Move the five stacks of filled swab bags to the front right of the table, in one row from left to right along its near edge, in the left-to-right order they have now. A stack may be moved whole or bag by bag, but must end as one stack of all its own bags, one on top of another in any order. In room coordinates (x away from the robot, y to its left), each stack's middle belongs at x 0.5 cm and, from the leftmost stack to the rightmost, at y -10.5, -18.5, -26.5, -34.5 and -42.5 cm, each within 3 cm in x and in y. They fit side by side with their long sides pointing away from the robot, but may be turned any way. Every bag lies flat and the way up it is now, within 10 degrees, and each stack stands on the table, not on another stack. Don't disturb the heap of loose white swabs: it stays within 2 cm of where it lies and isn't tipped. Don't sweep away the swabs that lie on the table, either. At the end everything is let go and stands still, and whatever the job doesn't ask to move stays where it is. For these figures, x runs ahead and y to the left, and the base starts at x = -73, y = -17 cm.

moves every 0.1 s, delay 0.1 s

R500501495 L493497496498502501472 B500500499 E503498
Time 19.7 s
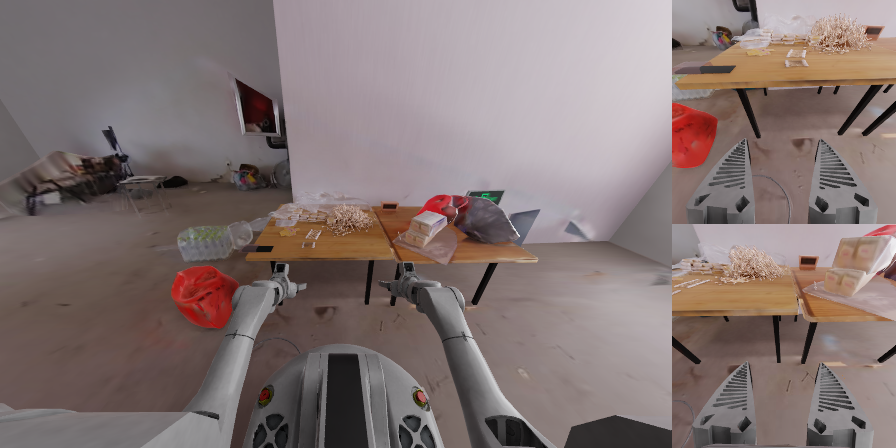C527 R569655414502562578600500498119e556601266 L452659414501565576600501497119e439600268 E500527

R501502490499500500500 L486493493497503502471
R501504484 L478488491496504503488
R502505480497500500500 L476487489495506503500
R503507476496500500500 L471484487494506504500
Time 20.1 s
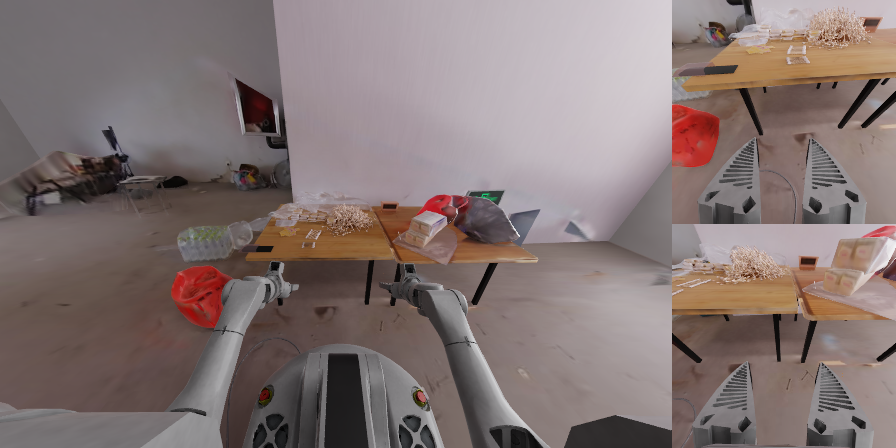C527 R569654411502562578600500498119e556601263 L447657411503568573600504492089e432598269 E500527

R503506476497500500500 L467483486493507504500
R502507473497500500500 L464481485493508504500
R502507471496500500500 L460479484492507505500
R503507469496500500500 L458478482492508506500
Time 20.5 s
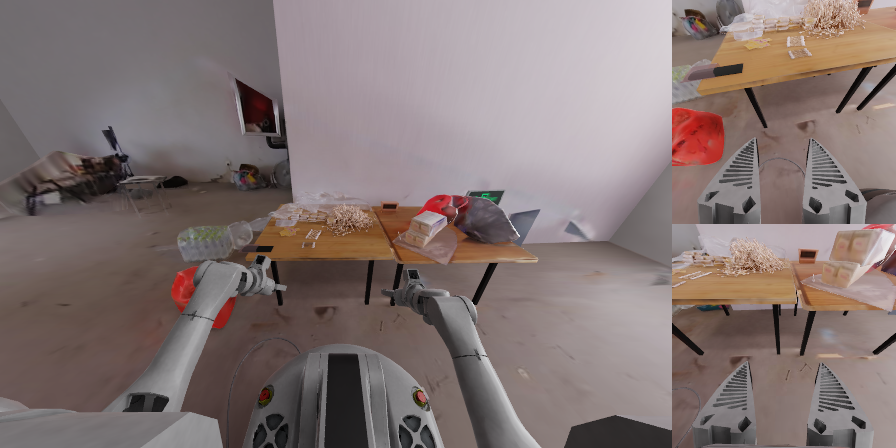C527 R570656401502565576600499498119e557602257 L435651404507576565598507481089e416590272 E500527

R503507469496500501500 L457477482492509506500
R502508467496500501500 L453477480491509507500
R501508466496500500500 L450477480490508508500
R501509465496500500500 L442474480491508509500e457427504
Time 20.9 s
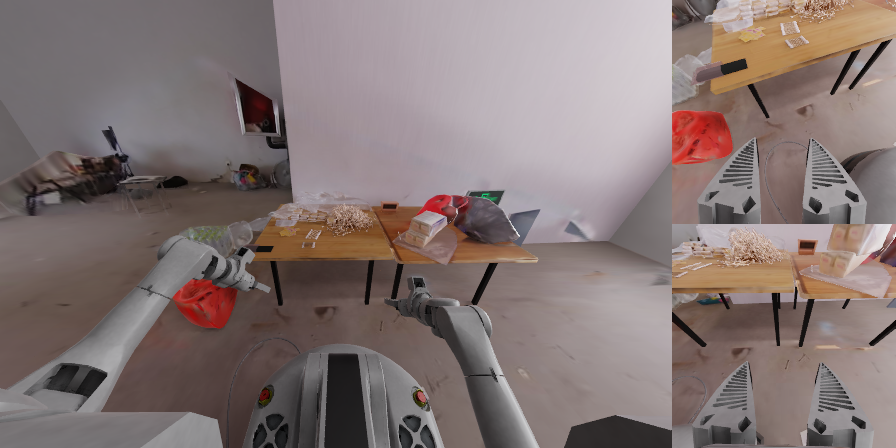C527 R571657390502569573600499498119e557603249 L421644396512584553593509465089e397572274 E500527

R503508465496500500500 L441471482492508509500
R503508464496500500500 L447472482491509507500
R502508464496500501500 L449471482491509507500
R502509465495500501500 L447467485493509507500
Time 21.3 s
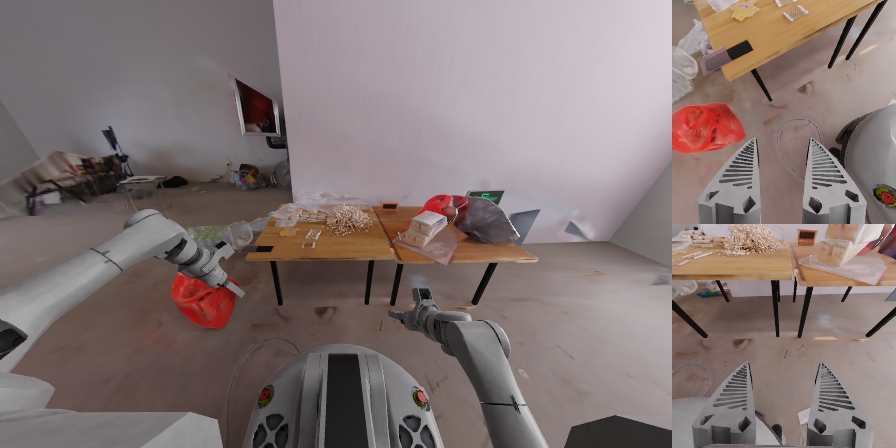C527 R572659377502572570600499498119e557603240 L402637385509592537586511451089e385545276 E500527

R502508466495500500500 L448466487494509507500
R501507467496500500500 L451468488493508506500
R501507467496500500500 L455468488493508505500
R501507468496500501500 L460468490495508505500
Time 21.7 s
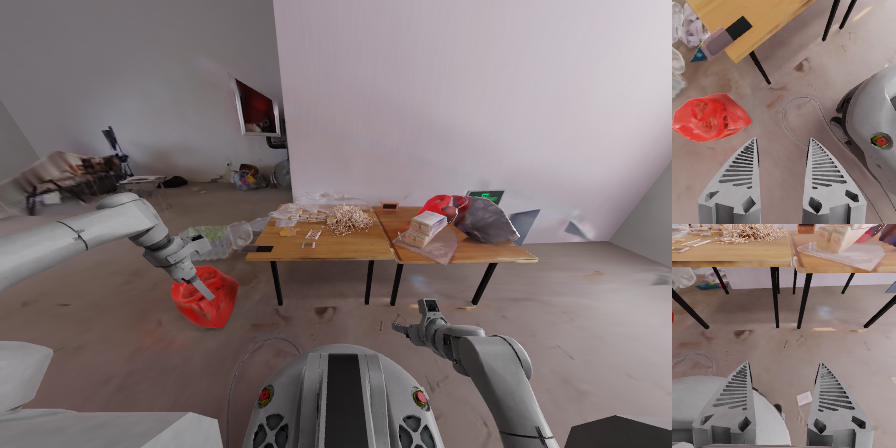C527 R572661364502575566600499498119e558602231 L383628376505597523578511438089e383529277 E500527

R502507469497500501500 L462472489495508505500
R502507471497500500500 L465477488494508504500
R501505474497500500500 L468478489494507504500
R501504477497500500500 L468466498498507503500
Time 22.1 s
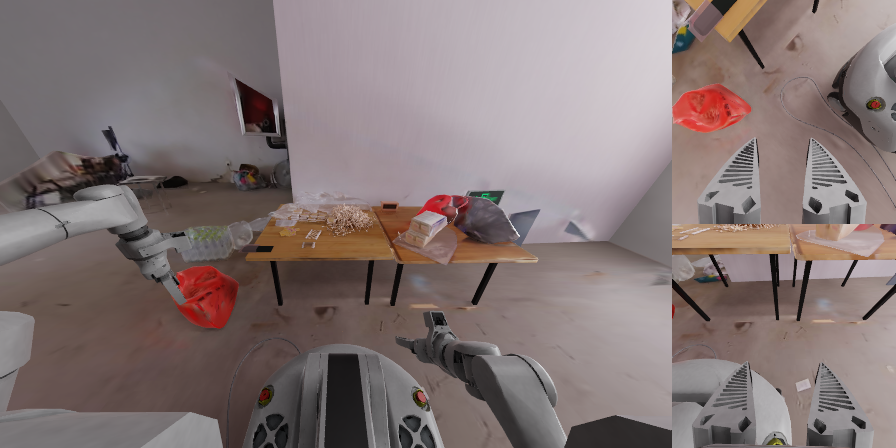C527 R573663353502578563600499498119e558600223 L369624368500599510570507429089e383521279 E500527

R501505477497500500500 L468461501499507503500e504456508
R501504481 L470462502499506503500e506458508
R501504483498499501500 L471462504499506503500e508460509
R500502490 L479465509502505502500e506471505
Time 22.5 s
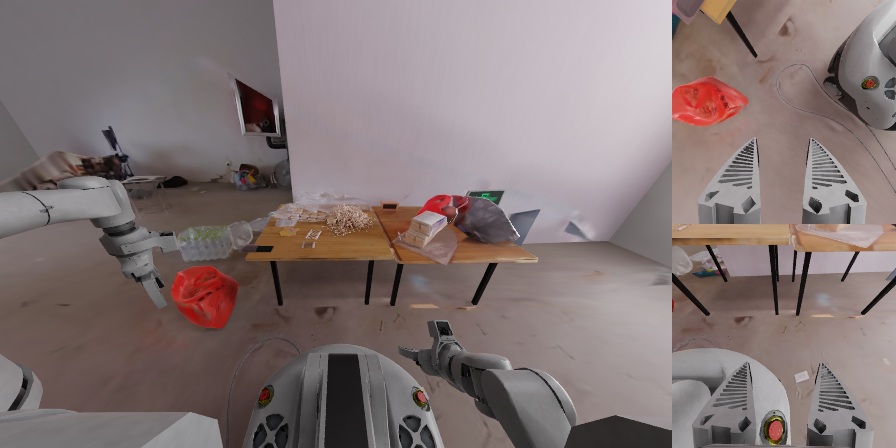C527 R574665346502580560600499498119e558598218 L360620362498600502564503424089e384511282 E500527

R499501496 L489470515504502501500e503482500
L499482514504501500500
L502497503
hold
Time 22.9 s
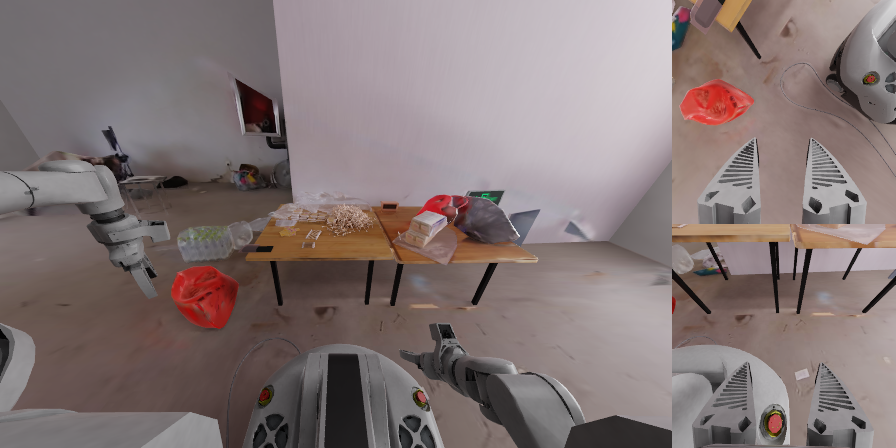C527 R574665344502580560600499498119e559598217 L356612365496600505562506422089e385505284 E500527

hold
B504502495
B509504490
B513506485
B517508483
B519510482
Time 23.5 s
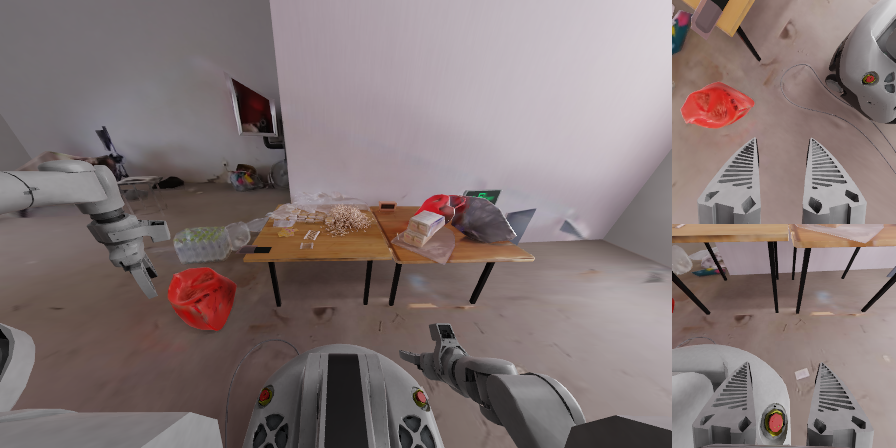C527 R571667344501580560600500499119e557600216 L353614364496600505562506422089e383507282 E500527

B519510482
B519511483
B519511483
B519511483
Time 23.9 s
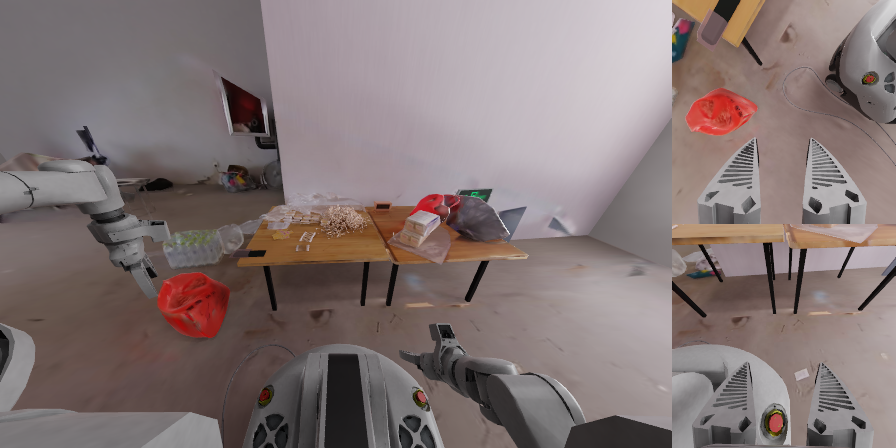C527 R568670341502580560600500498119e552602213 L351617363497600505561506421089e379510281 E500527

B519510482
B519510482
B519510482
B519510482
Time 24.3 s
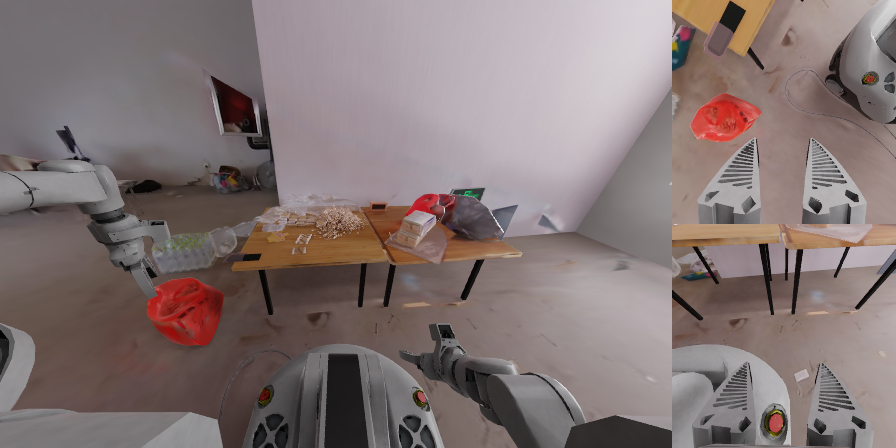C527 R571667343501580560600500499119e557599215 L354614363497600505562506422089e383507281 E500527

B519511483
B519511483
B520511483
B520510483
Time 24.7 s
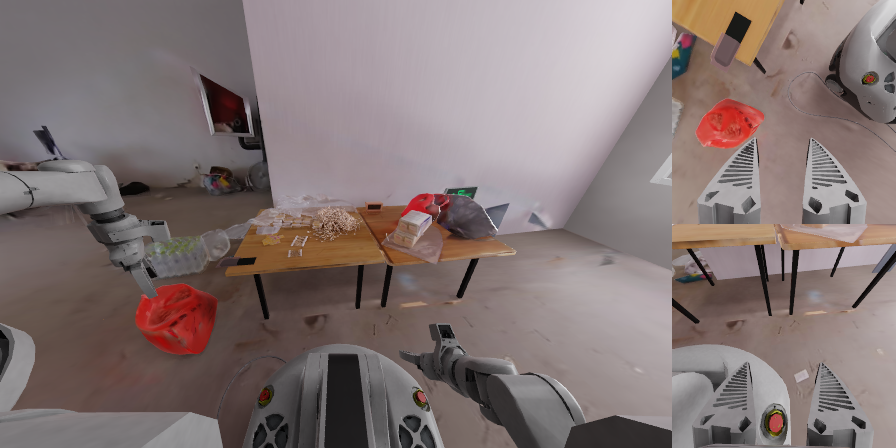C527 R572668344501580560600500498119e557600217 L354615366497600505562506422089e383508284 E500527

B520510482
B519510482
B519510482
B519511482
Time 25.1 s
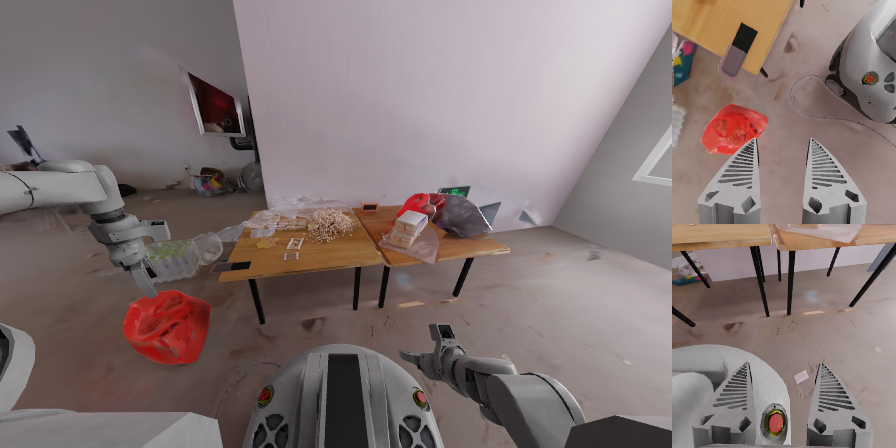C527 R575671340501580560600500498119e560604213 L358618362497600505562506422089e387512279 E500527

B519511483
B519511483
B519511483
B519510482
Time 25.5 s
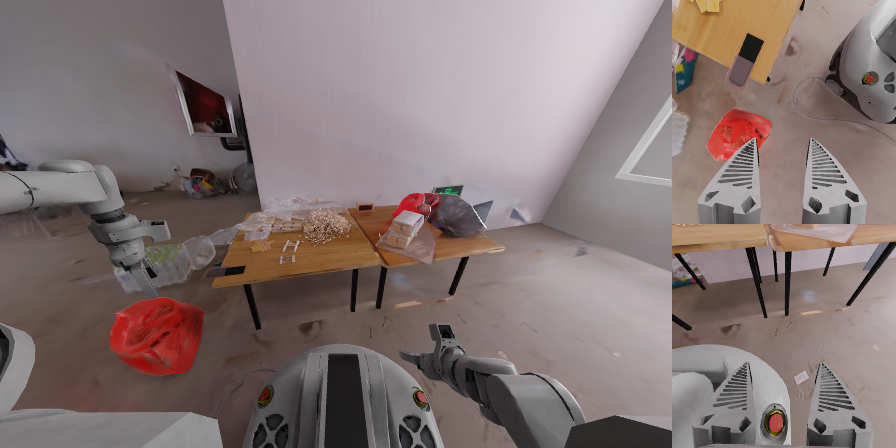C527 R568666345502580560600500498119e552598217 L350613367497600505561506421089e379506285 E500527

B519510482
B519510482
B519511483
B519511483
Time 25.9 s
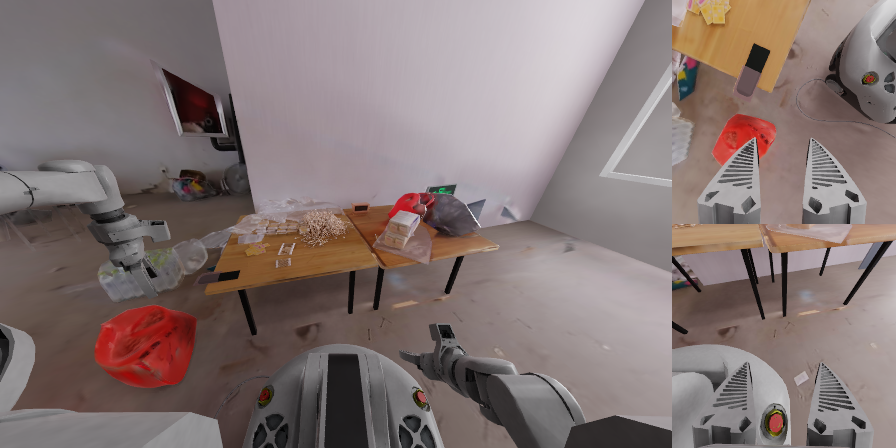C527 R572668343501580560600500498119e557601215 L355615364497600505562506422089e384508282 E500527

B519511483
B519511482
B519511482
B519511482
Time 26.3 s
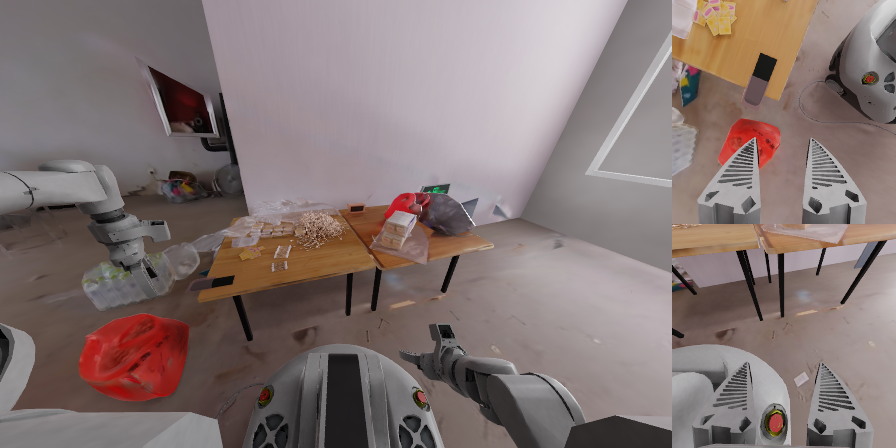C528 R572672343501580560600500498119e557604216 L354619364497600505562506422089e384512282 E500527

B519510483
B519510483
B519510483
B519511482
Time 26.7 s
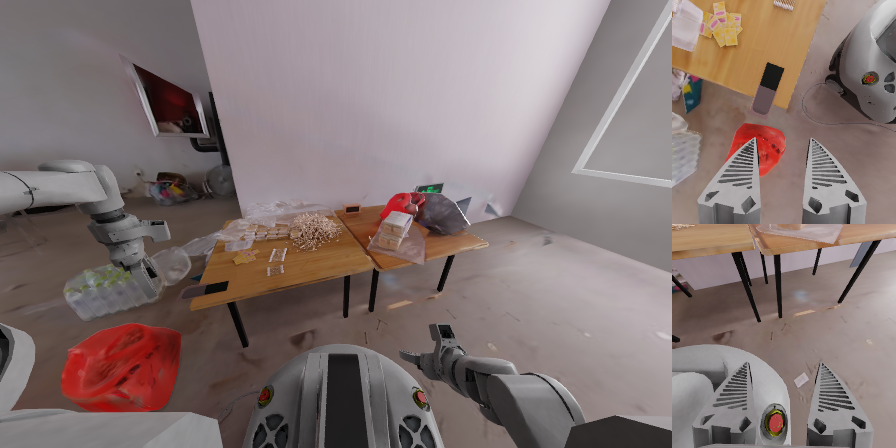C528 R571670341501580560600500498119e556603214 L354617363497600505562506421089e383510281 E500527

B519511482
B519511482
B519511483
B519511483
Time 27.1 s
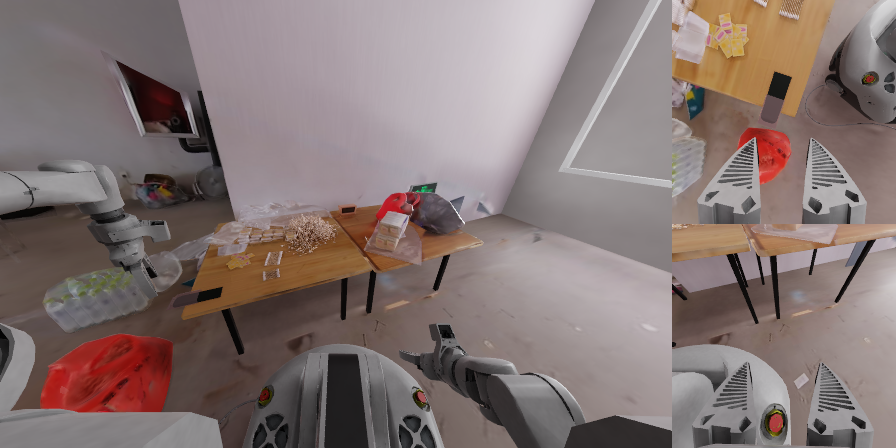C527 R568671345501580560600500499119e554604218 L350618365497600505562506422089e380511283 E500527

B518511483
B518511482
B518510482
B519510482
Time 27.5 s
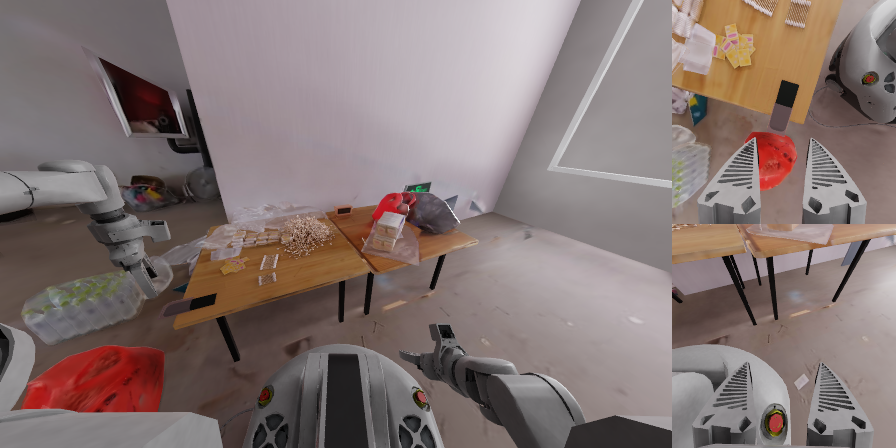C527 R569662340502580560600500498119e554595213 L352609363497600505561506421089e381502281 E500527

B519510483
B519511483
B519511483
B519511482
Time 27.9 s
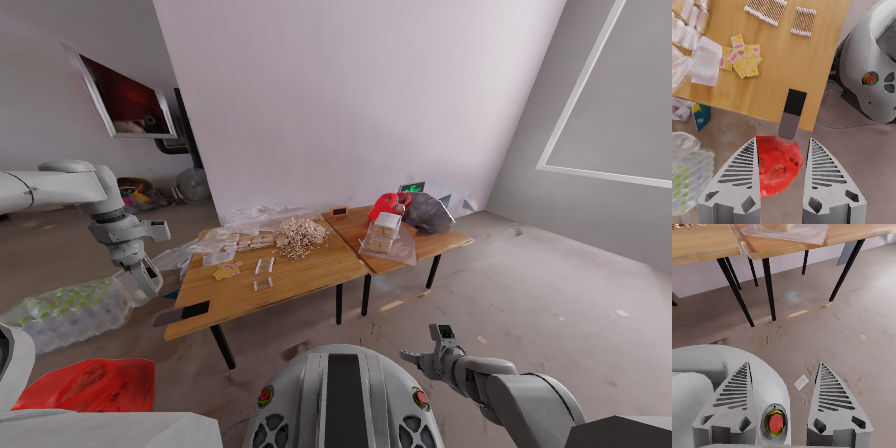C526 R571667338501580560600500498119e556600211 L354614360497600505562506422089e383507278 E500527

B519511482
B519511482
B518511482
B518511483
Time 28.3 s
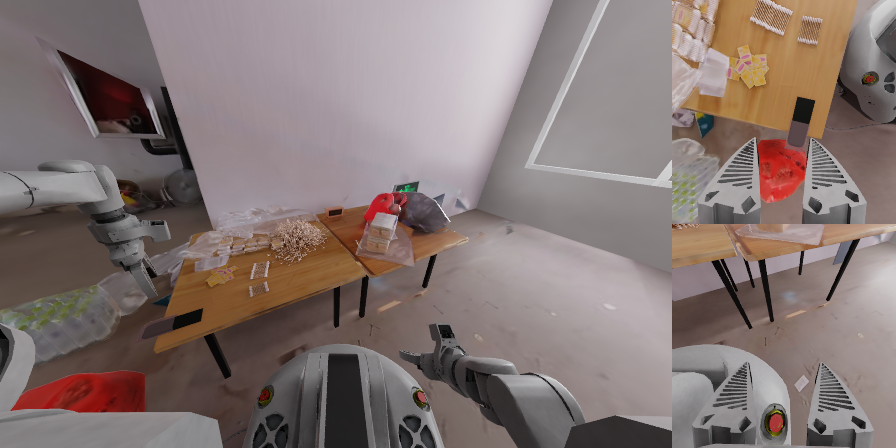C527 R568669343502580560600500498119e553601216 L351616365497600505561506421089e380509283 E500527

B518511483
B518511483
B519511483
B519511482
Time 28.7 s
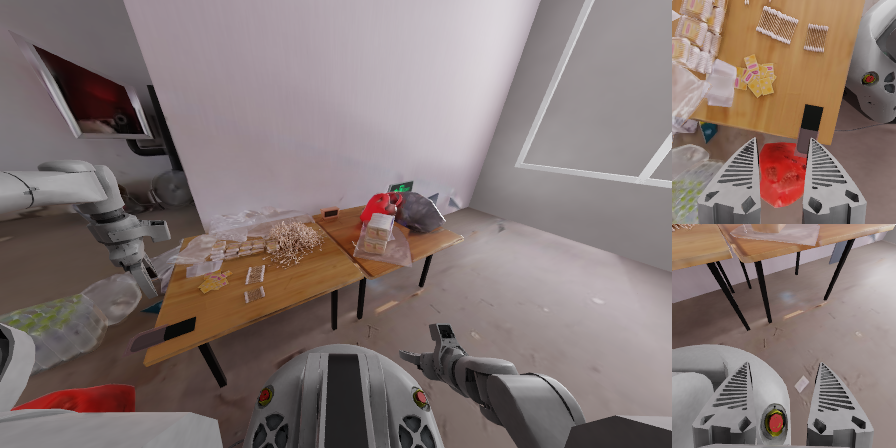C527 R572667342501580560600500498119e557599215 L354614364497600505562506422089e384507282 E500527

B519511482
B519510482
B519510482
B519510483
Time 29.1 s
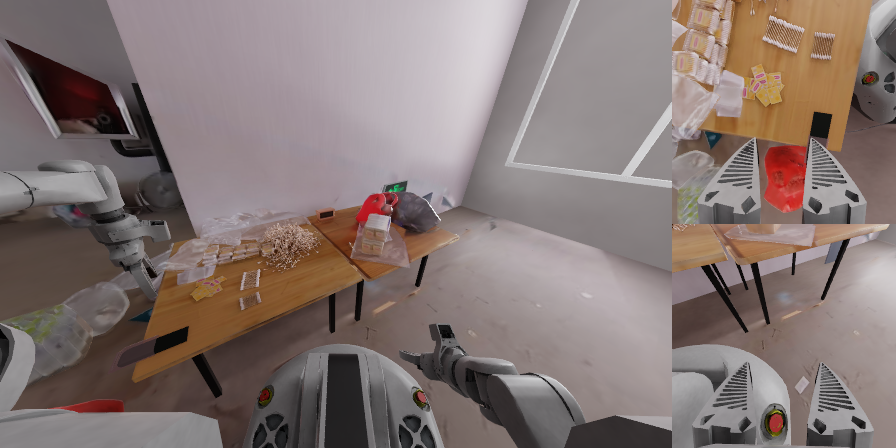C527 R568669343501580560600500498119e553601215 L351616364497600505562506421089e380509282 E500527

B519510483
B519510483
B519510482
B519509482
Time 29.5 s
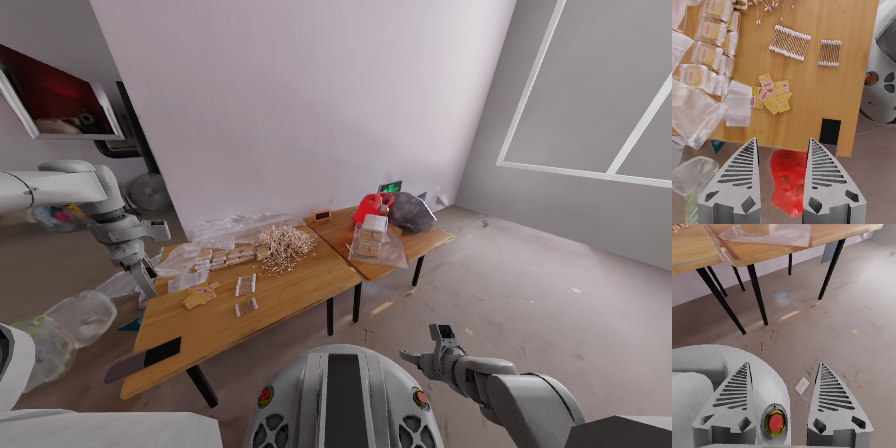C527 R575666340501580560600500498119e560599213 L357613362497600505562506421089e386506280 E500527

B519509482
B519509483
B519509483
B520509483
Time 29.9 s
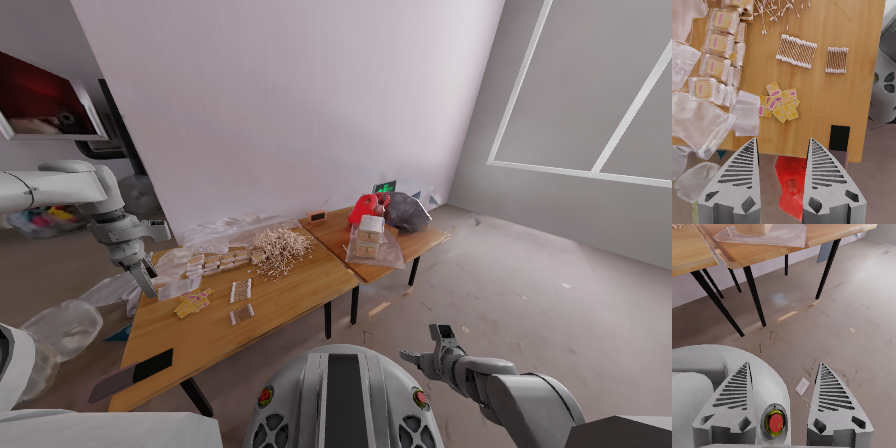C527 R572673342502580560600500498119e557606214 L355620364497600505561506421089e384513282 E500527

B520509483
B520509482
B520509482
B520509482
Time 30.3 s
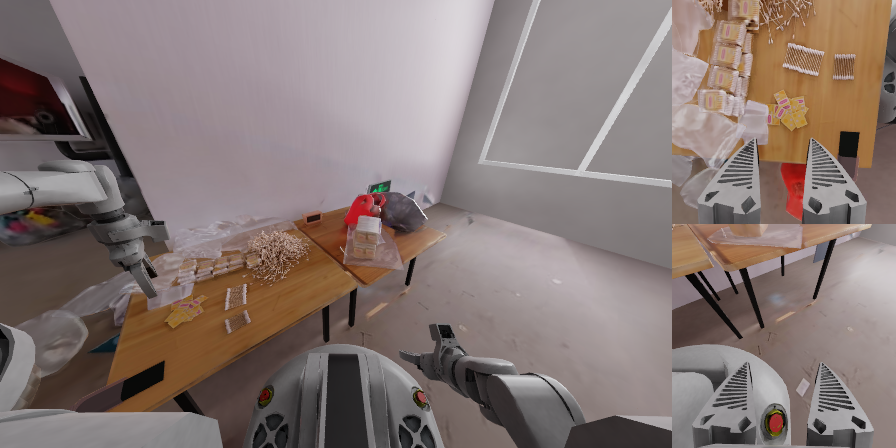C527 R570669343501580560600500498119e555602215 L352616364497600505562506422089e381509282 E500527

B520509482
B520508483
B520508483
B520508483
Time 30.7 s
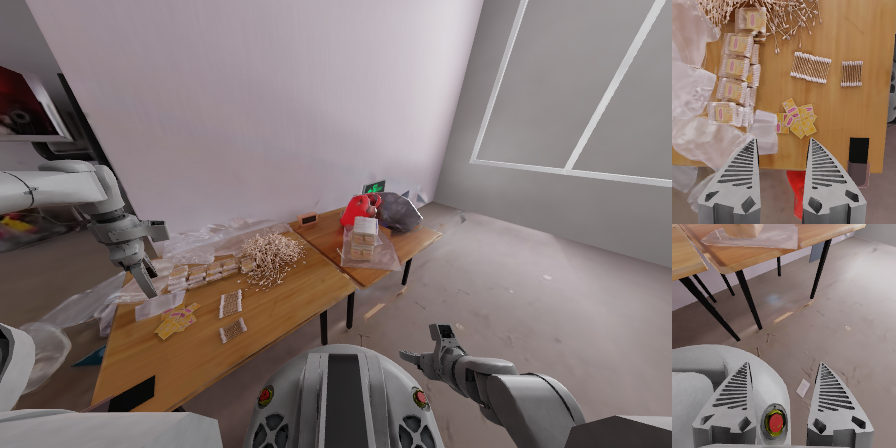C527 R572669342501580560600500498119e557602215 L354616364497600505562506421089e383509282 E500527

B520509483
B520509482
B520509482
B520509482
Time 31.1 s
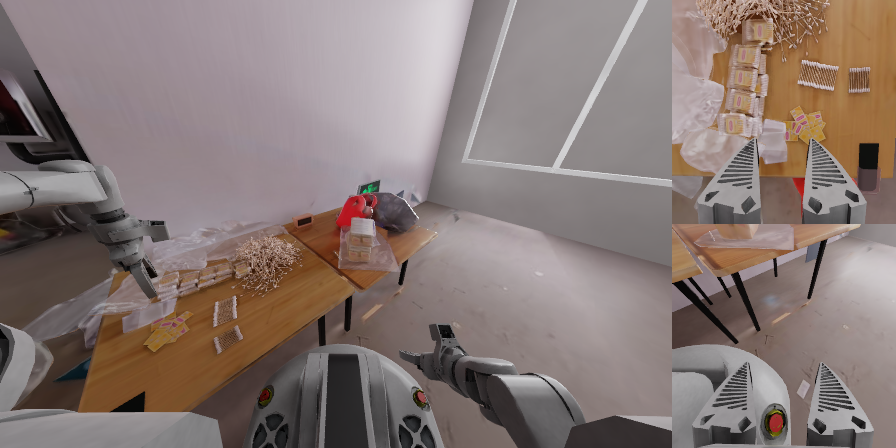C527 R573667342501580560600500499119e558599214 L355614362497600505562506422089e385507280 E500527

B519509482
B519509483
B519509483
B520509483
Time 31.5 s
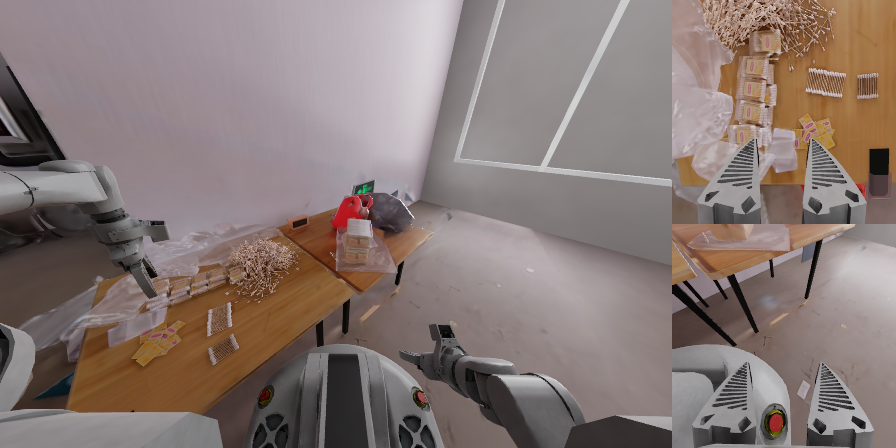C527 R572667344501580560600500499119e558600216 L354615363497600505562506422089e384508282 E500527

B520509482
B520509482
B520509482
B520509482
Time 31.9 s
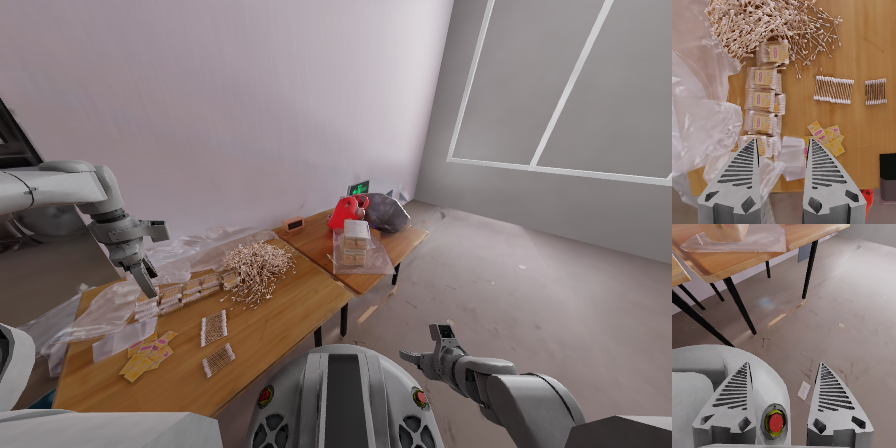C527 R570668343501580560600500498119e555600216 L353615364497600505562506422089e382508282 E500527

B520509483
B515507488
B511505493
B507502497
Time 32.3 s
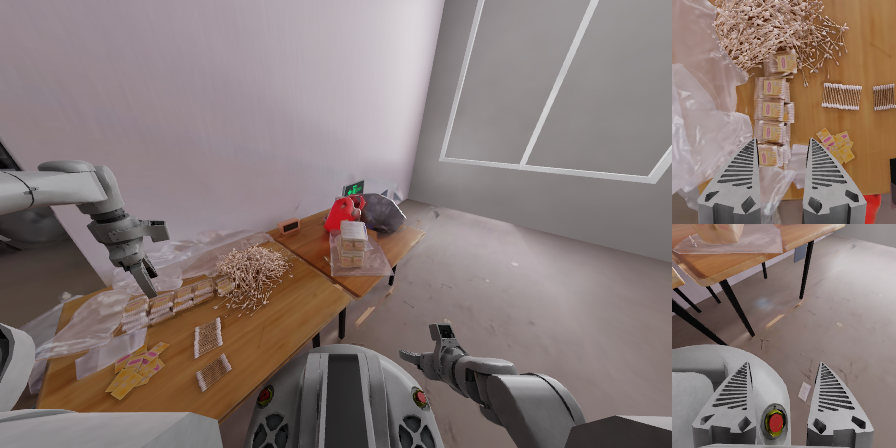C526 R571664345501580560600500500119e558596217 L353611364496600505563506422089e383504282 E500527

hold
hold
E643520
E643520
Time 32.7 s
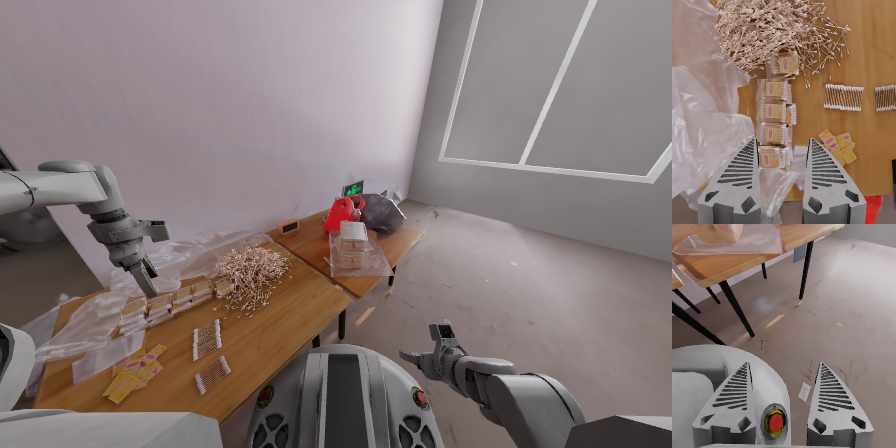C527 R572667343500580560600500500119e560600215 L354614361496600505563506423089e385507279 E504528

E597510
E524503
hold
hold
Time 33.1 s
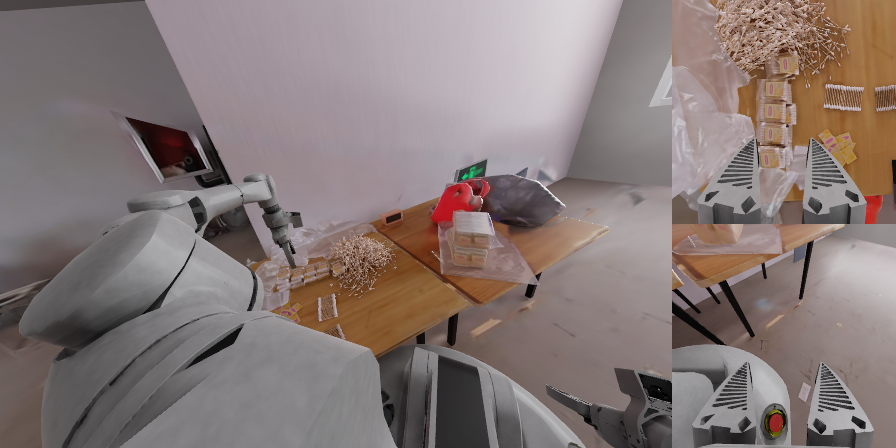C526 R611670303528580553589500454119e540602195 L426617419499600506520506402089e415510333 E530530

B505504499
B508507499
B512510500
B514512500
B511510500
B508507500
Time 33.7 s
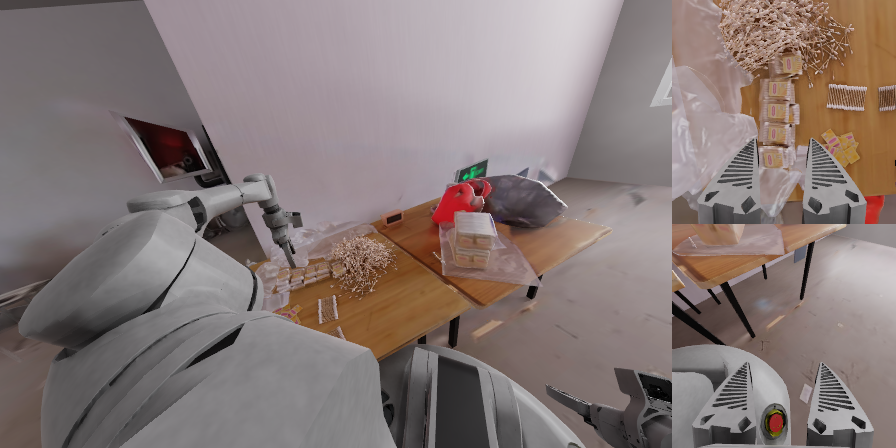C526 R616667304528580553589500454119e546599196 L430614420499600506521506402089e420507333 E530530

B505504500
hold
hold
hold
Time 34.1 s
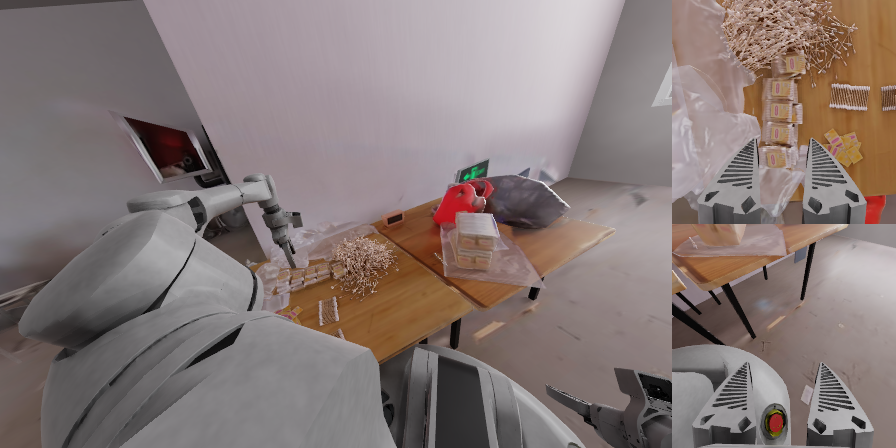C526 R608671303528580553589500454119e538603195 L424618419499600506520506402089e413511333 E530530

hold
L494505501499498501507
L488509502499497501507
L476521503497495502505
L466530503496493503500
L462534503495492504500
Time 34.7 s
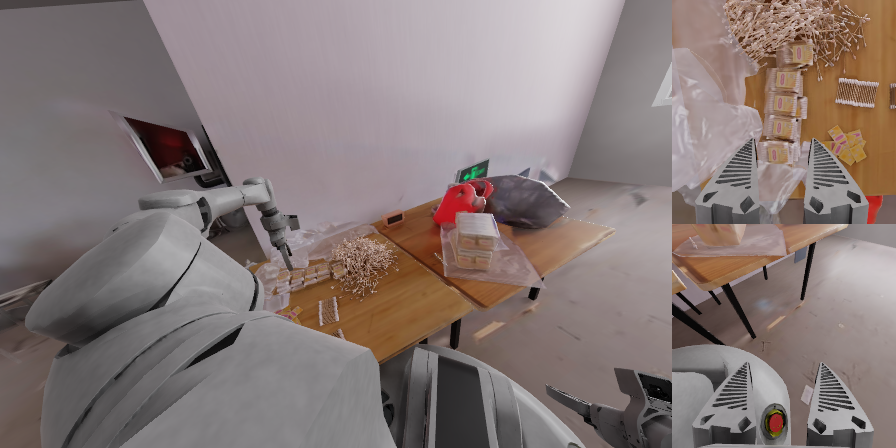C526 R608671303528580553589500454119e538603195 L417623421497600504525504403095e417513337 E530530

L462534503495492504500e544520531
L472526502496494503500e541520526
L483513506499497503500
L493510500
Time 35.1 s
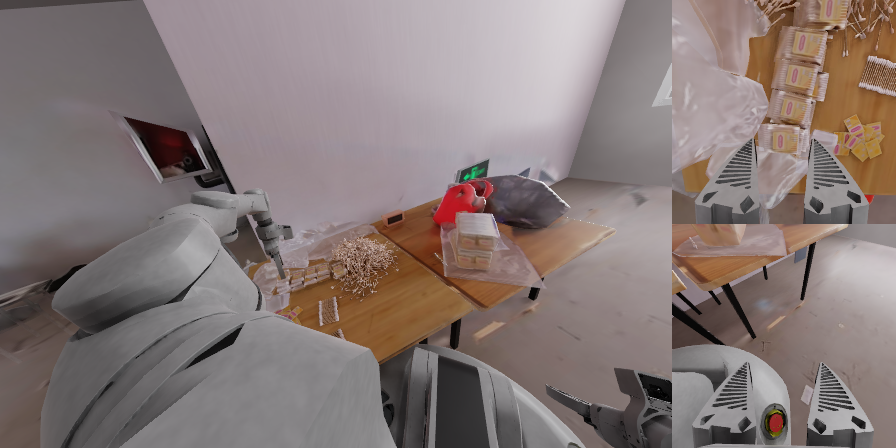C526 R608671303528580553589500454119e538603195 L404633423493600498535501406095e431519346 E530530

L498505498e509506505
L501502499
L502497505
L502499503
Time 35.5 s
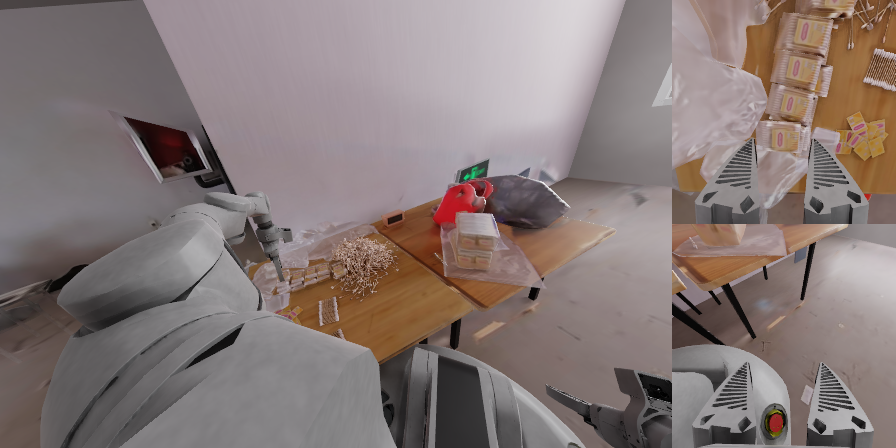C526 R608671303528580553589500454119e538603195 L402635422492600497535500406096e434522348 E530530

L502500502
L499500500
hold
hold
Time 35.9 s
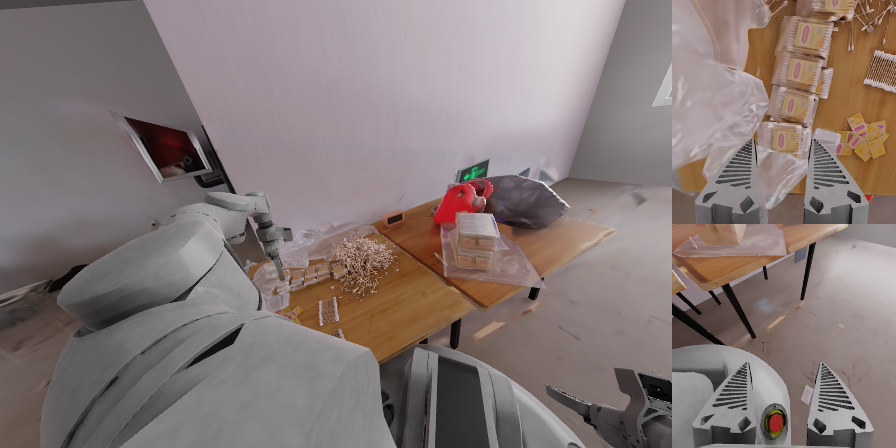C526 R608671303528580553589500454119e538603195 L403635423492600497535500406096e435522348 E530530

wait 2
L500507500
L499515499499499500500
L499518497e516521507
L499519495
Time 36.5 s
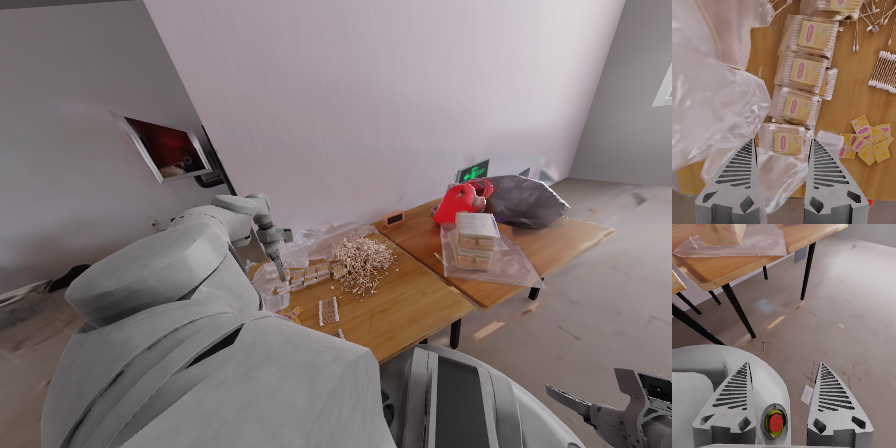C526 R608671303528580553589500454119e538603195 L403638424493600498536501407096e437525349 E530530

L499513496
L500510495
L502508494
L503507494
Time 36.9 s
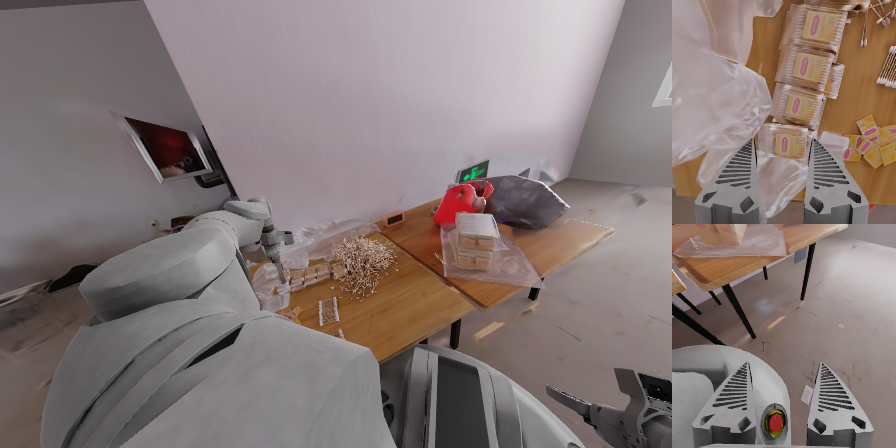C526 R609671303528580553589500453119e538603195 L402640424492600498537501407096e441529350 E530530

L503507495
L503506495
L503506495e498500500
L504506495e497499500
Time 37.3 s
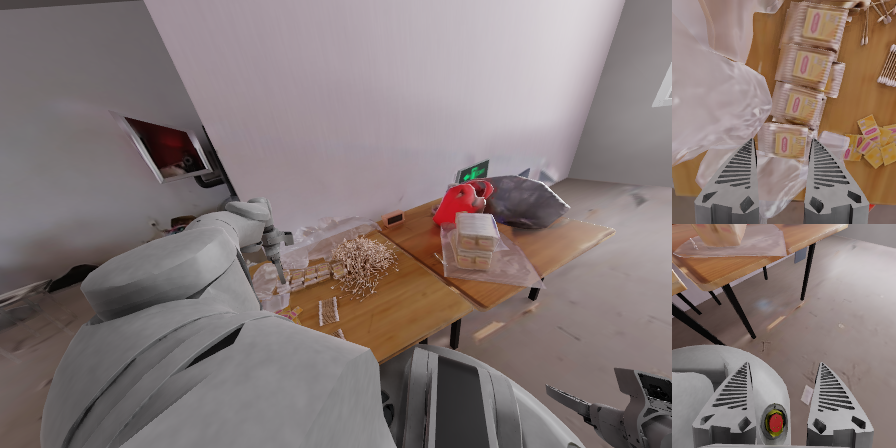C526 R609671303528580553589500453119e538603195 L402640424492600498537501407097e442530350 E530530

L501506494
L500505493
L500505494
L500504495
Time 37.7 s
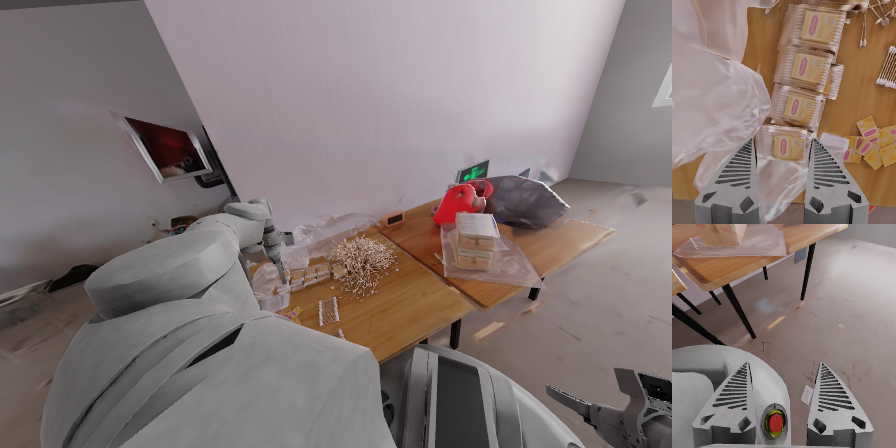C526 R609671303528580553589500453119e538603195 L402641424492600498537501407097e441530350 E530530

L500504495
L501503496
L501503496
L500503496
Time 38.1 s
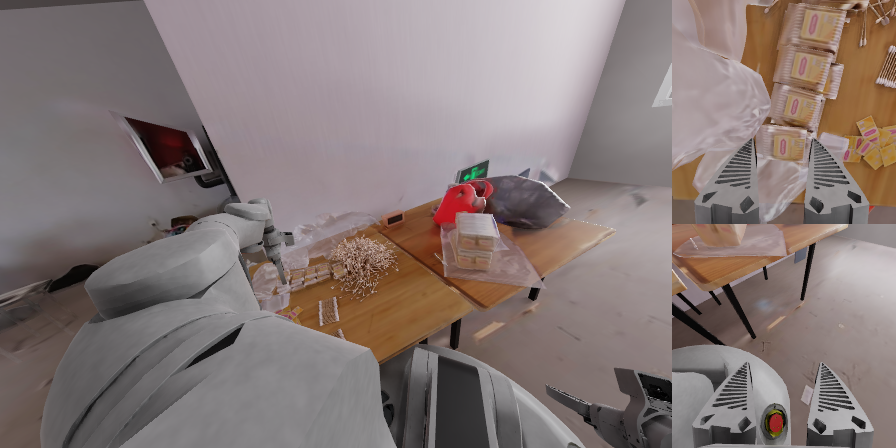C526 R609671303528580553589500453119e538603195 L402641424492600498537501407097e441530350 E530530

L500503496
L501504496
L501504496
L500503496
L500503496
L501503496
L501505496
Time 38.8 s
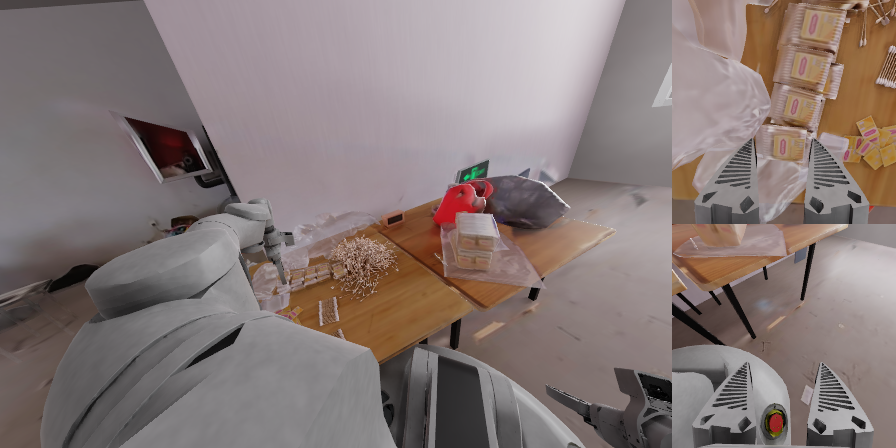C526 R609671303528580553589500453119e538603195 L402641424492600498537501407097e441530350 E530530

L500507496
L500506496499501500462
L501505497499501500462
L501504497499500500481
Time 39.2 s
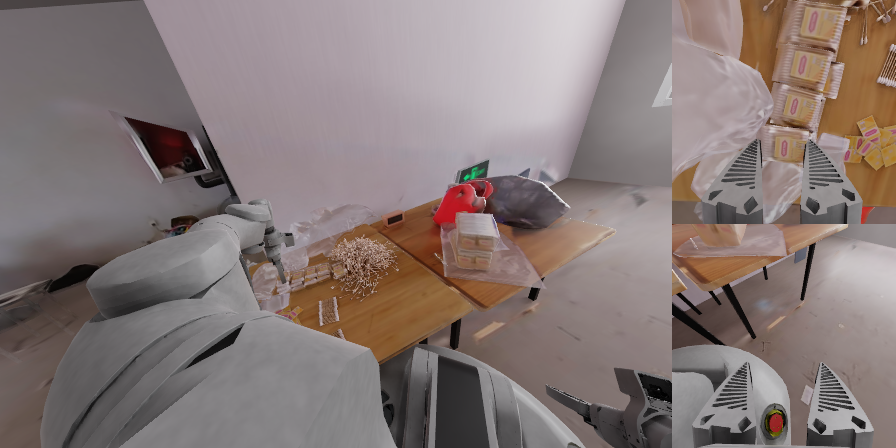C526 R609671303528580553589500453119e538603195 L402642423492600497536500407074e441531350 E530530

L500503498499500500489
L500502498499500500489
L500502498499500500489
L500495497
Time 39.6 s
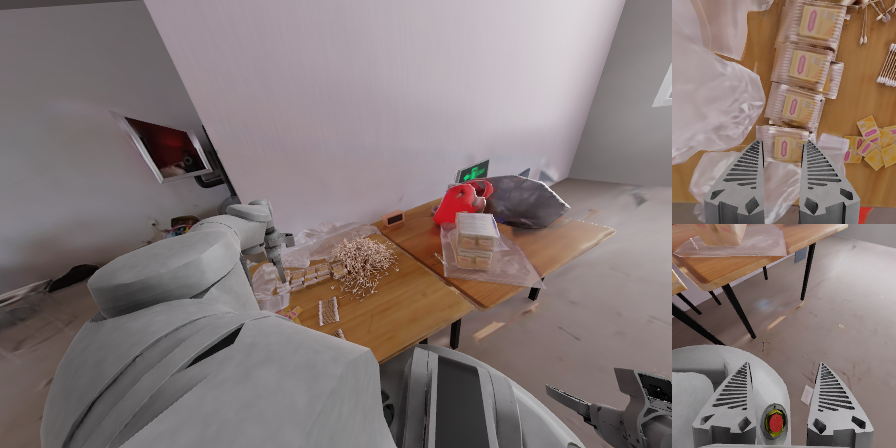C526 R609671303528580553589500453119e538603195 L402643423492600497536500407070e441530350 E530530

L500487497e476476493
L500482499e471470490
L499480498e483475493
L503484505
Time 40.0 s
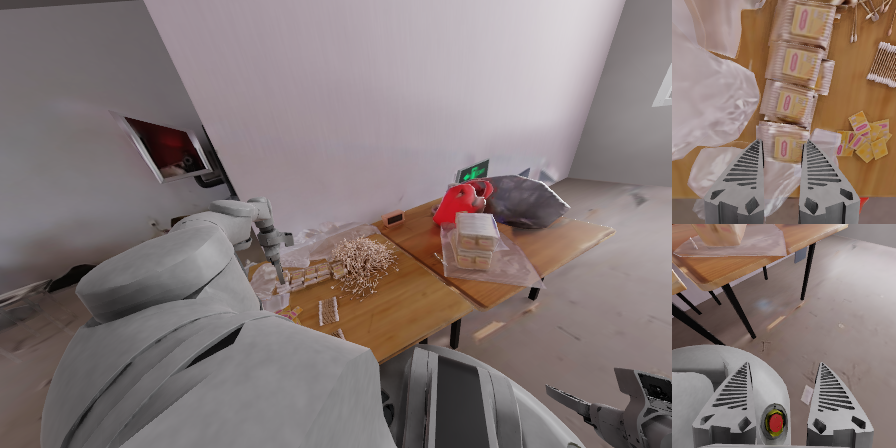C526 R608671303528580553589500453119e538603195 L402639420491599494535498407070e435525348 E530530

L505490508
L501497503
L500499502
L499499502
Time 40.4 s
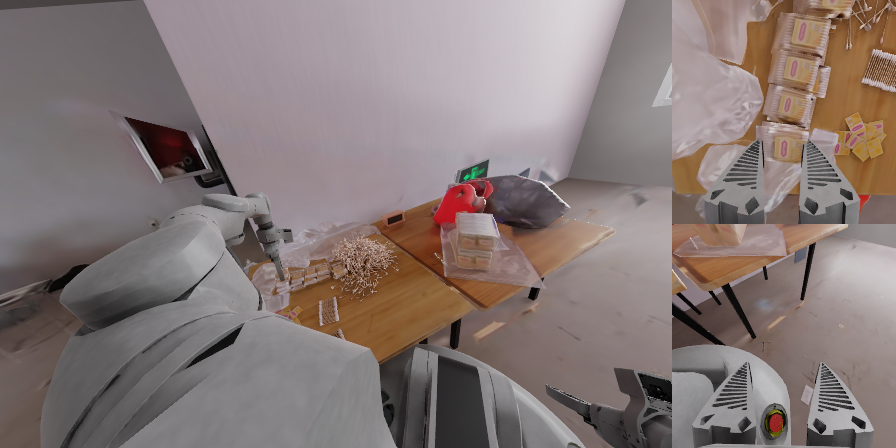C526 R608671303528580553589500453119e538603195 L403636421492600496535499407070e433522347 E530530

L499499502
hold
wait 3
L505498493
L510496486
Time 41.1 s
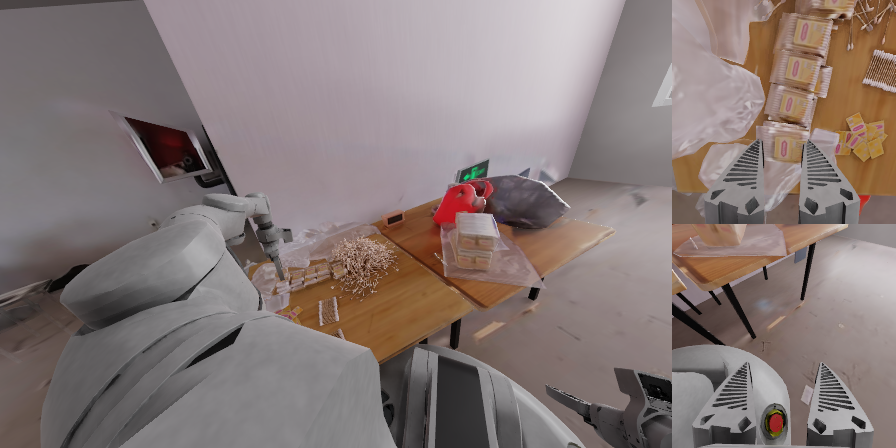C526 R608671303528580553589500453119e538603195 L403636421492600496536499407070e432521346 E530530

L521492477
L532492469
L544492464
L548494462e474489476
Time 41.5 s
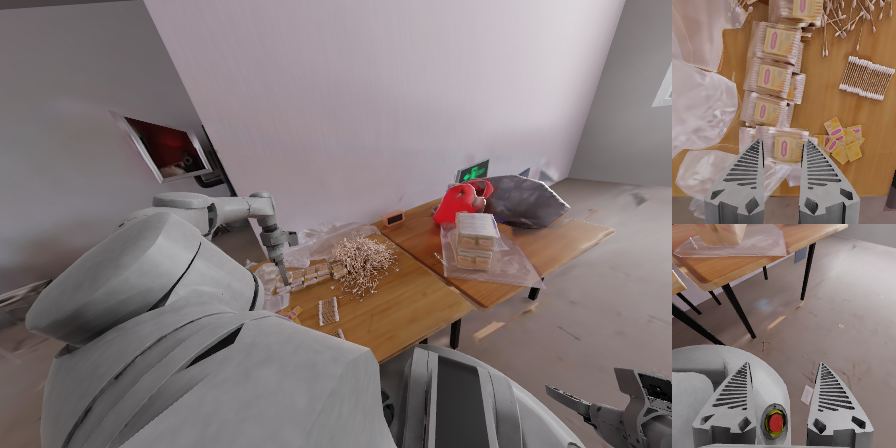C526 R608671303528580553589500453119e538603195 L413635409491600495536498407070e418514337 E530530

L550495461e482492482
L555489467
L553494462
L551498458
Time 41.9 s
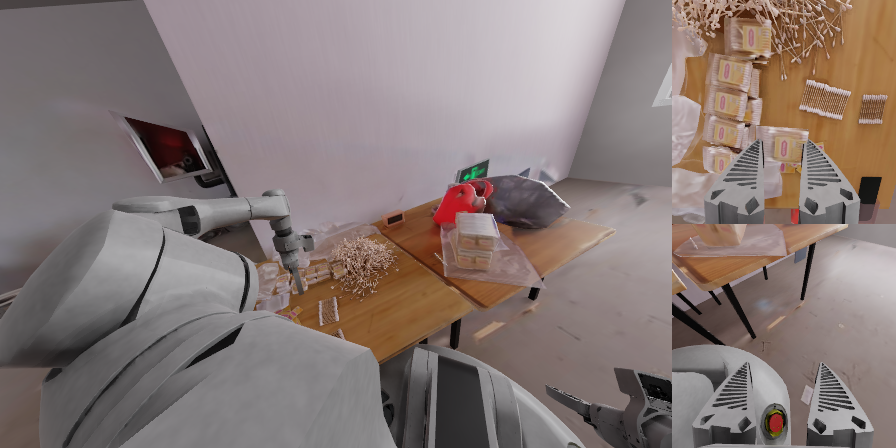C526 R608671303528580553589500454119e538603195 L433634392492600496536499407070e410511330 E530530

L550498458
L546501455
L543503453
L552493461e530465516
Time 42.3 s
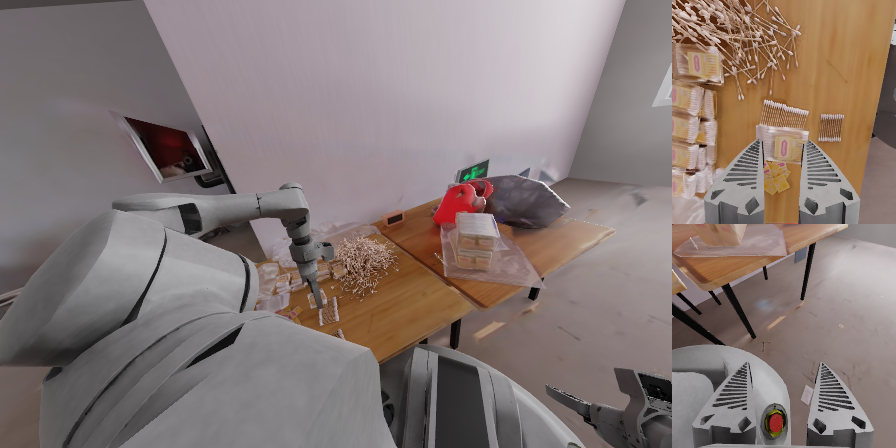C526 R608671303528580553589500454119e538603195 L451635373493600494537497407070e411509331 E530530

L559491456503500502490e535469518
L563493446e543469521
L568496440e552467523
L571498437e562466523
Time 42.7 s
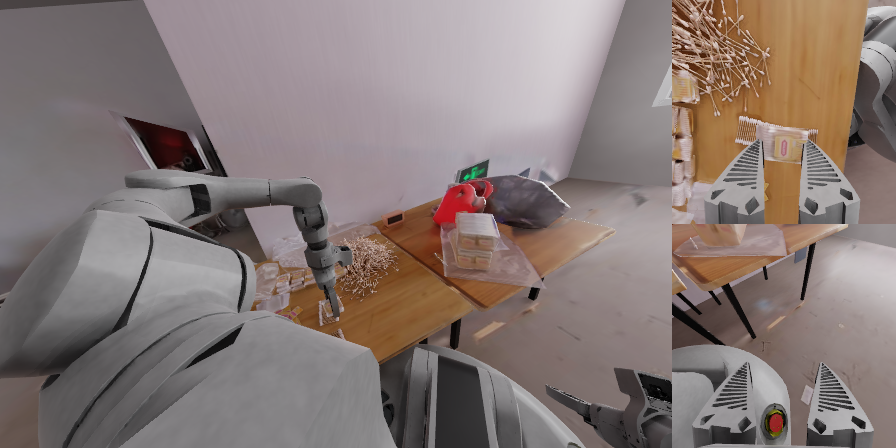C526 R608671303528580553589500454119e538603195 L467635362494600495536498407070e420501335 E530530

L560508444501499503490e562475523
L546519454501499503490e558488522
L524534473501501503490e542507520
L509541488
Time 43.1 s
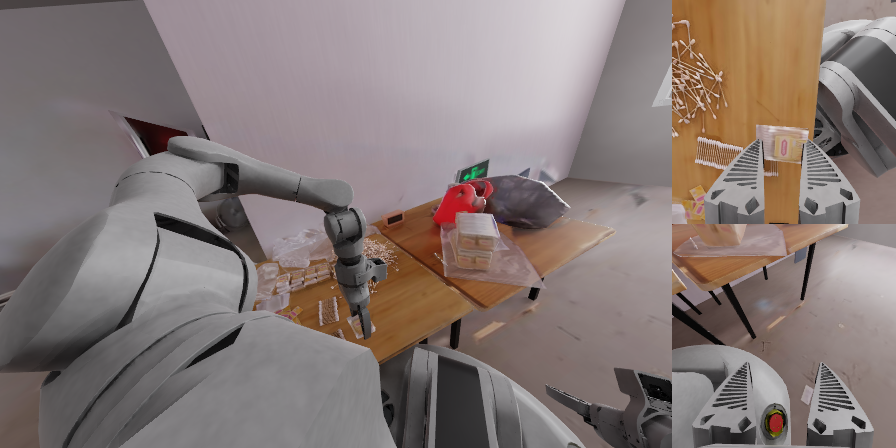C526 R608671303528580553589500454119e538603195 L487639344493600496537499407070e438496342 E530530

L502533494
L500523498
L500512501
L500505501
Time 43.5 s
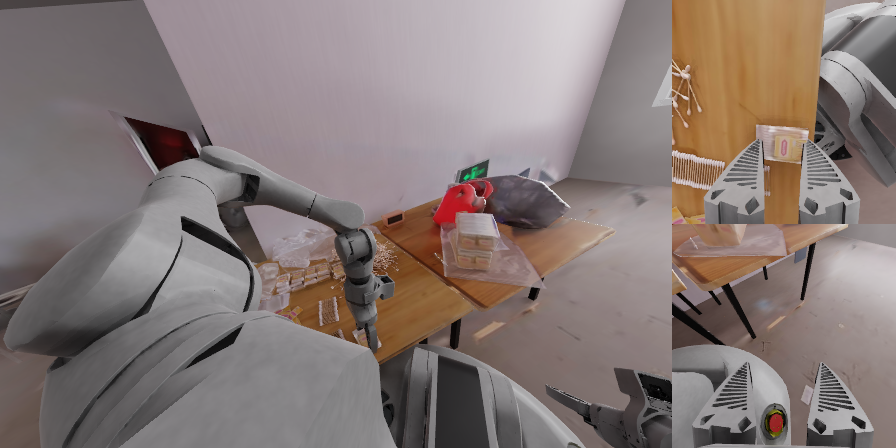C526 R608671303528580553589500454119e538603195 L488650341492600496536499407070e444502346 E530530

L501502502501500500522
L501501503501500500522
L501501502500500500515
hold
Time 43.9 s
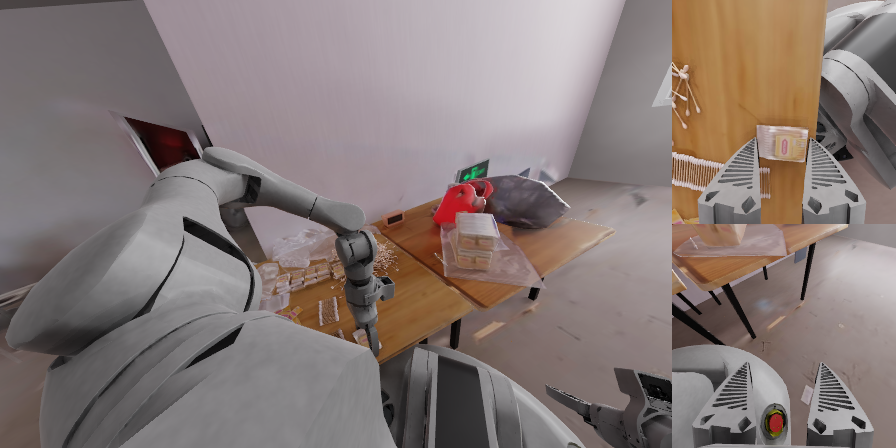C526 R608671303528580553589500454119e538603195 L488651342492600496536500407088e445502347 E530530

hold
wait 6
L500492500
L500484499
L497472502
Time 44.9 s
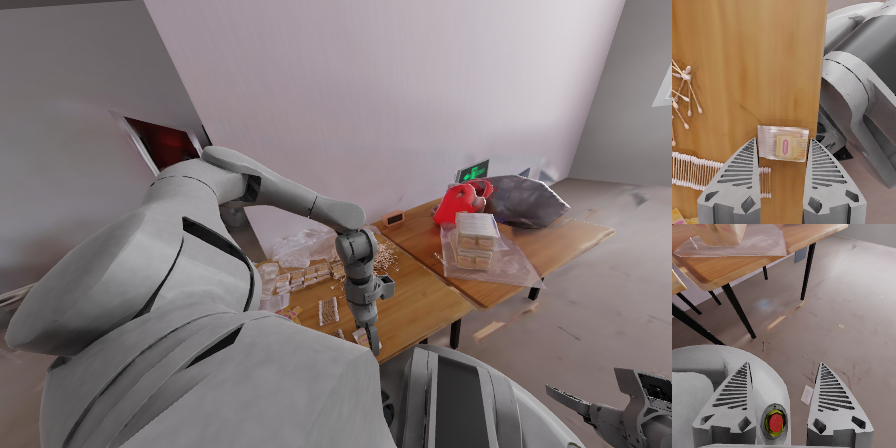C526 R608671303528580553589500454119e538603195 L488650342492600496536500407089e444501346 E530530

L493464507
L482465517
L472470525
L462480537
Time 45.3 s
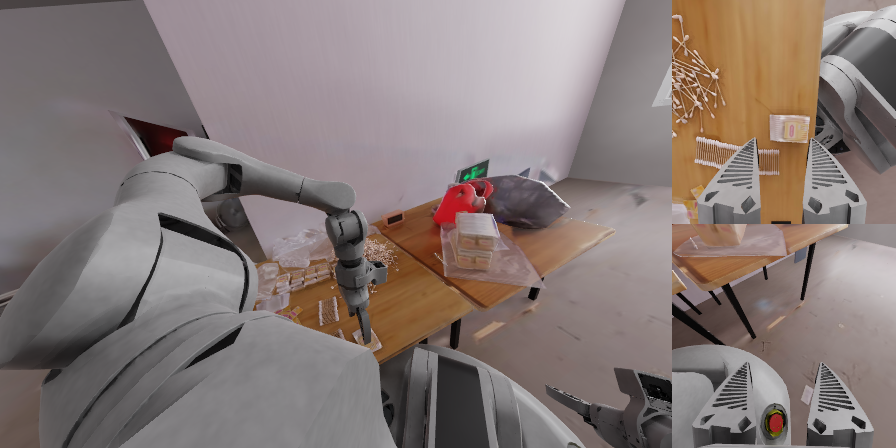C526 R608671303528580553589500454119e538603195 L483637346491600496535499406089e436496342 E530530

L456488542
L452495540
L452500537e474508485
L451502536e484499488
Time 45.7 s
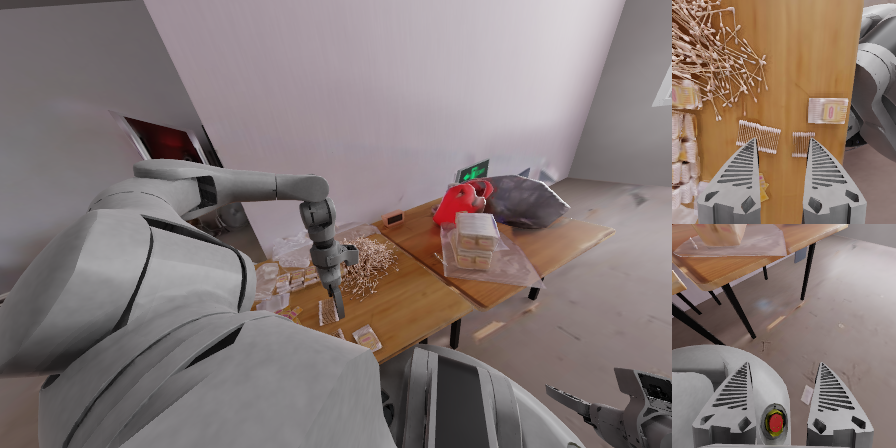C526 R608671303528580553589500454119e538603195 L465634364491600497535500406089e422499336 E530530

L458497546
L460496549
L459497547
L459497548
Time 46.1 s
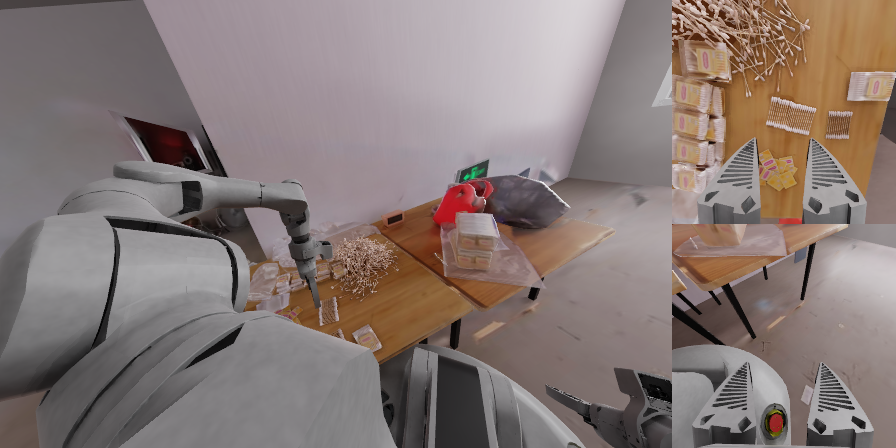C526 R608671303528580553589500454119e538603195 L445635381491599495536499407089e418499333 E530530

L458498548
L455500546e505512509
L452503543e506519512
L451509536
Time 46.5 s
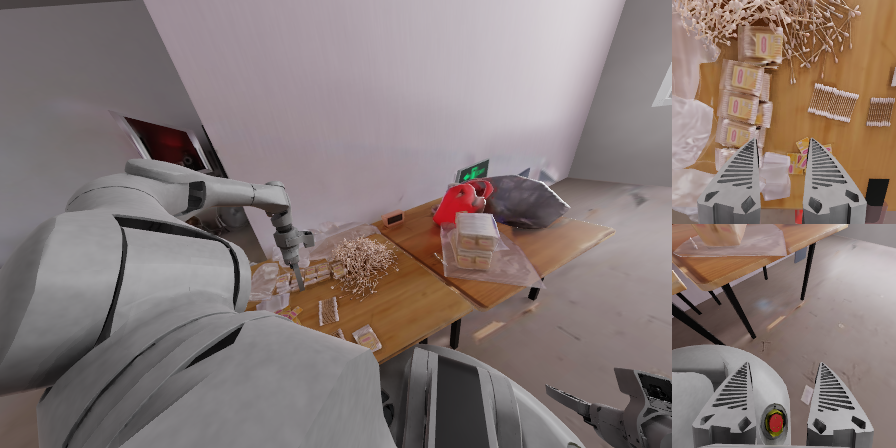C526 R608671303528580553589500454119e538603195 L428633402492600497536501407089e422501336 E530530

L449509537
L453507536
L457508532
L469508521
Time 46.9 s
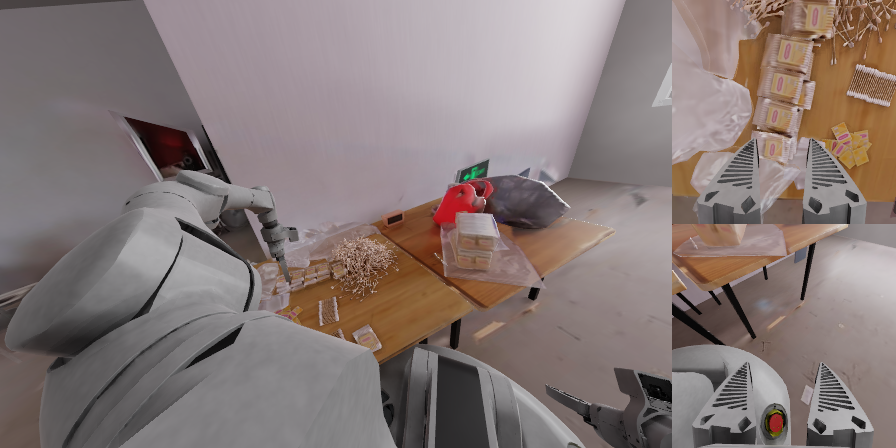C526 R608671303528580553589500454119e538603195 L409634419493600497537500407089e432512345 E530530

L477509512
L488508503e521536509
L495508497
L498505497
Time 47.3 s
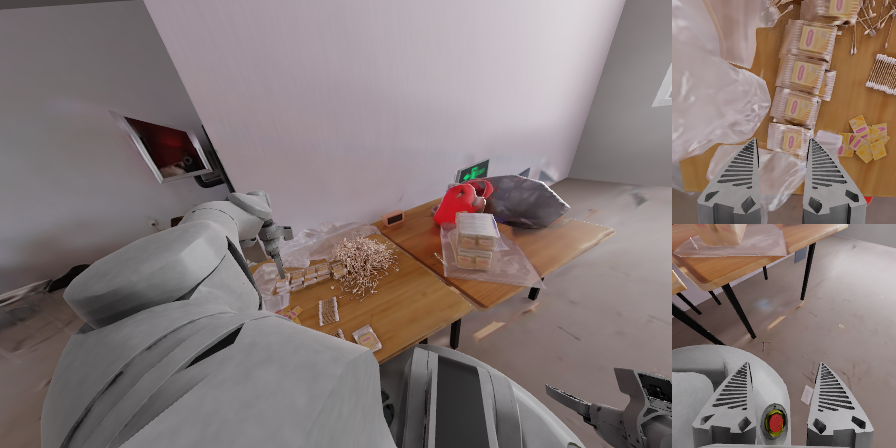C526 R608671303528580553589500454119e538603195 L403635424492600497536500407089e444528351 E530530

hold
Le497496500
Le497495499
Le497495499
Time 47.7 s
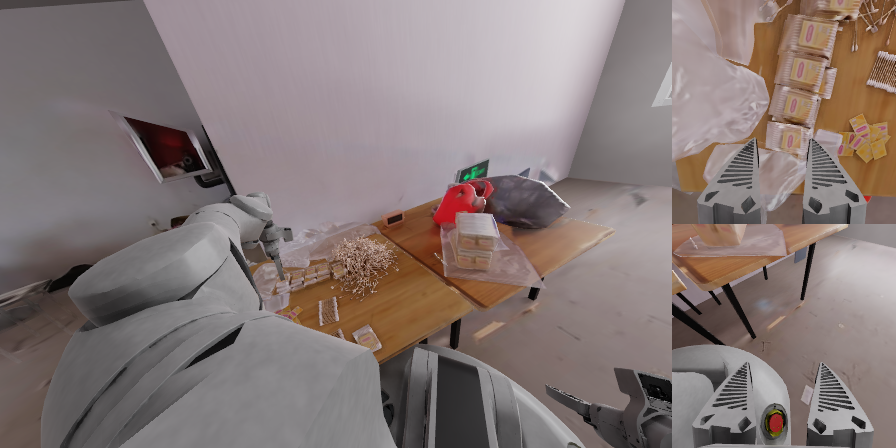C526 R608671303528580553589500454119e538603195 L402636424492600497536500407089e444528351 E530530

L500504497500503500500
L499508494500505500500
L499509495501507499500
L502507495501508498500
L500510497501506499500
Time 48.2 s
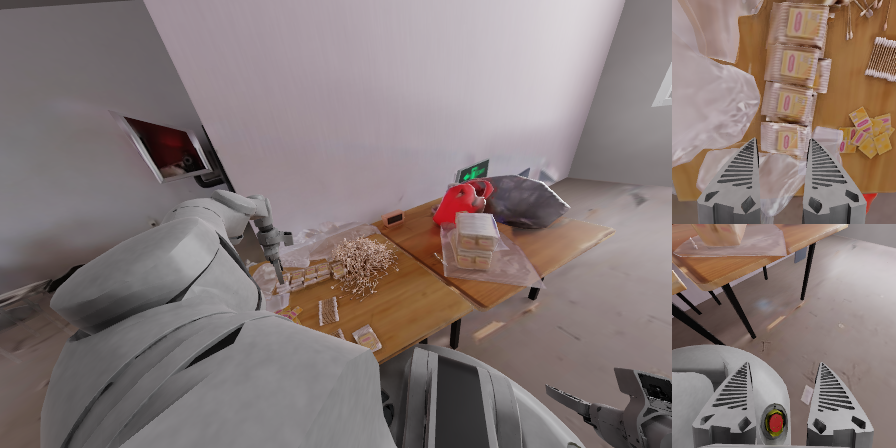C526 R608671303528580553589500454119e538603195 L401640421491600496528499404089e437523349 E530530

L502512500
L500512501
L500513500
L501509500
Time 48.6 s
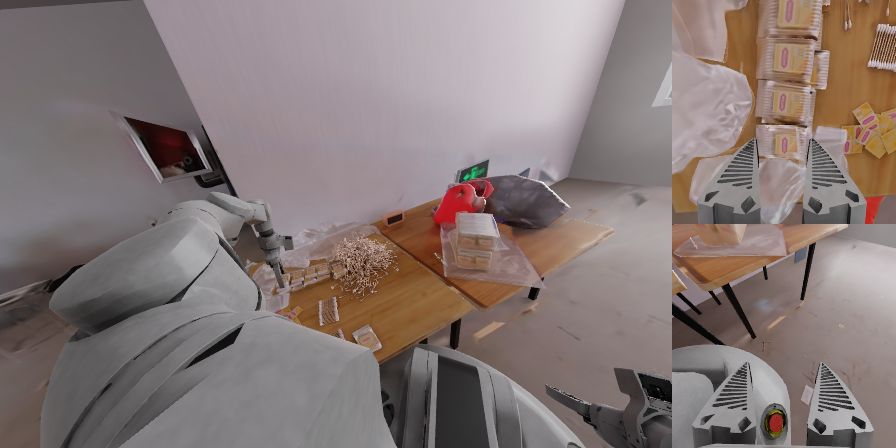C526 R608671303528580553589500454119e538603195 L401644420492600498525500403089e435524348 E530530

L501505500
L502502501e505503502
L502501501e505503502
L503497506
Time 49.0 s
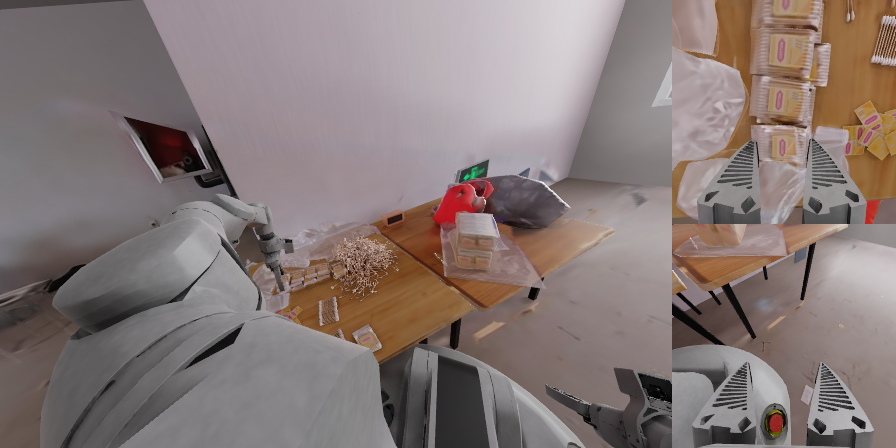C526 R608671303528580553589500454119e538603195 L401646419491600497525499403089e436525348 E530530

L503498505
L498500501
L498501500
hold
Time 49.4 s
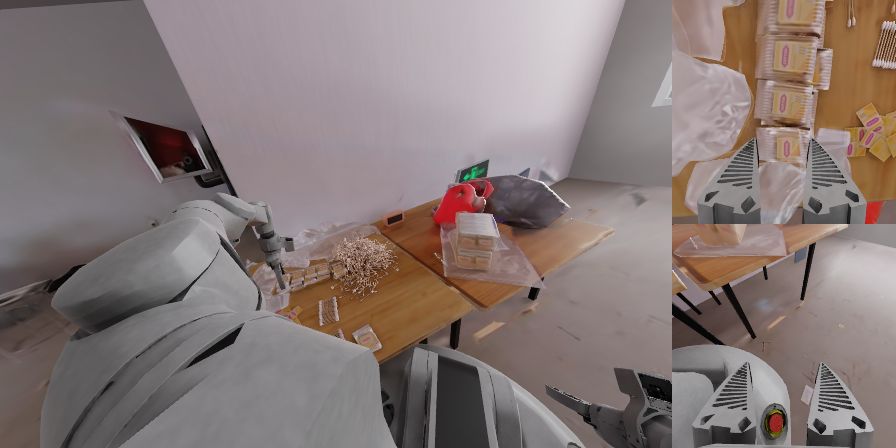C526 R608671303528580553589500454119e538603195 L401645420492600498525500403089e437525349 E530530

hold
hold
hold
hold
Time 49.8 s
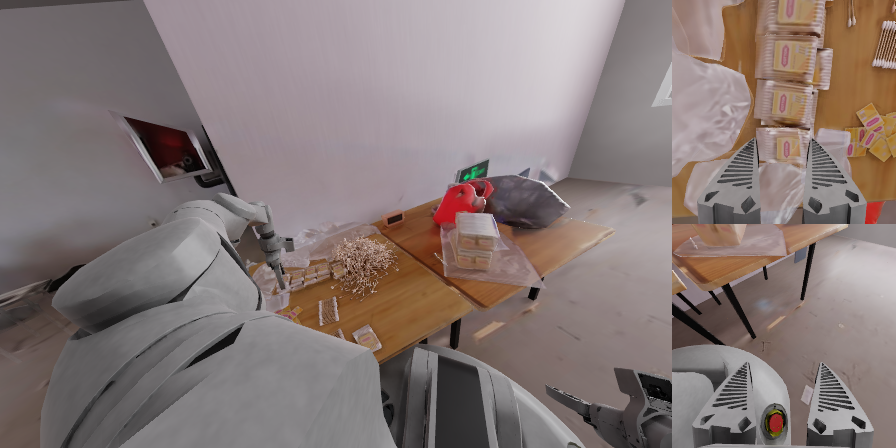C526 R608671303528580553589500454119e538603195 L402646420492600498525500403089e437525349 E530530

hold
L500500500500500500469
L500500500500500500469
L501500500500500500487
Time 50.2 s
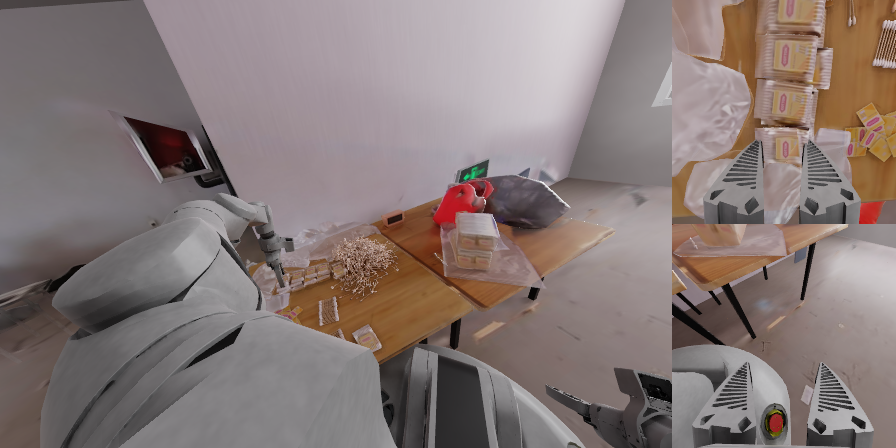C526 R608671303528580553589500454119e538603195 L401646420492600498525500403071e437526349 E530530

L501500500500500500490
L500500500500500500490
L499500500500500500490
L499493499
L500486498
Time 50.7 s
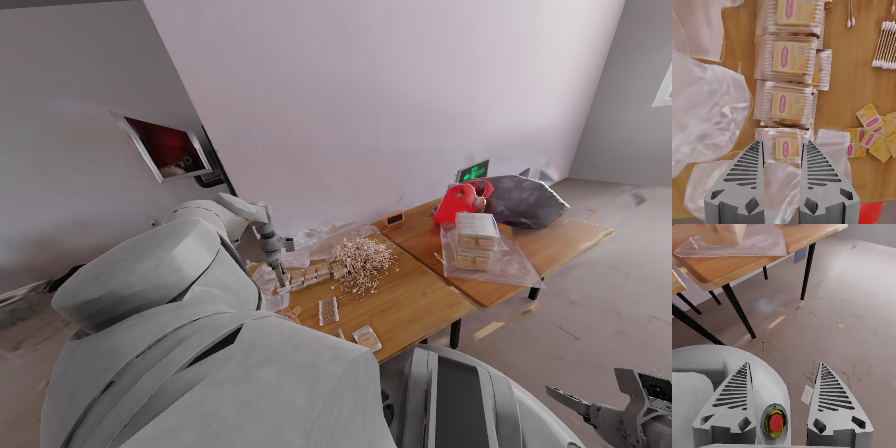C526 R608671303528580553589500454119e538603195 L402645420492600498524500403070e436525348 E530530

L501482499
L502481500
L501488500
L501495500
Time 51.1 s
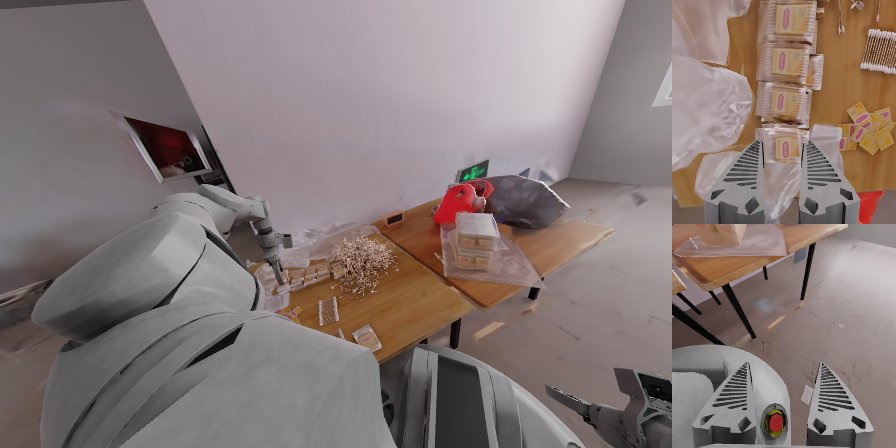C526 R608671303528580553589500454119e538603195 L402639420492600498524500403070e433519347 E530530

hold
hold
hold
hold
hold
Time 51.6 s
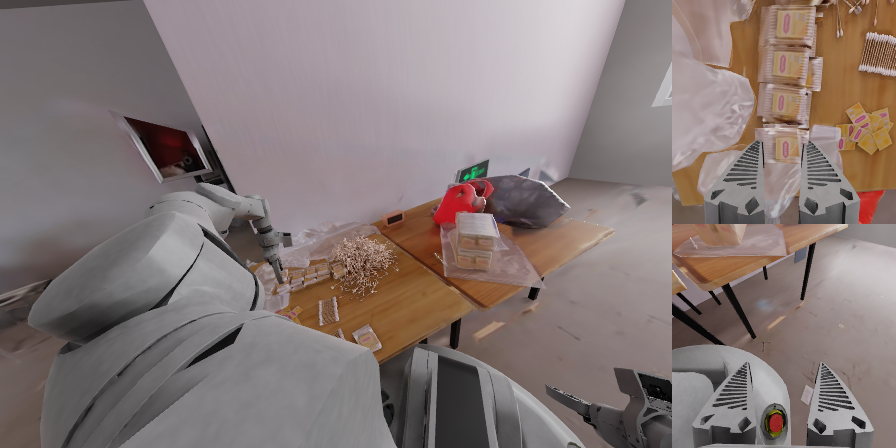C526 R608671303528580553589500454119e538603195 L402639420492600498524500403070e432517346 E530530

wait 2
L504496494
L507492488
L523488481
L534487473
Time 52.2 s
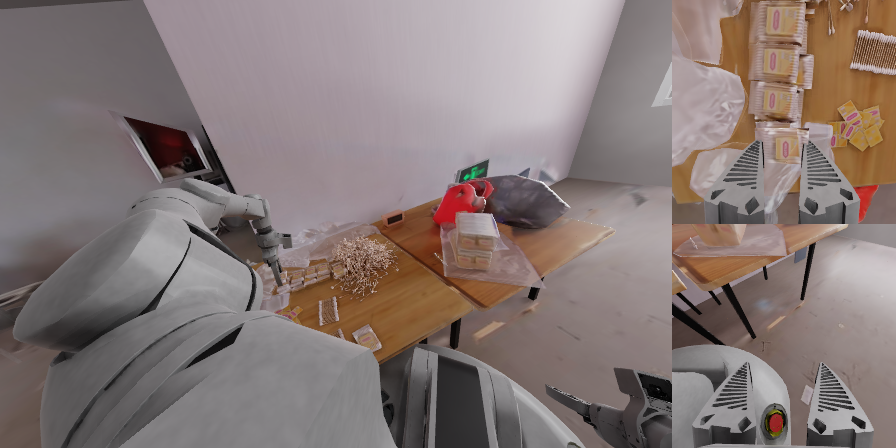C526 R608671303528580553589500454119e538603195 L403638414490599496524499403070e427512343 E530530

L549487470502499497490
L556489469502498498490
L557492466
L554494465502499499490e479503481
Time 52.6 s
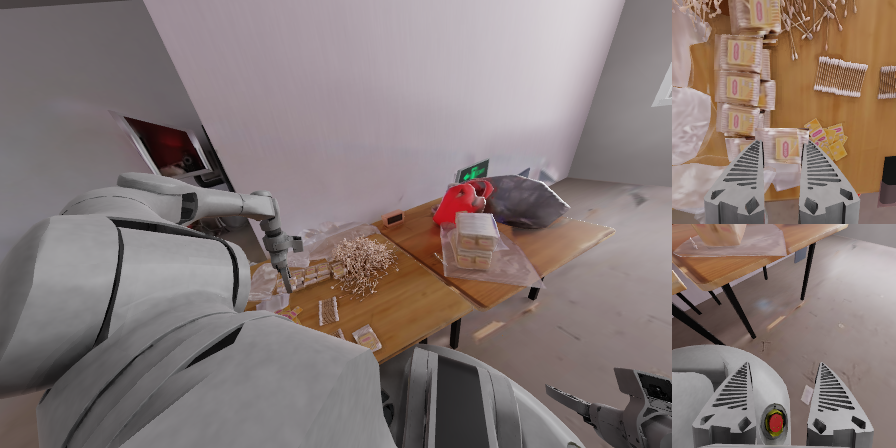C526 R608671303528580553589500454119e538603195 L420635398491600496526498404070e415504333 E530530

L553495464e483508486
L552499460500498499490
L552499459
L547502455499499500490
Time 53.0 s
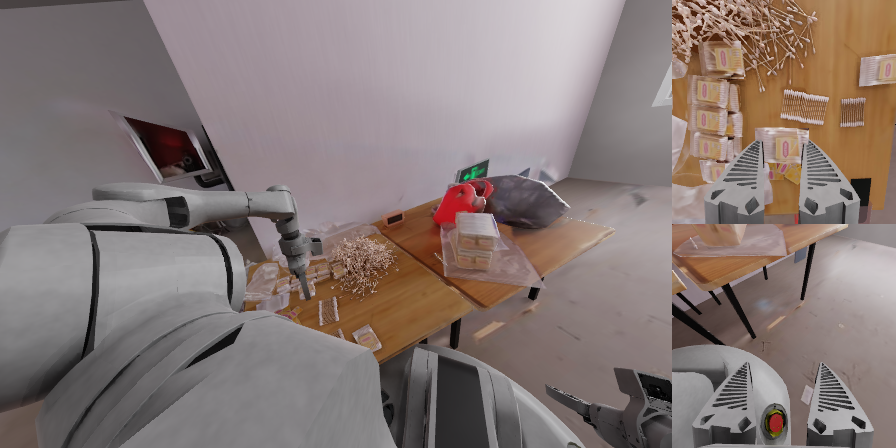C526 R608671303528580553589500454119e538603195 L442633384493600498528501404070e410505328 E530530

L545505452498498501490
L544507450498498502490e522490518
L545506451498500503490
L554501451500500502490e539479523
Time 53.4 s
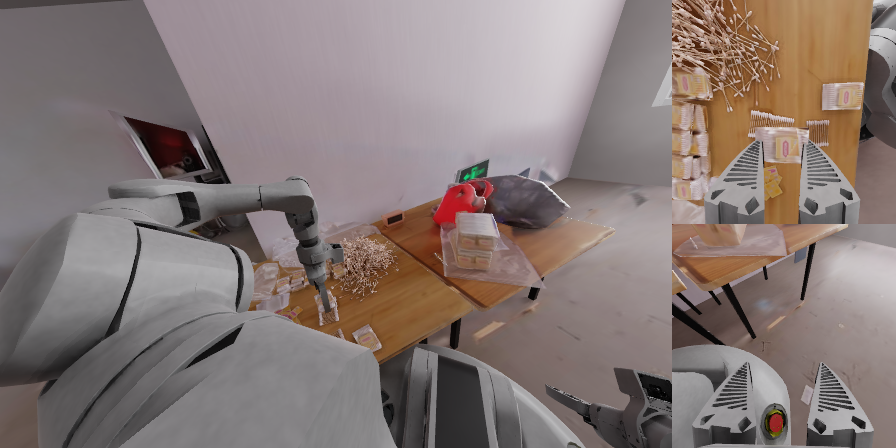C526 R608671303528580553589500454119e538603195 L460633367494600497531499405070e414504332 E530530

L560501447e549474525
L567500444500499501490e559469525
L559508450e561475524
L548516459501497502490e559485522
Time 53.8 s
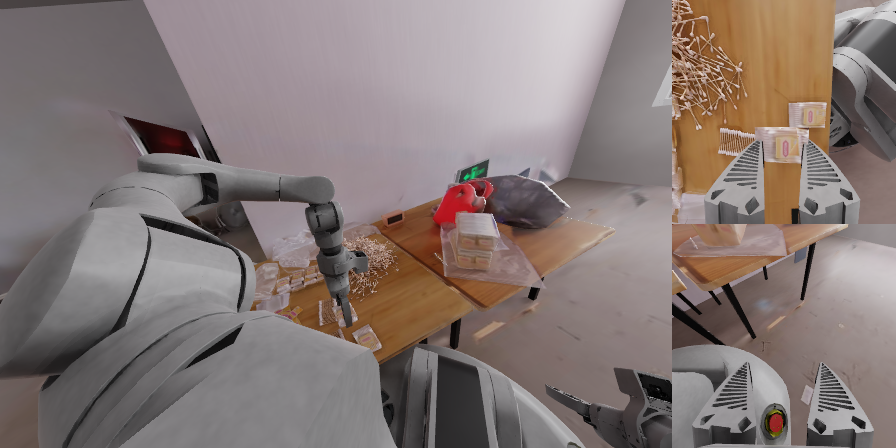C526 R608671303528580553589500454119e538603195 L478634351494600496531498405069e427498338 E530530

L527529477e542504519
L512536489
L505530494
L502521499
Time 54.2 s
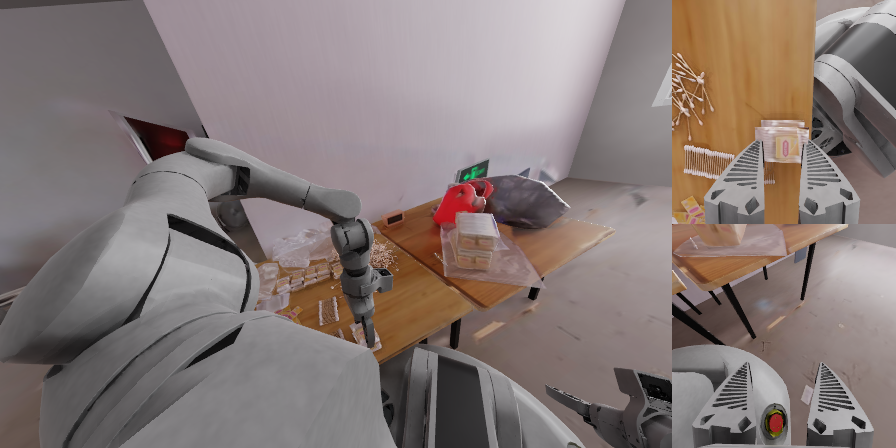C526 R608671303528580553589500454119e538603195 L488644341492600497533499406069e442497344 E530530

L502511501
L502506500
L503503501500500500522
L503501502500500500522
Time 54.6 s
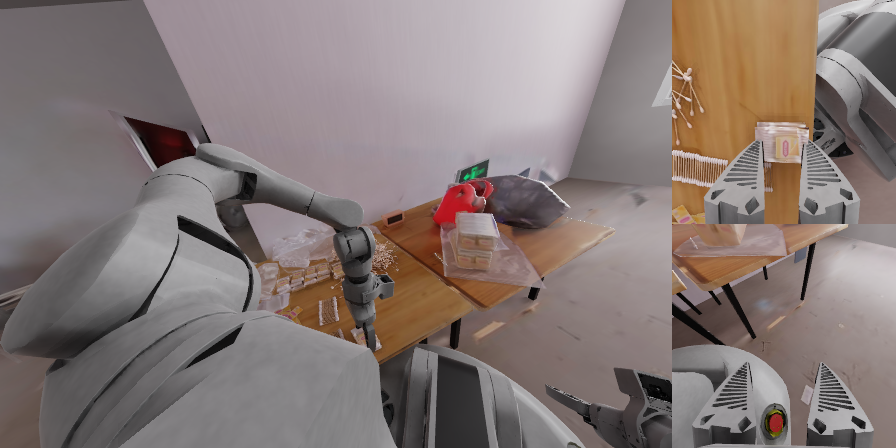C526 R608671303528580553589500454119e538603195 L487648341492600497533499405072e444500346 E530530

L503501502500499499515
hold
hold
hold
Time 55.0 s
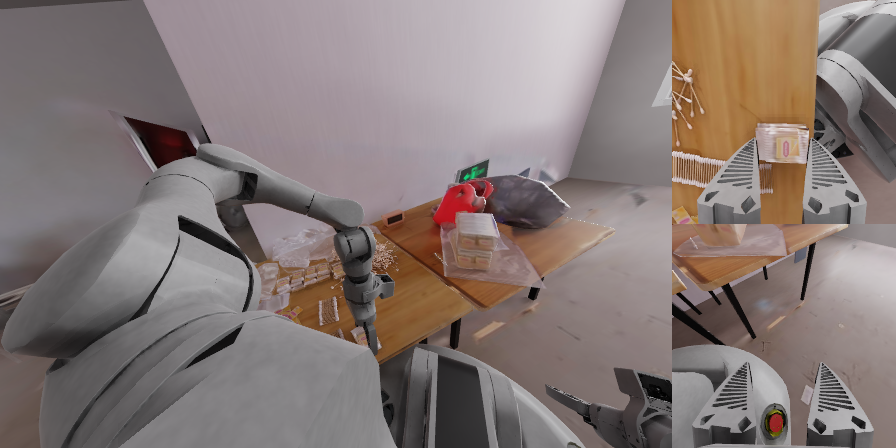C526 R608671303528580553589500454119e538603195 L488648341492600496533499406089e444500346 E530530

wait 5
L500492500
L500484500
L495474501
L492468505
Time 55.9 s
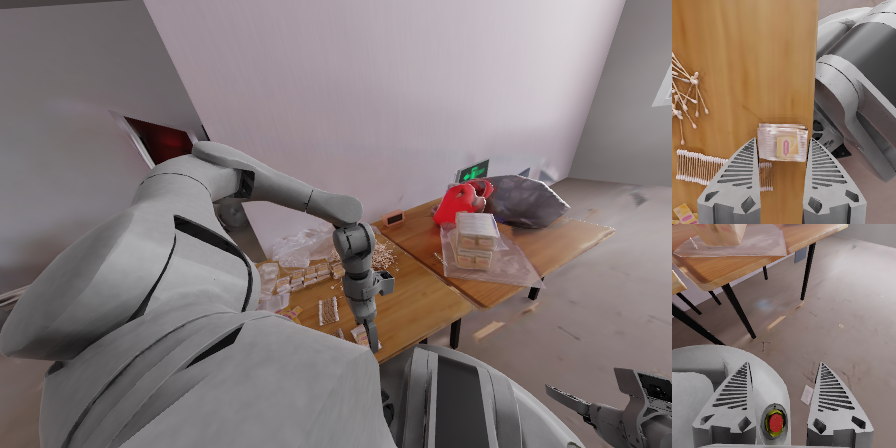C526 R608671303528580553589500454119e538603195 L488645342493600497534499406089e442498345 E530530

L480471516
L469475525500502500500
L458483535
L454489538
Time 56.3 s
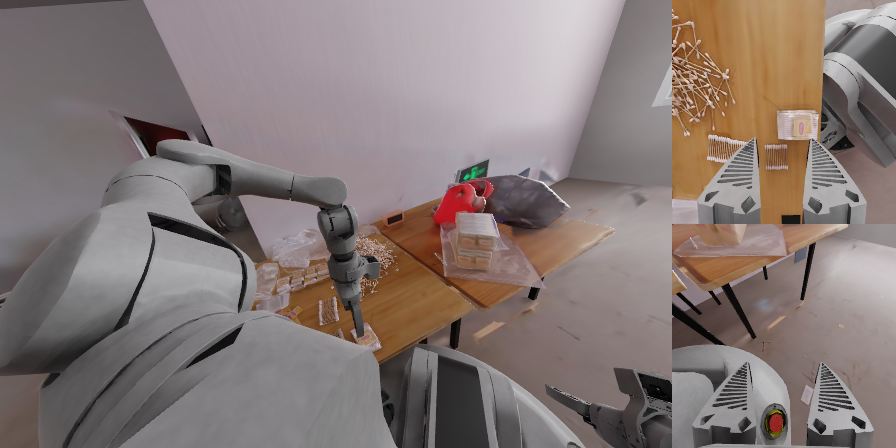C526 R608671303528580553589500454119e538603195 L479635350493600497531500405089e431495339 E530530

L451496538499500501500e468509484
L450500536e478502485
L452498541
L454496545500500498500
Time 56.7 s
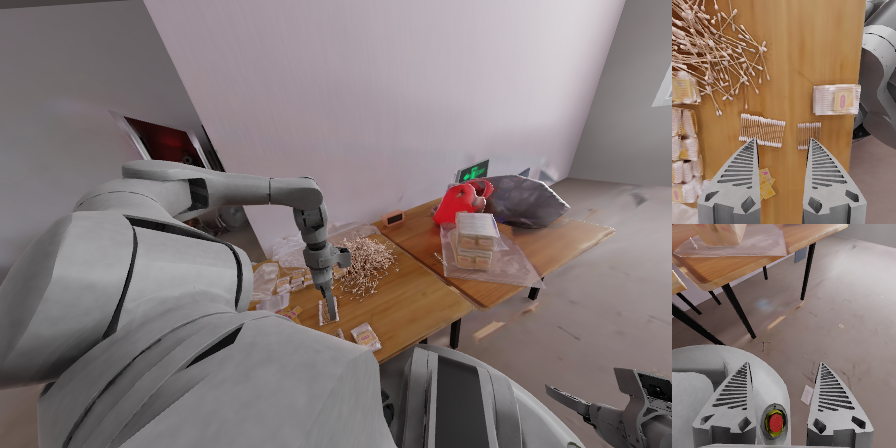C526 R608671303528580553589500454119e538603195 L459635366490599496530499405089e419499334 E530530

L455496545501501498500
L459495547
L459496547502501499500
L456498546
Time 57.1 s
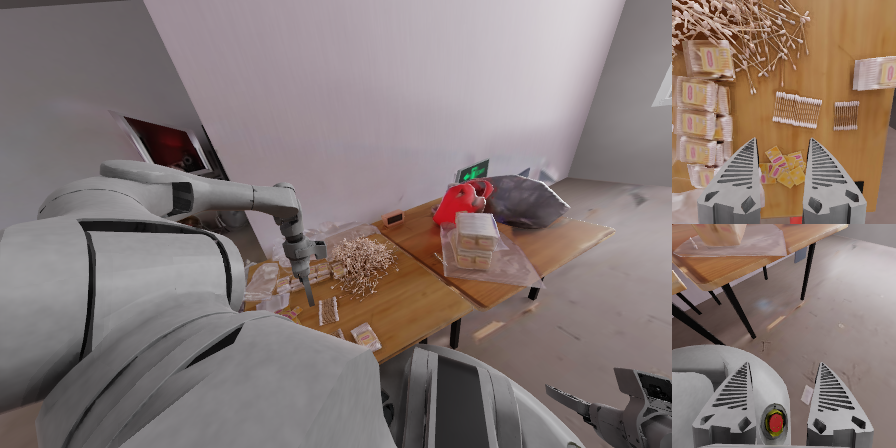C526 R608671303528580553589500454119e538603195 L440635384492600496529499404089e416499331 E530530

L454499545501501500500e502513508
L450502542500502500500e503520511
L449508535
L449508536
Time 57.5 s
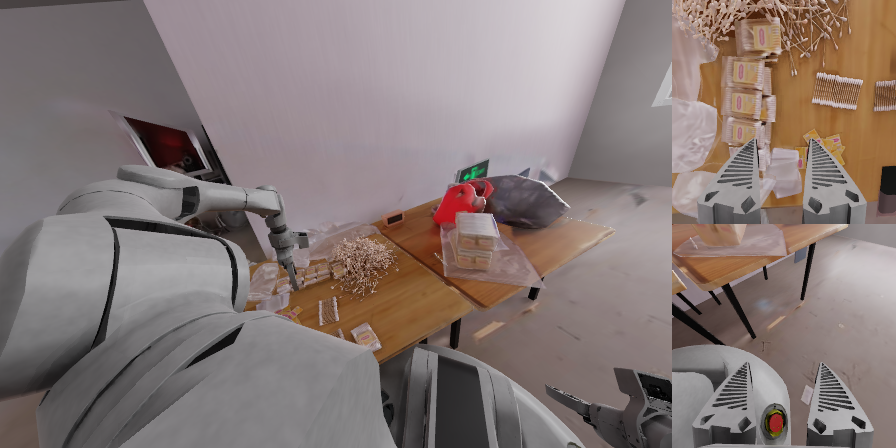C526 R608671303528580553589500454119e538603195 L422634404493600498526500404089e419502335 E530530

L453507533499501502500
L457508528
L470507519
L478507510
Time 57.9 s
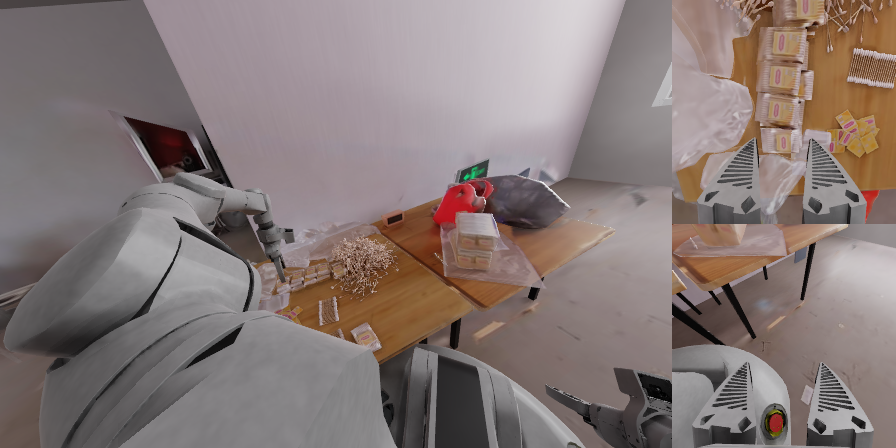C526 R608671303528580553589500454119e538603195 L405634419493600499526500403089e429511344 E530530

L490505504
L497504500
L502501500
L503500500
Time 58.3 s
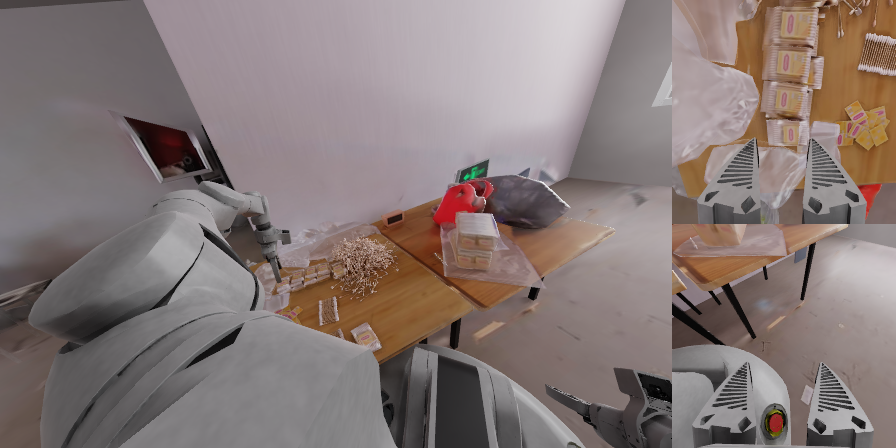C526 R608671303528580553589500454119e538603195 L401636420491600497525500403089e434518347 E530530

L503500500
L503500501
hold
hold
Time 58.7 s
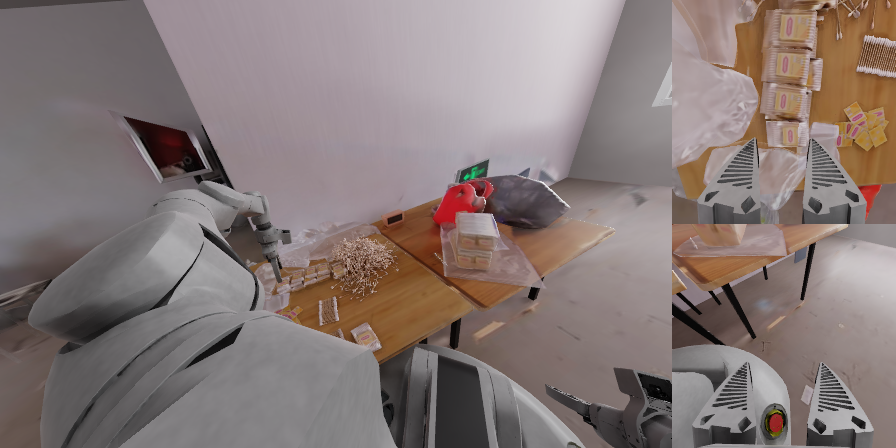C526 R608671303528580553589500454119e538603195 L401636420492600497525500403089e434517347 E530530

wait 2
L500508497
L499516494500499500500
L499524492499497500500
L498529492499497500500
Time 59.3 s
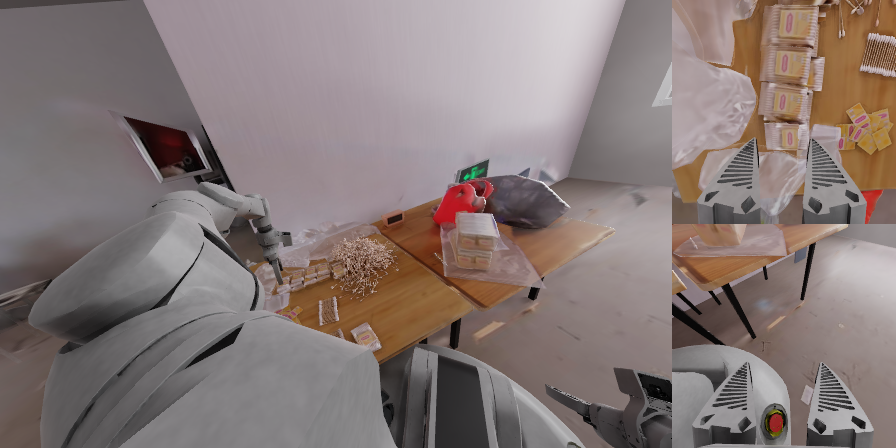C526 R608671303528580553589500454119e538603195 L402639420492600498526500404089e434519347 E530530

L497526494
L497520496
L499511499
L499505499
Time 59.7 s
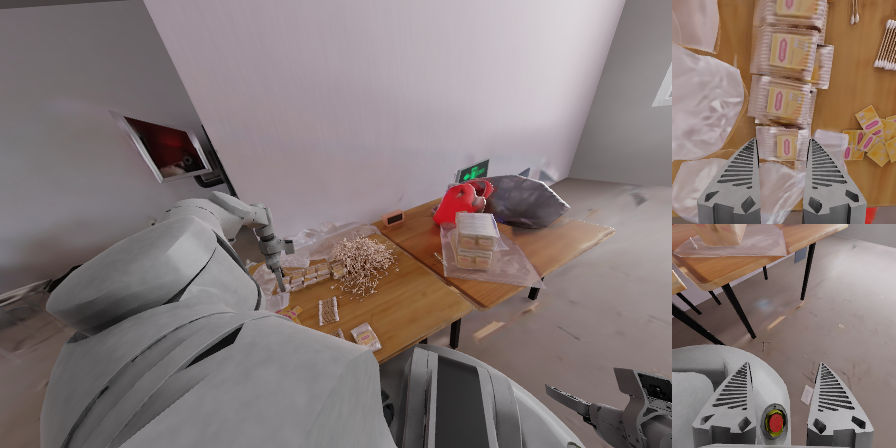C526 R608671303528580553589500454119e538603195 L401648418492600497529499404089e435524348 E530530

hold
hold
hold
hold
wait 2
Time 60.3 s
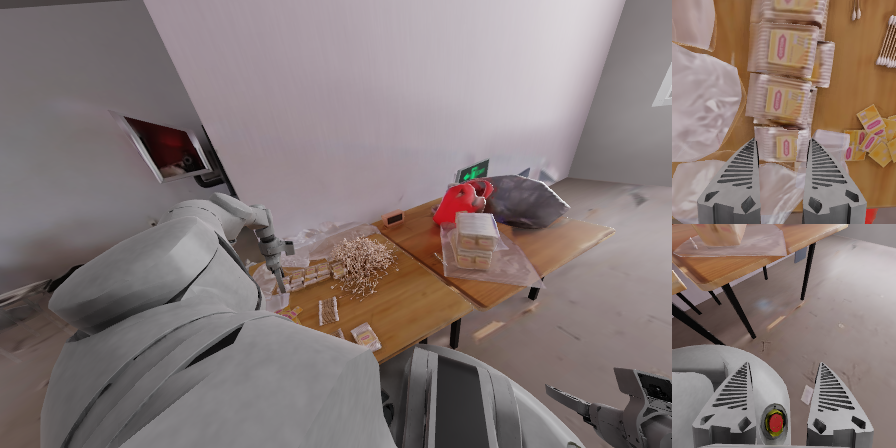C526 R608671303528580553589500454119e538603195 L401649418492600497528499404089e435525348 E530530

L500500501500500500469
L500500501500500500469
L500501500500500500487
L501500499500500500490
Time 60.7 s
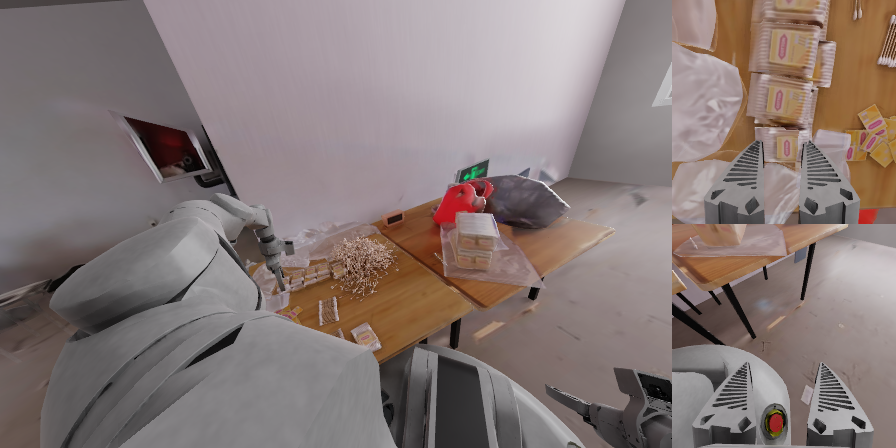C526 R608671303528580553589500454119e538603195 L401649418492600497528500404070e436525348 E530530

L501500499500500500490
L499500500500500500490
L498493499
L500486498
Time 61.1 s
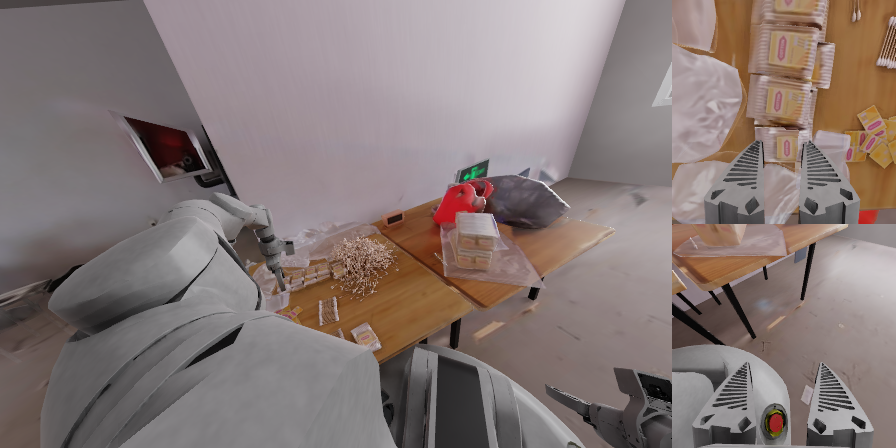C526 R608671303528580553589500454119e538603195 L401649418492600497528499404070e435524348 E530530

L501481499
L502481499
L501488500
L501495501
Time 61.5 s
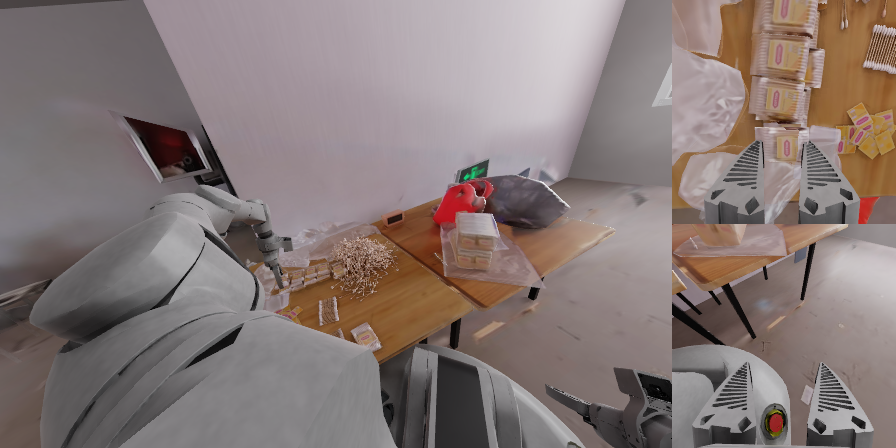C526 R608671303528580553589500454119e538603195 L401643417492600497528499404070e432519346 E530530

hold
hold
L502494495
L504488491
L518482485
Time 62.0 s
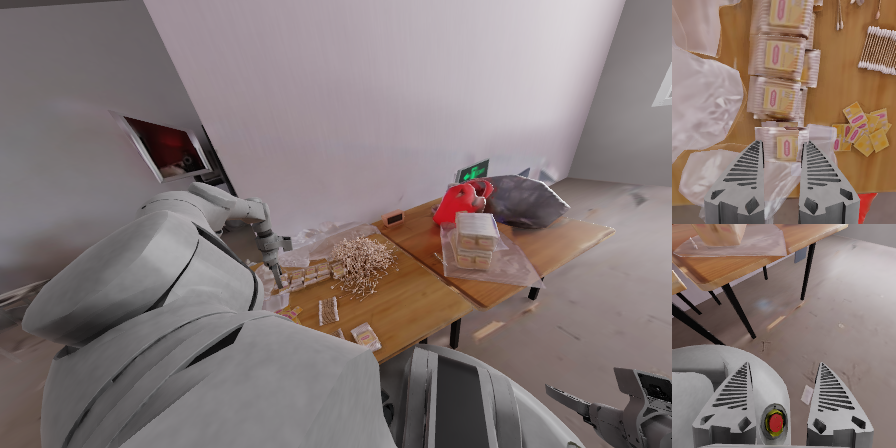C526 R608671303528580553589500454119e538603195 L401641415491600496528499404070e429515344 E530530

L529479477
L545481472502499498490
L554485469502499498490
L556490467502499498490e471497474
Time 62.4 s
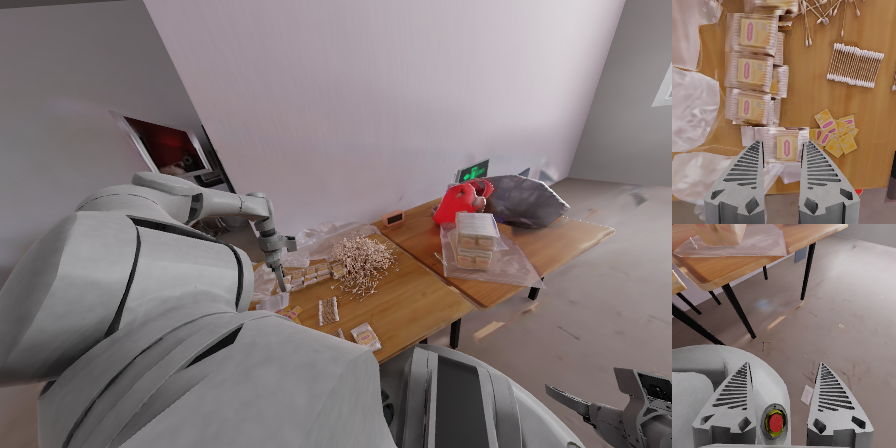C526 R608671303528580553589500454119e538603195 L412636402491599495529498404070e418505335 E530530

L555493467e476505479
L554498462
L551498462501499499490
L552498461
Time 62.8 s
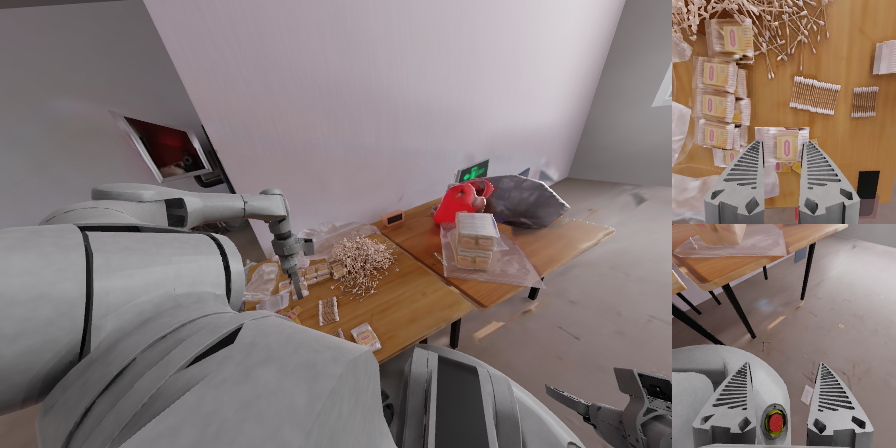C526 R608671303528580553589500454119e538603195 L433634387492600497530500405069e410505328 E530530

L551500458499498500490
L546504454
L540509449497499503490
L540508452498500503490
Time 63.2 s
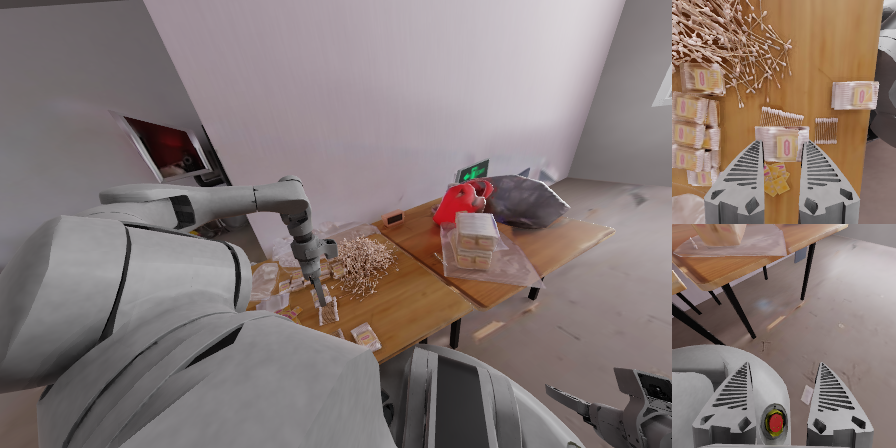C526 R608671303528580553589500454119e538603195 L455632371494600497533499406069e411505330 E530530

L550500457e535479521
L557499451500500502490e544475523
L565499447e555470524
L561504451501499501490e560473523
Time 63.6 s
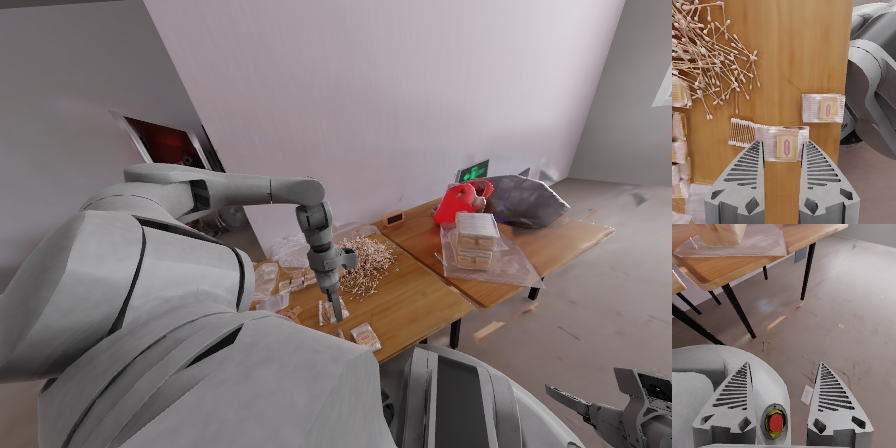C526 R608671303528580553589500454119e538603195 L470633357494600496533498406069e422499335 E530530

L552511456e560480521
L531520474e545496518
L514528486500500502490
L505524492
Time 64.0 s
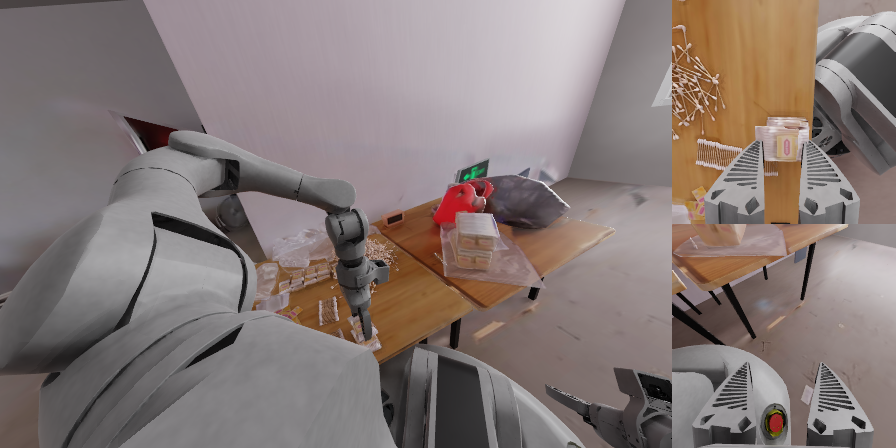C526 R608671303528580553589500454119e538603195 L487638343493600497534500406069e439494342 E530530

L502519497
L501511500
L501506500
L501502501501500499522
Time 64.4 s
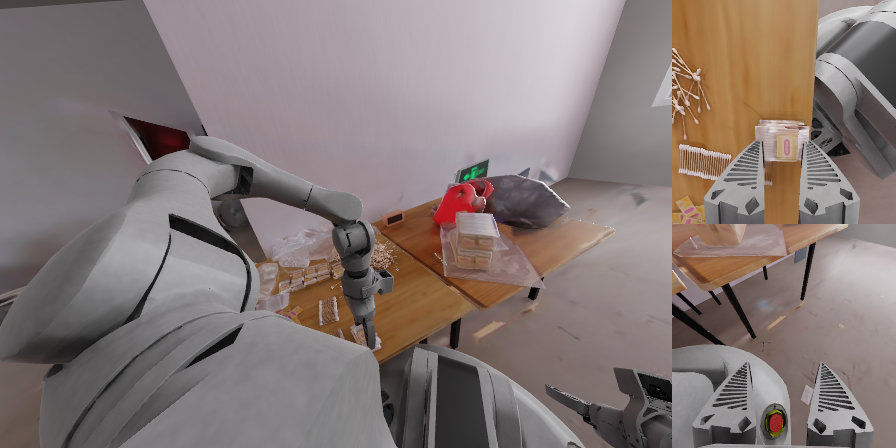C526 R608671303528580553589500454119e538603195 L487645341491600496535499406069e443497345 E530530

L501501501501500499522
L501501500500500500515
L501500502
hold
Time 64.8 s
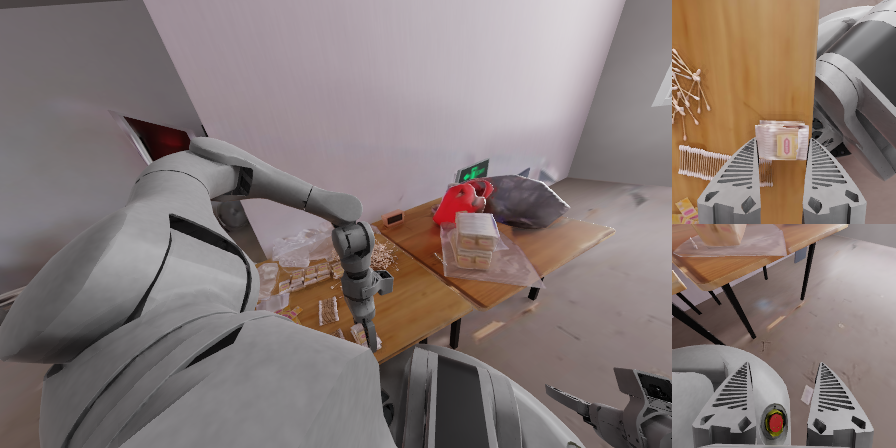C526 R608671303528580553589500454119e538603195 L488645342492600497535500406089e443497345 E530530

hold
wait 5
L500492499
L500484500
L496478505
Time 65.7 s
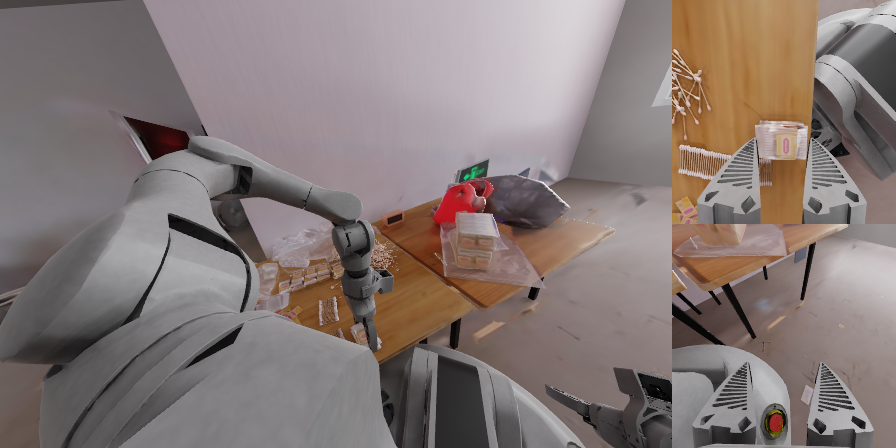C526 R608671303528580553589500454119e538603195 L488643341492600496535499406089e442496344 E530530

L493476508
L482479520500503500500
L472482531500504499500
L463488542501503499500
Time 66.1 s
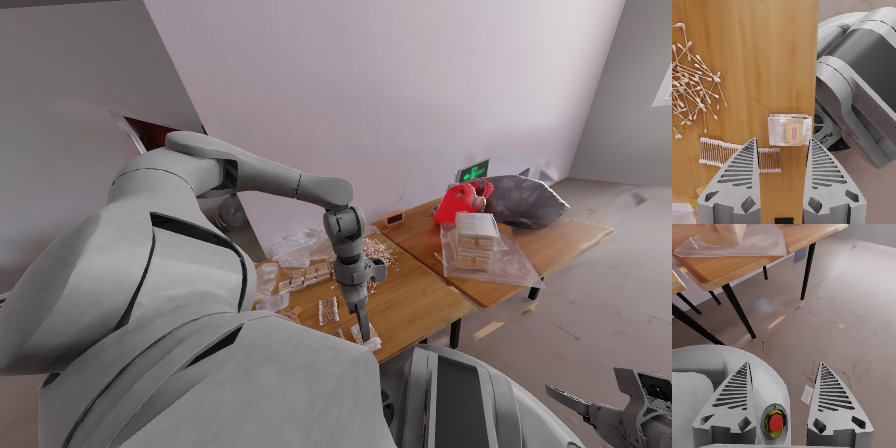C526 R608671303528580553589500454119e538603195 L483635347492600496532499405089e436494340 E530530

L458494546501502499500
L455499545500501500500e473506486
L455501543499501500500e484498488
L461496551501503498500
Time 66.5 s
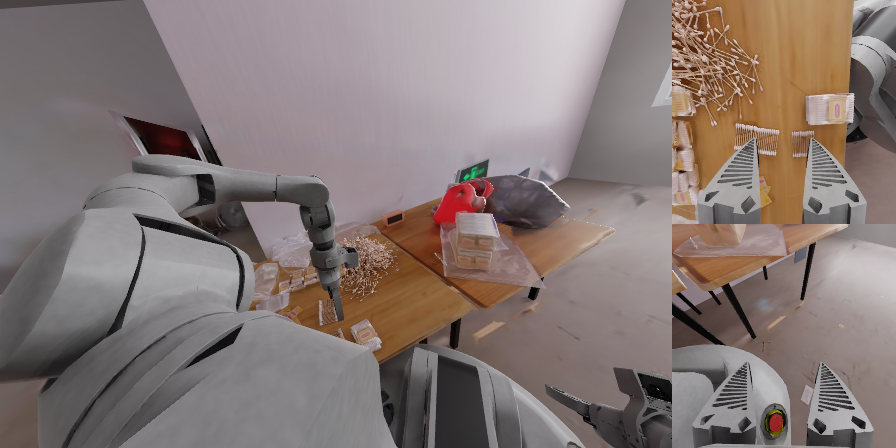C526 R608671303528580553589500454119e538603195 L466634364492600496528499404089e423498336 E530530

L462497553502503498500
L463497553502503498500
L462497554502504498500
L461497554502504498500
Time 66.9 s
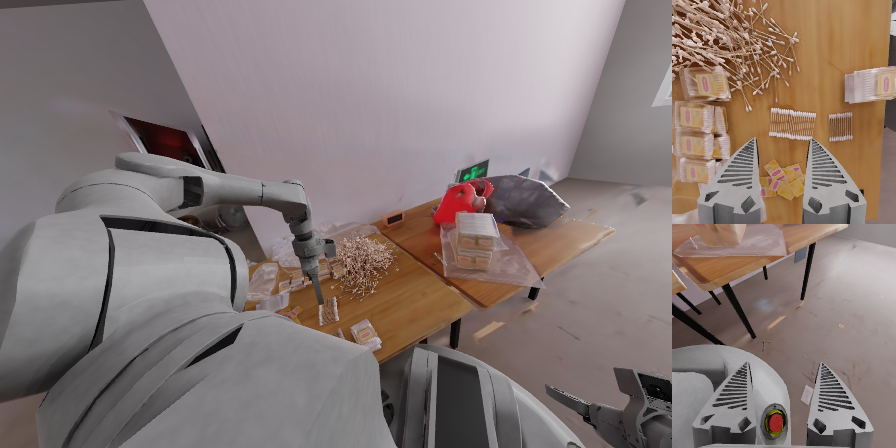C526 R608671303528580553589500454119e538603195 L449635384494600497523498403089e420497334 E530530

L459499552502503499500e500515507
L456502549501503500500e502521511
L453509541499503499500
L456509538499503500500
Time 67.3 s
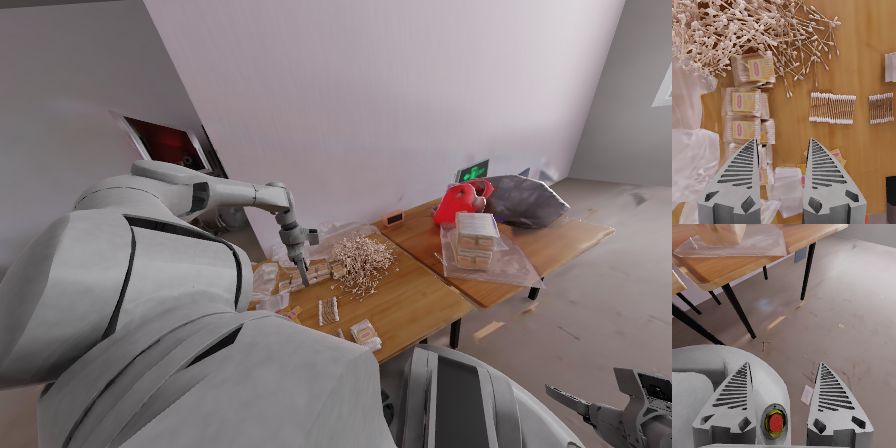C526 R608671303528580553589500454119e538603195 L434634406497600500518500402089e423502337 E530530

L460506536500503501500
L472506524
L481506514
L491503507
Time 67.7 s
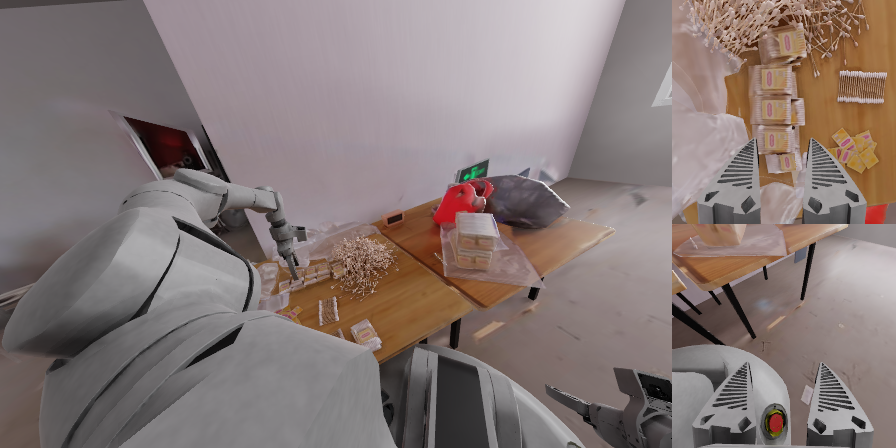C526 R608671303528580553589500454119e538603195 L421635420497600500515500401089e430509343 E530530

L496502501
hold
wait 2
L501506501
L501512501
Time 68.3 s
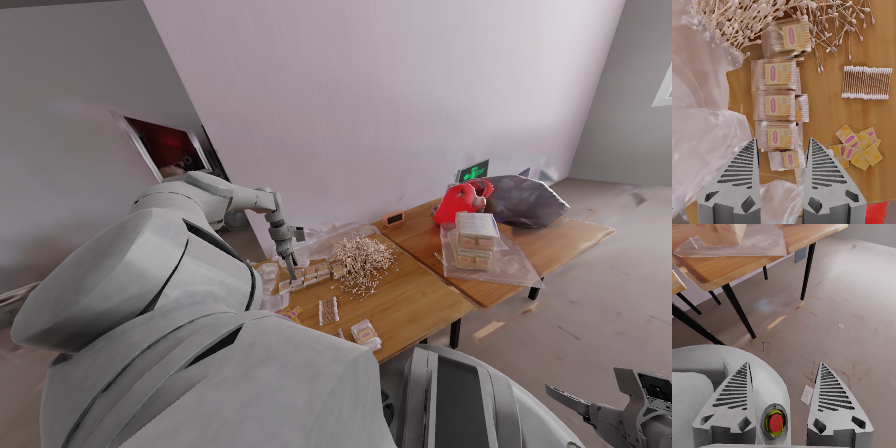C526 R608671303528580553589500454119e538603195 L420636421497600499515500401089e432511345 E530530

L499519503
L498522505
L497519505
L497515504
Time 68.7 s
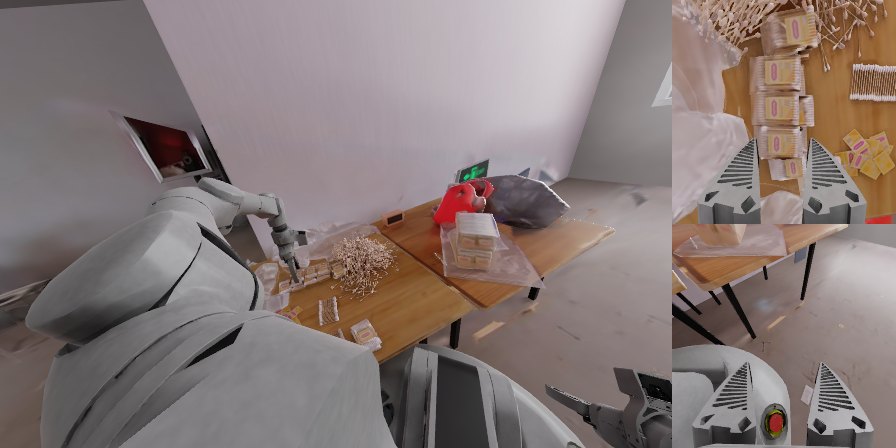C526 R608671303528580553589500454119e538603195 L420642422497600500515500401089e435516347 E530530

L498509502
L499506500
L500502501
hold
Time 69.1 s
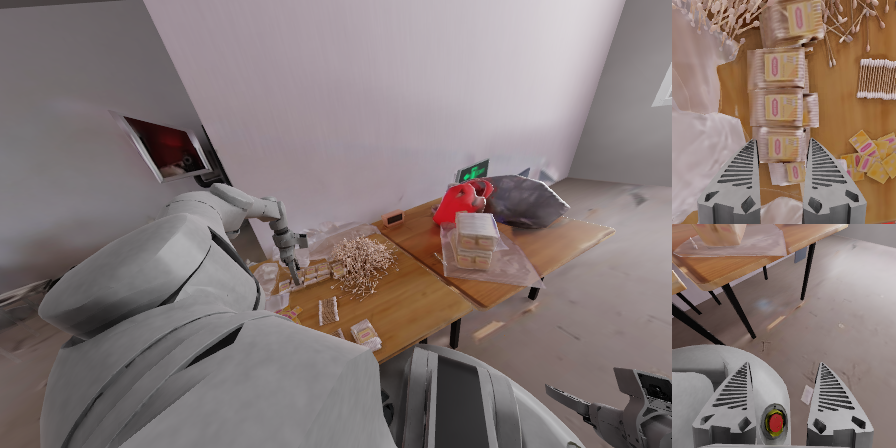C526 R608671303528580553589500454119e538603195 L420646423497600499515500401089e438520349 E530530

hold
hold
L501500501500499500469
L500500501500499500469
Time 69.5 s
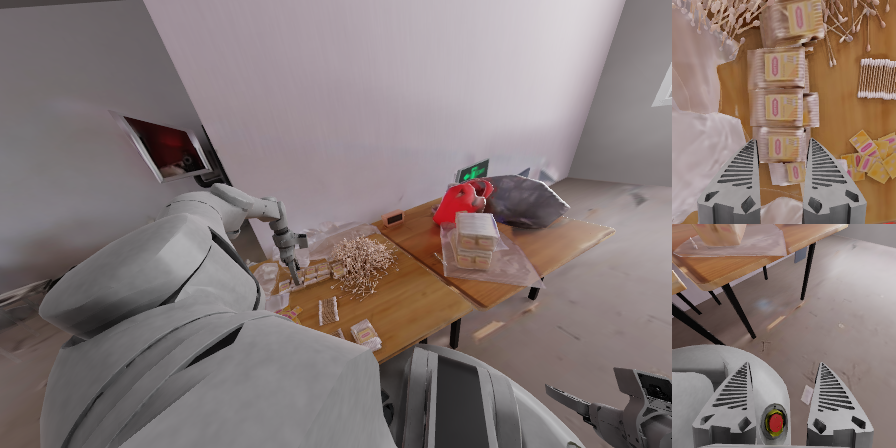C526 R608671303528580553589500454119e538603195 L420646423497600499515500401080e438520349 E530530

L499500500500499500487
L499500499500500500490
L500500499500500500490
L499500500500500500489
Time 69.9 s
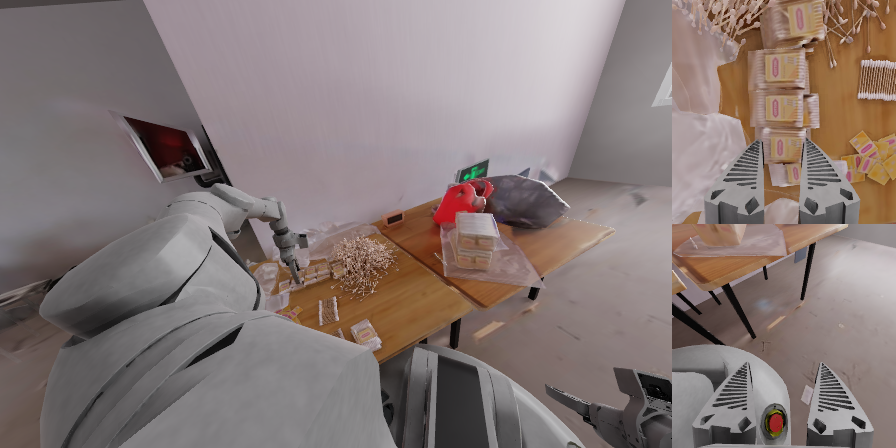C526 R608671303528580553589500454119e538603195 L420646423497600499515500401070e438520349 E530530

L498493499
L498486497
L498482496
L499481496
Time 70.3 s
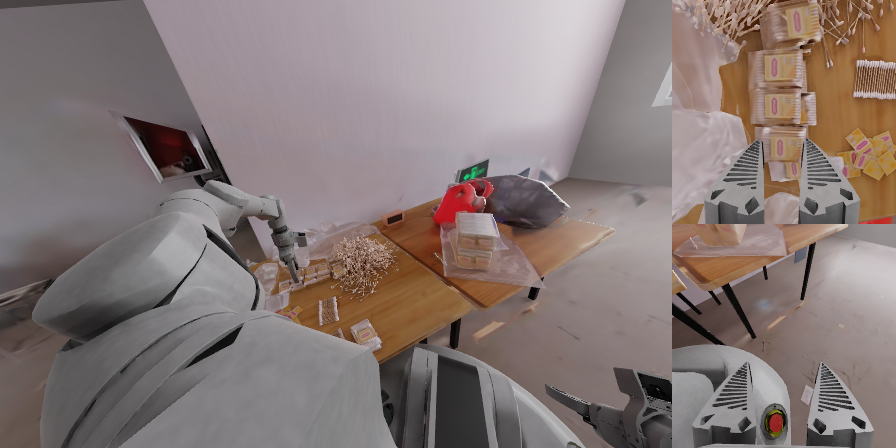C526 R608671303528580553589500454119e538603195 L419643422497600499515500401070e436517348 E530530

L500488498
L501494500
hold
hold
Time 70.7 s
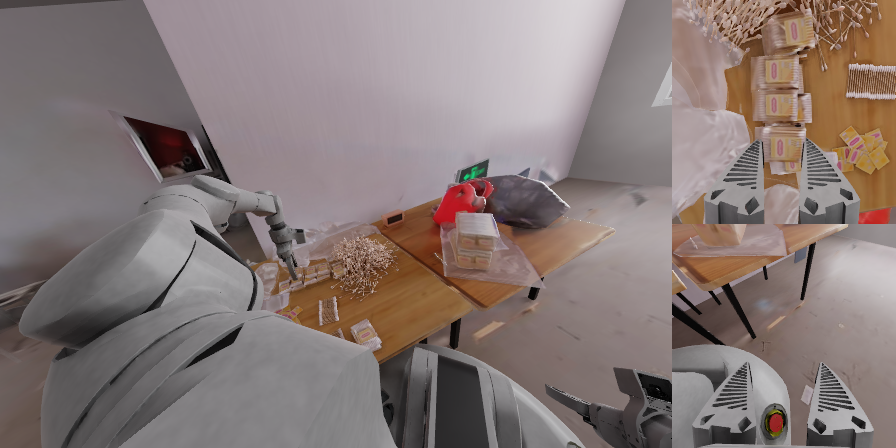C526 R608671303528580553589500454119e538603195 L419639421497600500515500401070e433514346 E530530

hold
hold
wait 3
L503496494
L507492488
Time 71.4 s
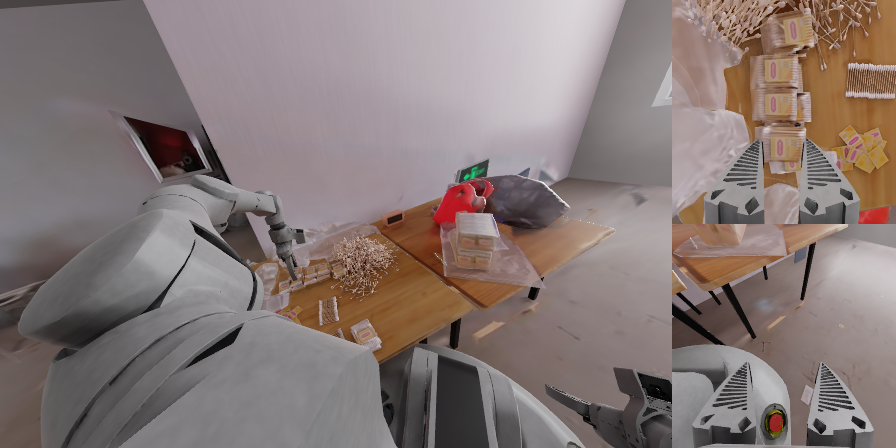C526 R608671303528580553589500454119e538603195 L419639420497600499515499401070e432512345 E530530

L523488480501499499490
L535487472501497499490
L548487468502497498490
L553490467502497499490
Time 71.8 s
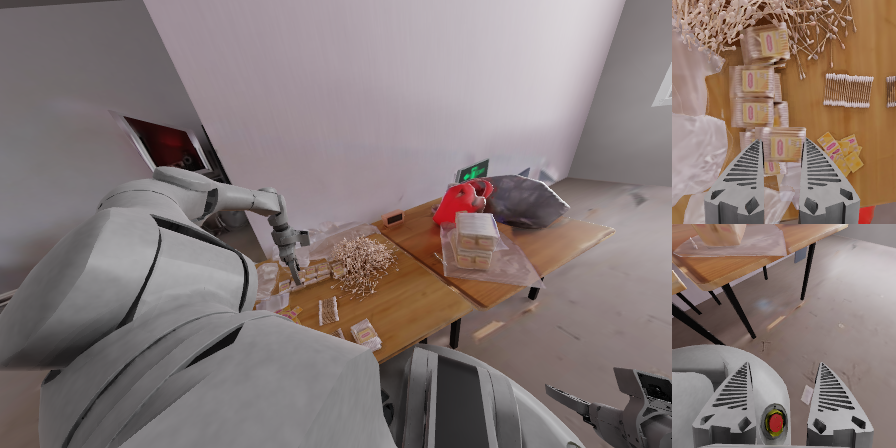C526 R608671303528580553589500454119e538603195 L427636409496600498517498402070e424505339 E530530

L556493466501497499490
L555496463500497499490e491499493
L554498462500497500490e495502498
L551504455499496500490
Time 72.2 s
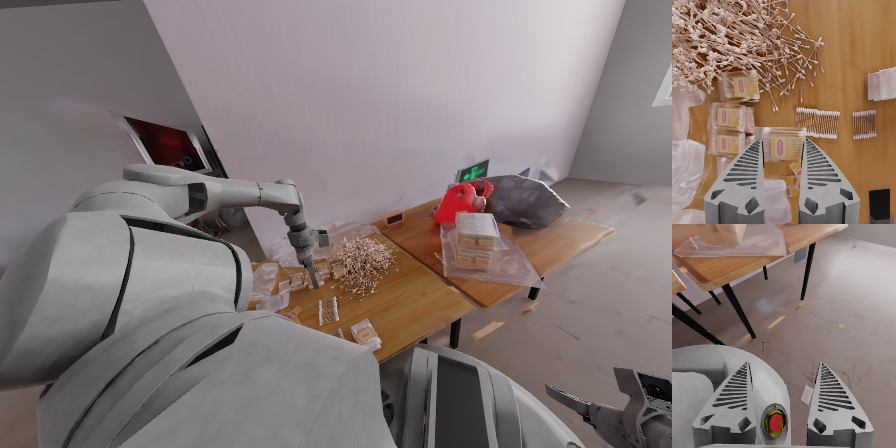C526 R608671303528580553589500454119e538603195 L450633395497600500522501402070e419501335 E530530

L548505455498497501490
L546505456498497501490
L545506456499498502490
L544507454498498502490e527498516
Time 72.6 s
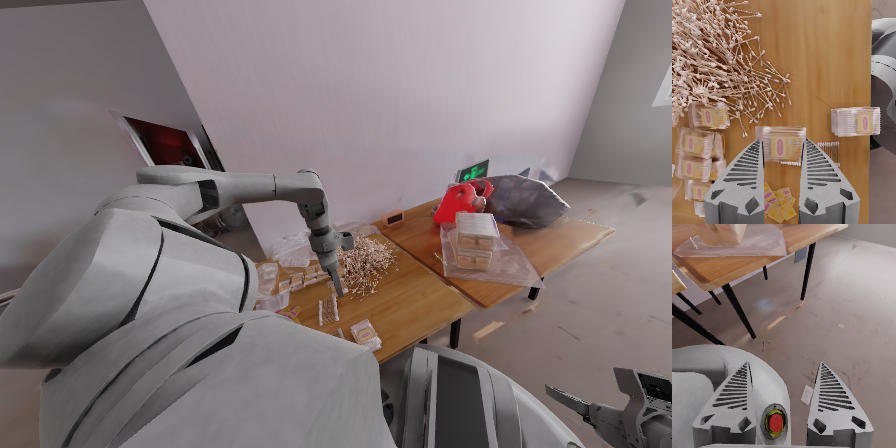C526 R608671303528580553589500454119e538603195 L473632379499600500528501404070e423502337 E530530

L545507454498498502490e536491517
L553501462500497501490
L556502464501497501490e549484514
L554505465501497501490e553484512
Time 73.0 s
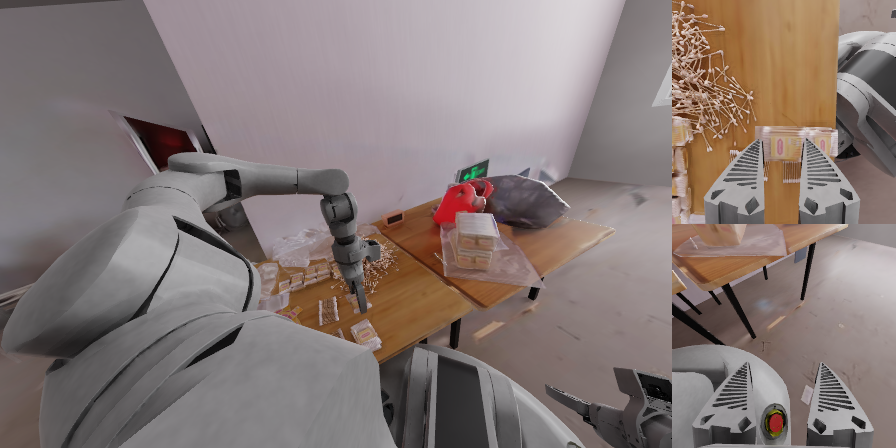C526 R608671303528580553589500454119e538603195 L490633360497600497532498405070e435500342 E530530

L542514477502498500490
L532523483
L519535485
L510542489
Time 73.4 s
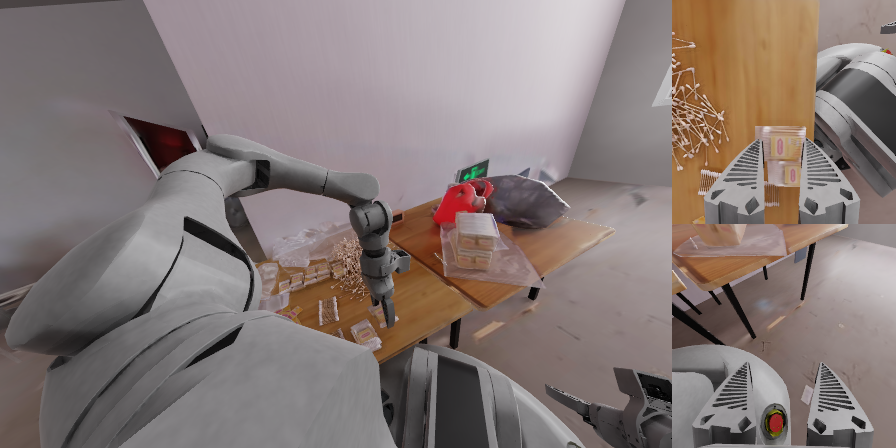C526 R608671303528580553589500454119e538603195 L505640350497600499534500406070e451498346 E530530

L504534496
L501523498
L501512500
L502506500
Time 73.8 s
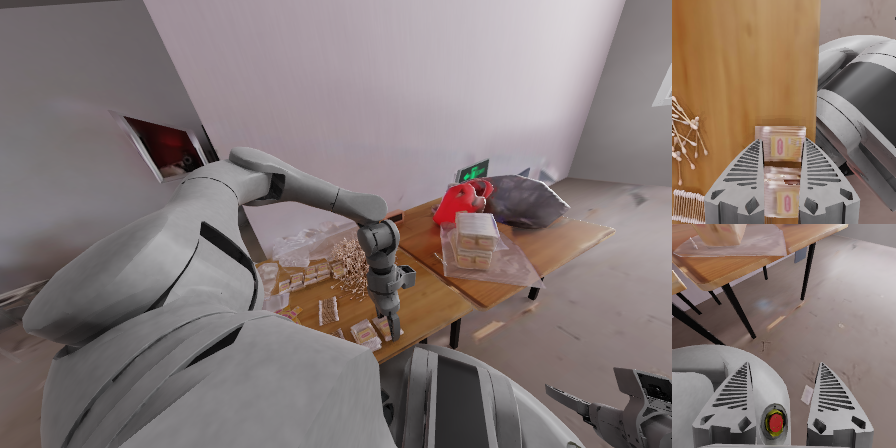C526 R608671303528580553589500454119e538603195 L507651348497600499534500406070e456505349 E530530

L502503501500499500522
L502502501500499500522
L502501500500499499515
L502501500
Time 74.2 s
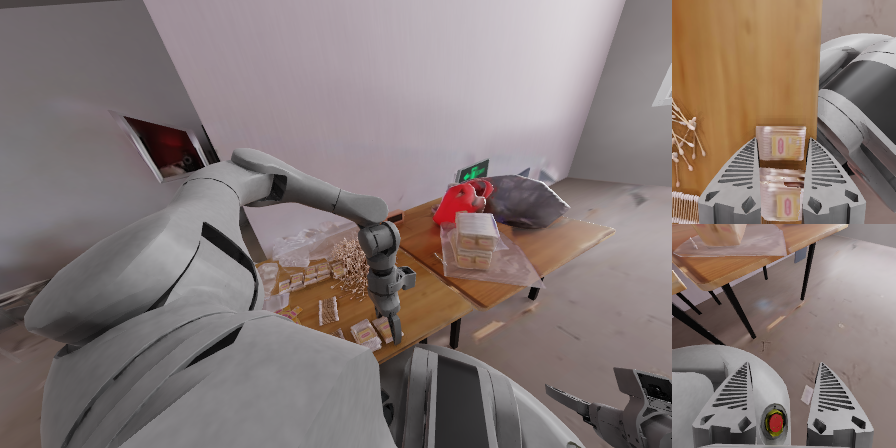C526 R608671303528580553589500454119e538603195 L507652348497600499534500406088e456505349 E530530

hold
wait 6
L500492500
L500484500
L496471502
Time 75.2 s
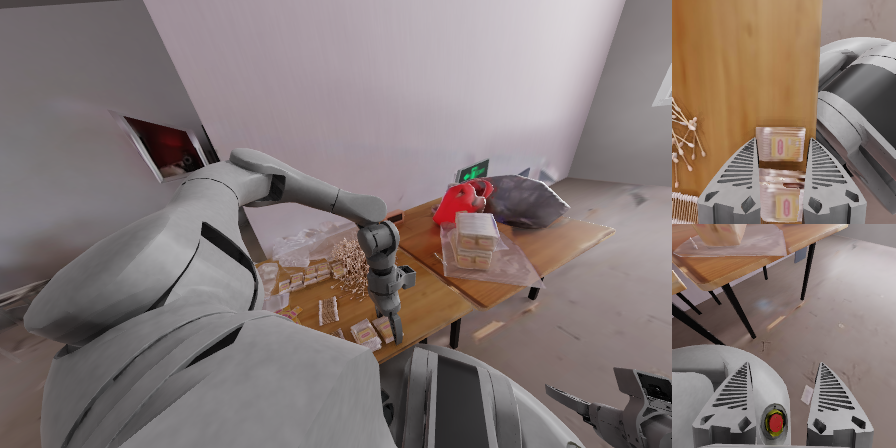C526 R608671303528580553589500454119e538603195 L507650348498600499535499406089e455504349 E530530

L493463505
L483464516500501500500
L474469523500503500500
L462478532
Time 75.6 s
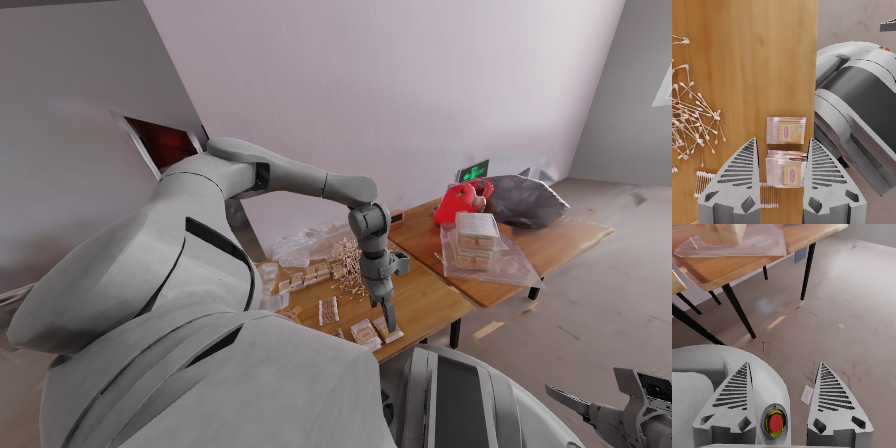C526 R608671303528580553589500454119e538603195 L502638352497600498533499406089e447498346 E530530

L454484537501502500500
L450492538500502500500
L449497536499501501500e467506487
L447502534498501501500e475501488
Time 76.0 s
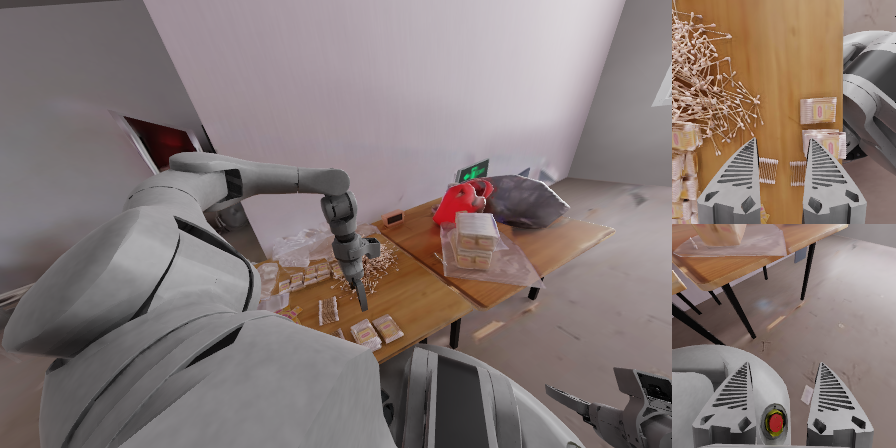C526 R608671303528580553589500454119e538603195 L485633368497600500528500404089e432500342 E530530

L452498538500502500500
L455496541501502498500
L456496542501502498500
L458496543501502498500e495496495
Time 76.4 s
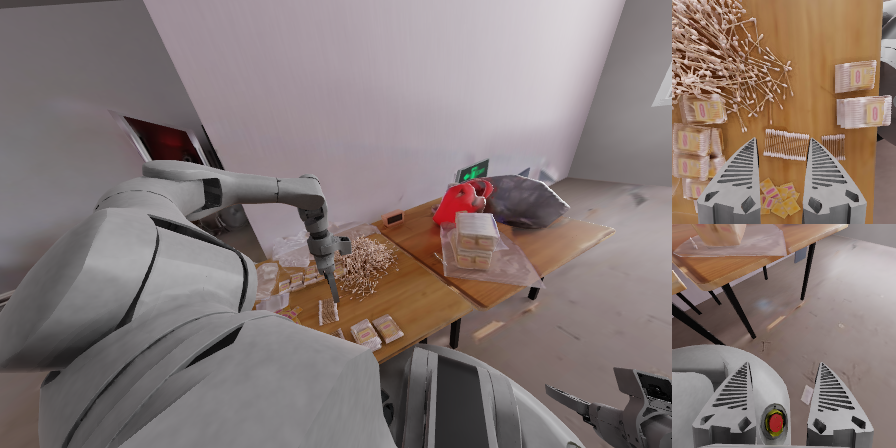C526 R608671303528580553589500454119e538603195 L463635383495600498525499403089e424501338 E530530

L458496543501502499500
L457495546502503499500
L454497544501503499500
L453499542501502500500
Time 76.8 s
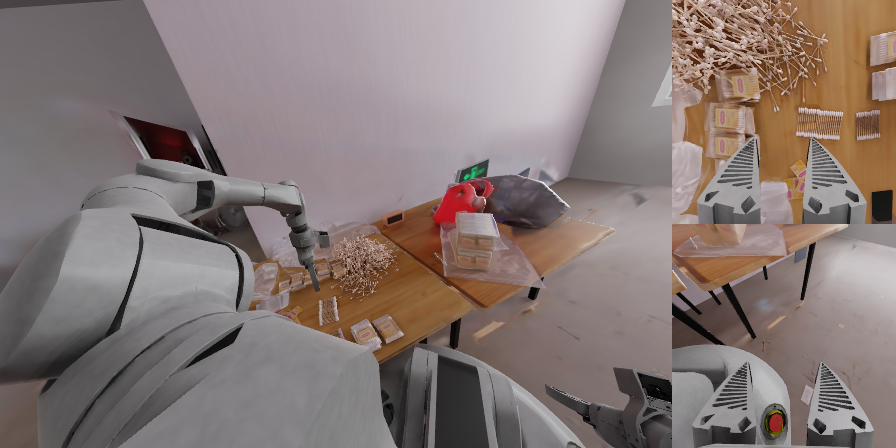C526 R608671303528580553589500454119e538603195 L445635400497600499520499402089e423501337 E530530

L451502540500503500500
L455503535e514520515
L458504531500502501500e517524516
L468507518
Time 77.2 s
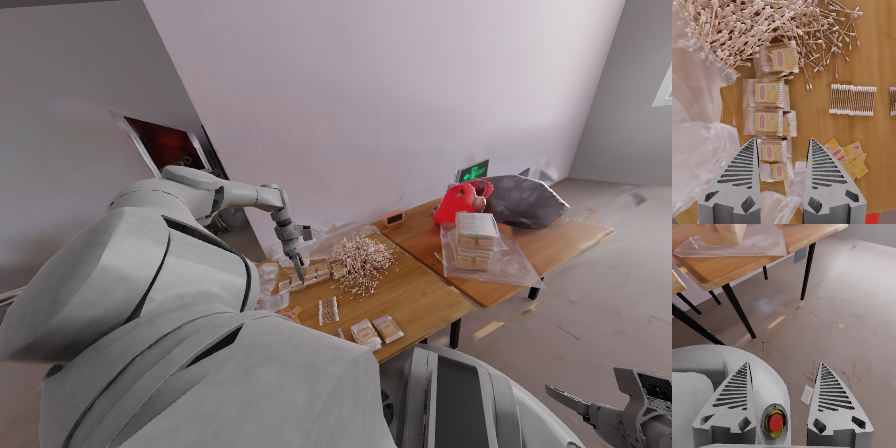C526 R608671303528580553589500454119e538603195 L427634417498600500517500401089e428507342 E530530

L478505512
L491503506
L498502501
L502500500
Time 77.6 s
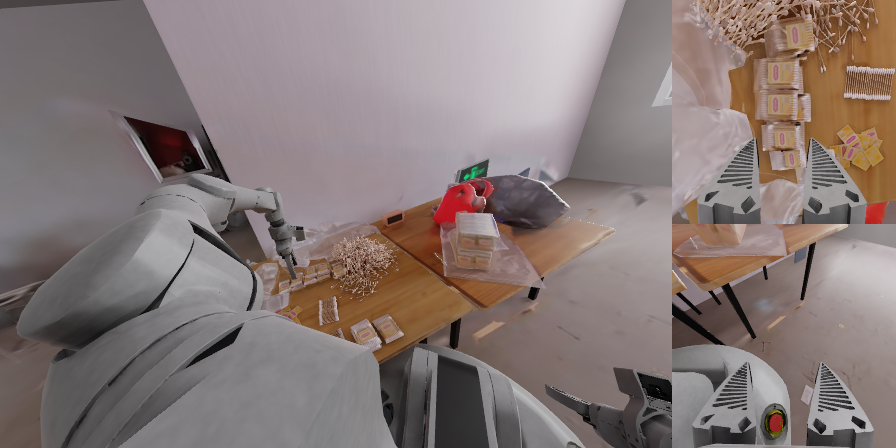C526 R608671303528580553589500454119e538603195 L419636422496600499516500401089e433512345 E530530

L503499501
L503499501
L503499501
L502499501
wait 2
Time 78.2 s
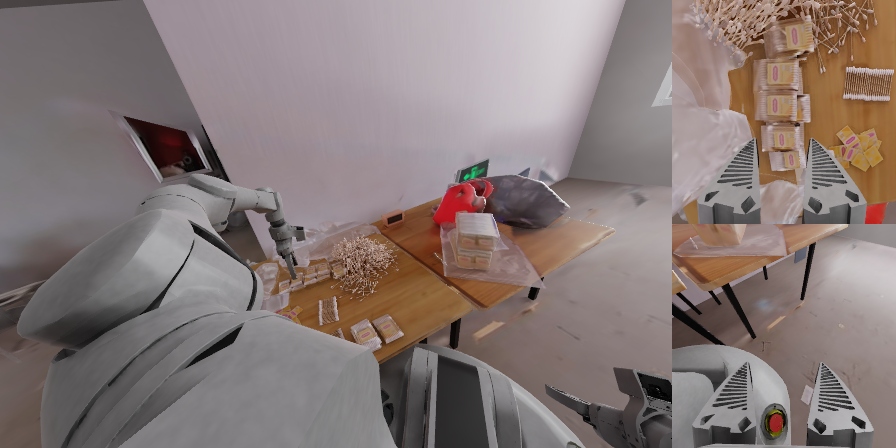C526 R608671303528580553589500454119e538603195 L420636422497600499516500401089e433513346 E530530

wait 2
L498509498500499500500
L495518495500497500500
L492525494500495501500
L492528494500495501500
L493525497
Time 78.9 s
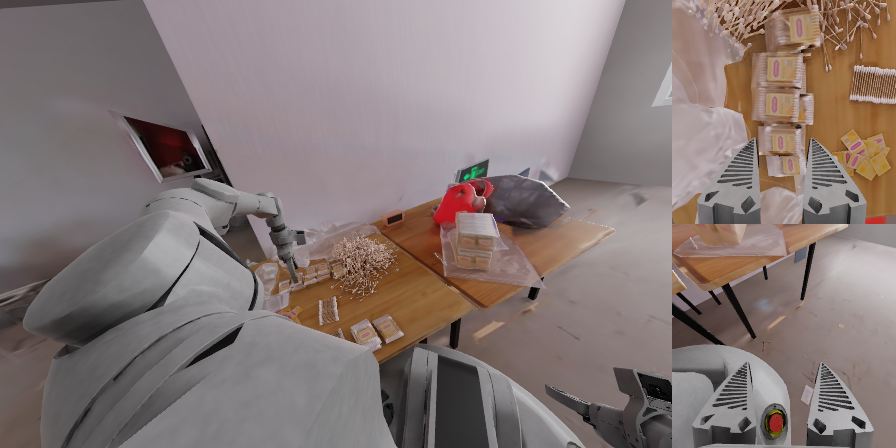C526 R608671303528580553589500454119e538603195 L419642421497600500520500402089e433515346 E530530

L494521500
L497514501
L497508499
L498503500
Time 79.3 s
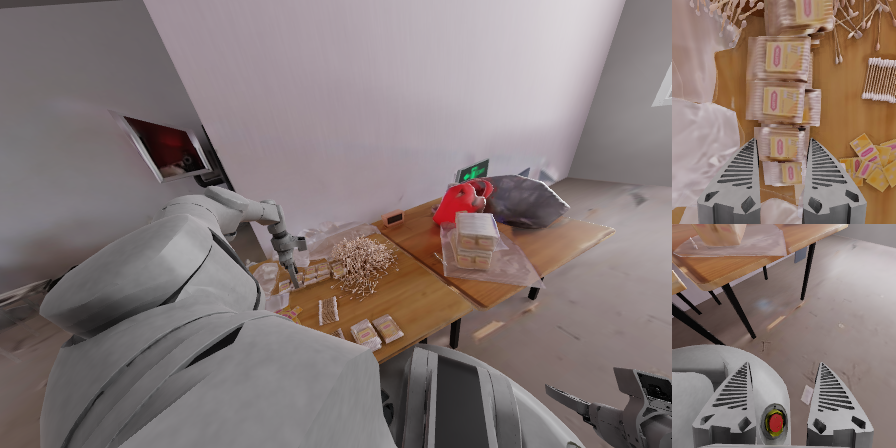C526 R608671303528580553589500454119e538603195 L417648421497600499522500402089e435520348 E530530

hold
hold
hold
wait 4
L500500500500500500469
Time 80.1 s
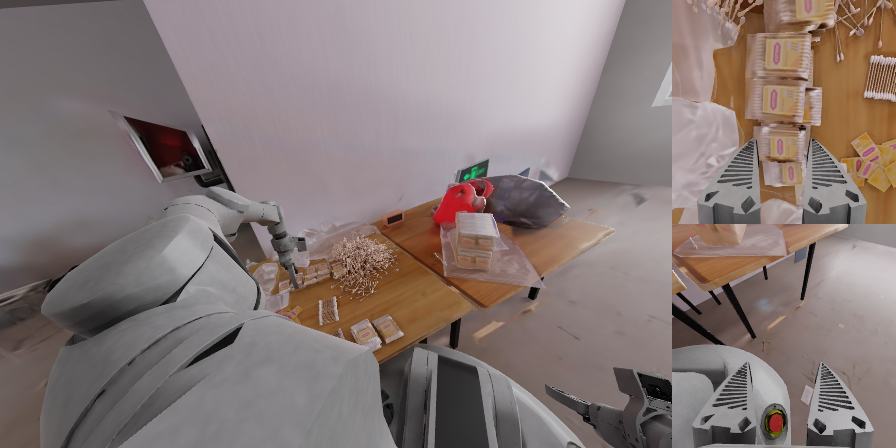C526 R608671303528580553589500454119e538603195 L417649421496600499522500402089e435521348 E530530

L500500500500500500469
L500500500500500500486
L500500500500500500489
L500500500500500500489
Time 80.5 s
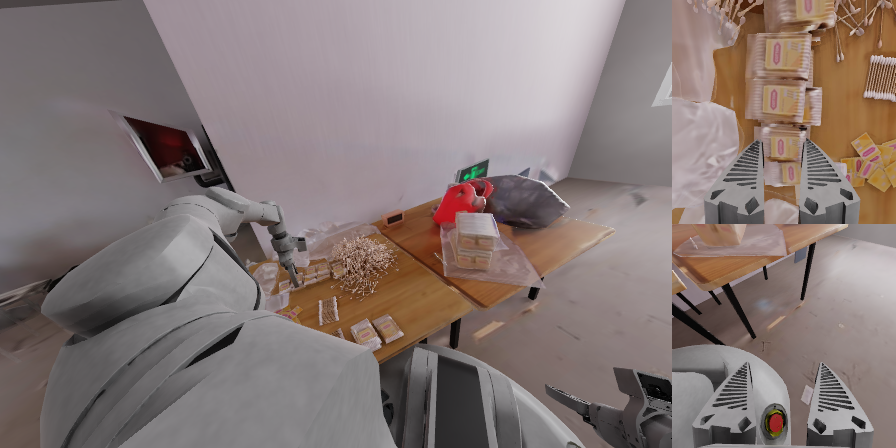C526 R608671303528580553589500454119e538603195 L417649421496600499522500402070e435520348 E530530

L500500500500500500489
L500493498
L499486496
L497482496
L498481496
L498487497
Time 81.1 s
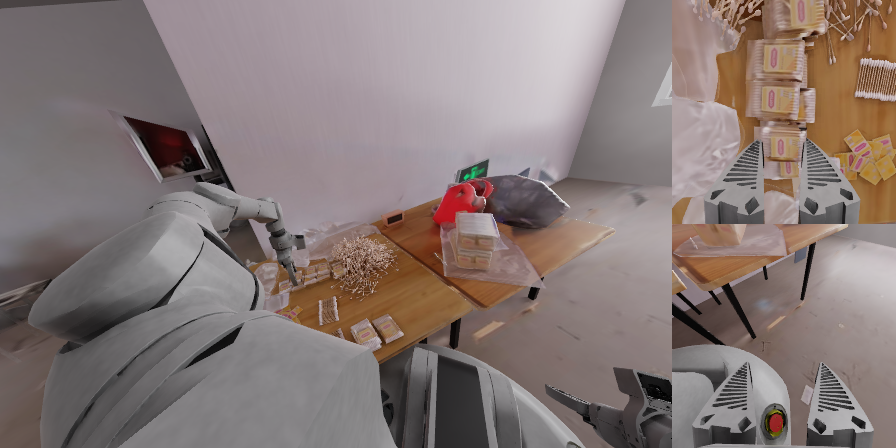C526 R608671303528580553589500454119e538603195 L417644419497600499521500402070e432517346 E530530

L499494500
L497499499
L497500498
L497500498
L497500499
L498500499
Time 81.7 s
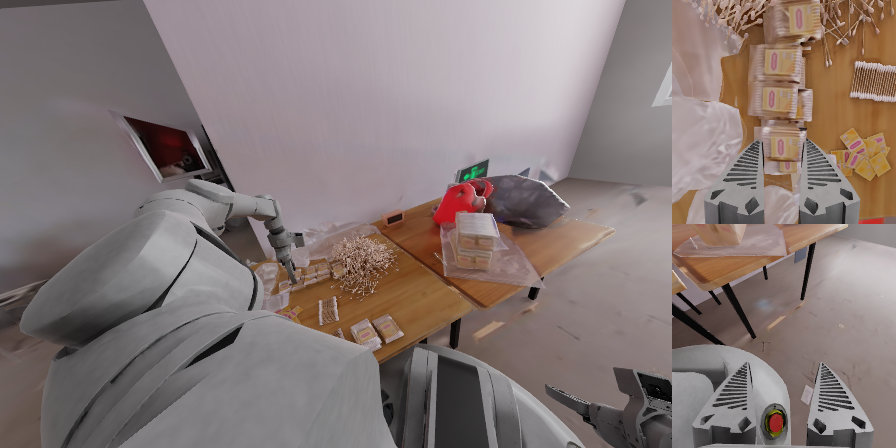C526 R608671303528580553589500454119e538603195 L417642419497600500522500402070e430514345 E530530

hold
hold
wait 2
L502494495
L504487491
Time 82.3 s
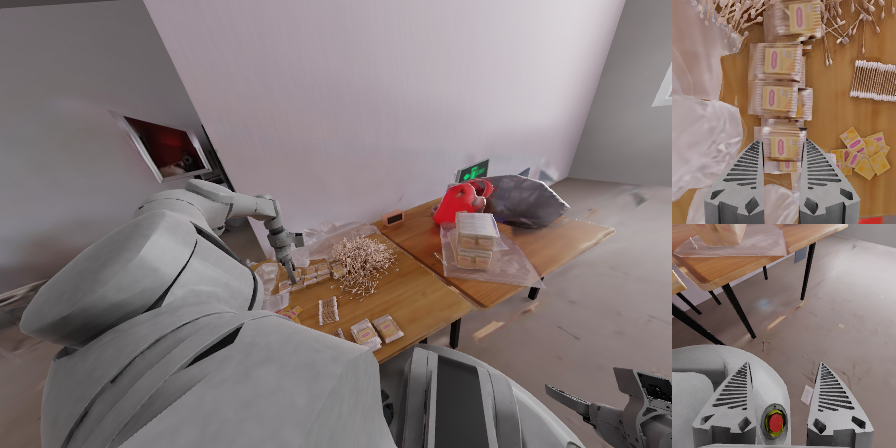C526 R608671303528580553589500454119e538603195 L416642418496600499522500402070e429513344 E530530

L519481483
L531479475501499499490
L547481472502498498490
L555486470502498498490
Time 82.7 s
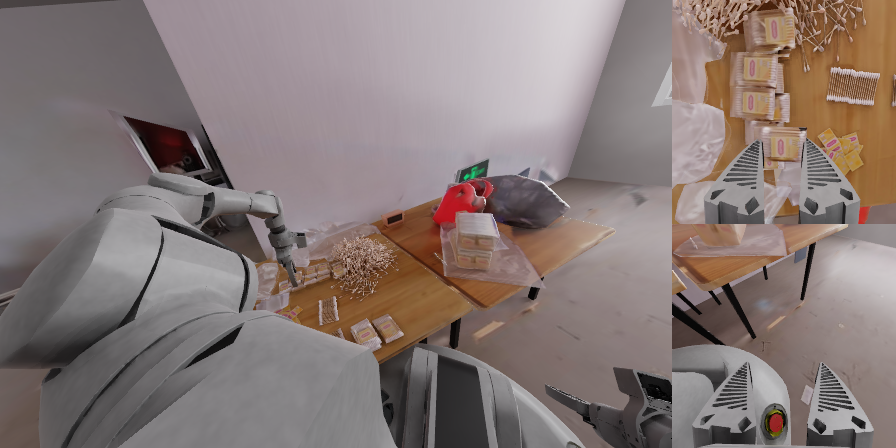C526 R608671303528580553589500454119e538603195 L424637408495600498523499403070e422507338 E530530

L557492467501498498490
L557495465
L555497464500498499490
L554498463500498500490
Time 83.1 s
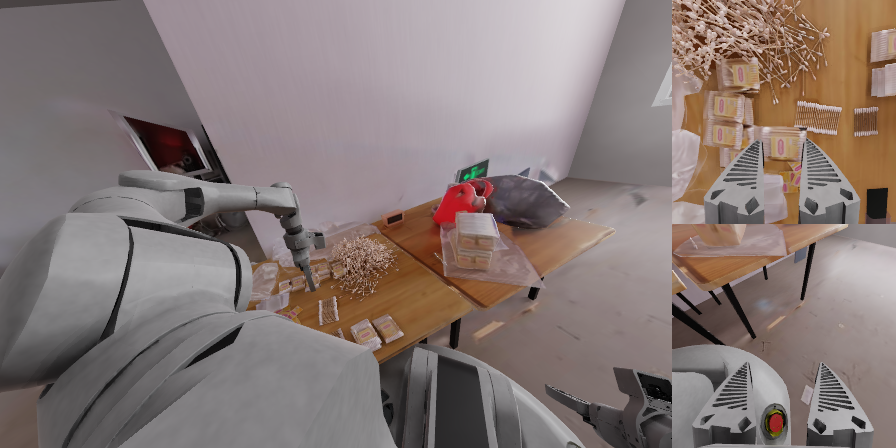C526 R608671303528580553589500454119e538603195 L446634394497600499526500403070e417503334 E530530

L551502459499498501490
L549504457
L546506456498499502490
L546506457498498502490
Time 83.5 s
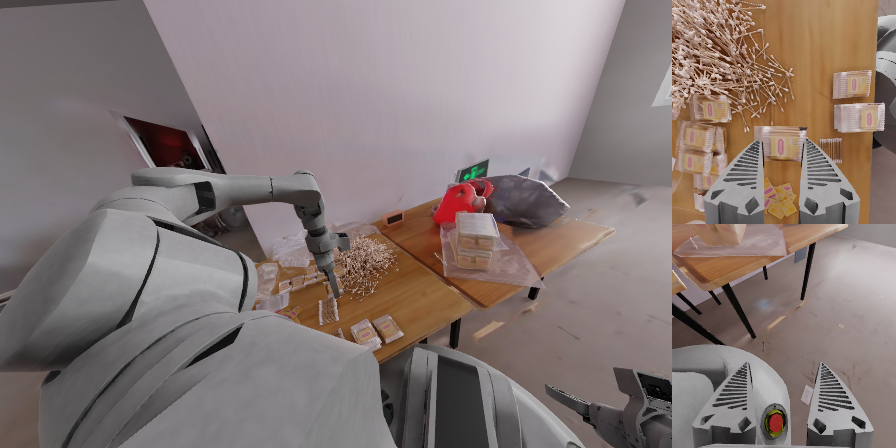C526 R608671303528580553589500454119e538603195 L469632379499600500529501404070e421502336 E530530

L545507457e532493517
L549505458499499502490e541485516
L557500465502498500490
L560499468502498499490
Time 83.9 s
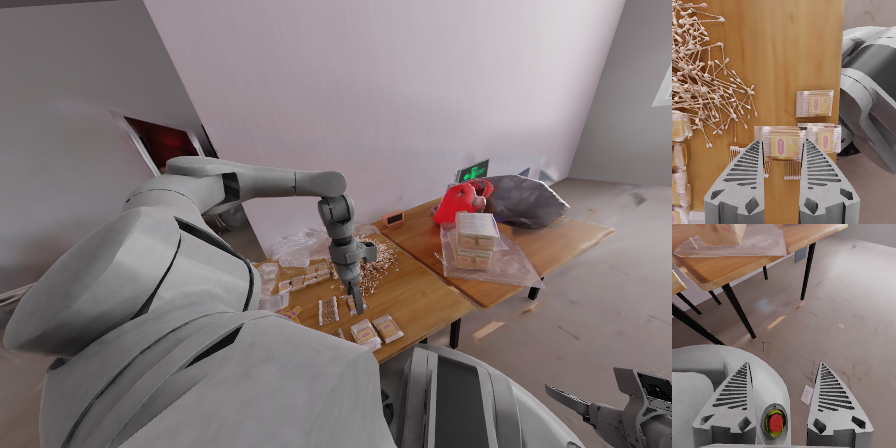C526 R608671303528580553589500454119e538603195 L487634361496600497532498405070e433500342 E530530

L549508473e547487509
L537516479501499500490e542496508
L525525487
L514534492
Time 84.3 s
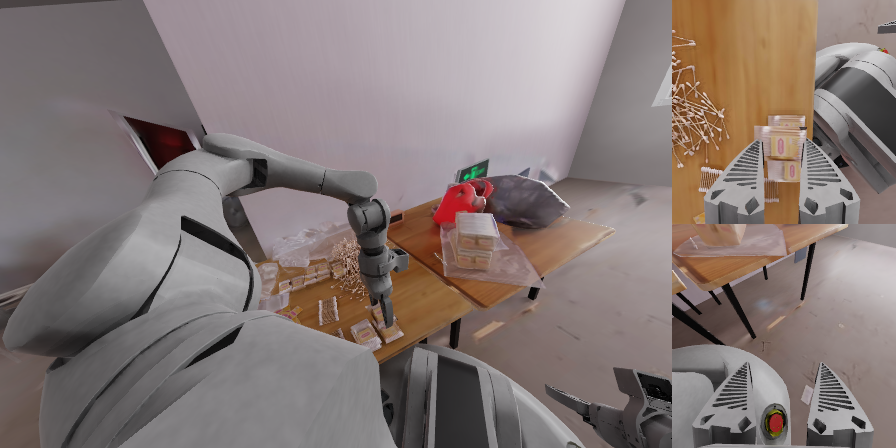C526 R608671303528580553589500454119e538603195 L505638350497600498534499406070e450497346 E530530

L506529496
L503520499
L502511501
L502506500
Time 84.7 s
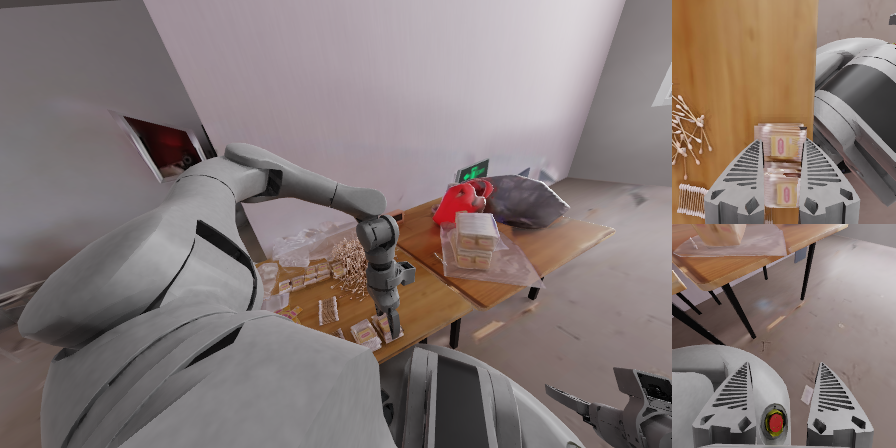C526 R608671303528580553589500454119e538603195 L507648348497600498534499406070e455503348 E530530

L502503501500500500522
L502501502501500500521
L502500501501499499515
hold
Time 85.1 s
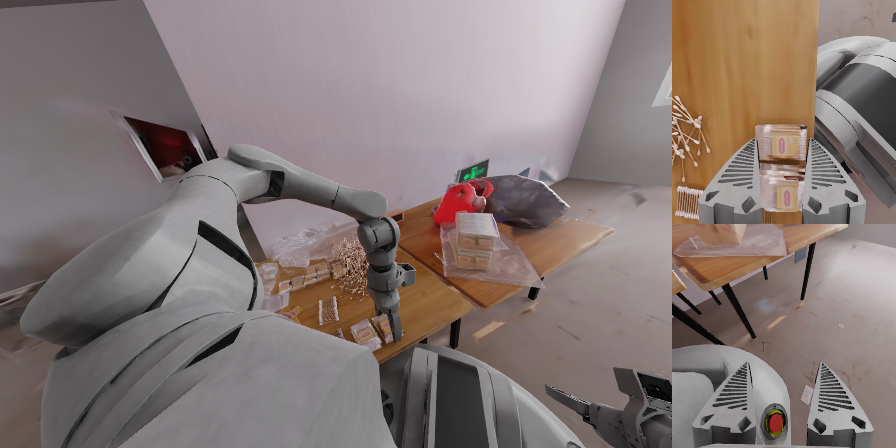C526 R608671303528580553589500454119e538603195 L507649348496600499534500406088e455503349 E530530

hold
hold
hold
hold
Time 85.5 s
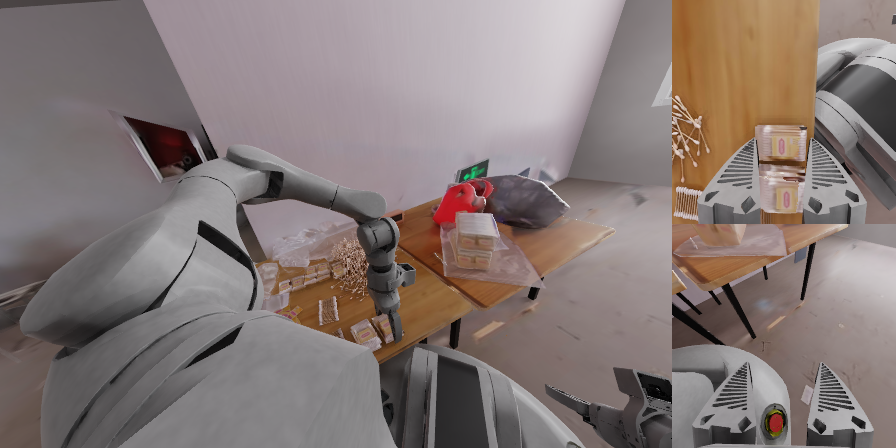C526 R608671303528580553589500454119e538603195 L507649348497600499534500406089e455503349 E530530

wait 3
L500492500
L500484500
L496475503
L492470506
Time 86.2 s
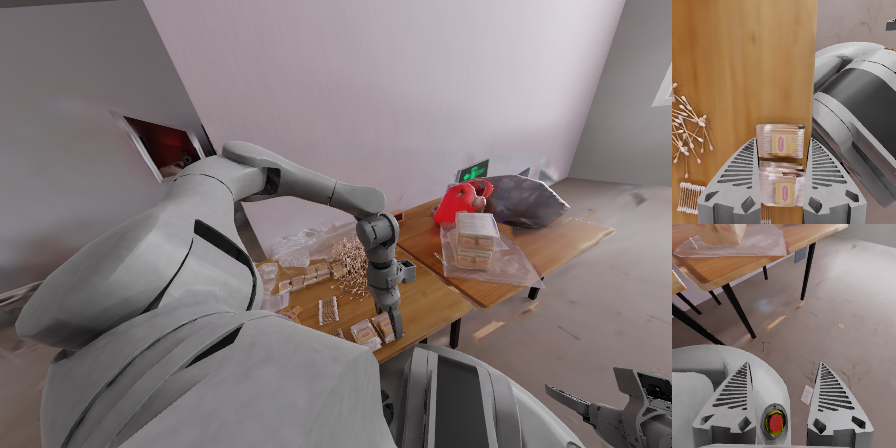C526 R608671303528580553589500454119e538603195 L507644348498600499535500406089e453501348 E530530

L480472517500502500500
L469476524
L458484533500501500500
L453490538500501500500
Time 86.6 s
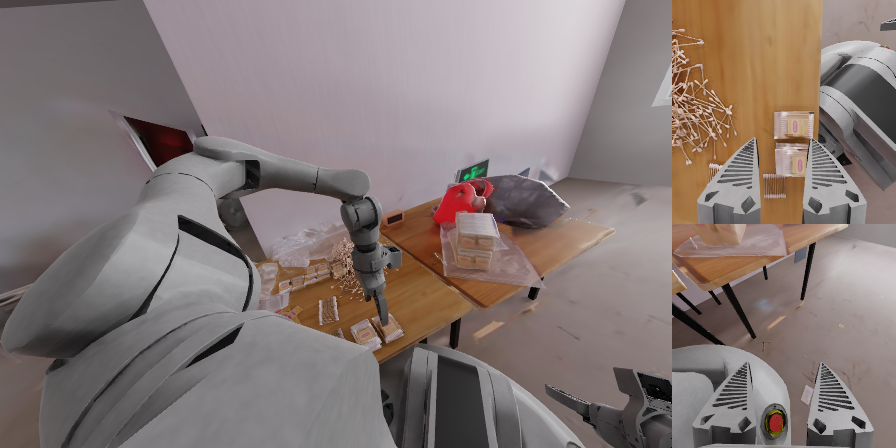C526 R608671303528580553589500454119e538603195 L498635356498600499533500405089e443497344 E530530

L448497538500501501500
L446501536e467507487
L446503533498500501500e474502487
L451498538500501499500
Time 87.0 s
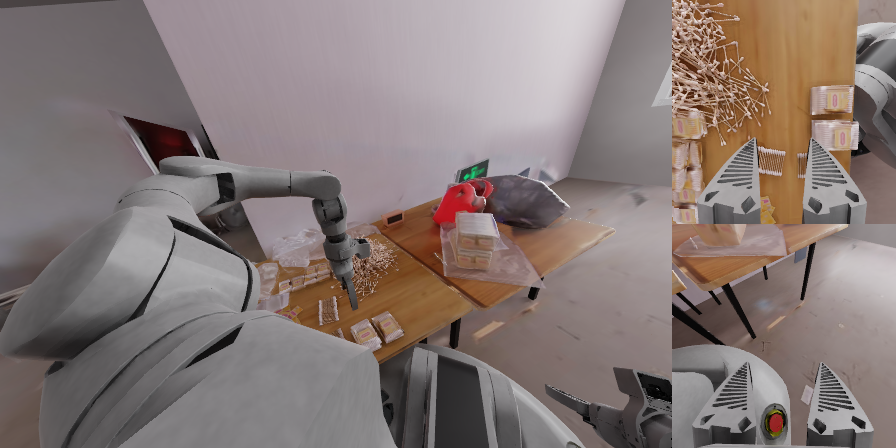C526 R608671303528580553589500454119e538603195 L477634372496600499530500405089e428501340 E530530

L453498540500501499500
L455497540500501499500e491495492
L455497543
L455496545502502499500
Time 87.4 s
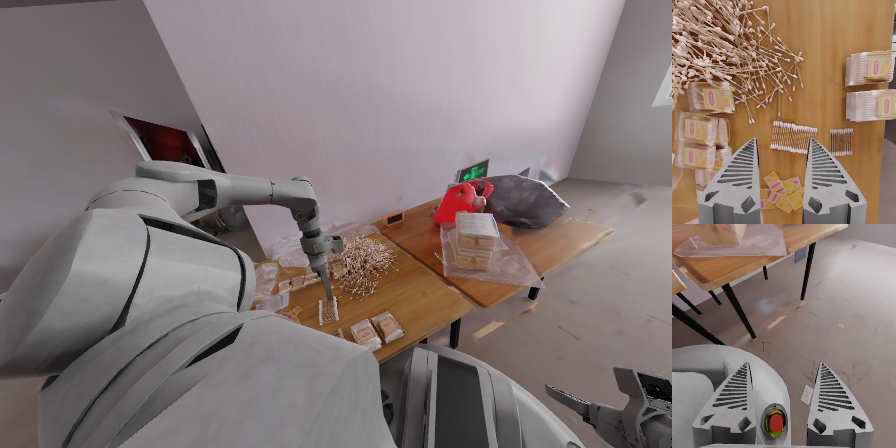C526 R608671303528580553589500454119e538603195 L457635387496600497528499404089e422501337 E530530

L453498543
L452499542501502499500
L449501541
L447503538500502501500
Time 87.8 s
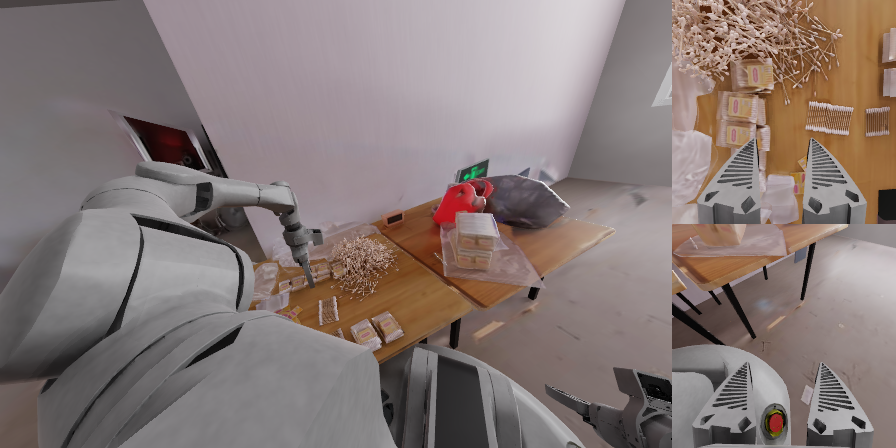C526 R608671303528580553589500454119e538603195 L438634405498600499525500403089e423502338 E530530

L451503534
L455504530499502502500
L466505519
L477506510
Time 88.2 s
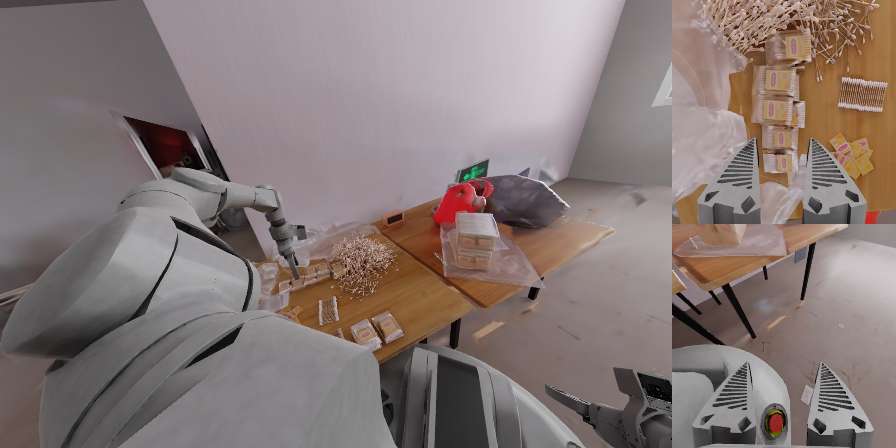C526 R608671303528580553589500454119e538603195 L421634419498600500522500402089e430508343 E530530

L489504504
L495503500
L499501498
hold
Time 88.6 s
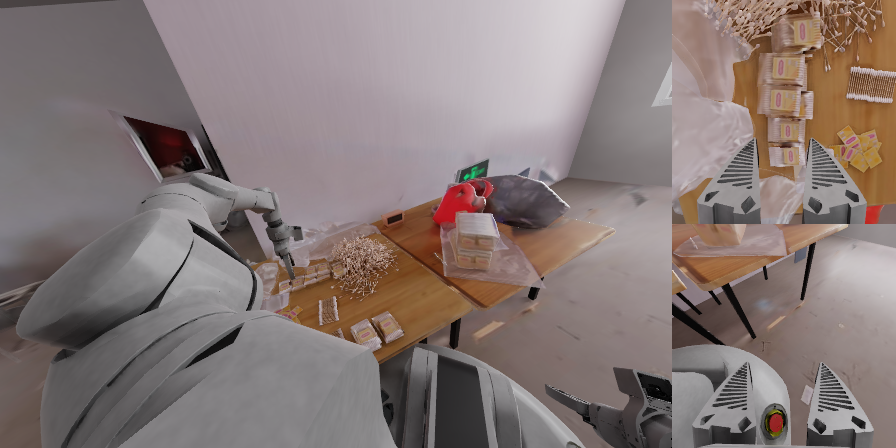C526 R608671303528580553589500454119e538603195 L417636422497600499522500402089e433512346 E530530

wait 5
L501506499
L502511498
L503523494500501500500
L504531492
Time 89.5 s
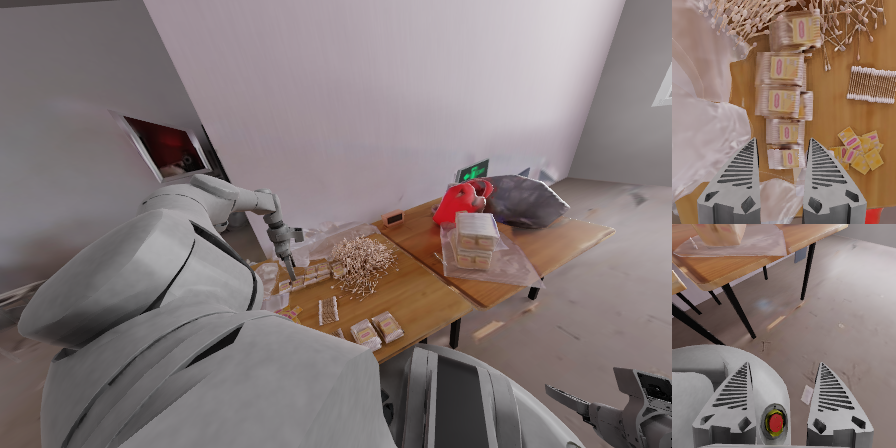C526 R608671303528580553589500454119e538603195 L418638421497600499521500402089e433514346 E530530

L502531493
L500527495500501500500
L499521498
L501515499
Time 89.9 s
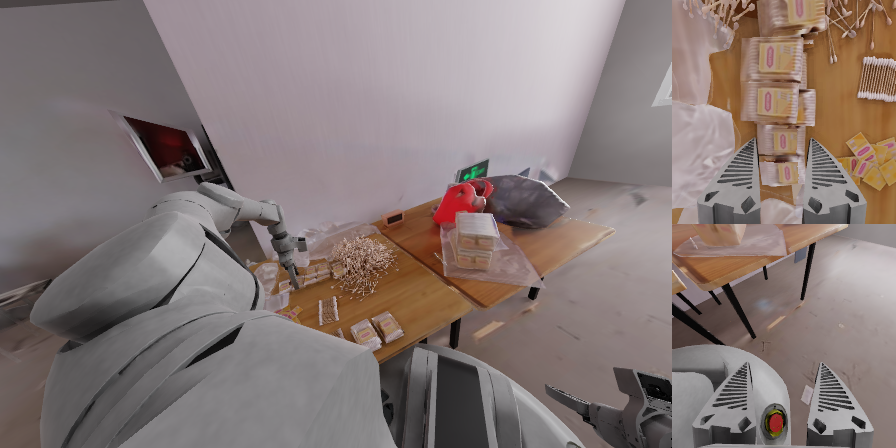C526 R608671303528580553589500454119e538603195 L418649419497600499520500402089e434518347 E530530

L500509500
L501505500
L501502501
L501501501
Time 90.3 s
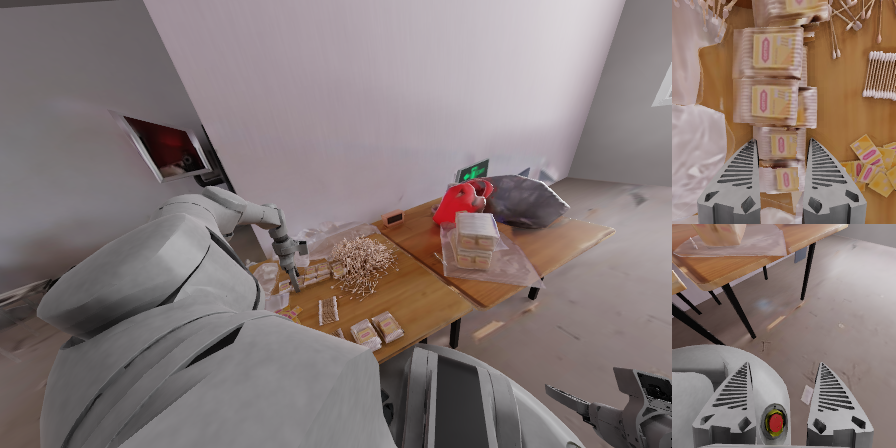C526 R608671303528580553589500454119e538603195 L418652418497600499520500402089e434520347 E530530

L502501501
L502501501
L502501501
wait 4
L500500500500500500469
L500500500500500500469
L500500500500500500487
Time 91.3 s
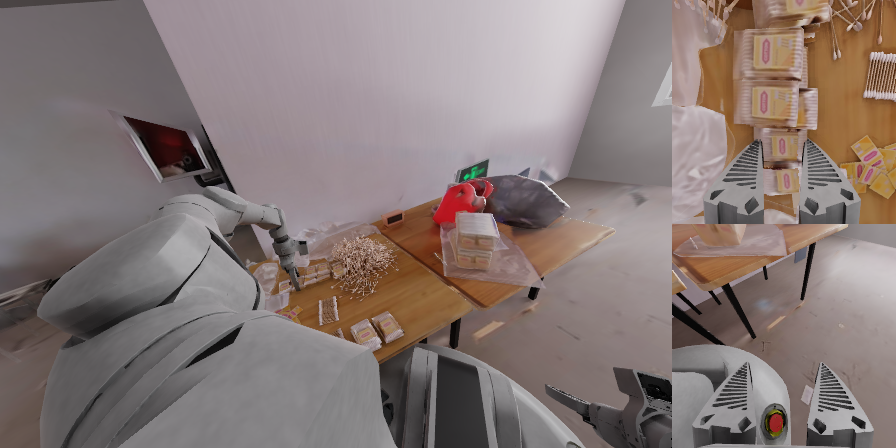C526 R608671303528580553589500454119e538603195 L418652419497600499520500402071e434520347 E530530

L500500500500500500489
L500500500500500500489
L500500500500500500489
L499493498
L499486496
L496481497
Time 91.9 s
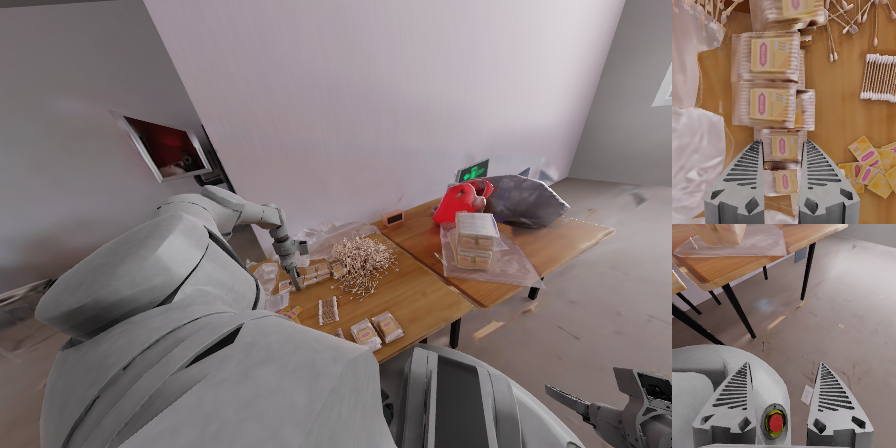C526 R608671303528580553589500454119e538603195 L419651418497600499519500402070e433519347 E530530

L496480497
L497487499
L498494500
L496498499
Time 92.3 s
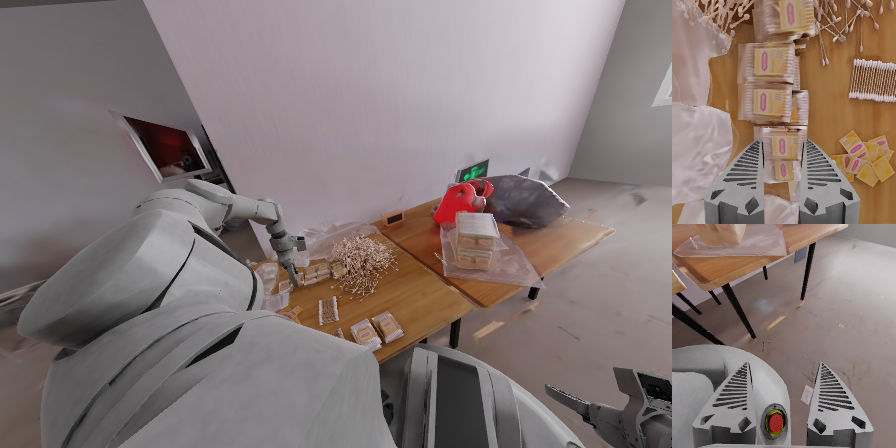C526 R608671303528580553589500454119e538603195 L419646417498600500519500402070e430514345 E530530

L495499499
L495499499
L495499499
L497499500
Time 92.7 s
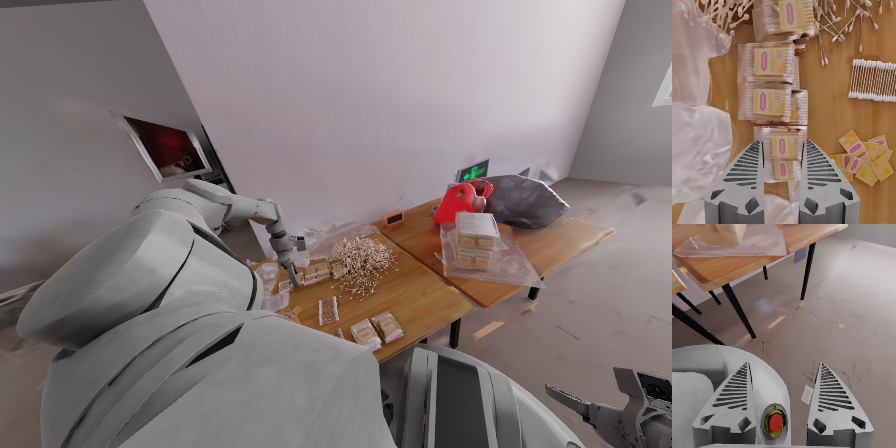C526 R608671303528580553589500454119e538603195 L419646417497600500519500402070e430514344 E530530

hold
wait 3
L501492497
L502485493
L511478488
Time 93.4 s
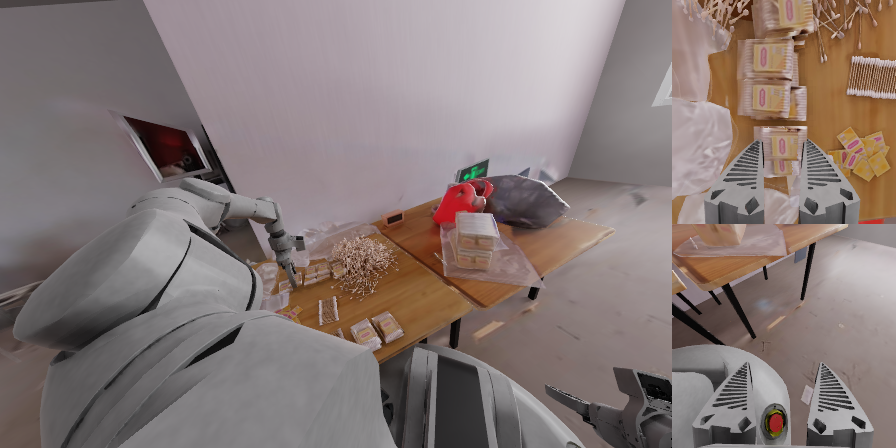C526 R608671303528580553589500454119e538603195 L417644415496600499520500402070e428512343 E530530

L518475484
L535477478501498498490
L548482471501498498490
L555488468501498499490
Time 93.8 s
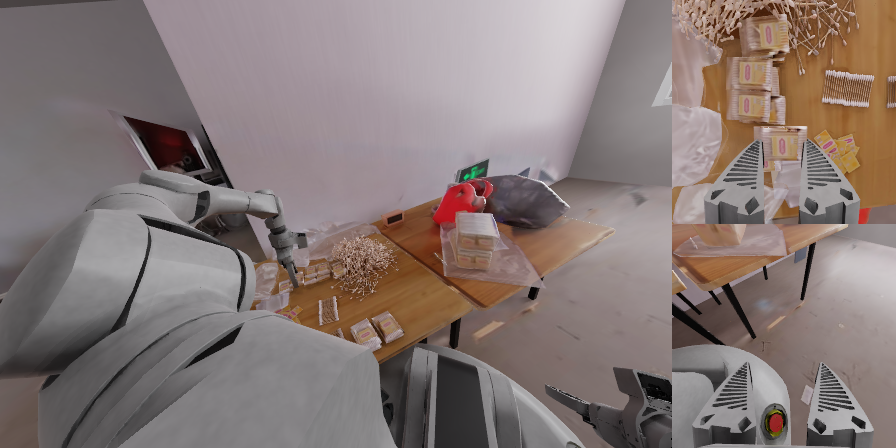C526 R608671303528580553589500454119e538603195 L425636406496600498522499402070e420505337 E530530

L557493467
L557497464500498499490e493501495
L556498462500498499490e498502500
L552505455498497500490
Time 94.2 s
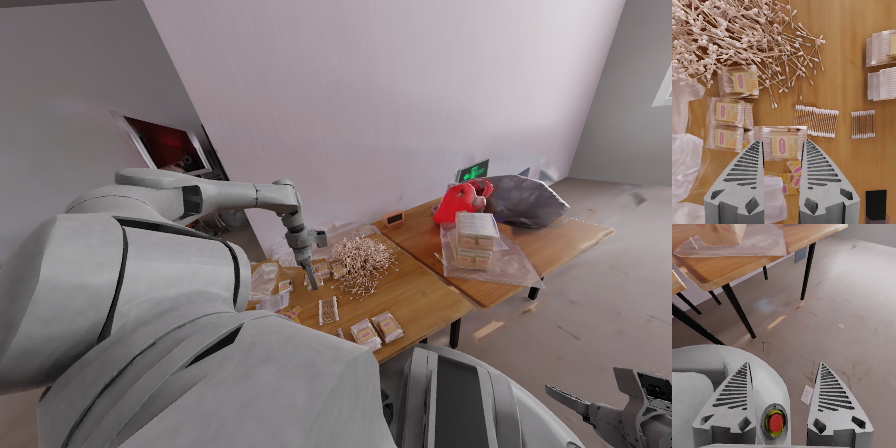C526 R608671303528580553589500454119e538603195 L448633393497600500525501403070e417502333 E530530

L551503457
L548505456498498502490
L547507455498498502490
L545509455498499502490
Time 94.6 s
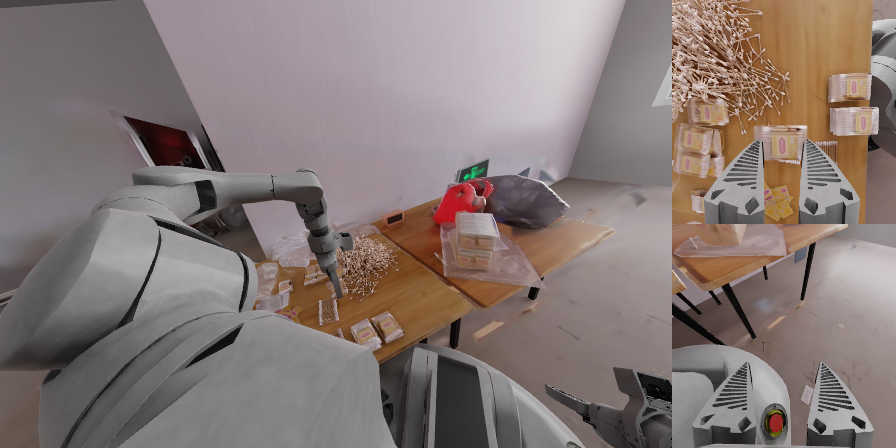C526 R608671303528580553589500454119e538603195 L472631377499600500530501404070e422502337 E530530

L547508456498499502490e537490518
L551504458499498502490e547481517
L559498466e552477513
L555502472502498500490
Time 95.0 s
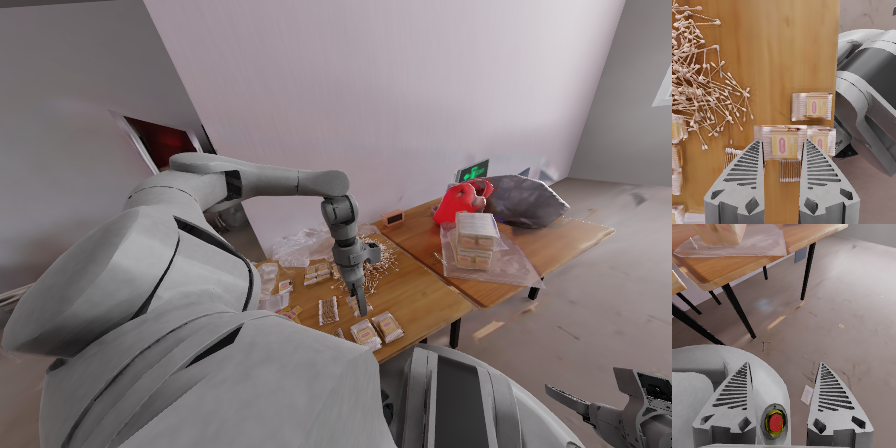C526 R608671303528580553589500454119e538603195 L490634358496600497533498406070e435500343 E530530

L547509475
L530520481
L517528486
L507525491
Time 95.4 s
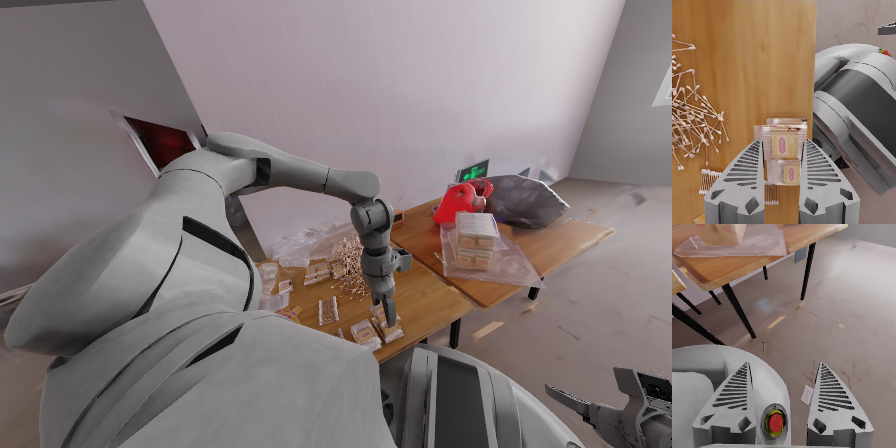C526 R608671303528580553589500454119e538603195 L506638350497600499534500406070e451497346 E530530

L502520497
L501512500
L501507499
L502503499500499499522
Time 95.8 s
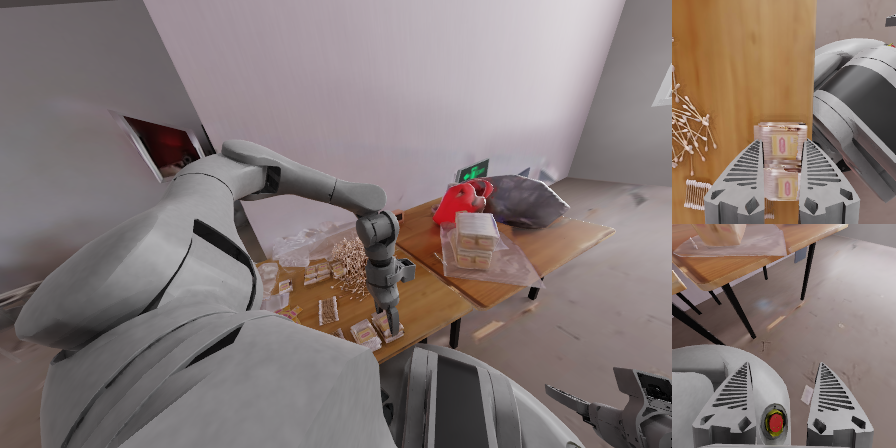C526 R608671303528580553589500454119e538603195 L506645349496600499533500406070e454501348 E530530

L502502499500499499522
L501501499500499500515
hold
L501501499
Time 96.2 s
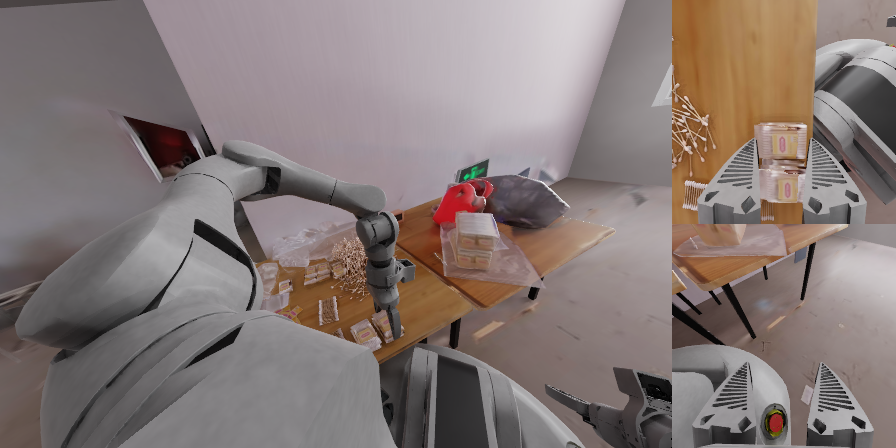C526 R608671303528580553589500454119e538603195 L507645349497600499534500406089e454501348 E530530

hold
hold
hold
hold
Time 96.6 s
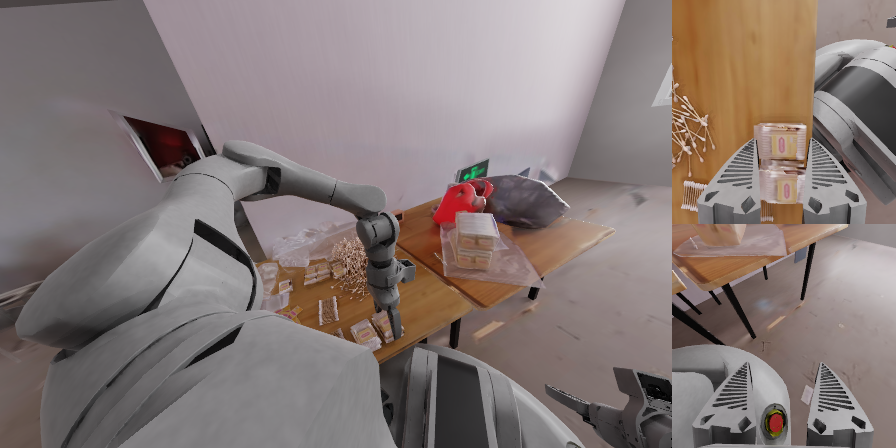C526 R608671303528580553589500454119e538603195 L507645348497600499534500406089e454501348 E530530

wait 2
L500491500
L500483500
L495476504
L491474507
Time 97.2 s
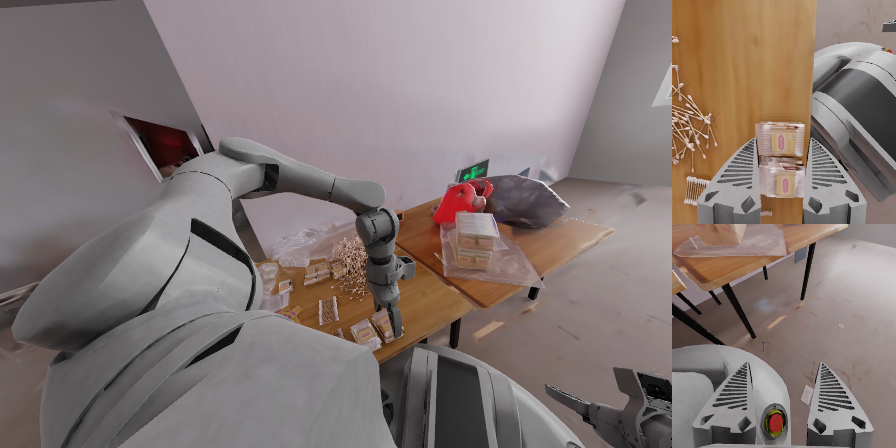C526 R608671303528580553589500454119e538603195 L507641349497600498535500406089e452499347 E530530

L476477517500498500500
L462481525500497499500
L450488534501497499500
L446494536500496499500
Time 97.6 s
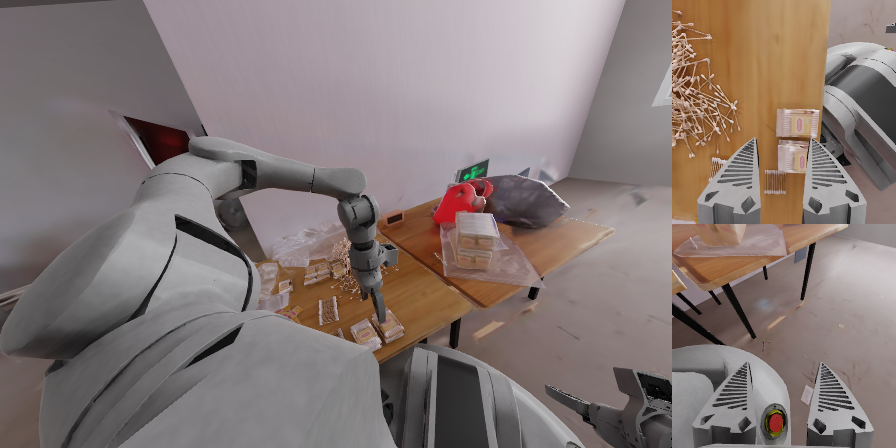C526 R608671303528580553589500454119e538603195 L495634357497600499537500407089e441497344 E530530

L444497536500495500500
L444500534500495500500e464509484
L443501533499496500500e470507483
L446497537500496499500
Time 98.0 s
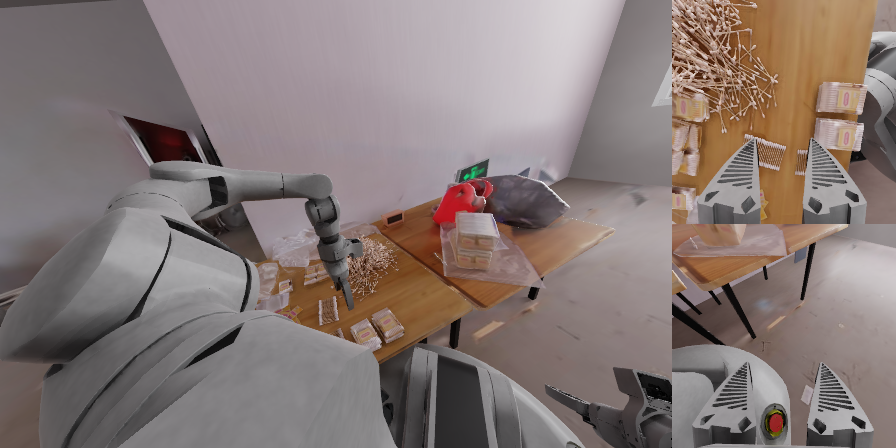C526 R608671303528580553589500454119e538603195 L473634372497600499541500409089e424502338 E530530

L446498535500495499500
L448499535500495498500
L451497539501495498500
L451496541502495498500e500494498
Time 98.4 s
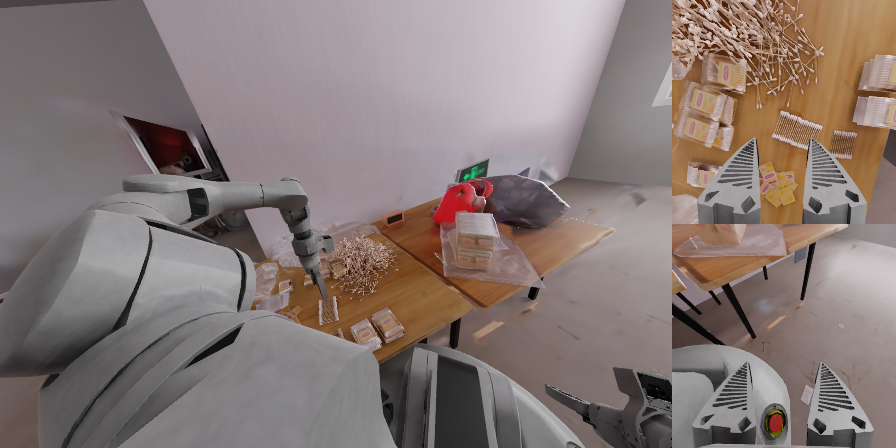C526 R608671303528580553589500454119e538603195 L450635387498600498547499412089e417504334 E530530

L449497541502496499500e505495502
L448493547503497499500
L446498541501496499500
L444502537500496500500
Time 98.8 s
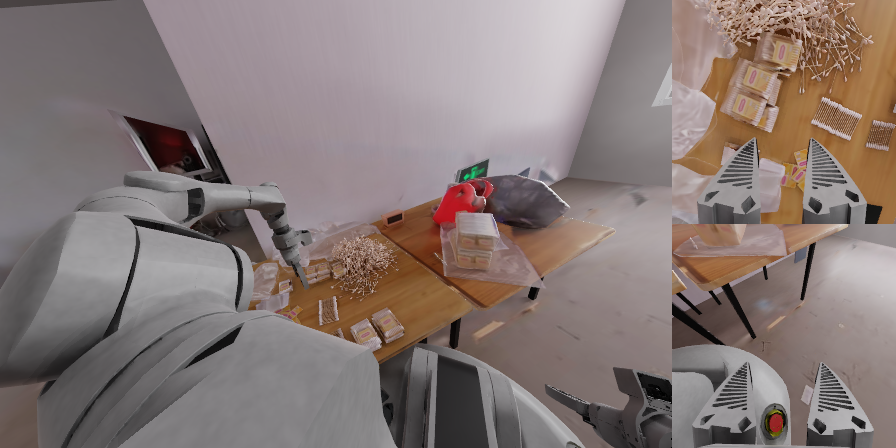C526 R608671303528580553589500454119e538603195 L429635403500600499552499415089e419504335 E530530

L447502534501497501500
L450504529500497502500
L464504519
L476506510
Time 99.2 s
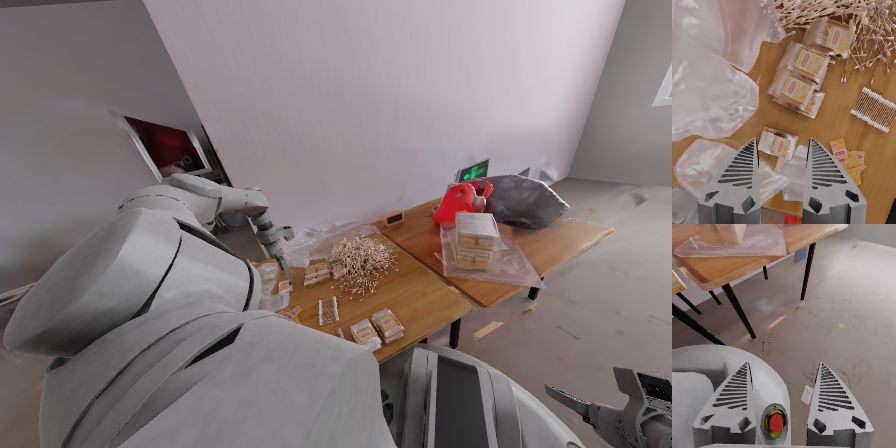C526 R608671303528580553589500454119e538603195 L410634418501600501556500417089e428511343 E530530

L489503504
L496502500
L502501499
L503500499
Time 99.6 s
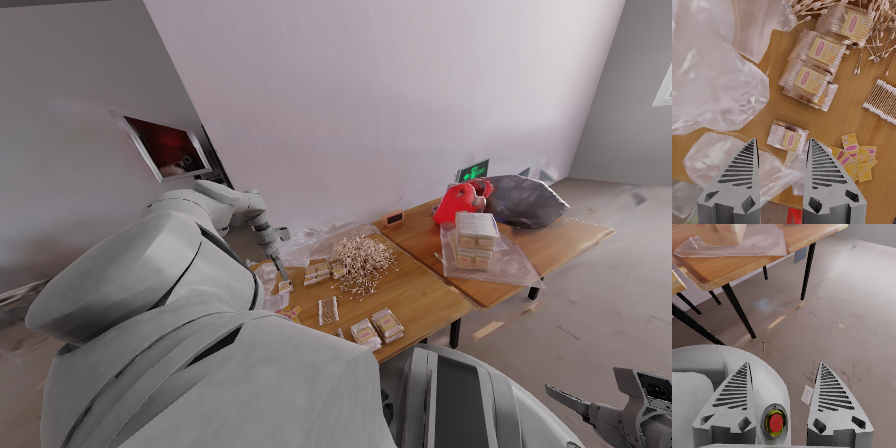C526 R608671303528580553589500454119e538603195 L405636420499600500556500417089e433516346 E530530

L503500500
hold
hold
hold
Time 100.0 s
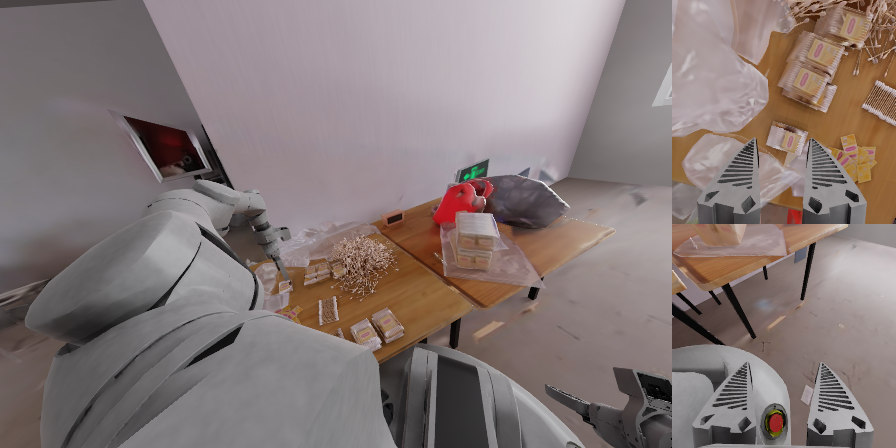C526 R608671303528580553589500454119e538603195 L405636420500600500556500417089e433516346 E530530

hold
L501506498
L502512498
L504523495
L505531493
L503530493500501500500
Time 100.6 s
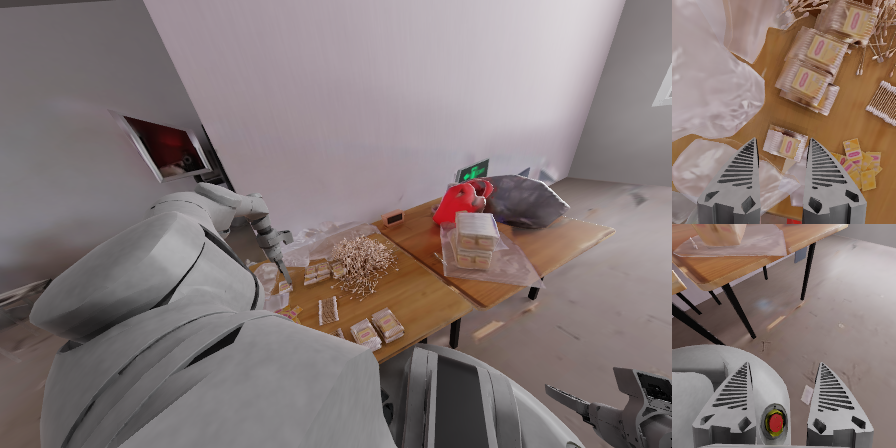C526 R608671303528580553589500454119e538603195 L407642419500600500556500417089e433518346 E530530

L500527494
L500520497
L498515499
L498508501
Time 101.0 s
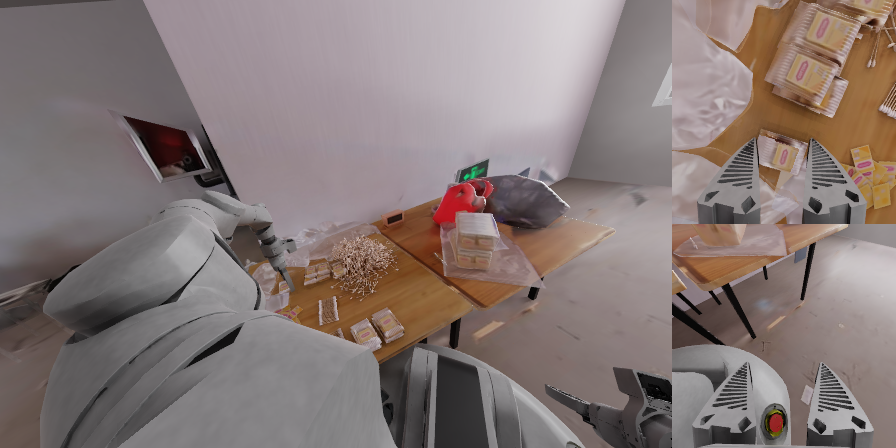C526 R608671303528580553589500454119e538603195 L408651417500600500556500417089e433522347 E530530

L499505500
L500502502
hold
hold
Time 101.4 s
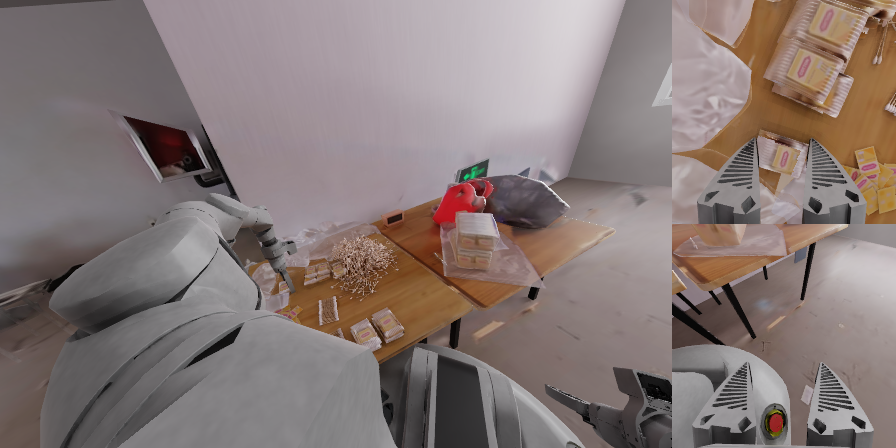C526 R608671303528580553589500454119e538603195 L408653417500600500556500417089e434524347 E530530

hold
hold
hold
hold
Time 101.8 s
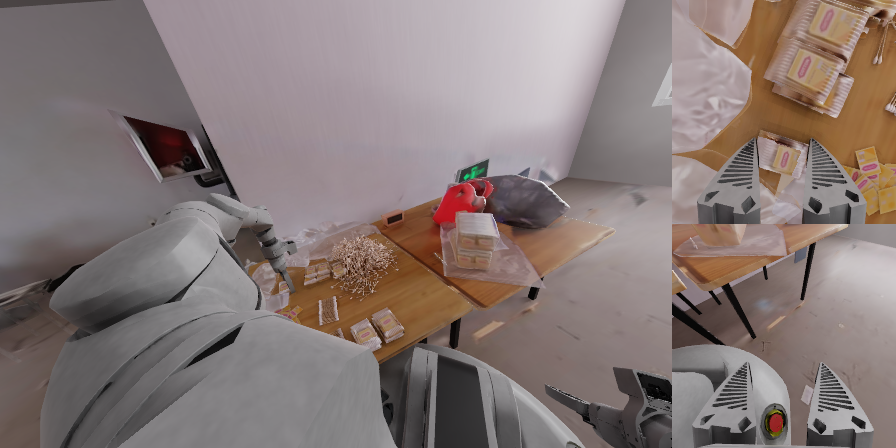C526 R608671303528580553589500454119e538603195 L408653417500600500556500417089e434524347 E530530

L500500500500500500469
L500500500500500500469
L500500500500500500485
L500500500500500500485
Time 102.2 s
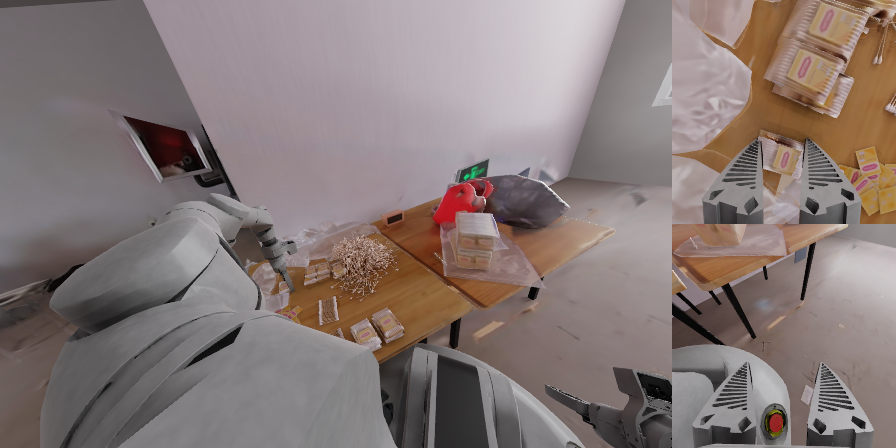C526 R608671303528580553589500454119e538603195 L408653417500600500556500417074e434524347 E530530

L500500500500500500485
L501493502
L502486504
L501481506
L500481506
L499488503
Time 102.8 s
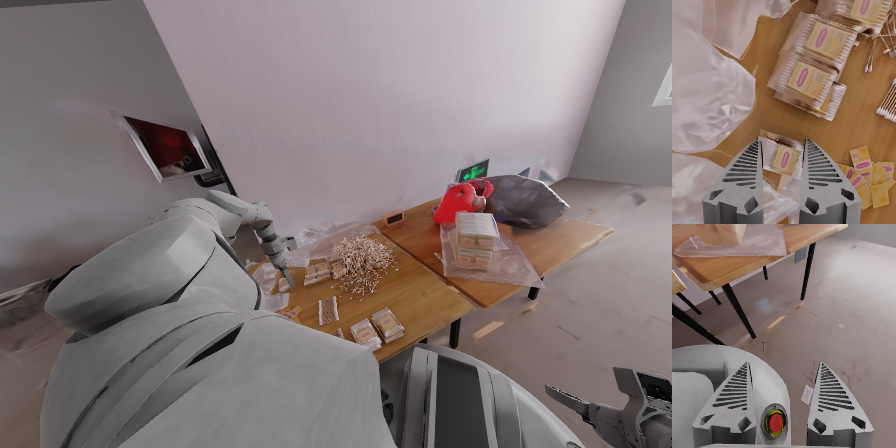C526 R608671303528580553589500454119e538603195 L409648419501600500555500417074e434522347 E530530

L498495501
L498499499
L497499499
L497499498
L497500498
L498500499
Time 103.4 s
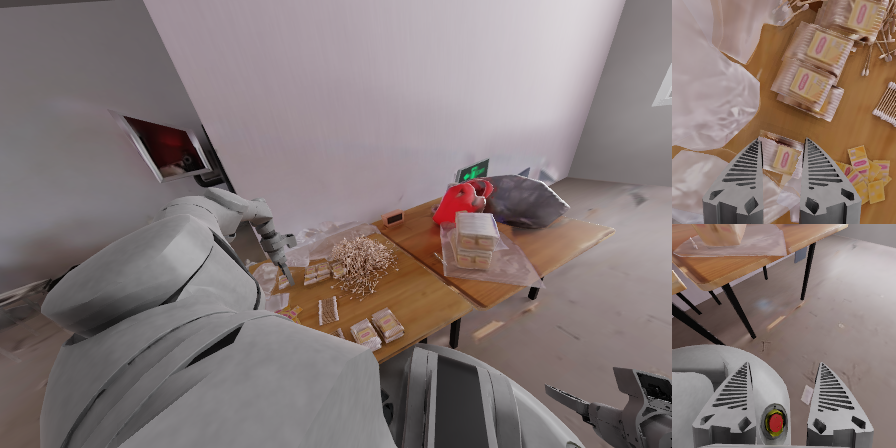C526 R608671303528580553589500454119e538603195 L409646420500600500555500417074e435521348 E530530

hold
hold
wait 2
L502493497
L504485495
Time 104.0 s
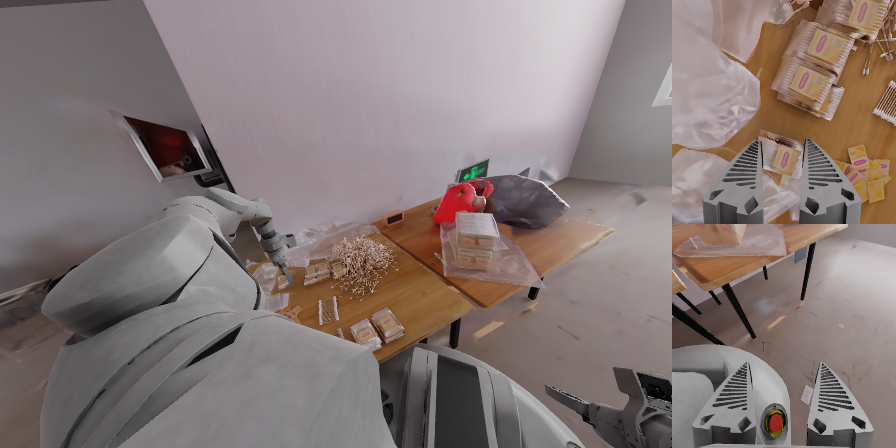C526 R608671303528580553589500454119e538603195 L409645419500600500556500417074e434520347 E530530

L513477491
L520473487
L536475478
L546480470502499498490
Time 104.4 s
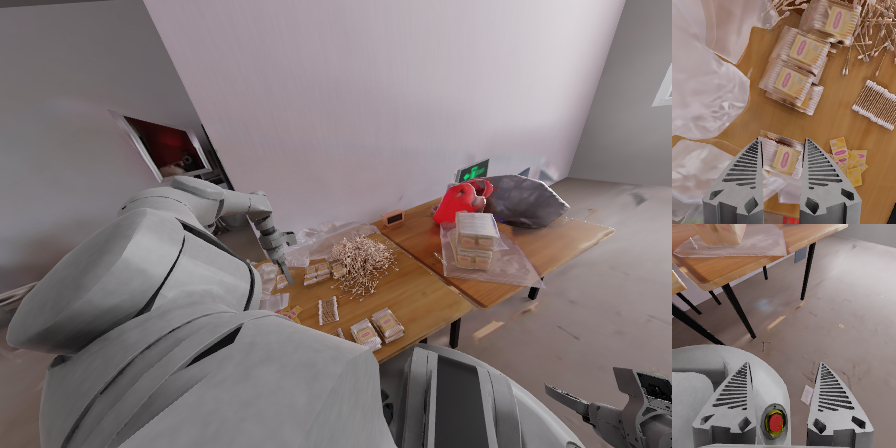C526 R608671303528580553589500454119e538603195 L413638412498600498556500417074e425510341 E530530

L554485465502498498490
L554490464
L555494460500499498490
L554496459
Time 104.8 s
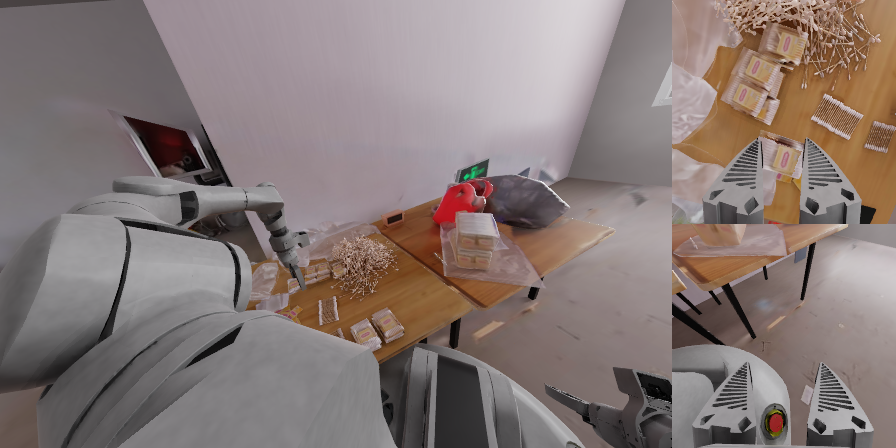C526 R608671303528580553589500454119e538603195 L432634397499600500558501418074e414505332 E530530

L550498457500499499490
L548501454
L545503452498499501490
L544503453
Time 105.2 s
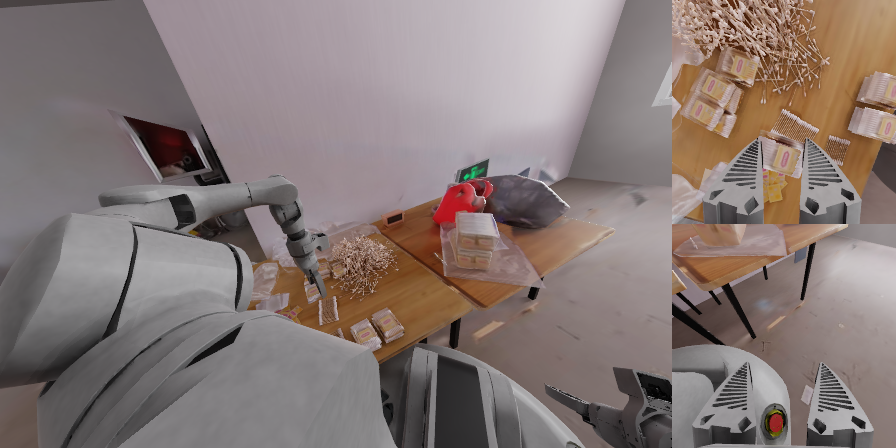C526 R608671303528580553589500454119e538603195 L453632380501600501560500420074e410506329 E530530

L548501454499499501490
L554499455e521478511
L556497456502499500490e528471513
L555491468504499499490
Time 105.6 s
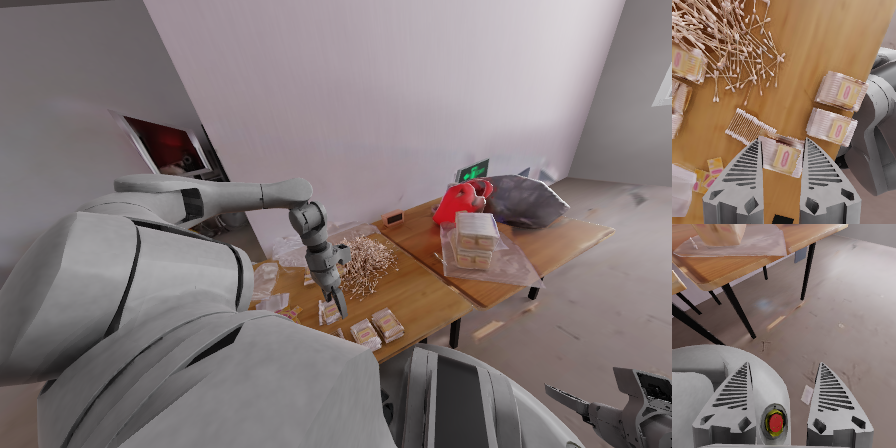C526 R608671303528580553589500454119e538603195 L471634359500600497561498421074e416502333 E530530

L548497470
L541505469501499500490
L528515476
L516522484
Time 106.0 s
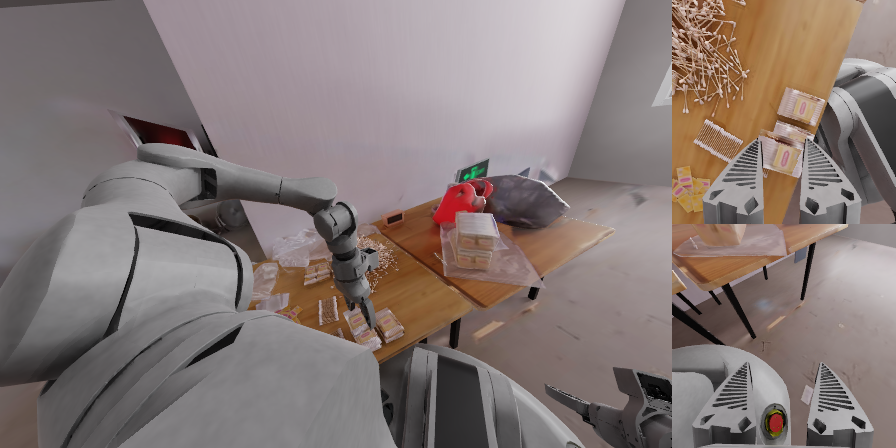C526 R608671303528580553589500454119e538603195 L489634347501600500562500422074e428495338 E530530

L506521491
L501517497
L501510499e510499504
L502504500e509495502
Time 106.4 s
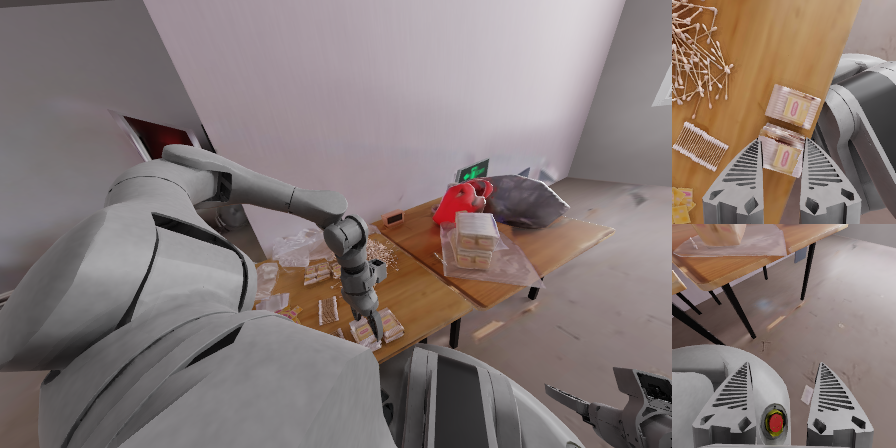C526 R608671303528580553589500454119e538603195 L491641343500600499562499422074e433498341 E530530

L503499504501500500517
L503499504501499500517
L502499502500499500514
L502499501
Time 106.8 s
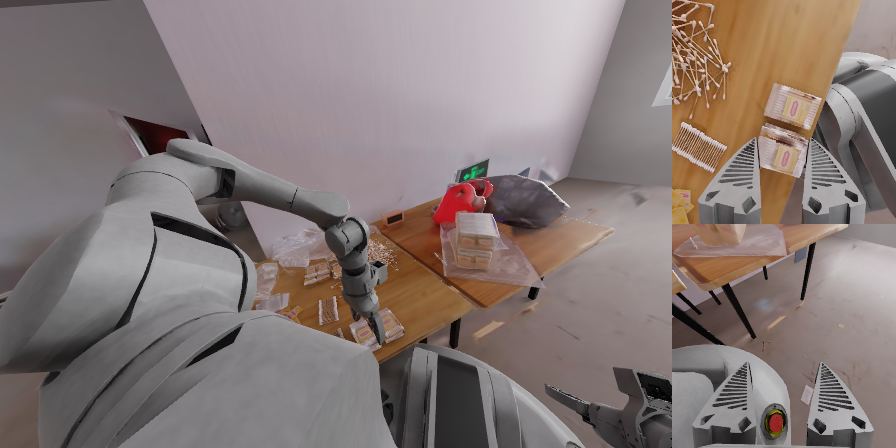C526 R608671303528580553589500454119e538603195 L492642343500600500562500422088e436496342 E530530

hold
hold
hold
hold
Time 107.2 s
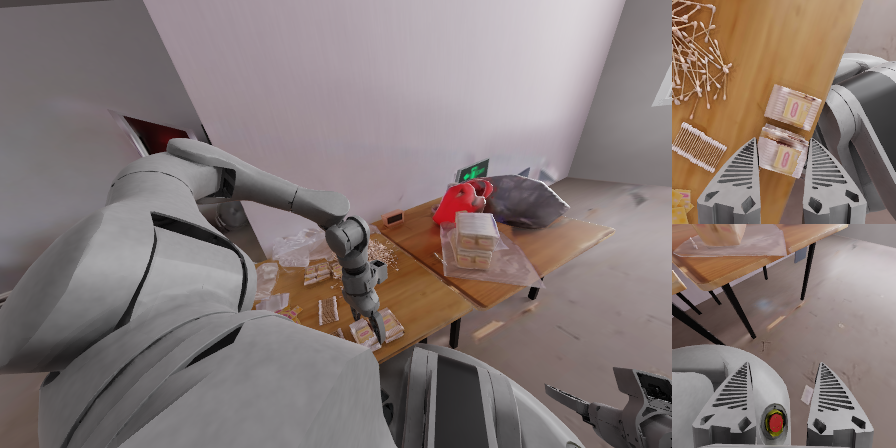C526 R608671303528580553589500454119e538603195 L492642344500600500562500422089e436496341 E530530

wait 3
L500492500
L500483500
L496478506501502500508
L492477511500503500508
L481481526500506500505
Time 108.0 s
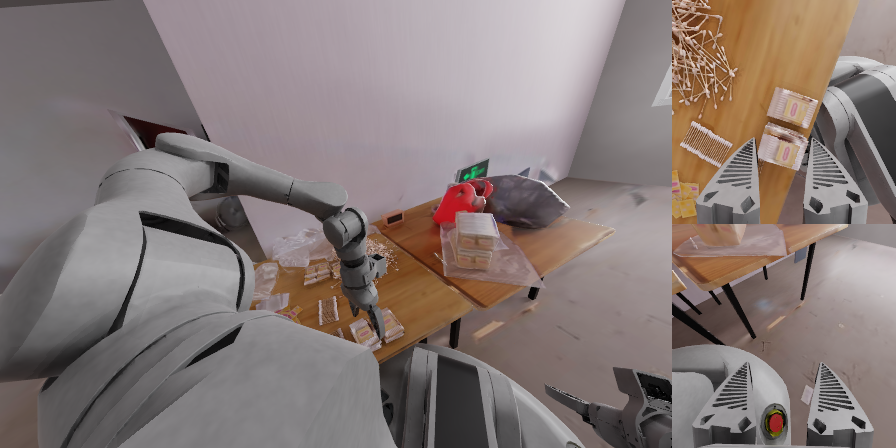C526 R608671303528580553589500454119e538603195 L492636344500600499562499421094e433493339 E530530

L471486541500509500500
L463493550500508500500
L458499553499507500500
L455504550498507500500
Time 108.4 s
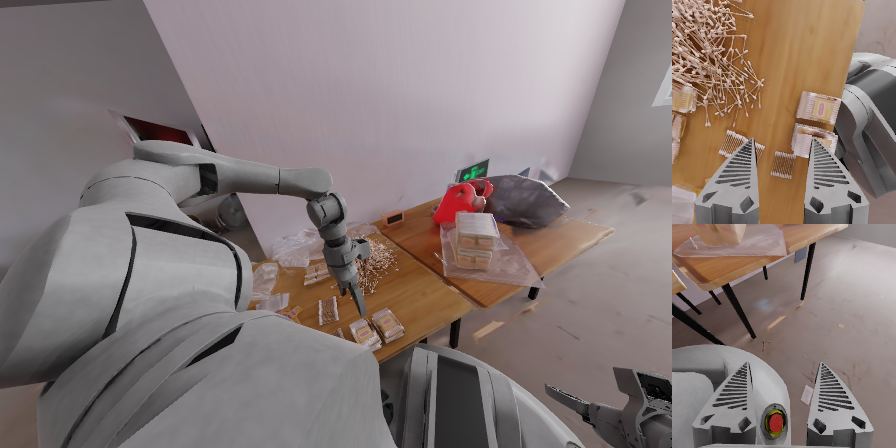C526 R608671303528580553589500454119e538603195 L481630363501600500551499414096e427494336 E530530

L454507547497507501500
L453507550497508501500e506498502
L451506557498509500500e514493505
L454500567500511499500
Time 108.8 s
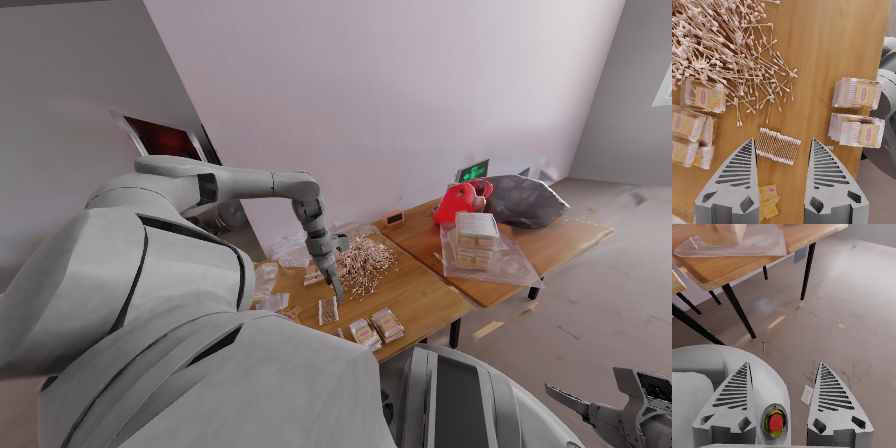C526 R608671303528580553589500454119e538603195 L465634381501600496543496410096e424499337 E530530

L455498568501512499500
L459501560500511500500
L459506554499510500500
L460508549500509501500e526533522
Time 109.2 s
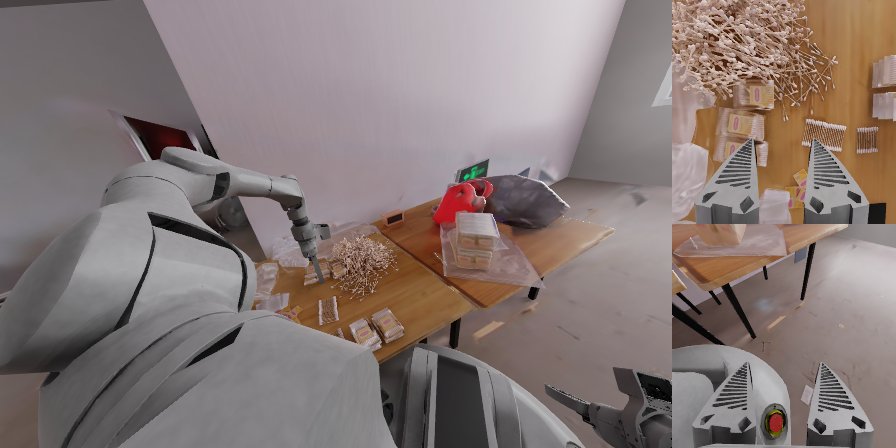C526 R608671303528580553589500454119e538603195 L449633408502600496528495404096e433501342 E530530

L462509545500509501500e531544522
L470510529498506501500
L476510517499504503500
L488507507
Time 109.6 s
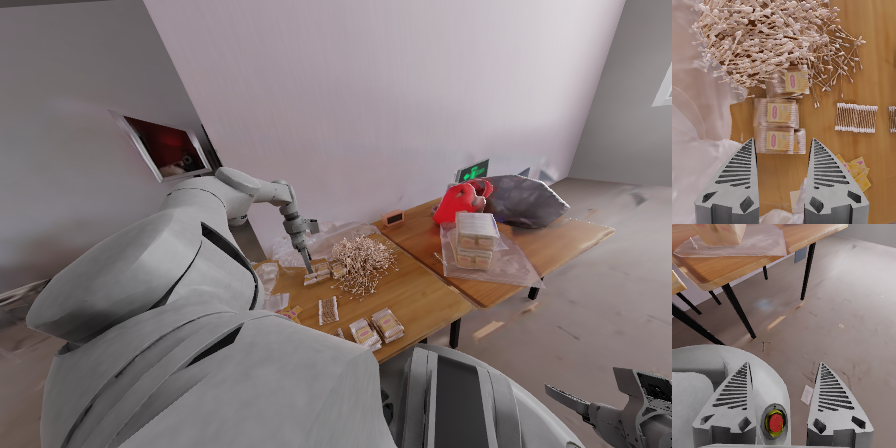C526 R608671303528580553589500454119e538603195 L437634424502600495518495402096e445514350 E530530

L496504501
hold
hold
hold
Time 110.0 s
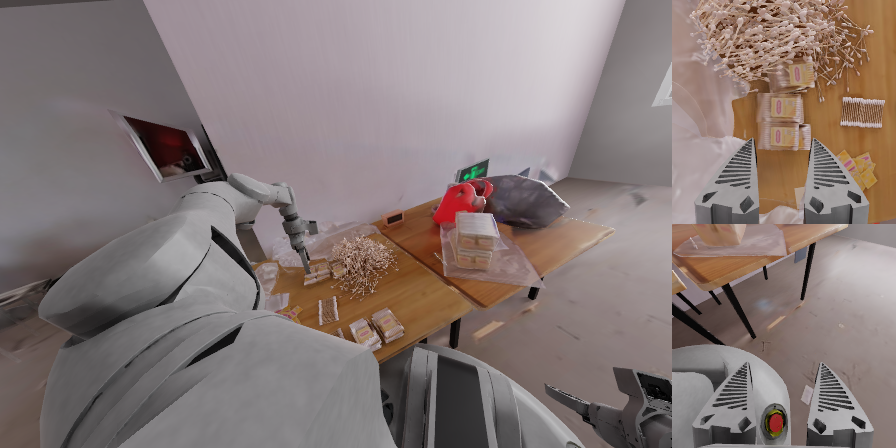C526 R608671303528580553589500454119e538603195 L435636426501600495517495402096e448518351 E530530

L501506499
L500512499
L500520500
L499526500
L498522499
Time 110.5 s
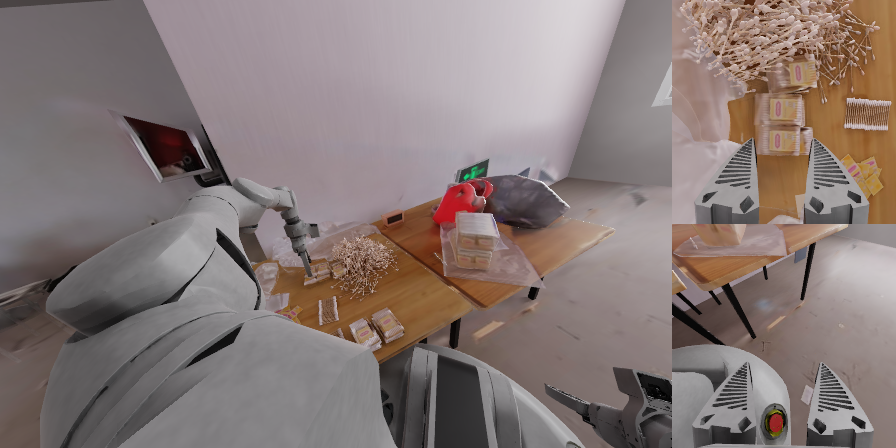C526 R608671303528580553589500454119e538603195 L436641425501600495517495402096e449521351 E530530

L498516498
L499509500
L499504501e506510501
L499502501e505507501
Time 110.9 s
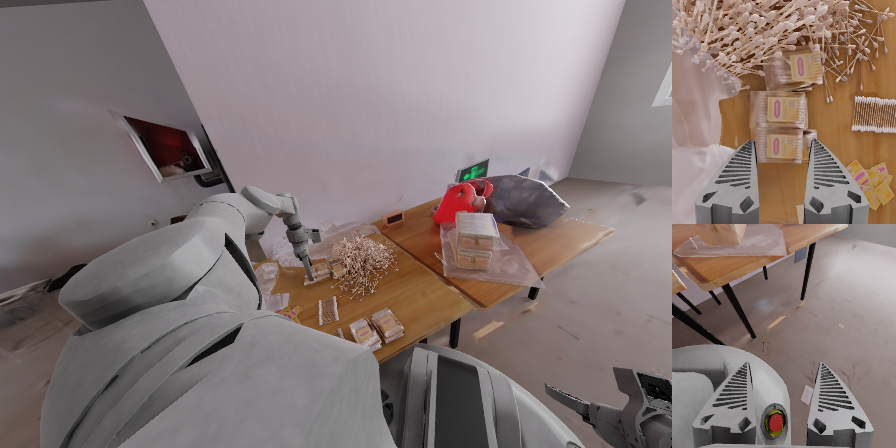C526 R608671303528580553589500454119e538603195 L435646425501600495517494402096e451526352 E530530

L501499503
L500499502
L498499501e500503500
L497499501
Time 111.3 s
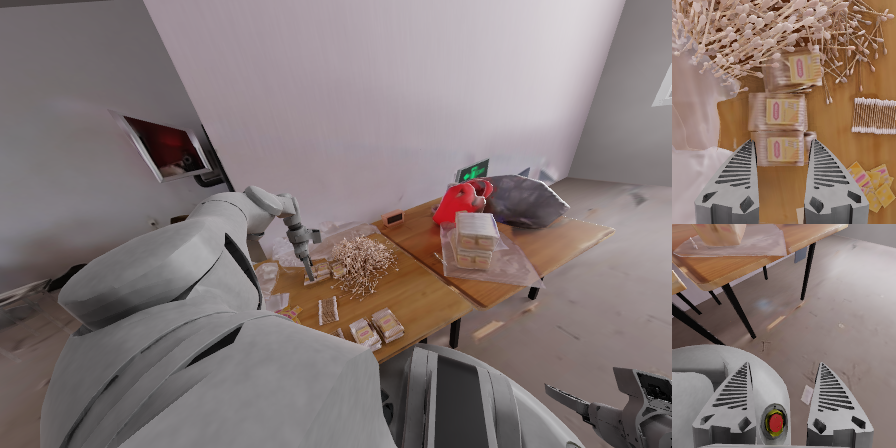C526 R608671303528580553589500454119e538603195 L436647425501600494517494402096e452527352 E530530

L502498503
hold
hold
hold
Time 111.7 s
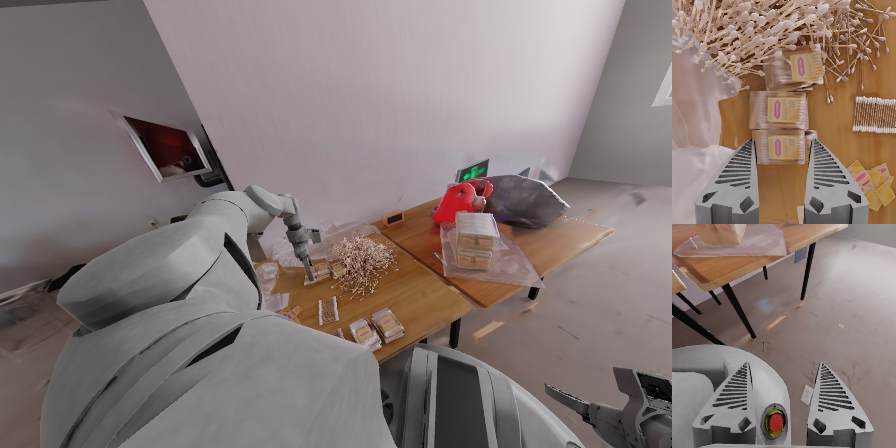C526 R608671303528580553589500454119e538603195 L435646425501600495517495402096e452527352 E530530

hold
hold
hold
L500500500499500499462e503506500
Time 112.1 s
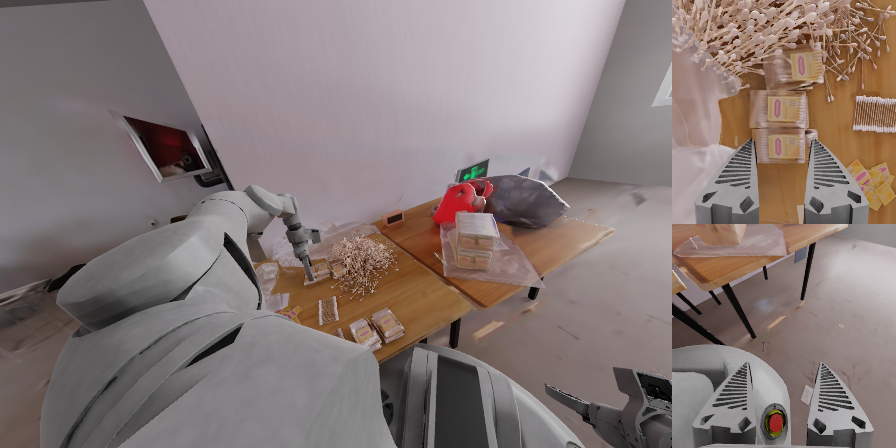C526 R608671303528580553589500454119e538603195 L435646425501600495517495402096e452527352 E529530

L500500500499500499462e503506500
L491505495499500502481
L496502497499500501491
L500498501500499500491e504502500
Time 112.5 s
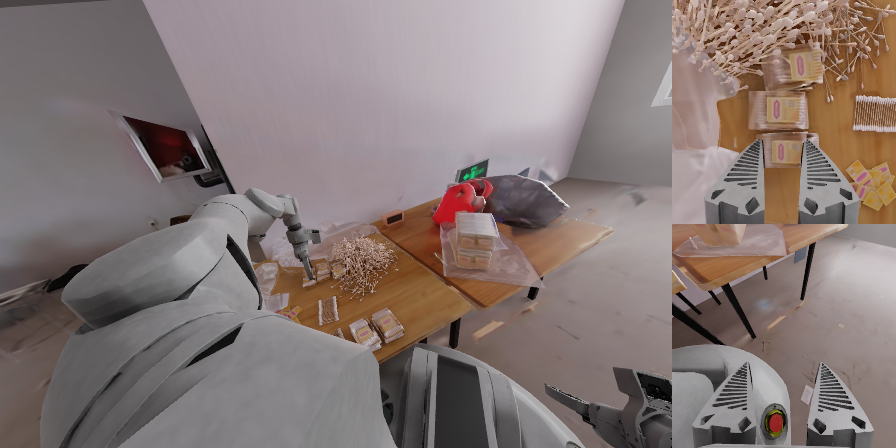C526 R608671303528580553589500454119e538603195 L435647425501600495517494402068e452528352 E529530

L500500500500500500491
L502491500
L499485498
L495481497
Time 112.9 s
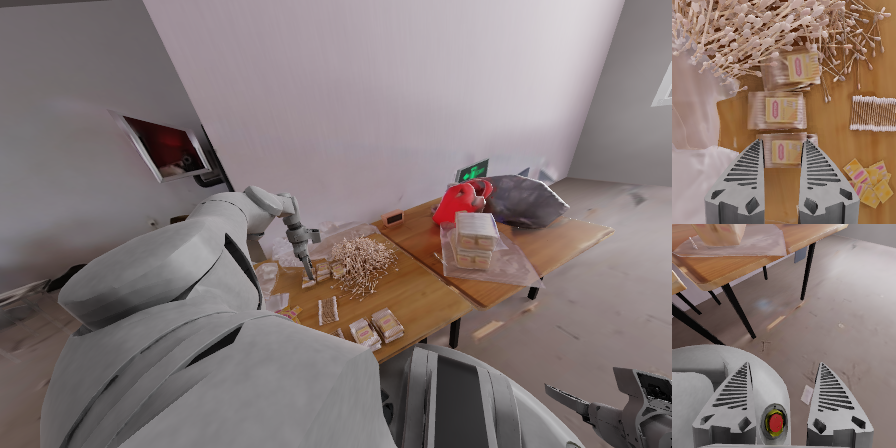C526 R608671303528580553589500454119e538603195 L435645424501600494516494401068e451526352 E529530

L495480498
L497487499
L498495500
L497499500
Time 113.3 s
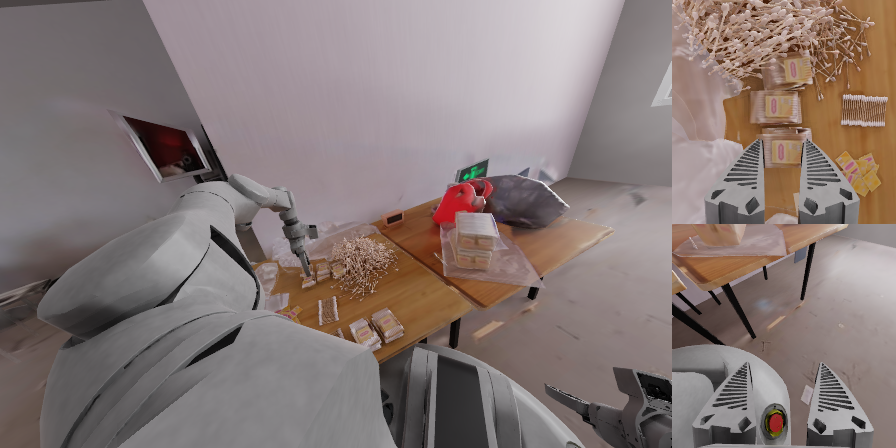C526 R608671303528580553589500454119e538603195 L435639423501600494516494401068e447519351 E529530

L496500500
L496500499
L498501498
hold
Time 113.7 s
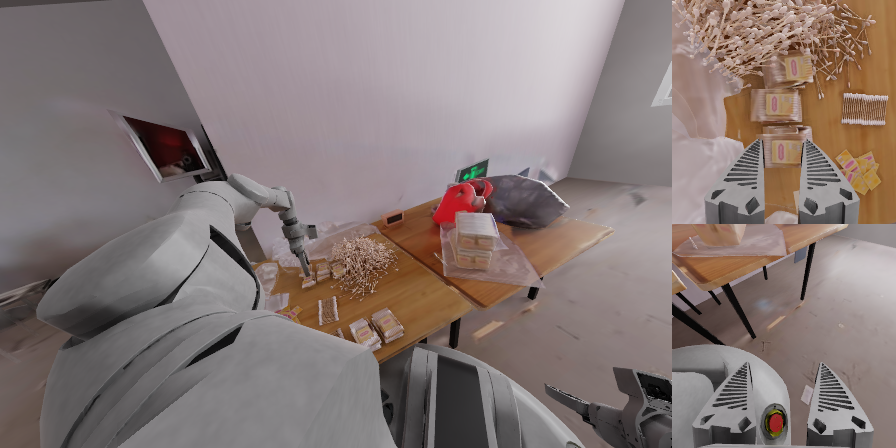C526 R608671303528580553589500454119e538603195 L434639423501600494516494401068e447519351 E529530

hold
hold
hold
L503495494
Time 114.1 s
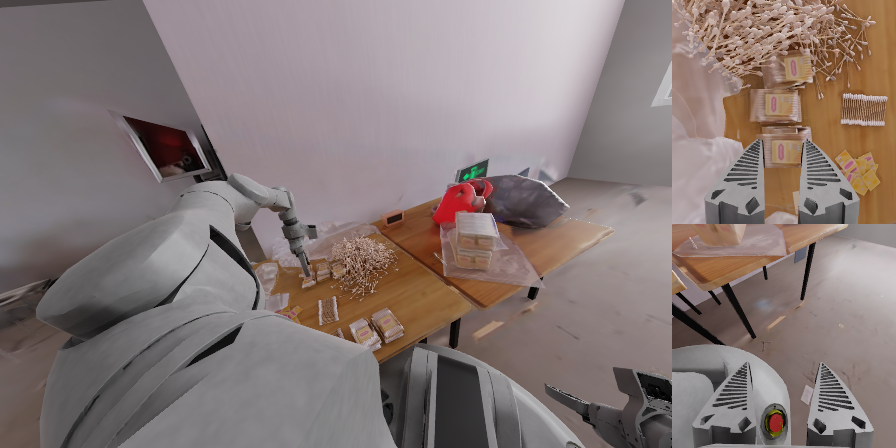C526 R608671303528580553589500454119e538603195 L434640423501600494517494402068e446517350 E529530

L507491488
L522486478
L535485471500498499490
L548486468
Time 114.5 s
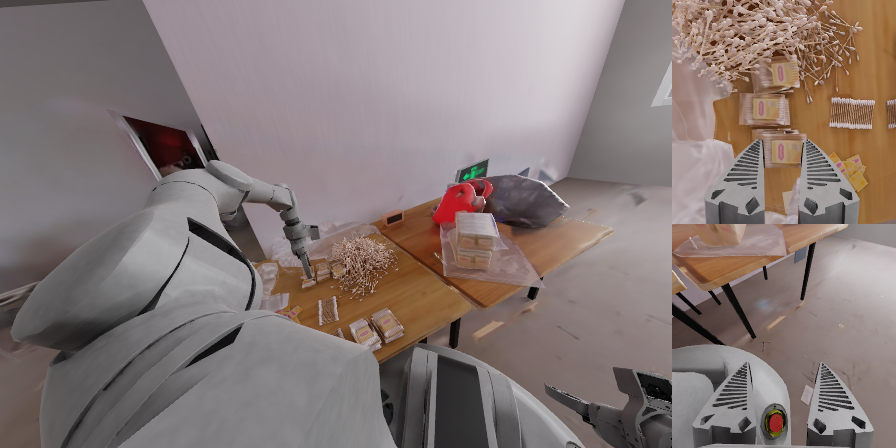C526 R608671303528580553589500454119e538603195 L439637416500600494518494402068e441508347 E529530

L554491466501498499490e481478486
L556495464500498500490e486487490
L553499463500498500490
L553501462499498500490
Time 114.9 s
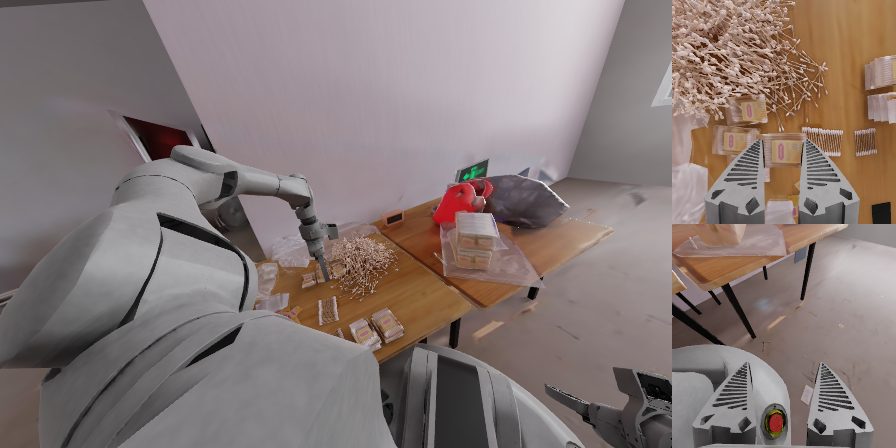C526 R608671303528580553589500454119e538603195 L461634402502600495521495402068e435499343 E529530

L553500462499498501490
L552502462499498501490
L550503460499498501490e513505507
L549504460499498502490
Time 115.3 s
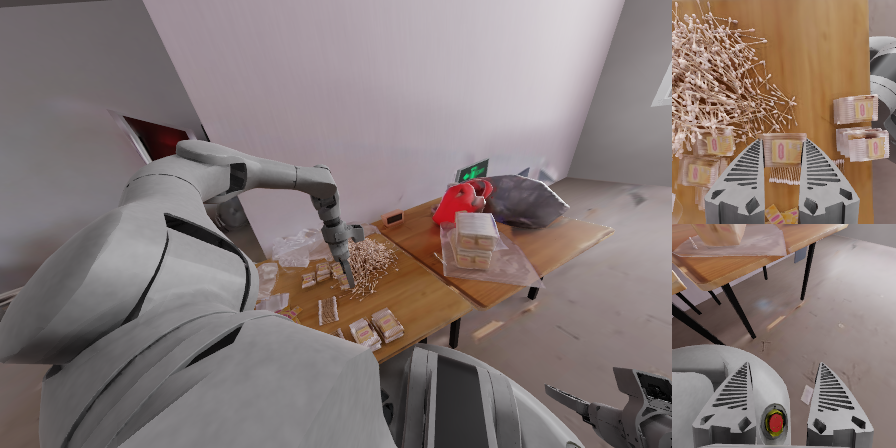C526 R608671303528580553589500454119e538603195 L485632388503600496525495403068e439497343 E529530

L547506459498498502490
L549506461
L550505462500499502490
L549506465500498501490
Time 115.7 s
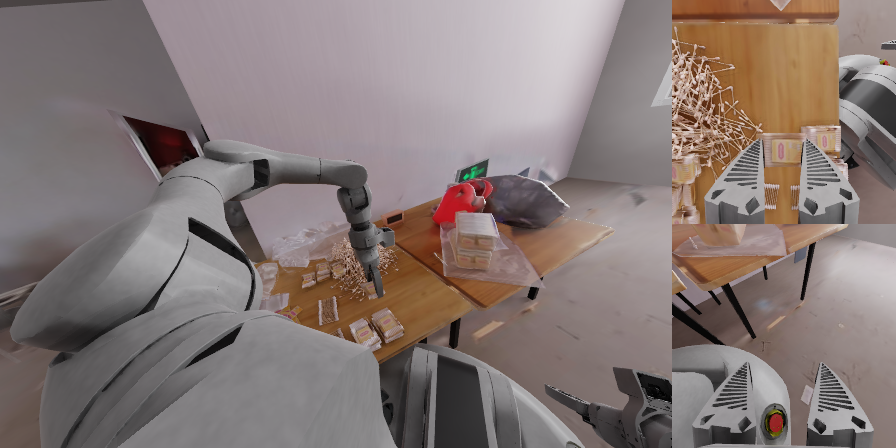C526 R608671303528580553589500454119e538603195 L506633371503600495529494405068e449498346 E529530

L549506469e546493500
L543515477501499500490e544497499
L536521486
L522533490
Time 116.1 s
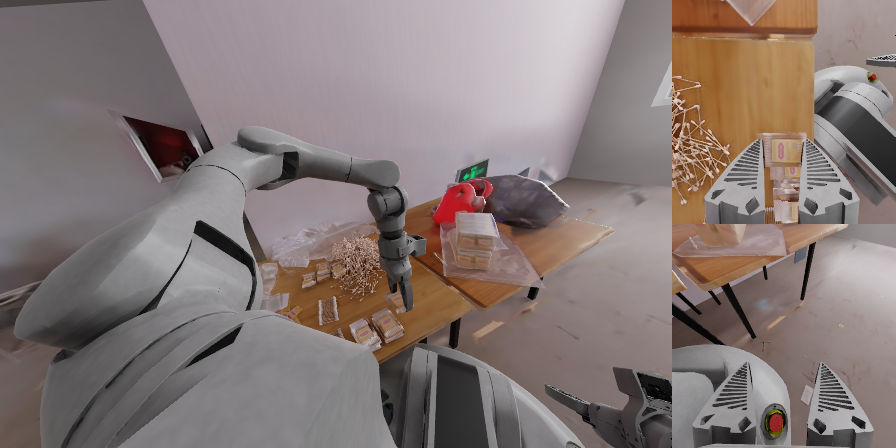C526 R608671303528580553589500454119e538603195 L523637359502600495532495405068e465498347 E529530

L512541492
L504534496
L502523498
L502512500
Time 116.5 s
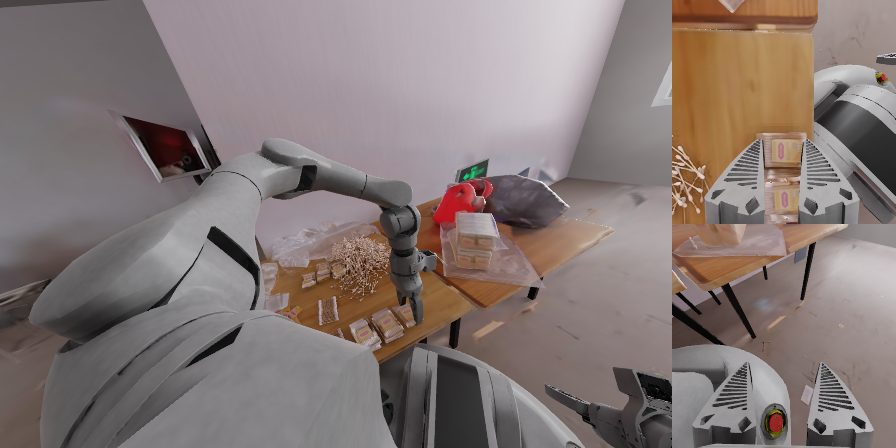C526 R608671303528580553589500454119e538603195 L527649356501600495532495405068e472505348 E529530

L501507500
L501504501500499499523
L501502501500499499523
L501502501500500500516
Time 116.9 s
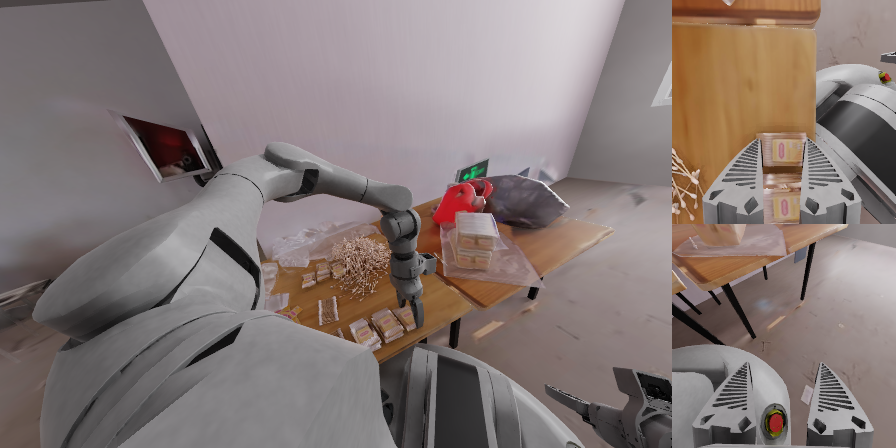C526 R608671303528580553589500454119e538603195 L527651356502600495532495405081e473507349 E529530

L502502500
hold
hold
hold
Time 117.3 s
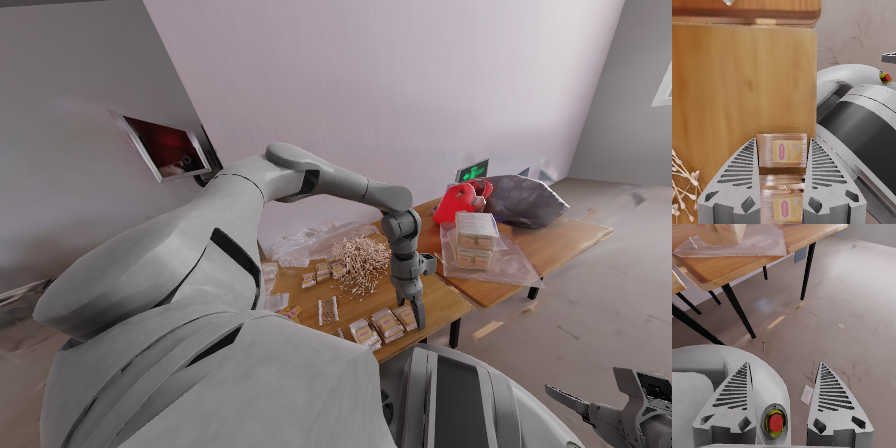C526 R608671303528580553589500454119e538603195 L528652356501600495532495405089e473506349 E529530

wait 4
L500492500
L500484500
L496471502
L492463505
L481464514
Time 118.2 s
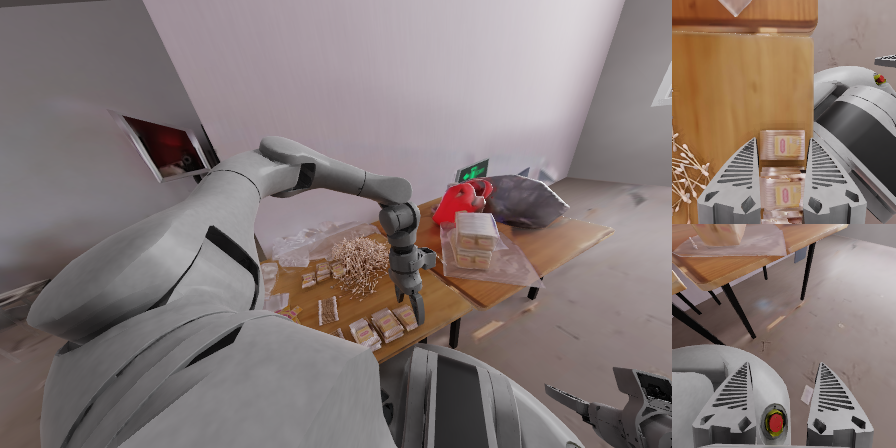C526 R608671303528580553589500454119e538603195 L527644357502600495532495405089e470503348 E529530

L471469521500502500500
L458478530501502500500
L451485533501502500500
L447493534
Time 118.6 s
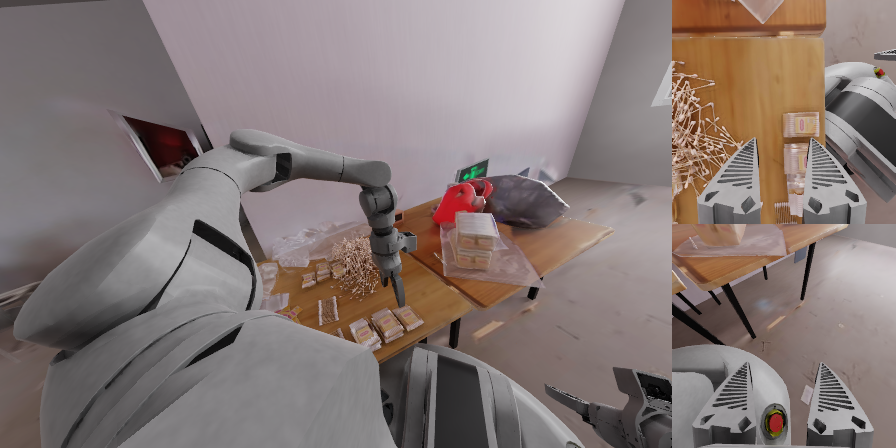C526 R608671303528580553589500454119e538603195 L514634368502600496529496404089e458497347 E529530

L447497533500501500500e469496494
L446500533500501501500e474494493
L456495537501502499500
L454497538501502498500
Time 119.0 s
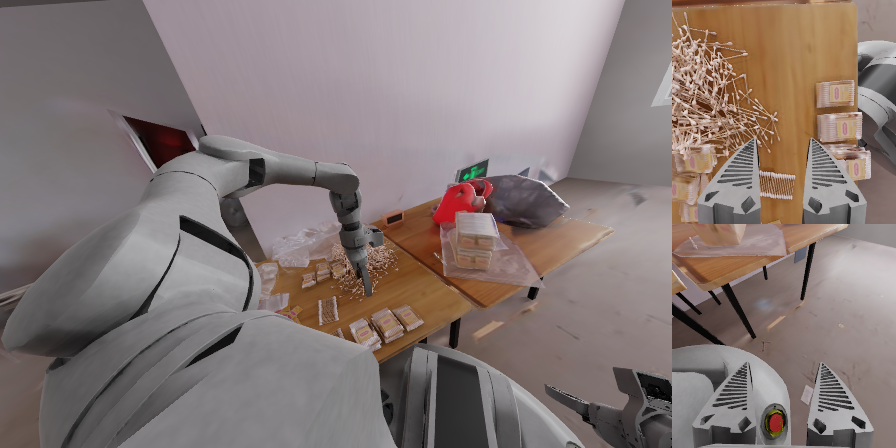C526 R608671303528580553589500454119e538603195 L492634383499600496526497403089e446497345 E529530

L453498538
L454498538501501499500
L453498539502502499500
L453499539502502499500e486511499
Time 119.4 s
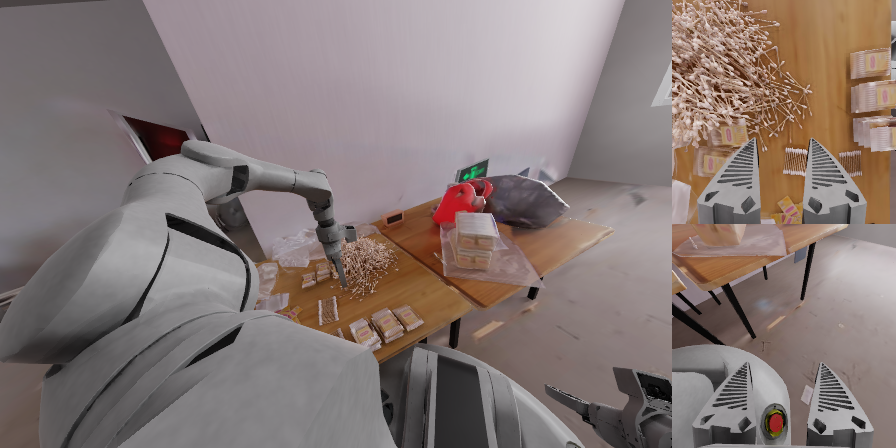C526 R608671303528580553589500454119e538603195 L471635398500600497523497403089e439498344 E529530

L452499539501502499500
L450504535500501499500
L449504536501502500500
L453504532
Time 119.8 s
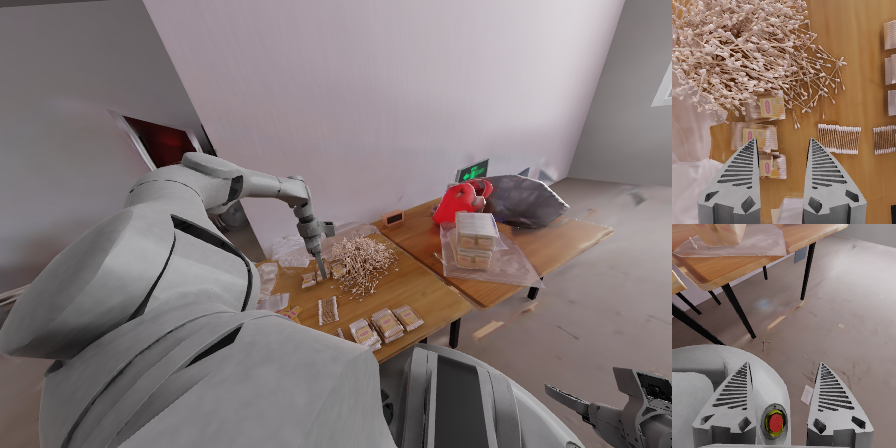C526 R608671303528580553589500454119e538603195 L451634415501600499519499402089e437504345 E529530

L457504528500502500500
L469504520
L478505512
L491503506
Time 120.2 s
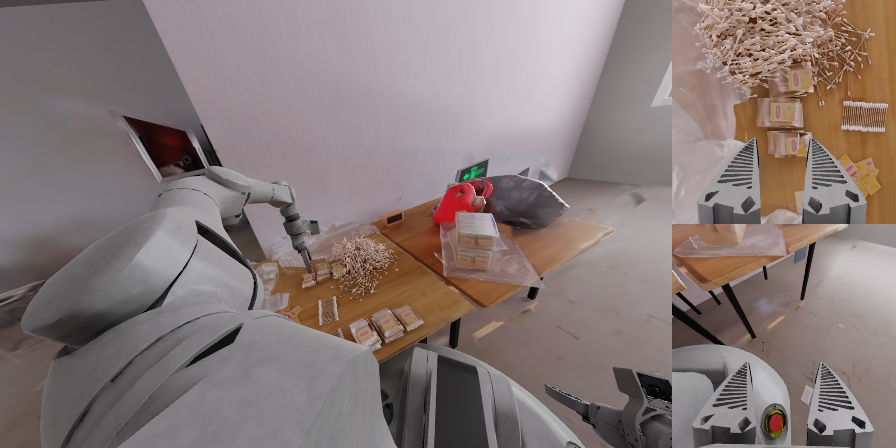C526 R608671303528580553589500454119e538603195 L436635426501600500517499401089e441512348 E529530

L498502501
L502501500e496498499
L502500500
L498502497
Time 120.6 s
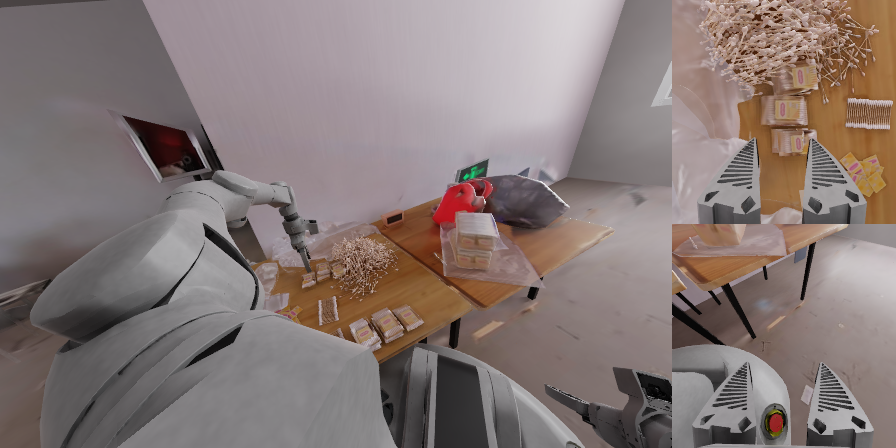C526 R608671303528580553589500454119e538603195 L436635427501600500516500401089e442514349 E529530

L499501498
L502499500
L501499501
hold
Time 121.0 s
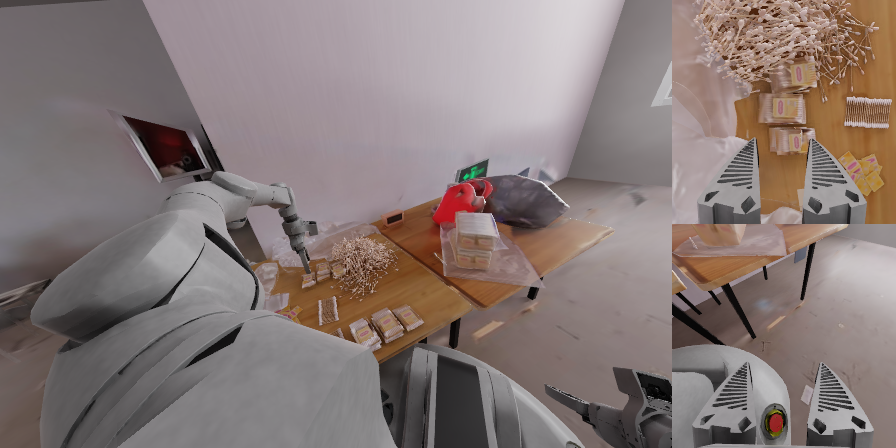C526 R608671303528580553589500454119e538603195 L435636426500600499517499401089e442514349 E529530

hold
hold
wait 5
L498505495500499500500
L496509490500498500500
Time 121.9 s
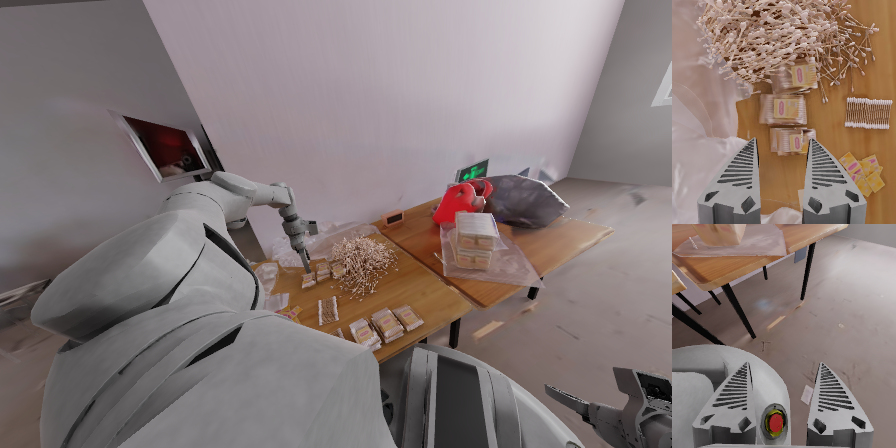C526 R608671303528580553589500454119e538603195 L435636426500600499517499401089e441514349 E529530

L494516482500496500500
L493521478501495500500
L496520483500496499500
L500517491
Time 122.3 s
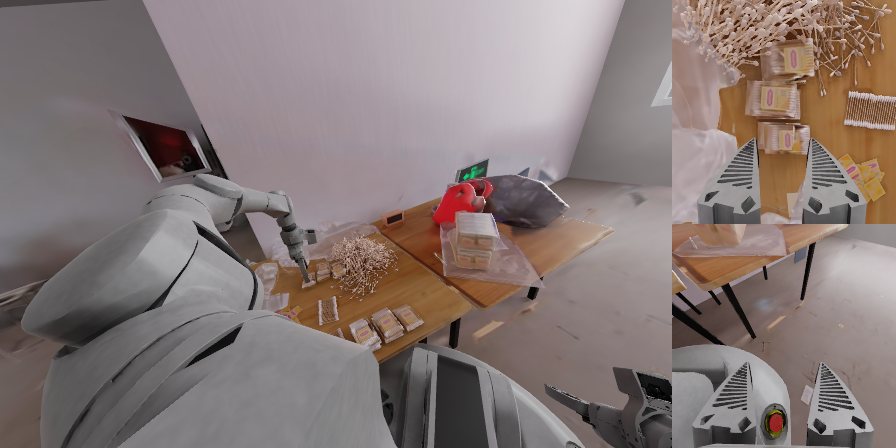C526 R608671303528580553589500454119e538603195 L431643420500600500523500403089e434513346 E529530

L502516495
L502515497
L504509499
L504505500
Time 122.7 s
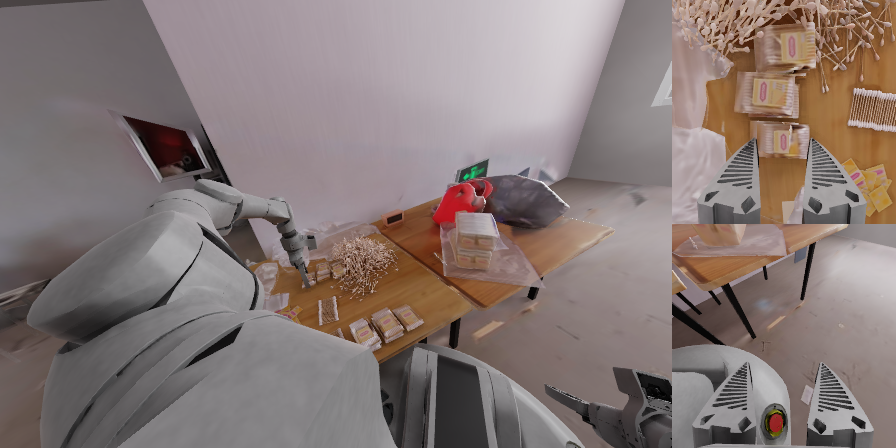C526 R608671303528580553589500454119e538603195 L430649418500600499524499403089e433516346 E529530

L505502501
L504501501
L504500501
L504500501
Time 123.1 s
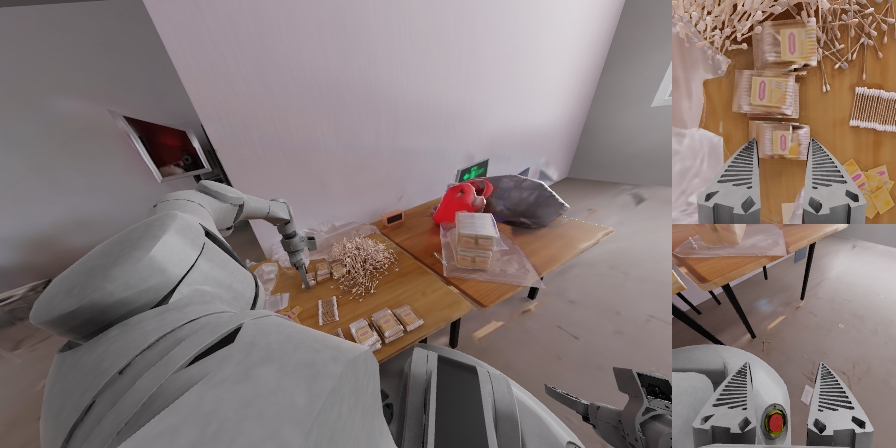C526 R608671303528580553589500454119e538603195 L430650418500600499524499403089e434516347 E529530

L505500501
L505500500
L503500500
L502500500
hold
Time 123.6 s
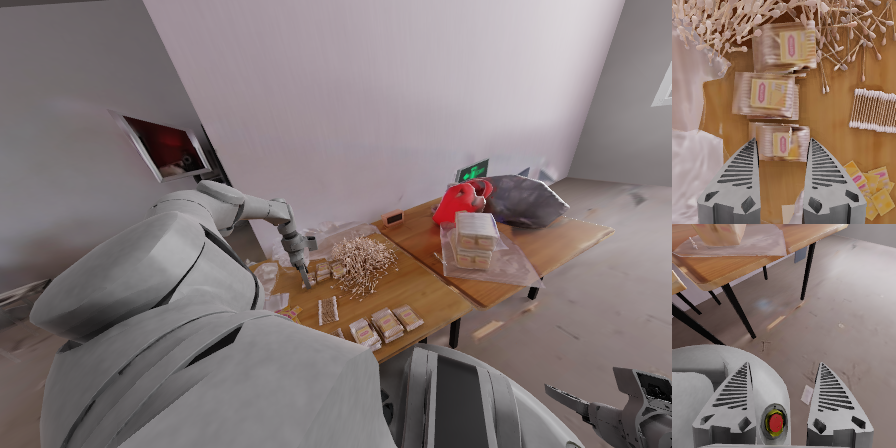C526 R608671303528580553589500454119e538603195 L431650418500600499524499403089e434516347 E529530

hold
hold
L500499500501500500469
L500499500501500500469
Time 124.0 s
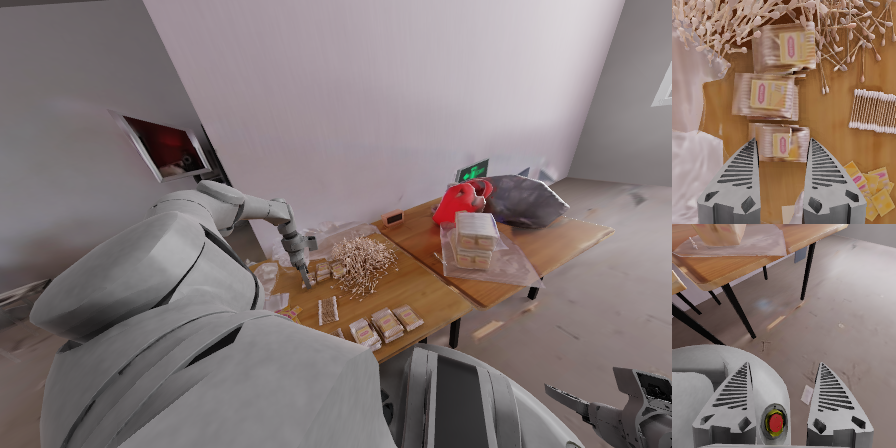C526 R608671303528580553589500454119e538603195 L432650418501600500523500403081e434516347 E529530

L498500500500499501487
L498500500500499501489
L499501499500500501489
L500500499500500500489
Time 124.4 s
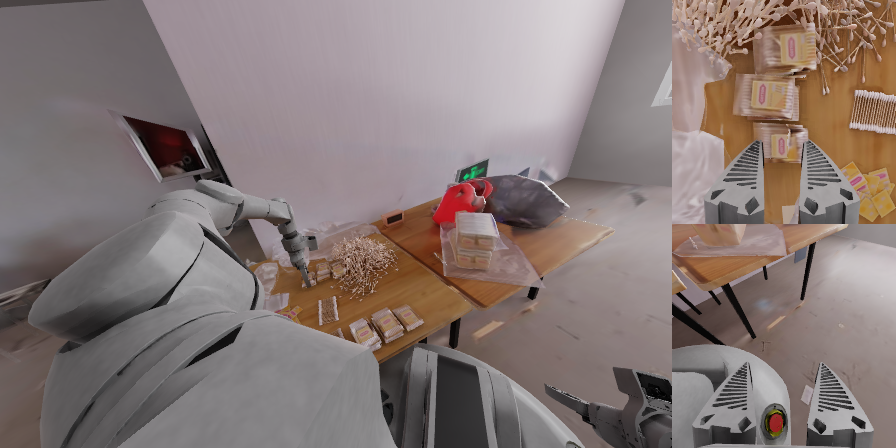C526 R608671303528580553589500454119e538603195 L432650418500600500524500403070e433516346 E529530

L498493498
L496486496
L497481496
L498481497
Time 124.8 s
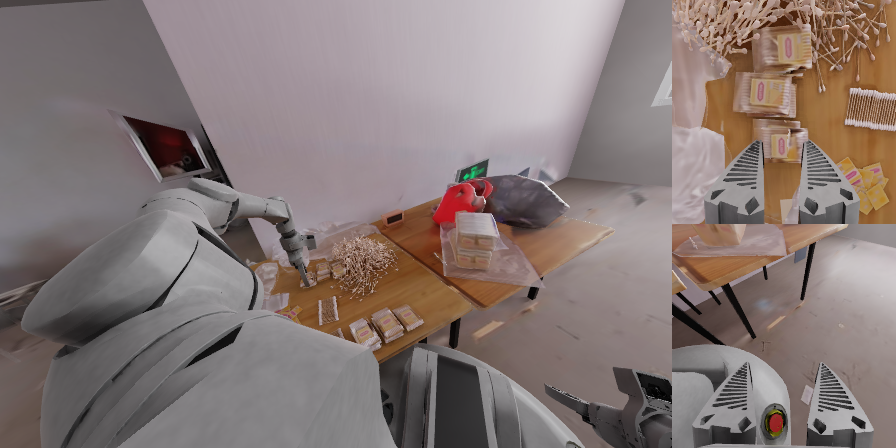C526 R608671303528580553589500454119e538603195 L430647417500600500524500403070e431514345 E529530

L499488499
L500495500
hold
hold
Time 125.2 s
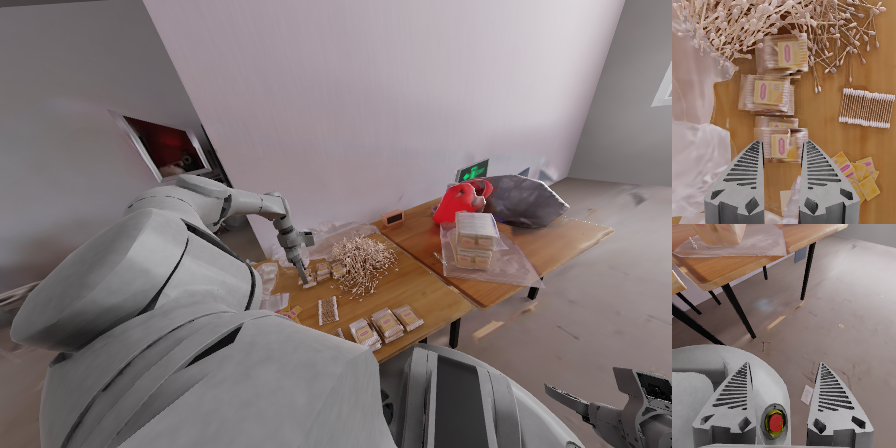C526 R608671303528580553589500454119e538603195 L430643416501600500524500403070e429511343 E529530

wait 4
L501493496
L503487492
L517481485
L529478478501499499490
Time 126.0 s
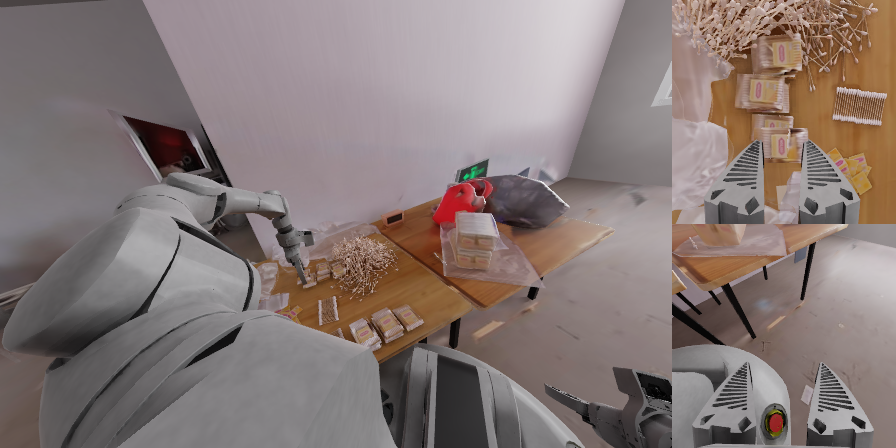C526 R608671303528580553589500454119e538603195 L431640413500600499524499403070e426508341 E529530

L545482475
L554487473501498499490
L558493469
L556497469500498500490
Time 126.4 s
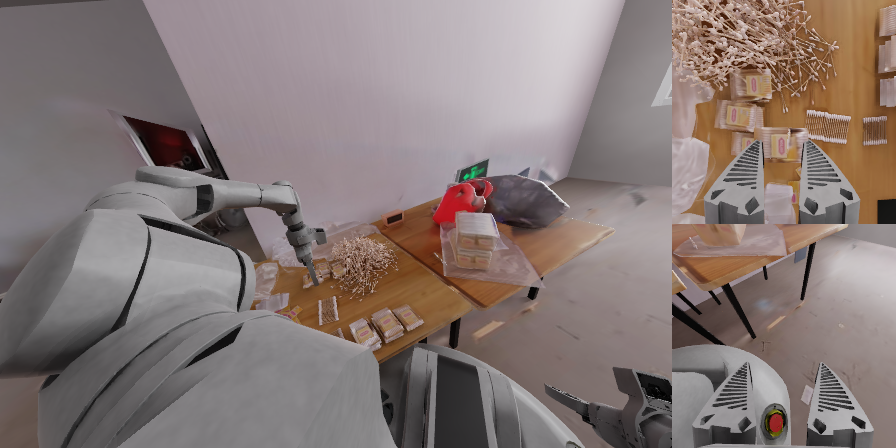C526 R608671303528580553589500454119e538603195 L449634401501600500526500404070e422503337 E529530

L556500467
L554503464499499501490
L552505463
L550506463498499502490
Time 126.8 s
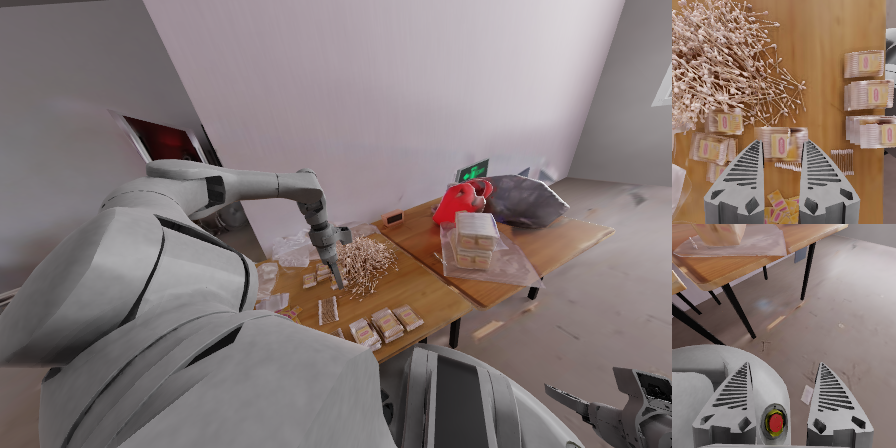C526 R608671303528580553589500454119e538603195 L473632389502600501529501404070e426501339 E529530

L551506463498498502490
L551506464
L551505466499500502490
L553503468500499501490e549487510
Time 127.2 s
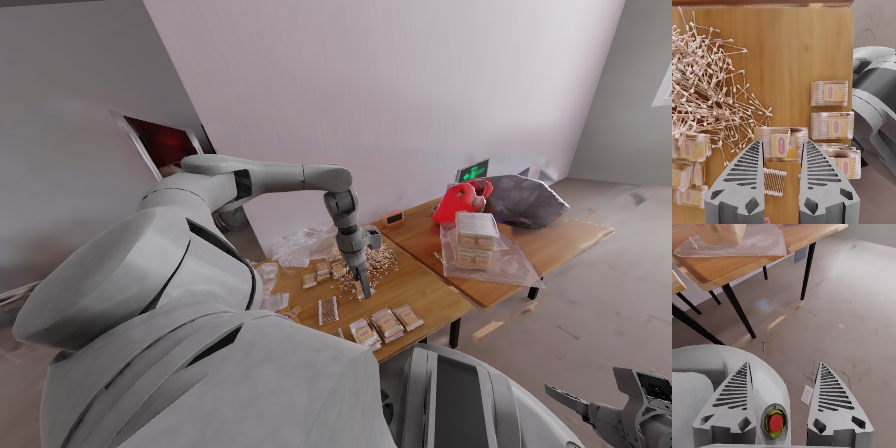C526 R608671303528580553589500454119e538603195 L495633373501600500532499405070e438501344 E529530

L557502471e553484506
L561498477502499500490
L551507480
L540517483502499500490
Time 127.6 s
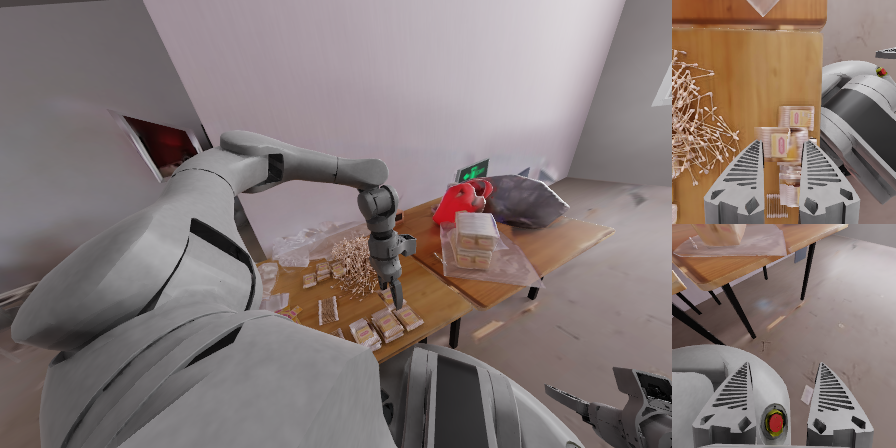C526 R608671303528580553589500454119e538603195 L516634360500600499534499406070e458497347 E529530

L525529487
L516536492
L507530496
L503521498
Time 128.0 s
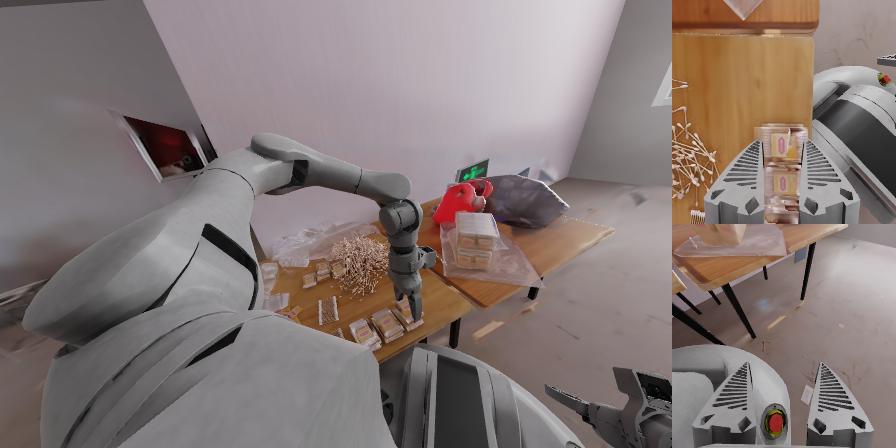C526 R608671303528580553589500454119e538603195 L525644355500600500534500406070e468502348 E529530

L501512500
L501506500
L502503501500499499522
L502502501500499499522
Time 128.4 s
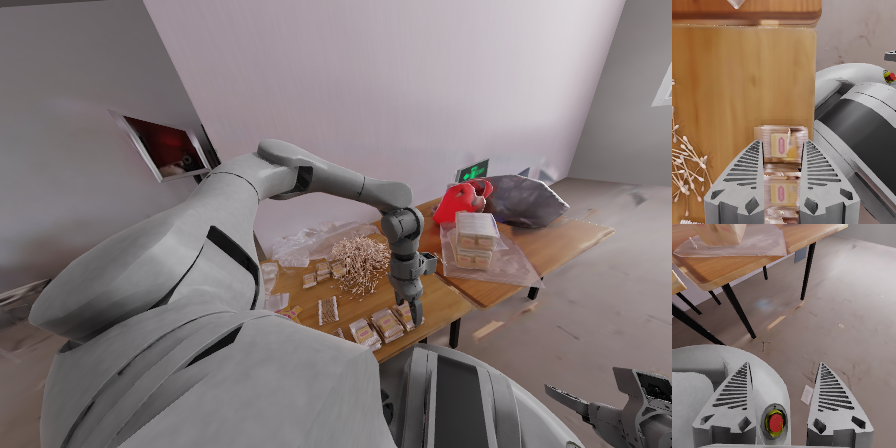C526 R608671303528580553589500454119e538603195 L525648355500600500534500406073e470505348 E529530

L502501500500500500515
L502501500
L502501500
hold
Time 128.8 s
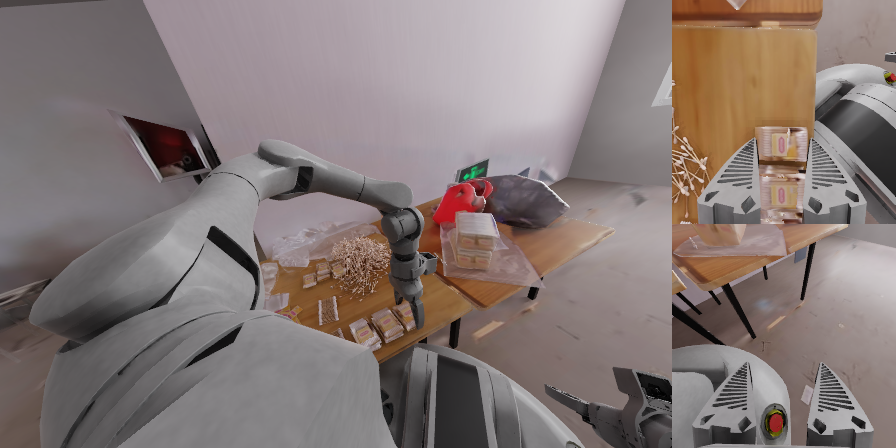C526 R608671303528580553589500454119e538603195 L526648355500600500534500406089e470505348 E529530

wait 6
L500492500
L500484500
L496474503
L492470506
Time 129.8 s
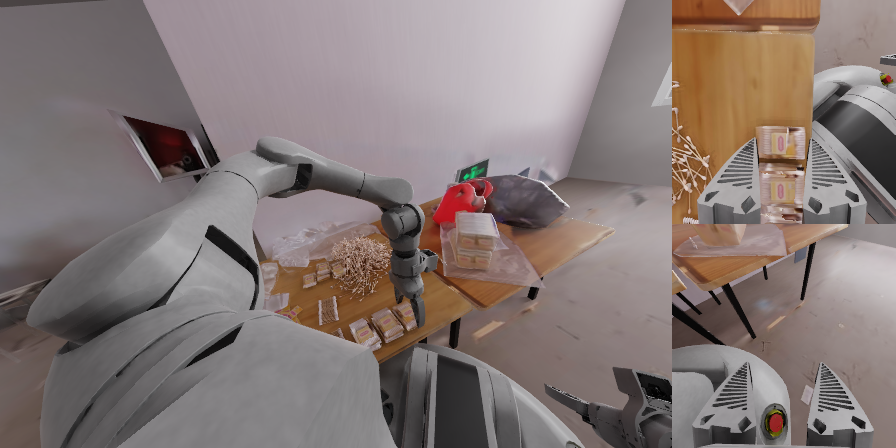C526 R608671303528580553589500454119e538603195 L526645355500600500535500406089e469503348 E529530

L480472515
L468475521500502500500
L455483530
L449489533
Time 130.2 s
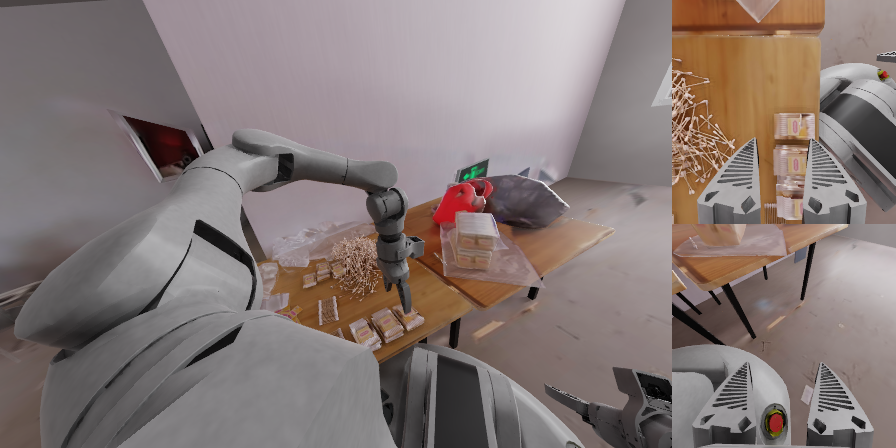C526 R608671303528580553589500454119e538603195 L517635362500600500533500405089e459498347 E529530

L446495533500501500500
L447498532
L446501530e468499491
L446502530499500500500e474495490
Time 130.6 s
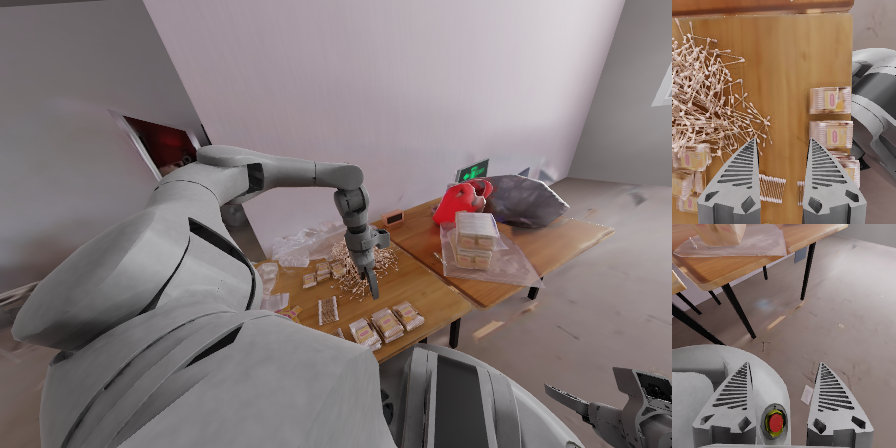C526 R608671303528580553589500454119e538603195 L495634377499600500531500405089e442500345 E529530

L454496537501502498500
L454496537
L453498537501501498500
L453498538
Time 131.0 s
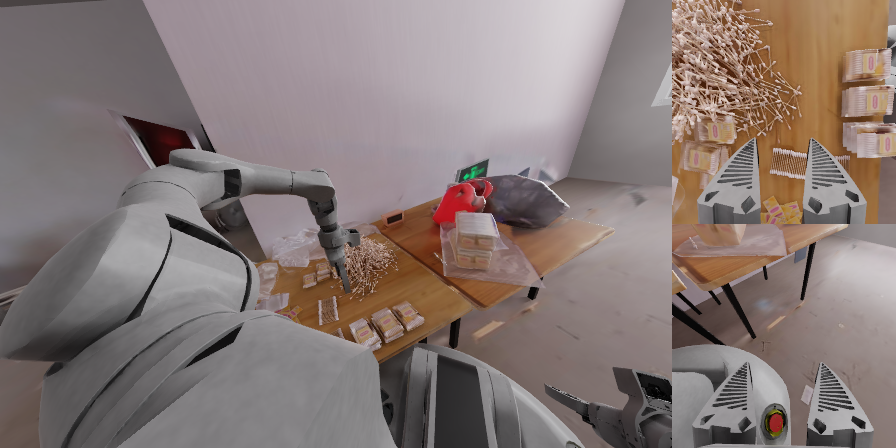C526 R608671303528580553589500454119e538603195 L473635391499600499528500404089e433499342 E529530

L453498538501501499500
L452498538
L451499537501502499500
L449500537e498516504
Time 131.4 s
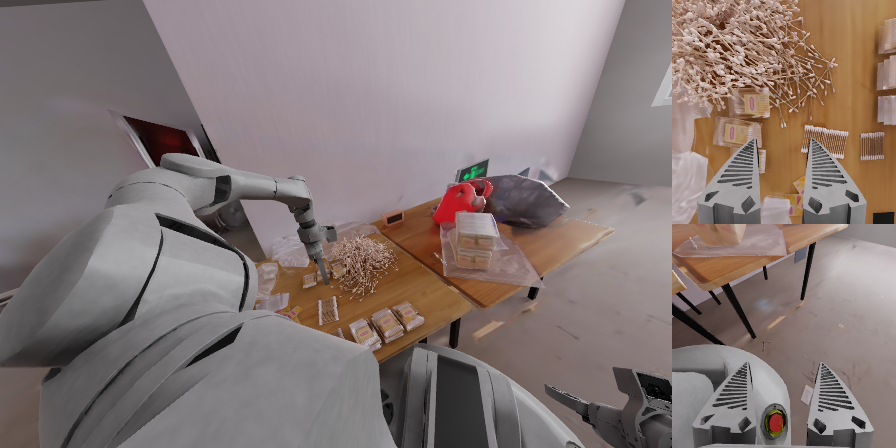C526 R608671303528580553589500454119e538603195 L453635406500600500526500404089e430502341 E529530

L453502532500501500500e502519507
L456506525
L468506517499501500500
L479504511
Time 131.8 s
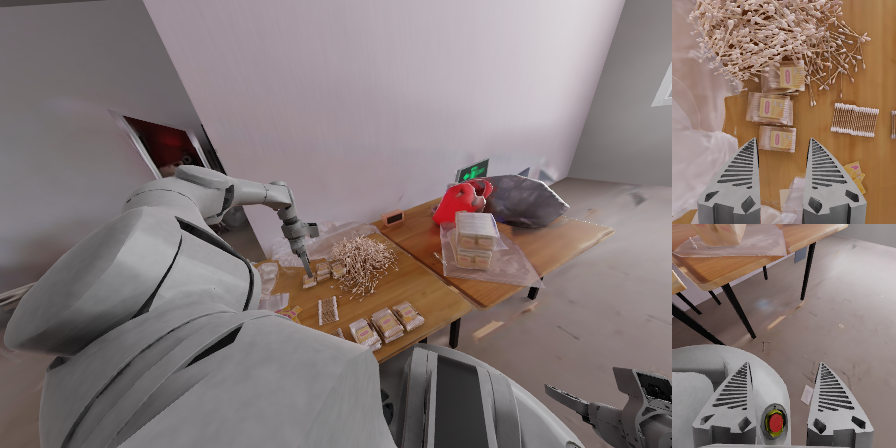C526 R608671303528580553589500454119e538603195 L436635419501600500525500403089e431507344 E529530

L489502505
L496501501
hold
hold
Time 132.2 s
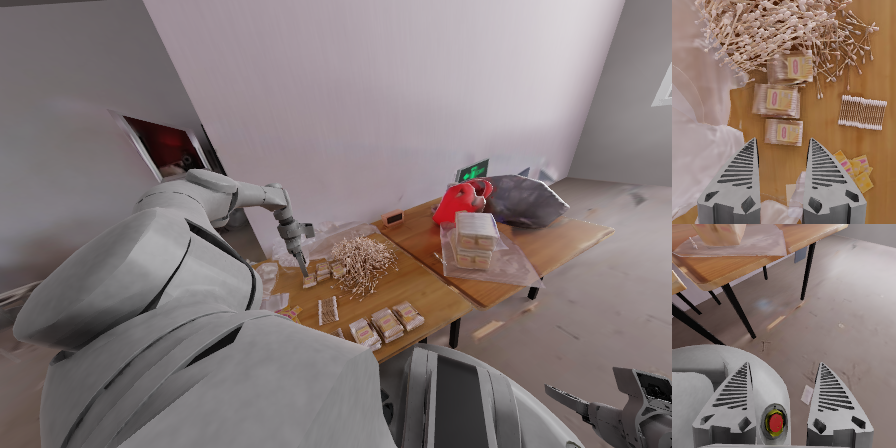C526 R608671303528580553589500454119e538603195 L432636421501600500525499403089e433510345 E529531

L500509500500502500500
L500518499
L500532498500504500500
L501541497500505500500
L500534497500503501500
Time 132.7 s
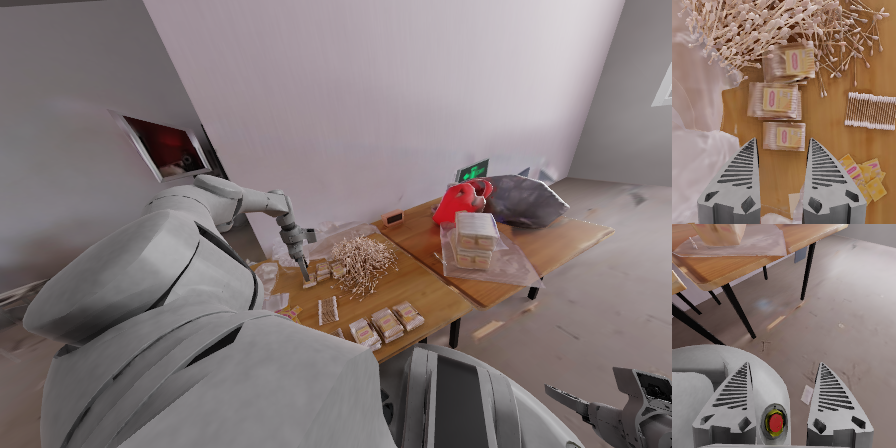C526 R608671303528580553589500454119e538603195 L432644421501600500520500402089e435514347 E529531

L499524497
L501512499
L501506499
L502502501
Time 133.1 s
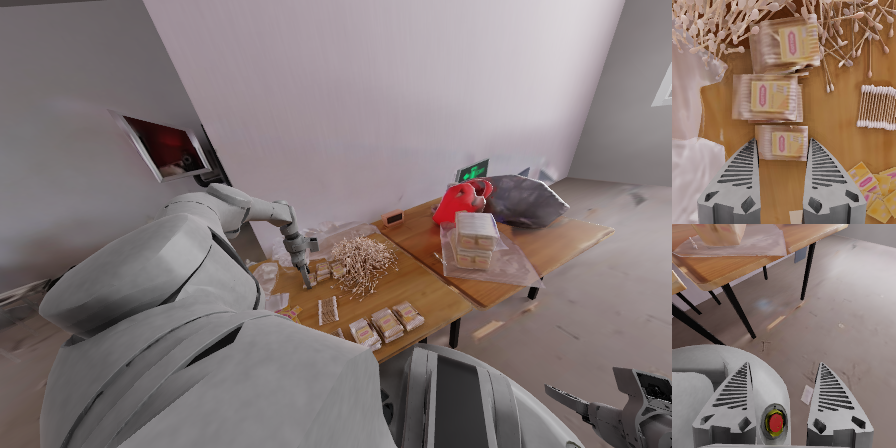C526 R608671303528580553589500454119e538603195 L432652420499600500519500402089e437519348 E529531

hold
hold
L501500502
L501500502
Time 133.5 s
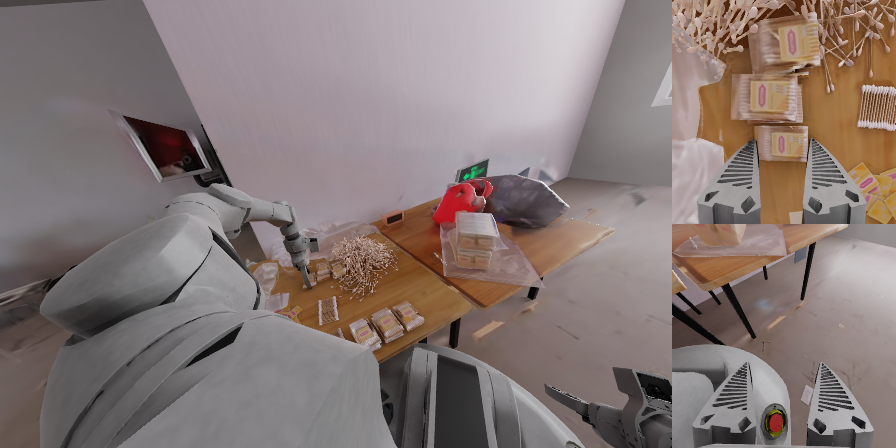C526 R608671303528580553589500454119e538603195 L432653420499600500519500402089e437520348 E529531

hold
hold
L501500500500500499469
L500500500500500499469
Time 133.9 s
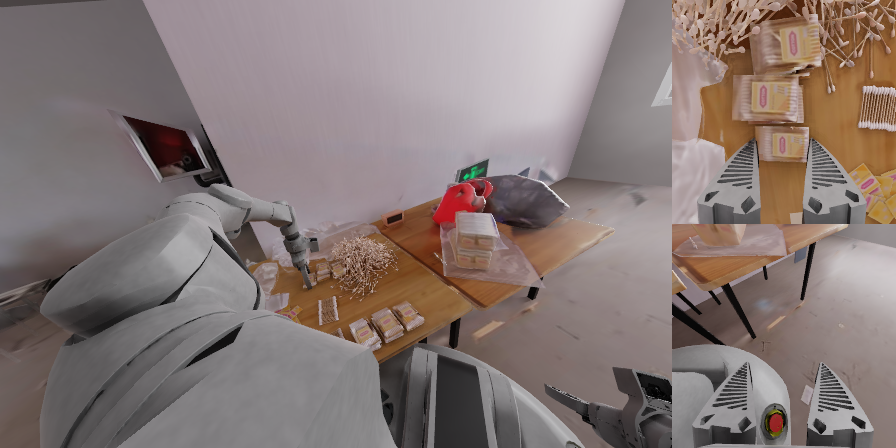C526 R608671303528580553589500454119e538603195 L432653420500600500519500402081e437520348 E529531

L499499500500500500486
L498499499500500500489
L498499499500500500489
L499499500500500501489
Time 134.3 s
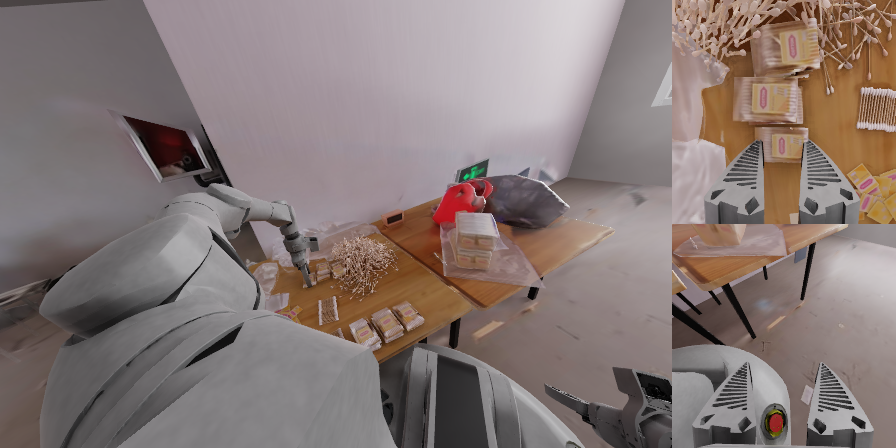C526 R608671303528580553589500454119e538603195 L432652420501600500519500402070e436519348 E529531

L497492498
L495485496
L494481497
L495480496
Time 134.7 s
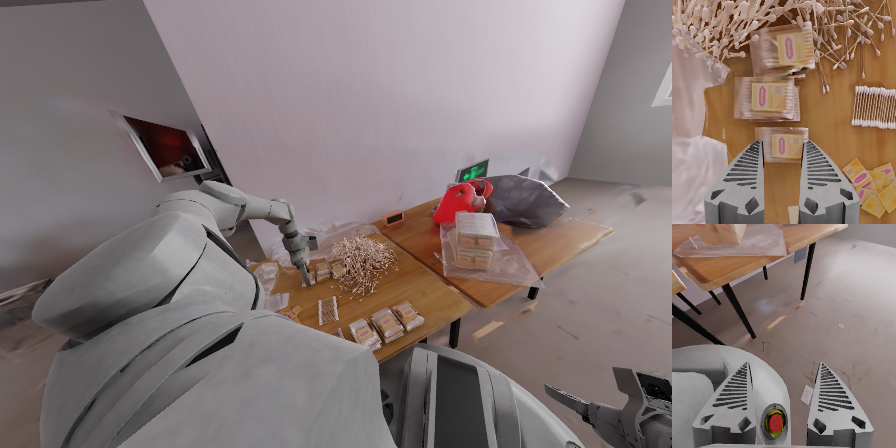C526 R608671303528580553589500454119e538603195 L432649419500600500518500402070e434517347 E529531

L496487498
L498494500
L497499499
L497500499
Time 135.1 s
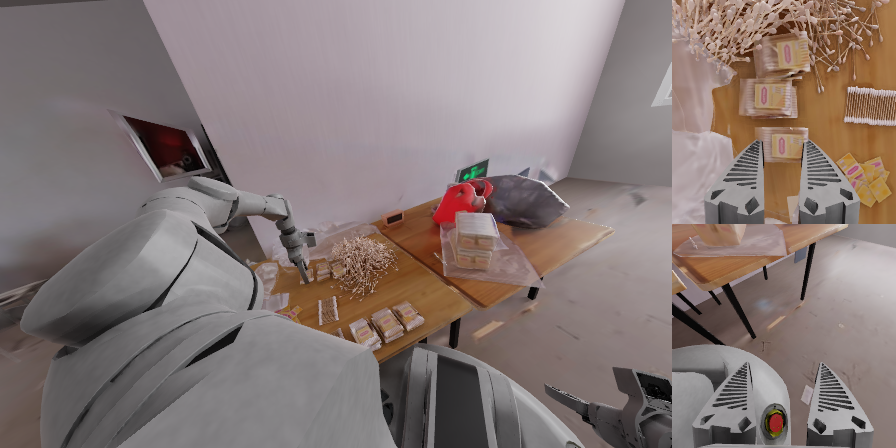C526 R608671303528580553589500454119e538603195 L431645419501600500519500402070e432514345 E529531

L497500499
L497500499
L497500499
L498500499
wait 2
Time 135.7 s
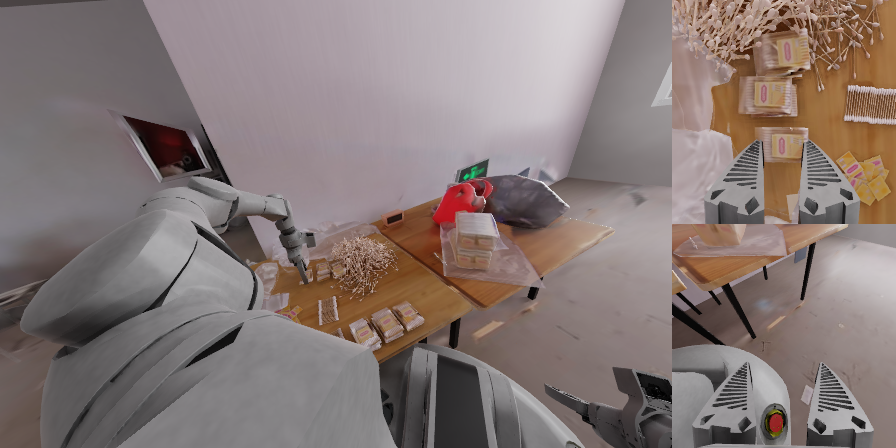C526 R608671303528580553589500454119e538603195 L430645419500600500519500402070e432513345 E529531

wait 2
L500491496
L501482493
L511476489
L519474485
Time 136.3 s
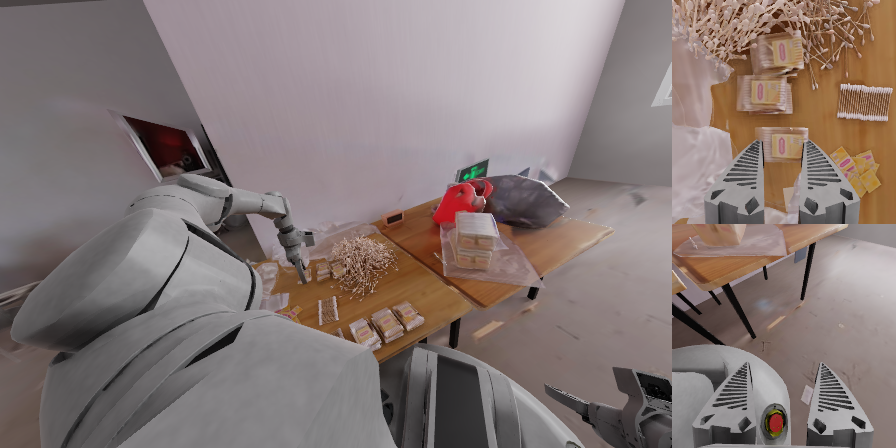C526 R608671303528580553589500454119e538603195 L430641415499600499519500402070e429510343 E529531

L537478478501498499490
L551483472501497499490
L558490468501497499490
L558495468
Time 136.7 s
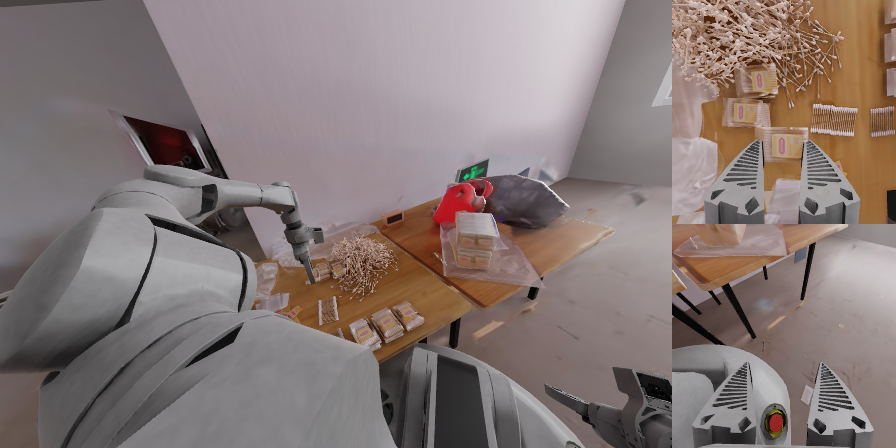C526 R608671303528580553589500454119e538603195 L445634405499600500522500402070e423503338 E529531

L557498466500498499490
L556500465499498500490
L553503463499498501490
L552505462499498501490
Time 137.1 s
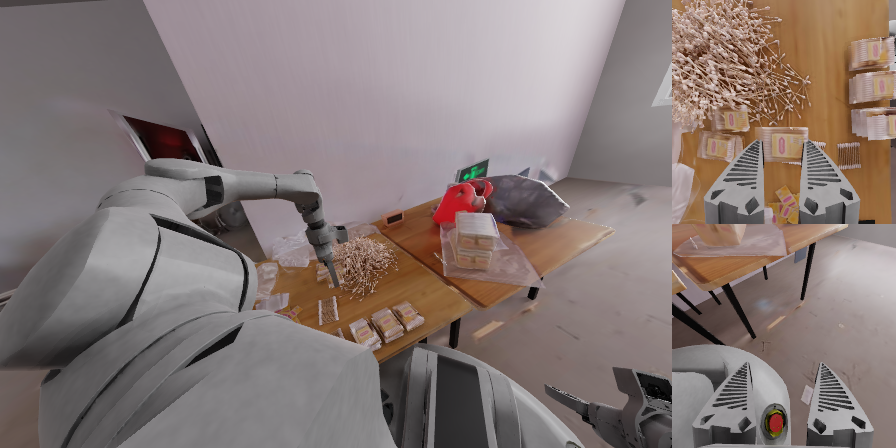C526 R608671303528580553589500454119e538603195 L470632392502600501526501403070e426501339 E529531

L551506461498498502490
L550506461498498502490
L550506462
L551505465499499502490
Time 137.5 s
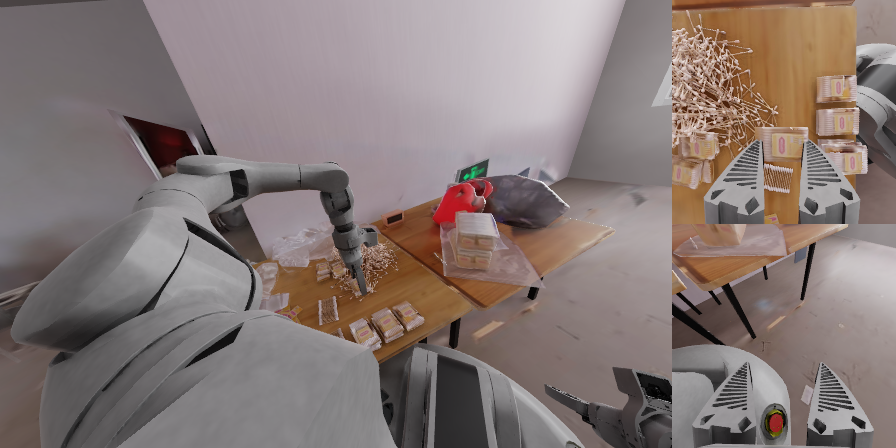C526 R608671303528580553589500454119e538603195 L493632376502600500529500404070e436501344 E529531

L555503467500498501490e551487509
L560501470501498500490e555484504
L556502478502498499490
L548510480
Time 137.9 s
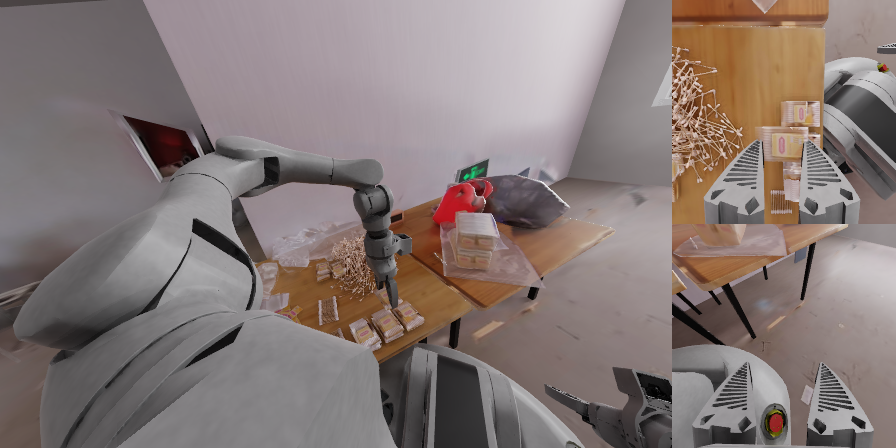C526 R608671303528580553589500454119e538603195 L514633361500600499533499406070e454499347 E529531

L532522484
L519529490500499500490
L509526494
L504521497
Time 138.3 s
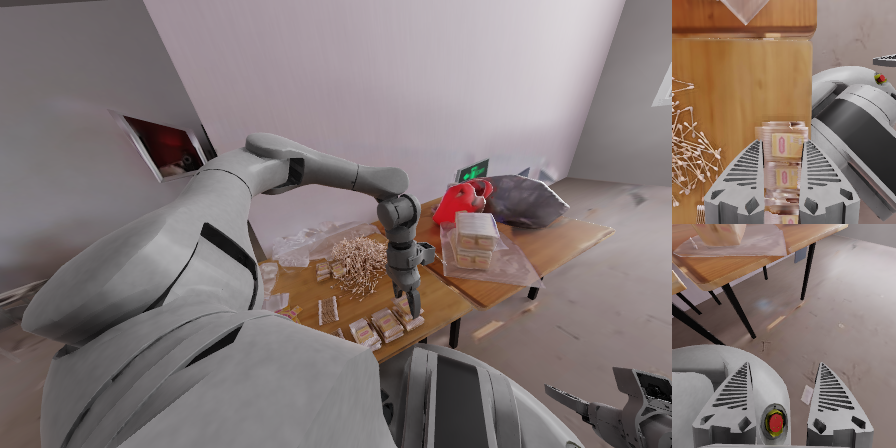C526 R608671303528580553589500454119e538603195 L525641356500600500533500406070e466501348 E529531

L502513500
L502506499
L502503500500499500522
L502502501500499500522
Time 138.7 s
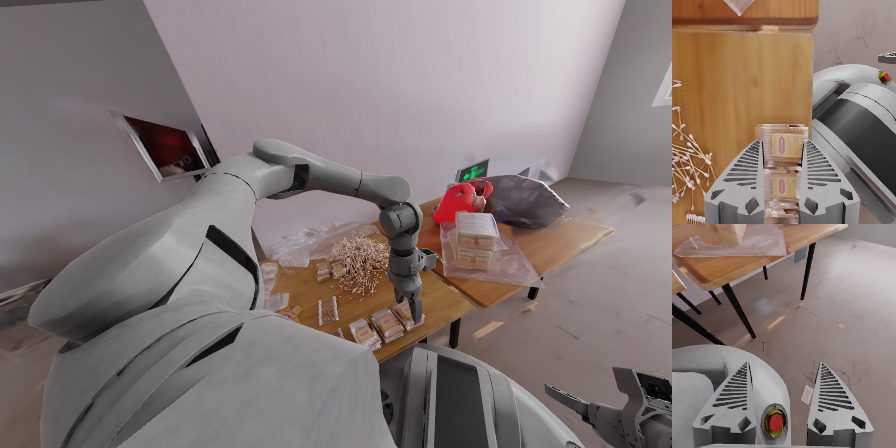C526 R608671303528580553589500454119e538603195 L525645355500600500534500406073e468504348 E529531

L502501500500499499515
L502501499
L502501500
hold
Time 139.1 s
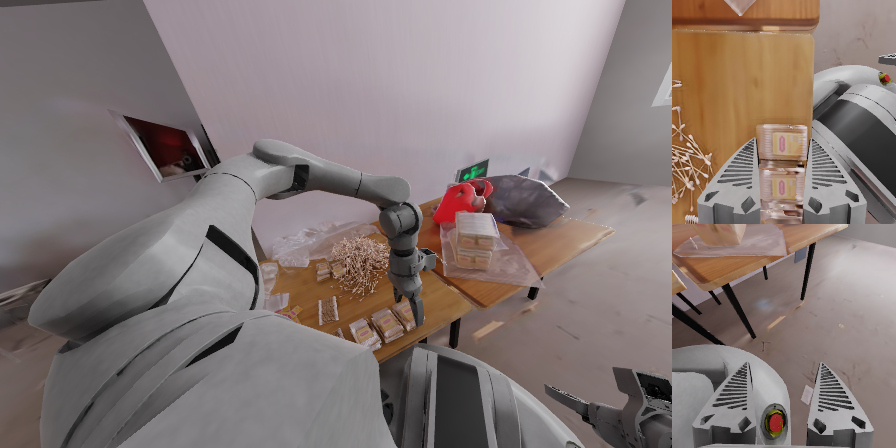C526 R608671303528580553589500454119e538603195 L525645355500600500534499406089e468504348 E529531

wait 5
L500491500
L500482500
L495475503
L491474506
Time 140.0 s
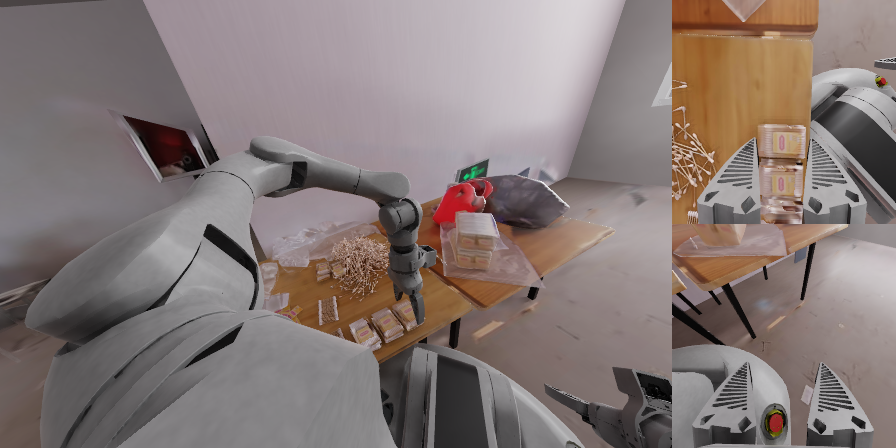C526 R608671303528580553589500454119e538603195 L526641356501600500535499406089e466502348 E529531

L478477515500503499500
L465480524500505498500
L452487532500504499500
L448493535500503499500
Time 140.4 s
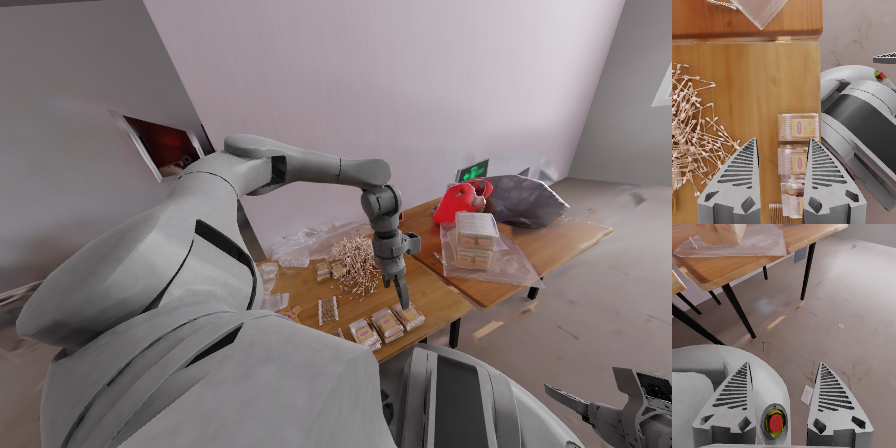C526 R608671303528580553589500454119e538603195 L516633365503600501530500405089e454499347 E529531

L446498534500502499500e456501490
L445501531499502499500e461499488
L452495537500503497500
L452496538500503496500
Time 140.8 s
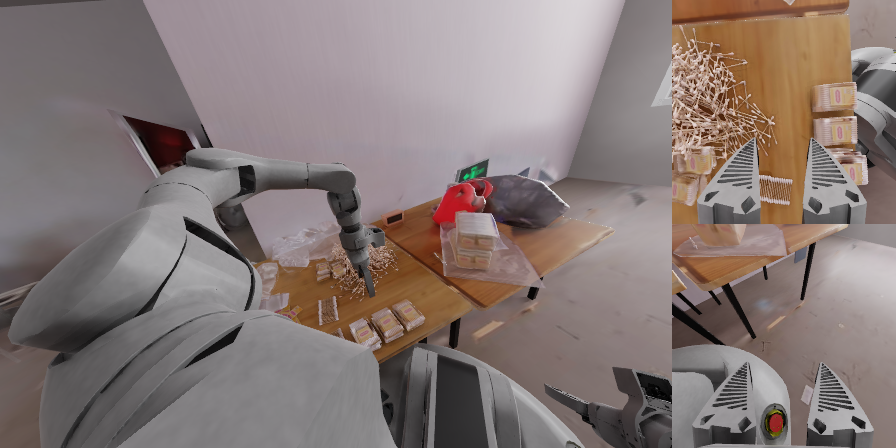C526 R608671303528580553589500454119e538603195 L494633381504600501525500403089e438500344 E529531

L453496538501503496500
L454495540501503496500
L456496543501503497500
L456497546501503497500
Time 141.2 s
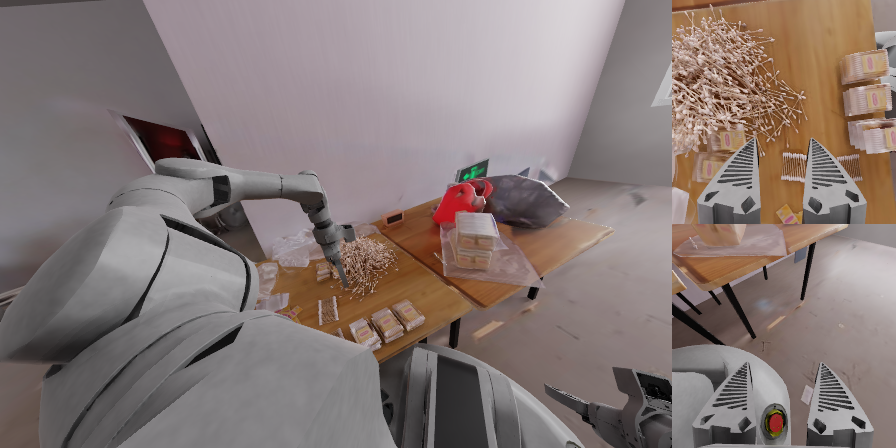C526 R608671303528580553589500454119e538603195 L474633397508600501520499402089e428502340 E529531

L458500548501503498500
L458504549e512517512
L464507545e523521518
L466513538
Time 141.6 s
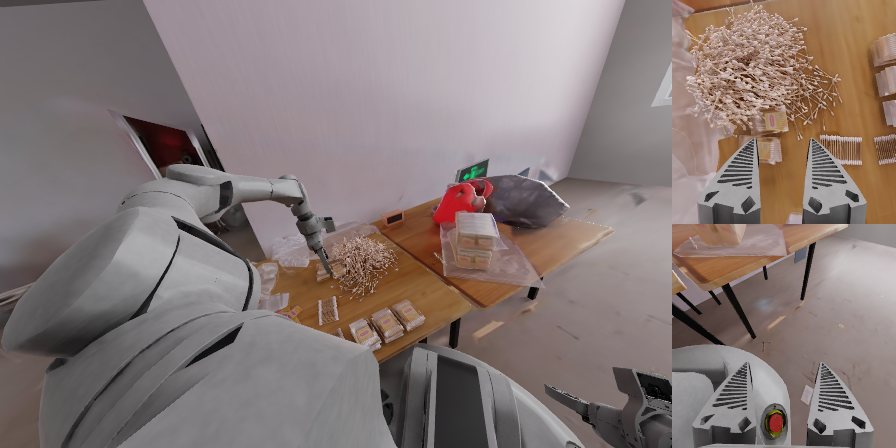C526 R608671303528580553589500454119e538603195 L458632418511599503517501401089e430506343 E529531

L478510528
L487509517
L495505506
L499503500
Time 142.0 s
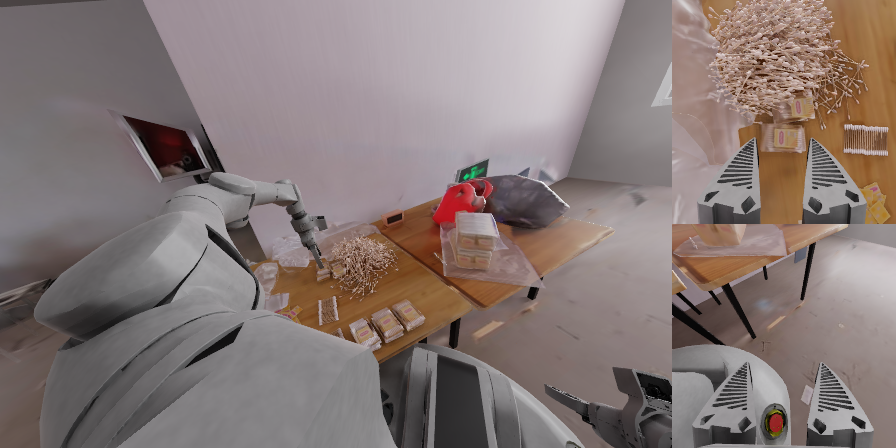C526 R608671303528580553589500454119e538603195 L450635429510599502517501401089e441514349 E529531

L502501498
L502500498
L502500498
L502500498
hold
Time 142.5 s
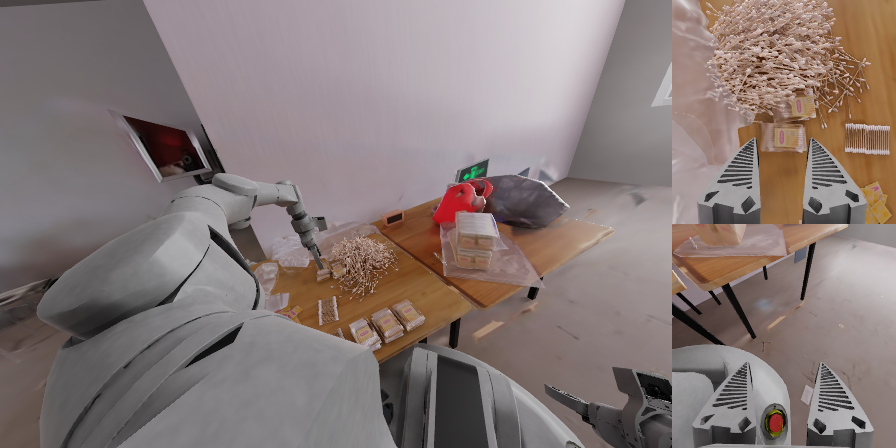C526 R608671303528580553589500454119e538603195 L450635429510600502517500401090e442515349 E529531

hold
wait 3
L499505500
L499509500
L499518500
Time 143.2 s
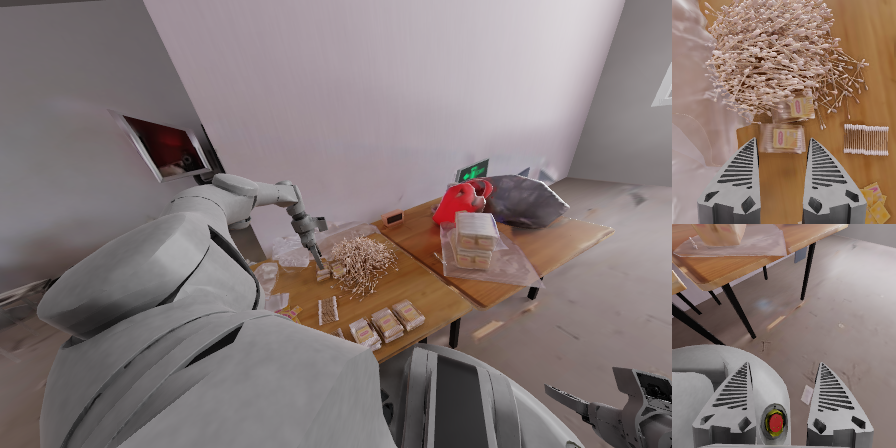C526 R608671303528580553589500454119e538603195 L450636429510599501517500401090e442515349 E529531

L501524501501499500500
L500522500
L499515500
L499508501
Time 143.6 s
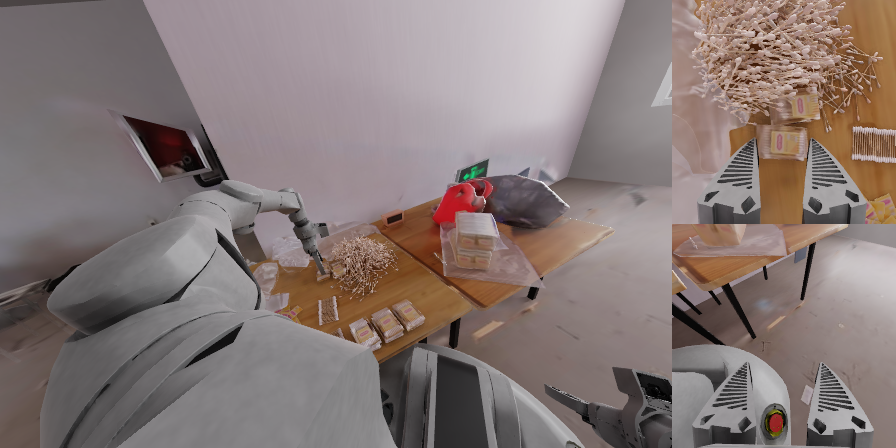C526 R608671303528580553589500454119e538603195 L450643429510599502518500402090e443519350 E529531

L501505501
L501502502
L501501502
L501501502
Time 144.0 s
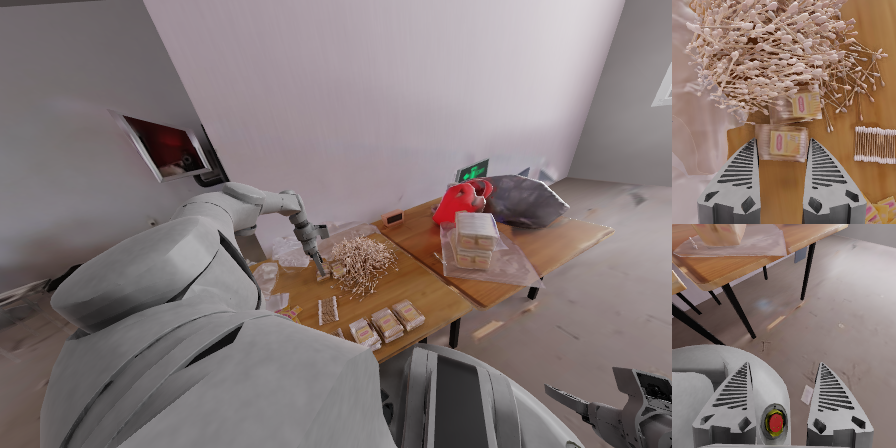C526 R608671303528580553589500454119e538603195 L450645429510599502519500402090e443520350 E529531

L501501501
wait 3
L501501500
L500503500
L500502500499500500469
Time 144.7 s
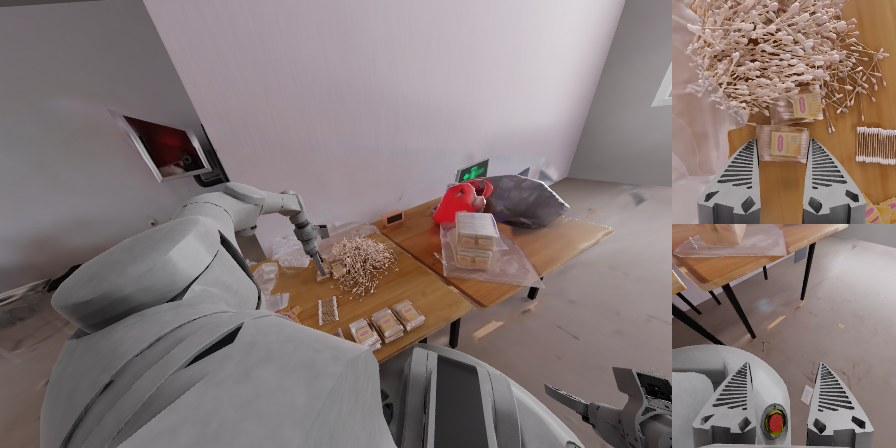C526 R608671303528580553589500454119e538603195 L450645429510599502518500402090e444520350 E529531

L500501500500500500469
L500501500500500500486
L499500500500500500489
L499500500500500500490
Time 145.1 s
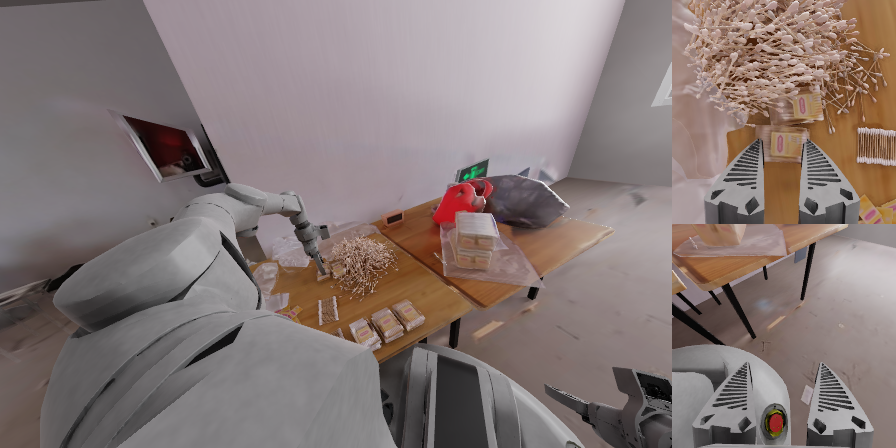C526 R608671303528580553589500454119e538603195 L450646429510599502518500402070e444521350 E529531

L500500499500500500489
L498493497
L496485497
L494481498
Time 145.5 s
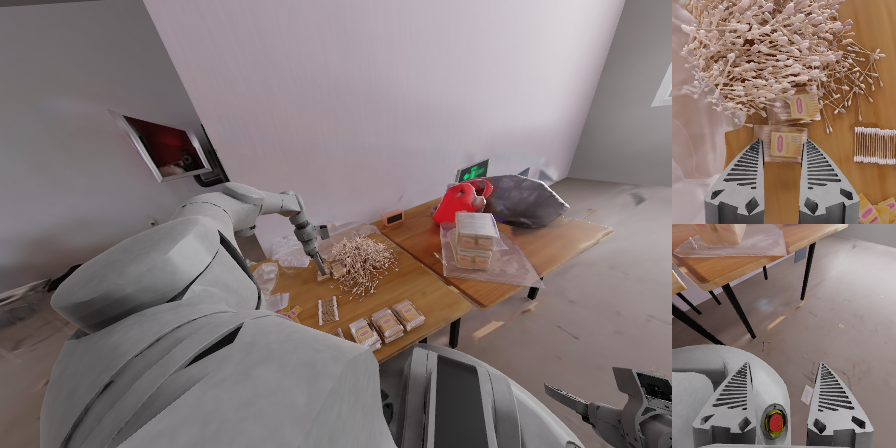C526 R608671303528580553589500454119e538603195 L450644428511599502517500402070e443520350 E529531

L494480497
L496487498
L498494501
L497499500
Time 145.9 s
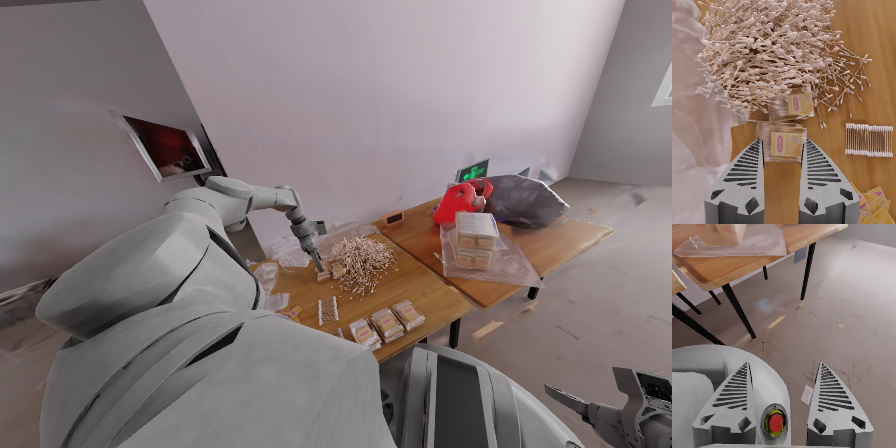C526 R608671303528580553589500454119e538603195 L449639427511599502518500402070e439515348 E529531

L497500500
L497500500
L497500500
L498500500
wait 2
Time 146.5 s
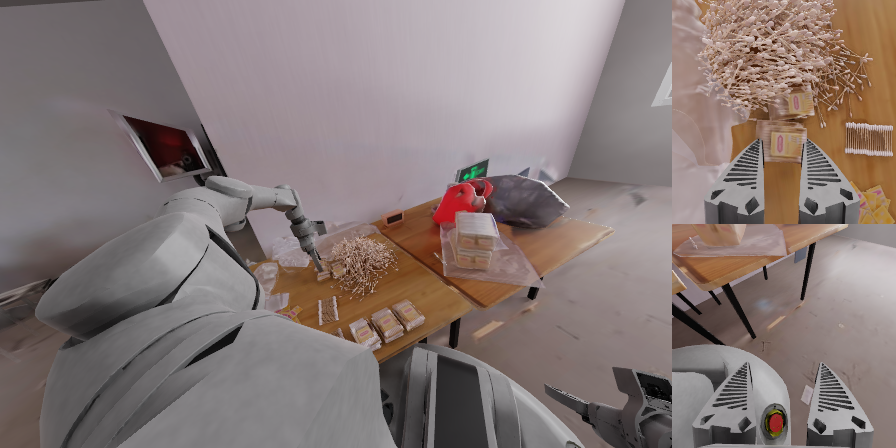C526 R608671303528580553589500454119e538603195 L448639427510599502518500402070e438514348 E529531

hold
L504498493
L508497485
L518491472
L524486460
L537484457
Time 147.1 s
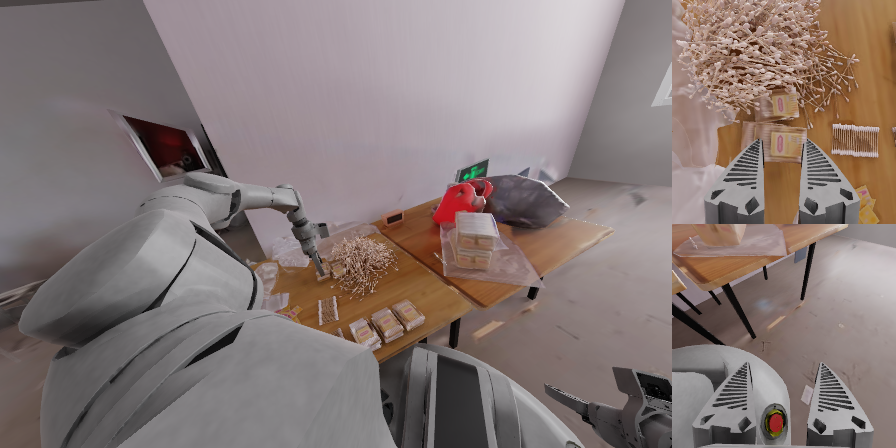C526 R608671303528580553589500454119e538603195 L452638417509600501518500402070e431510344 E529531

L546485458501498498490
L554490460500497499490
L557494465500497499490
L558499467500498500490
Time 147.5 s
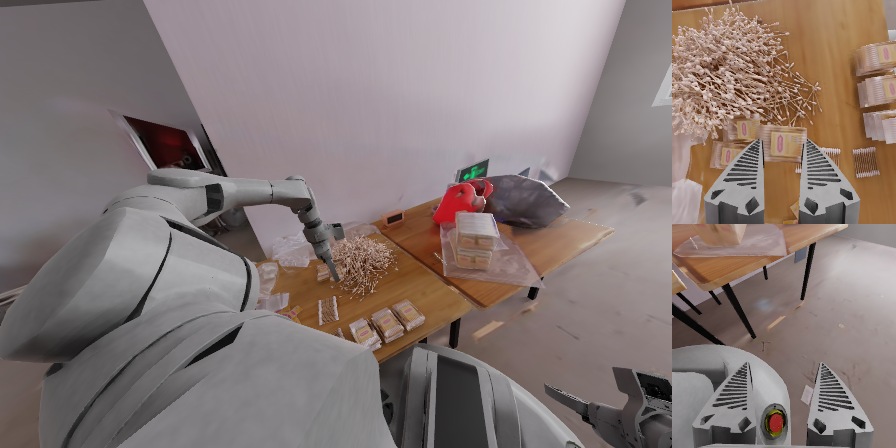C526 R608671303528580553589500454119e538603195 L471633401511599503521501402070e424504339 E529531

L557504466499498501490
L556505466498497502490
L555507466498497502490
L555507467499498502490e535508516
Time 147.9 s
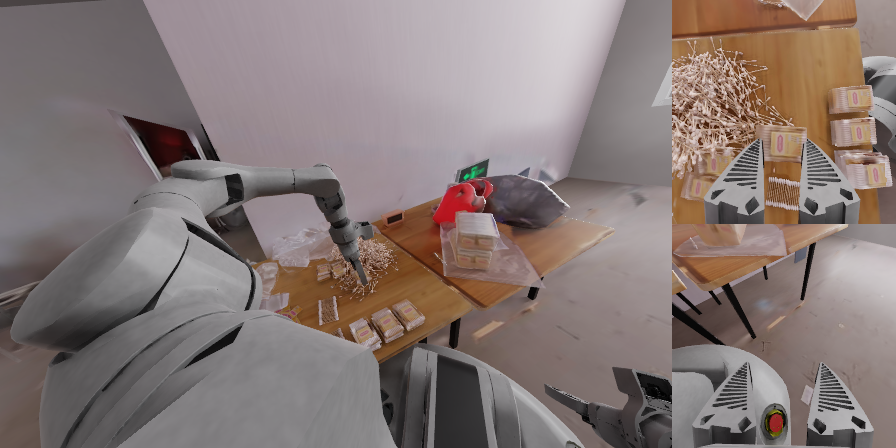C526 R608671303528580553589500454119e538603195 L496631388512599504527501404070e433503343 E529531

L555507468499498501490
L555507468499498501490
L558505470499497501490
L561505473500497500490
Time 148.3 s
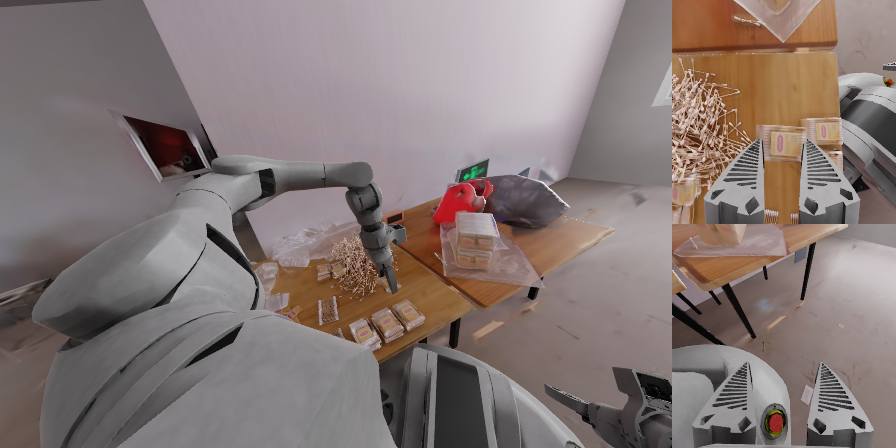C526 R608671303528580553589500454119e538603195 L519633375510599503531500405070e449505348 E529531

L561505475500498500490e556494501
L549515479500498500490e549501499
L541521486
L525534489
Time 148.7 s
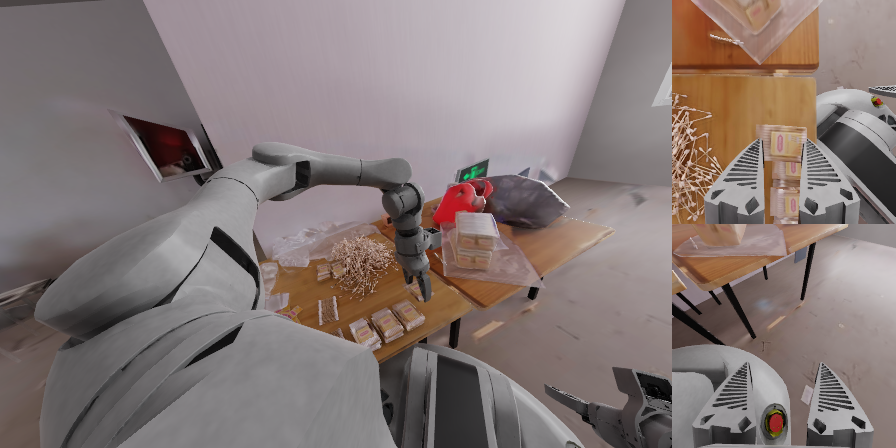C526 R608671303528580553589500454119e538603195 L539637365510599504534500406070e468505349 E529531

L515542491
L506535495
L503524496
L503512498
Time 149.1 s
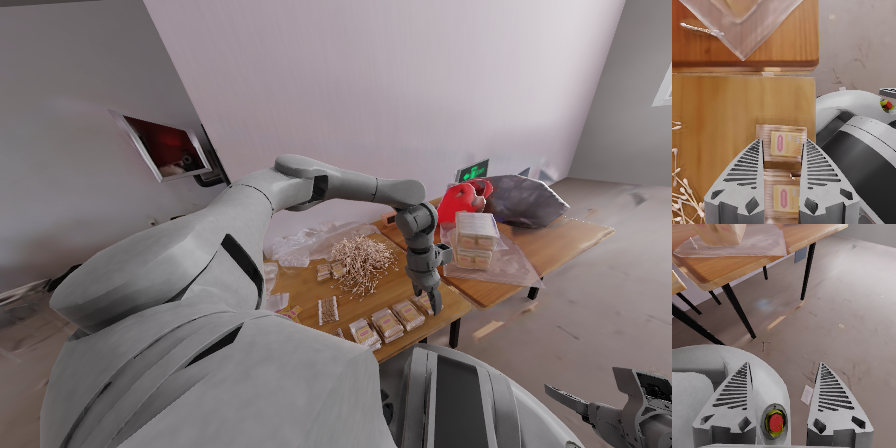C526 R608671303528580553589500454119e538603195 L544649363509599504534500406070e475512349 E529531

L503506498
L503503500500499499522
L502502500500499499522
L501501500500499500515
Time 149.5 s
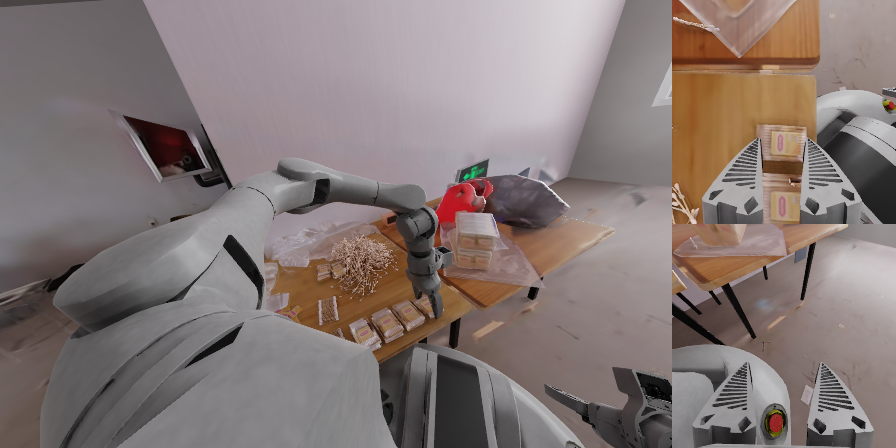C526 R608671303528580553589500454119e538603195 L544652363510599504534500406081e476514350 E529531

hold
L502501499
hold
hold
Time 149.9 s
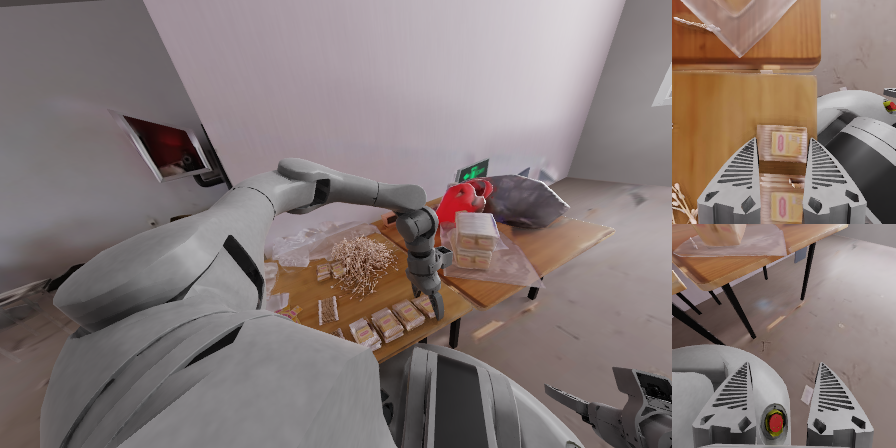C526 R608671303528580553589500454119e538603195 L544652363510599504534500406089e476514350 E529531

hold
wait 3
L500492500
L500485500
L496471503
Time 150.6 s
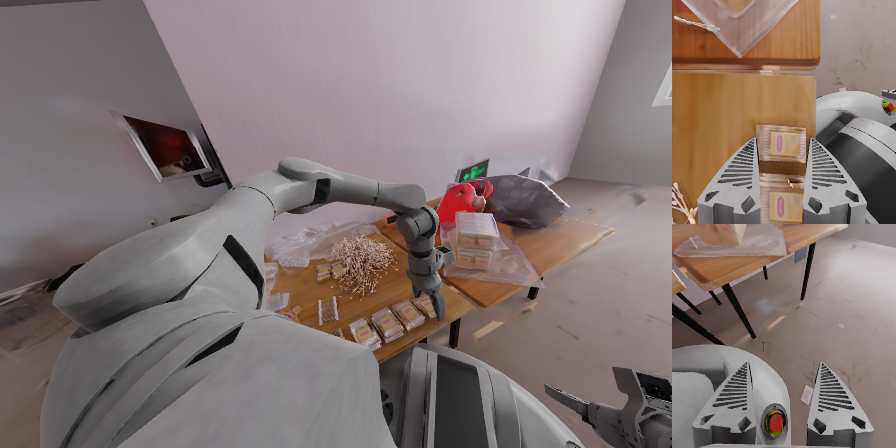C526 R608671303528580553589500454119e538603195 L545650362510599503535500406089e475513350 E529531

L492462505
L478462514501502500500
L466467519501503500500
L452477525500503500500
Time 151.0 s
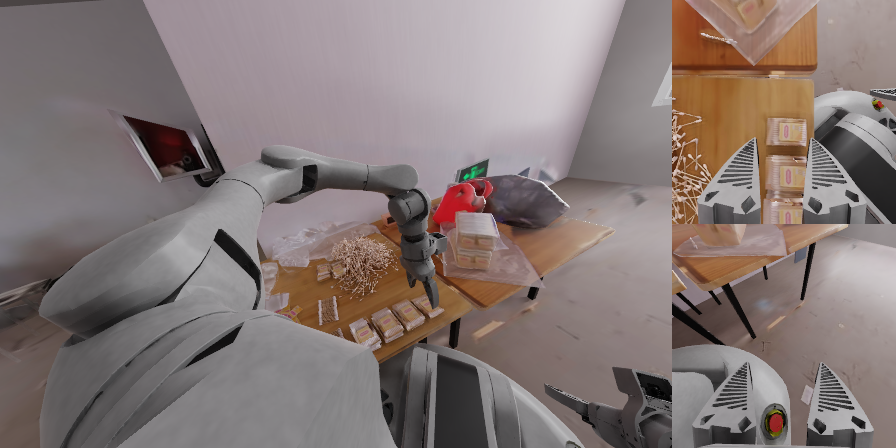C526 R608671303528580553589500454119e538603195 L539638365510599503534500406089e468506349 E529531

L445484529500504500500
L440491529
L440495528500502500500
L440498528500503500500e459495489
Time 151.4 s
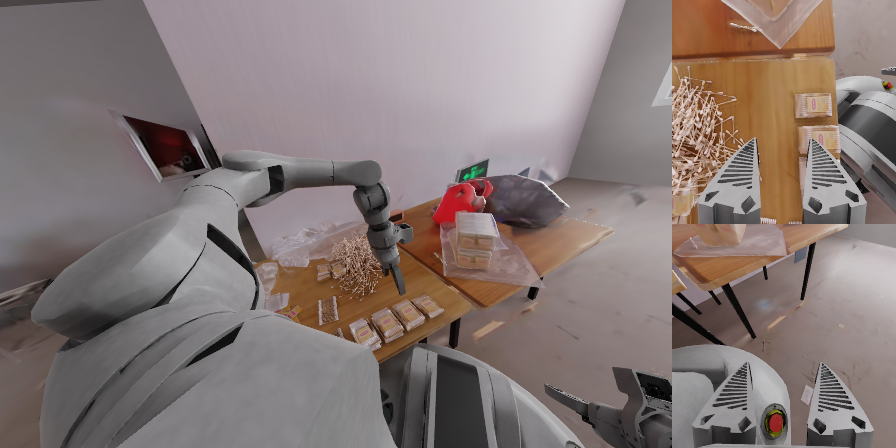C526 R608671303528580553589500454119e538603195 L518633378510599504529500404089e450504348 E529531

L440499526499503500500e464493487
L449492531500503498500
L448493530501502499500
L447495530501502499500
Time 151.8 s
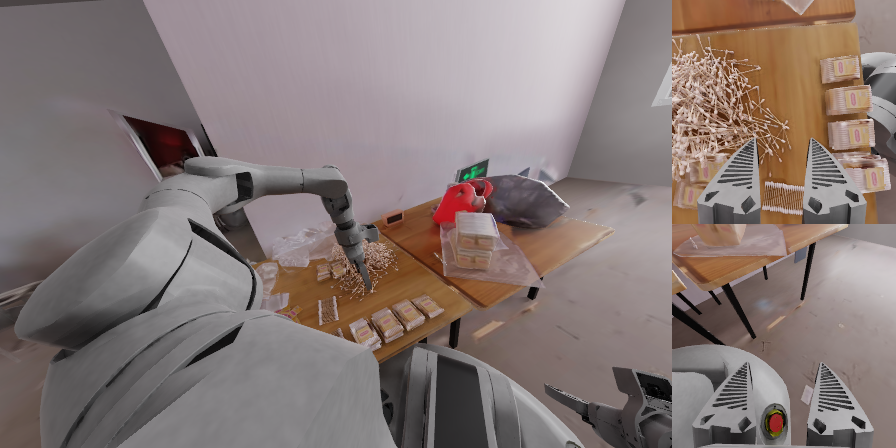C526 R608671303528580553589500454119e538603195 L493634389509600502524500403089e435503344 E529531

L447495532501503498500
L449495536501503498500
L450496539501503499500
L453498544
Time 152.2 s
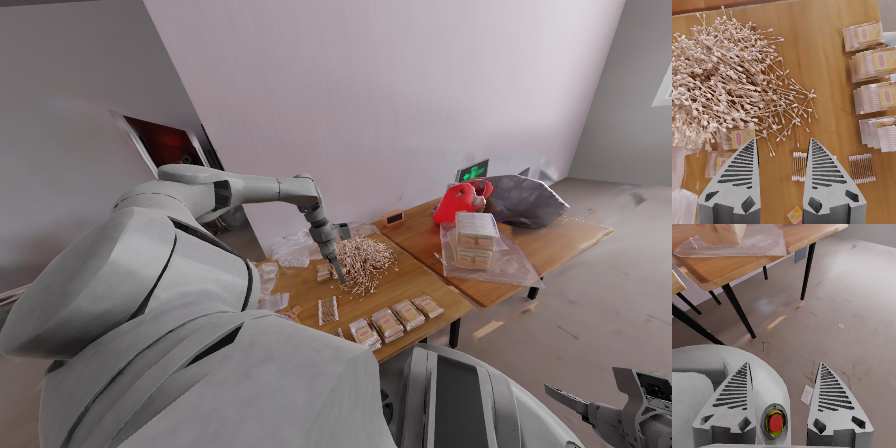C526 R608671303528580553589500454119e538603195 L471634403510599501519500402089e427504341 E529531

L456501547e510515510
L461506545e521520516
L465512538
L477509528
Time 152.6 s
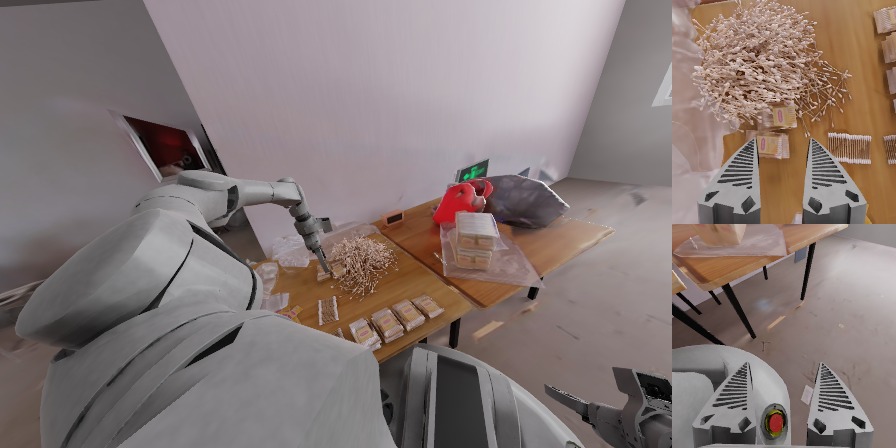C526 R608671303528580553589500454119e538603195 L455634422511599503519501402089e432509344 E529531

L487507517
L495504507
L499502501
hold
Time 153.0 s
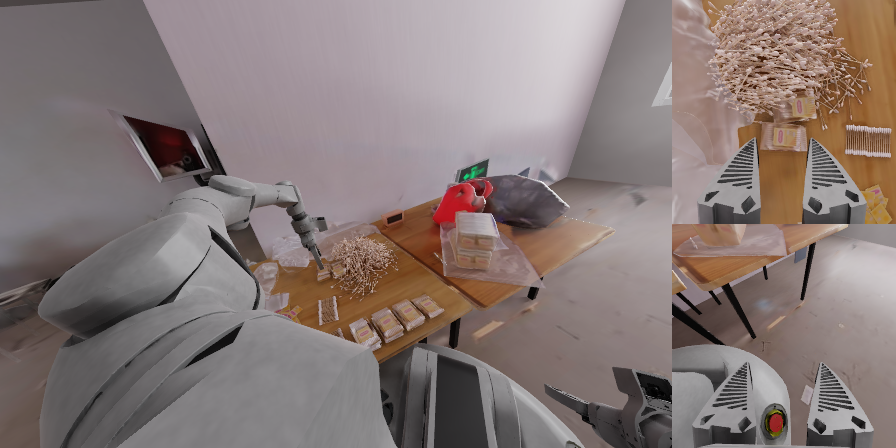C526 R608671303528580553589500454119e538603195 L450636429510599503518501402089e440515349 E529531

hold
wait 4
L500507501500501500500
L500515502
L499525502500502500500
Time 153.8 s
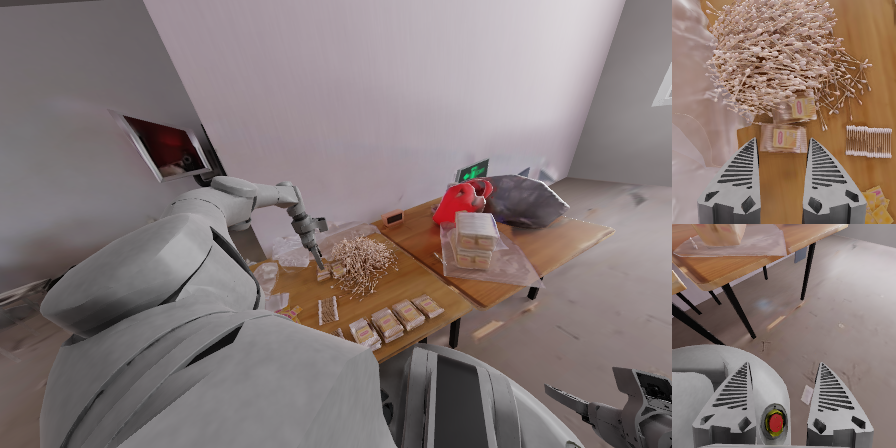C526 R608671303528580553589500454119e538603195 L450637429510599502518500402089e441516349 E529531

L498532502500503500500
L497528500
L497520498
L499511500
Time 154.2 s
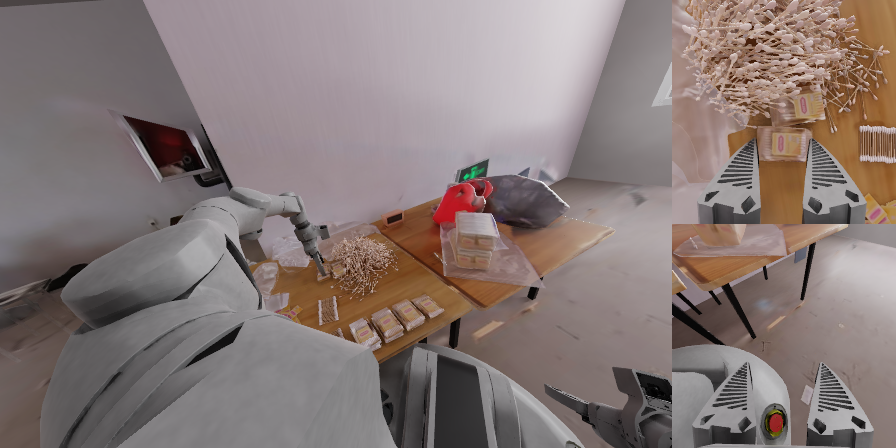C526 R608671303528580553589500454119e538603195 L450647430511599502515500401089e446524351 E529531

L499505501
L500502501
hold
hold
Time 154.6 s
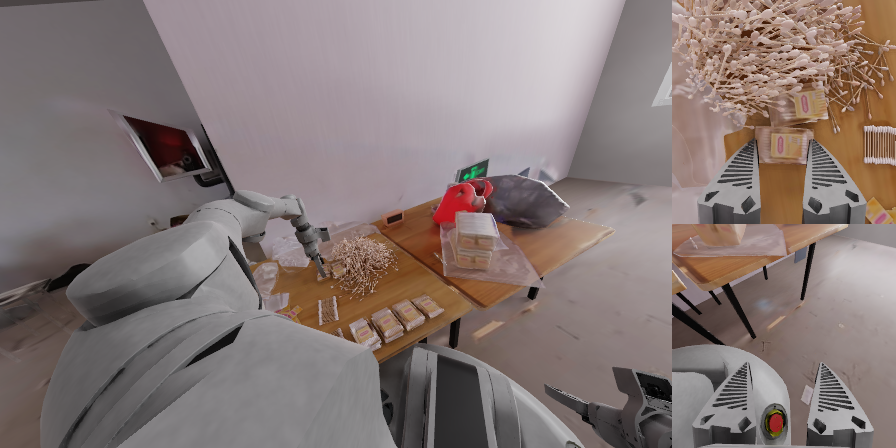C526 R608671303528580553589500454119e538603195 L450649430511599502515500401089e447526351 E529531

hold
L500500500500500500469
L500500500500500500469
L500500500500500500487
L500500500500500500489
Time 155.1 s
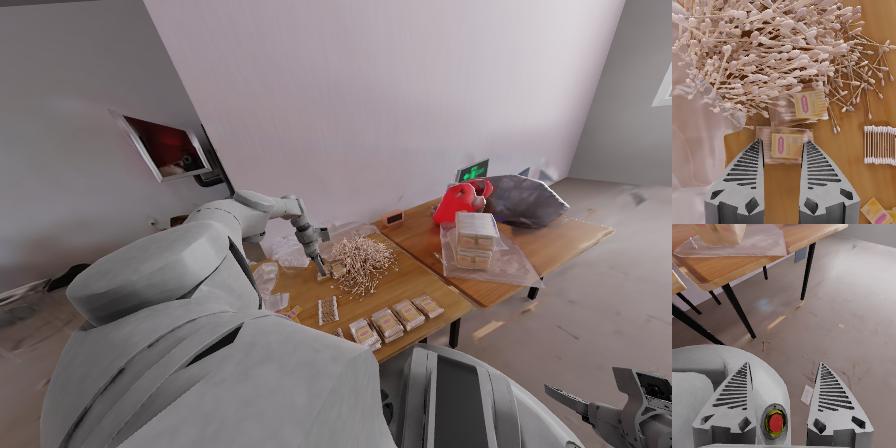C526 R608671303528580553589500454119e538603195 L450649430511599502515500401070e446525351 E529531

L500500500500500500489
L500500500500500500489
L498493498
L496486497
L493481498
L493480497
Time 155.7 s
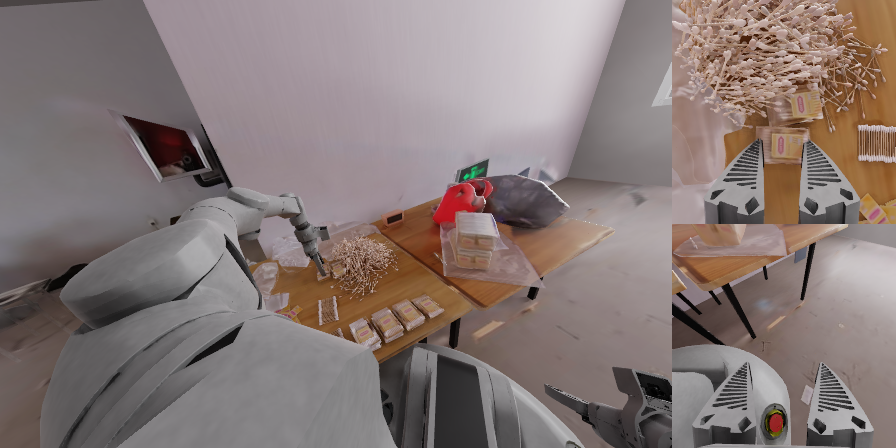C526 R608671303528580553589500454119e538603195 L450646429511599501514500401070e444523351 E529531

L495487499
L497494501
L496498500
L496499500
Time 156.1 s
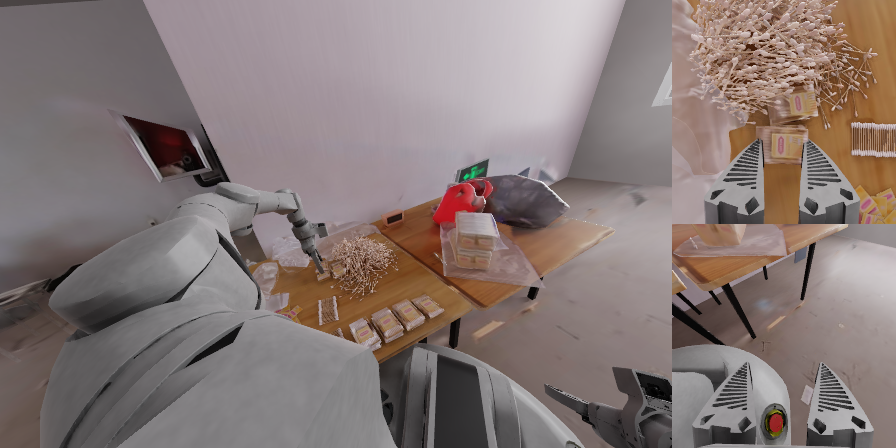C526 R608671303528580553589500454119e538603195 L449642428511599502514500401070e441519349 E529531

L496499499
L496499499
L498499500
hold
hold
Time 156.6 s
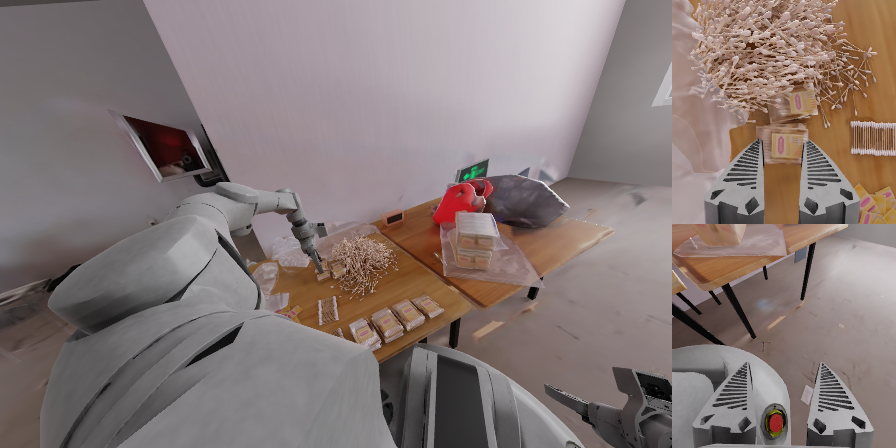C526 R608671303528580553589500454119e538603195 L449642428511599502515500401070e439518349 E529531

hold
L503497493
L508494486
L517487473
L523481463
L536478458
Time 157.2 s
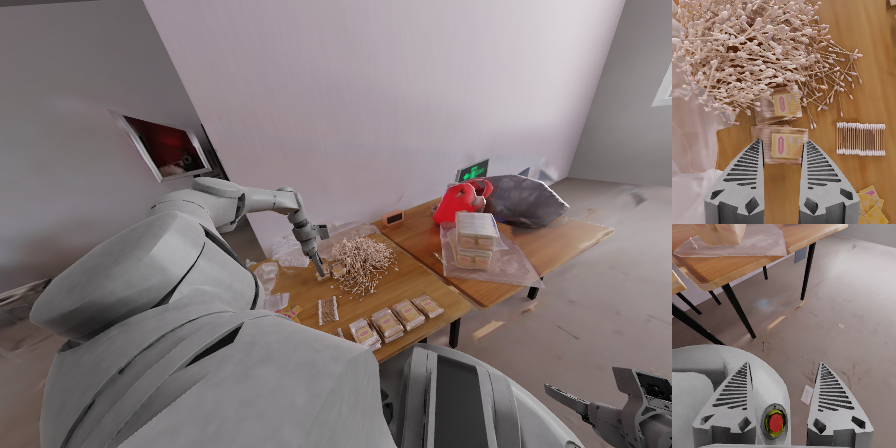C526 R608671303528580553589500454119e538603195 L452640419509600501515499401070e432513345 E529531

L545479458502499498490
L552486461501497499490
L556491464500496499490
L557496467500497500490
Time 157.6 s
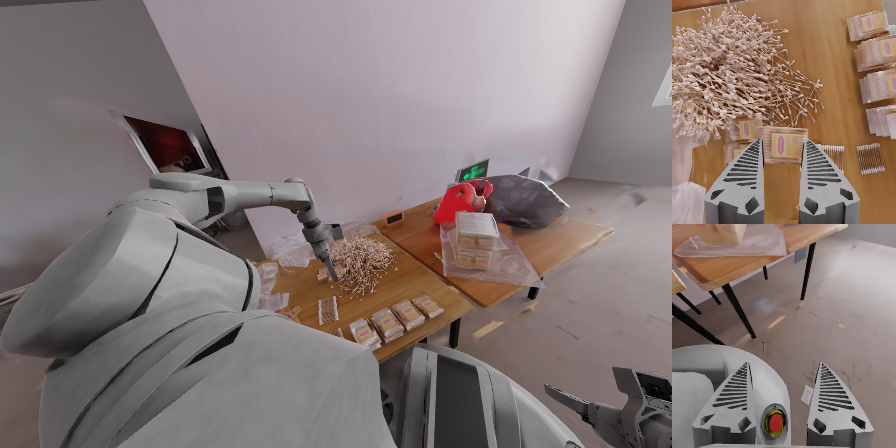C526 R608671303528580553589500454119e538603195 L470634402511599503518500402070e423506339 E529531

L557502467499497501490
L557505467499497501490
L556506466499498501490
L555507465498498502490
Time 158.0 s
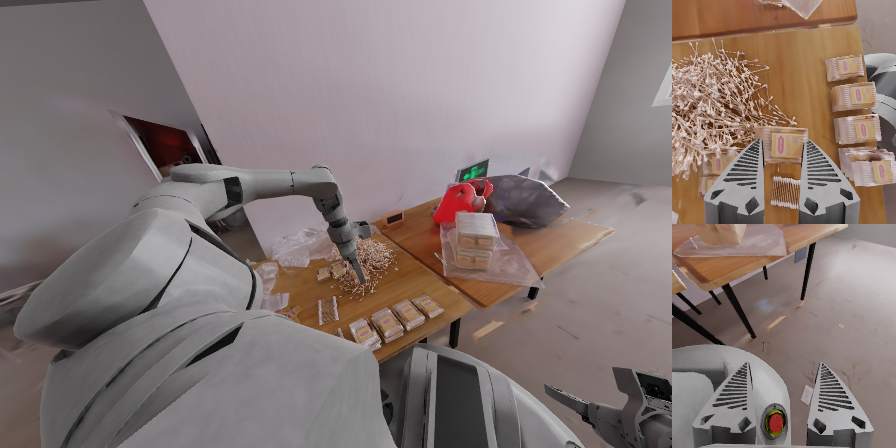C526 R608671303528580553589500454119e538603195 L495631390512599504524501403070e432505343 E529531

L556507466498497502490
L556507468499497502490
L556506469500497501490
L558504471500498501490
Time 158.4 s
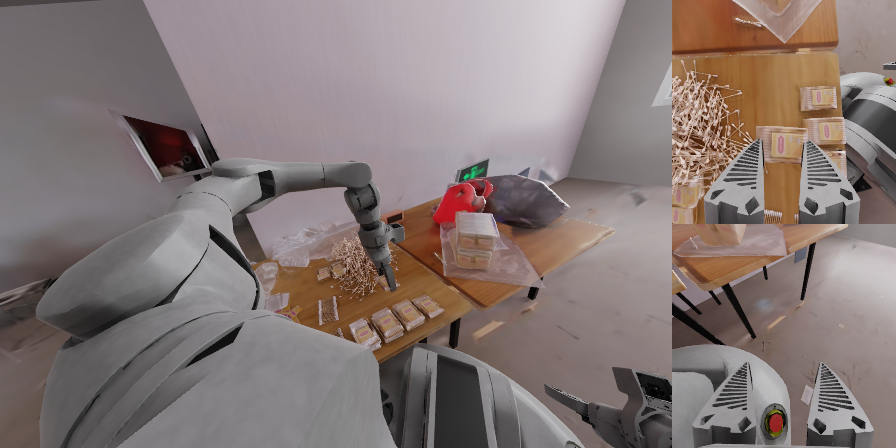C526 R608671303528580553589500454119e538603195 L518633376510599503529500404070e448506348 E529531

L561502473500497500490
L553510477
L544517483501498499490
L529528486
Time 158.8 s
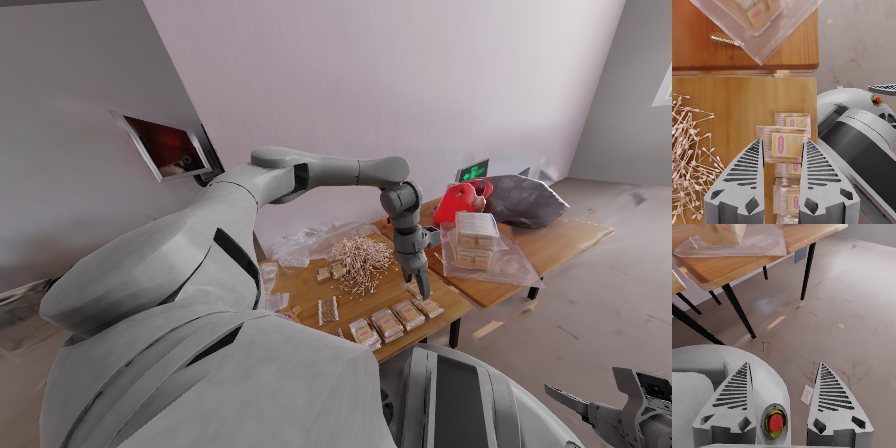C526 R608671303528580553589500454119e538603195 L539635366510599504533500406070e466507349 E529531

L518535491
L507530496
L503522496
L502512498
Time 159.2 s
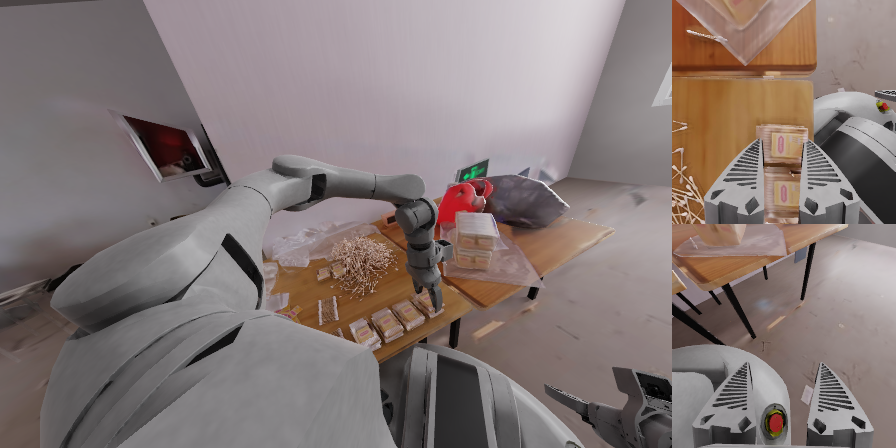C526 R608671303528580553589500454119e538603195 L545646363510599504534500406070e474512350 E529531

L502506499
L502502500500499500521
L502501500500499500521
L502501499500499499515
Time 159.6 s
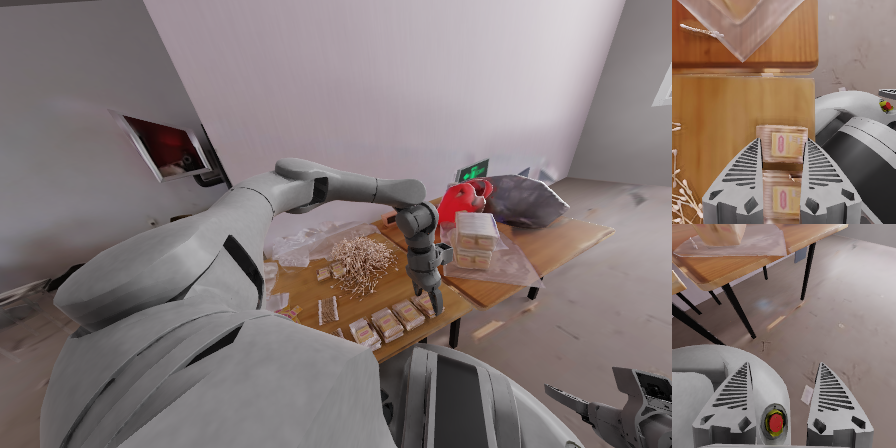C526 R608671303528580553589500454119e538603195 L545648363510599504534500406081e474514350 E529531

L502501499
hold
hold
hold
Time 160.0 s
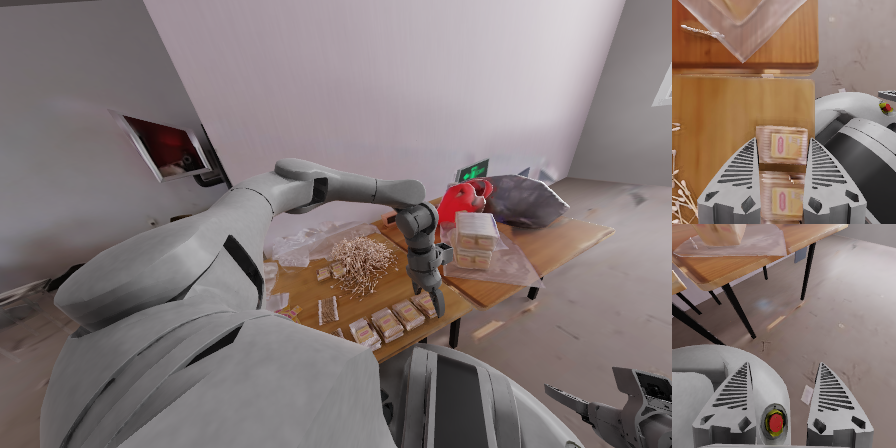C526 R608671303528580553589500454119e538603195 L545649363510599504534500406089e474514350 E529531

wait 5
L500492500
L500485500
L496474505
L491467507
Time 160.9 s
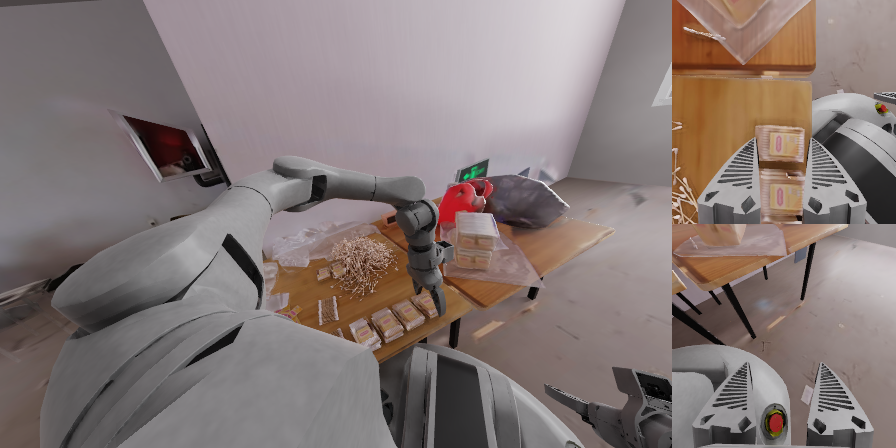C526 R608671303528580553589500454119e538603195 L545645362511599503535499406089e473512350 E529531

L477468515501502500500
L464472522501504500500
L451481528501504500500
L444487530500503500500
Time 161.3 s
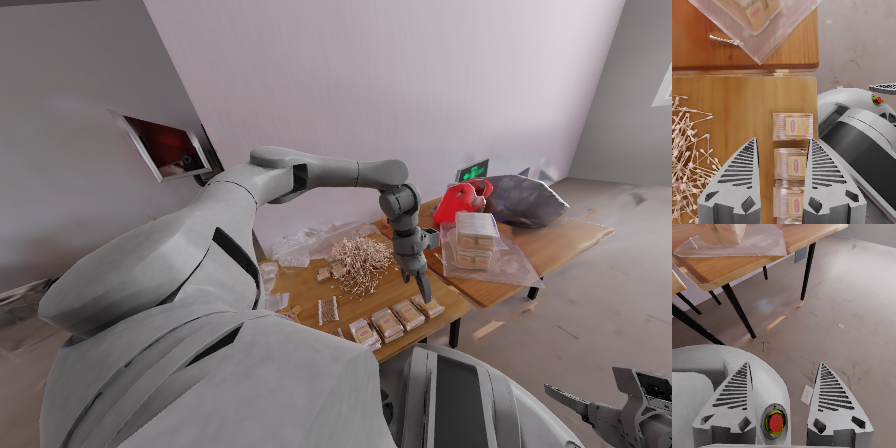C526 R608671303528580553589500454119e538603195 L535635368511599504531500405089e462506349 E529531

L440493530500503500500
L441495530500503500500
L441497528499503500500e462494489
L440498529499502501500e466493487
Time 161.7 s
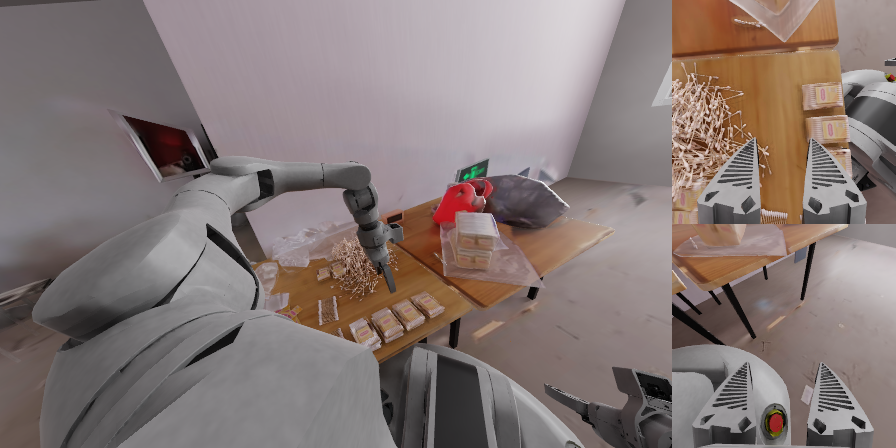C526 R608671303528580553589500454119e538603195 L511634381510599502525500403089e444505347 E529531

L448492533501503499500
L447494532501503499500
L448494532501503498500
L448494534501503498500
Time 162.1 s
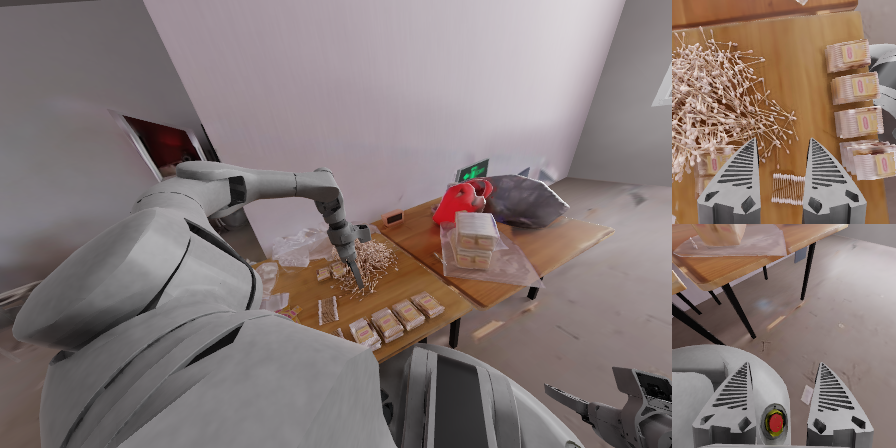C526 R608671303528580553589500454119e538603195 L487634393509600501520499402089e432504343 E529531

L449495537501503499500
L449495541501503499500
L452498546
L455501549501501500500
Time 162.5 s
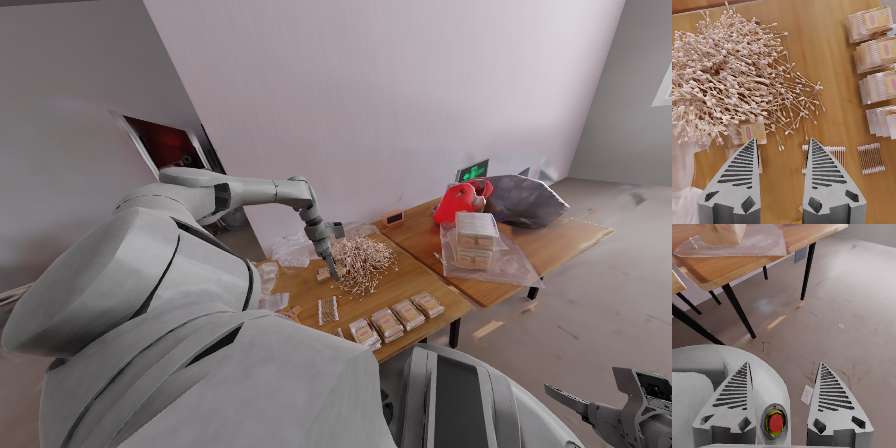C526 R608671303528580553589500454119e538603195 L466634408511599501515499401089e427506341 E529531

L461505546e523519517
L467507544e532525520
L474511527
L484509517
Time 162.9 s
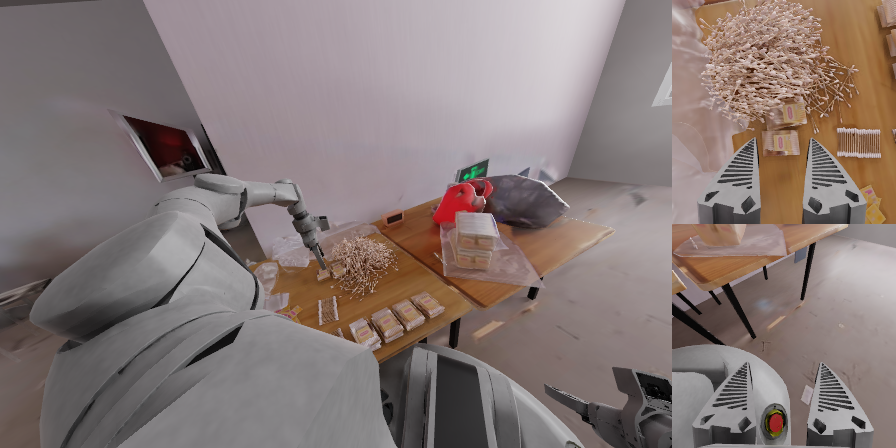C526 R608671303528580553589500454119e538603195 L452634427511599502515500401089e436513347 E529531

L495503508
L499502502
hold
hold
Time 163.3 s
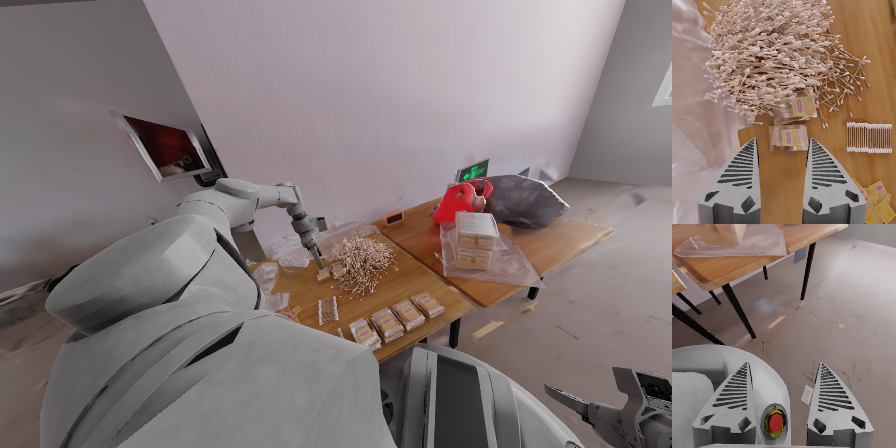C526 R608671303528580553589500454119e538603195 L450636430510599501514500401089e442517349 E529531

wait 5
L500506498500499500500
L500512496500497500500
L498523492500495500500
L497530489500493500500
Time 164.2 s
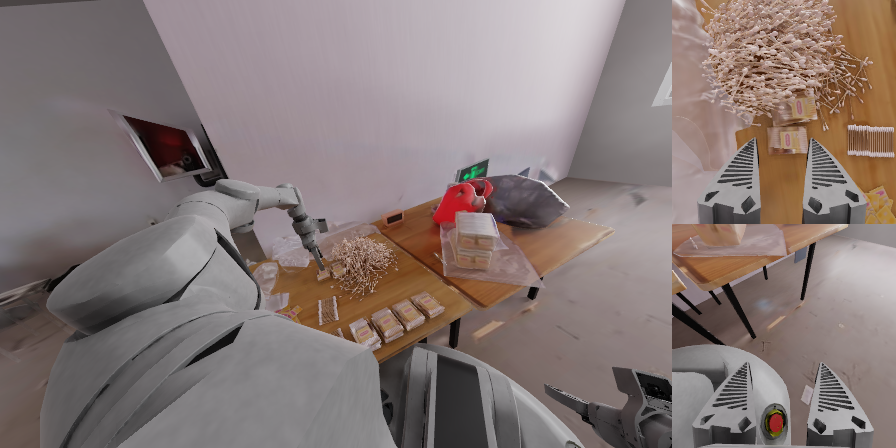C526 R608671303528580553589500454119e538603195 L451639429511599502517500401089e441518349 E529531

L496529491500494501500
L496525494500496501500
L497519497
L497515497
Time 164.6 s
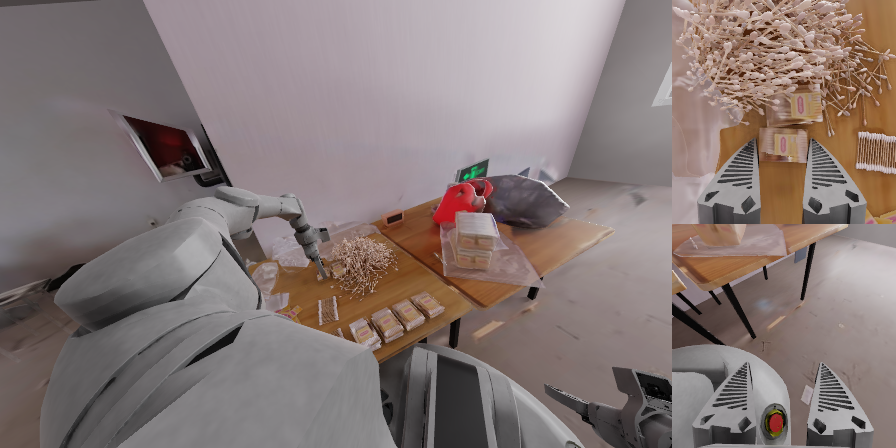C526 R608671303528580553589500454119e538603195 L450649427511599503523500403089e439521349 E529531

L498509500
L499504500
L500502501
hold
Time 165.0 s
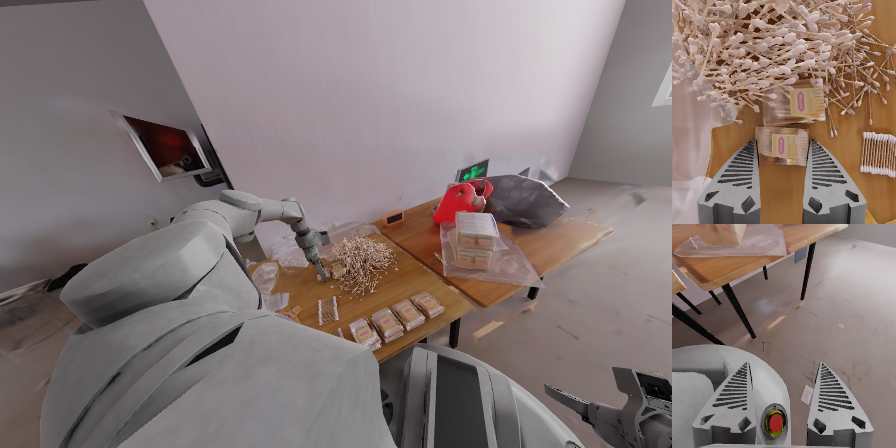C526 R608671303528580553589500454119e538603195 L450652426510599503524500403089e440523350 E529531

hold
hold
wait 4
L500500500500500500469
L500500500500500500469
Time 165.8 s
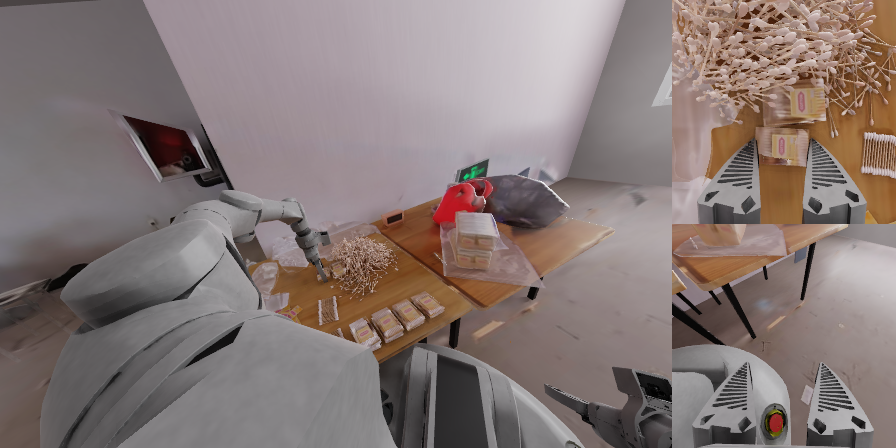C526 R608671303528580553589500454119e538603195 L450652426510599503524500403081e440523350 E529531

L499498501500500500486e502501501
L498498500500500500489
L499499500500500500489
L500499500500500500489
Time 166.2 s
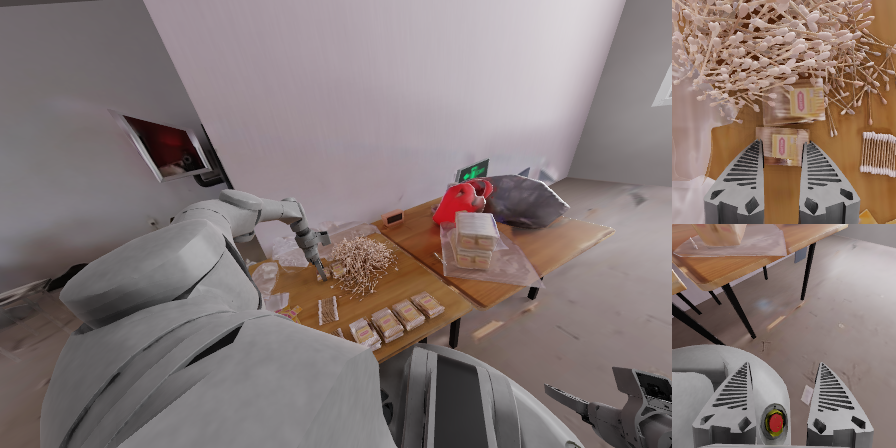C526 R608671303528580553589500454119e538603195 L449652426511599503524500403071e440523350 E529531

L498492498
L497485496
L494481496
L494481496
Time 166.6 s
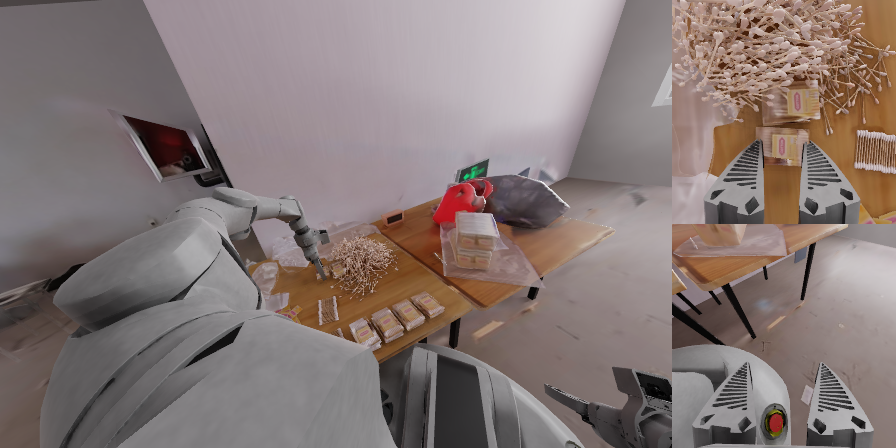C526 R608671303528580553589500454119e538603195 L449649425511599503523500403071e438520349 E529531

L495488497
L497495499
L497499499
L497499499
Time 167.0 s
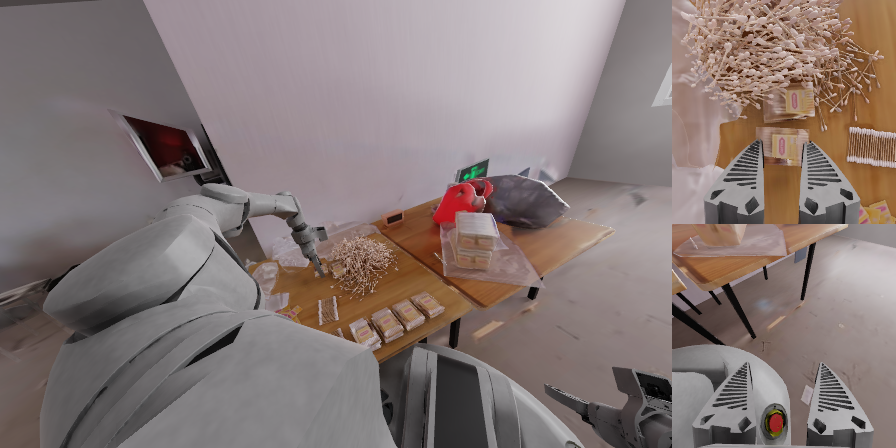C526 R608671303528580553589500454119e538603195 L449645424511599503523500403071e435517347 E529531

L497499499
L497500499
L498500499
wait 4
L503496493
L506492486
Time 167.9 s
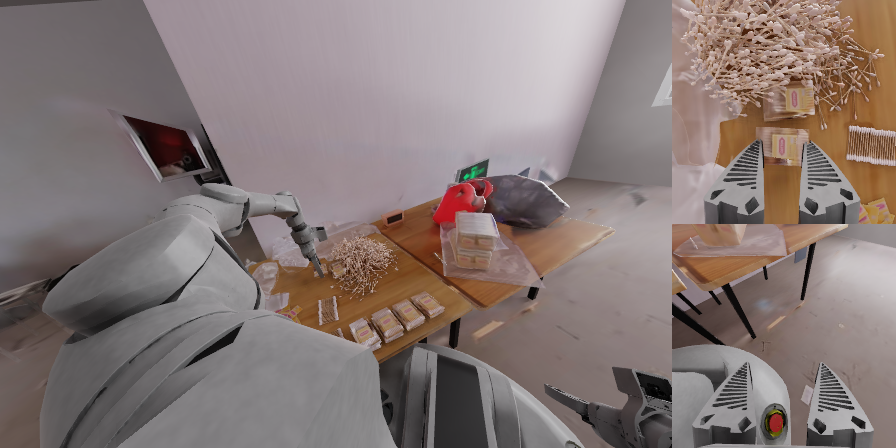C526 R608671303528580553589500454119e538603195 L448645423510599502523500403070e433516346 E529531

L514483476
L520477466
L532474461
L540475460
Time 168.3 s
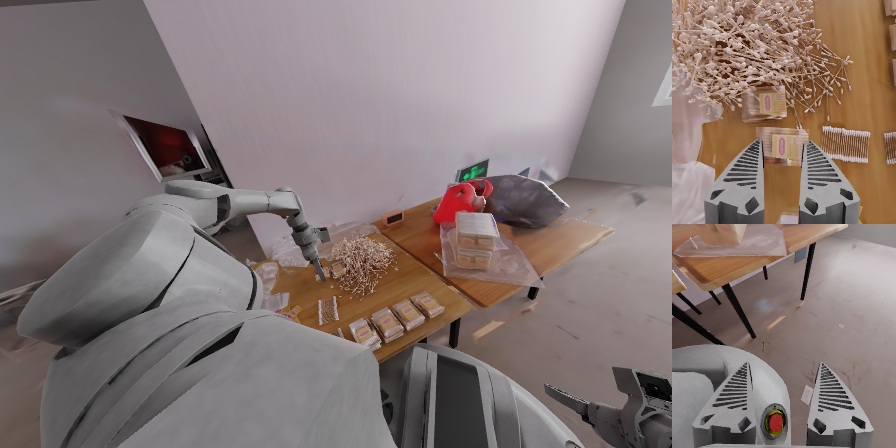C526 R608671303528580553589500454119e538603195 L454639410510600502523499403070e424511341 E529531

L549482463501499499490
L555488466501498499490
L557495470500498500490
L556502470
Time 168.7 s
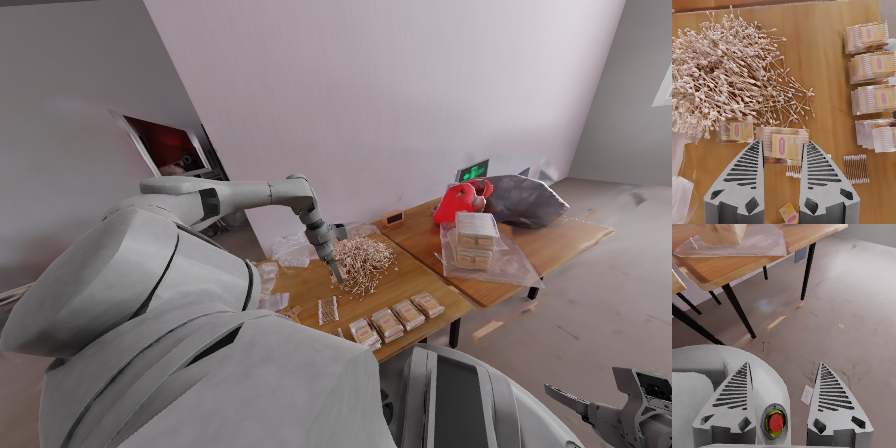C526 R608671303528580553589500454119e538603195 L474632396512599504526501403070e421507338 E529531

L555506470499499502490
L555506469499498502490
L555507469
L555507471499499502490
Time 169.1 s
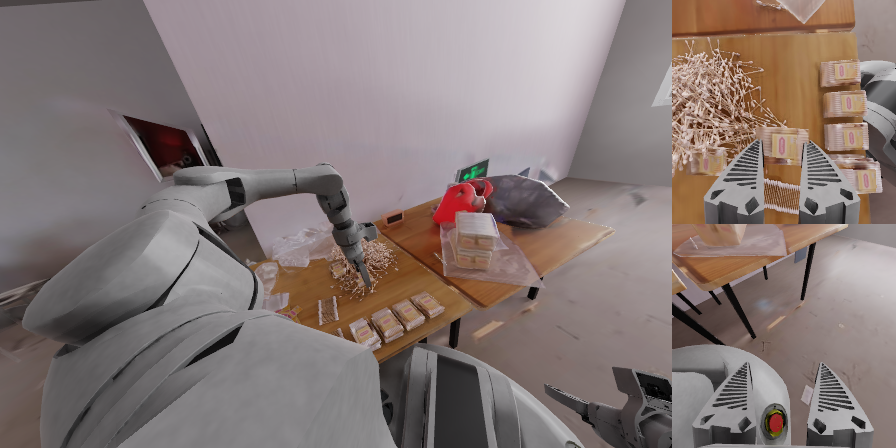C526 R608671303528580553589500454119e538603195 L499631385511599504529501404070e432506344 E529531

L556506473499498501490
L557505474
L561502476500499500490e555490507
L562501476500498500490e558488503
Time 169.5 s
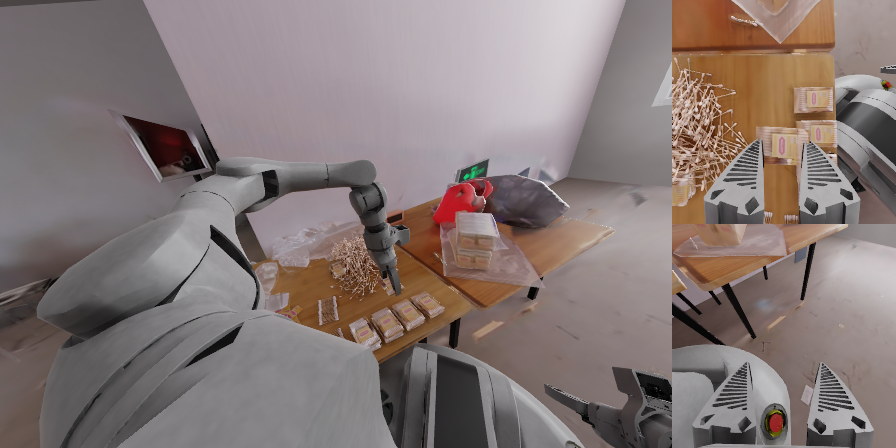C526 R608671303528580553589500454119e538603195 L520633372509600502532499405070e450506349 E529531

L560502483
L553509484502499499490
L534521487
L521528491
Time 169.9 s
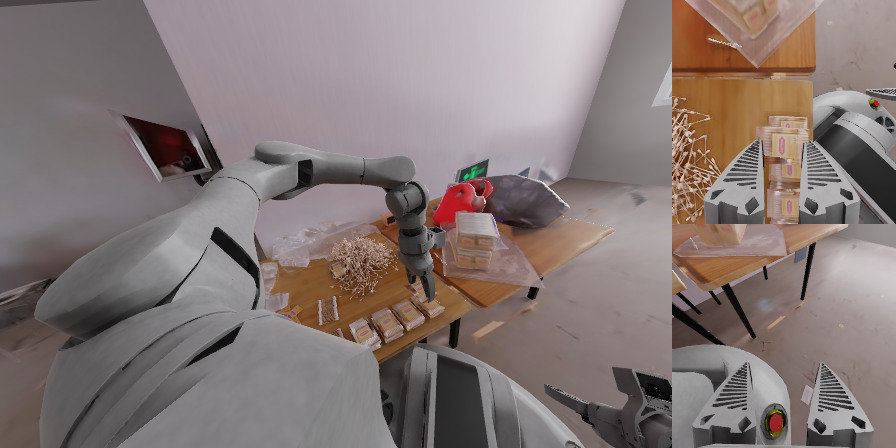C526 R608671303528580553589500454119e538603195 L541635364510599504534500406070e469505349 E529531

L509526496
L504520499
L502512500
L502506499
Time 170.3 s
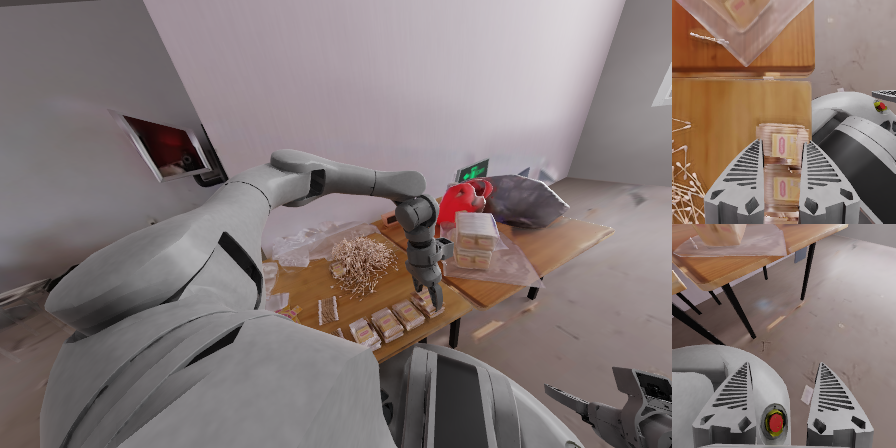C526 R608671303528580553589500454119e538603195 L545644362510599504534501406070e474509349 E529531

L502503500500499500521
L502502500500499500521
L502501500500499499515
L502501500
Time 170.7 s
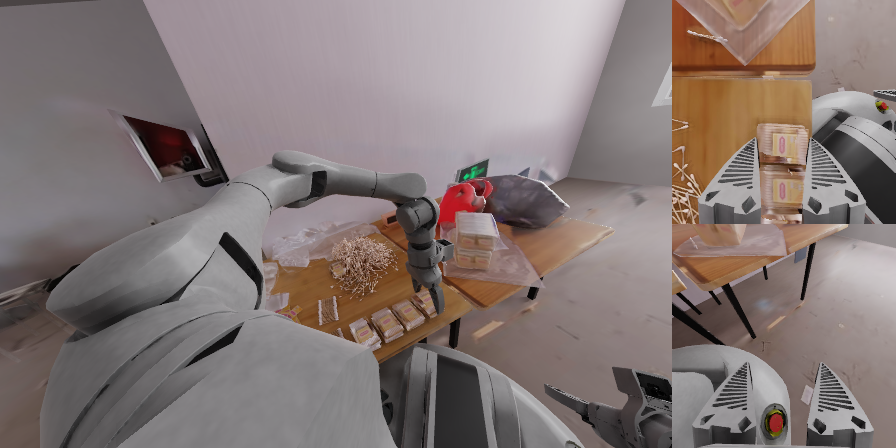C526 R608671303528580553589500454119e538603195 L545645362510599504534501406088e474510349 E529531

L502501500
hold
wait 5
L500491499
L500482499
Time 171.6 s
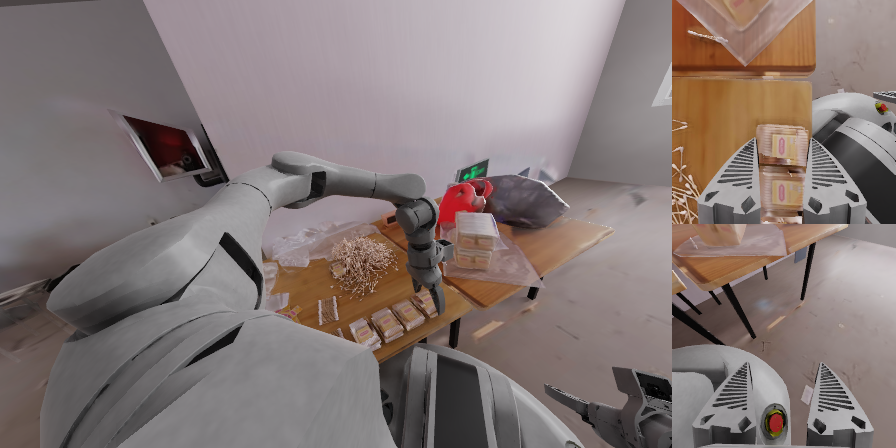C526 R608671303528580553589500454119e538603195 L545645362510599504535500406089e474510349 E529531

L495476503
L489475505
L472478513501501498500
L458481520502502496500
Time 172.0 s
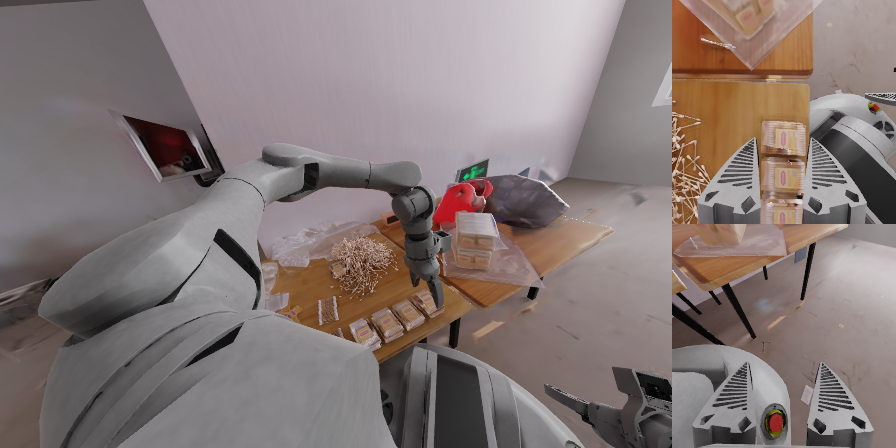C526 R608671303528580553589500454119e538603195 L542636363511599504535500406089e468506349 E529531

L445487524501501497500
L441492525501501497500
L438496527501501497500
L437498525500500497500
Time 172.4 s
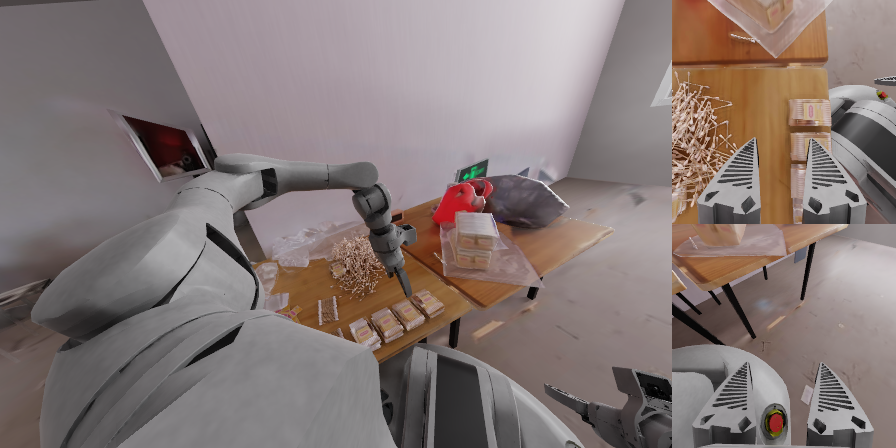C526 R608671303528580553589500454119e538603195 L522632374517598506532501405089e445505347 E529531

L437499525500500496500
L437499524501500496500
L439499524501500496500
L443497526501501495500
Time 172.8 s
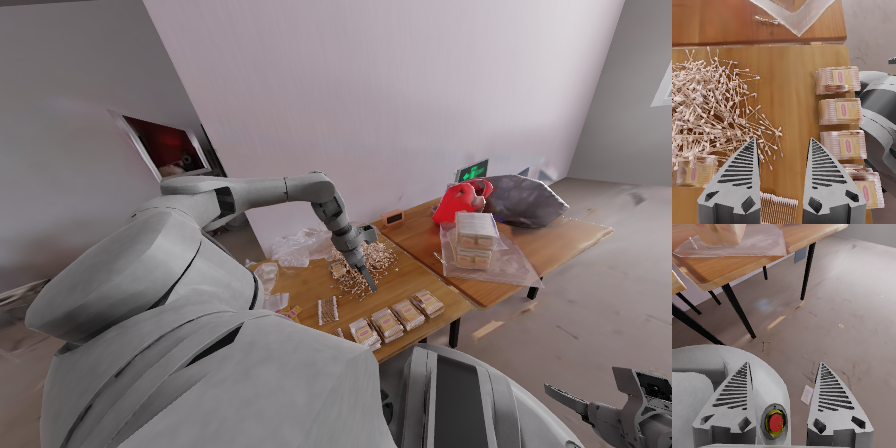C526 R608671303528580553589500454119e538603195 L496633385521598507530500405089e422509339 E529531

L446497531501501495500
L447498537502500495500
L451500543501499496500
L455502546
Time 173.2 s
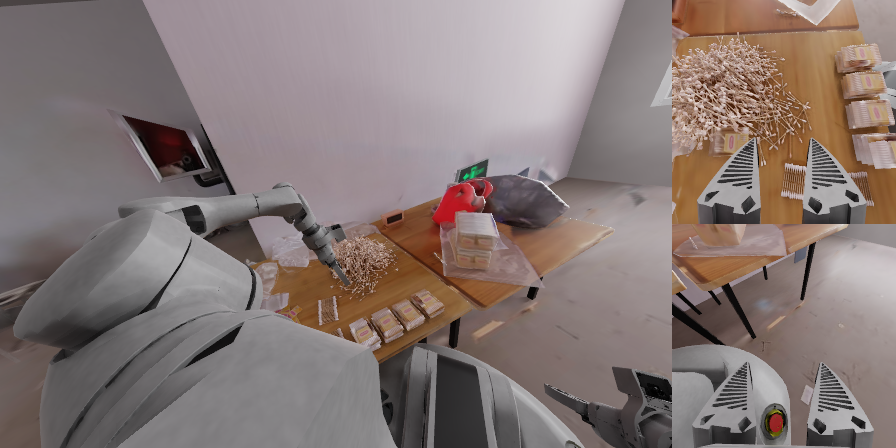C526 R608671303528580553589500454119e538603195 L475633399527596508528500404089e411513332 E529531

L462505547
L469508544
L479507532
L487505521
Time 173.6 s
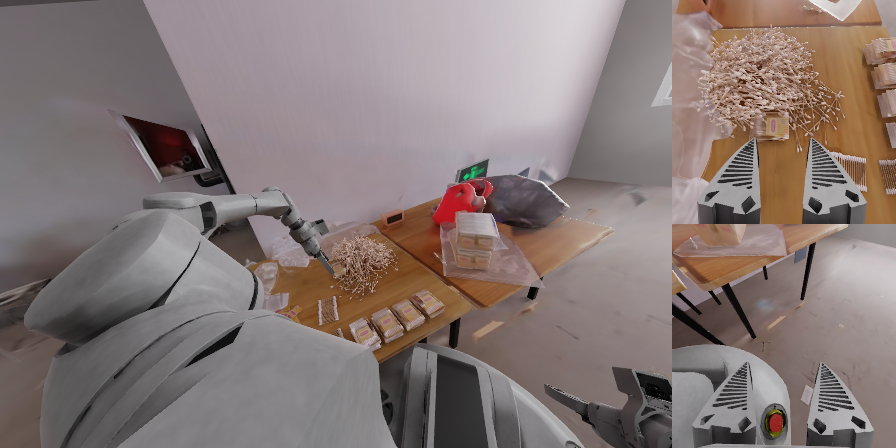C526 R608671303528580553589500454119e538603195 L461634418529595508529500404089e417514337 E529531

L495503509
L499502502
hold
hold
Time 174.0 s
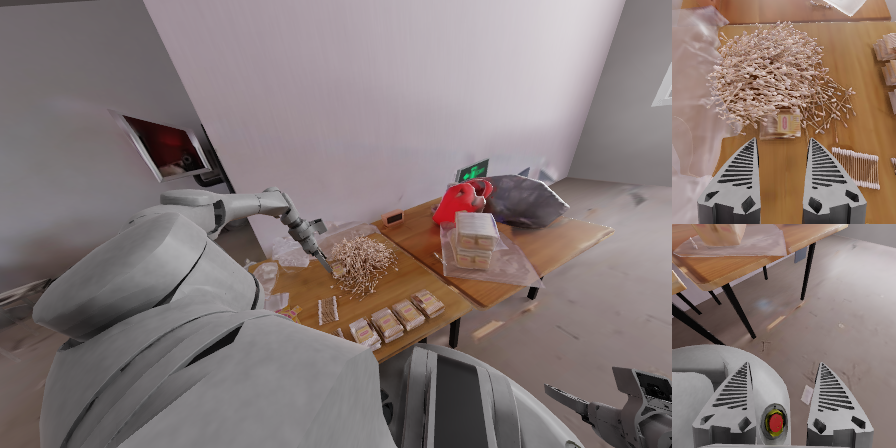C526 R608671303528580553589500454119e538603195 L459635422528596508529500404089e421514340 E529531

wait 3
L506504501
L511509503
L514517505
L516522505
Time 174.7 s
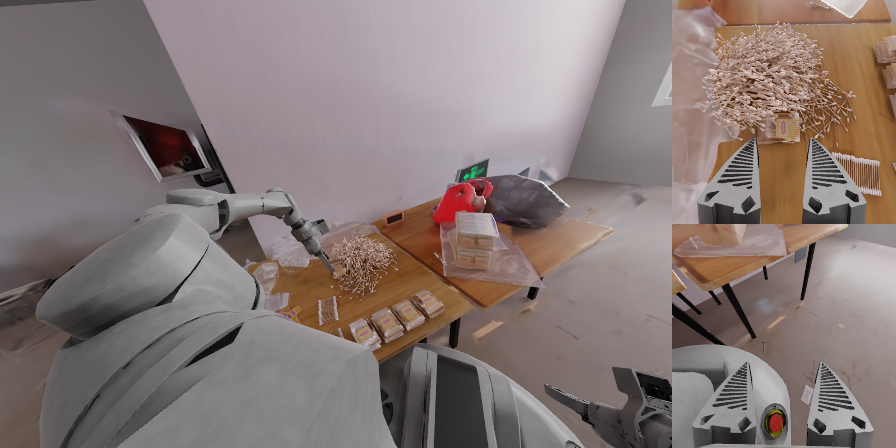C526 R608671303528580553589500454119e538603195 L462637422529596508529499404089e423515341 E529531

L512520503
L507517502
L502510502
L500505500
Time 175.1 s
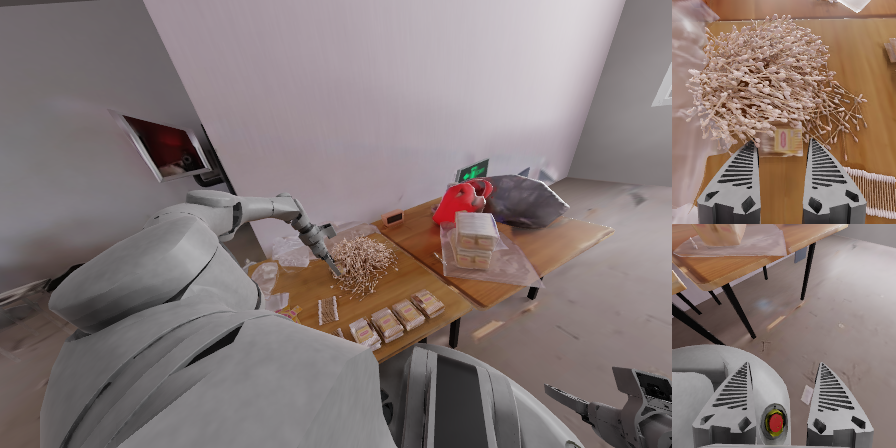C526 R608671303528580553589500454119e538603195 L467644424528596508529499404089e428518345 E529531

hold
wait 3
L500502500
L499503500
L499502500501500500469
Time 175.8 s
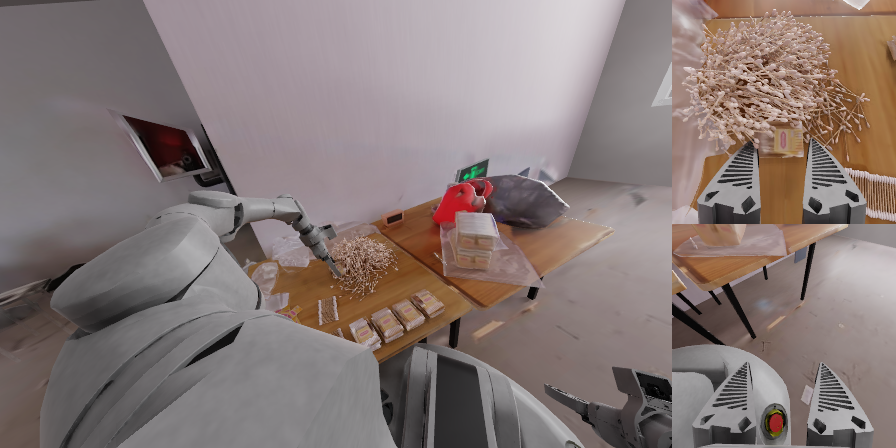C526 R608671303528580553589500454119e538603195 L467645424528596508529499404089e429519345 E529531

L500500501501500500469
L500499500500500500487
L500499501500500500488
L500499501500500500488
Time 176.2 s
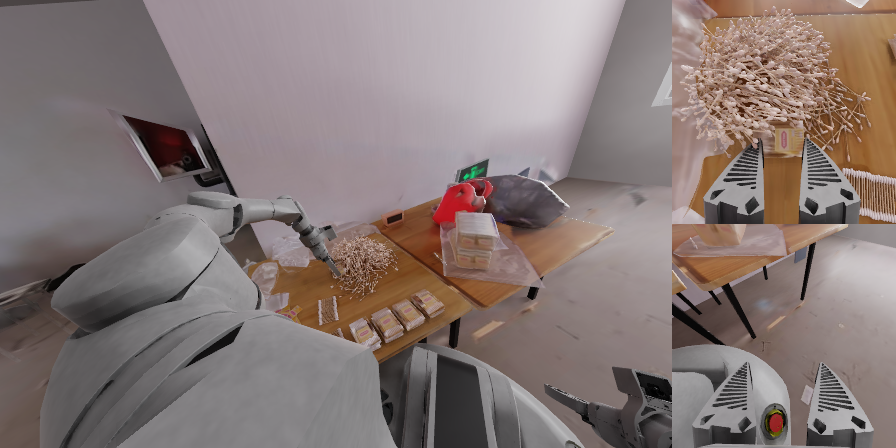C526 R608671303528580553589500454119e538603195 L466646424528596508529500404071e428519344 E529531

L500499501500500500488
L497495500
L495491499
L487488495
L480487491
L482490493
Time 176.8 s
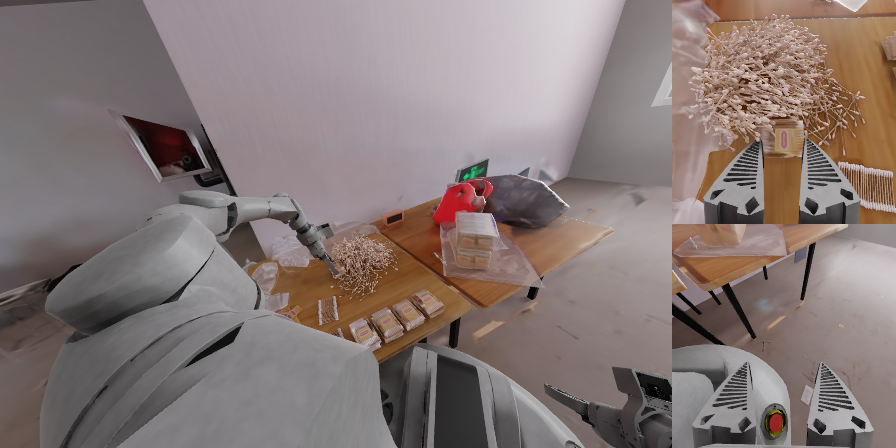C526 R608671303528580553589500454119e538603195 L464642422528596508528500404071e425517343 E529531

L487492495
L492496497
L496499499
L497501499
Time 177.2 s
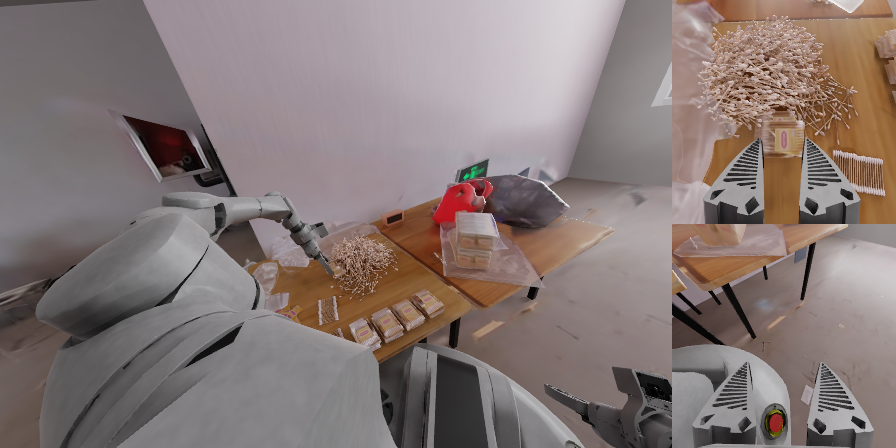C526 R608671303528580553589500454119e538603195 L460639421529595508529500404071e421516340 E529531

L497501499
L497502499
L498502499
L498501499
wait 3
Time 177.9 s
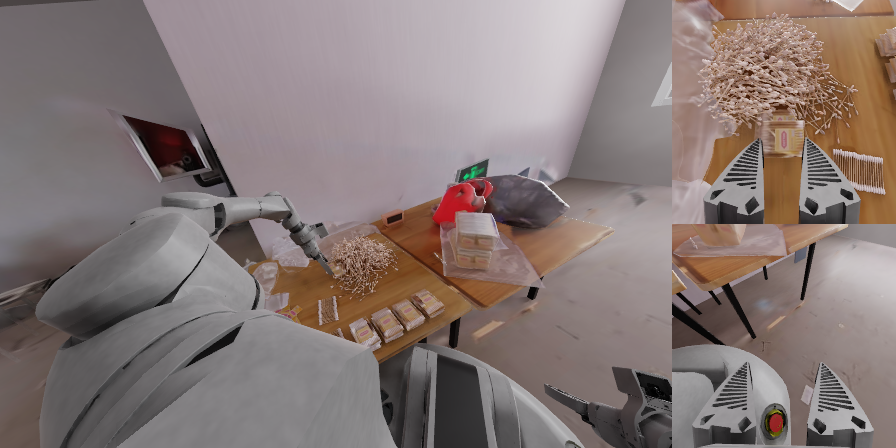C526 R608671303528580553589500454119e538603195 L459639421528596508529500404071e420515340 E529531

hold
L504498492499500501490
L507495483499500503490
L515489471499500505490
L522485460498500506490
L534484457499500506490
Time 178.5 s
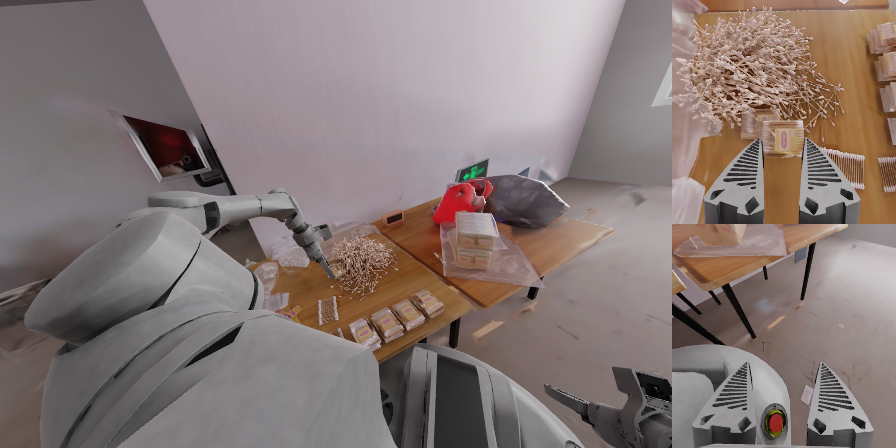C526 R608671303528580553589500454119e538603195 L463638410522597505529499404071e418513337 E529531

L543486457499500506490
L554490463499500502490
L560494470501500499490
L561501475501500499490
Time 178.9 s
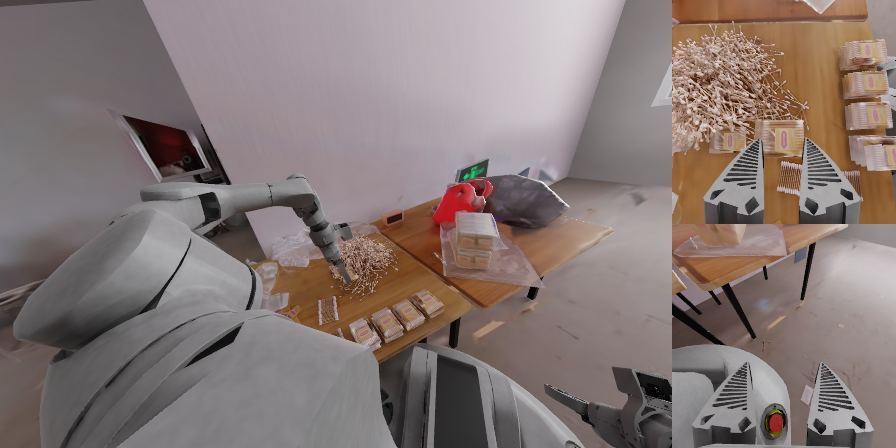C526 R608671303528580553589500454119e538603195 L482632394518598505530500405071e419509337 E529531

L561504477500500499490
L561505478500500499490
L561505479500500499490
L562504481501499498490
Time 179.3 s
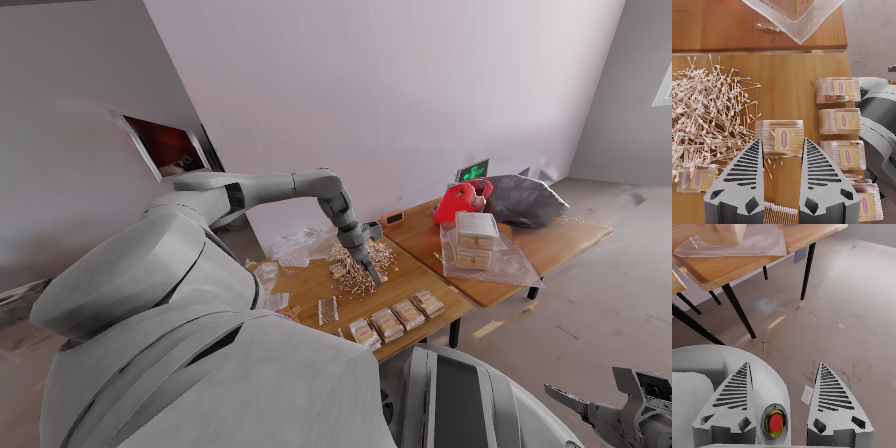C526 R608671303528580553589500454119e538603195 L508632385521598507531500405071e430508343 E529531

L565503482
L567503482501500497490
L569502482501500497490
L567503482501499497490
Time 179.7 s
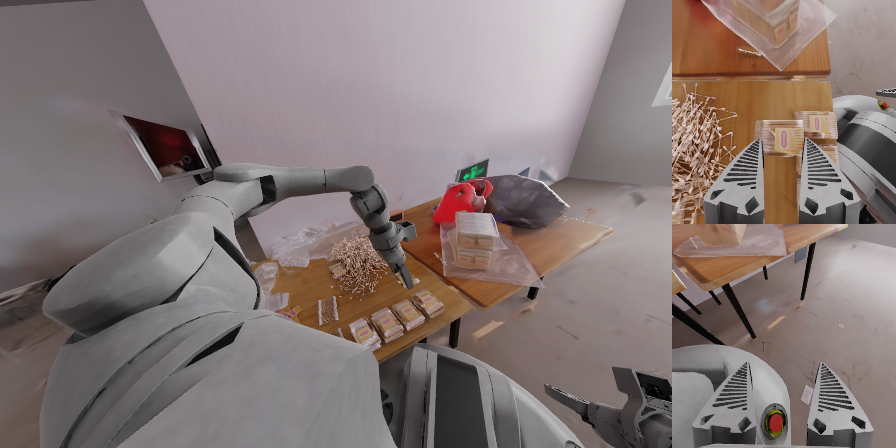C526 R608671303528580553589500454119e538603195 L533633377523597508533500405071e447509349 E529531

L566503482501499497490
L553513485501499497490
L543523488e531522504
L527535490e523529504
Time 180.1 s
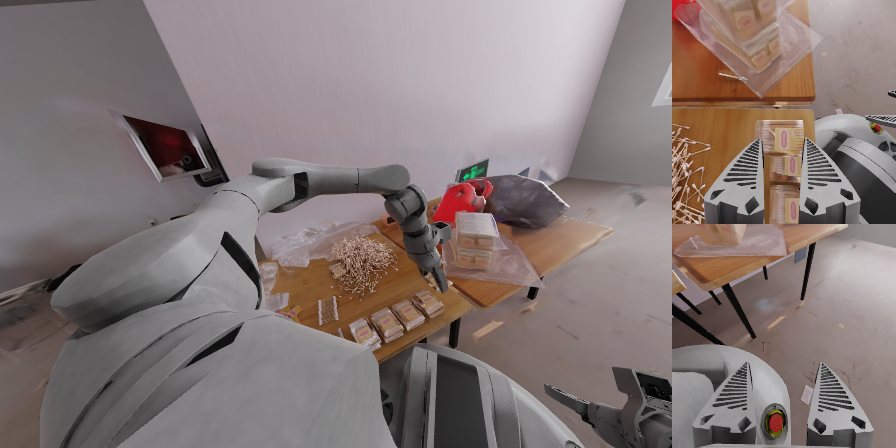C526 R608671303528580553589500454119e538603195 L556635371527596510534501406071e464512351 E529531

L515545492
L506535496
L503523497
L503511499
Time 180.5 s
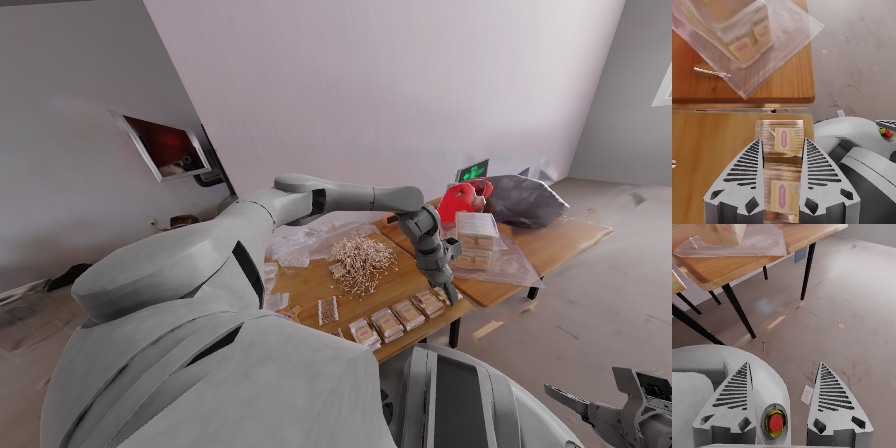C526 R608671303528580553589500454119e538603195 L561649368527596510534500406071e471521351 E529531

L503505500
L503502501500499499520
L502501501500499499520
L501501501500500499515
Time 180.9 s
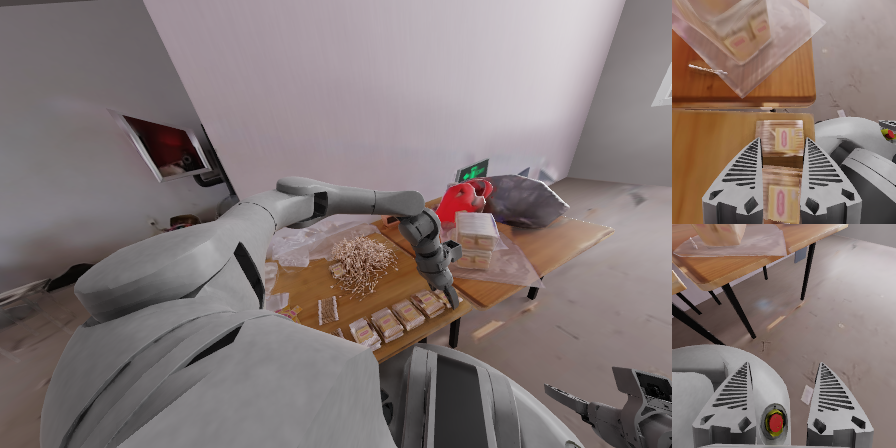C526 R608671303528580553589500454119e538603195 L561651368527596510534500406081e471522352 E529531

hold
hold
hold
hold
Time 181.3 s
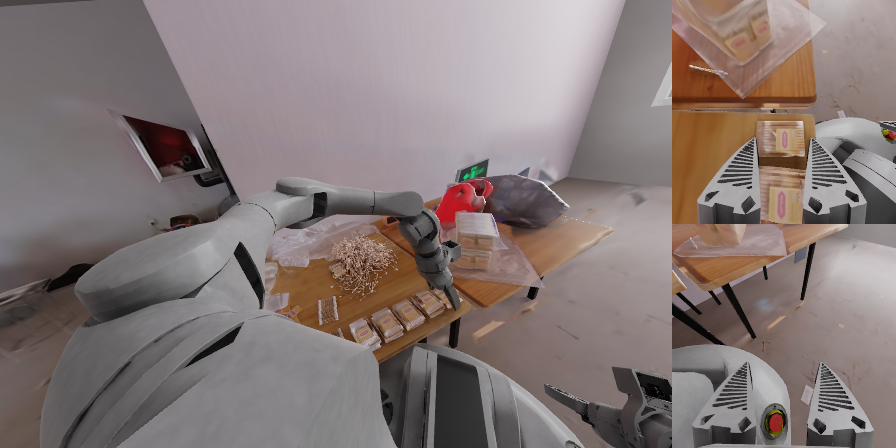C526 R608671303528580553589500454119e538603195 L561651369528596510534500406089e471522352 E529531

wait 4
L500491500
L500483499
L495470502
L490462504
L475463510
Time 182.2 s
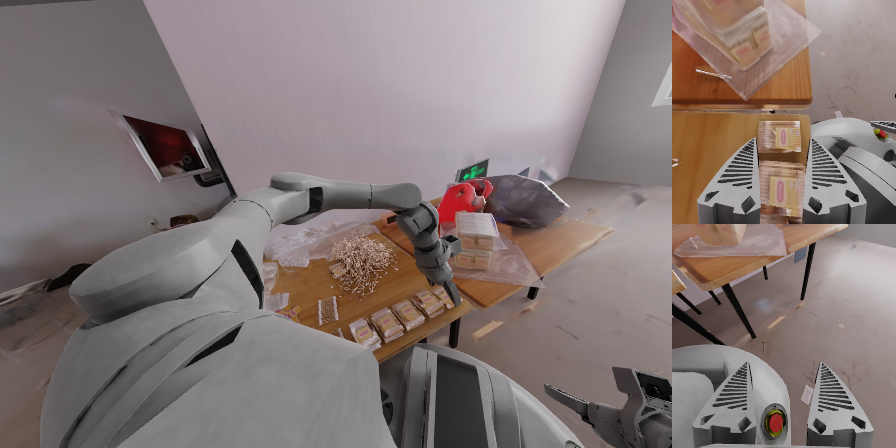C526 R608671303528580553589500454119e538603195 L560644368528596509534499406089e467519351 E529531

L462468514
L448478518500501500500
L439484522
L435492521
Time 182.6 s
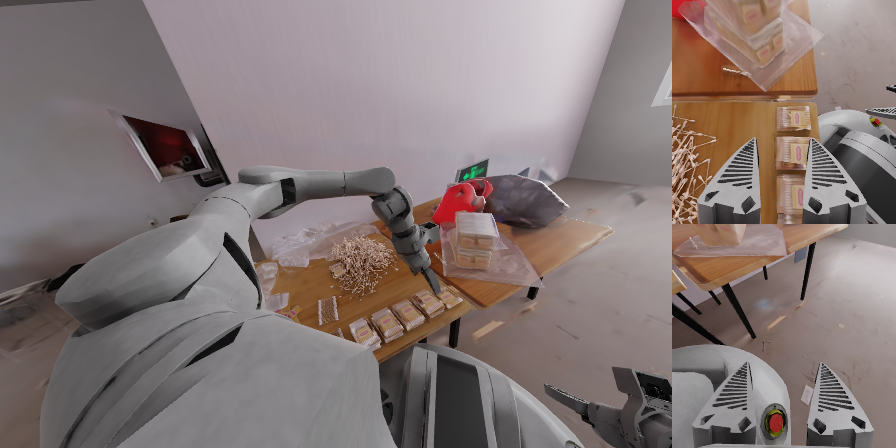C526 R608671303528580553589500454119e538603195 L544634374528595509532499405089e452513350 E529531

L436496521500500501500
L435498520
L434498519500500500500e450505478
L434498519e453506475
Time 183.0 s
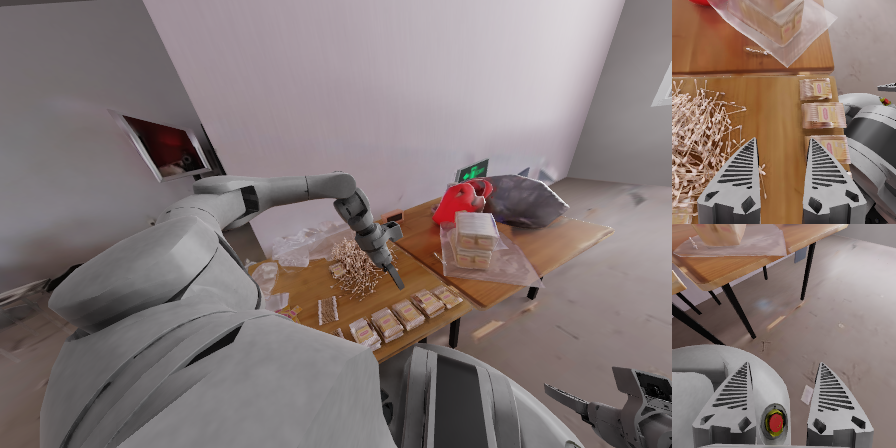C526 R608671303528580553589500454119e538603195 L519632383528596509530500405089e431512345 E529531

L434500516499500500500
L435500517
L440496520
L442497526500500499500
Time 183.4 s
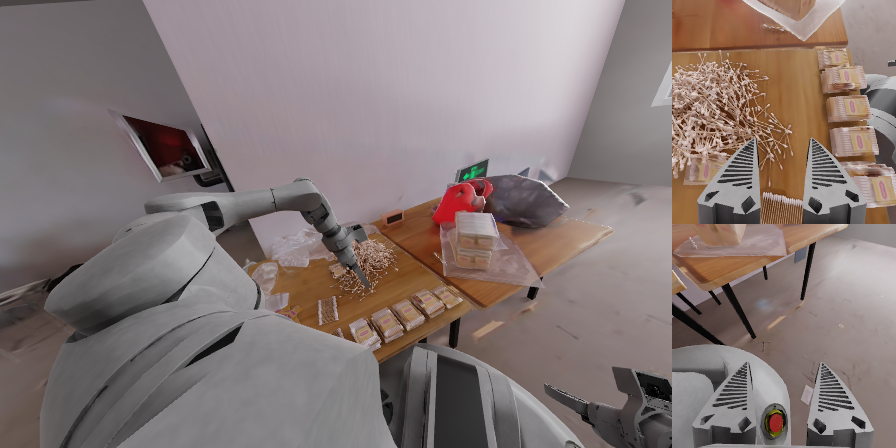C526 R608671303528580553589500454119e538603195 L492633390527596508529500404089e415515335 E529531

L443498532
L448500539
L453502545
L462504547
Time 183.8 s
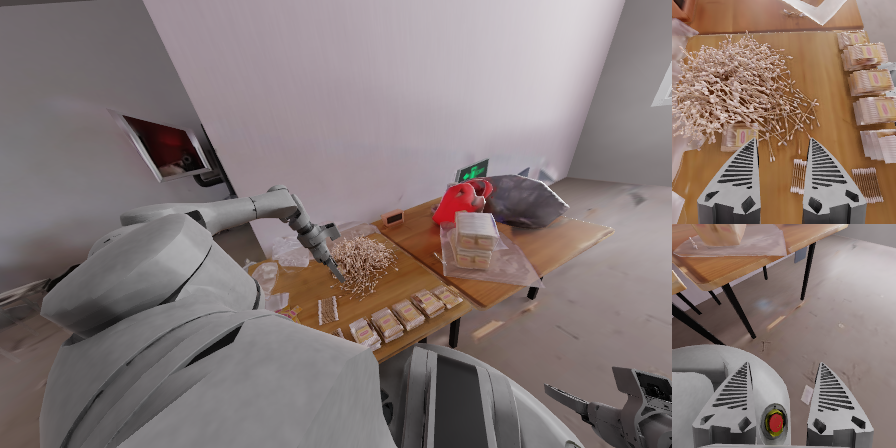C526 R608671303528580553589500454119e538603195 L470633404528596508528499404089e410516331 E529531

L470506545
L481505534
L488504523
L495501511
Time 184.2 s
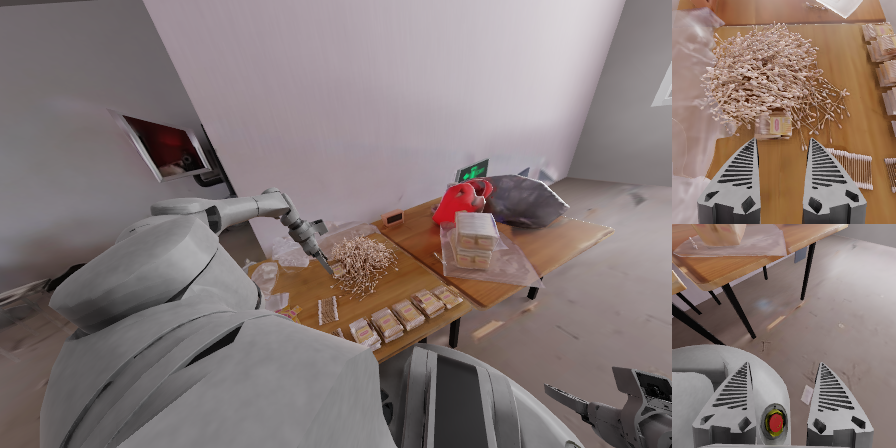C526 R608671303528580553589500454119e538603195 L459635420528596508529499404089e417517337 E529531

L499500504
L501499502
L500499502
L500498502
L500498502
L500499502
hold
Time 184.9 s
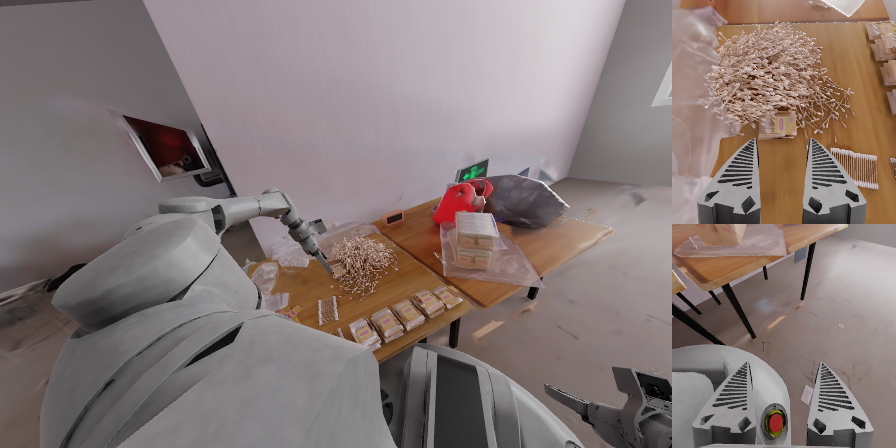C526 R608671303528580553589500454119e538603195 L459635421528596508529499404089e419517339 E529531

hold
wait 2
L504507502
L507513504500499500500
L513524507
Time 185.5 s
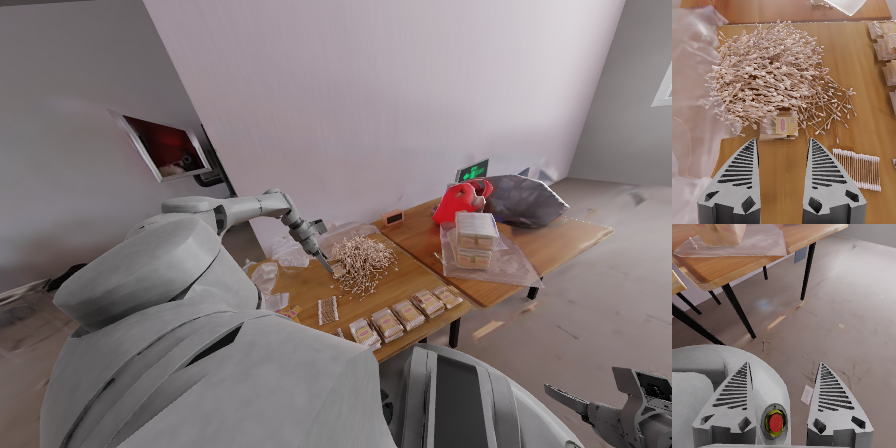C526 R608671303528580553589500454119e538603195 L459637422528596508529500404089e420518340 E529531

L517531509500498500500
L514528505
L509520501
L504511500
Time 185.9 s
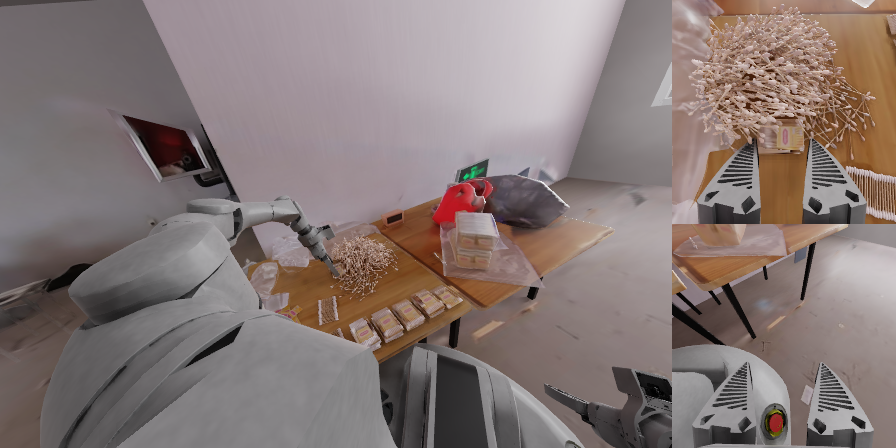C526 R608671303528580553589500454119e538603195 L465646425528596509531500405089e427522344 E529531

L502505500
hold
hold
hold
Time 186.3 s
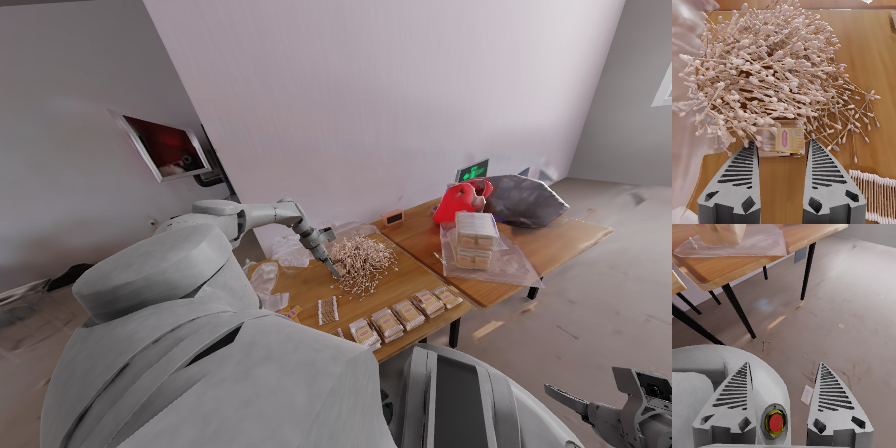C526 R608671303528580553589500454119e538603195 L465648425528596509531500405089e428523345 E529531

hold
hold
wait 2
L500500500500500500469
L500500500500500500469
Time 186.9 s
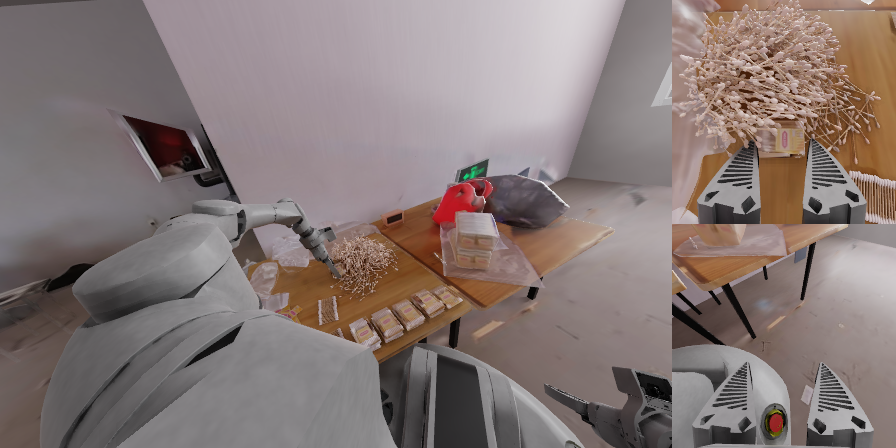C526 R608671303528580553589500454119e538603195 L465648425528596509531500405081e428523345 E529531

L500500500500500500487
L500500500500500500489
L500500500500500500489
L500500500500500500489
L497496499
L495491498
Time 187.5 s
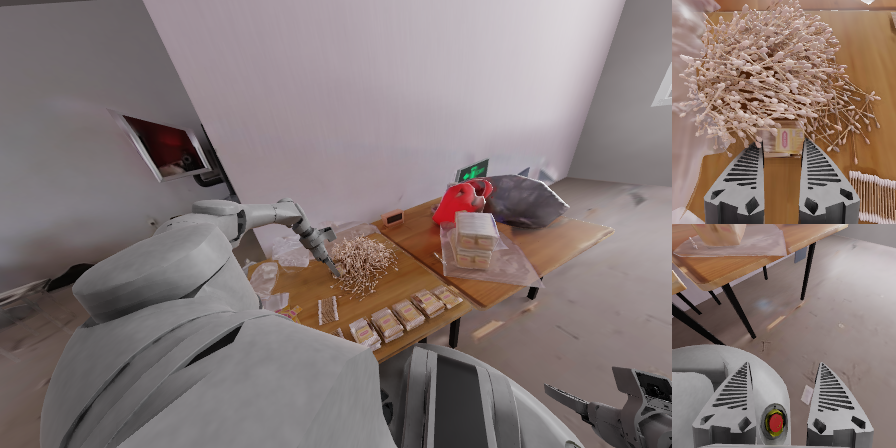C526 R608671303528580553589500454119e538603195 L465648425528596509531500405070e427523344 E529531

L488487494
L480487490
L481489491
L486491494
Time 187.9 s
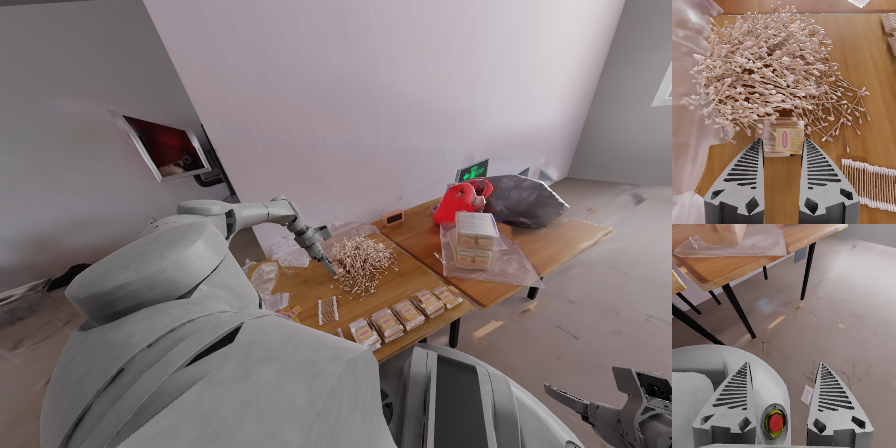C526 R608671303528580553589500454119e538603195 L461644423528595509531500405070e423521342 E529531

L492496497
L495499498
L497500498
L497500499
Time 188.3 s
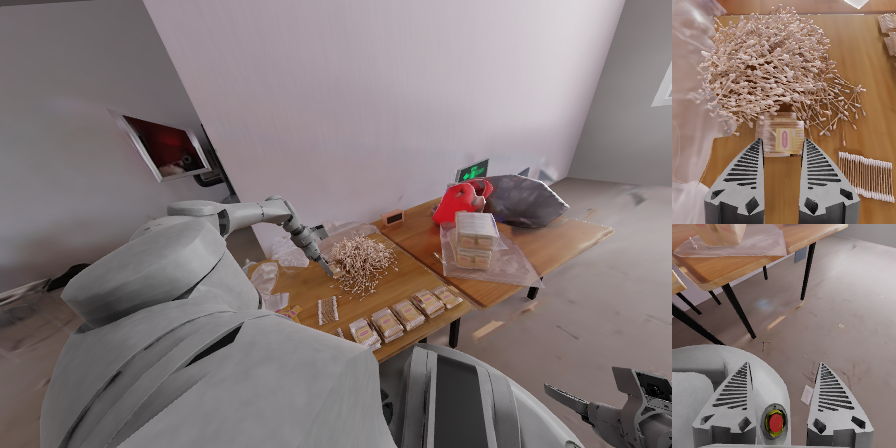C526 R608671303528580553589500454119e538603195 L459643422529595509531500405070e420520340 E529531

L497500499
L497500499
hold
hold
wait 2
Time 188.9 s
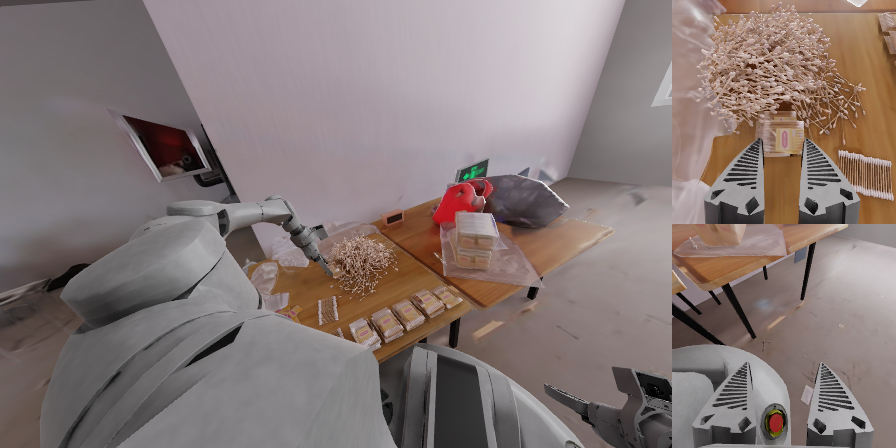C526 R608671303528580553589500454119e538603195 L458643422528596509531500405070e420520340 E529531

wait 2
L503497492500500501490
L507494485499500502490
L514487472499500505490
L519482461498500507490
L532479457498500506490
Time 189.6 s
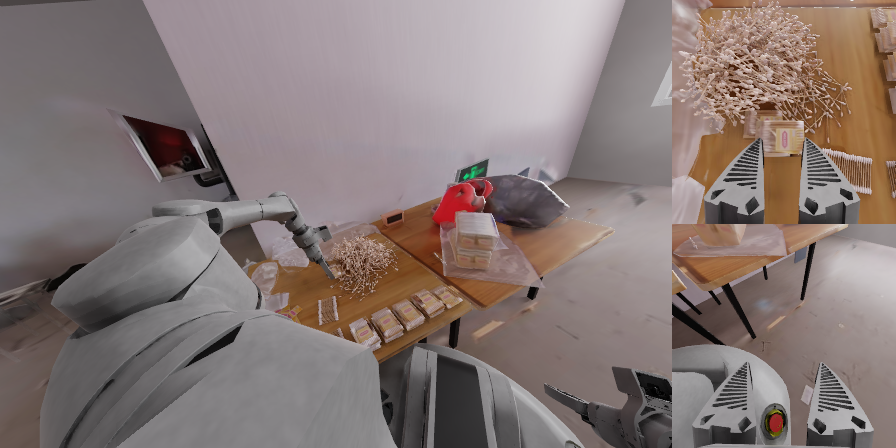C526 R608671303528580553589500454119e538603195 L462640412522597506531499405070e417517337 E529531

L541481458499500507490
L553486462499500503490
L559492468500500499490
L560499474501500498490
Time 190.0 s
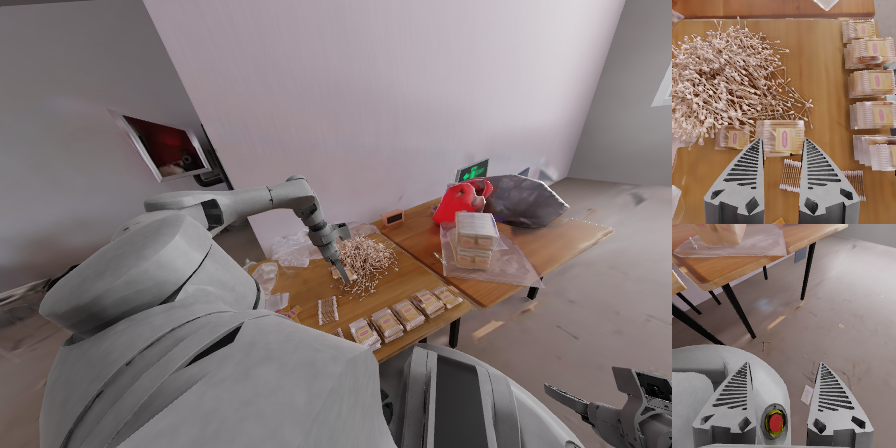C526 R608671303528580553589500454119e538603195 L480633396517598506532500405070e417514337 E529531

L560504476500500499490
L562505477500500499490
L563505478500500498490
L562506479
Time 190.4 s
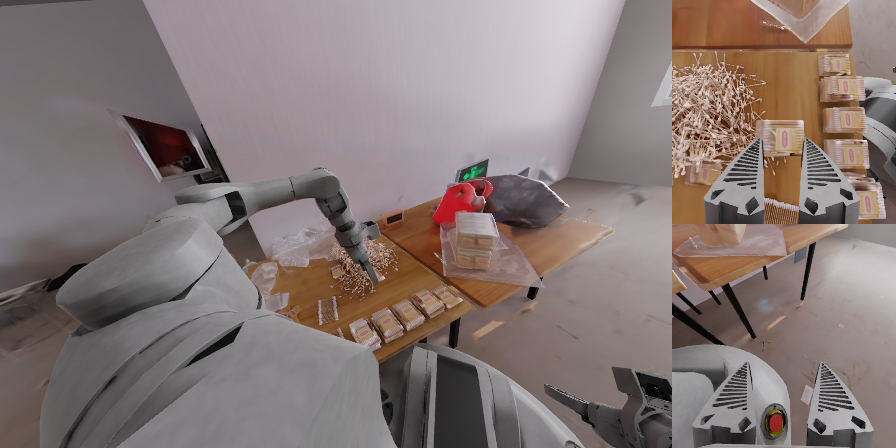C526 R608671303528580553589500454119e538603195 L506632386521598507534500406070e427514343 E529531

L564505480501500498490
L567502481501500497490
L567501481501500497490e546497512
L568501482501500497490e549496510
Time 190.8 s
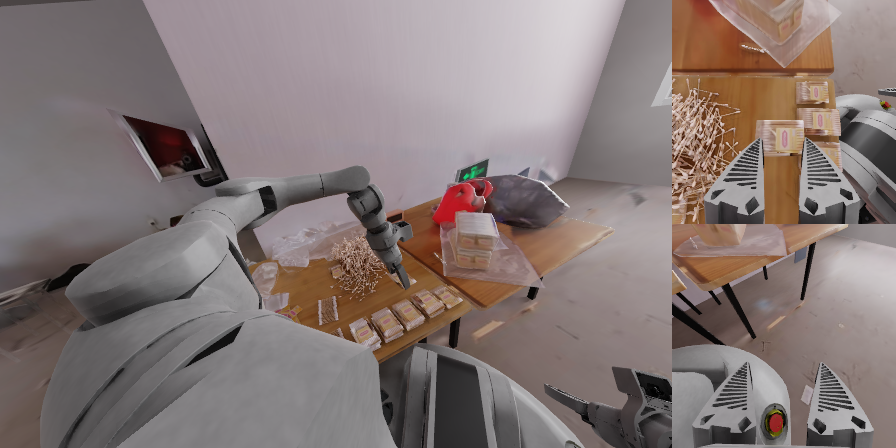C526 R608671303528580553589500454119e538603195 L530633377523597508534500406070e443516349 E529531

L570497485502500496490
L560506486502499497490
L549517485501499497490
L532529488
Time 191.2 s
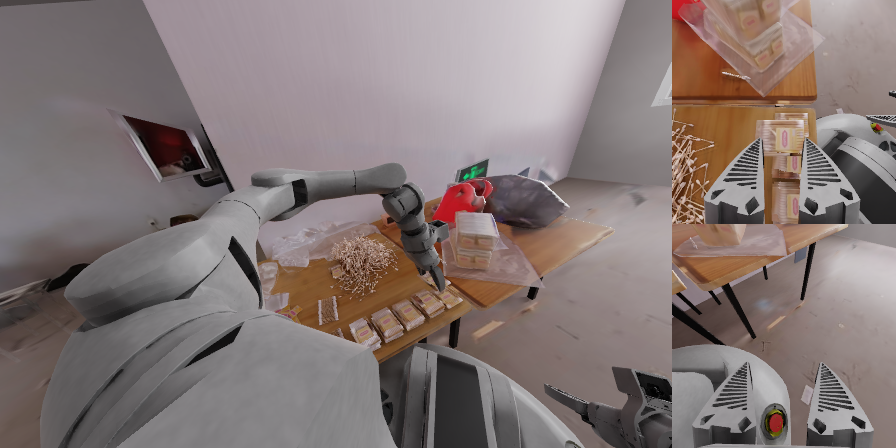C526 R608671303528580553589500454119e538603195 L554634371527596511535501406070e461516352 E529531

L519536492
L508530495
L504522496
L502512499
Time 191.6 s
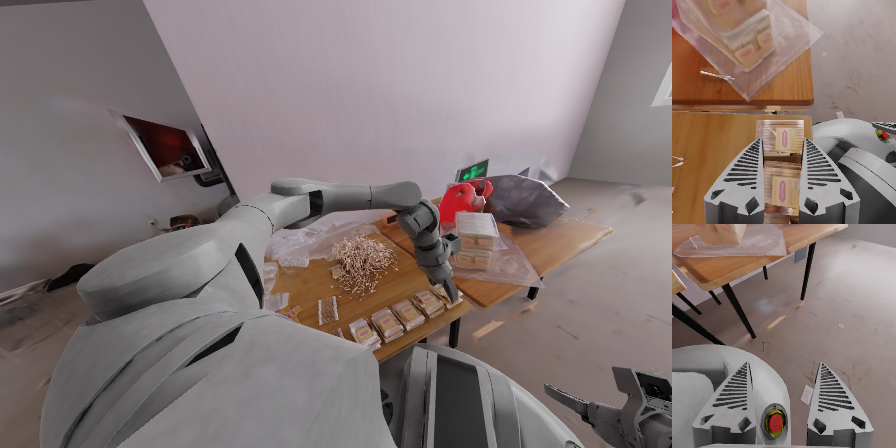C526 R608671303528580553589500454119e538603195 L561646369527596511534500406070e468522352 E529531

L502506499
L503502500500500500522
L502502501500500500522
L501501500500499500515
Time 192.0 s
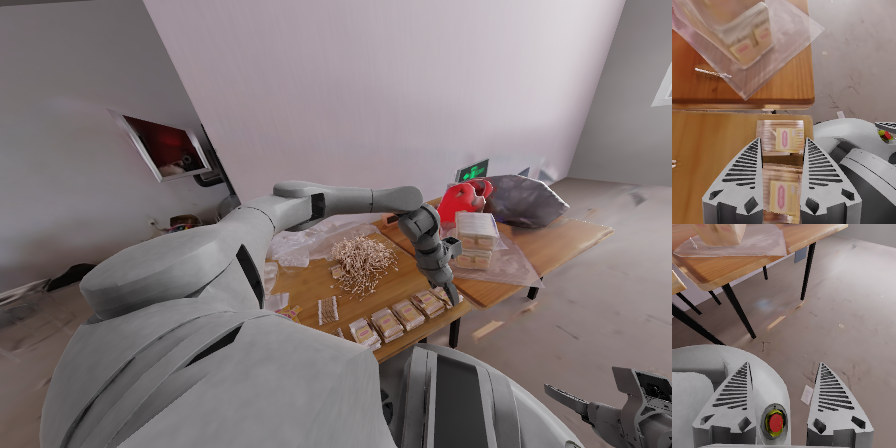C526 R608671303528580553589500454119e538603195 L561648368527596510534500406082e469524352 E529531

L501501500
hold
hold
hold
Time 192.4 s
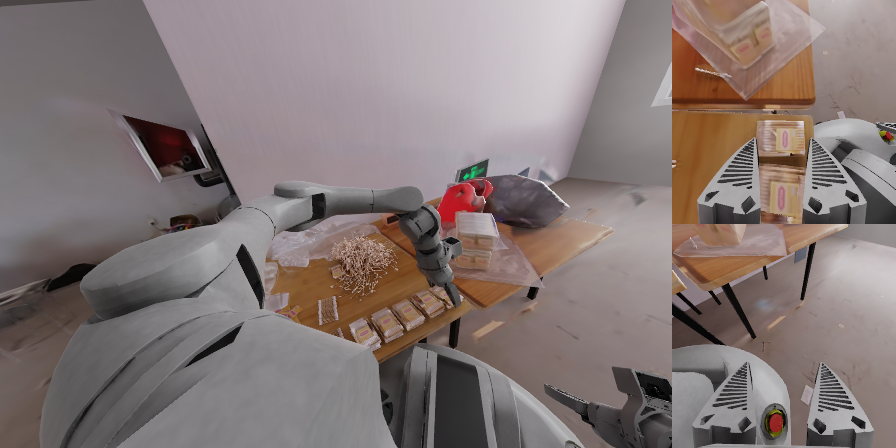C526 R608671303528580553589500454119e538603195 L561648369527596511535500406089e469524352 E529531

hold
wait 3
L500491500
L500483500
L495473503
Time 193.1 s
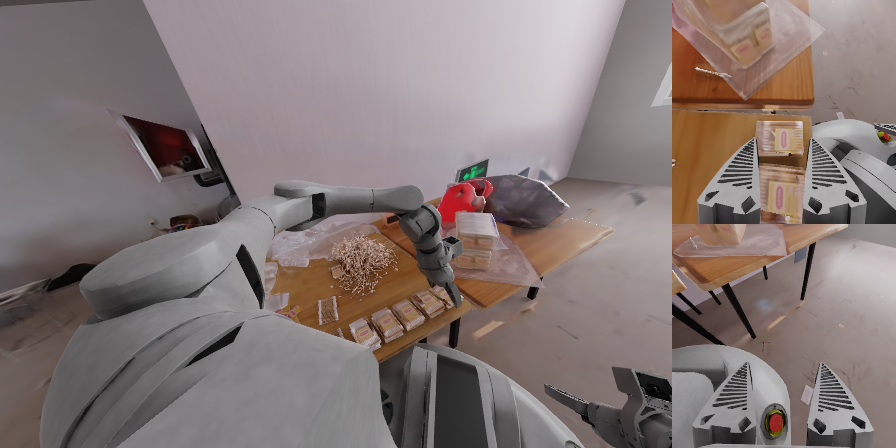C526 R608671303528580553589500454119e538603195 L562646368527596510536500407089e468523352 E529531

L489469504
L472471510
L458475515
L444482520501501500500
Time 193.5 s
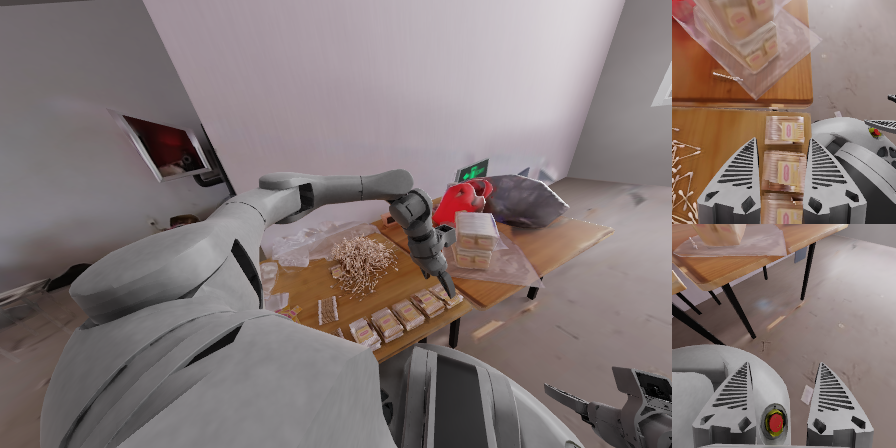C526 R608671303528580553589500454119e538603195 L555636370527596510535500406089e460518352 E529531

L437488522
L433494521500501501500
L434497521
L435499520
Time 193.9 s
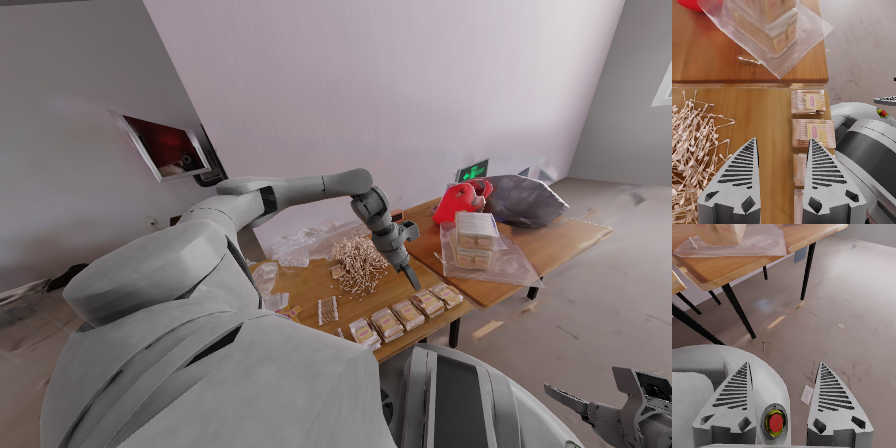C526 R608671303528580553589500454119e538603195 L531633379528596510533500406089e439515348 E529531

L435499519
L434499518500500500500
L433499518
L436498519500500500500
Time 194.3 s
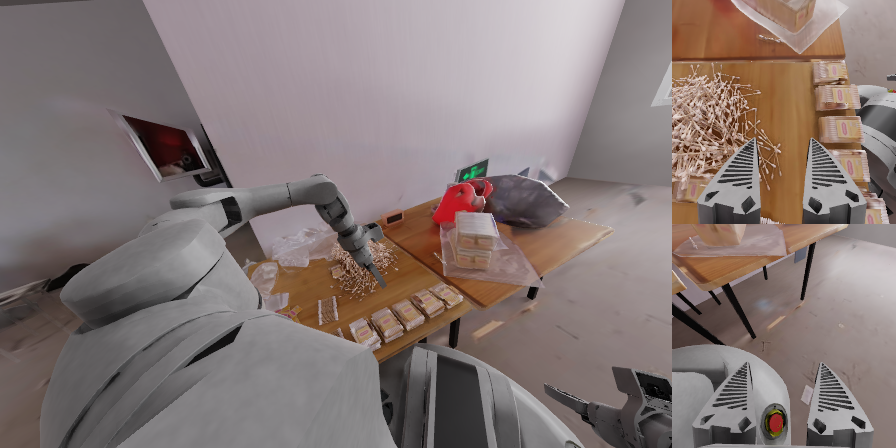C526 R608671303528580553589500454119e538603195 L505633387527596510532500405089e421516340 E529531

L439497520
L441497525500500499500
L442498531
L447500539
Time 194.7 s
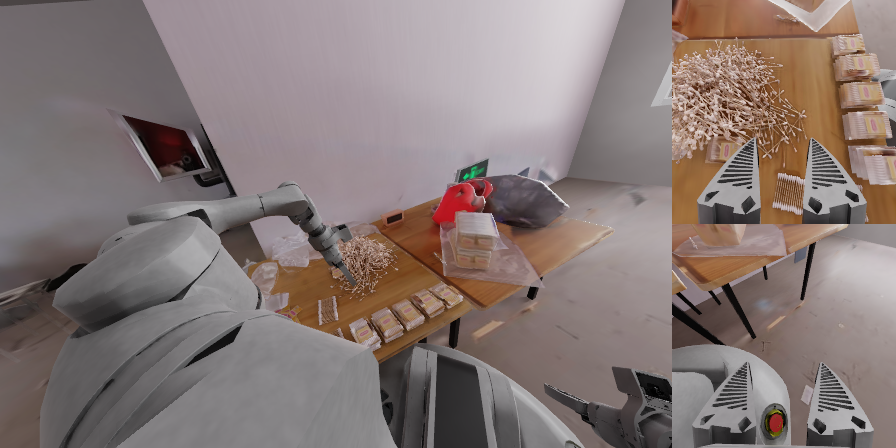C526 R608671303528580553589500454119e538603195 L480633397527596509531500405089e411517332 E529531

L451502545500500499500
L461504546
L470506544
L481505532
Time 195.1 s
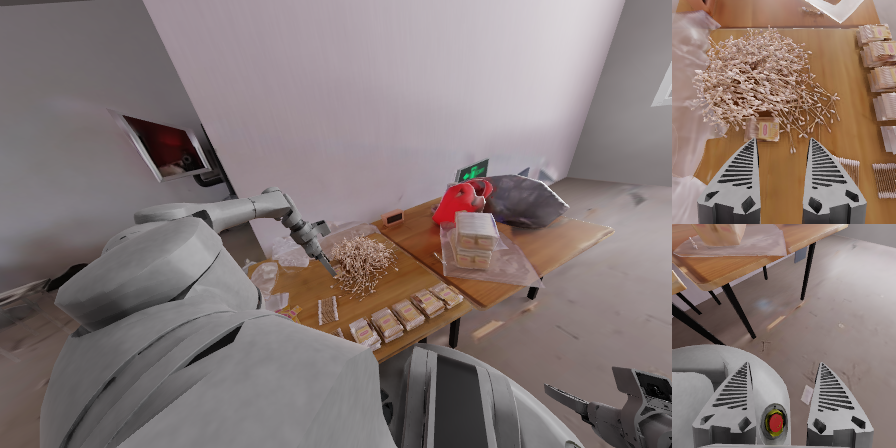C526 R608671303528580553589500454119e538603195 L462634415529595509532499405089e413518334 E529531

L487505521
L493503509
L497502502
hold
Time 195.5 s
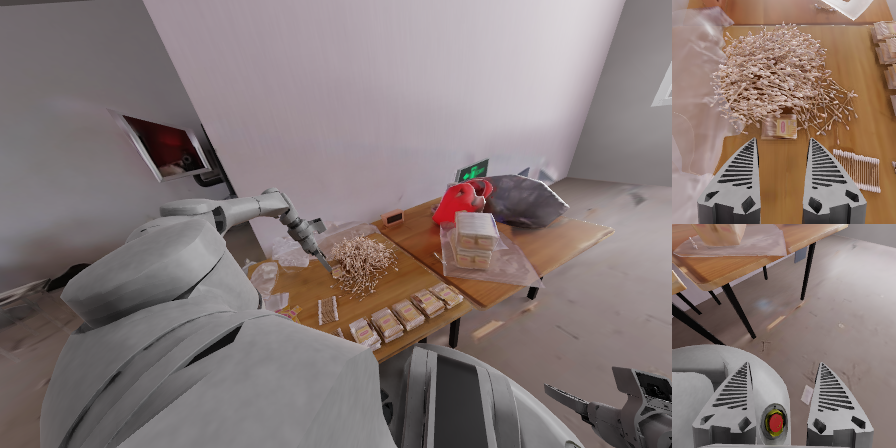C526 R608671303528580553589500454119e538603195 L458635423529595509532499405089e418519339 E529531

L498501499
L498501499
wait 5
L503509502
L506517504
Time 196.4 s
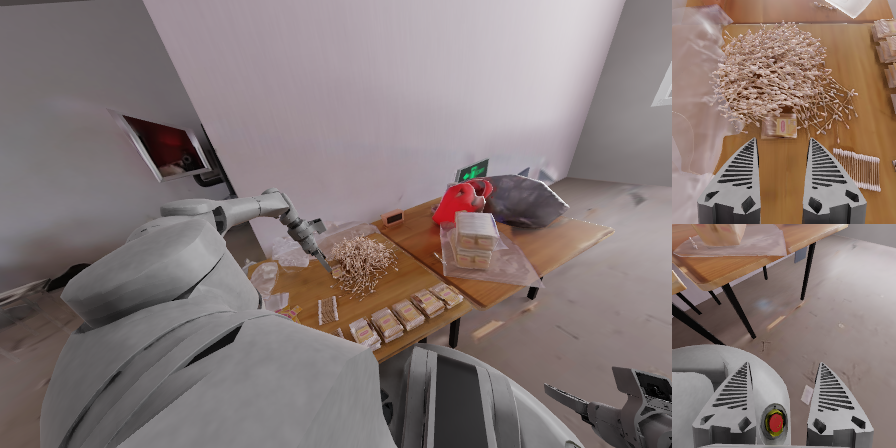C526 R608671303528580553589500454119e538603195 L458636423528596509531500405089e419519339 E529531

L511530506
L515539507
L513533504
L510522502
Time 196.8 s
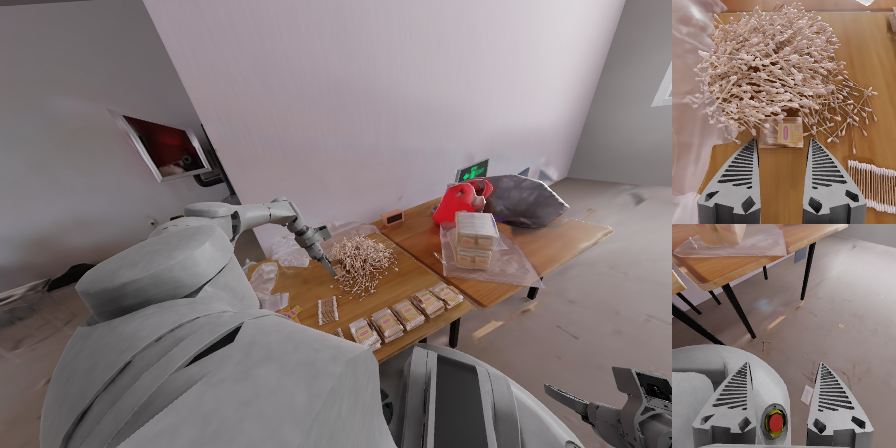C526 R608671303528580553589500454119e538603195 L462647425528596509531500405089e425523343 E529531

L506510502
L504504501
L503500502
L503499502
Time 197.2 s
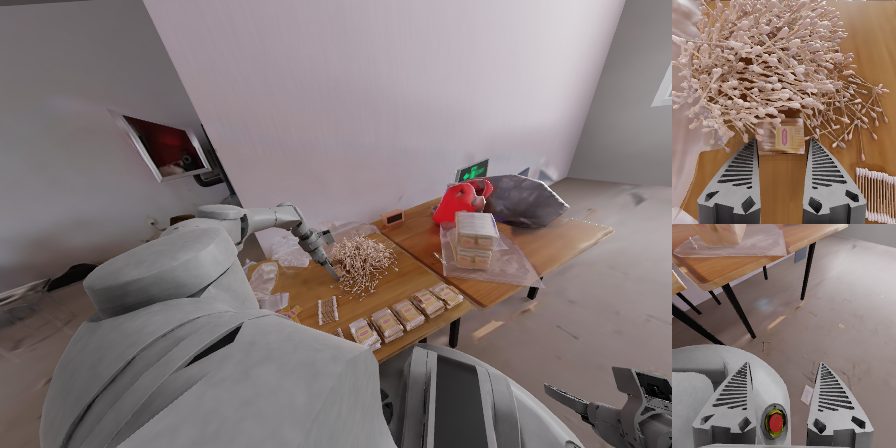C526 R608671303528580553589500454119e538603195 L463652425528596508531499405089e428526345 E529531

L503499502
L503499501
L502499501
hold
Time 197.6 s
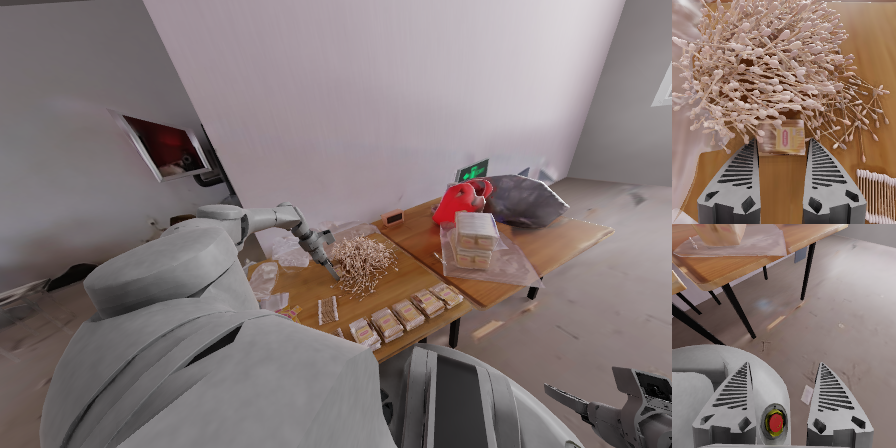C526 R608671303528580553589500454119e538603195 L463652426528596509531499405089e428526345 E529531

hold
hold
L500500500500499500469
L500500500500499500469
L499500500500500501487
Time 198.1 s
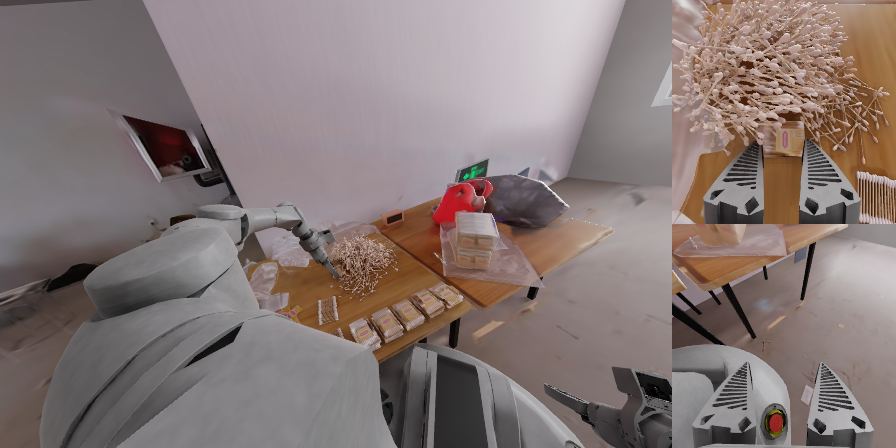C526 R608671303528580553589500454119e538603195 L464652426528596509531499405071e428526345 E529531

L499500500500500500489
L499500500500500500489
L499500500500500500489
L497496499
L494491498
L487488494
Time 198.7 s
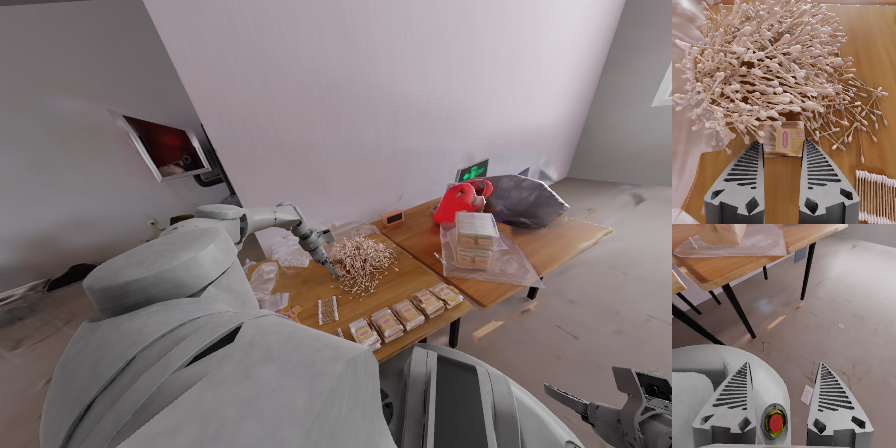C526 R608671303528580553589500454119e538603195 L463651426528595509532499405070e427526344 E529531

L482487491
L483489492
L487492495
L493496497
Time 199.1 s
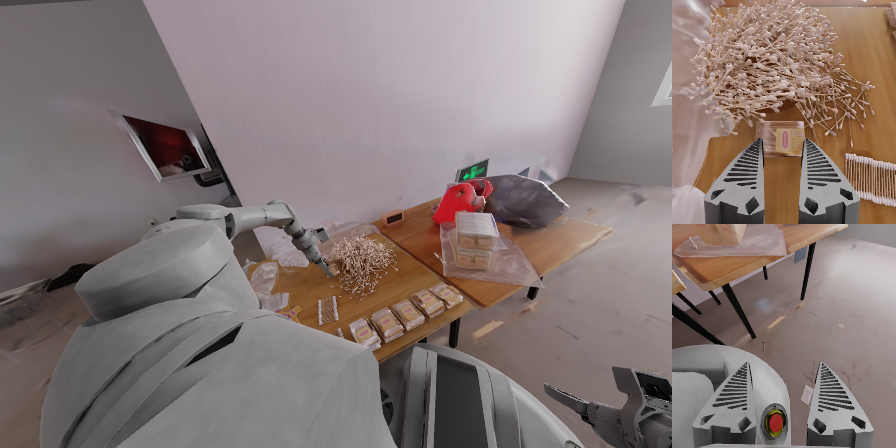C526 R608671303528580553589500454119e538603195 L458647423528595509531499405070e422523341 E529531

L497499498
L499500499
hold
hold
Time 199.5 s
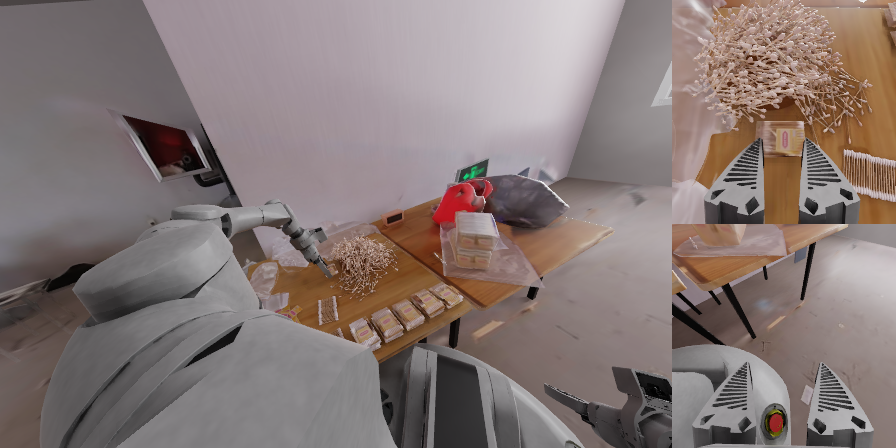C526 R608671303528580553589500454119e538603195 L457646422529595509532499405070e420522340 E529531

L502496493500500501490
L507493486499500502490
L514484473499500504490
L518477462498500506490
L529474457498500507490
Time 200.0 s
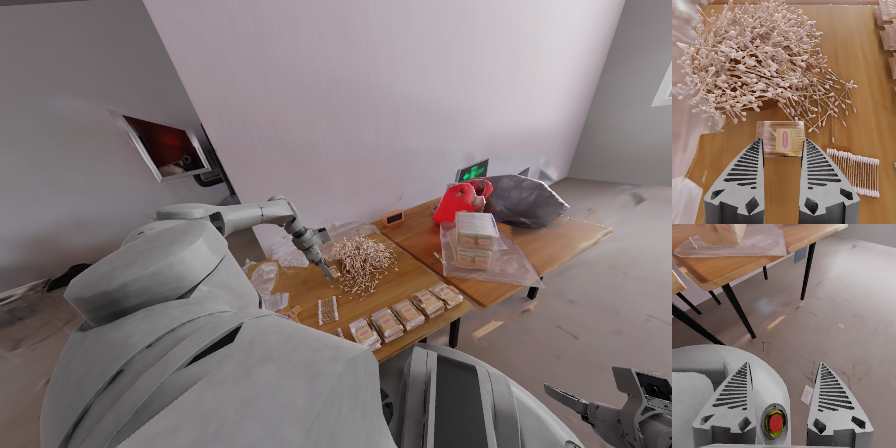C527 R608671303528580553589500454119e538603195 L460642413524597507531499405070e416520337 E529531

L537476457498500508490
L550482462499500503490
L558487469501500499490
L560495473501500498490
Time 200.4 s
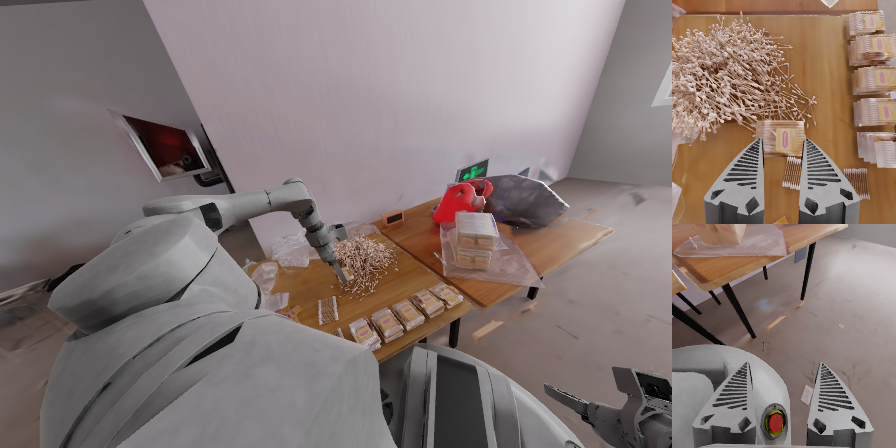C526 R608671303528580553589500454119e538603195 L477633397518598506533500406070e416515336 E529531

L561502475
L562505477500501499490
L562505478500501498490
L561505479500500499490
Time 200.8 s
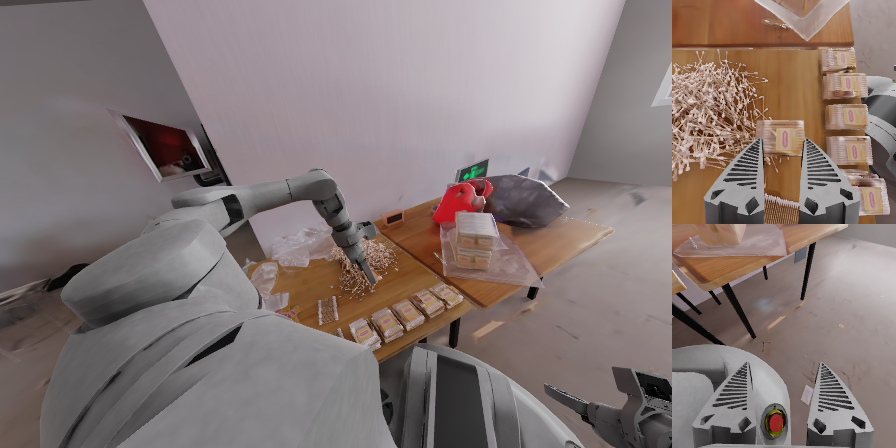C526 R608671303528580553589500454119e538603195 L503632388521597507533500406070e425515342 E529531

L562505479501500499490
L564504479501501498490
L567502480500500497490
L568501481501500497490
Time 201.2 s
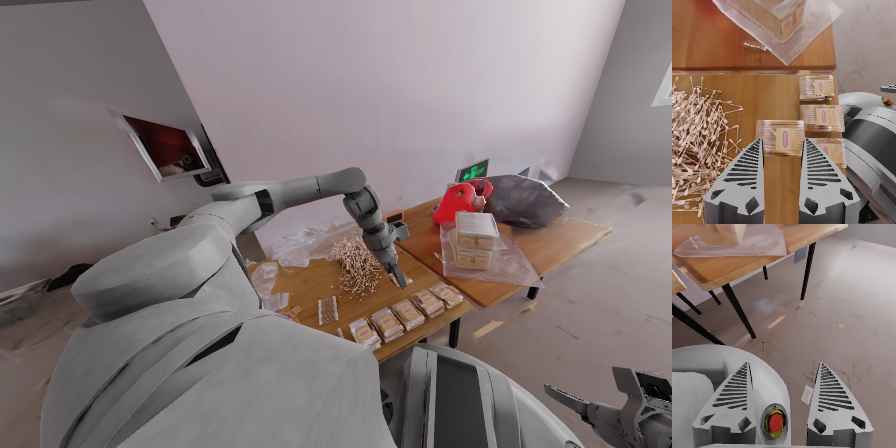C526 R608671303528580553589500454119e538603195 L528633379523597508534500406070e441517349 E529531

L568501481501500497490e551496509
L562506481e549498505
L560505487502500497490
L541517489
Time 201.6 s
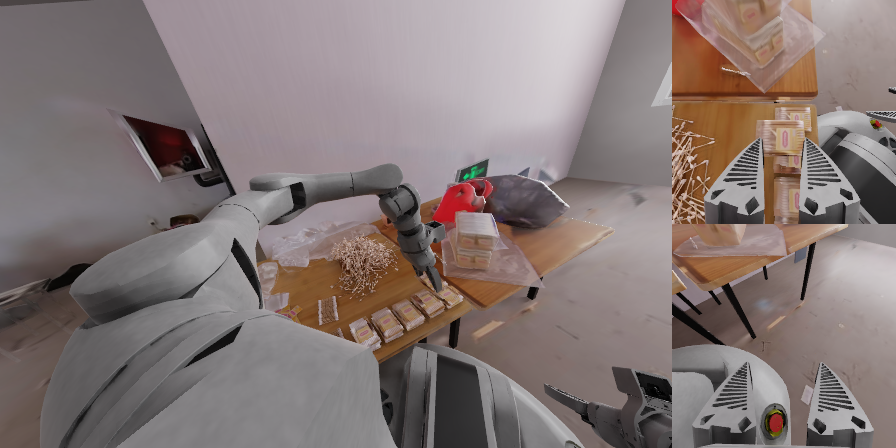C526 R608671303528580553589500454119e538603195 L553634372526596510534500406070e459518352 E529531

L524527490
L510525496
L504520497
L502512499
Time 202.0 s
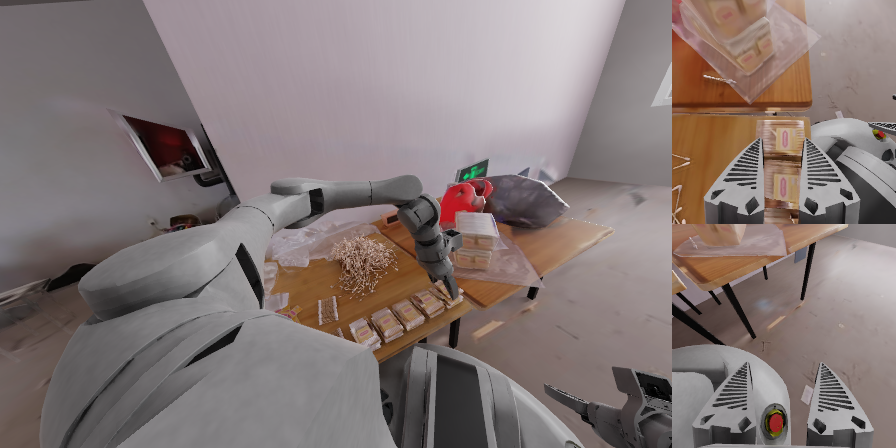C526 R608671303528580553589500454119e538603195 L561642369527596510533500406070e468522352 E529531

L502506499
L502502500500499499522
L501502500500499499522
L501502500500499499515
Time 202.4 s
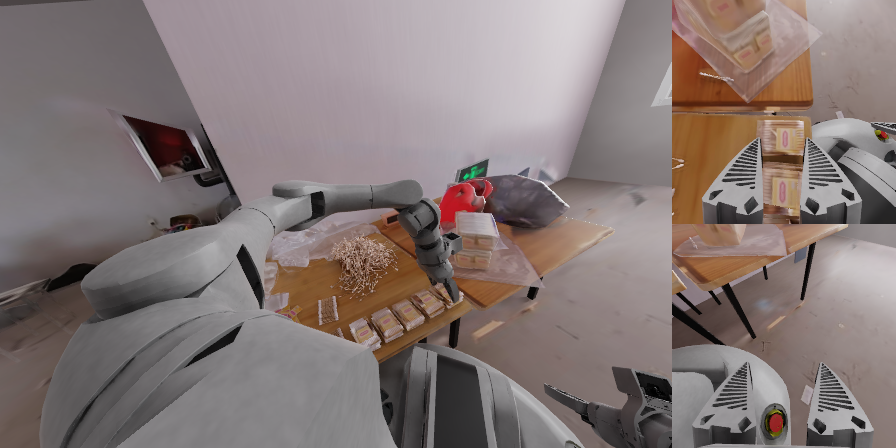C526 R608671303528580553589500454119e538603195 L561644369527596510534500406082e468524352 E529531

hold
hold
hold
hold
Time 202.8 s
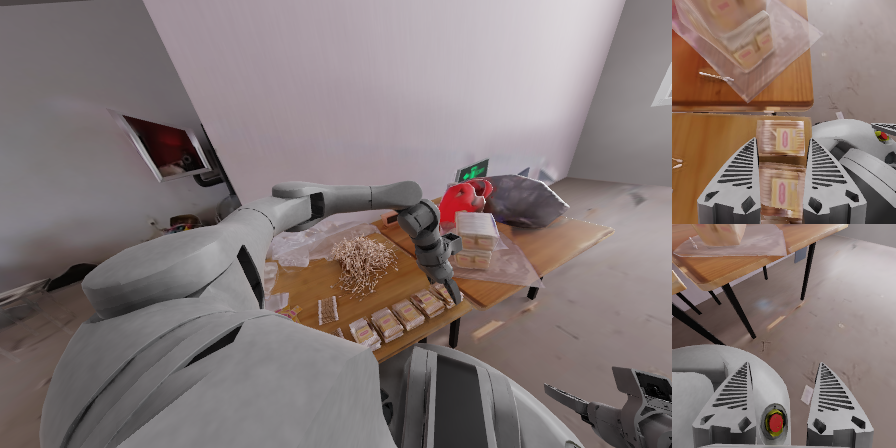C526 R608671303528580553589500454119e538603195 L561645369528596510534500406089e467524352 E529531

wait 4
L500493500
L500487500
L498473501
L496463501
L488458503
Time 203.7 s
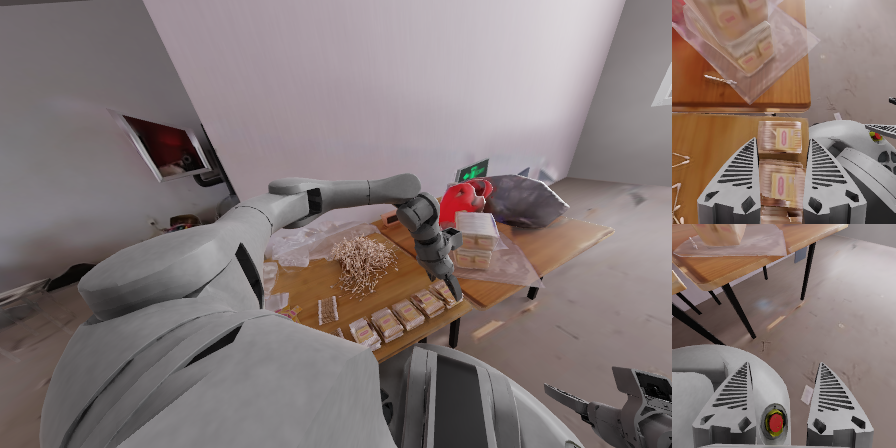C527 R608671303528580553589500454119e538603195 L561638368528595510535499406089e465521352 E529531

L479458503
L473462504
L471466504
L477476503
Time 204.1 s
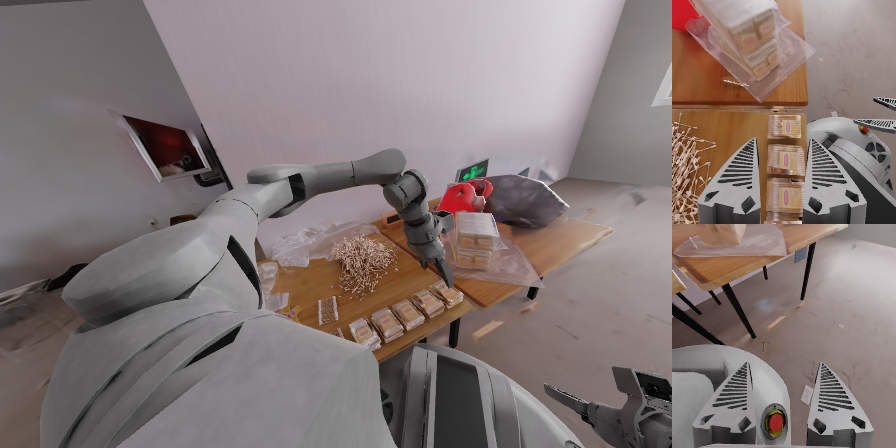C527 R608671303528580553589500454119e538603195 L553623369528595510535499406089e457513351 E529531

L485483502
L492491501e495487496
L497496501e499490497
L502495503
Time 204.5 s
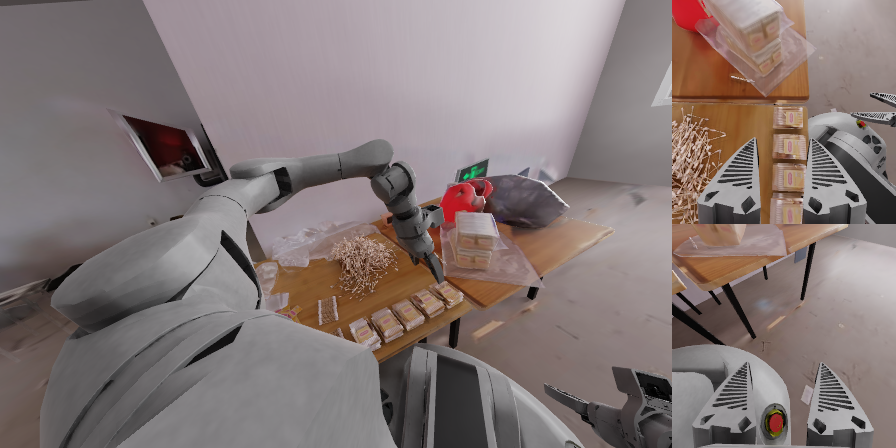C527 R608671303528580553589500454119e538603195 L547618369527596510535499406089e452508350 E529531

L502497501
L501498501
L501498501
hold
hold
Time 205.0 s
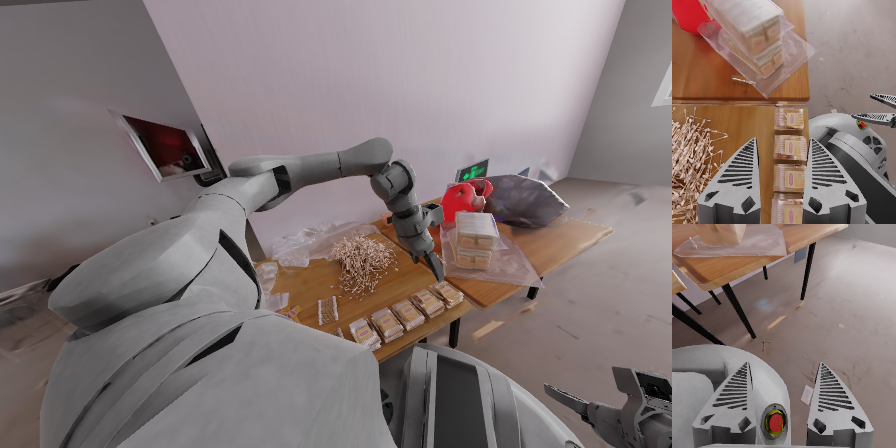C527 R608671303528580553589500454119e538603195 L548618370528596510535500406089e452507349 E529531

hold
hold
hold
hold
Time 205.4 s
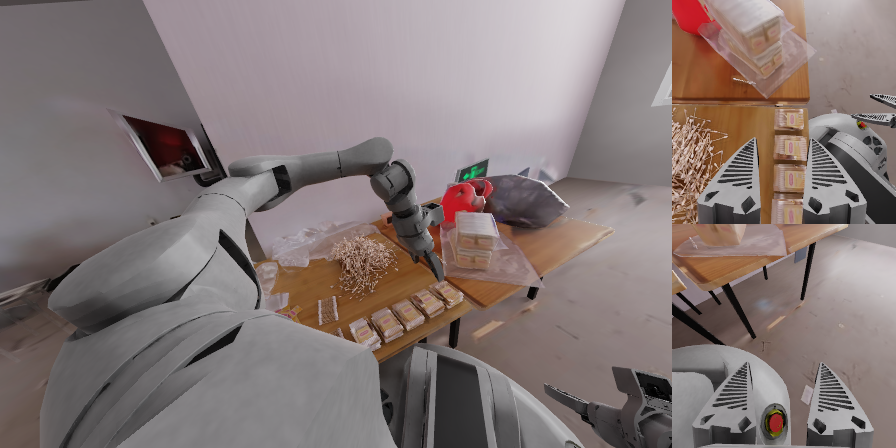C527 R608671303528580553589500454119e538603195 L548618370528596510535500406089e452507349 E529531

hold
hold
hold
hold
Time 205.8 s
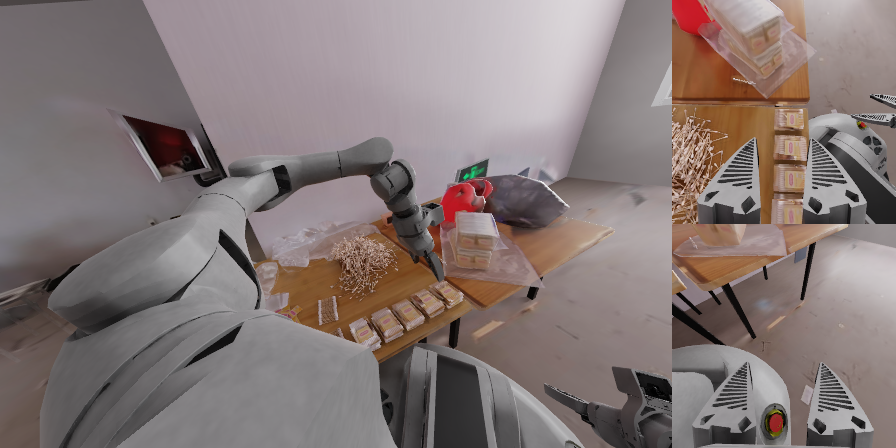C527 R608671303528580553589500454119e538603195 L548618370528596510535500406089e452507349 E529531

hold
hold
hold
hold
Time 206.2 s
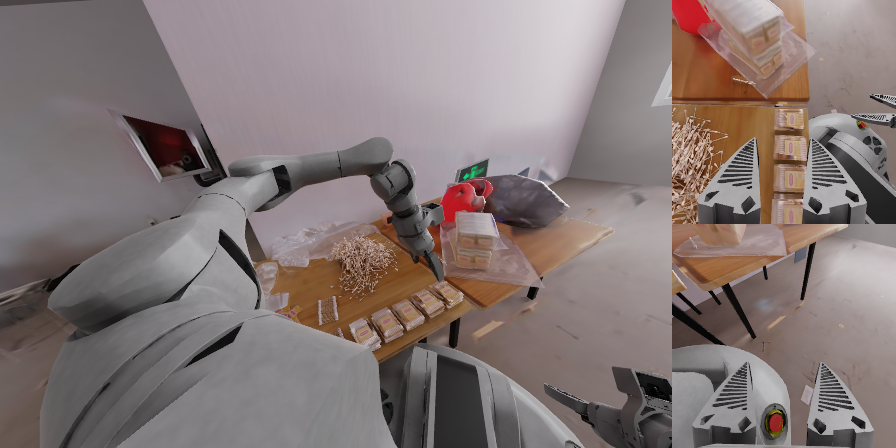C527 R608671303528580553589500454119e538603195 L548618370528596510535500406089e452507349 E529531

done
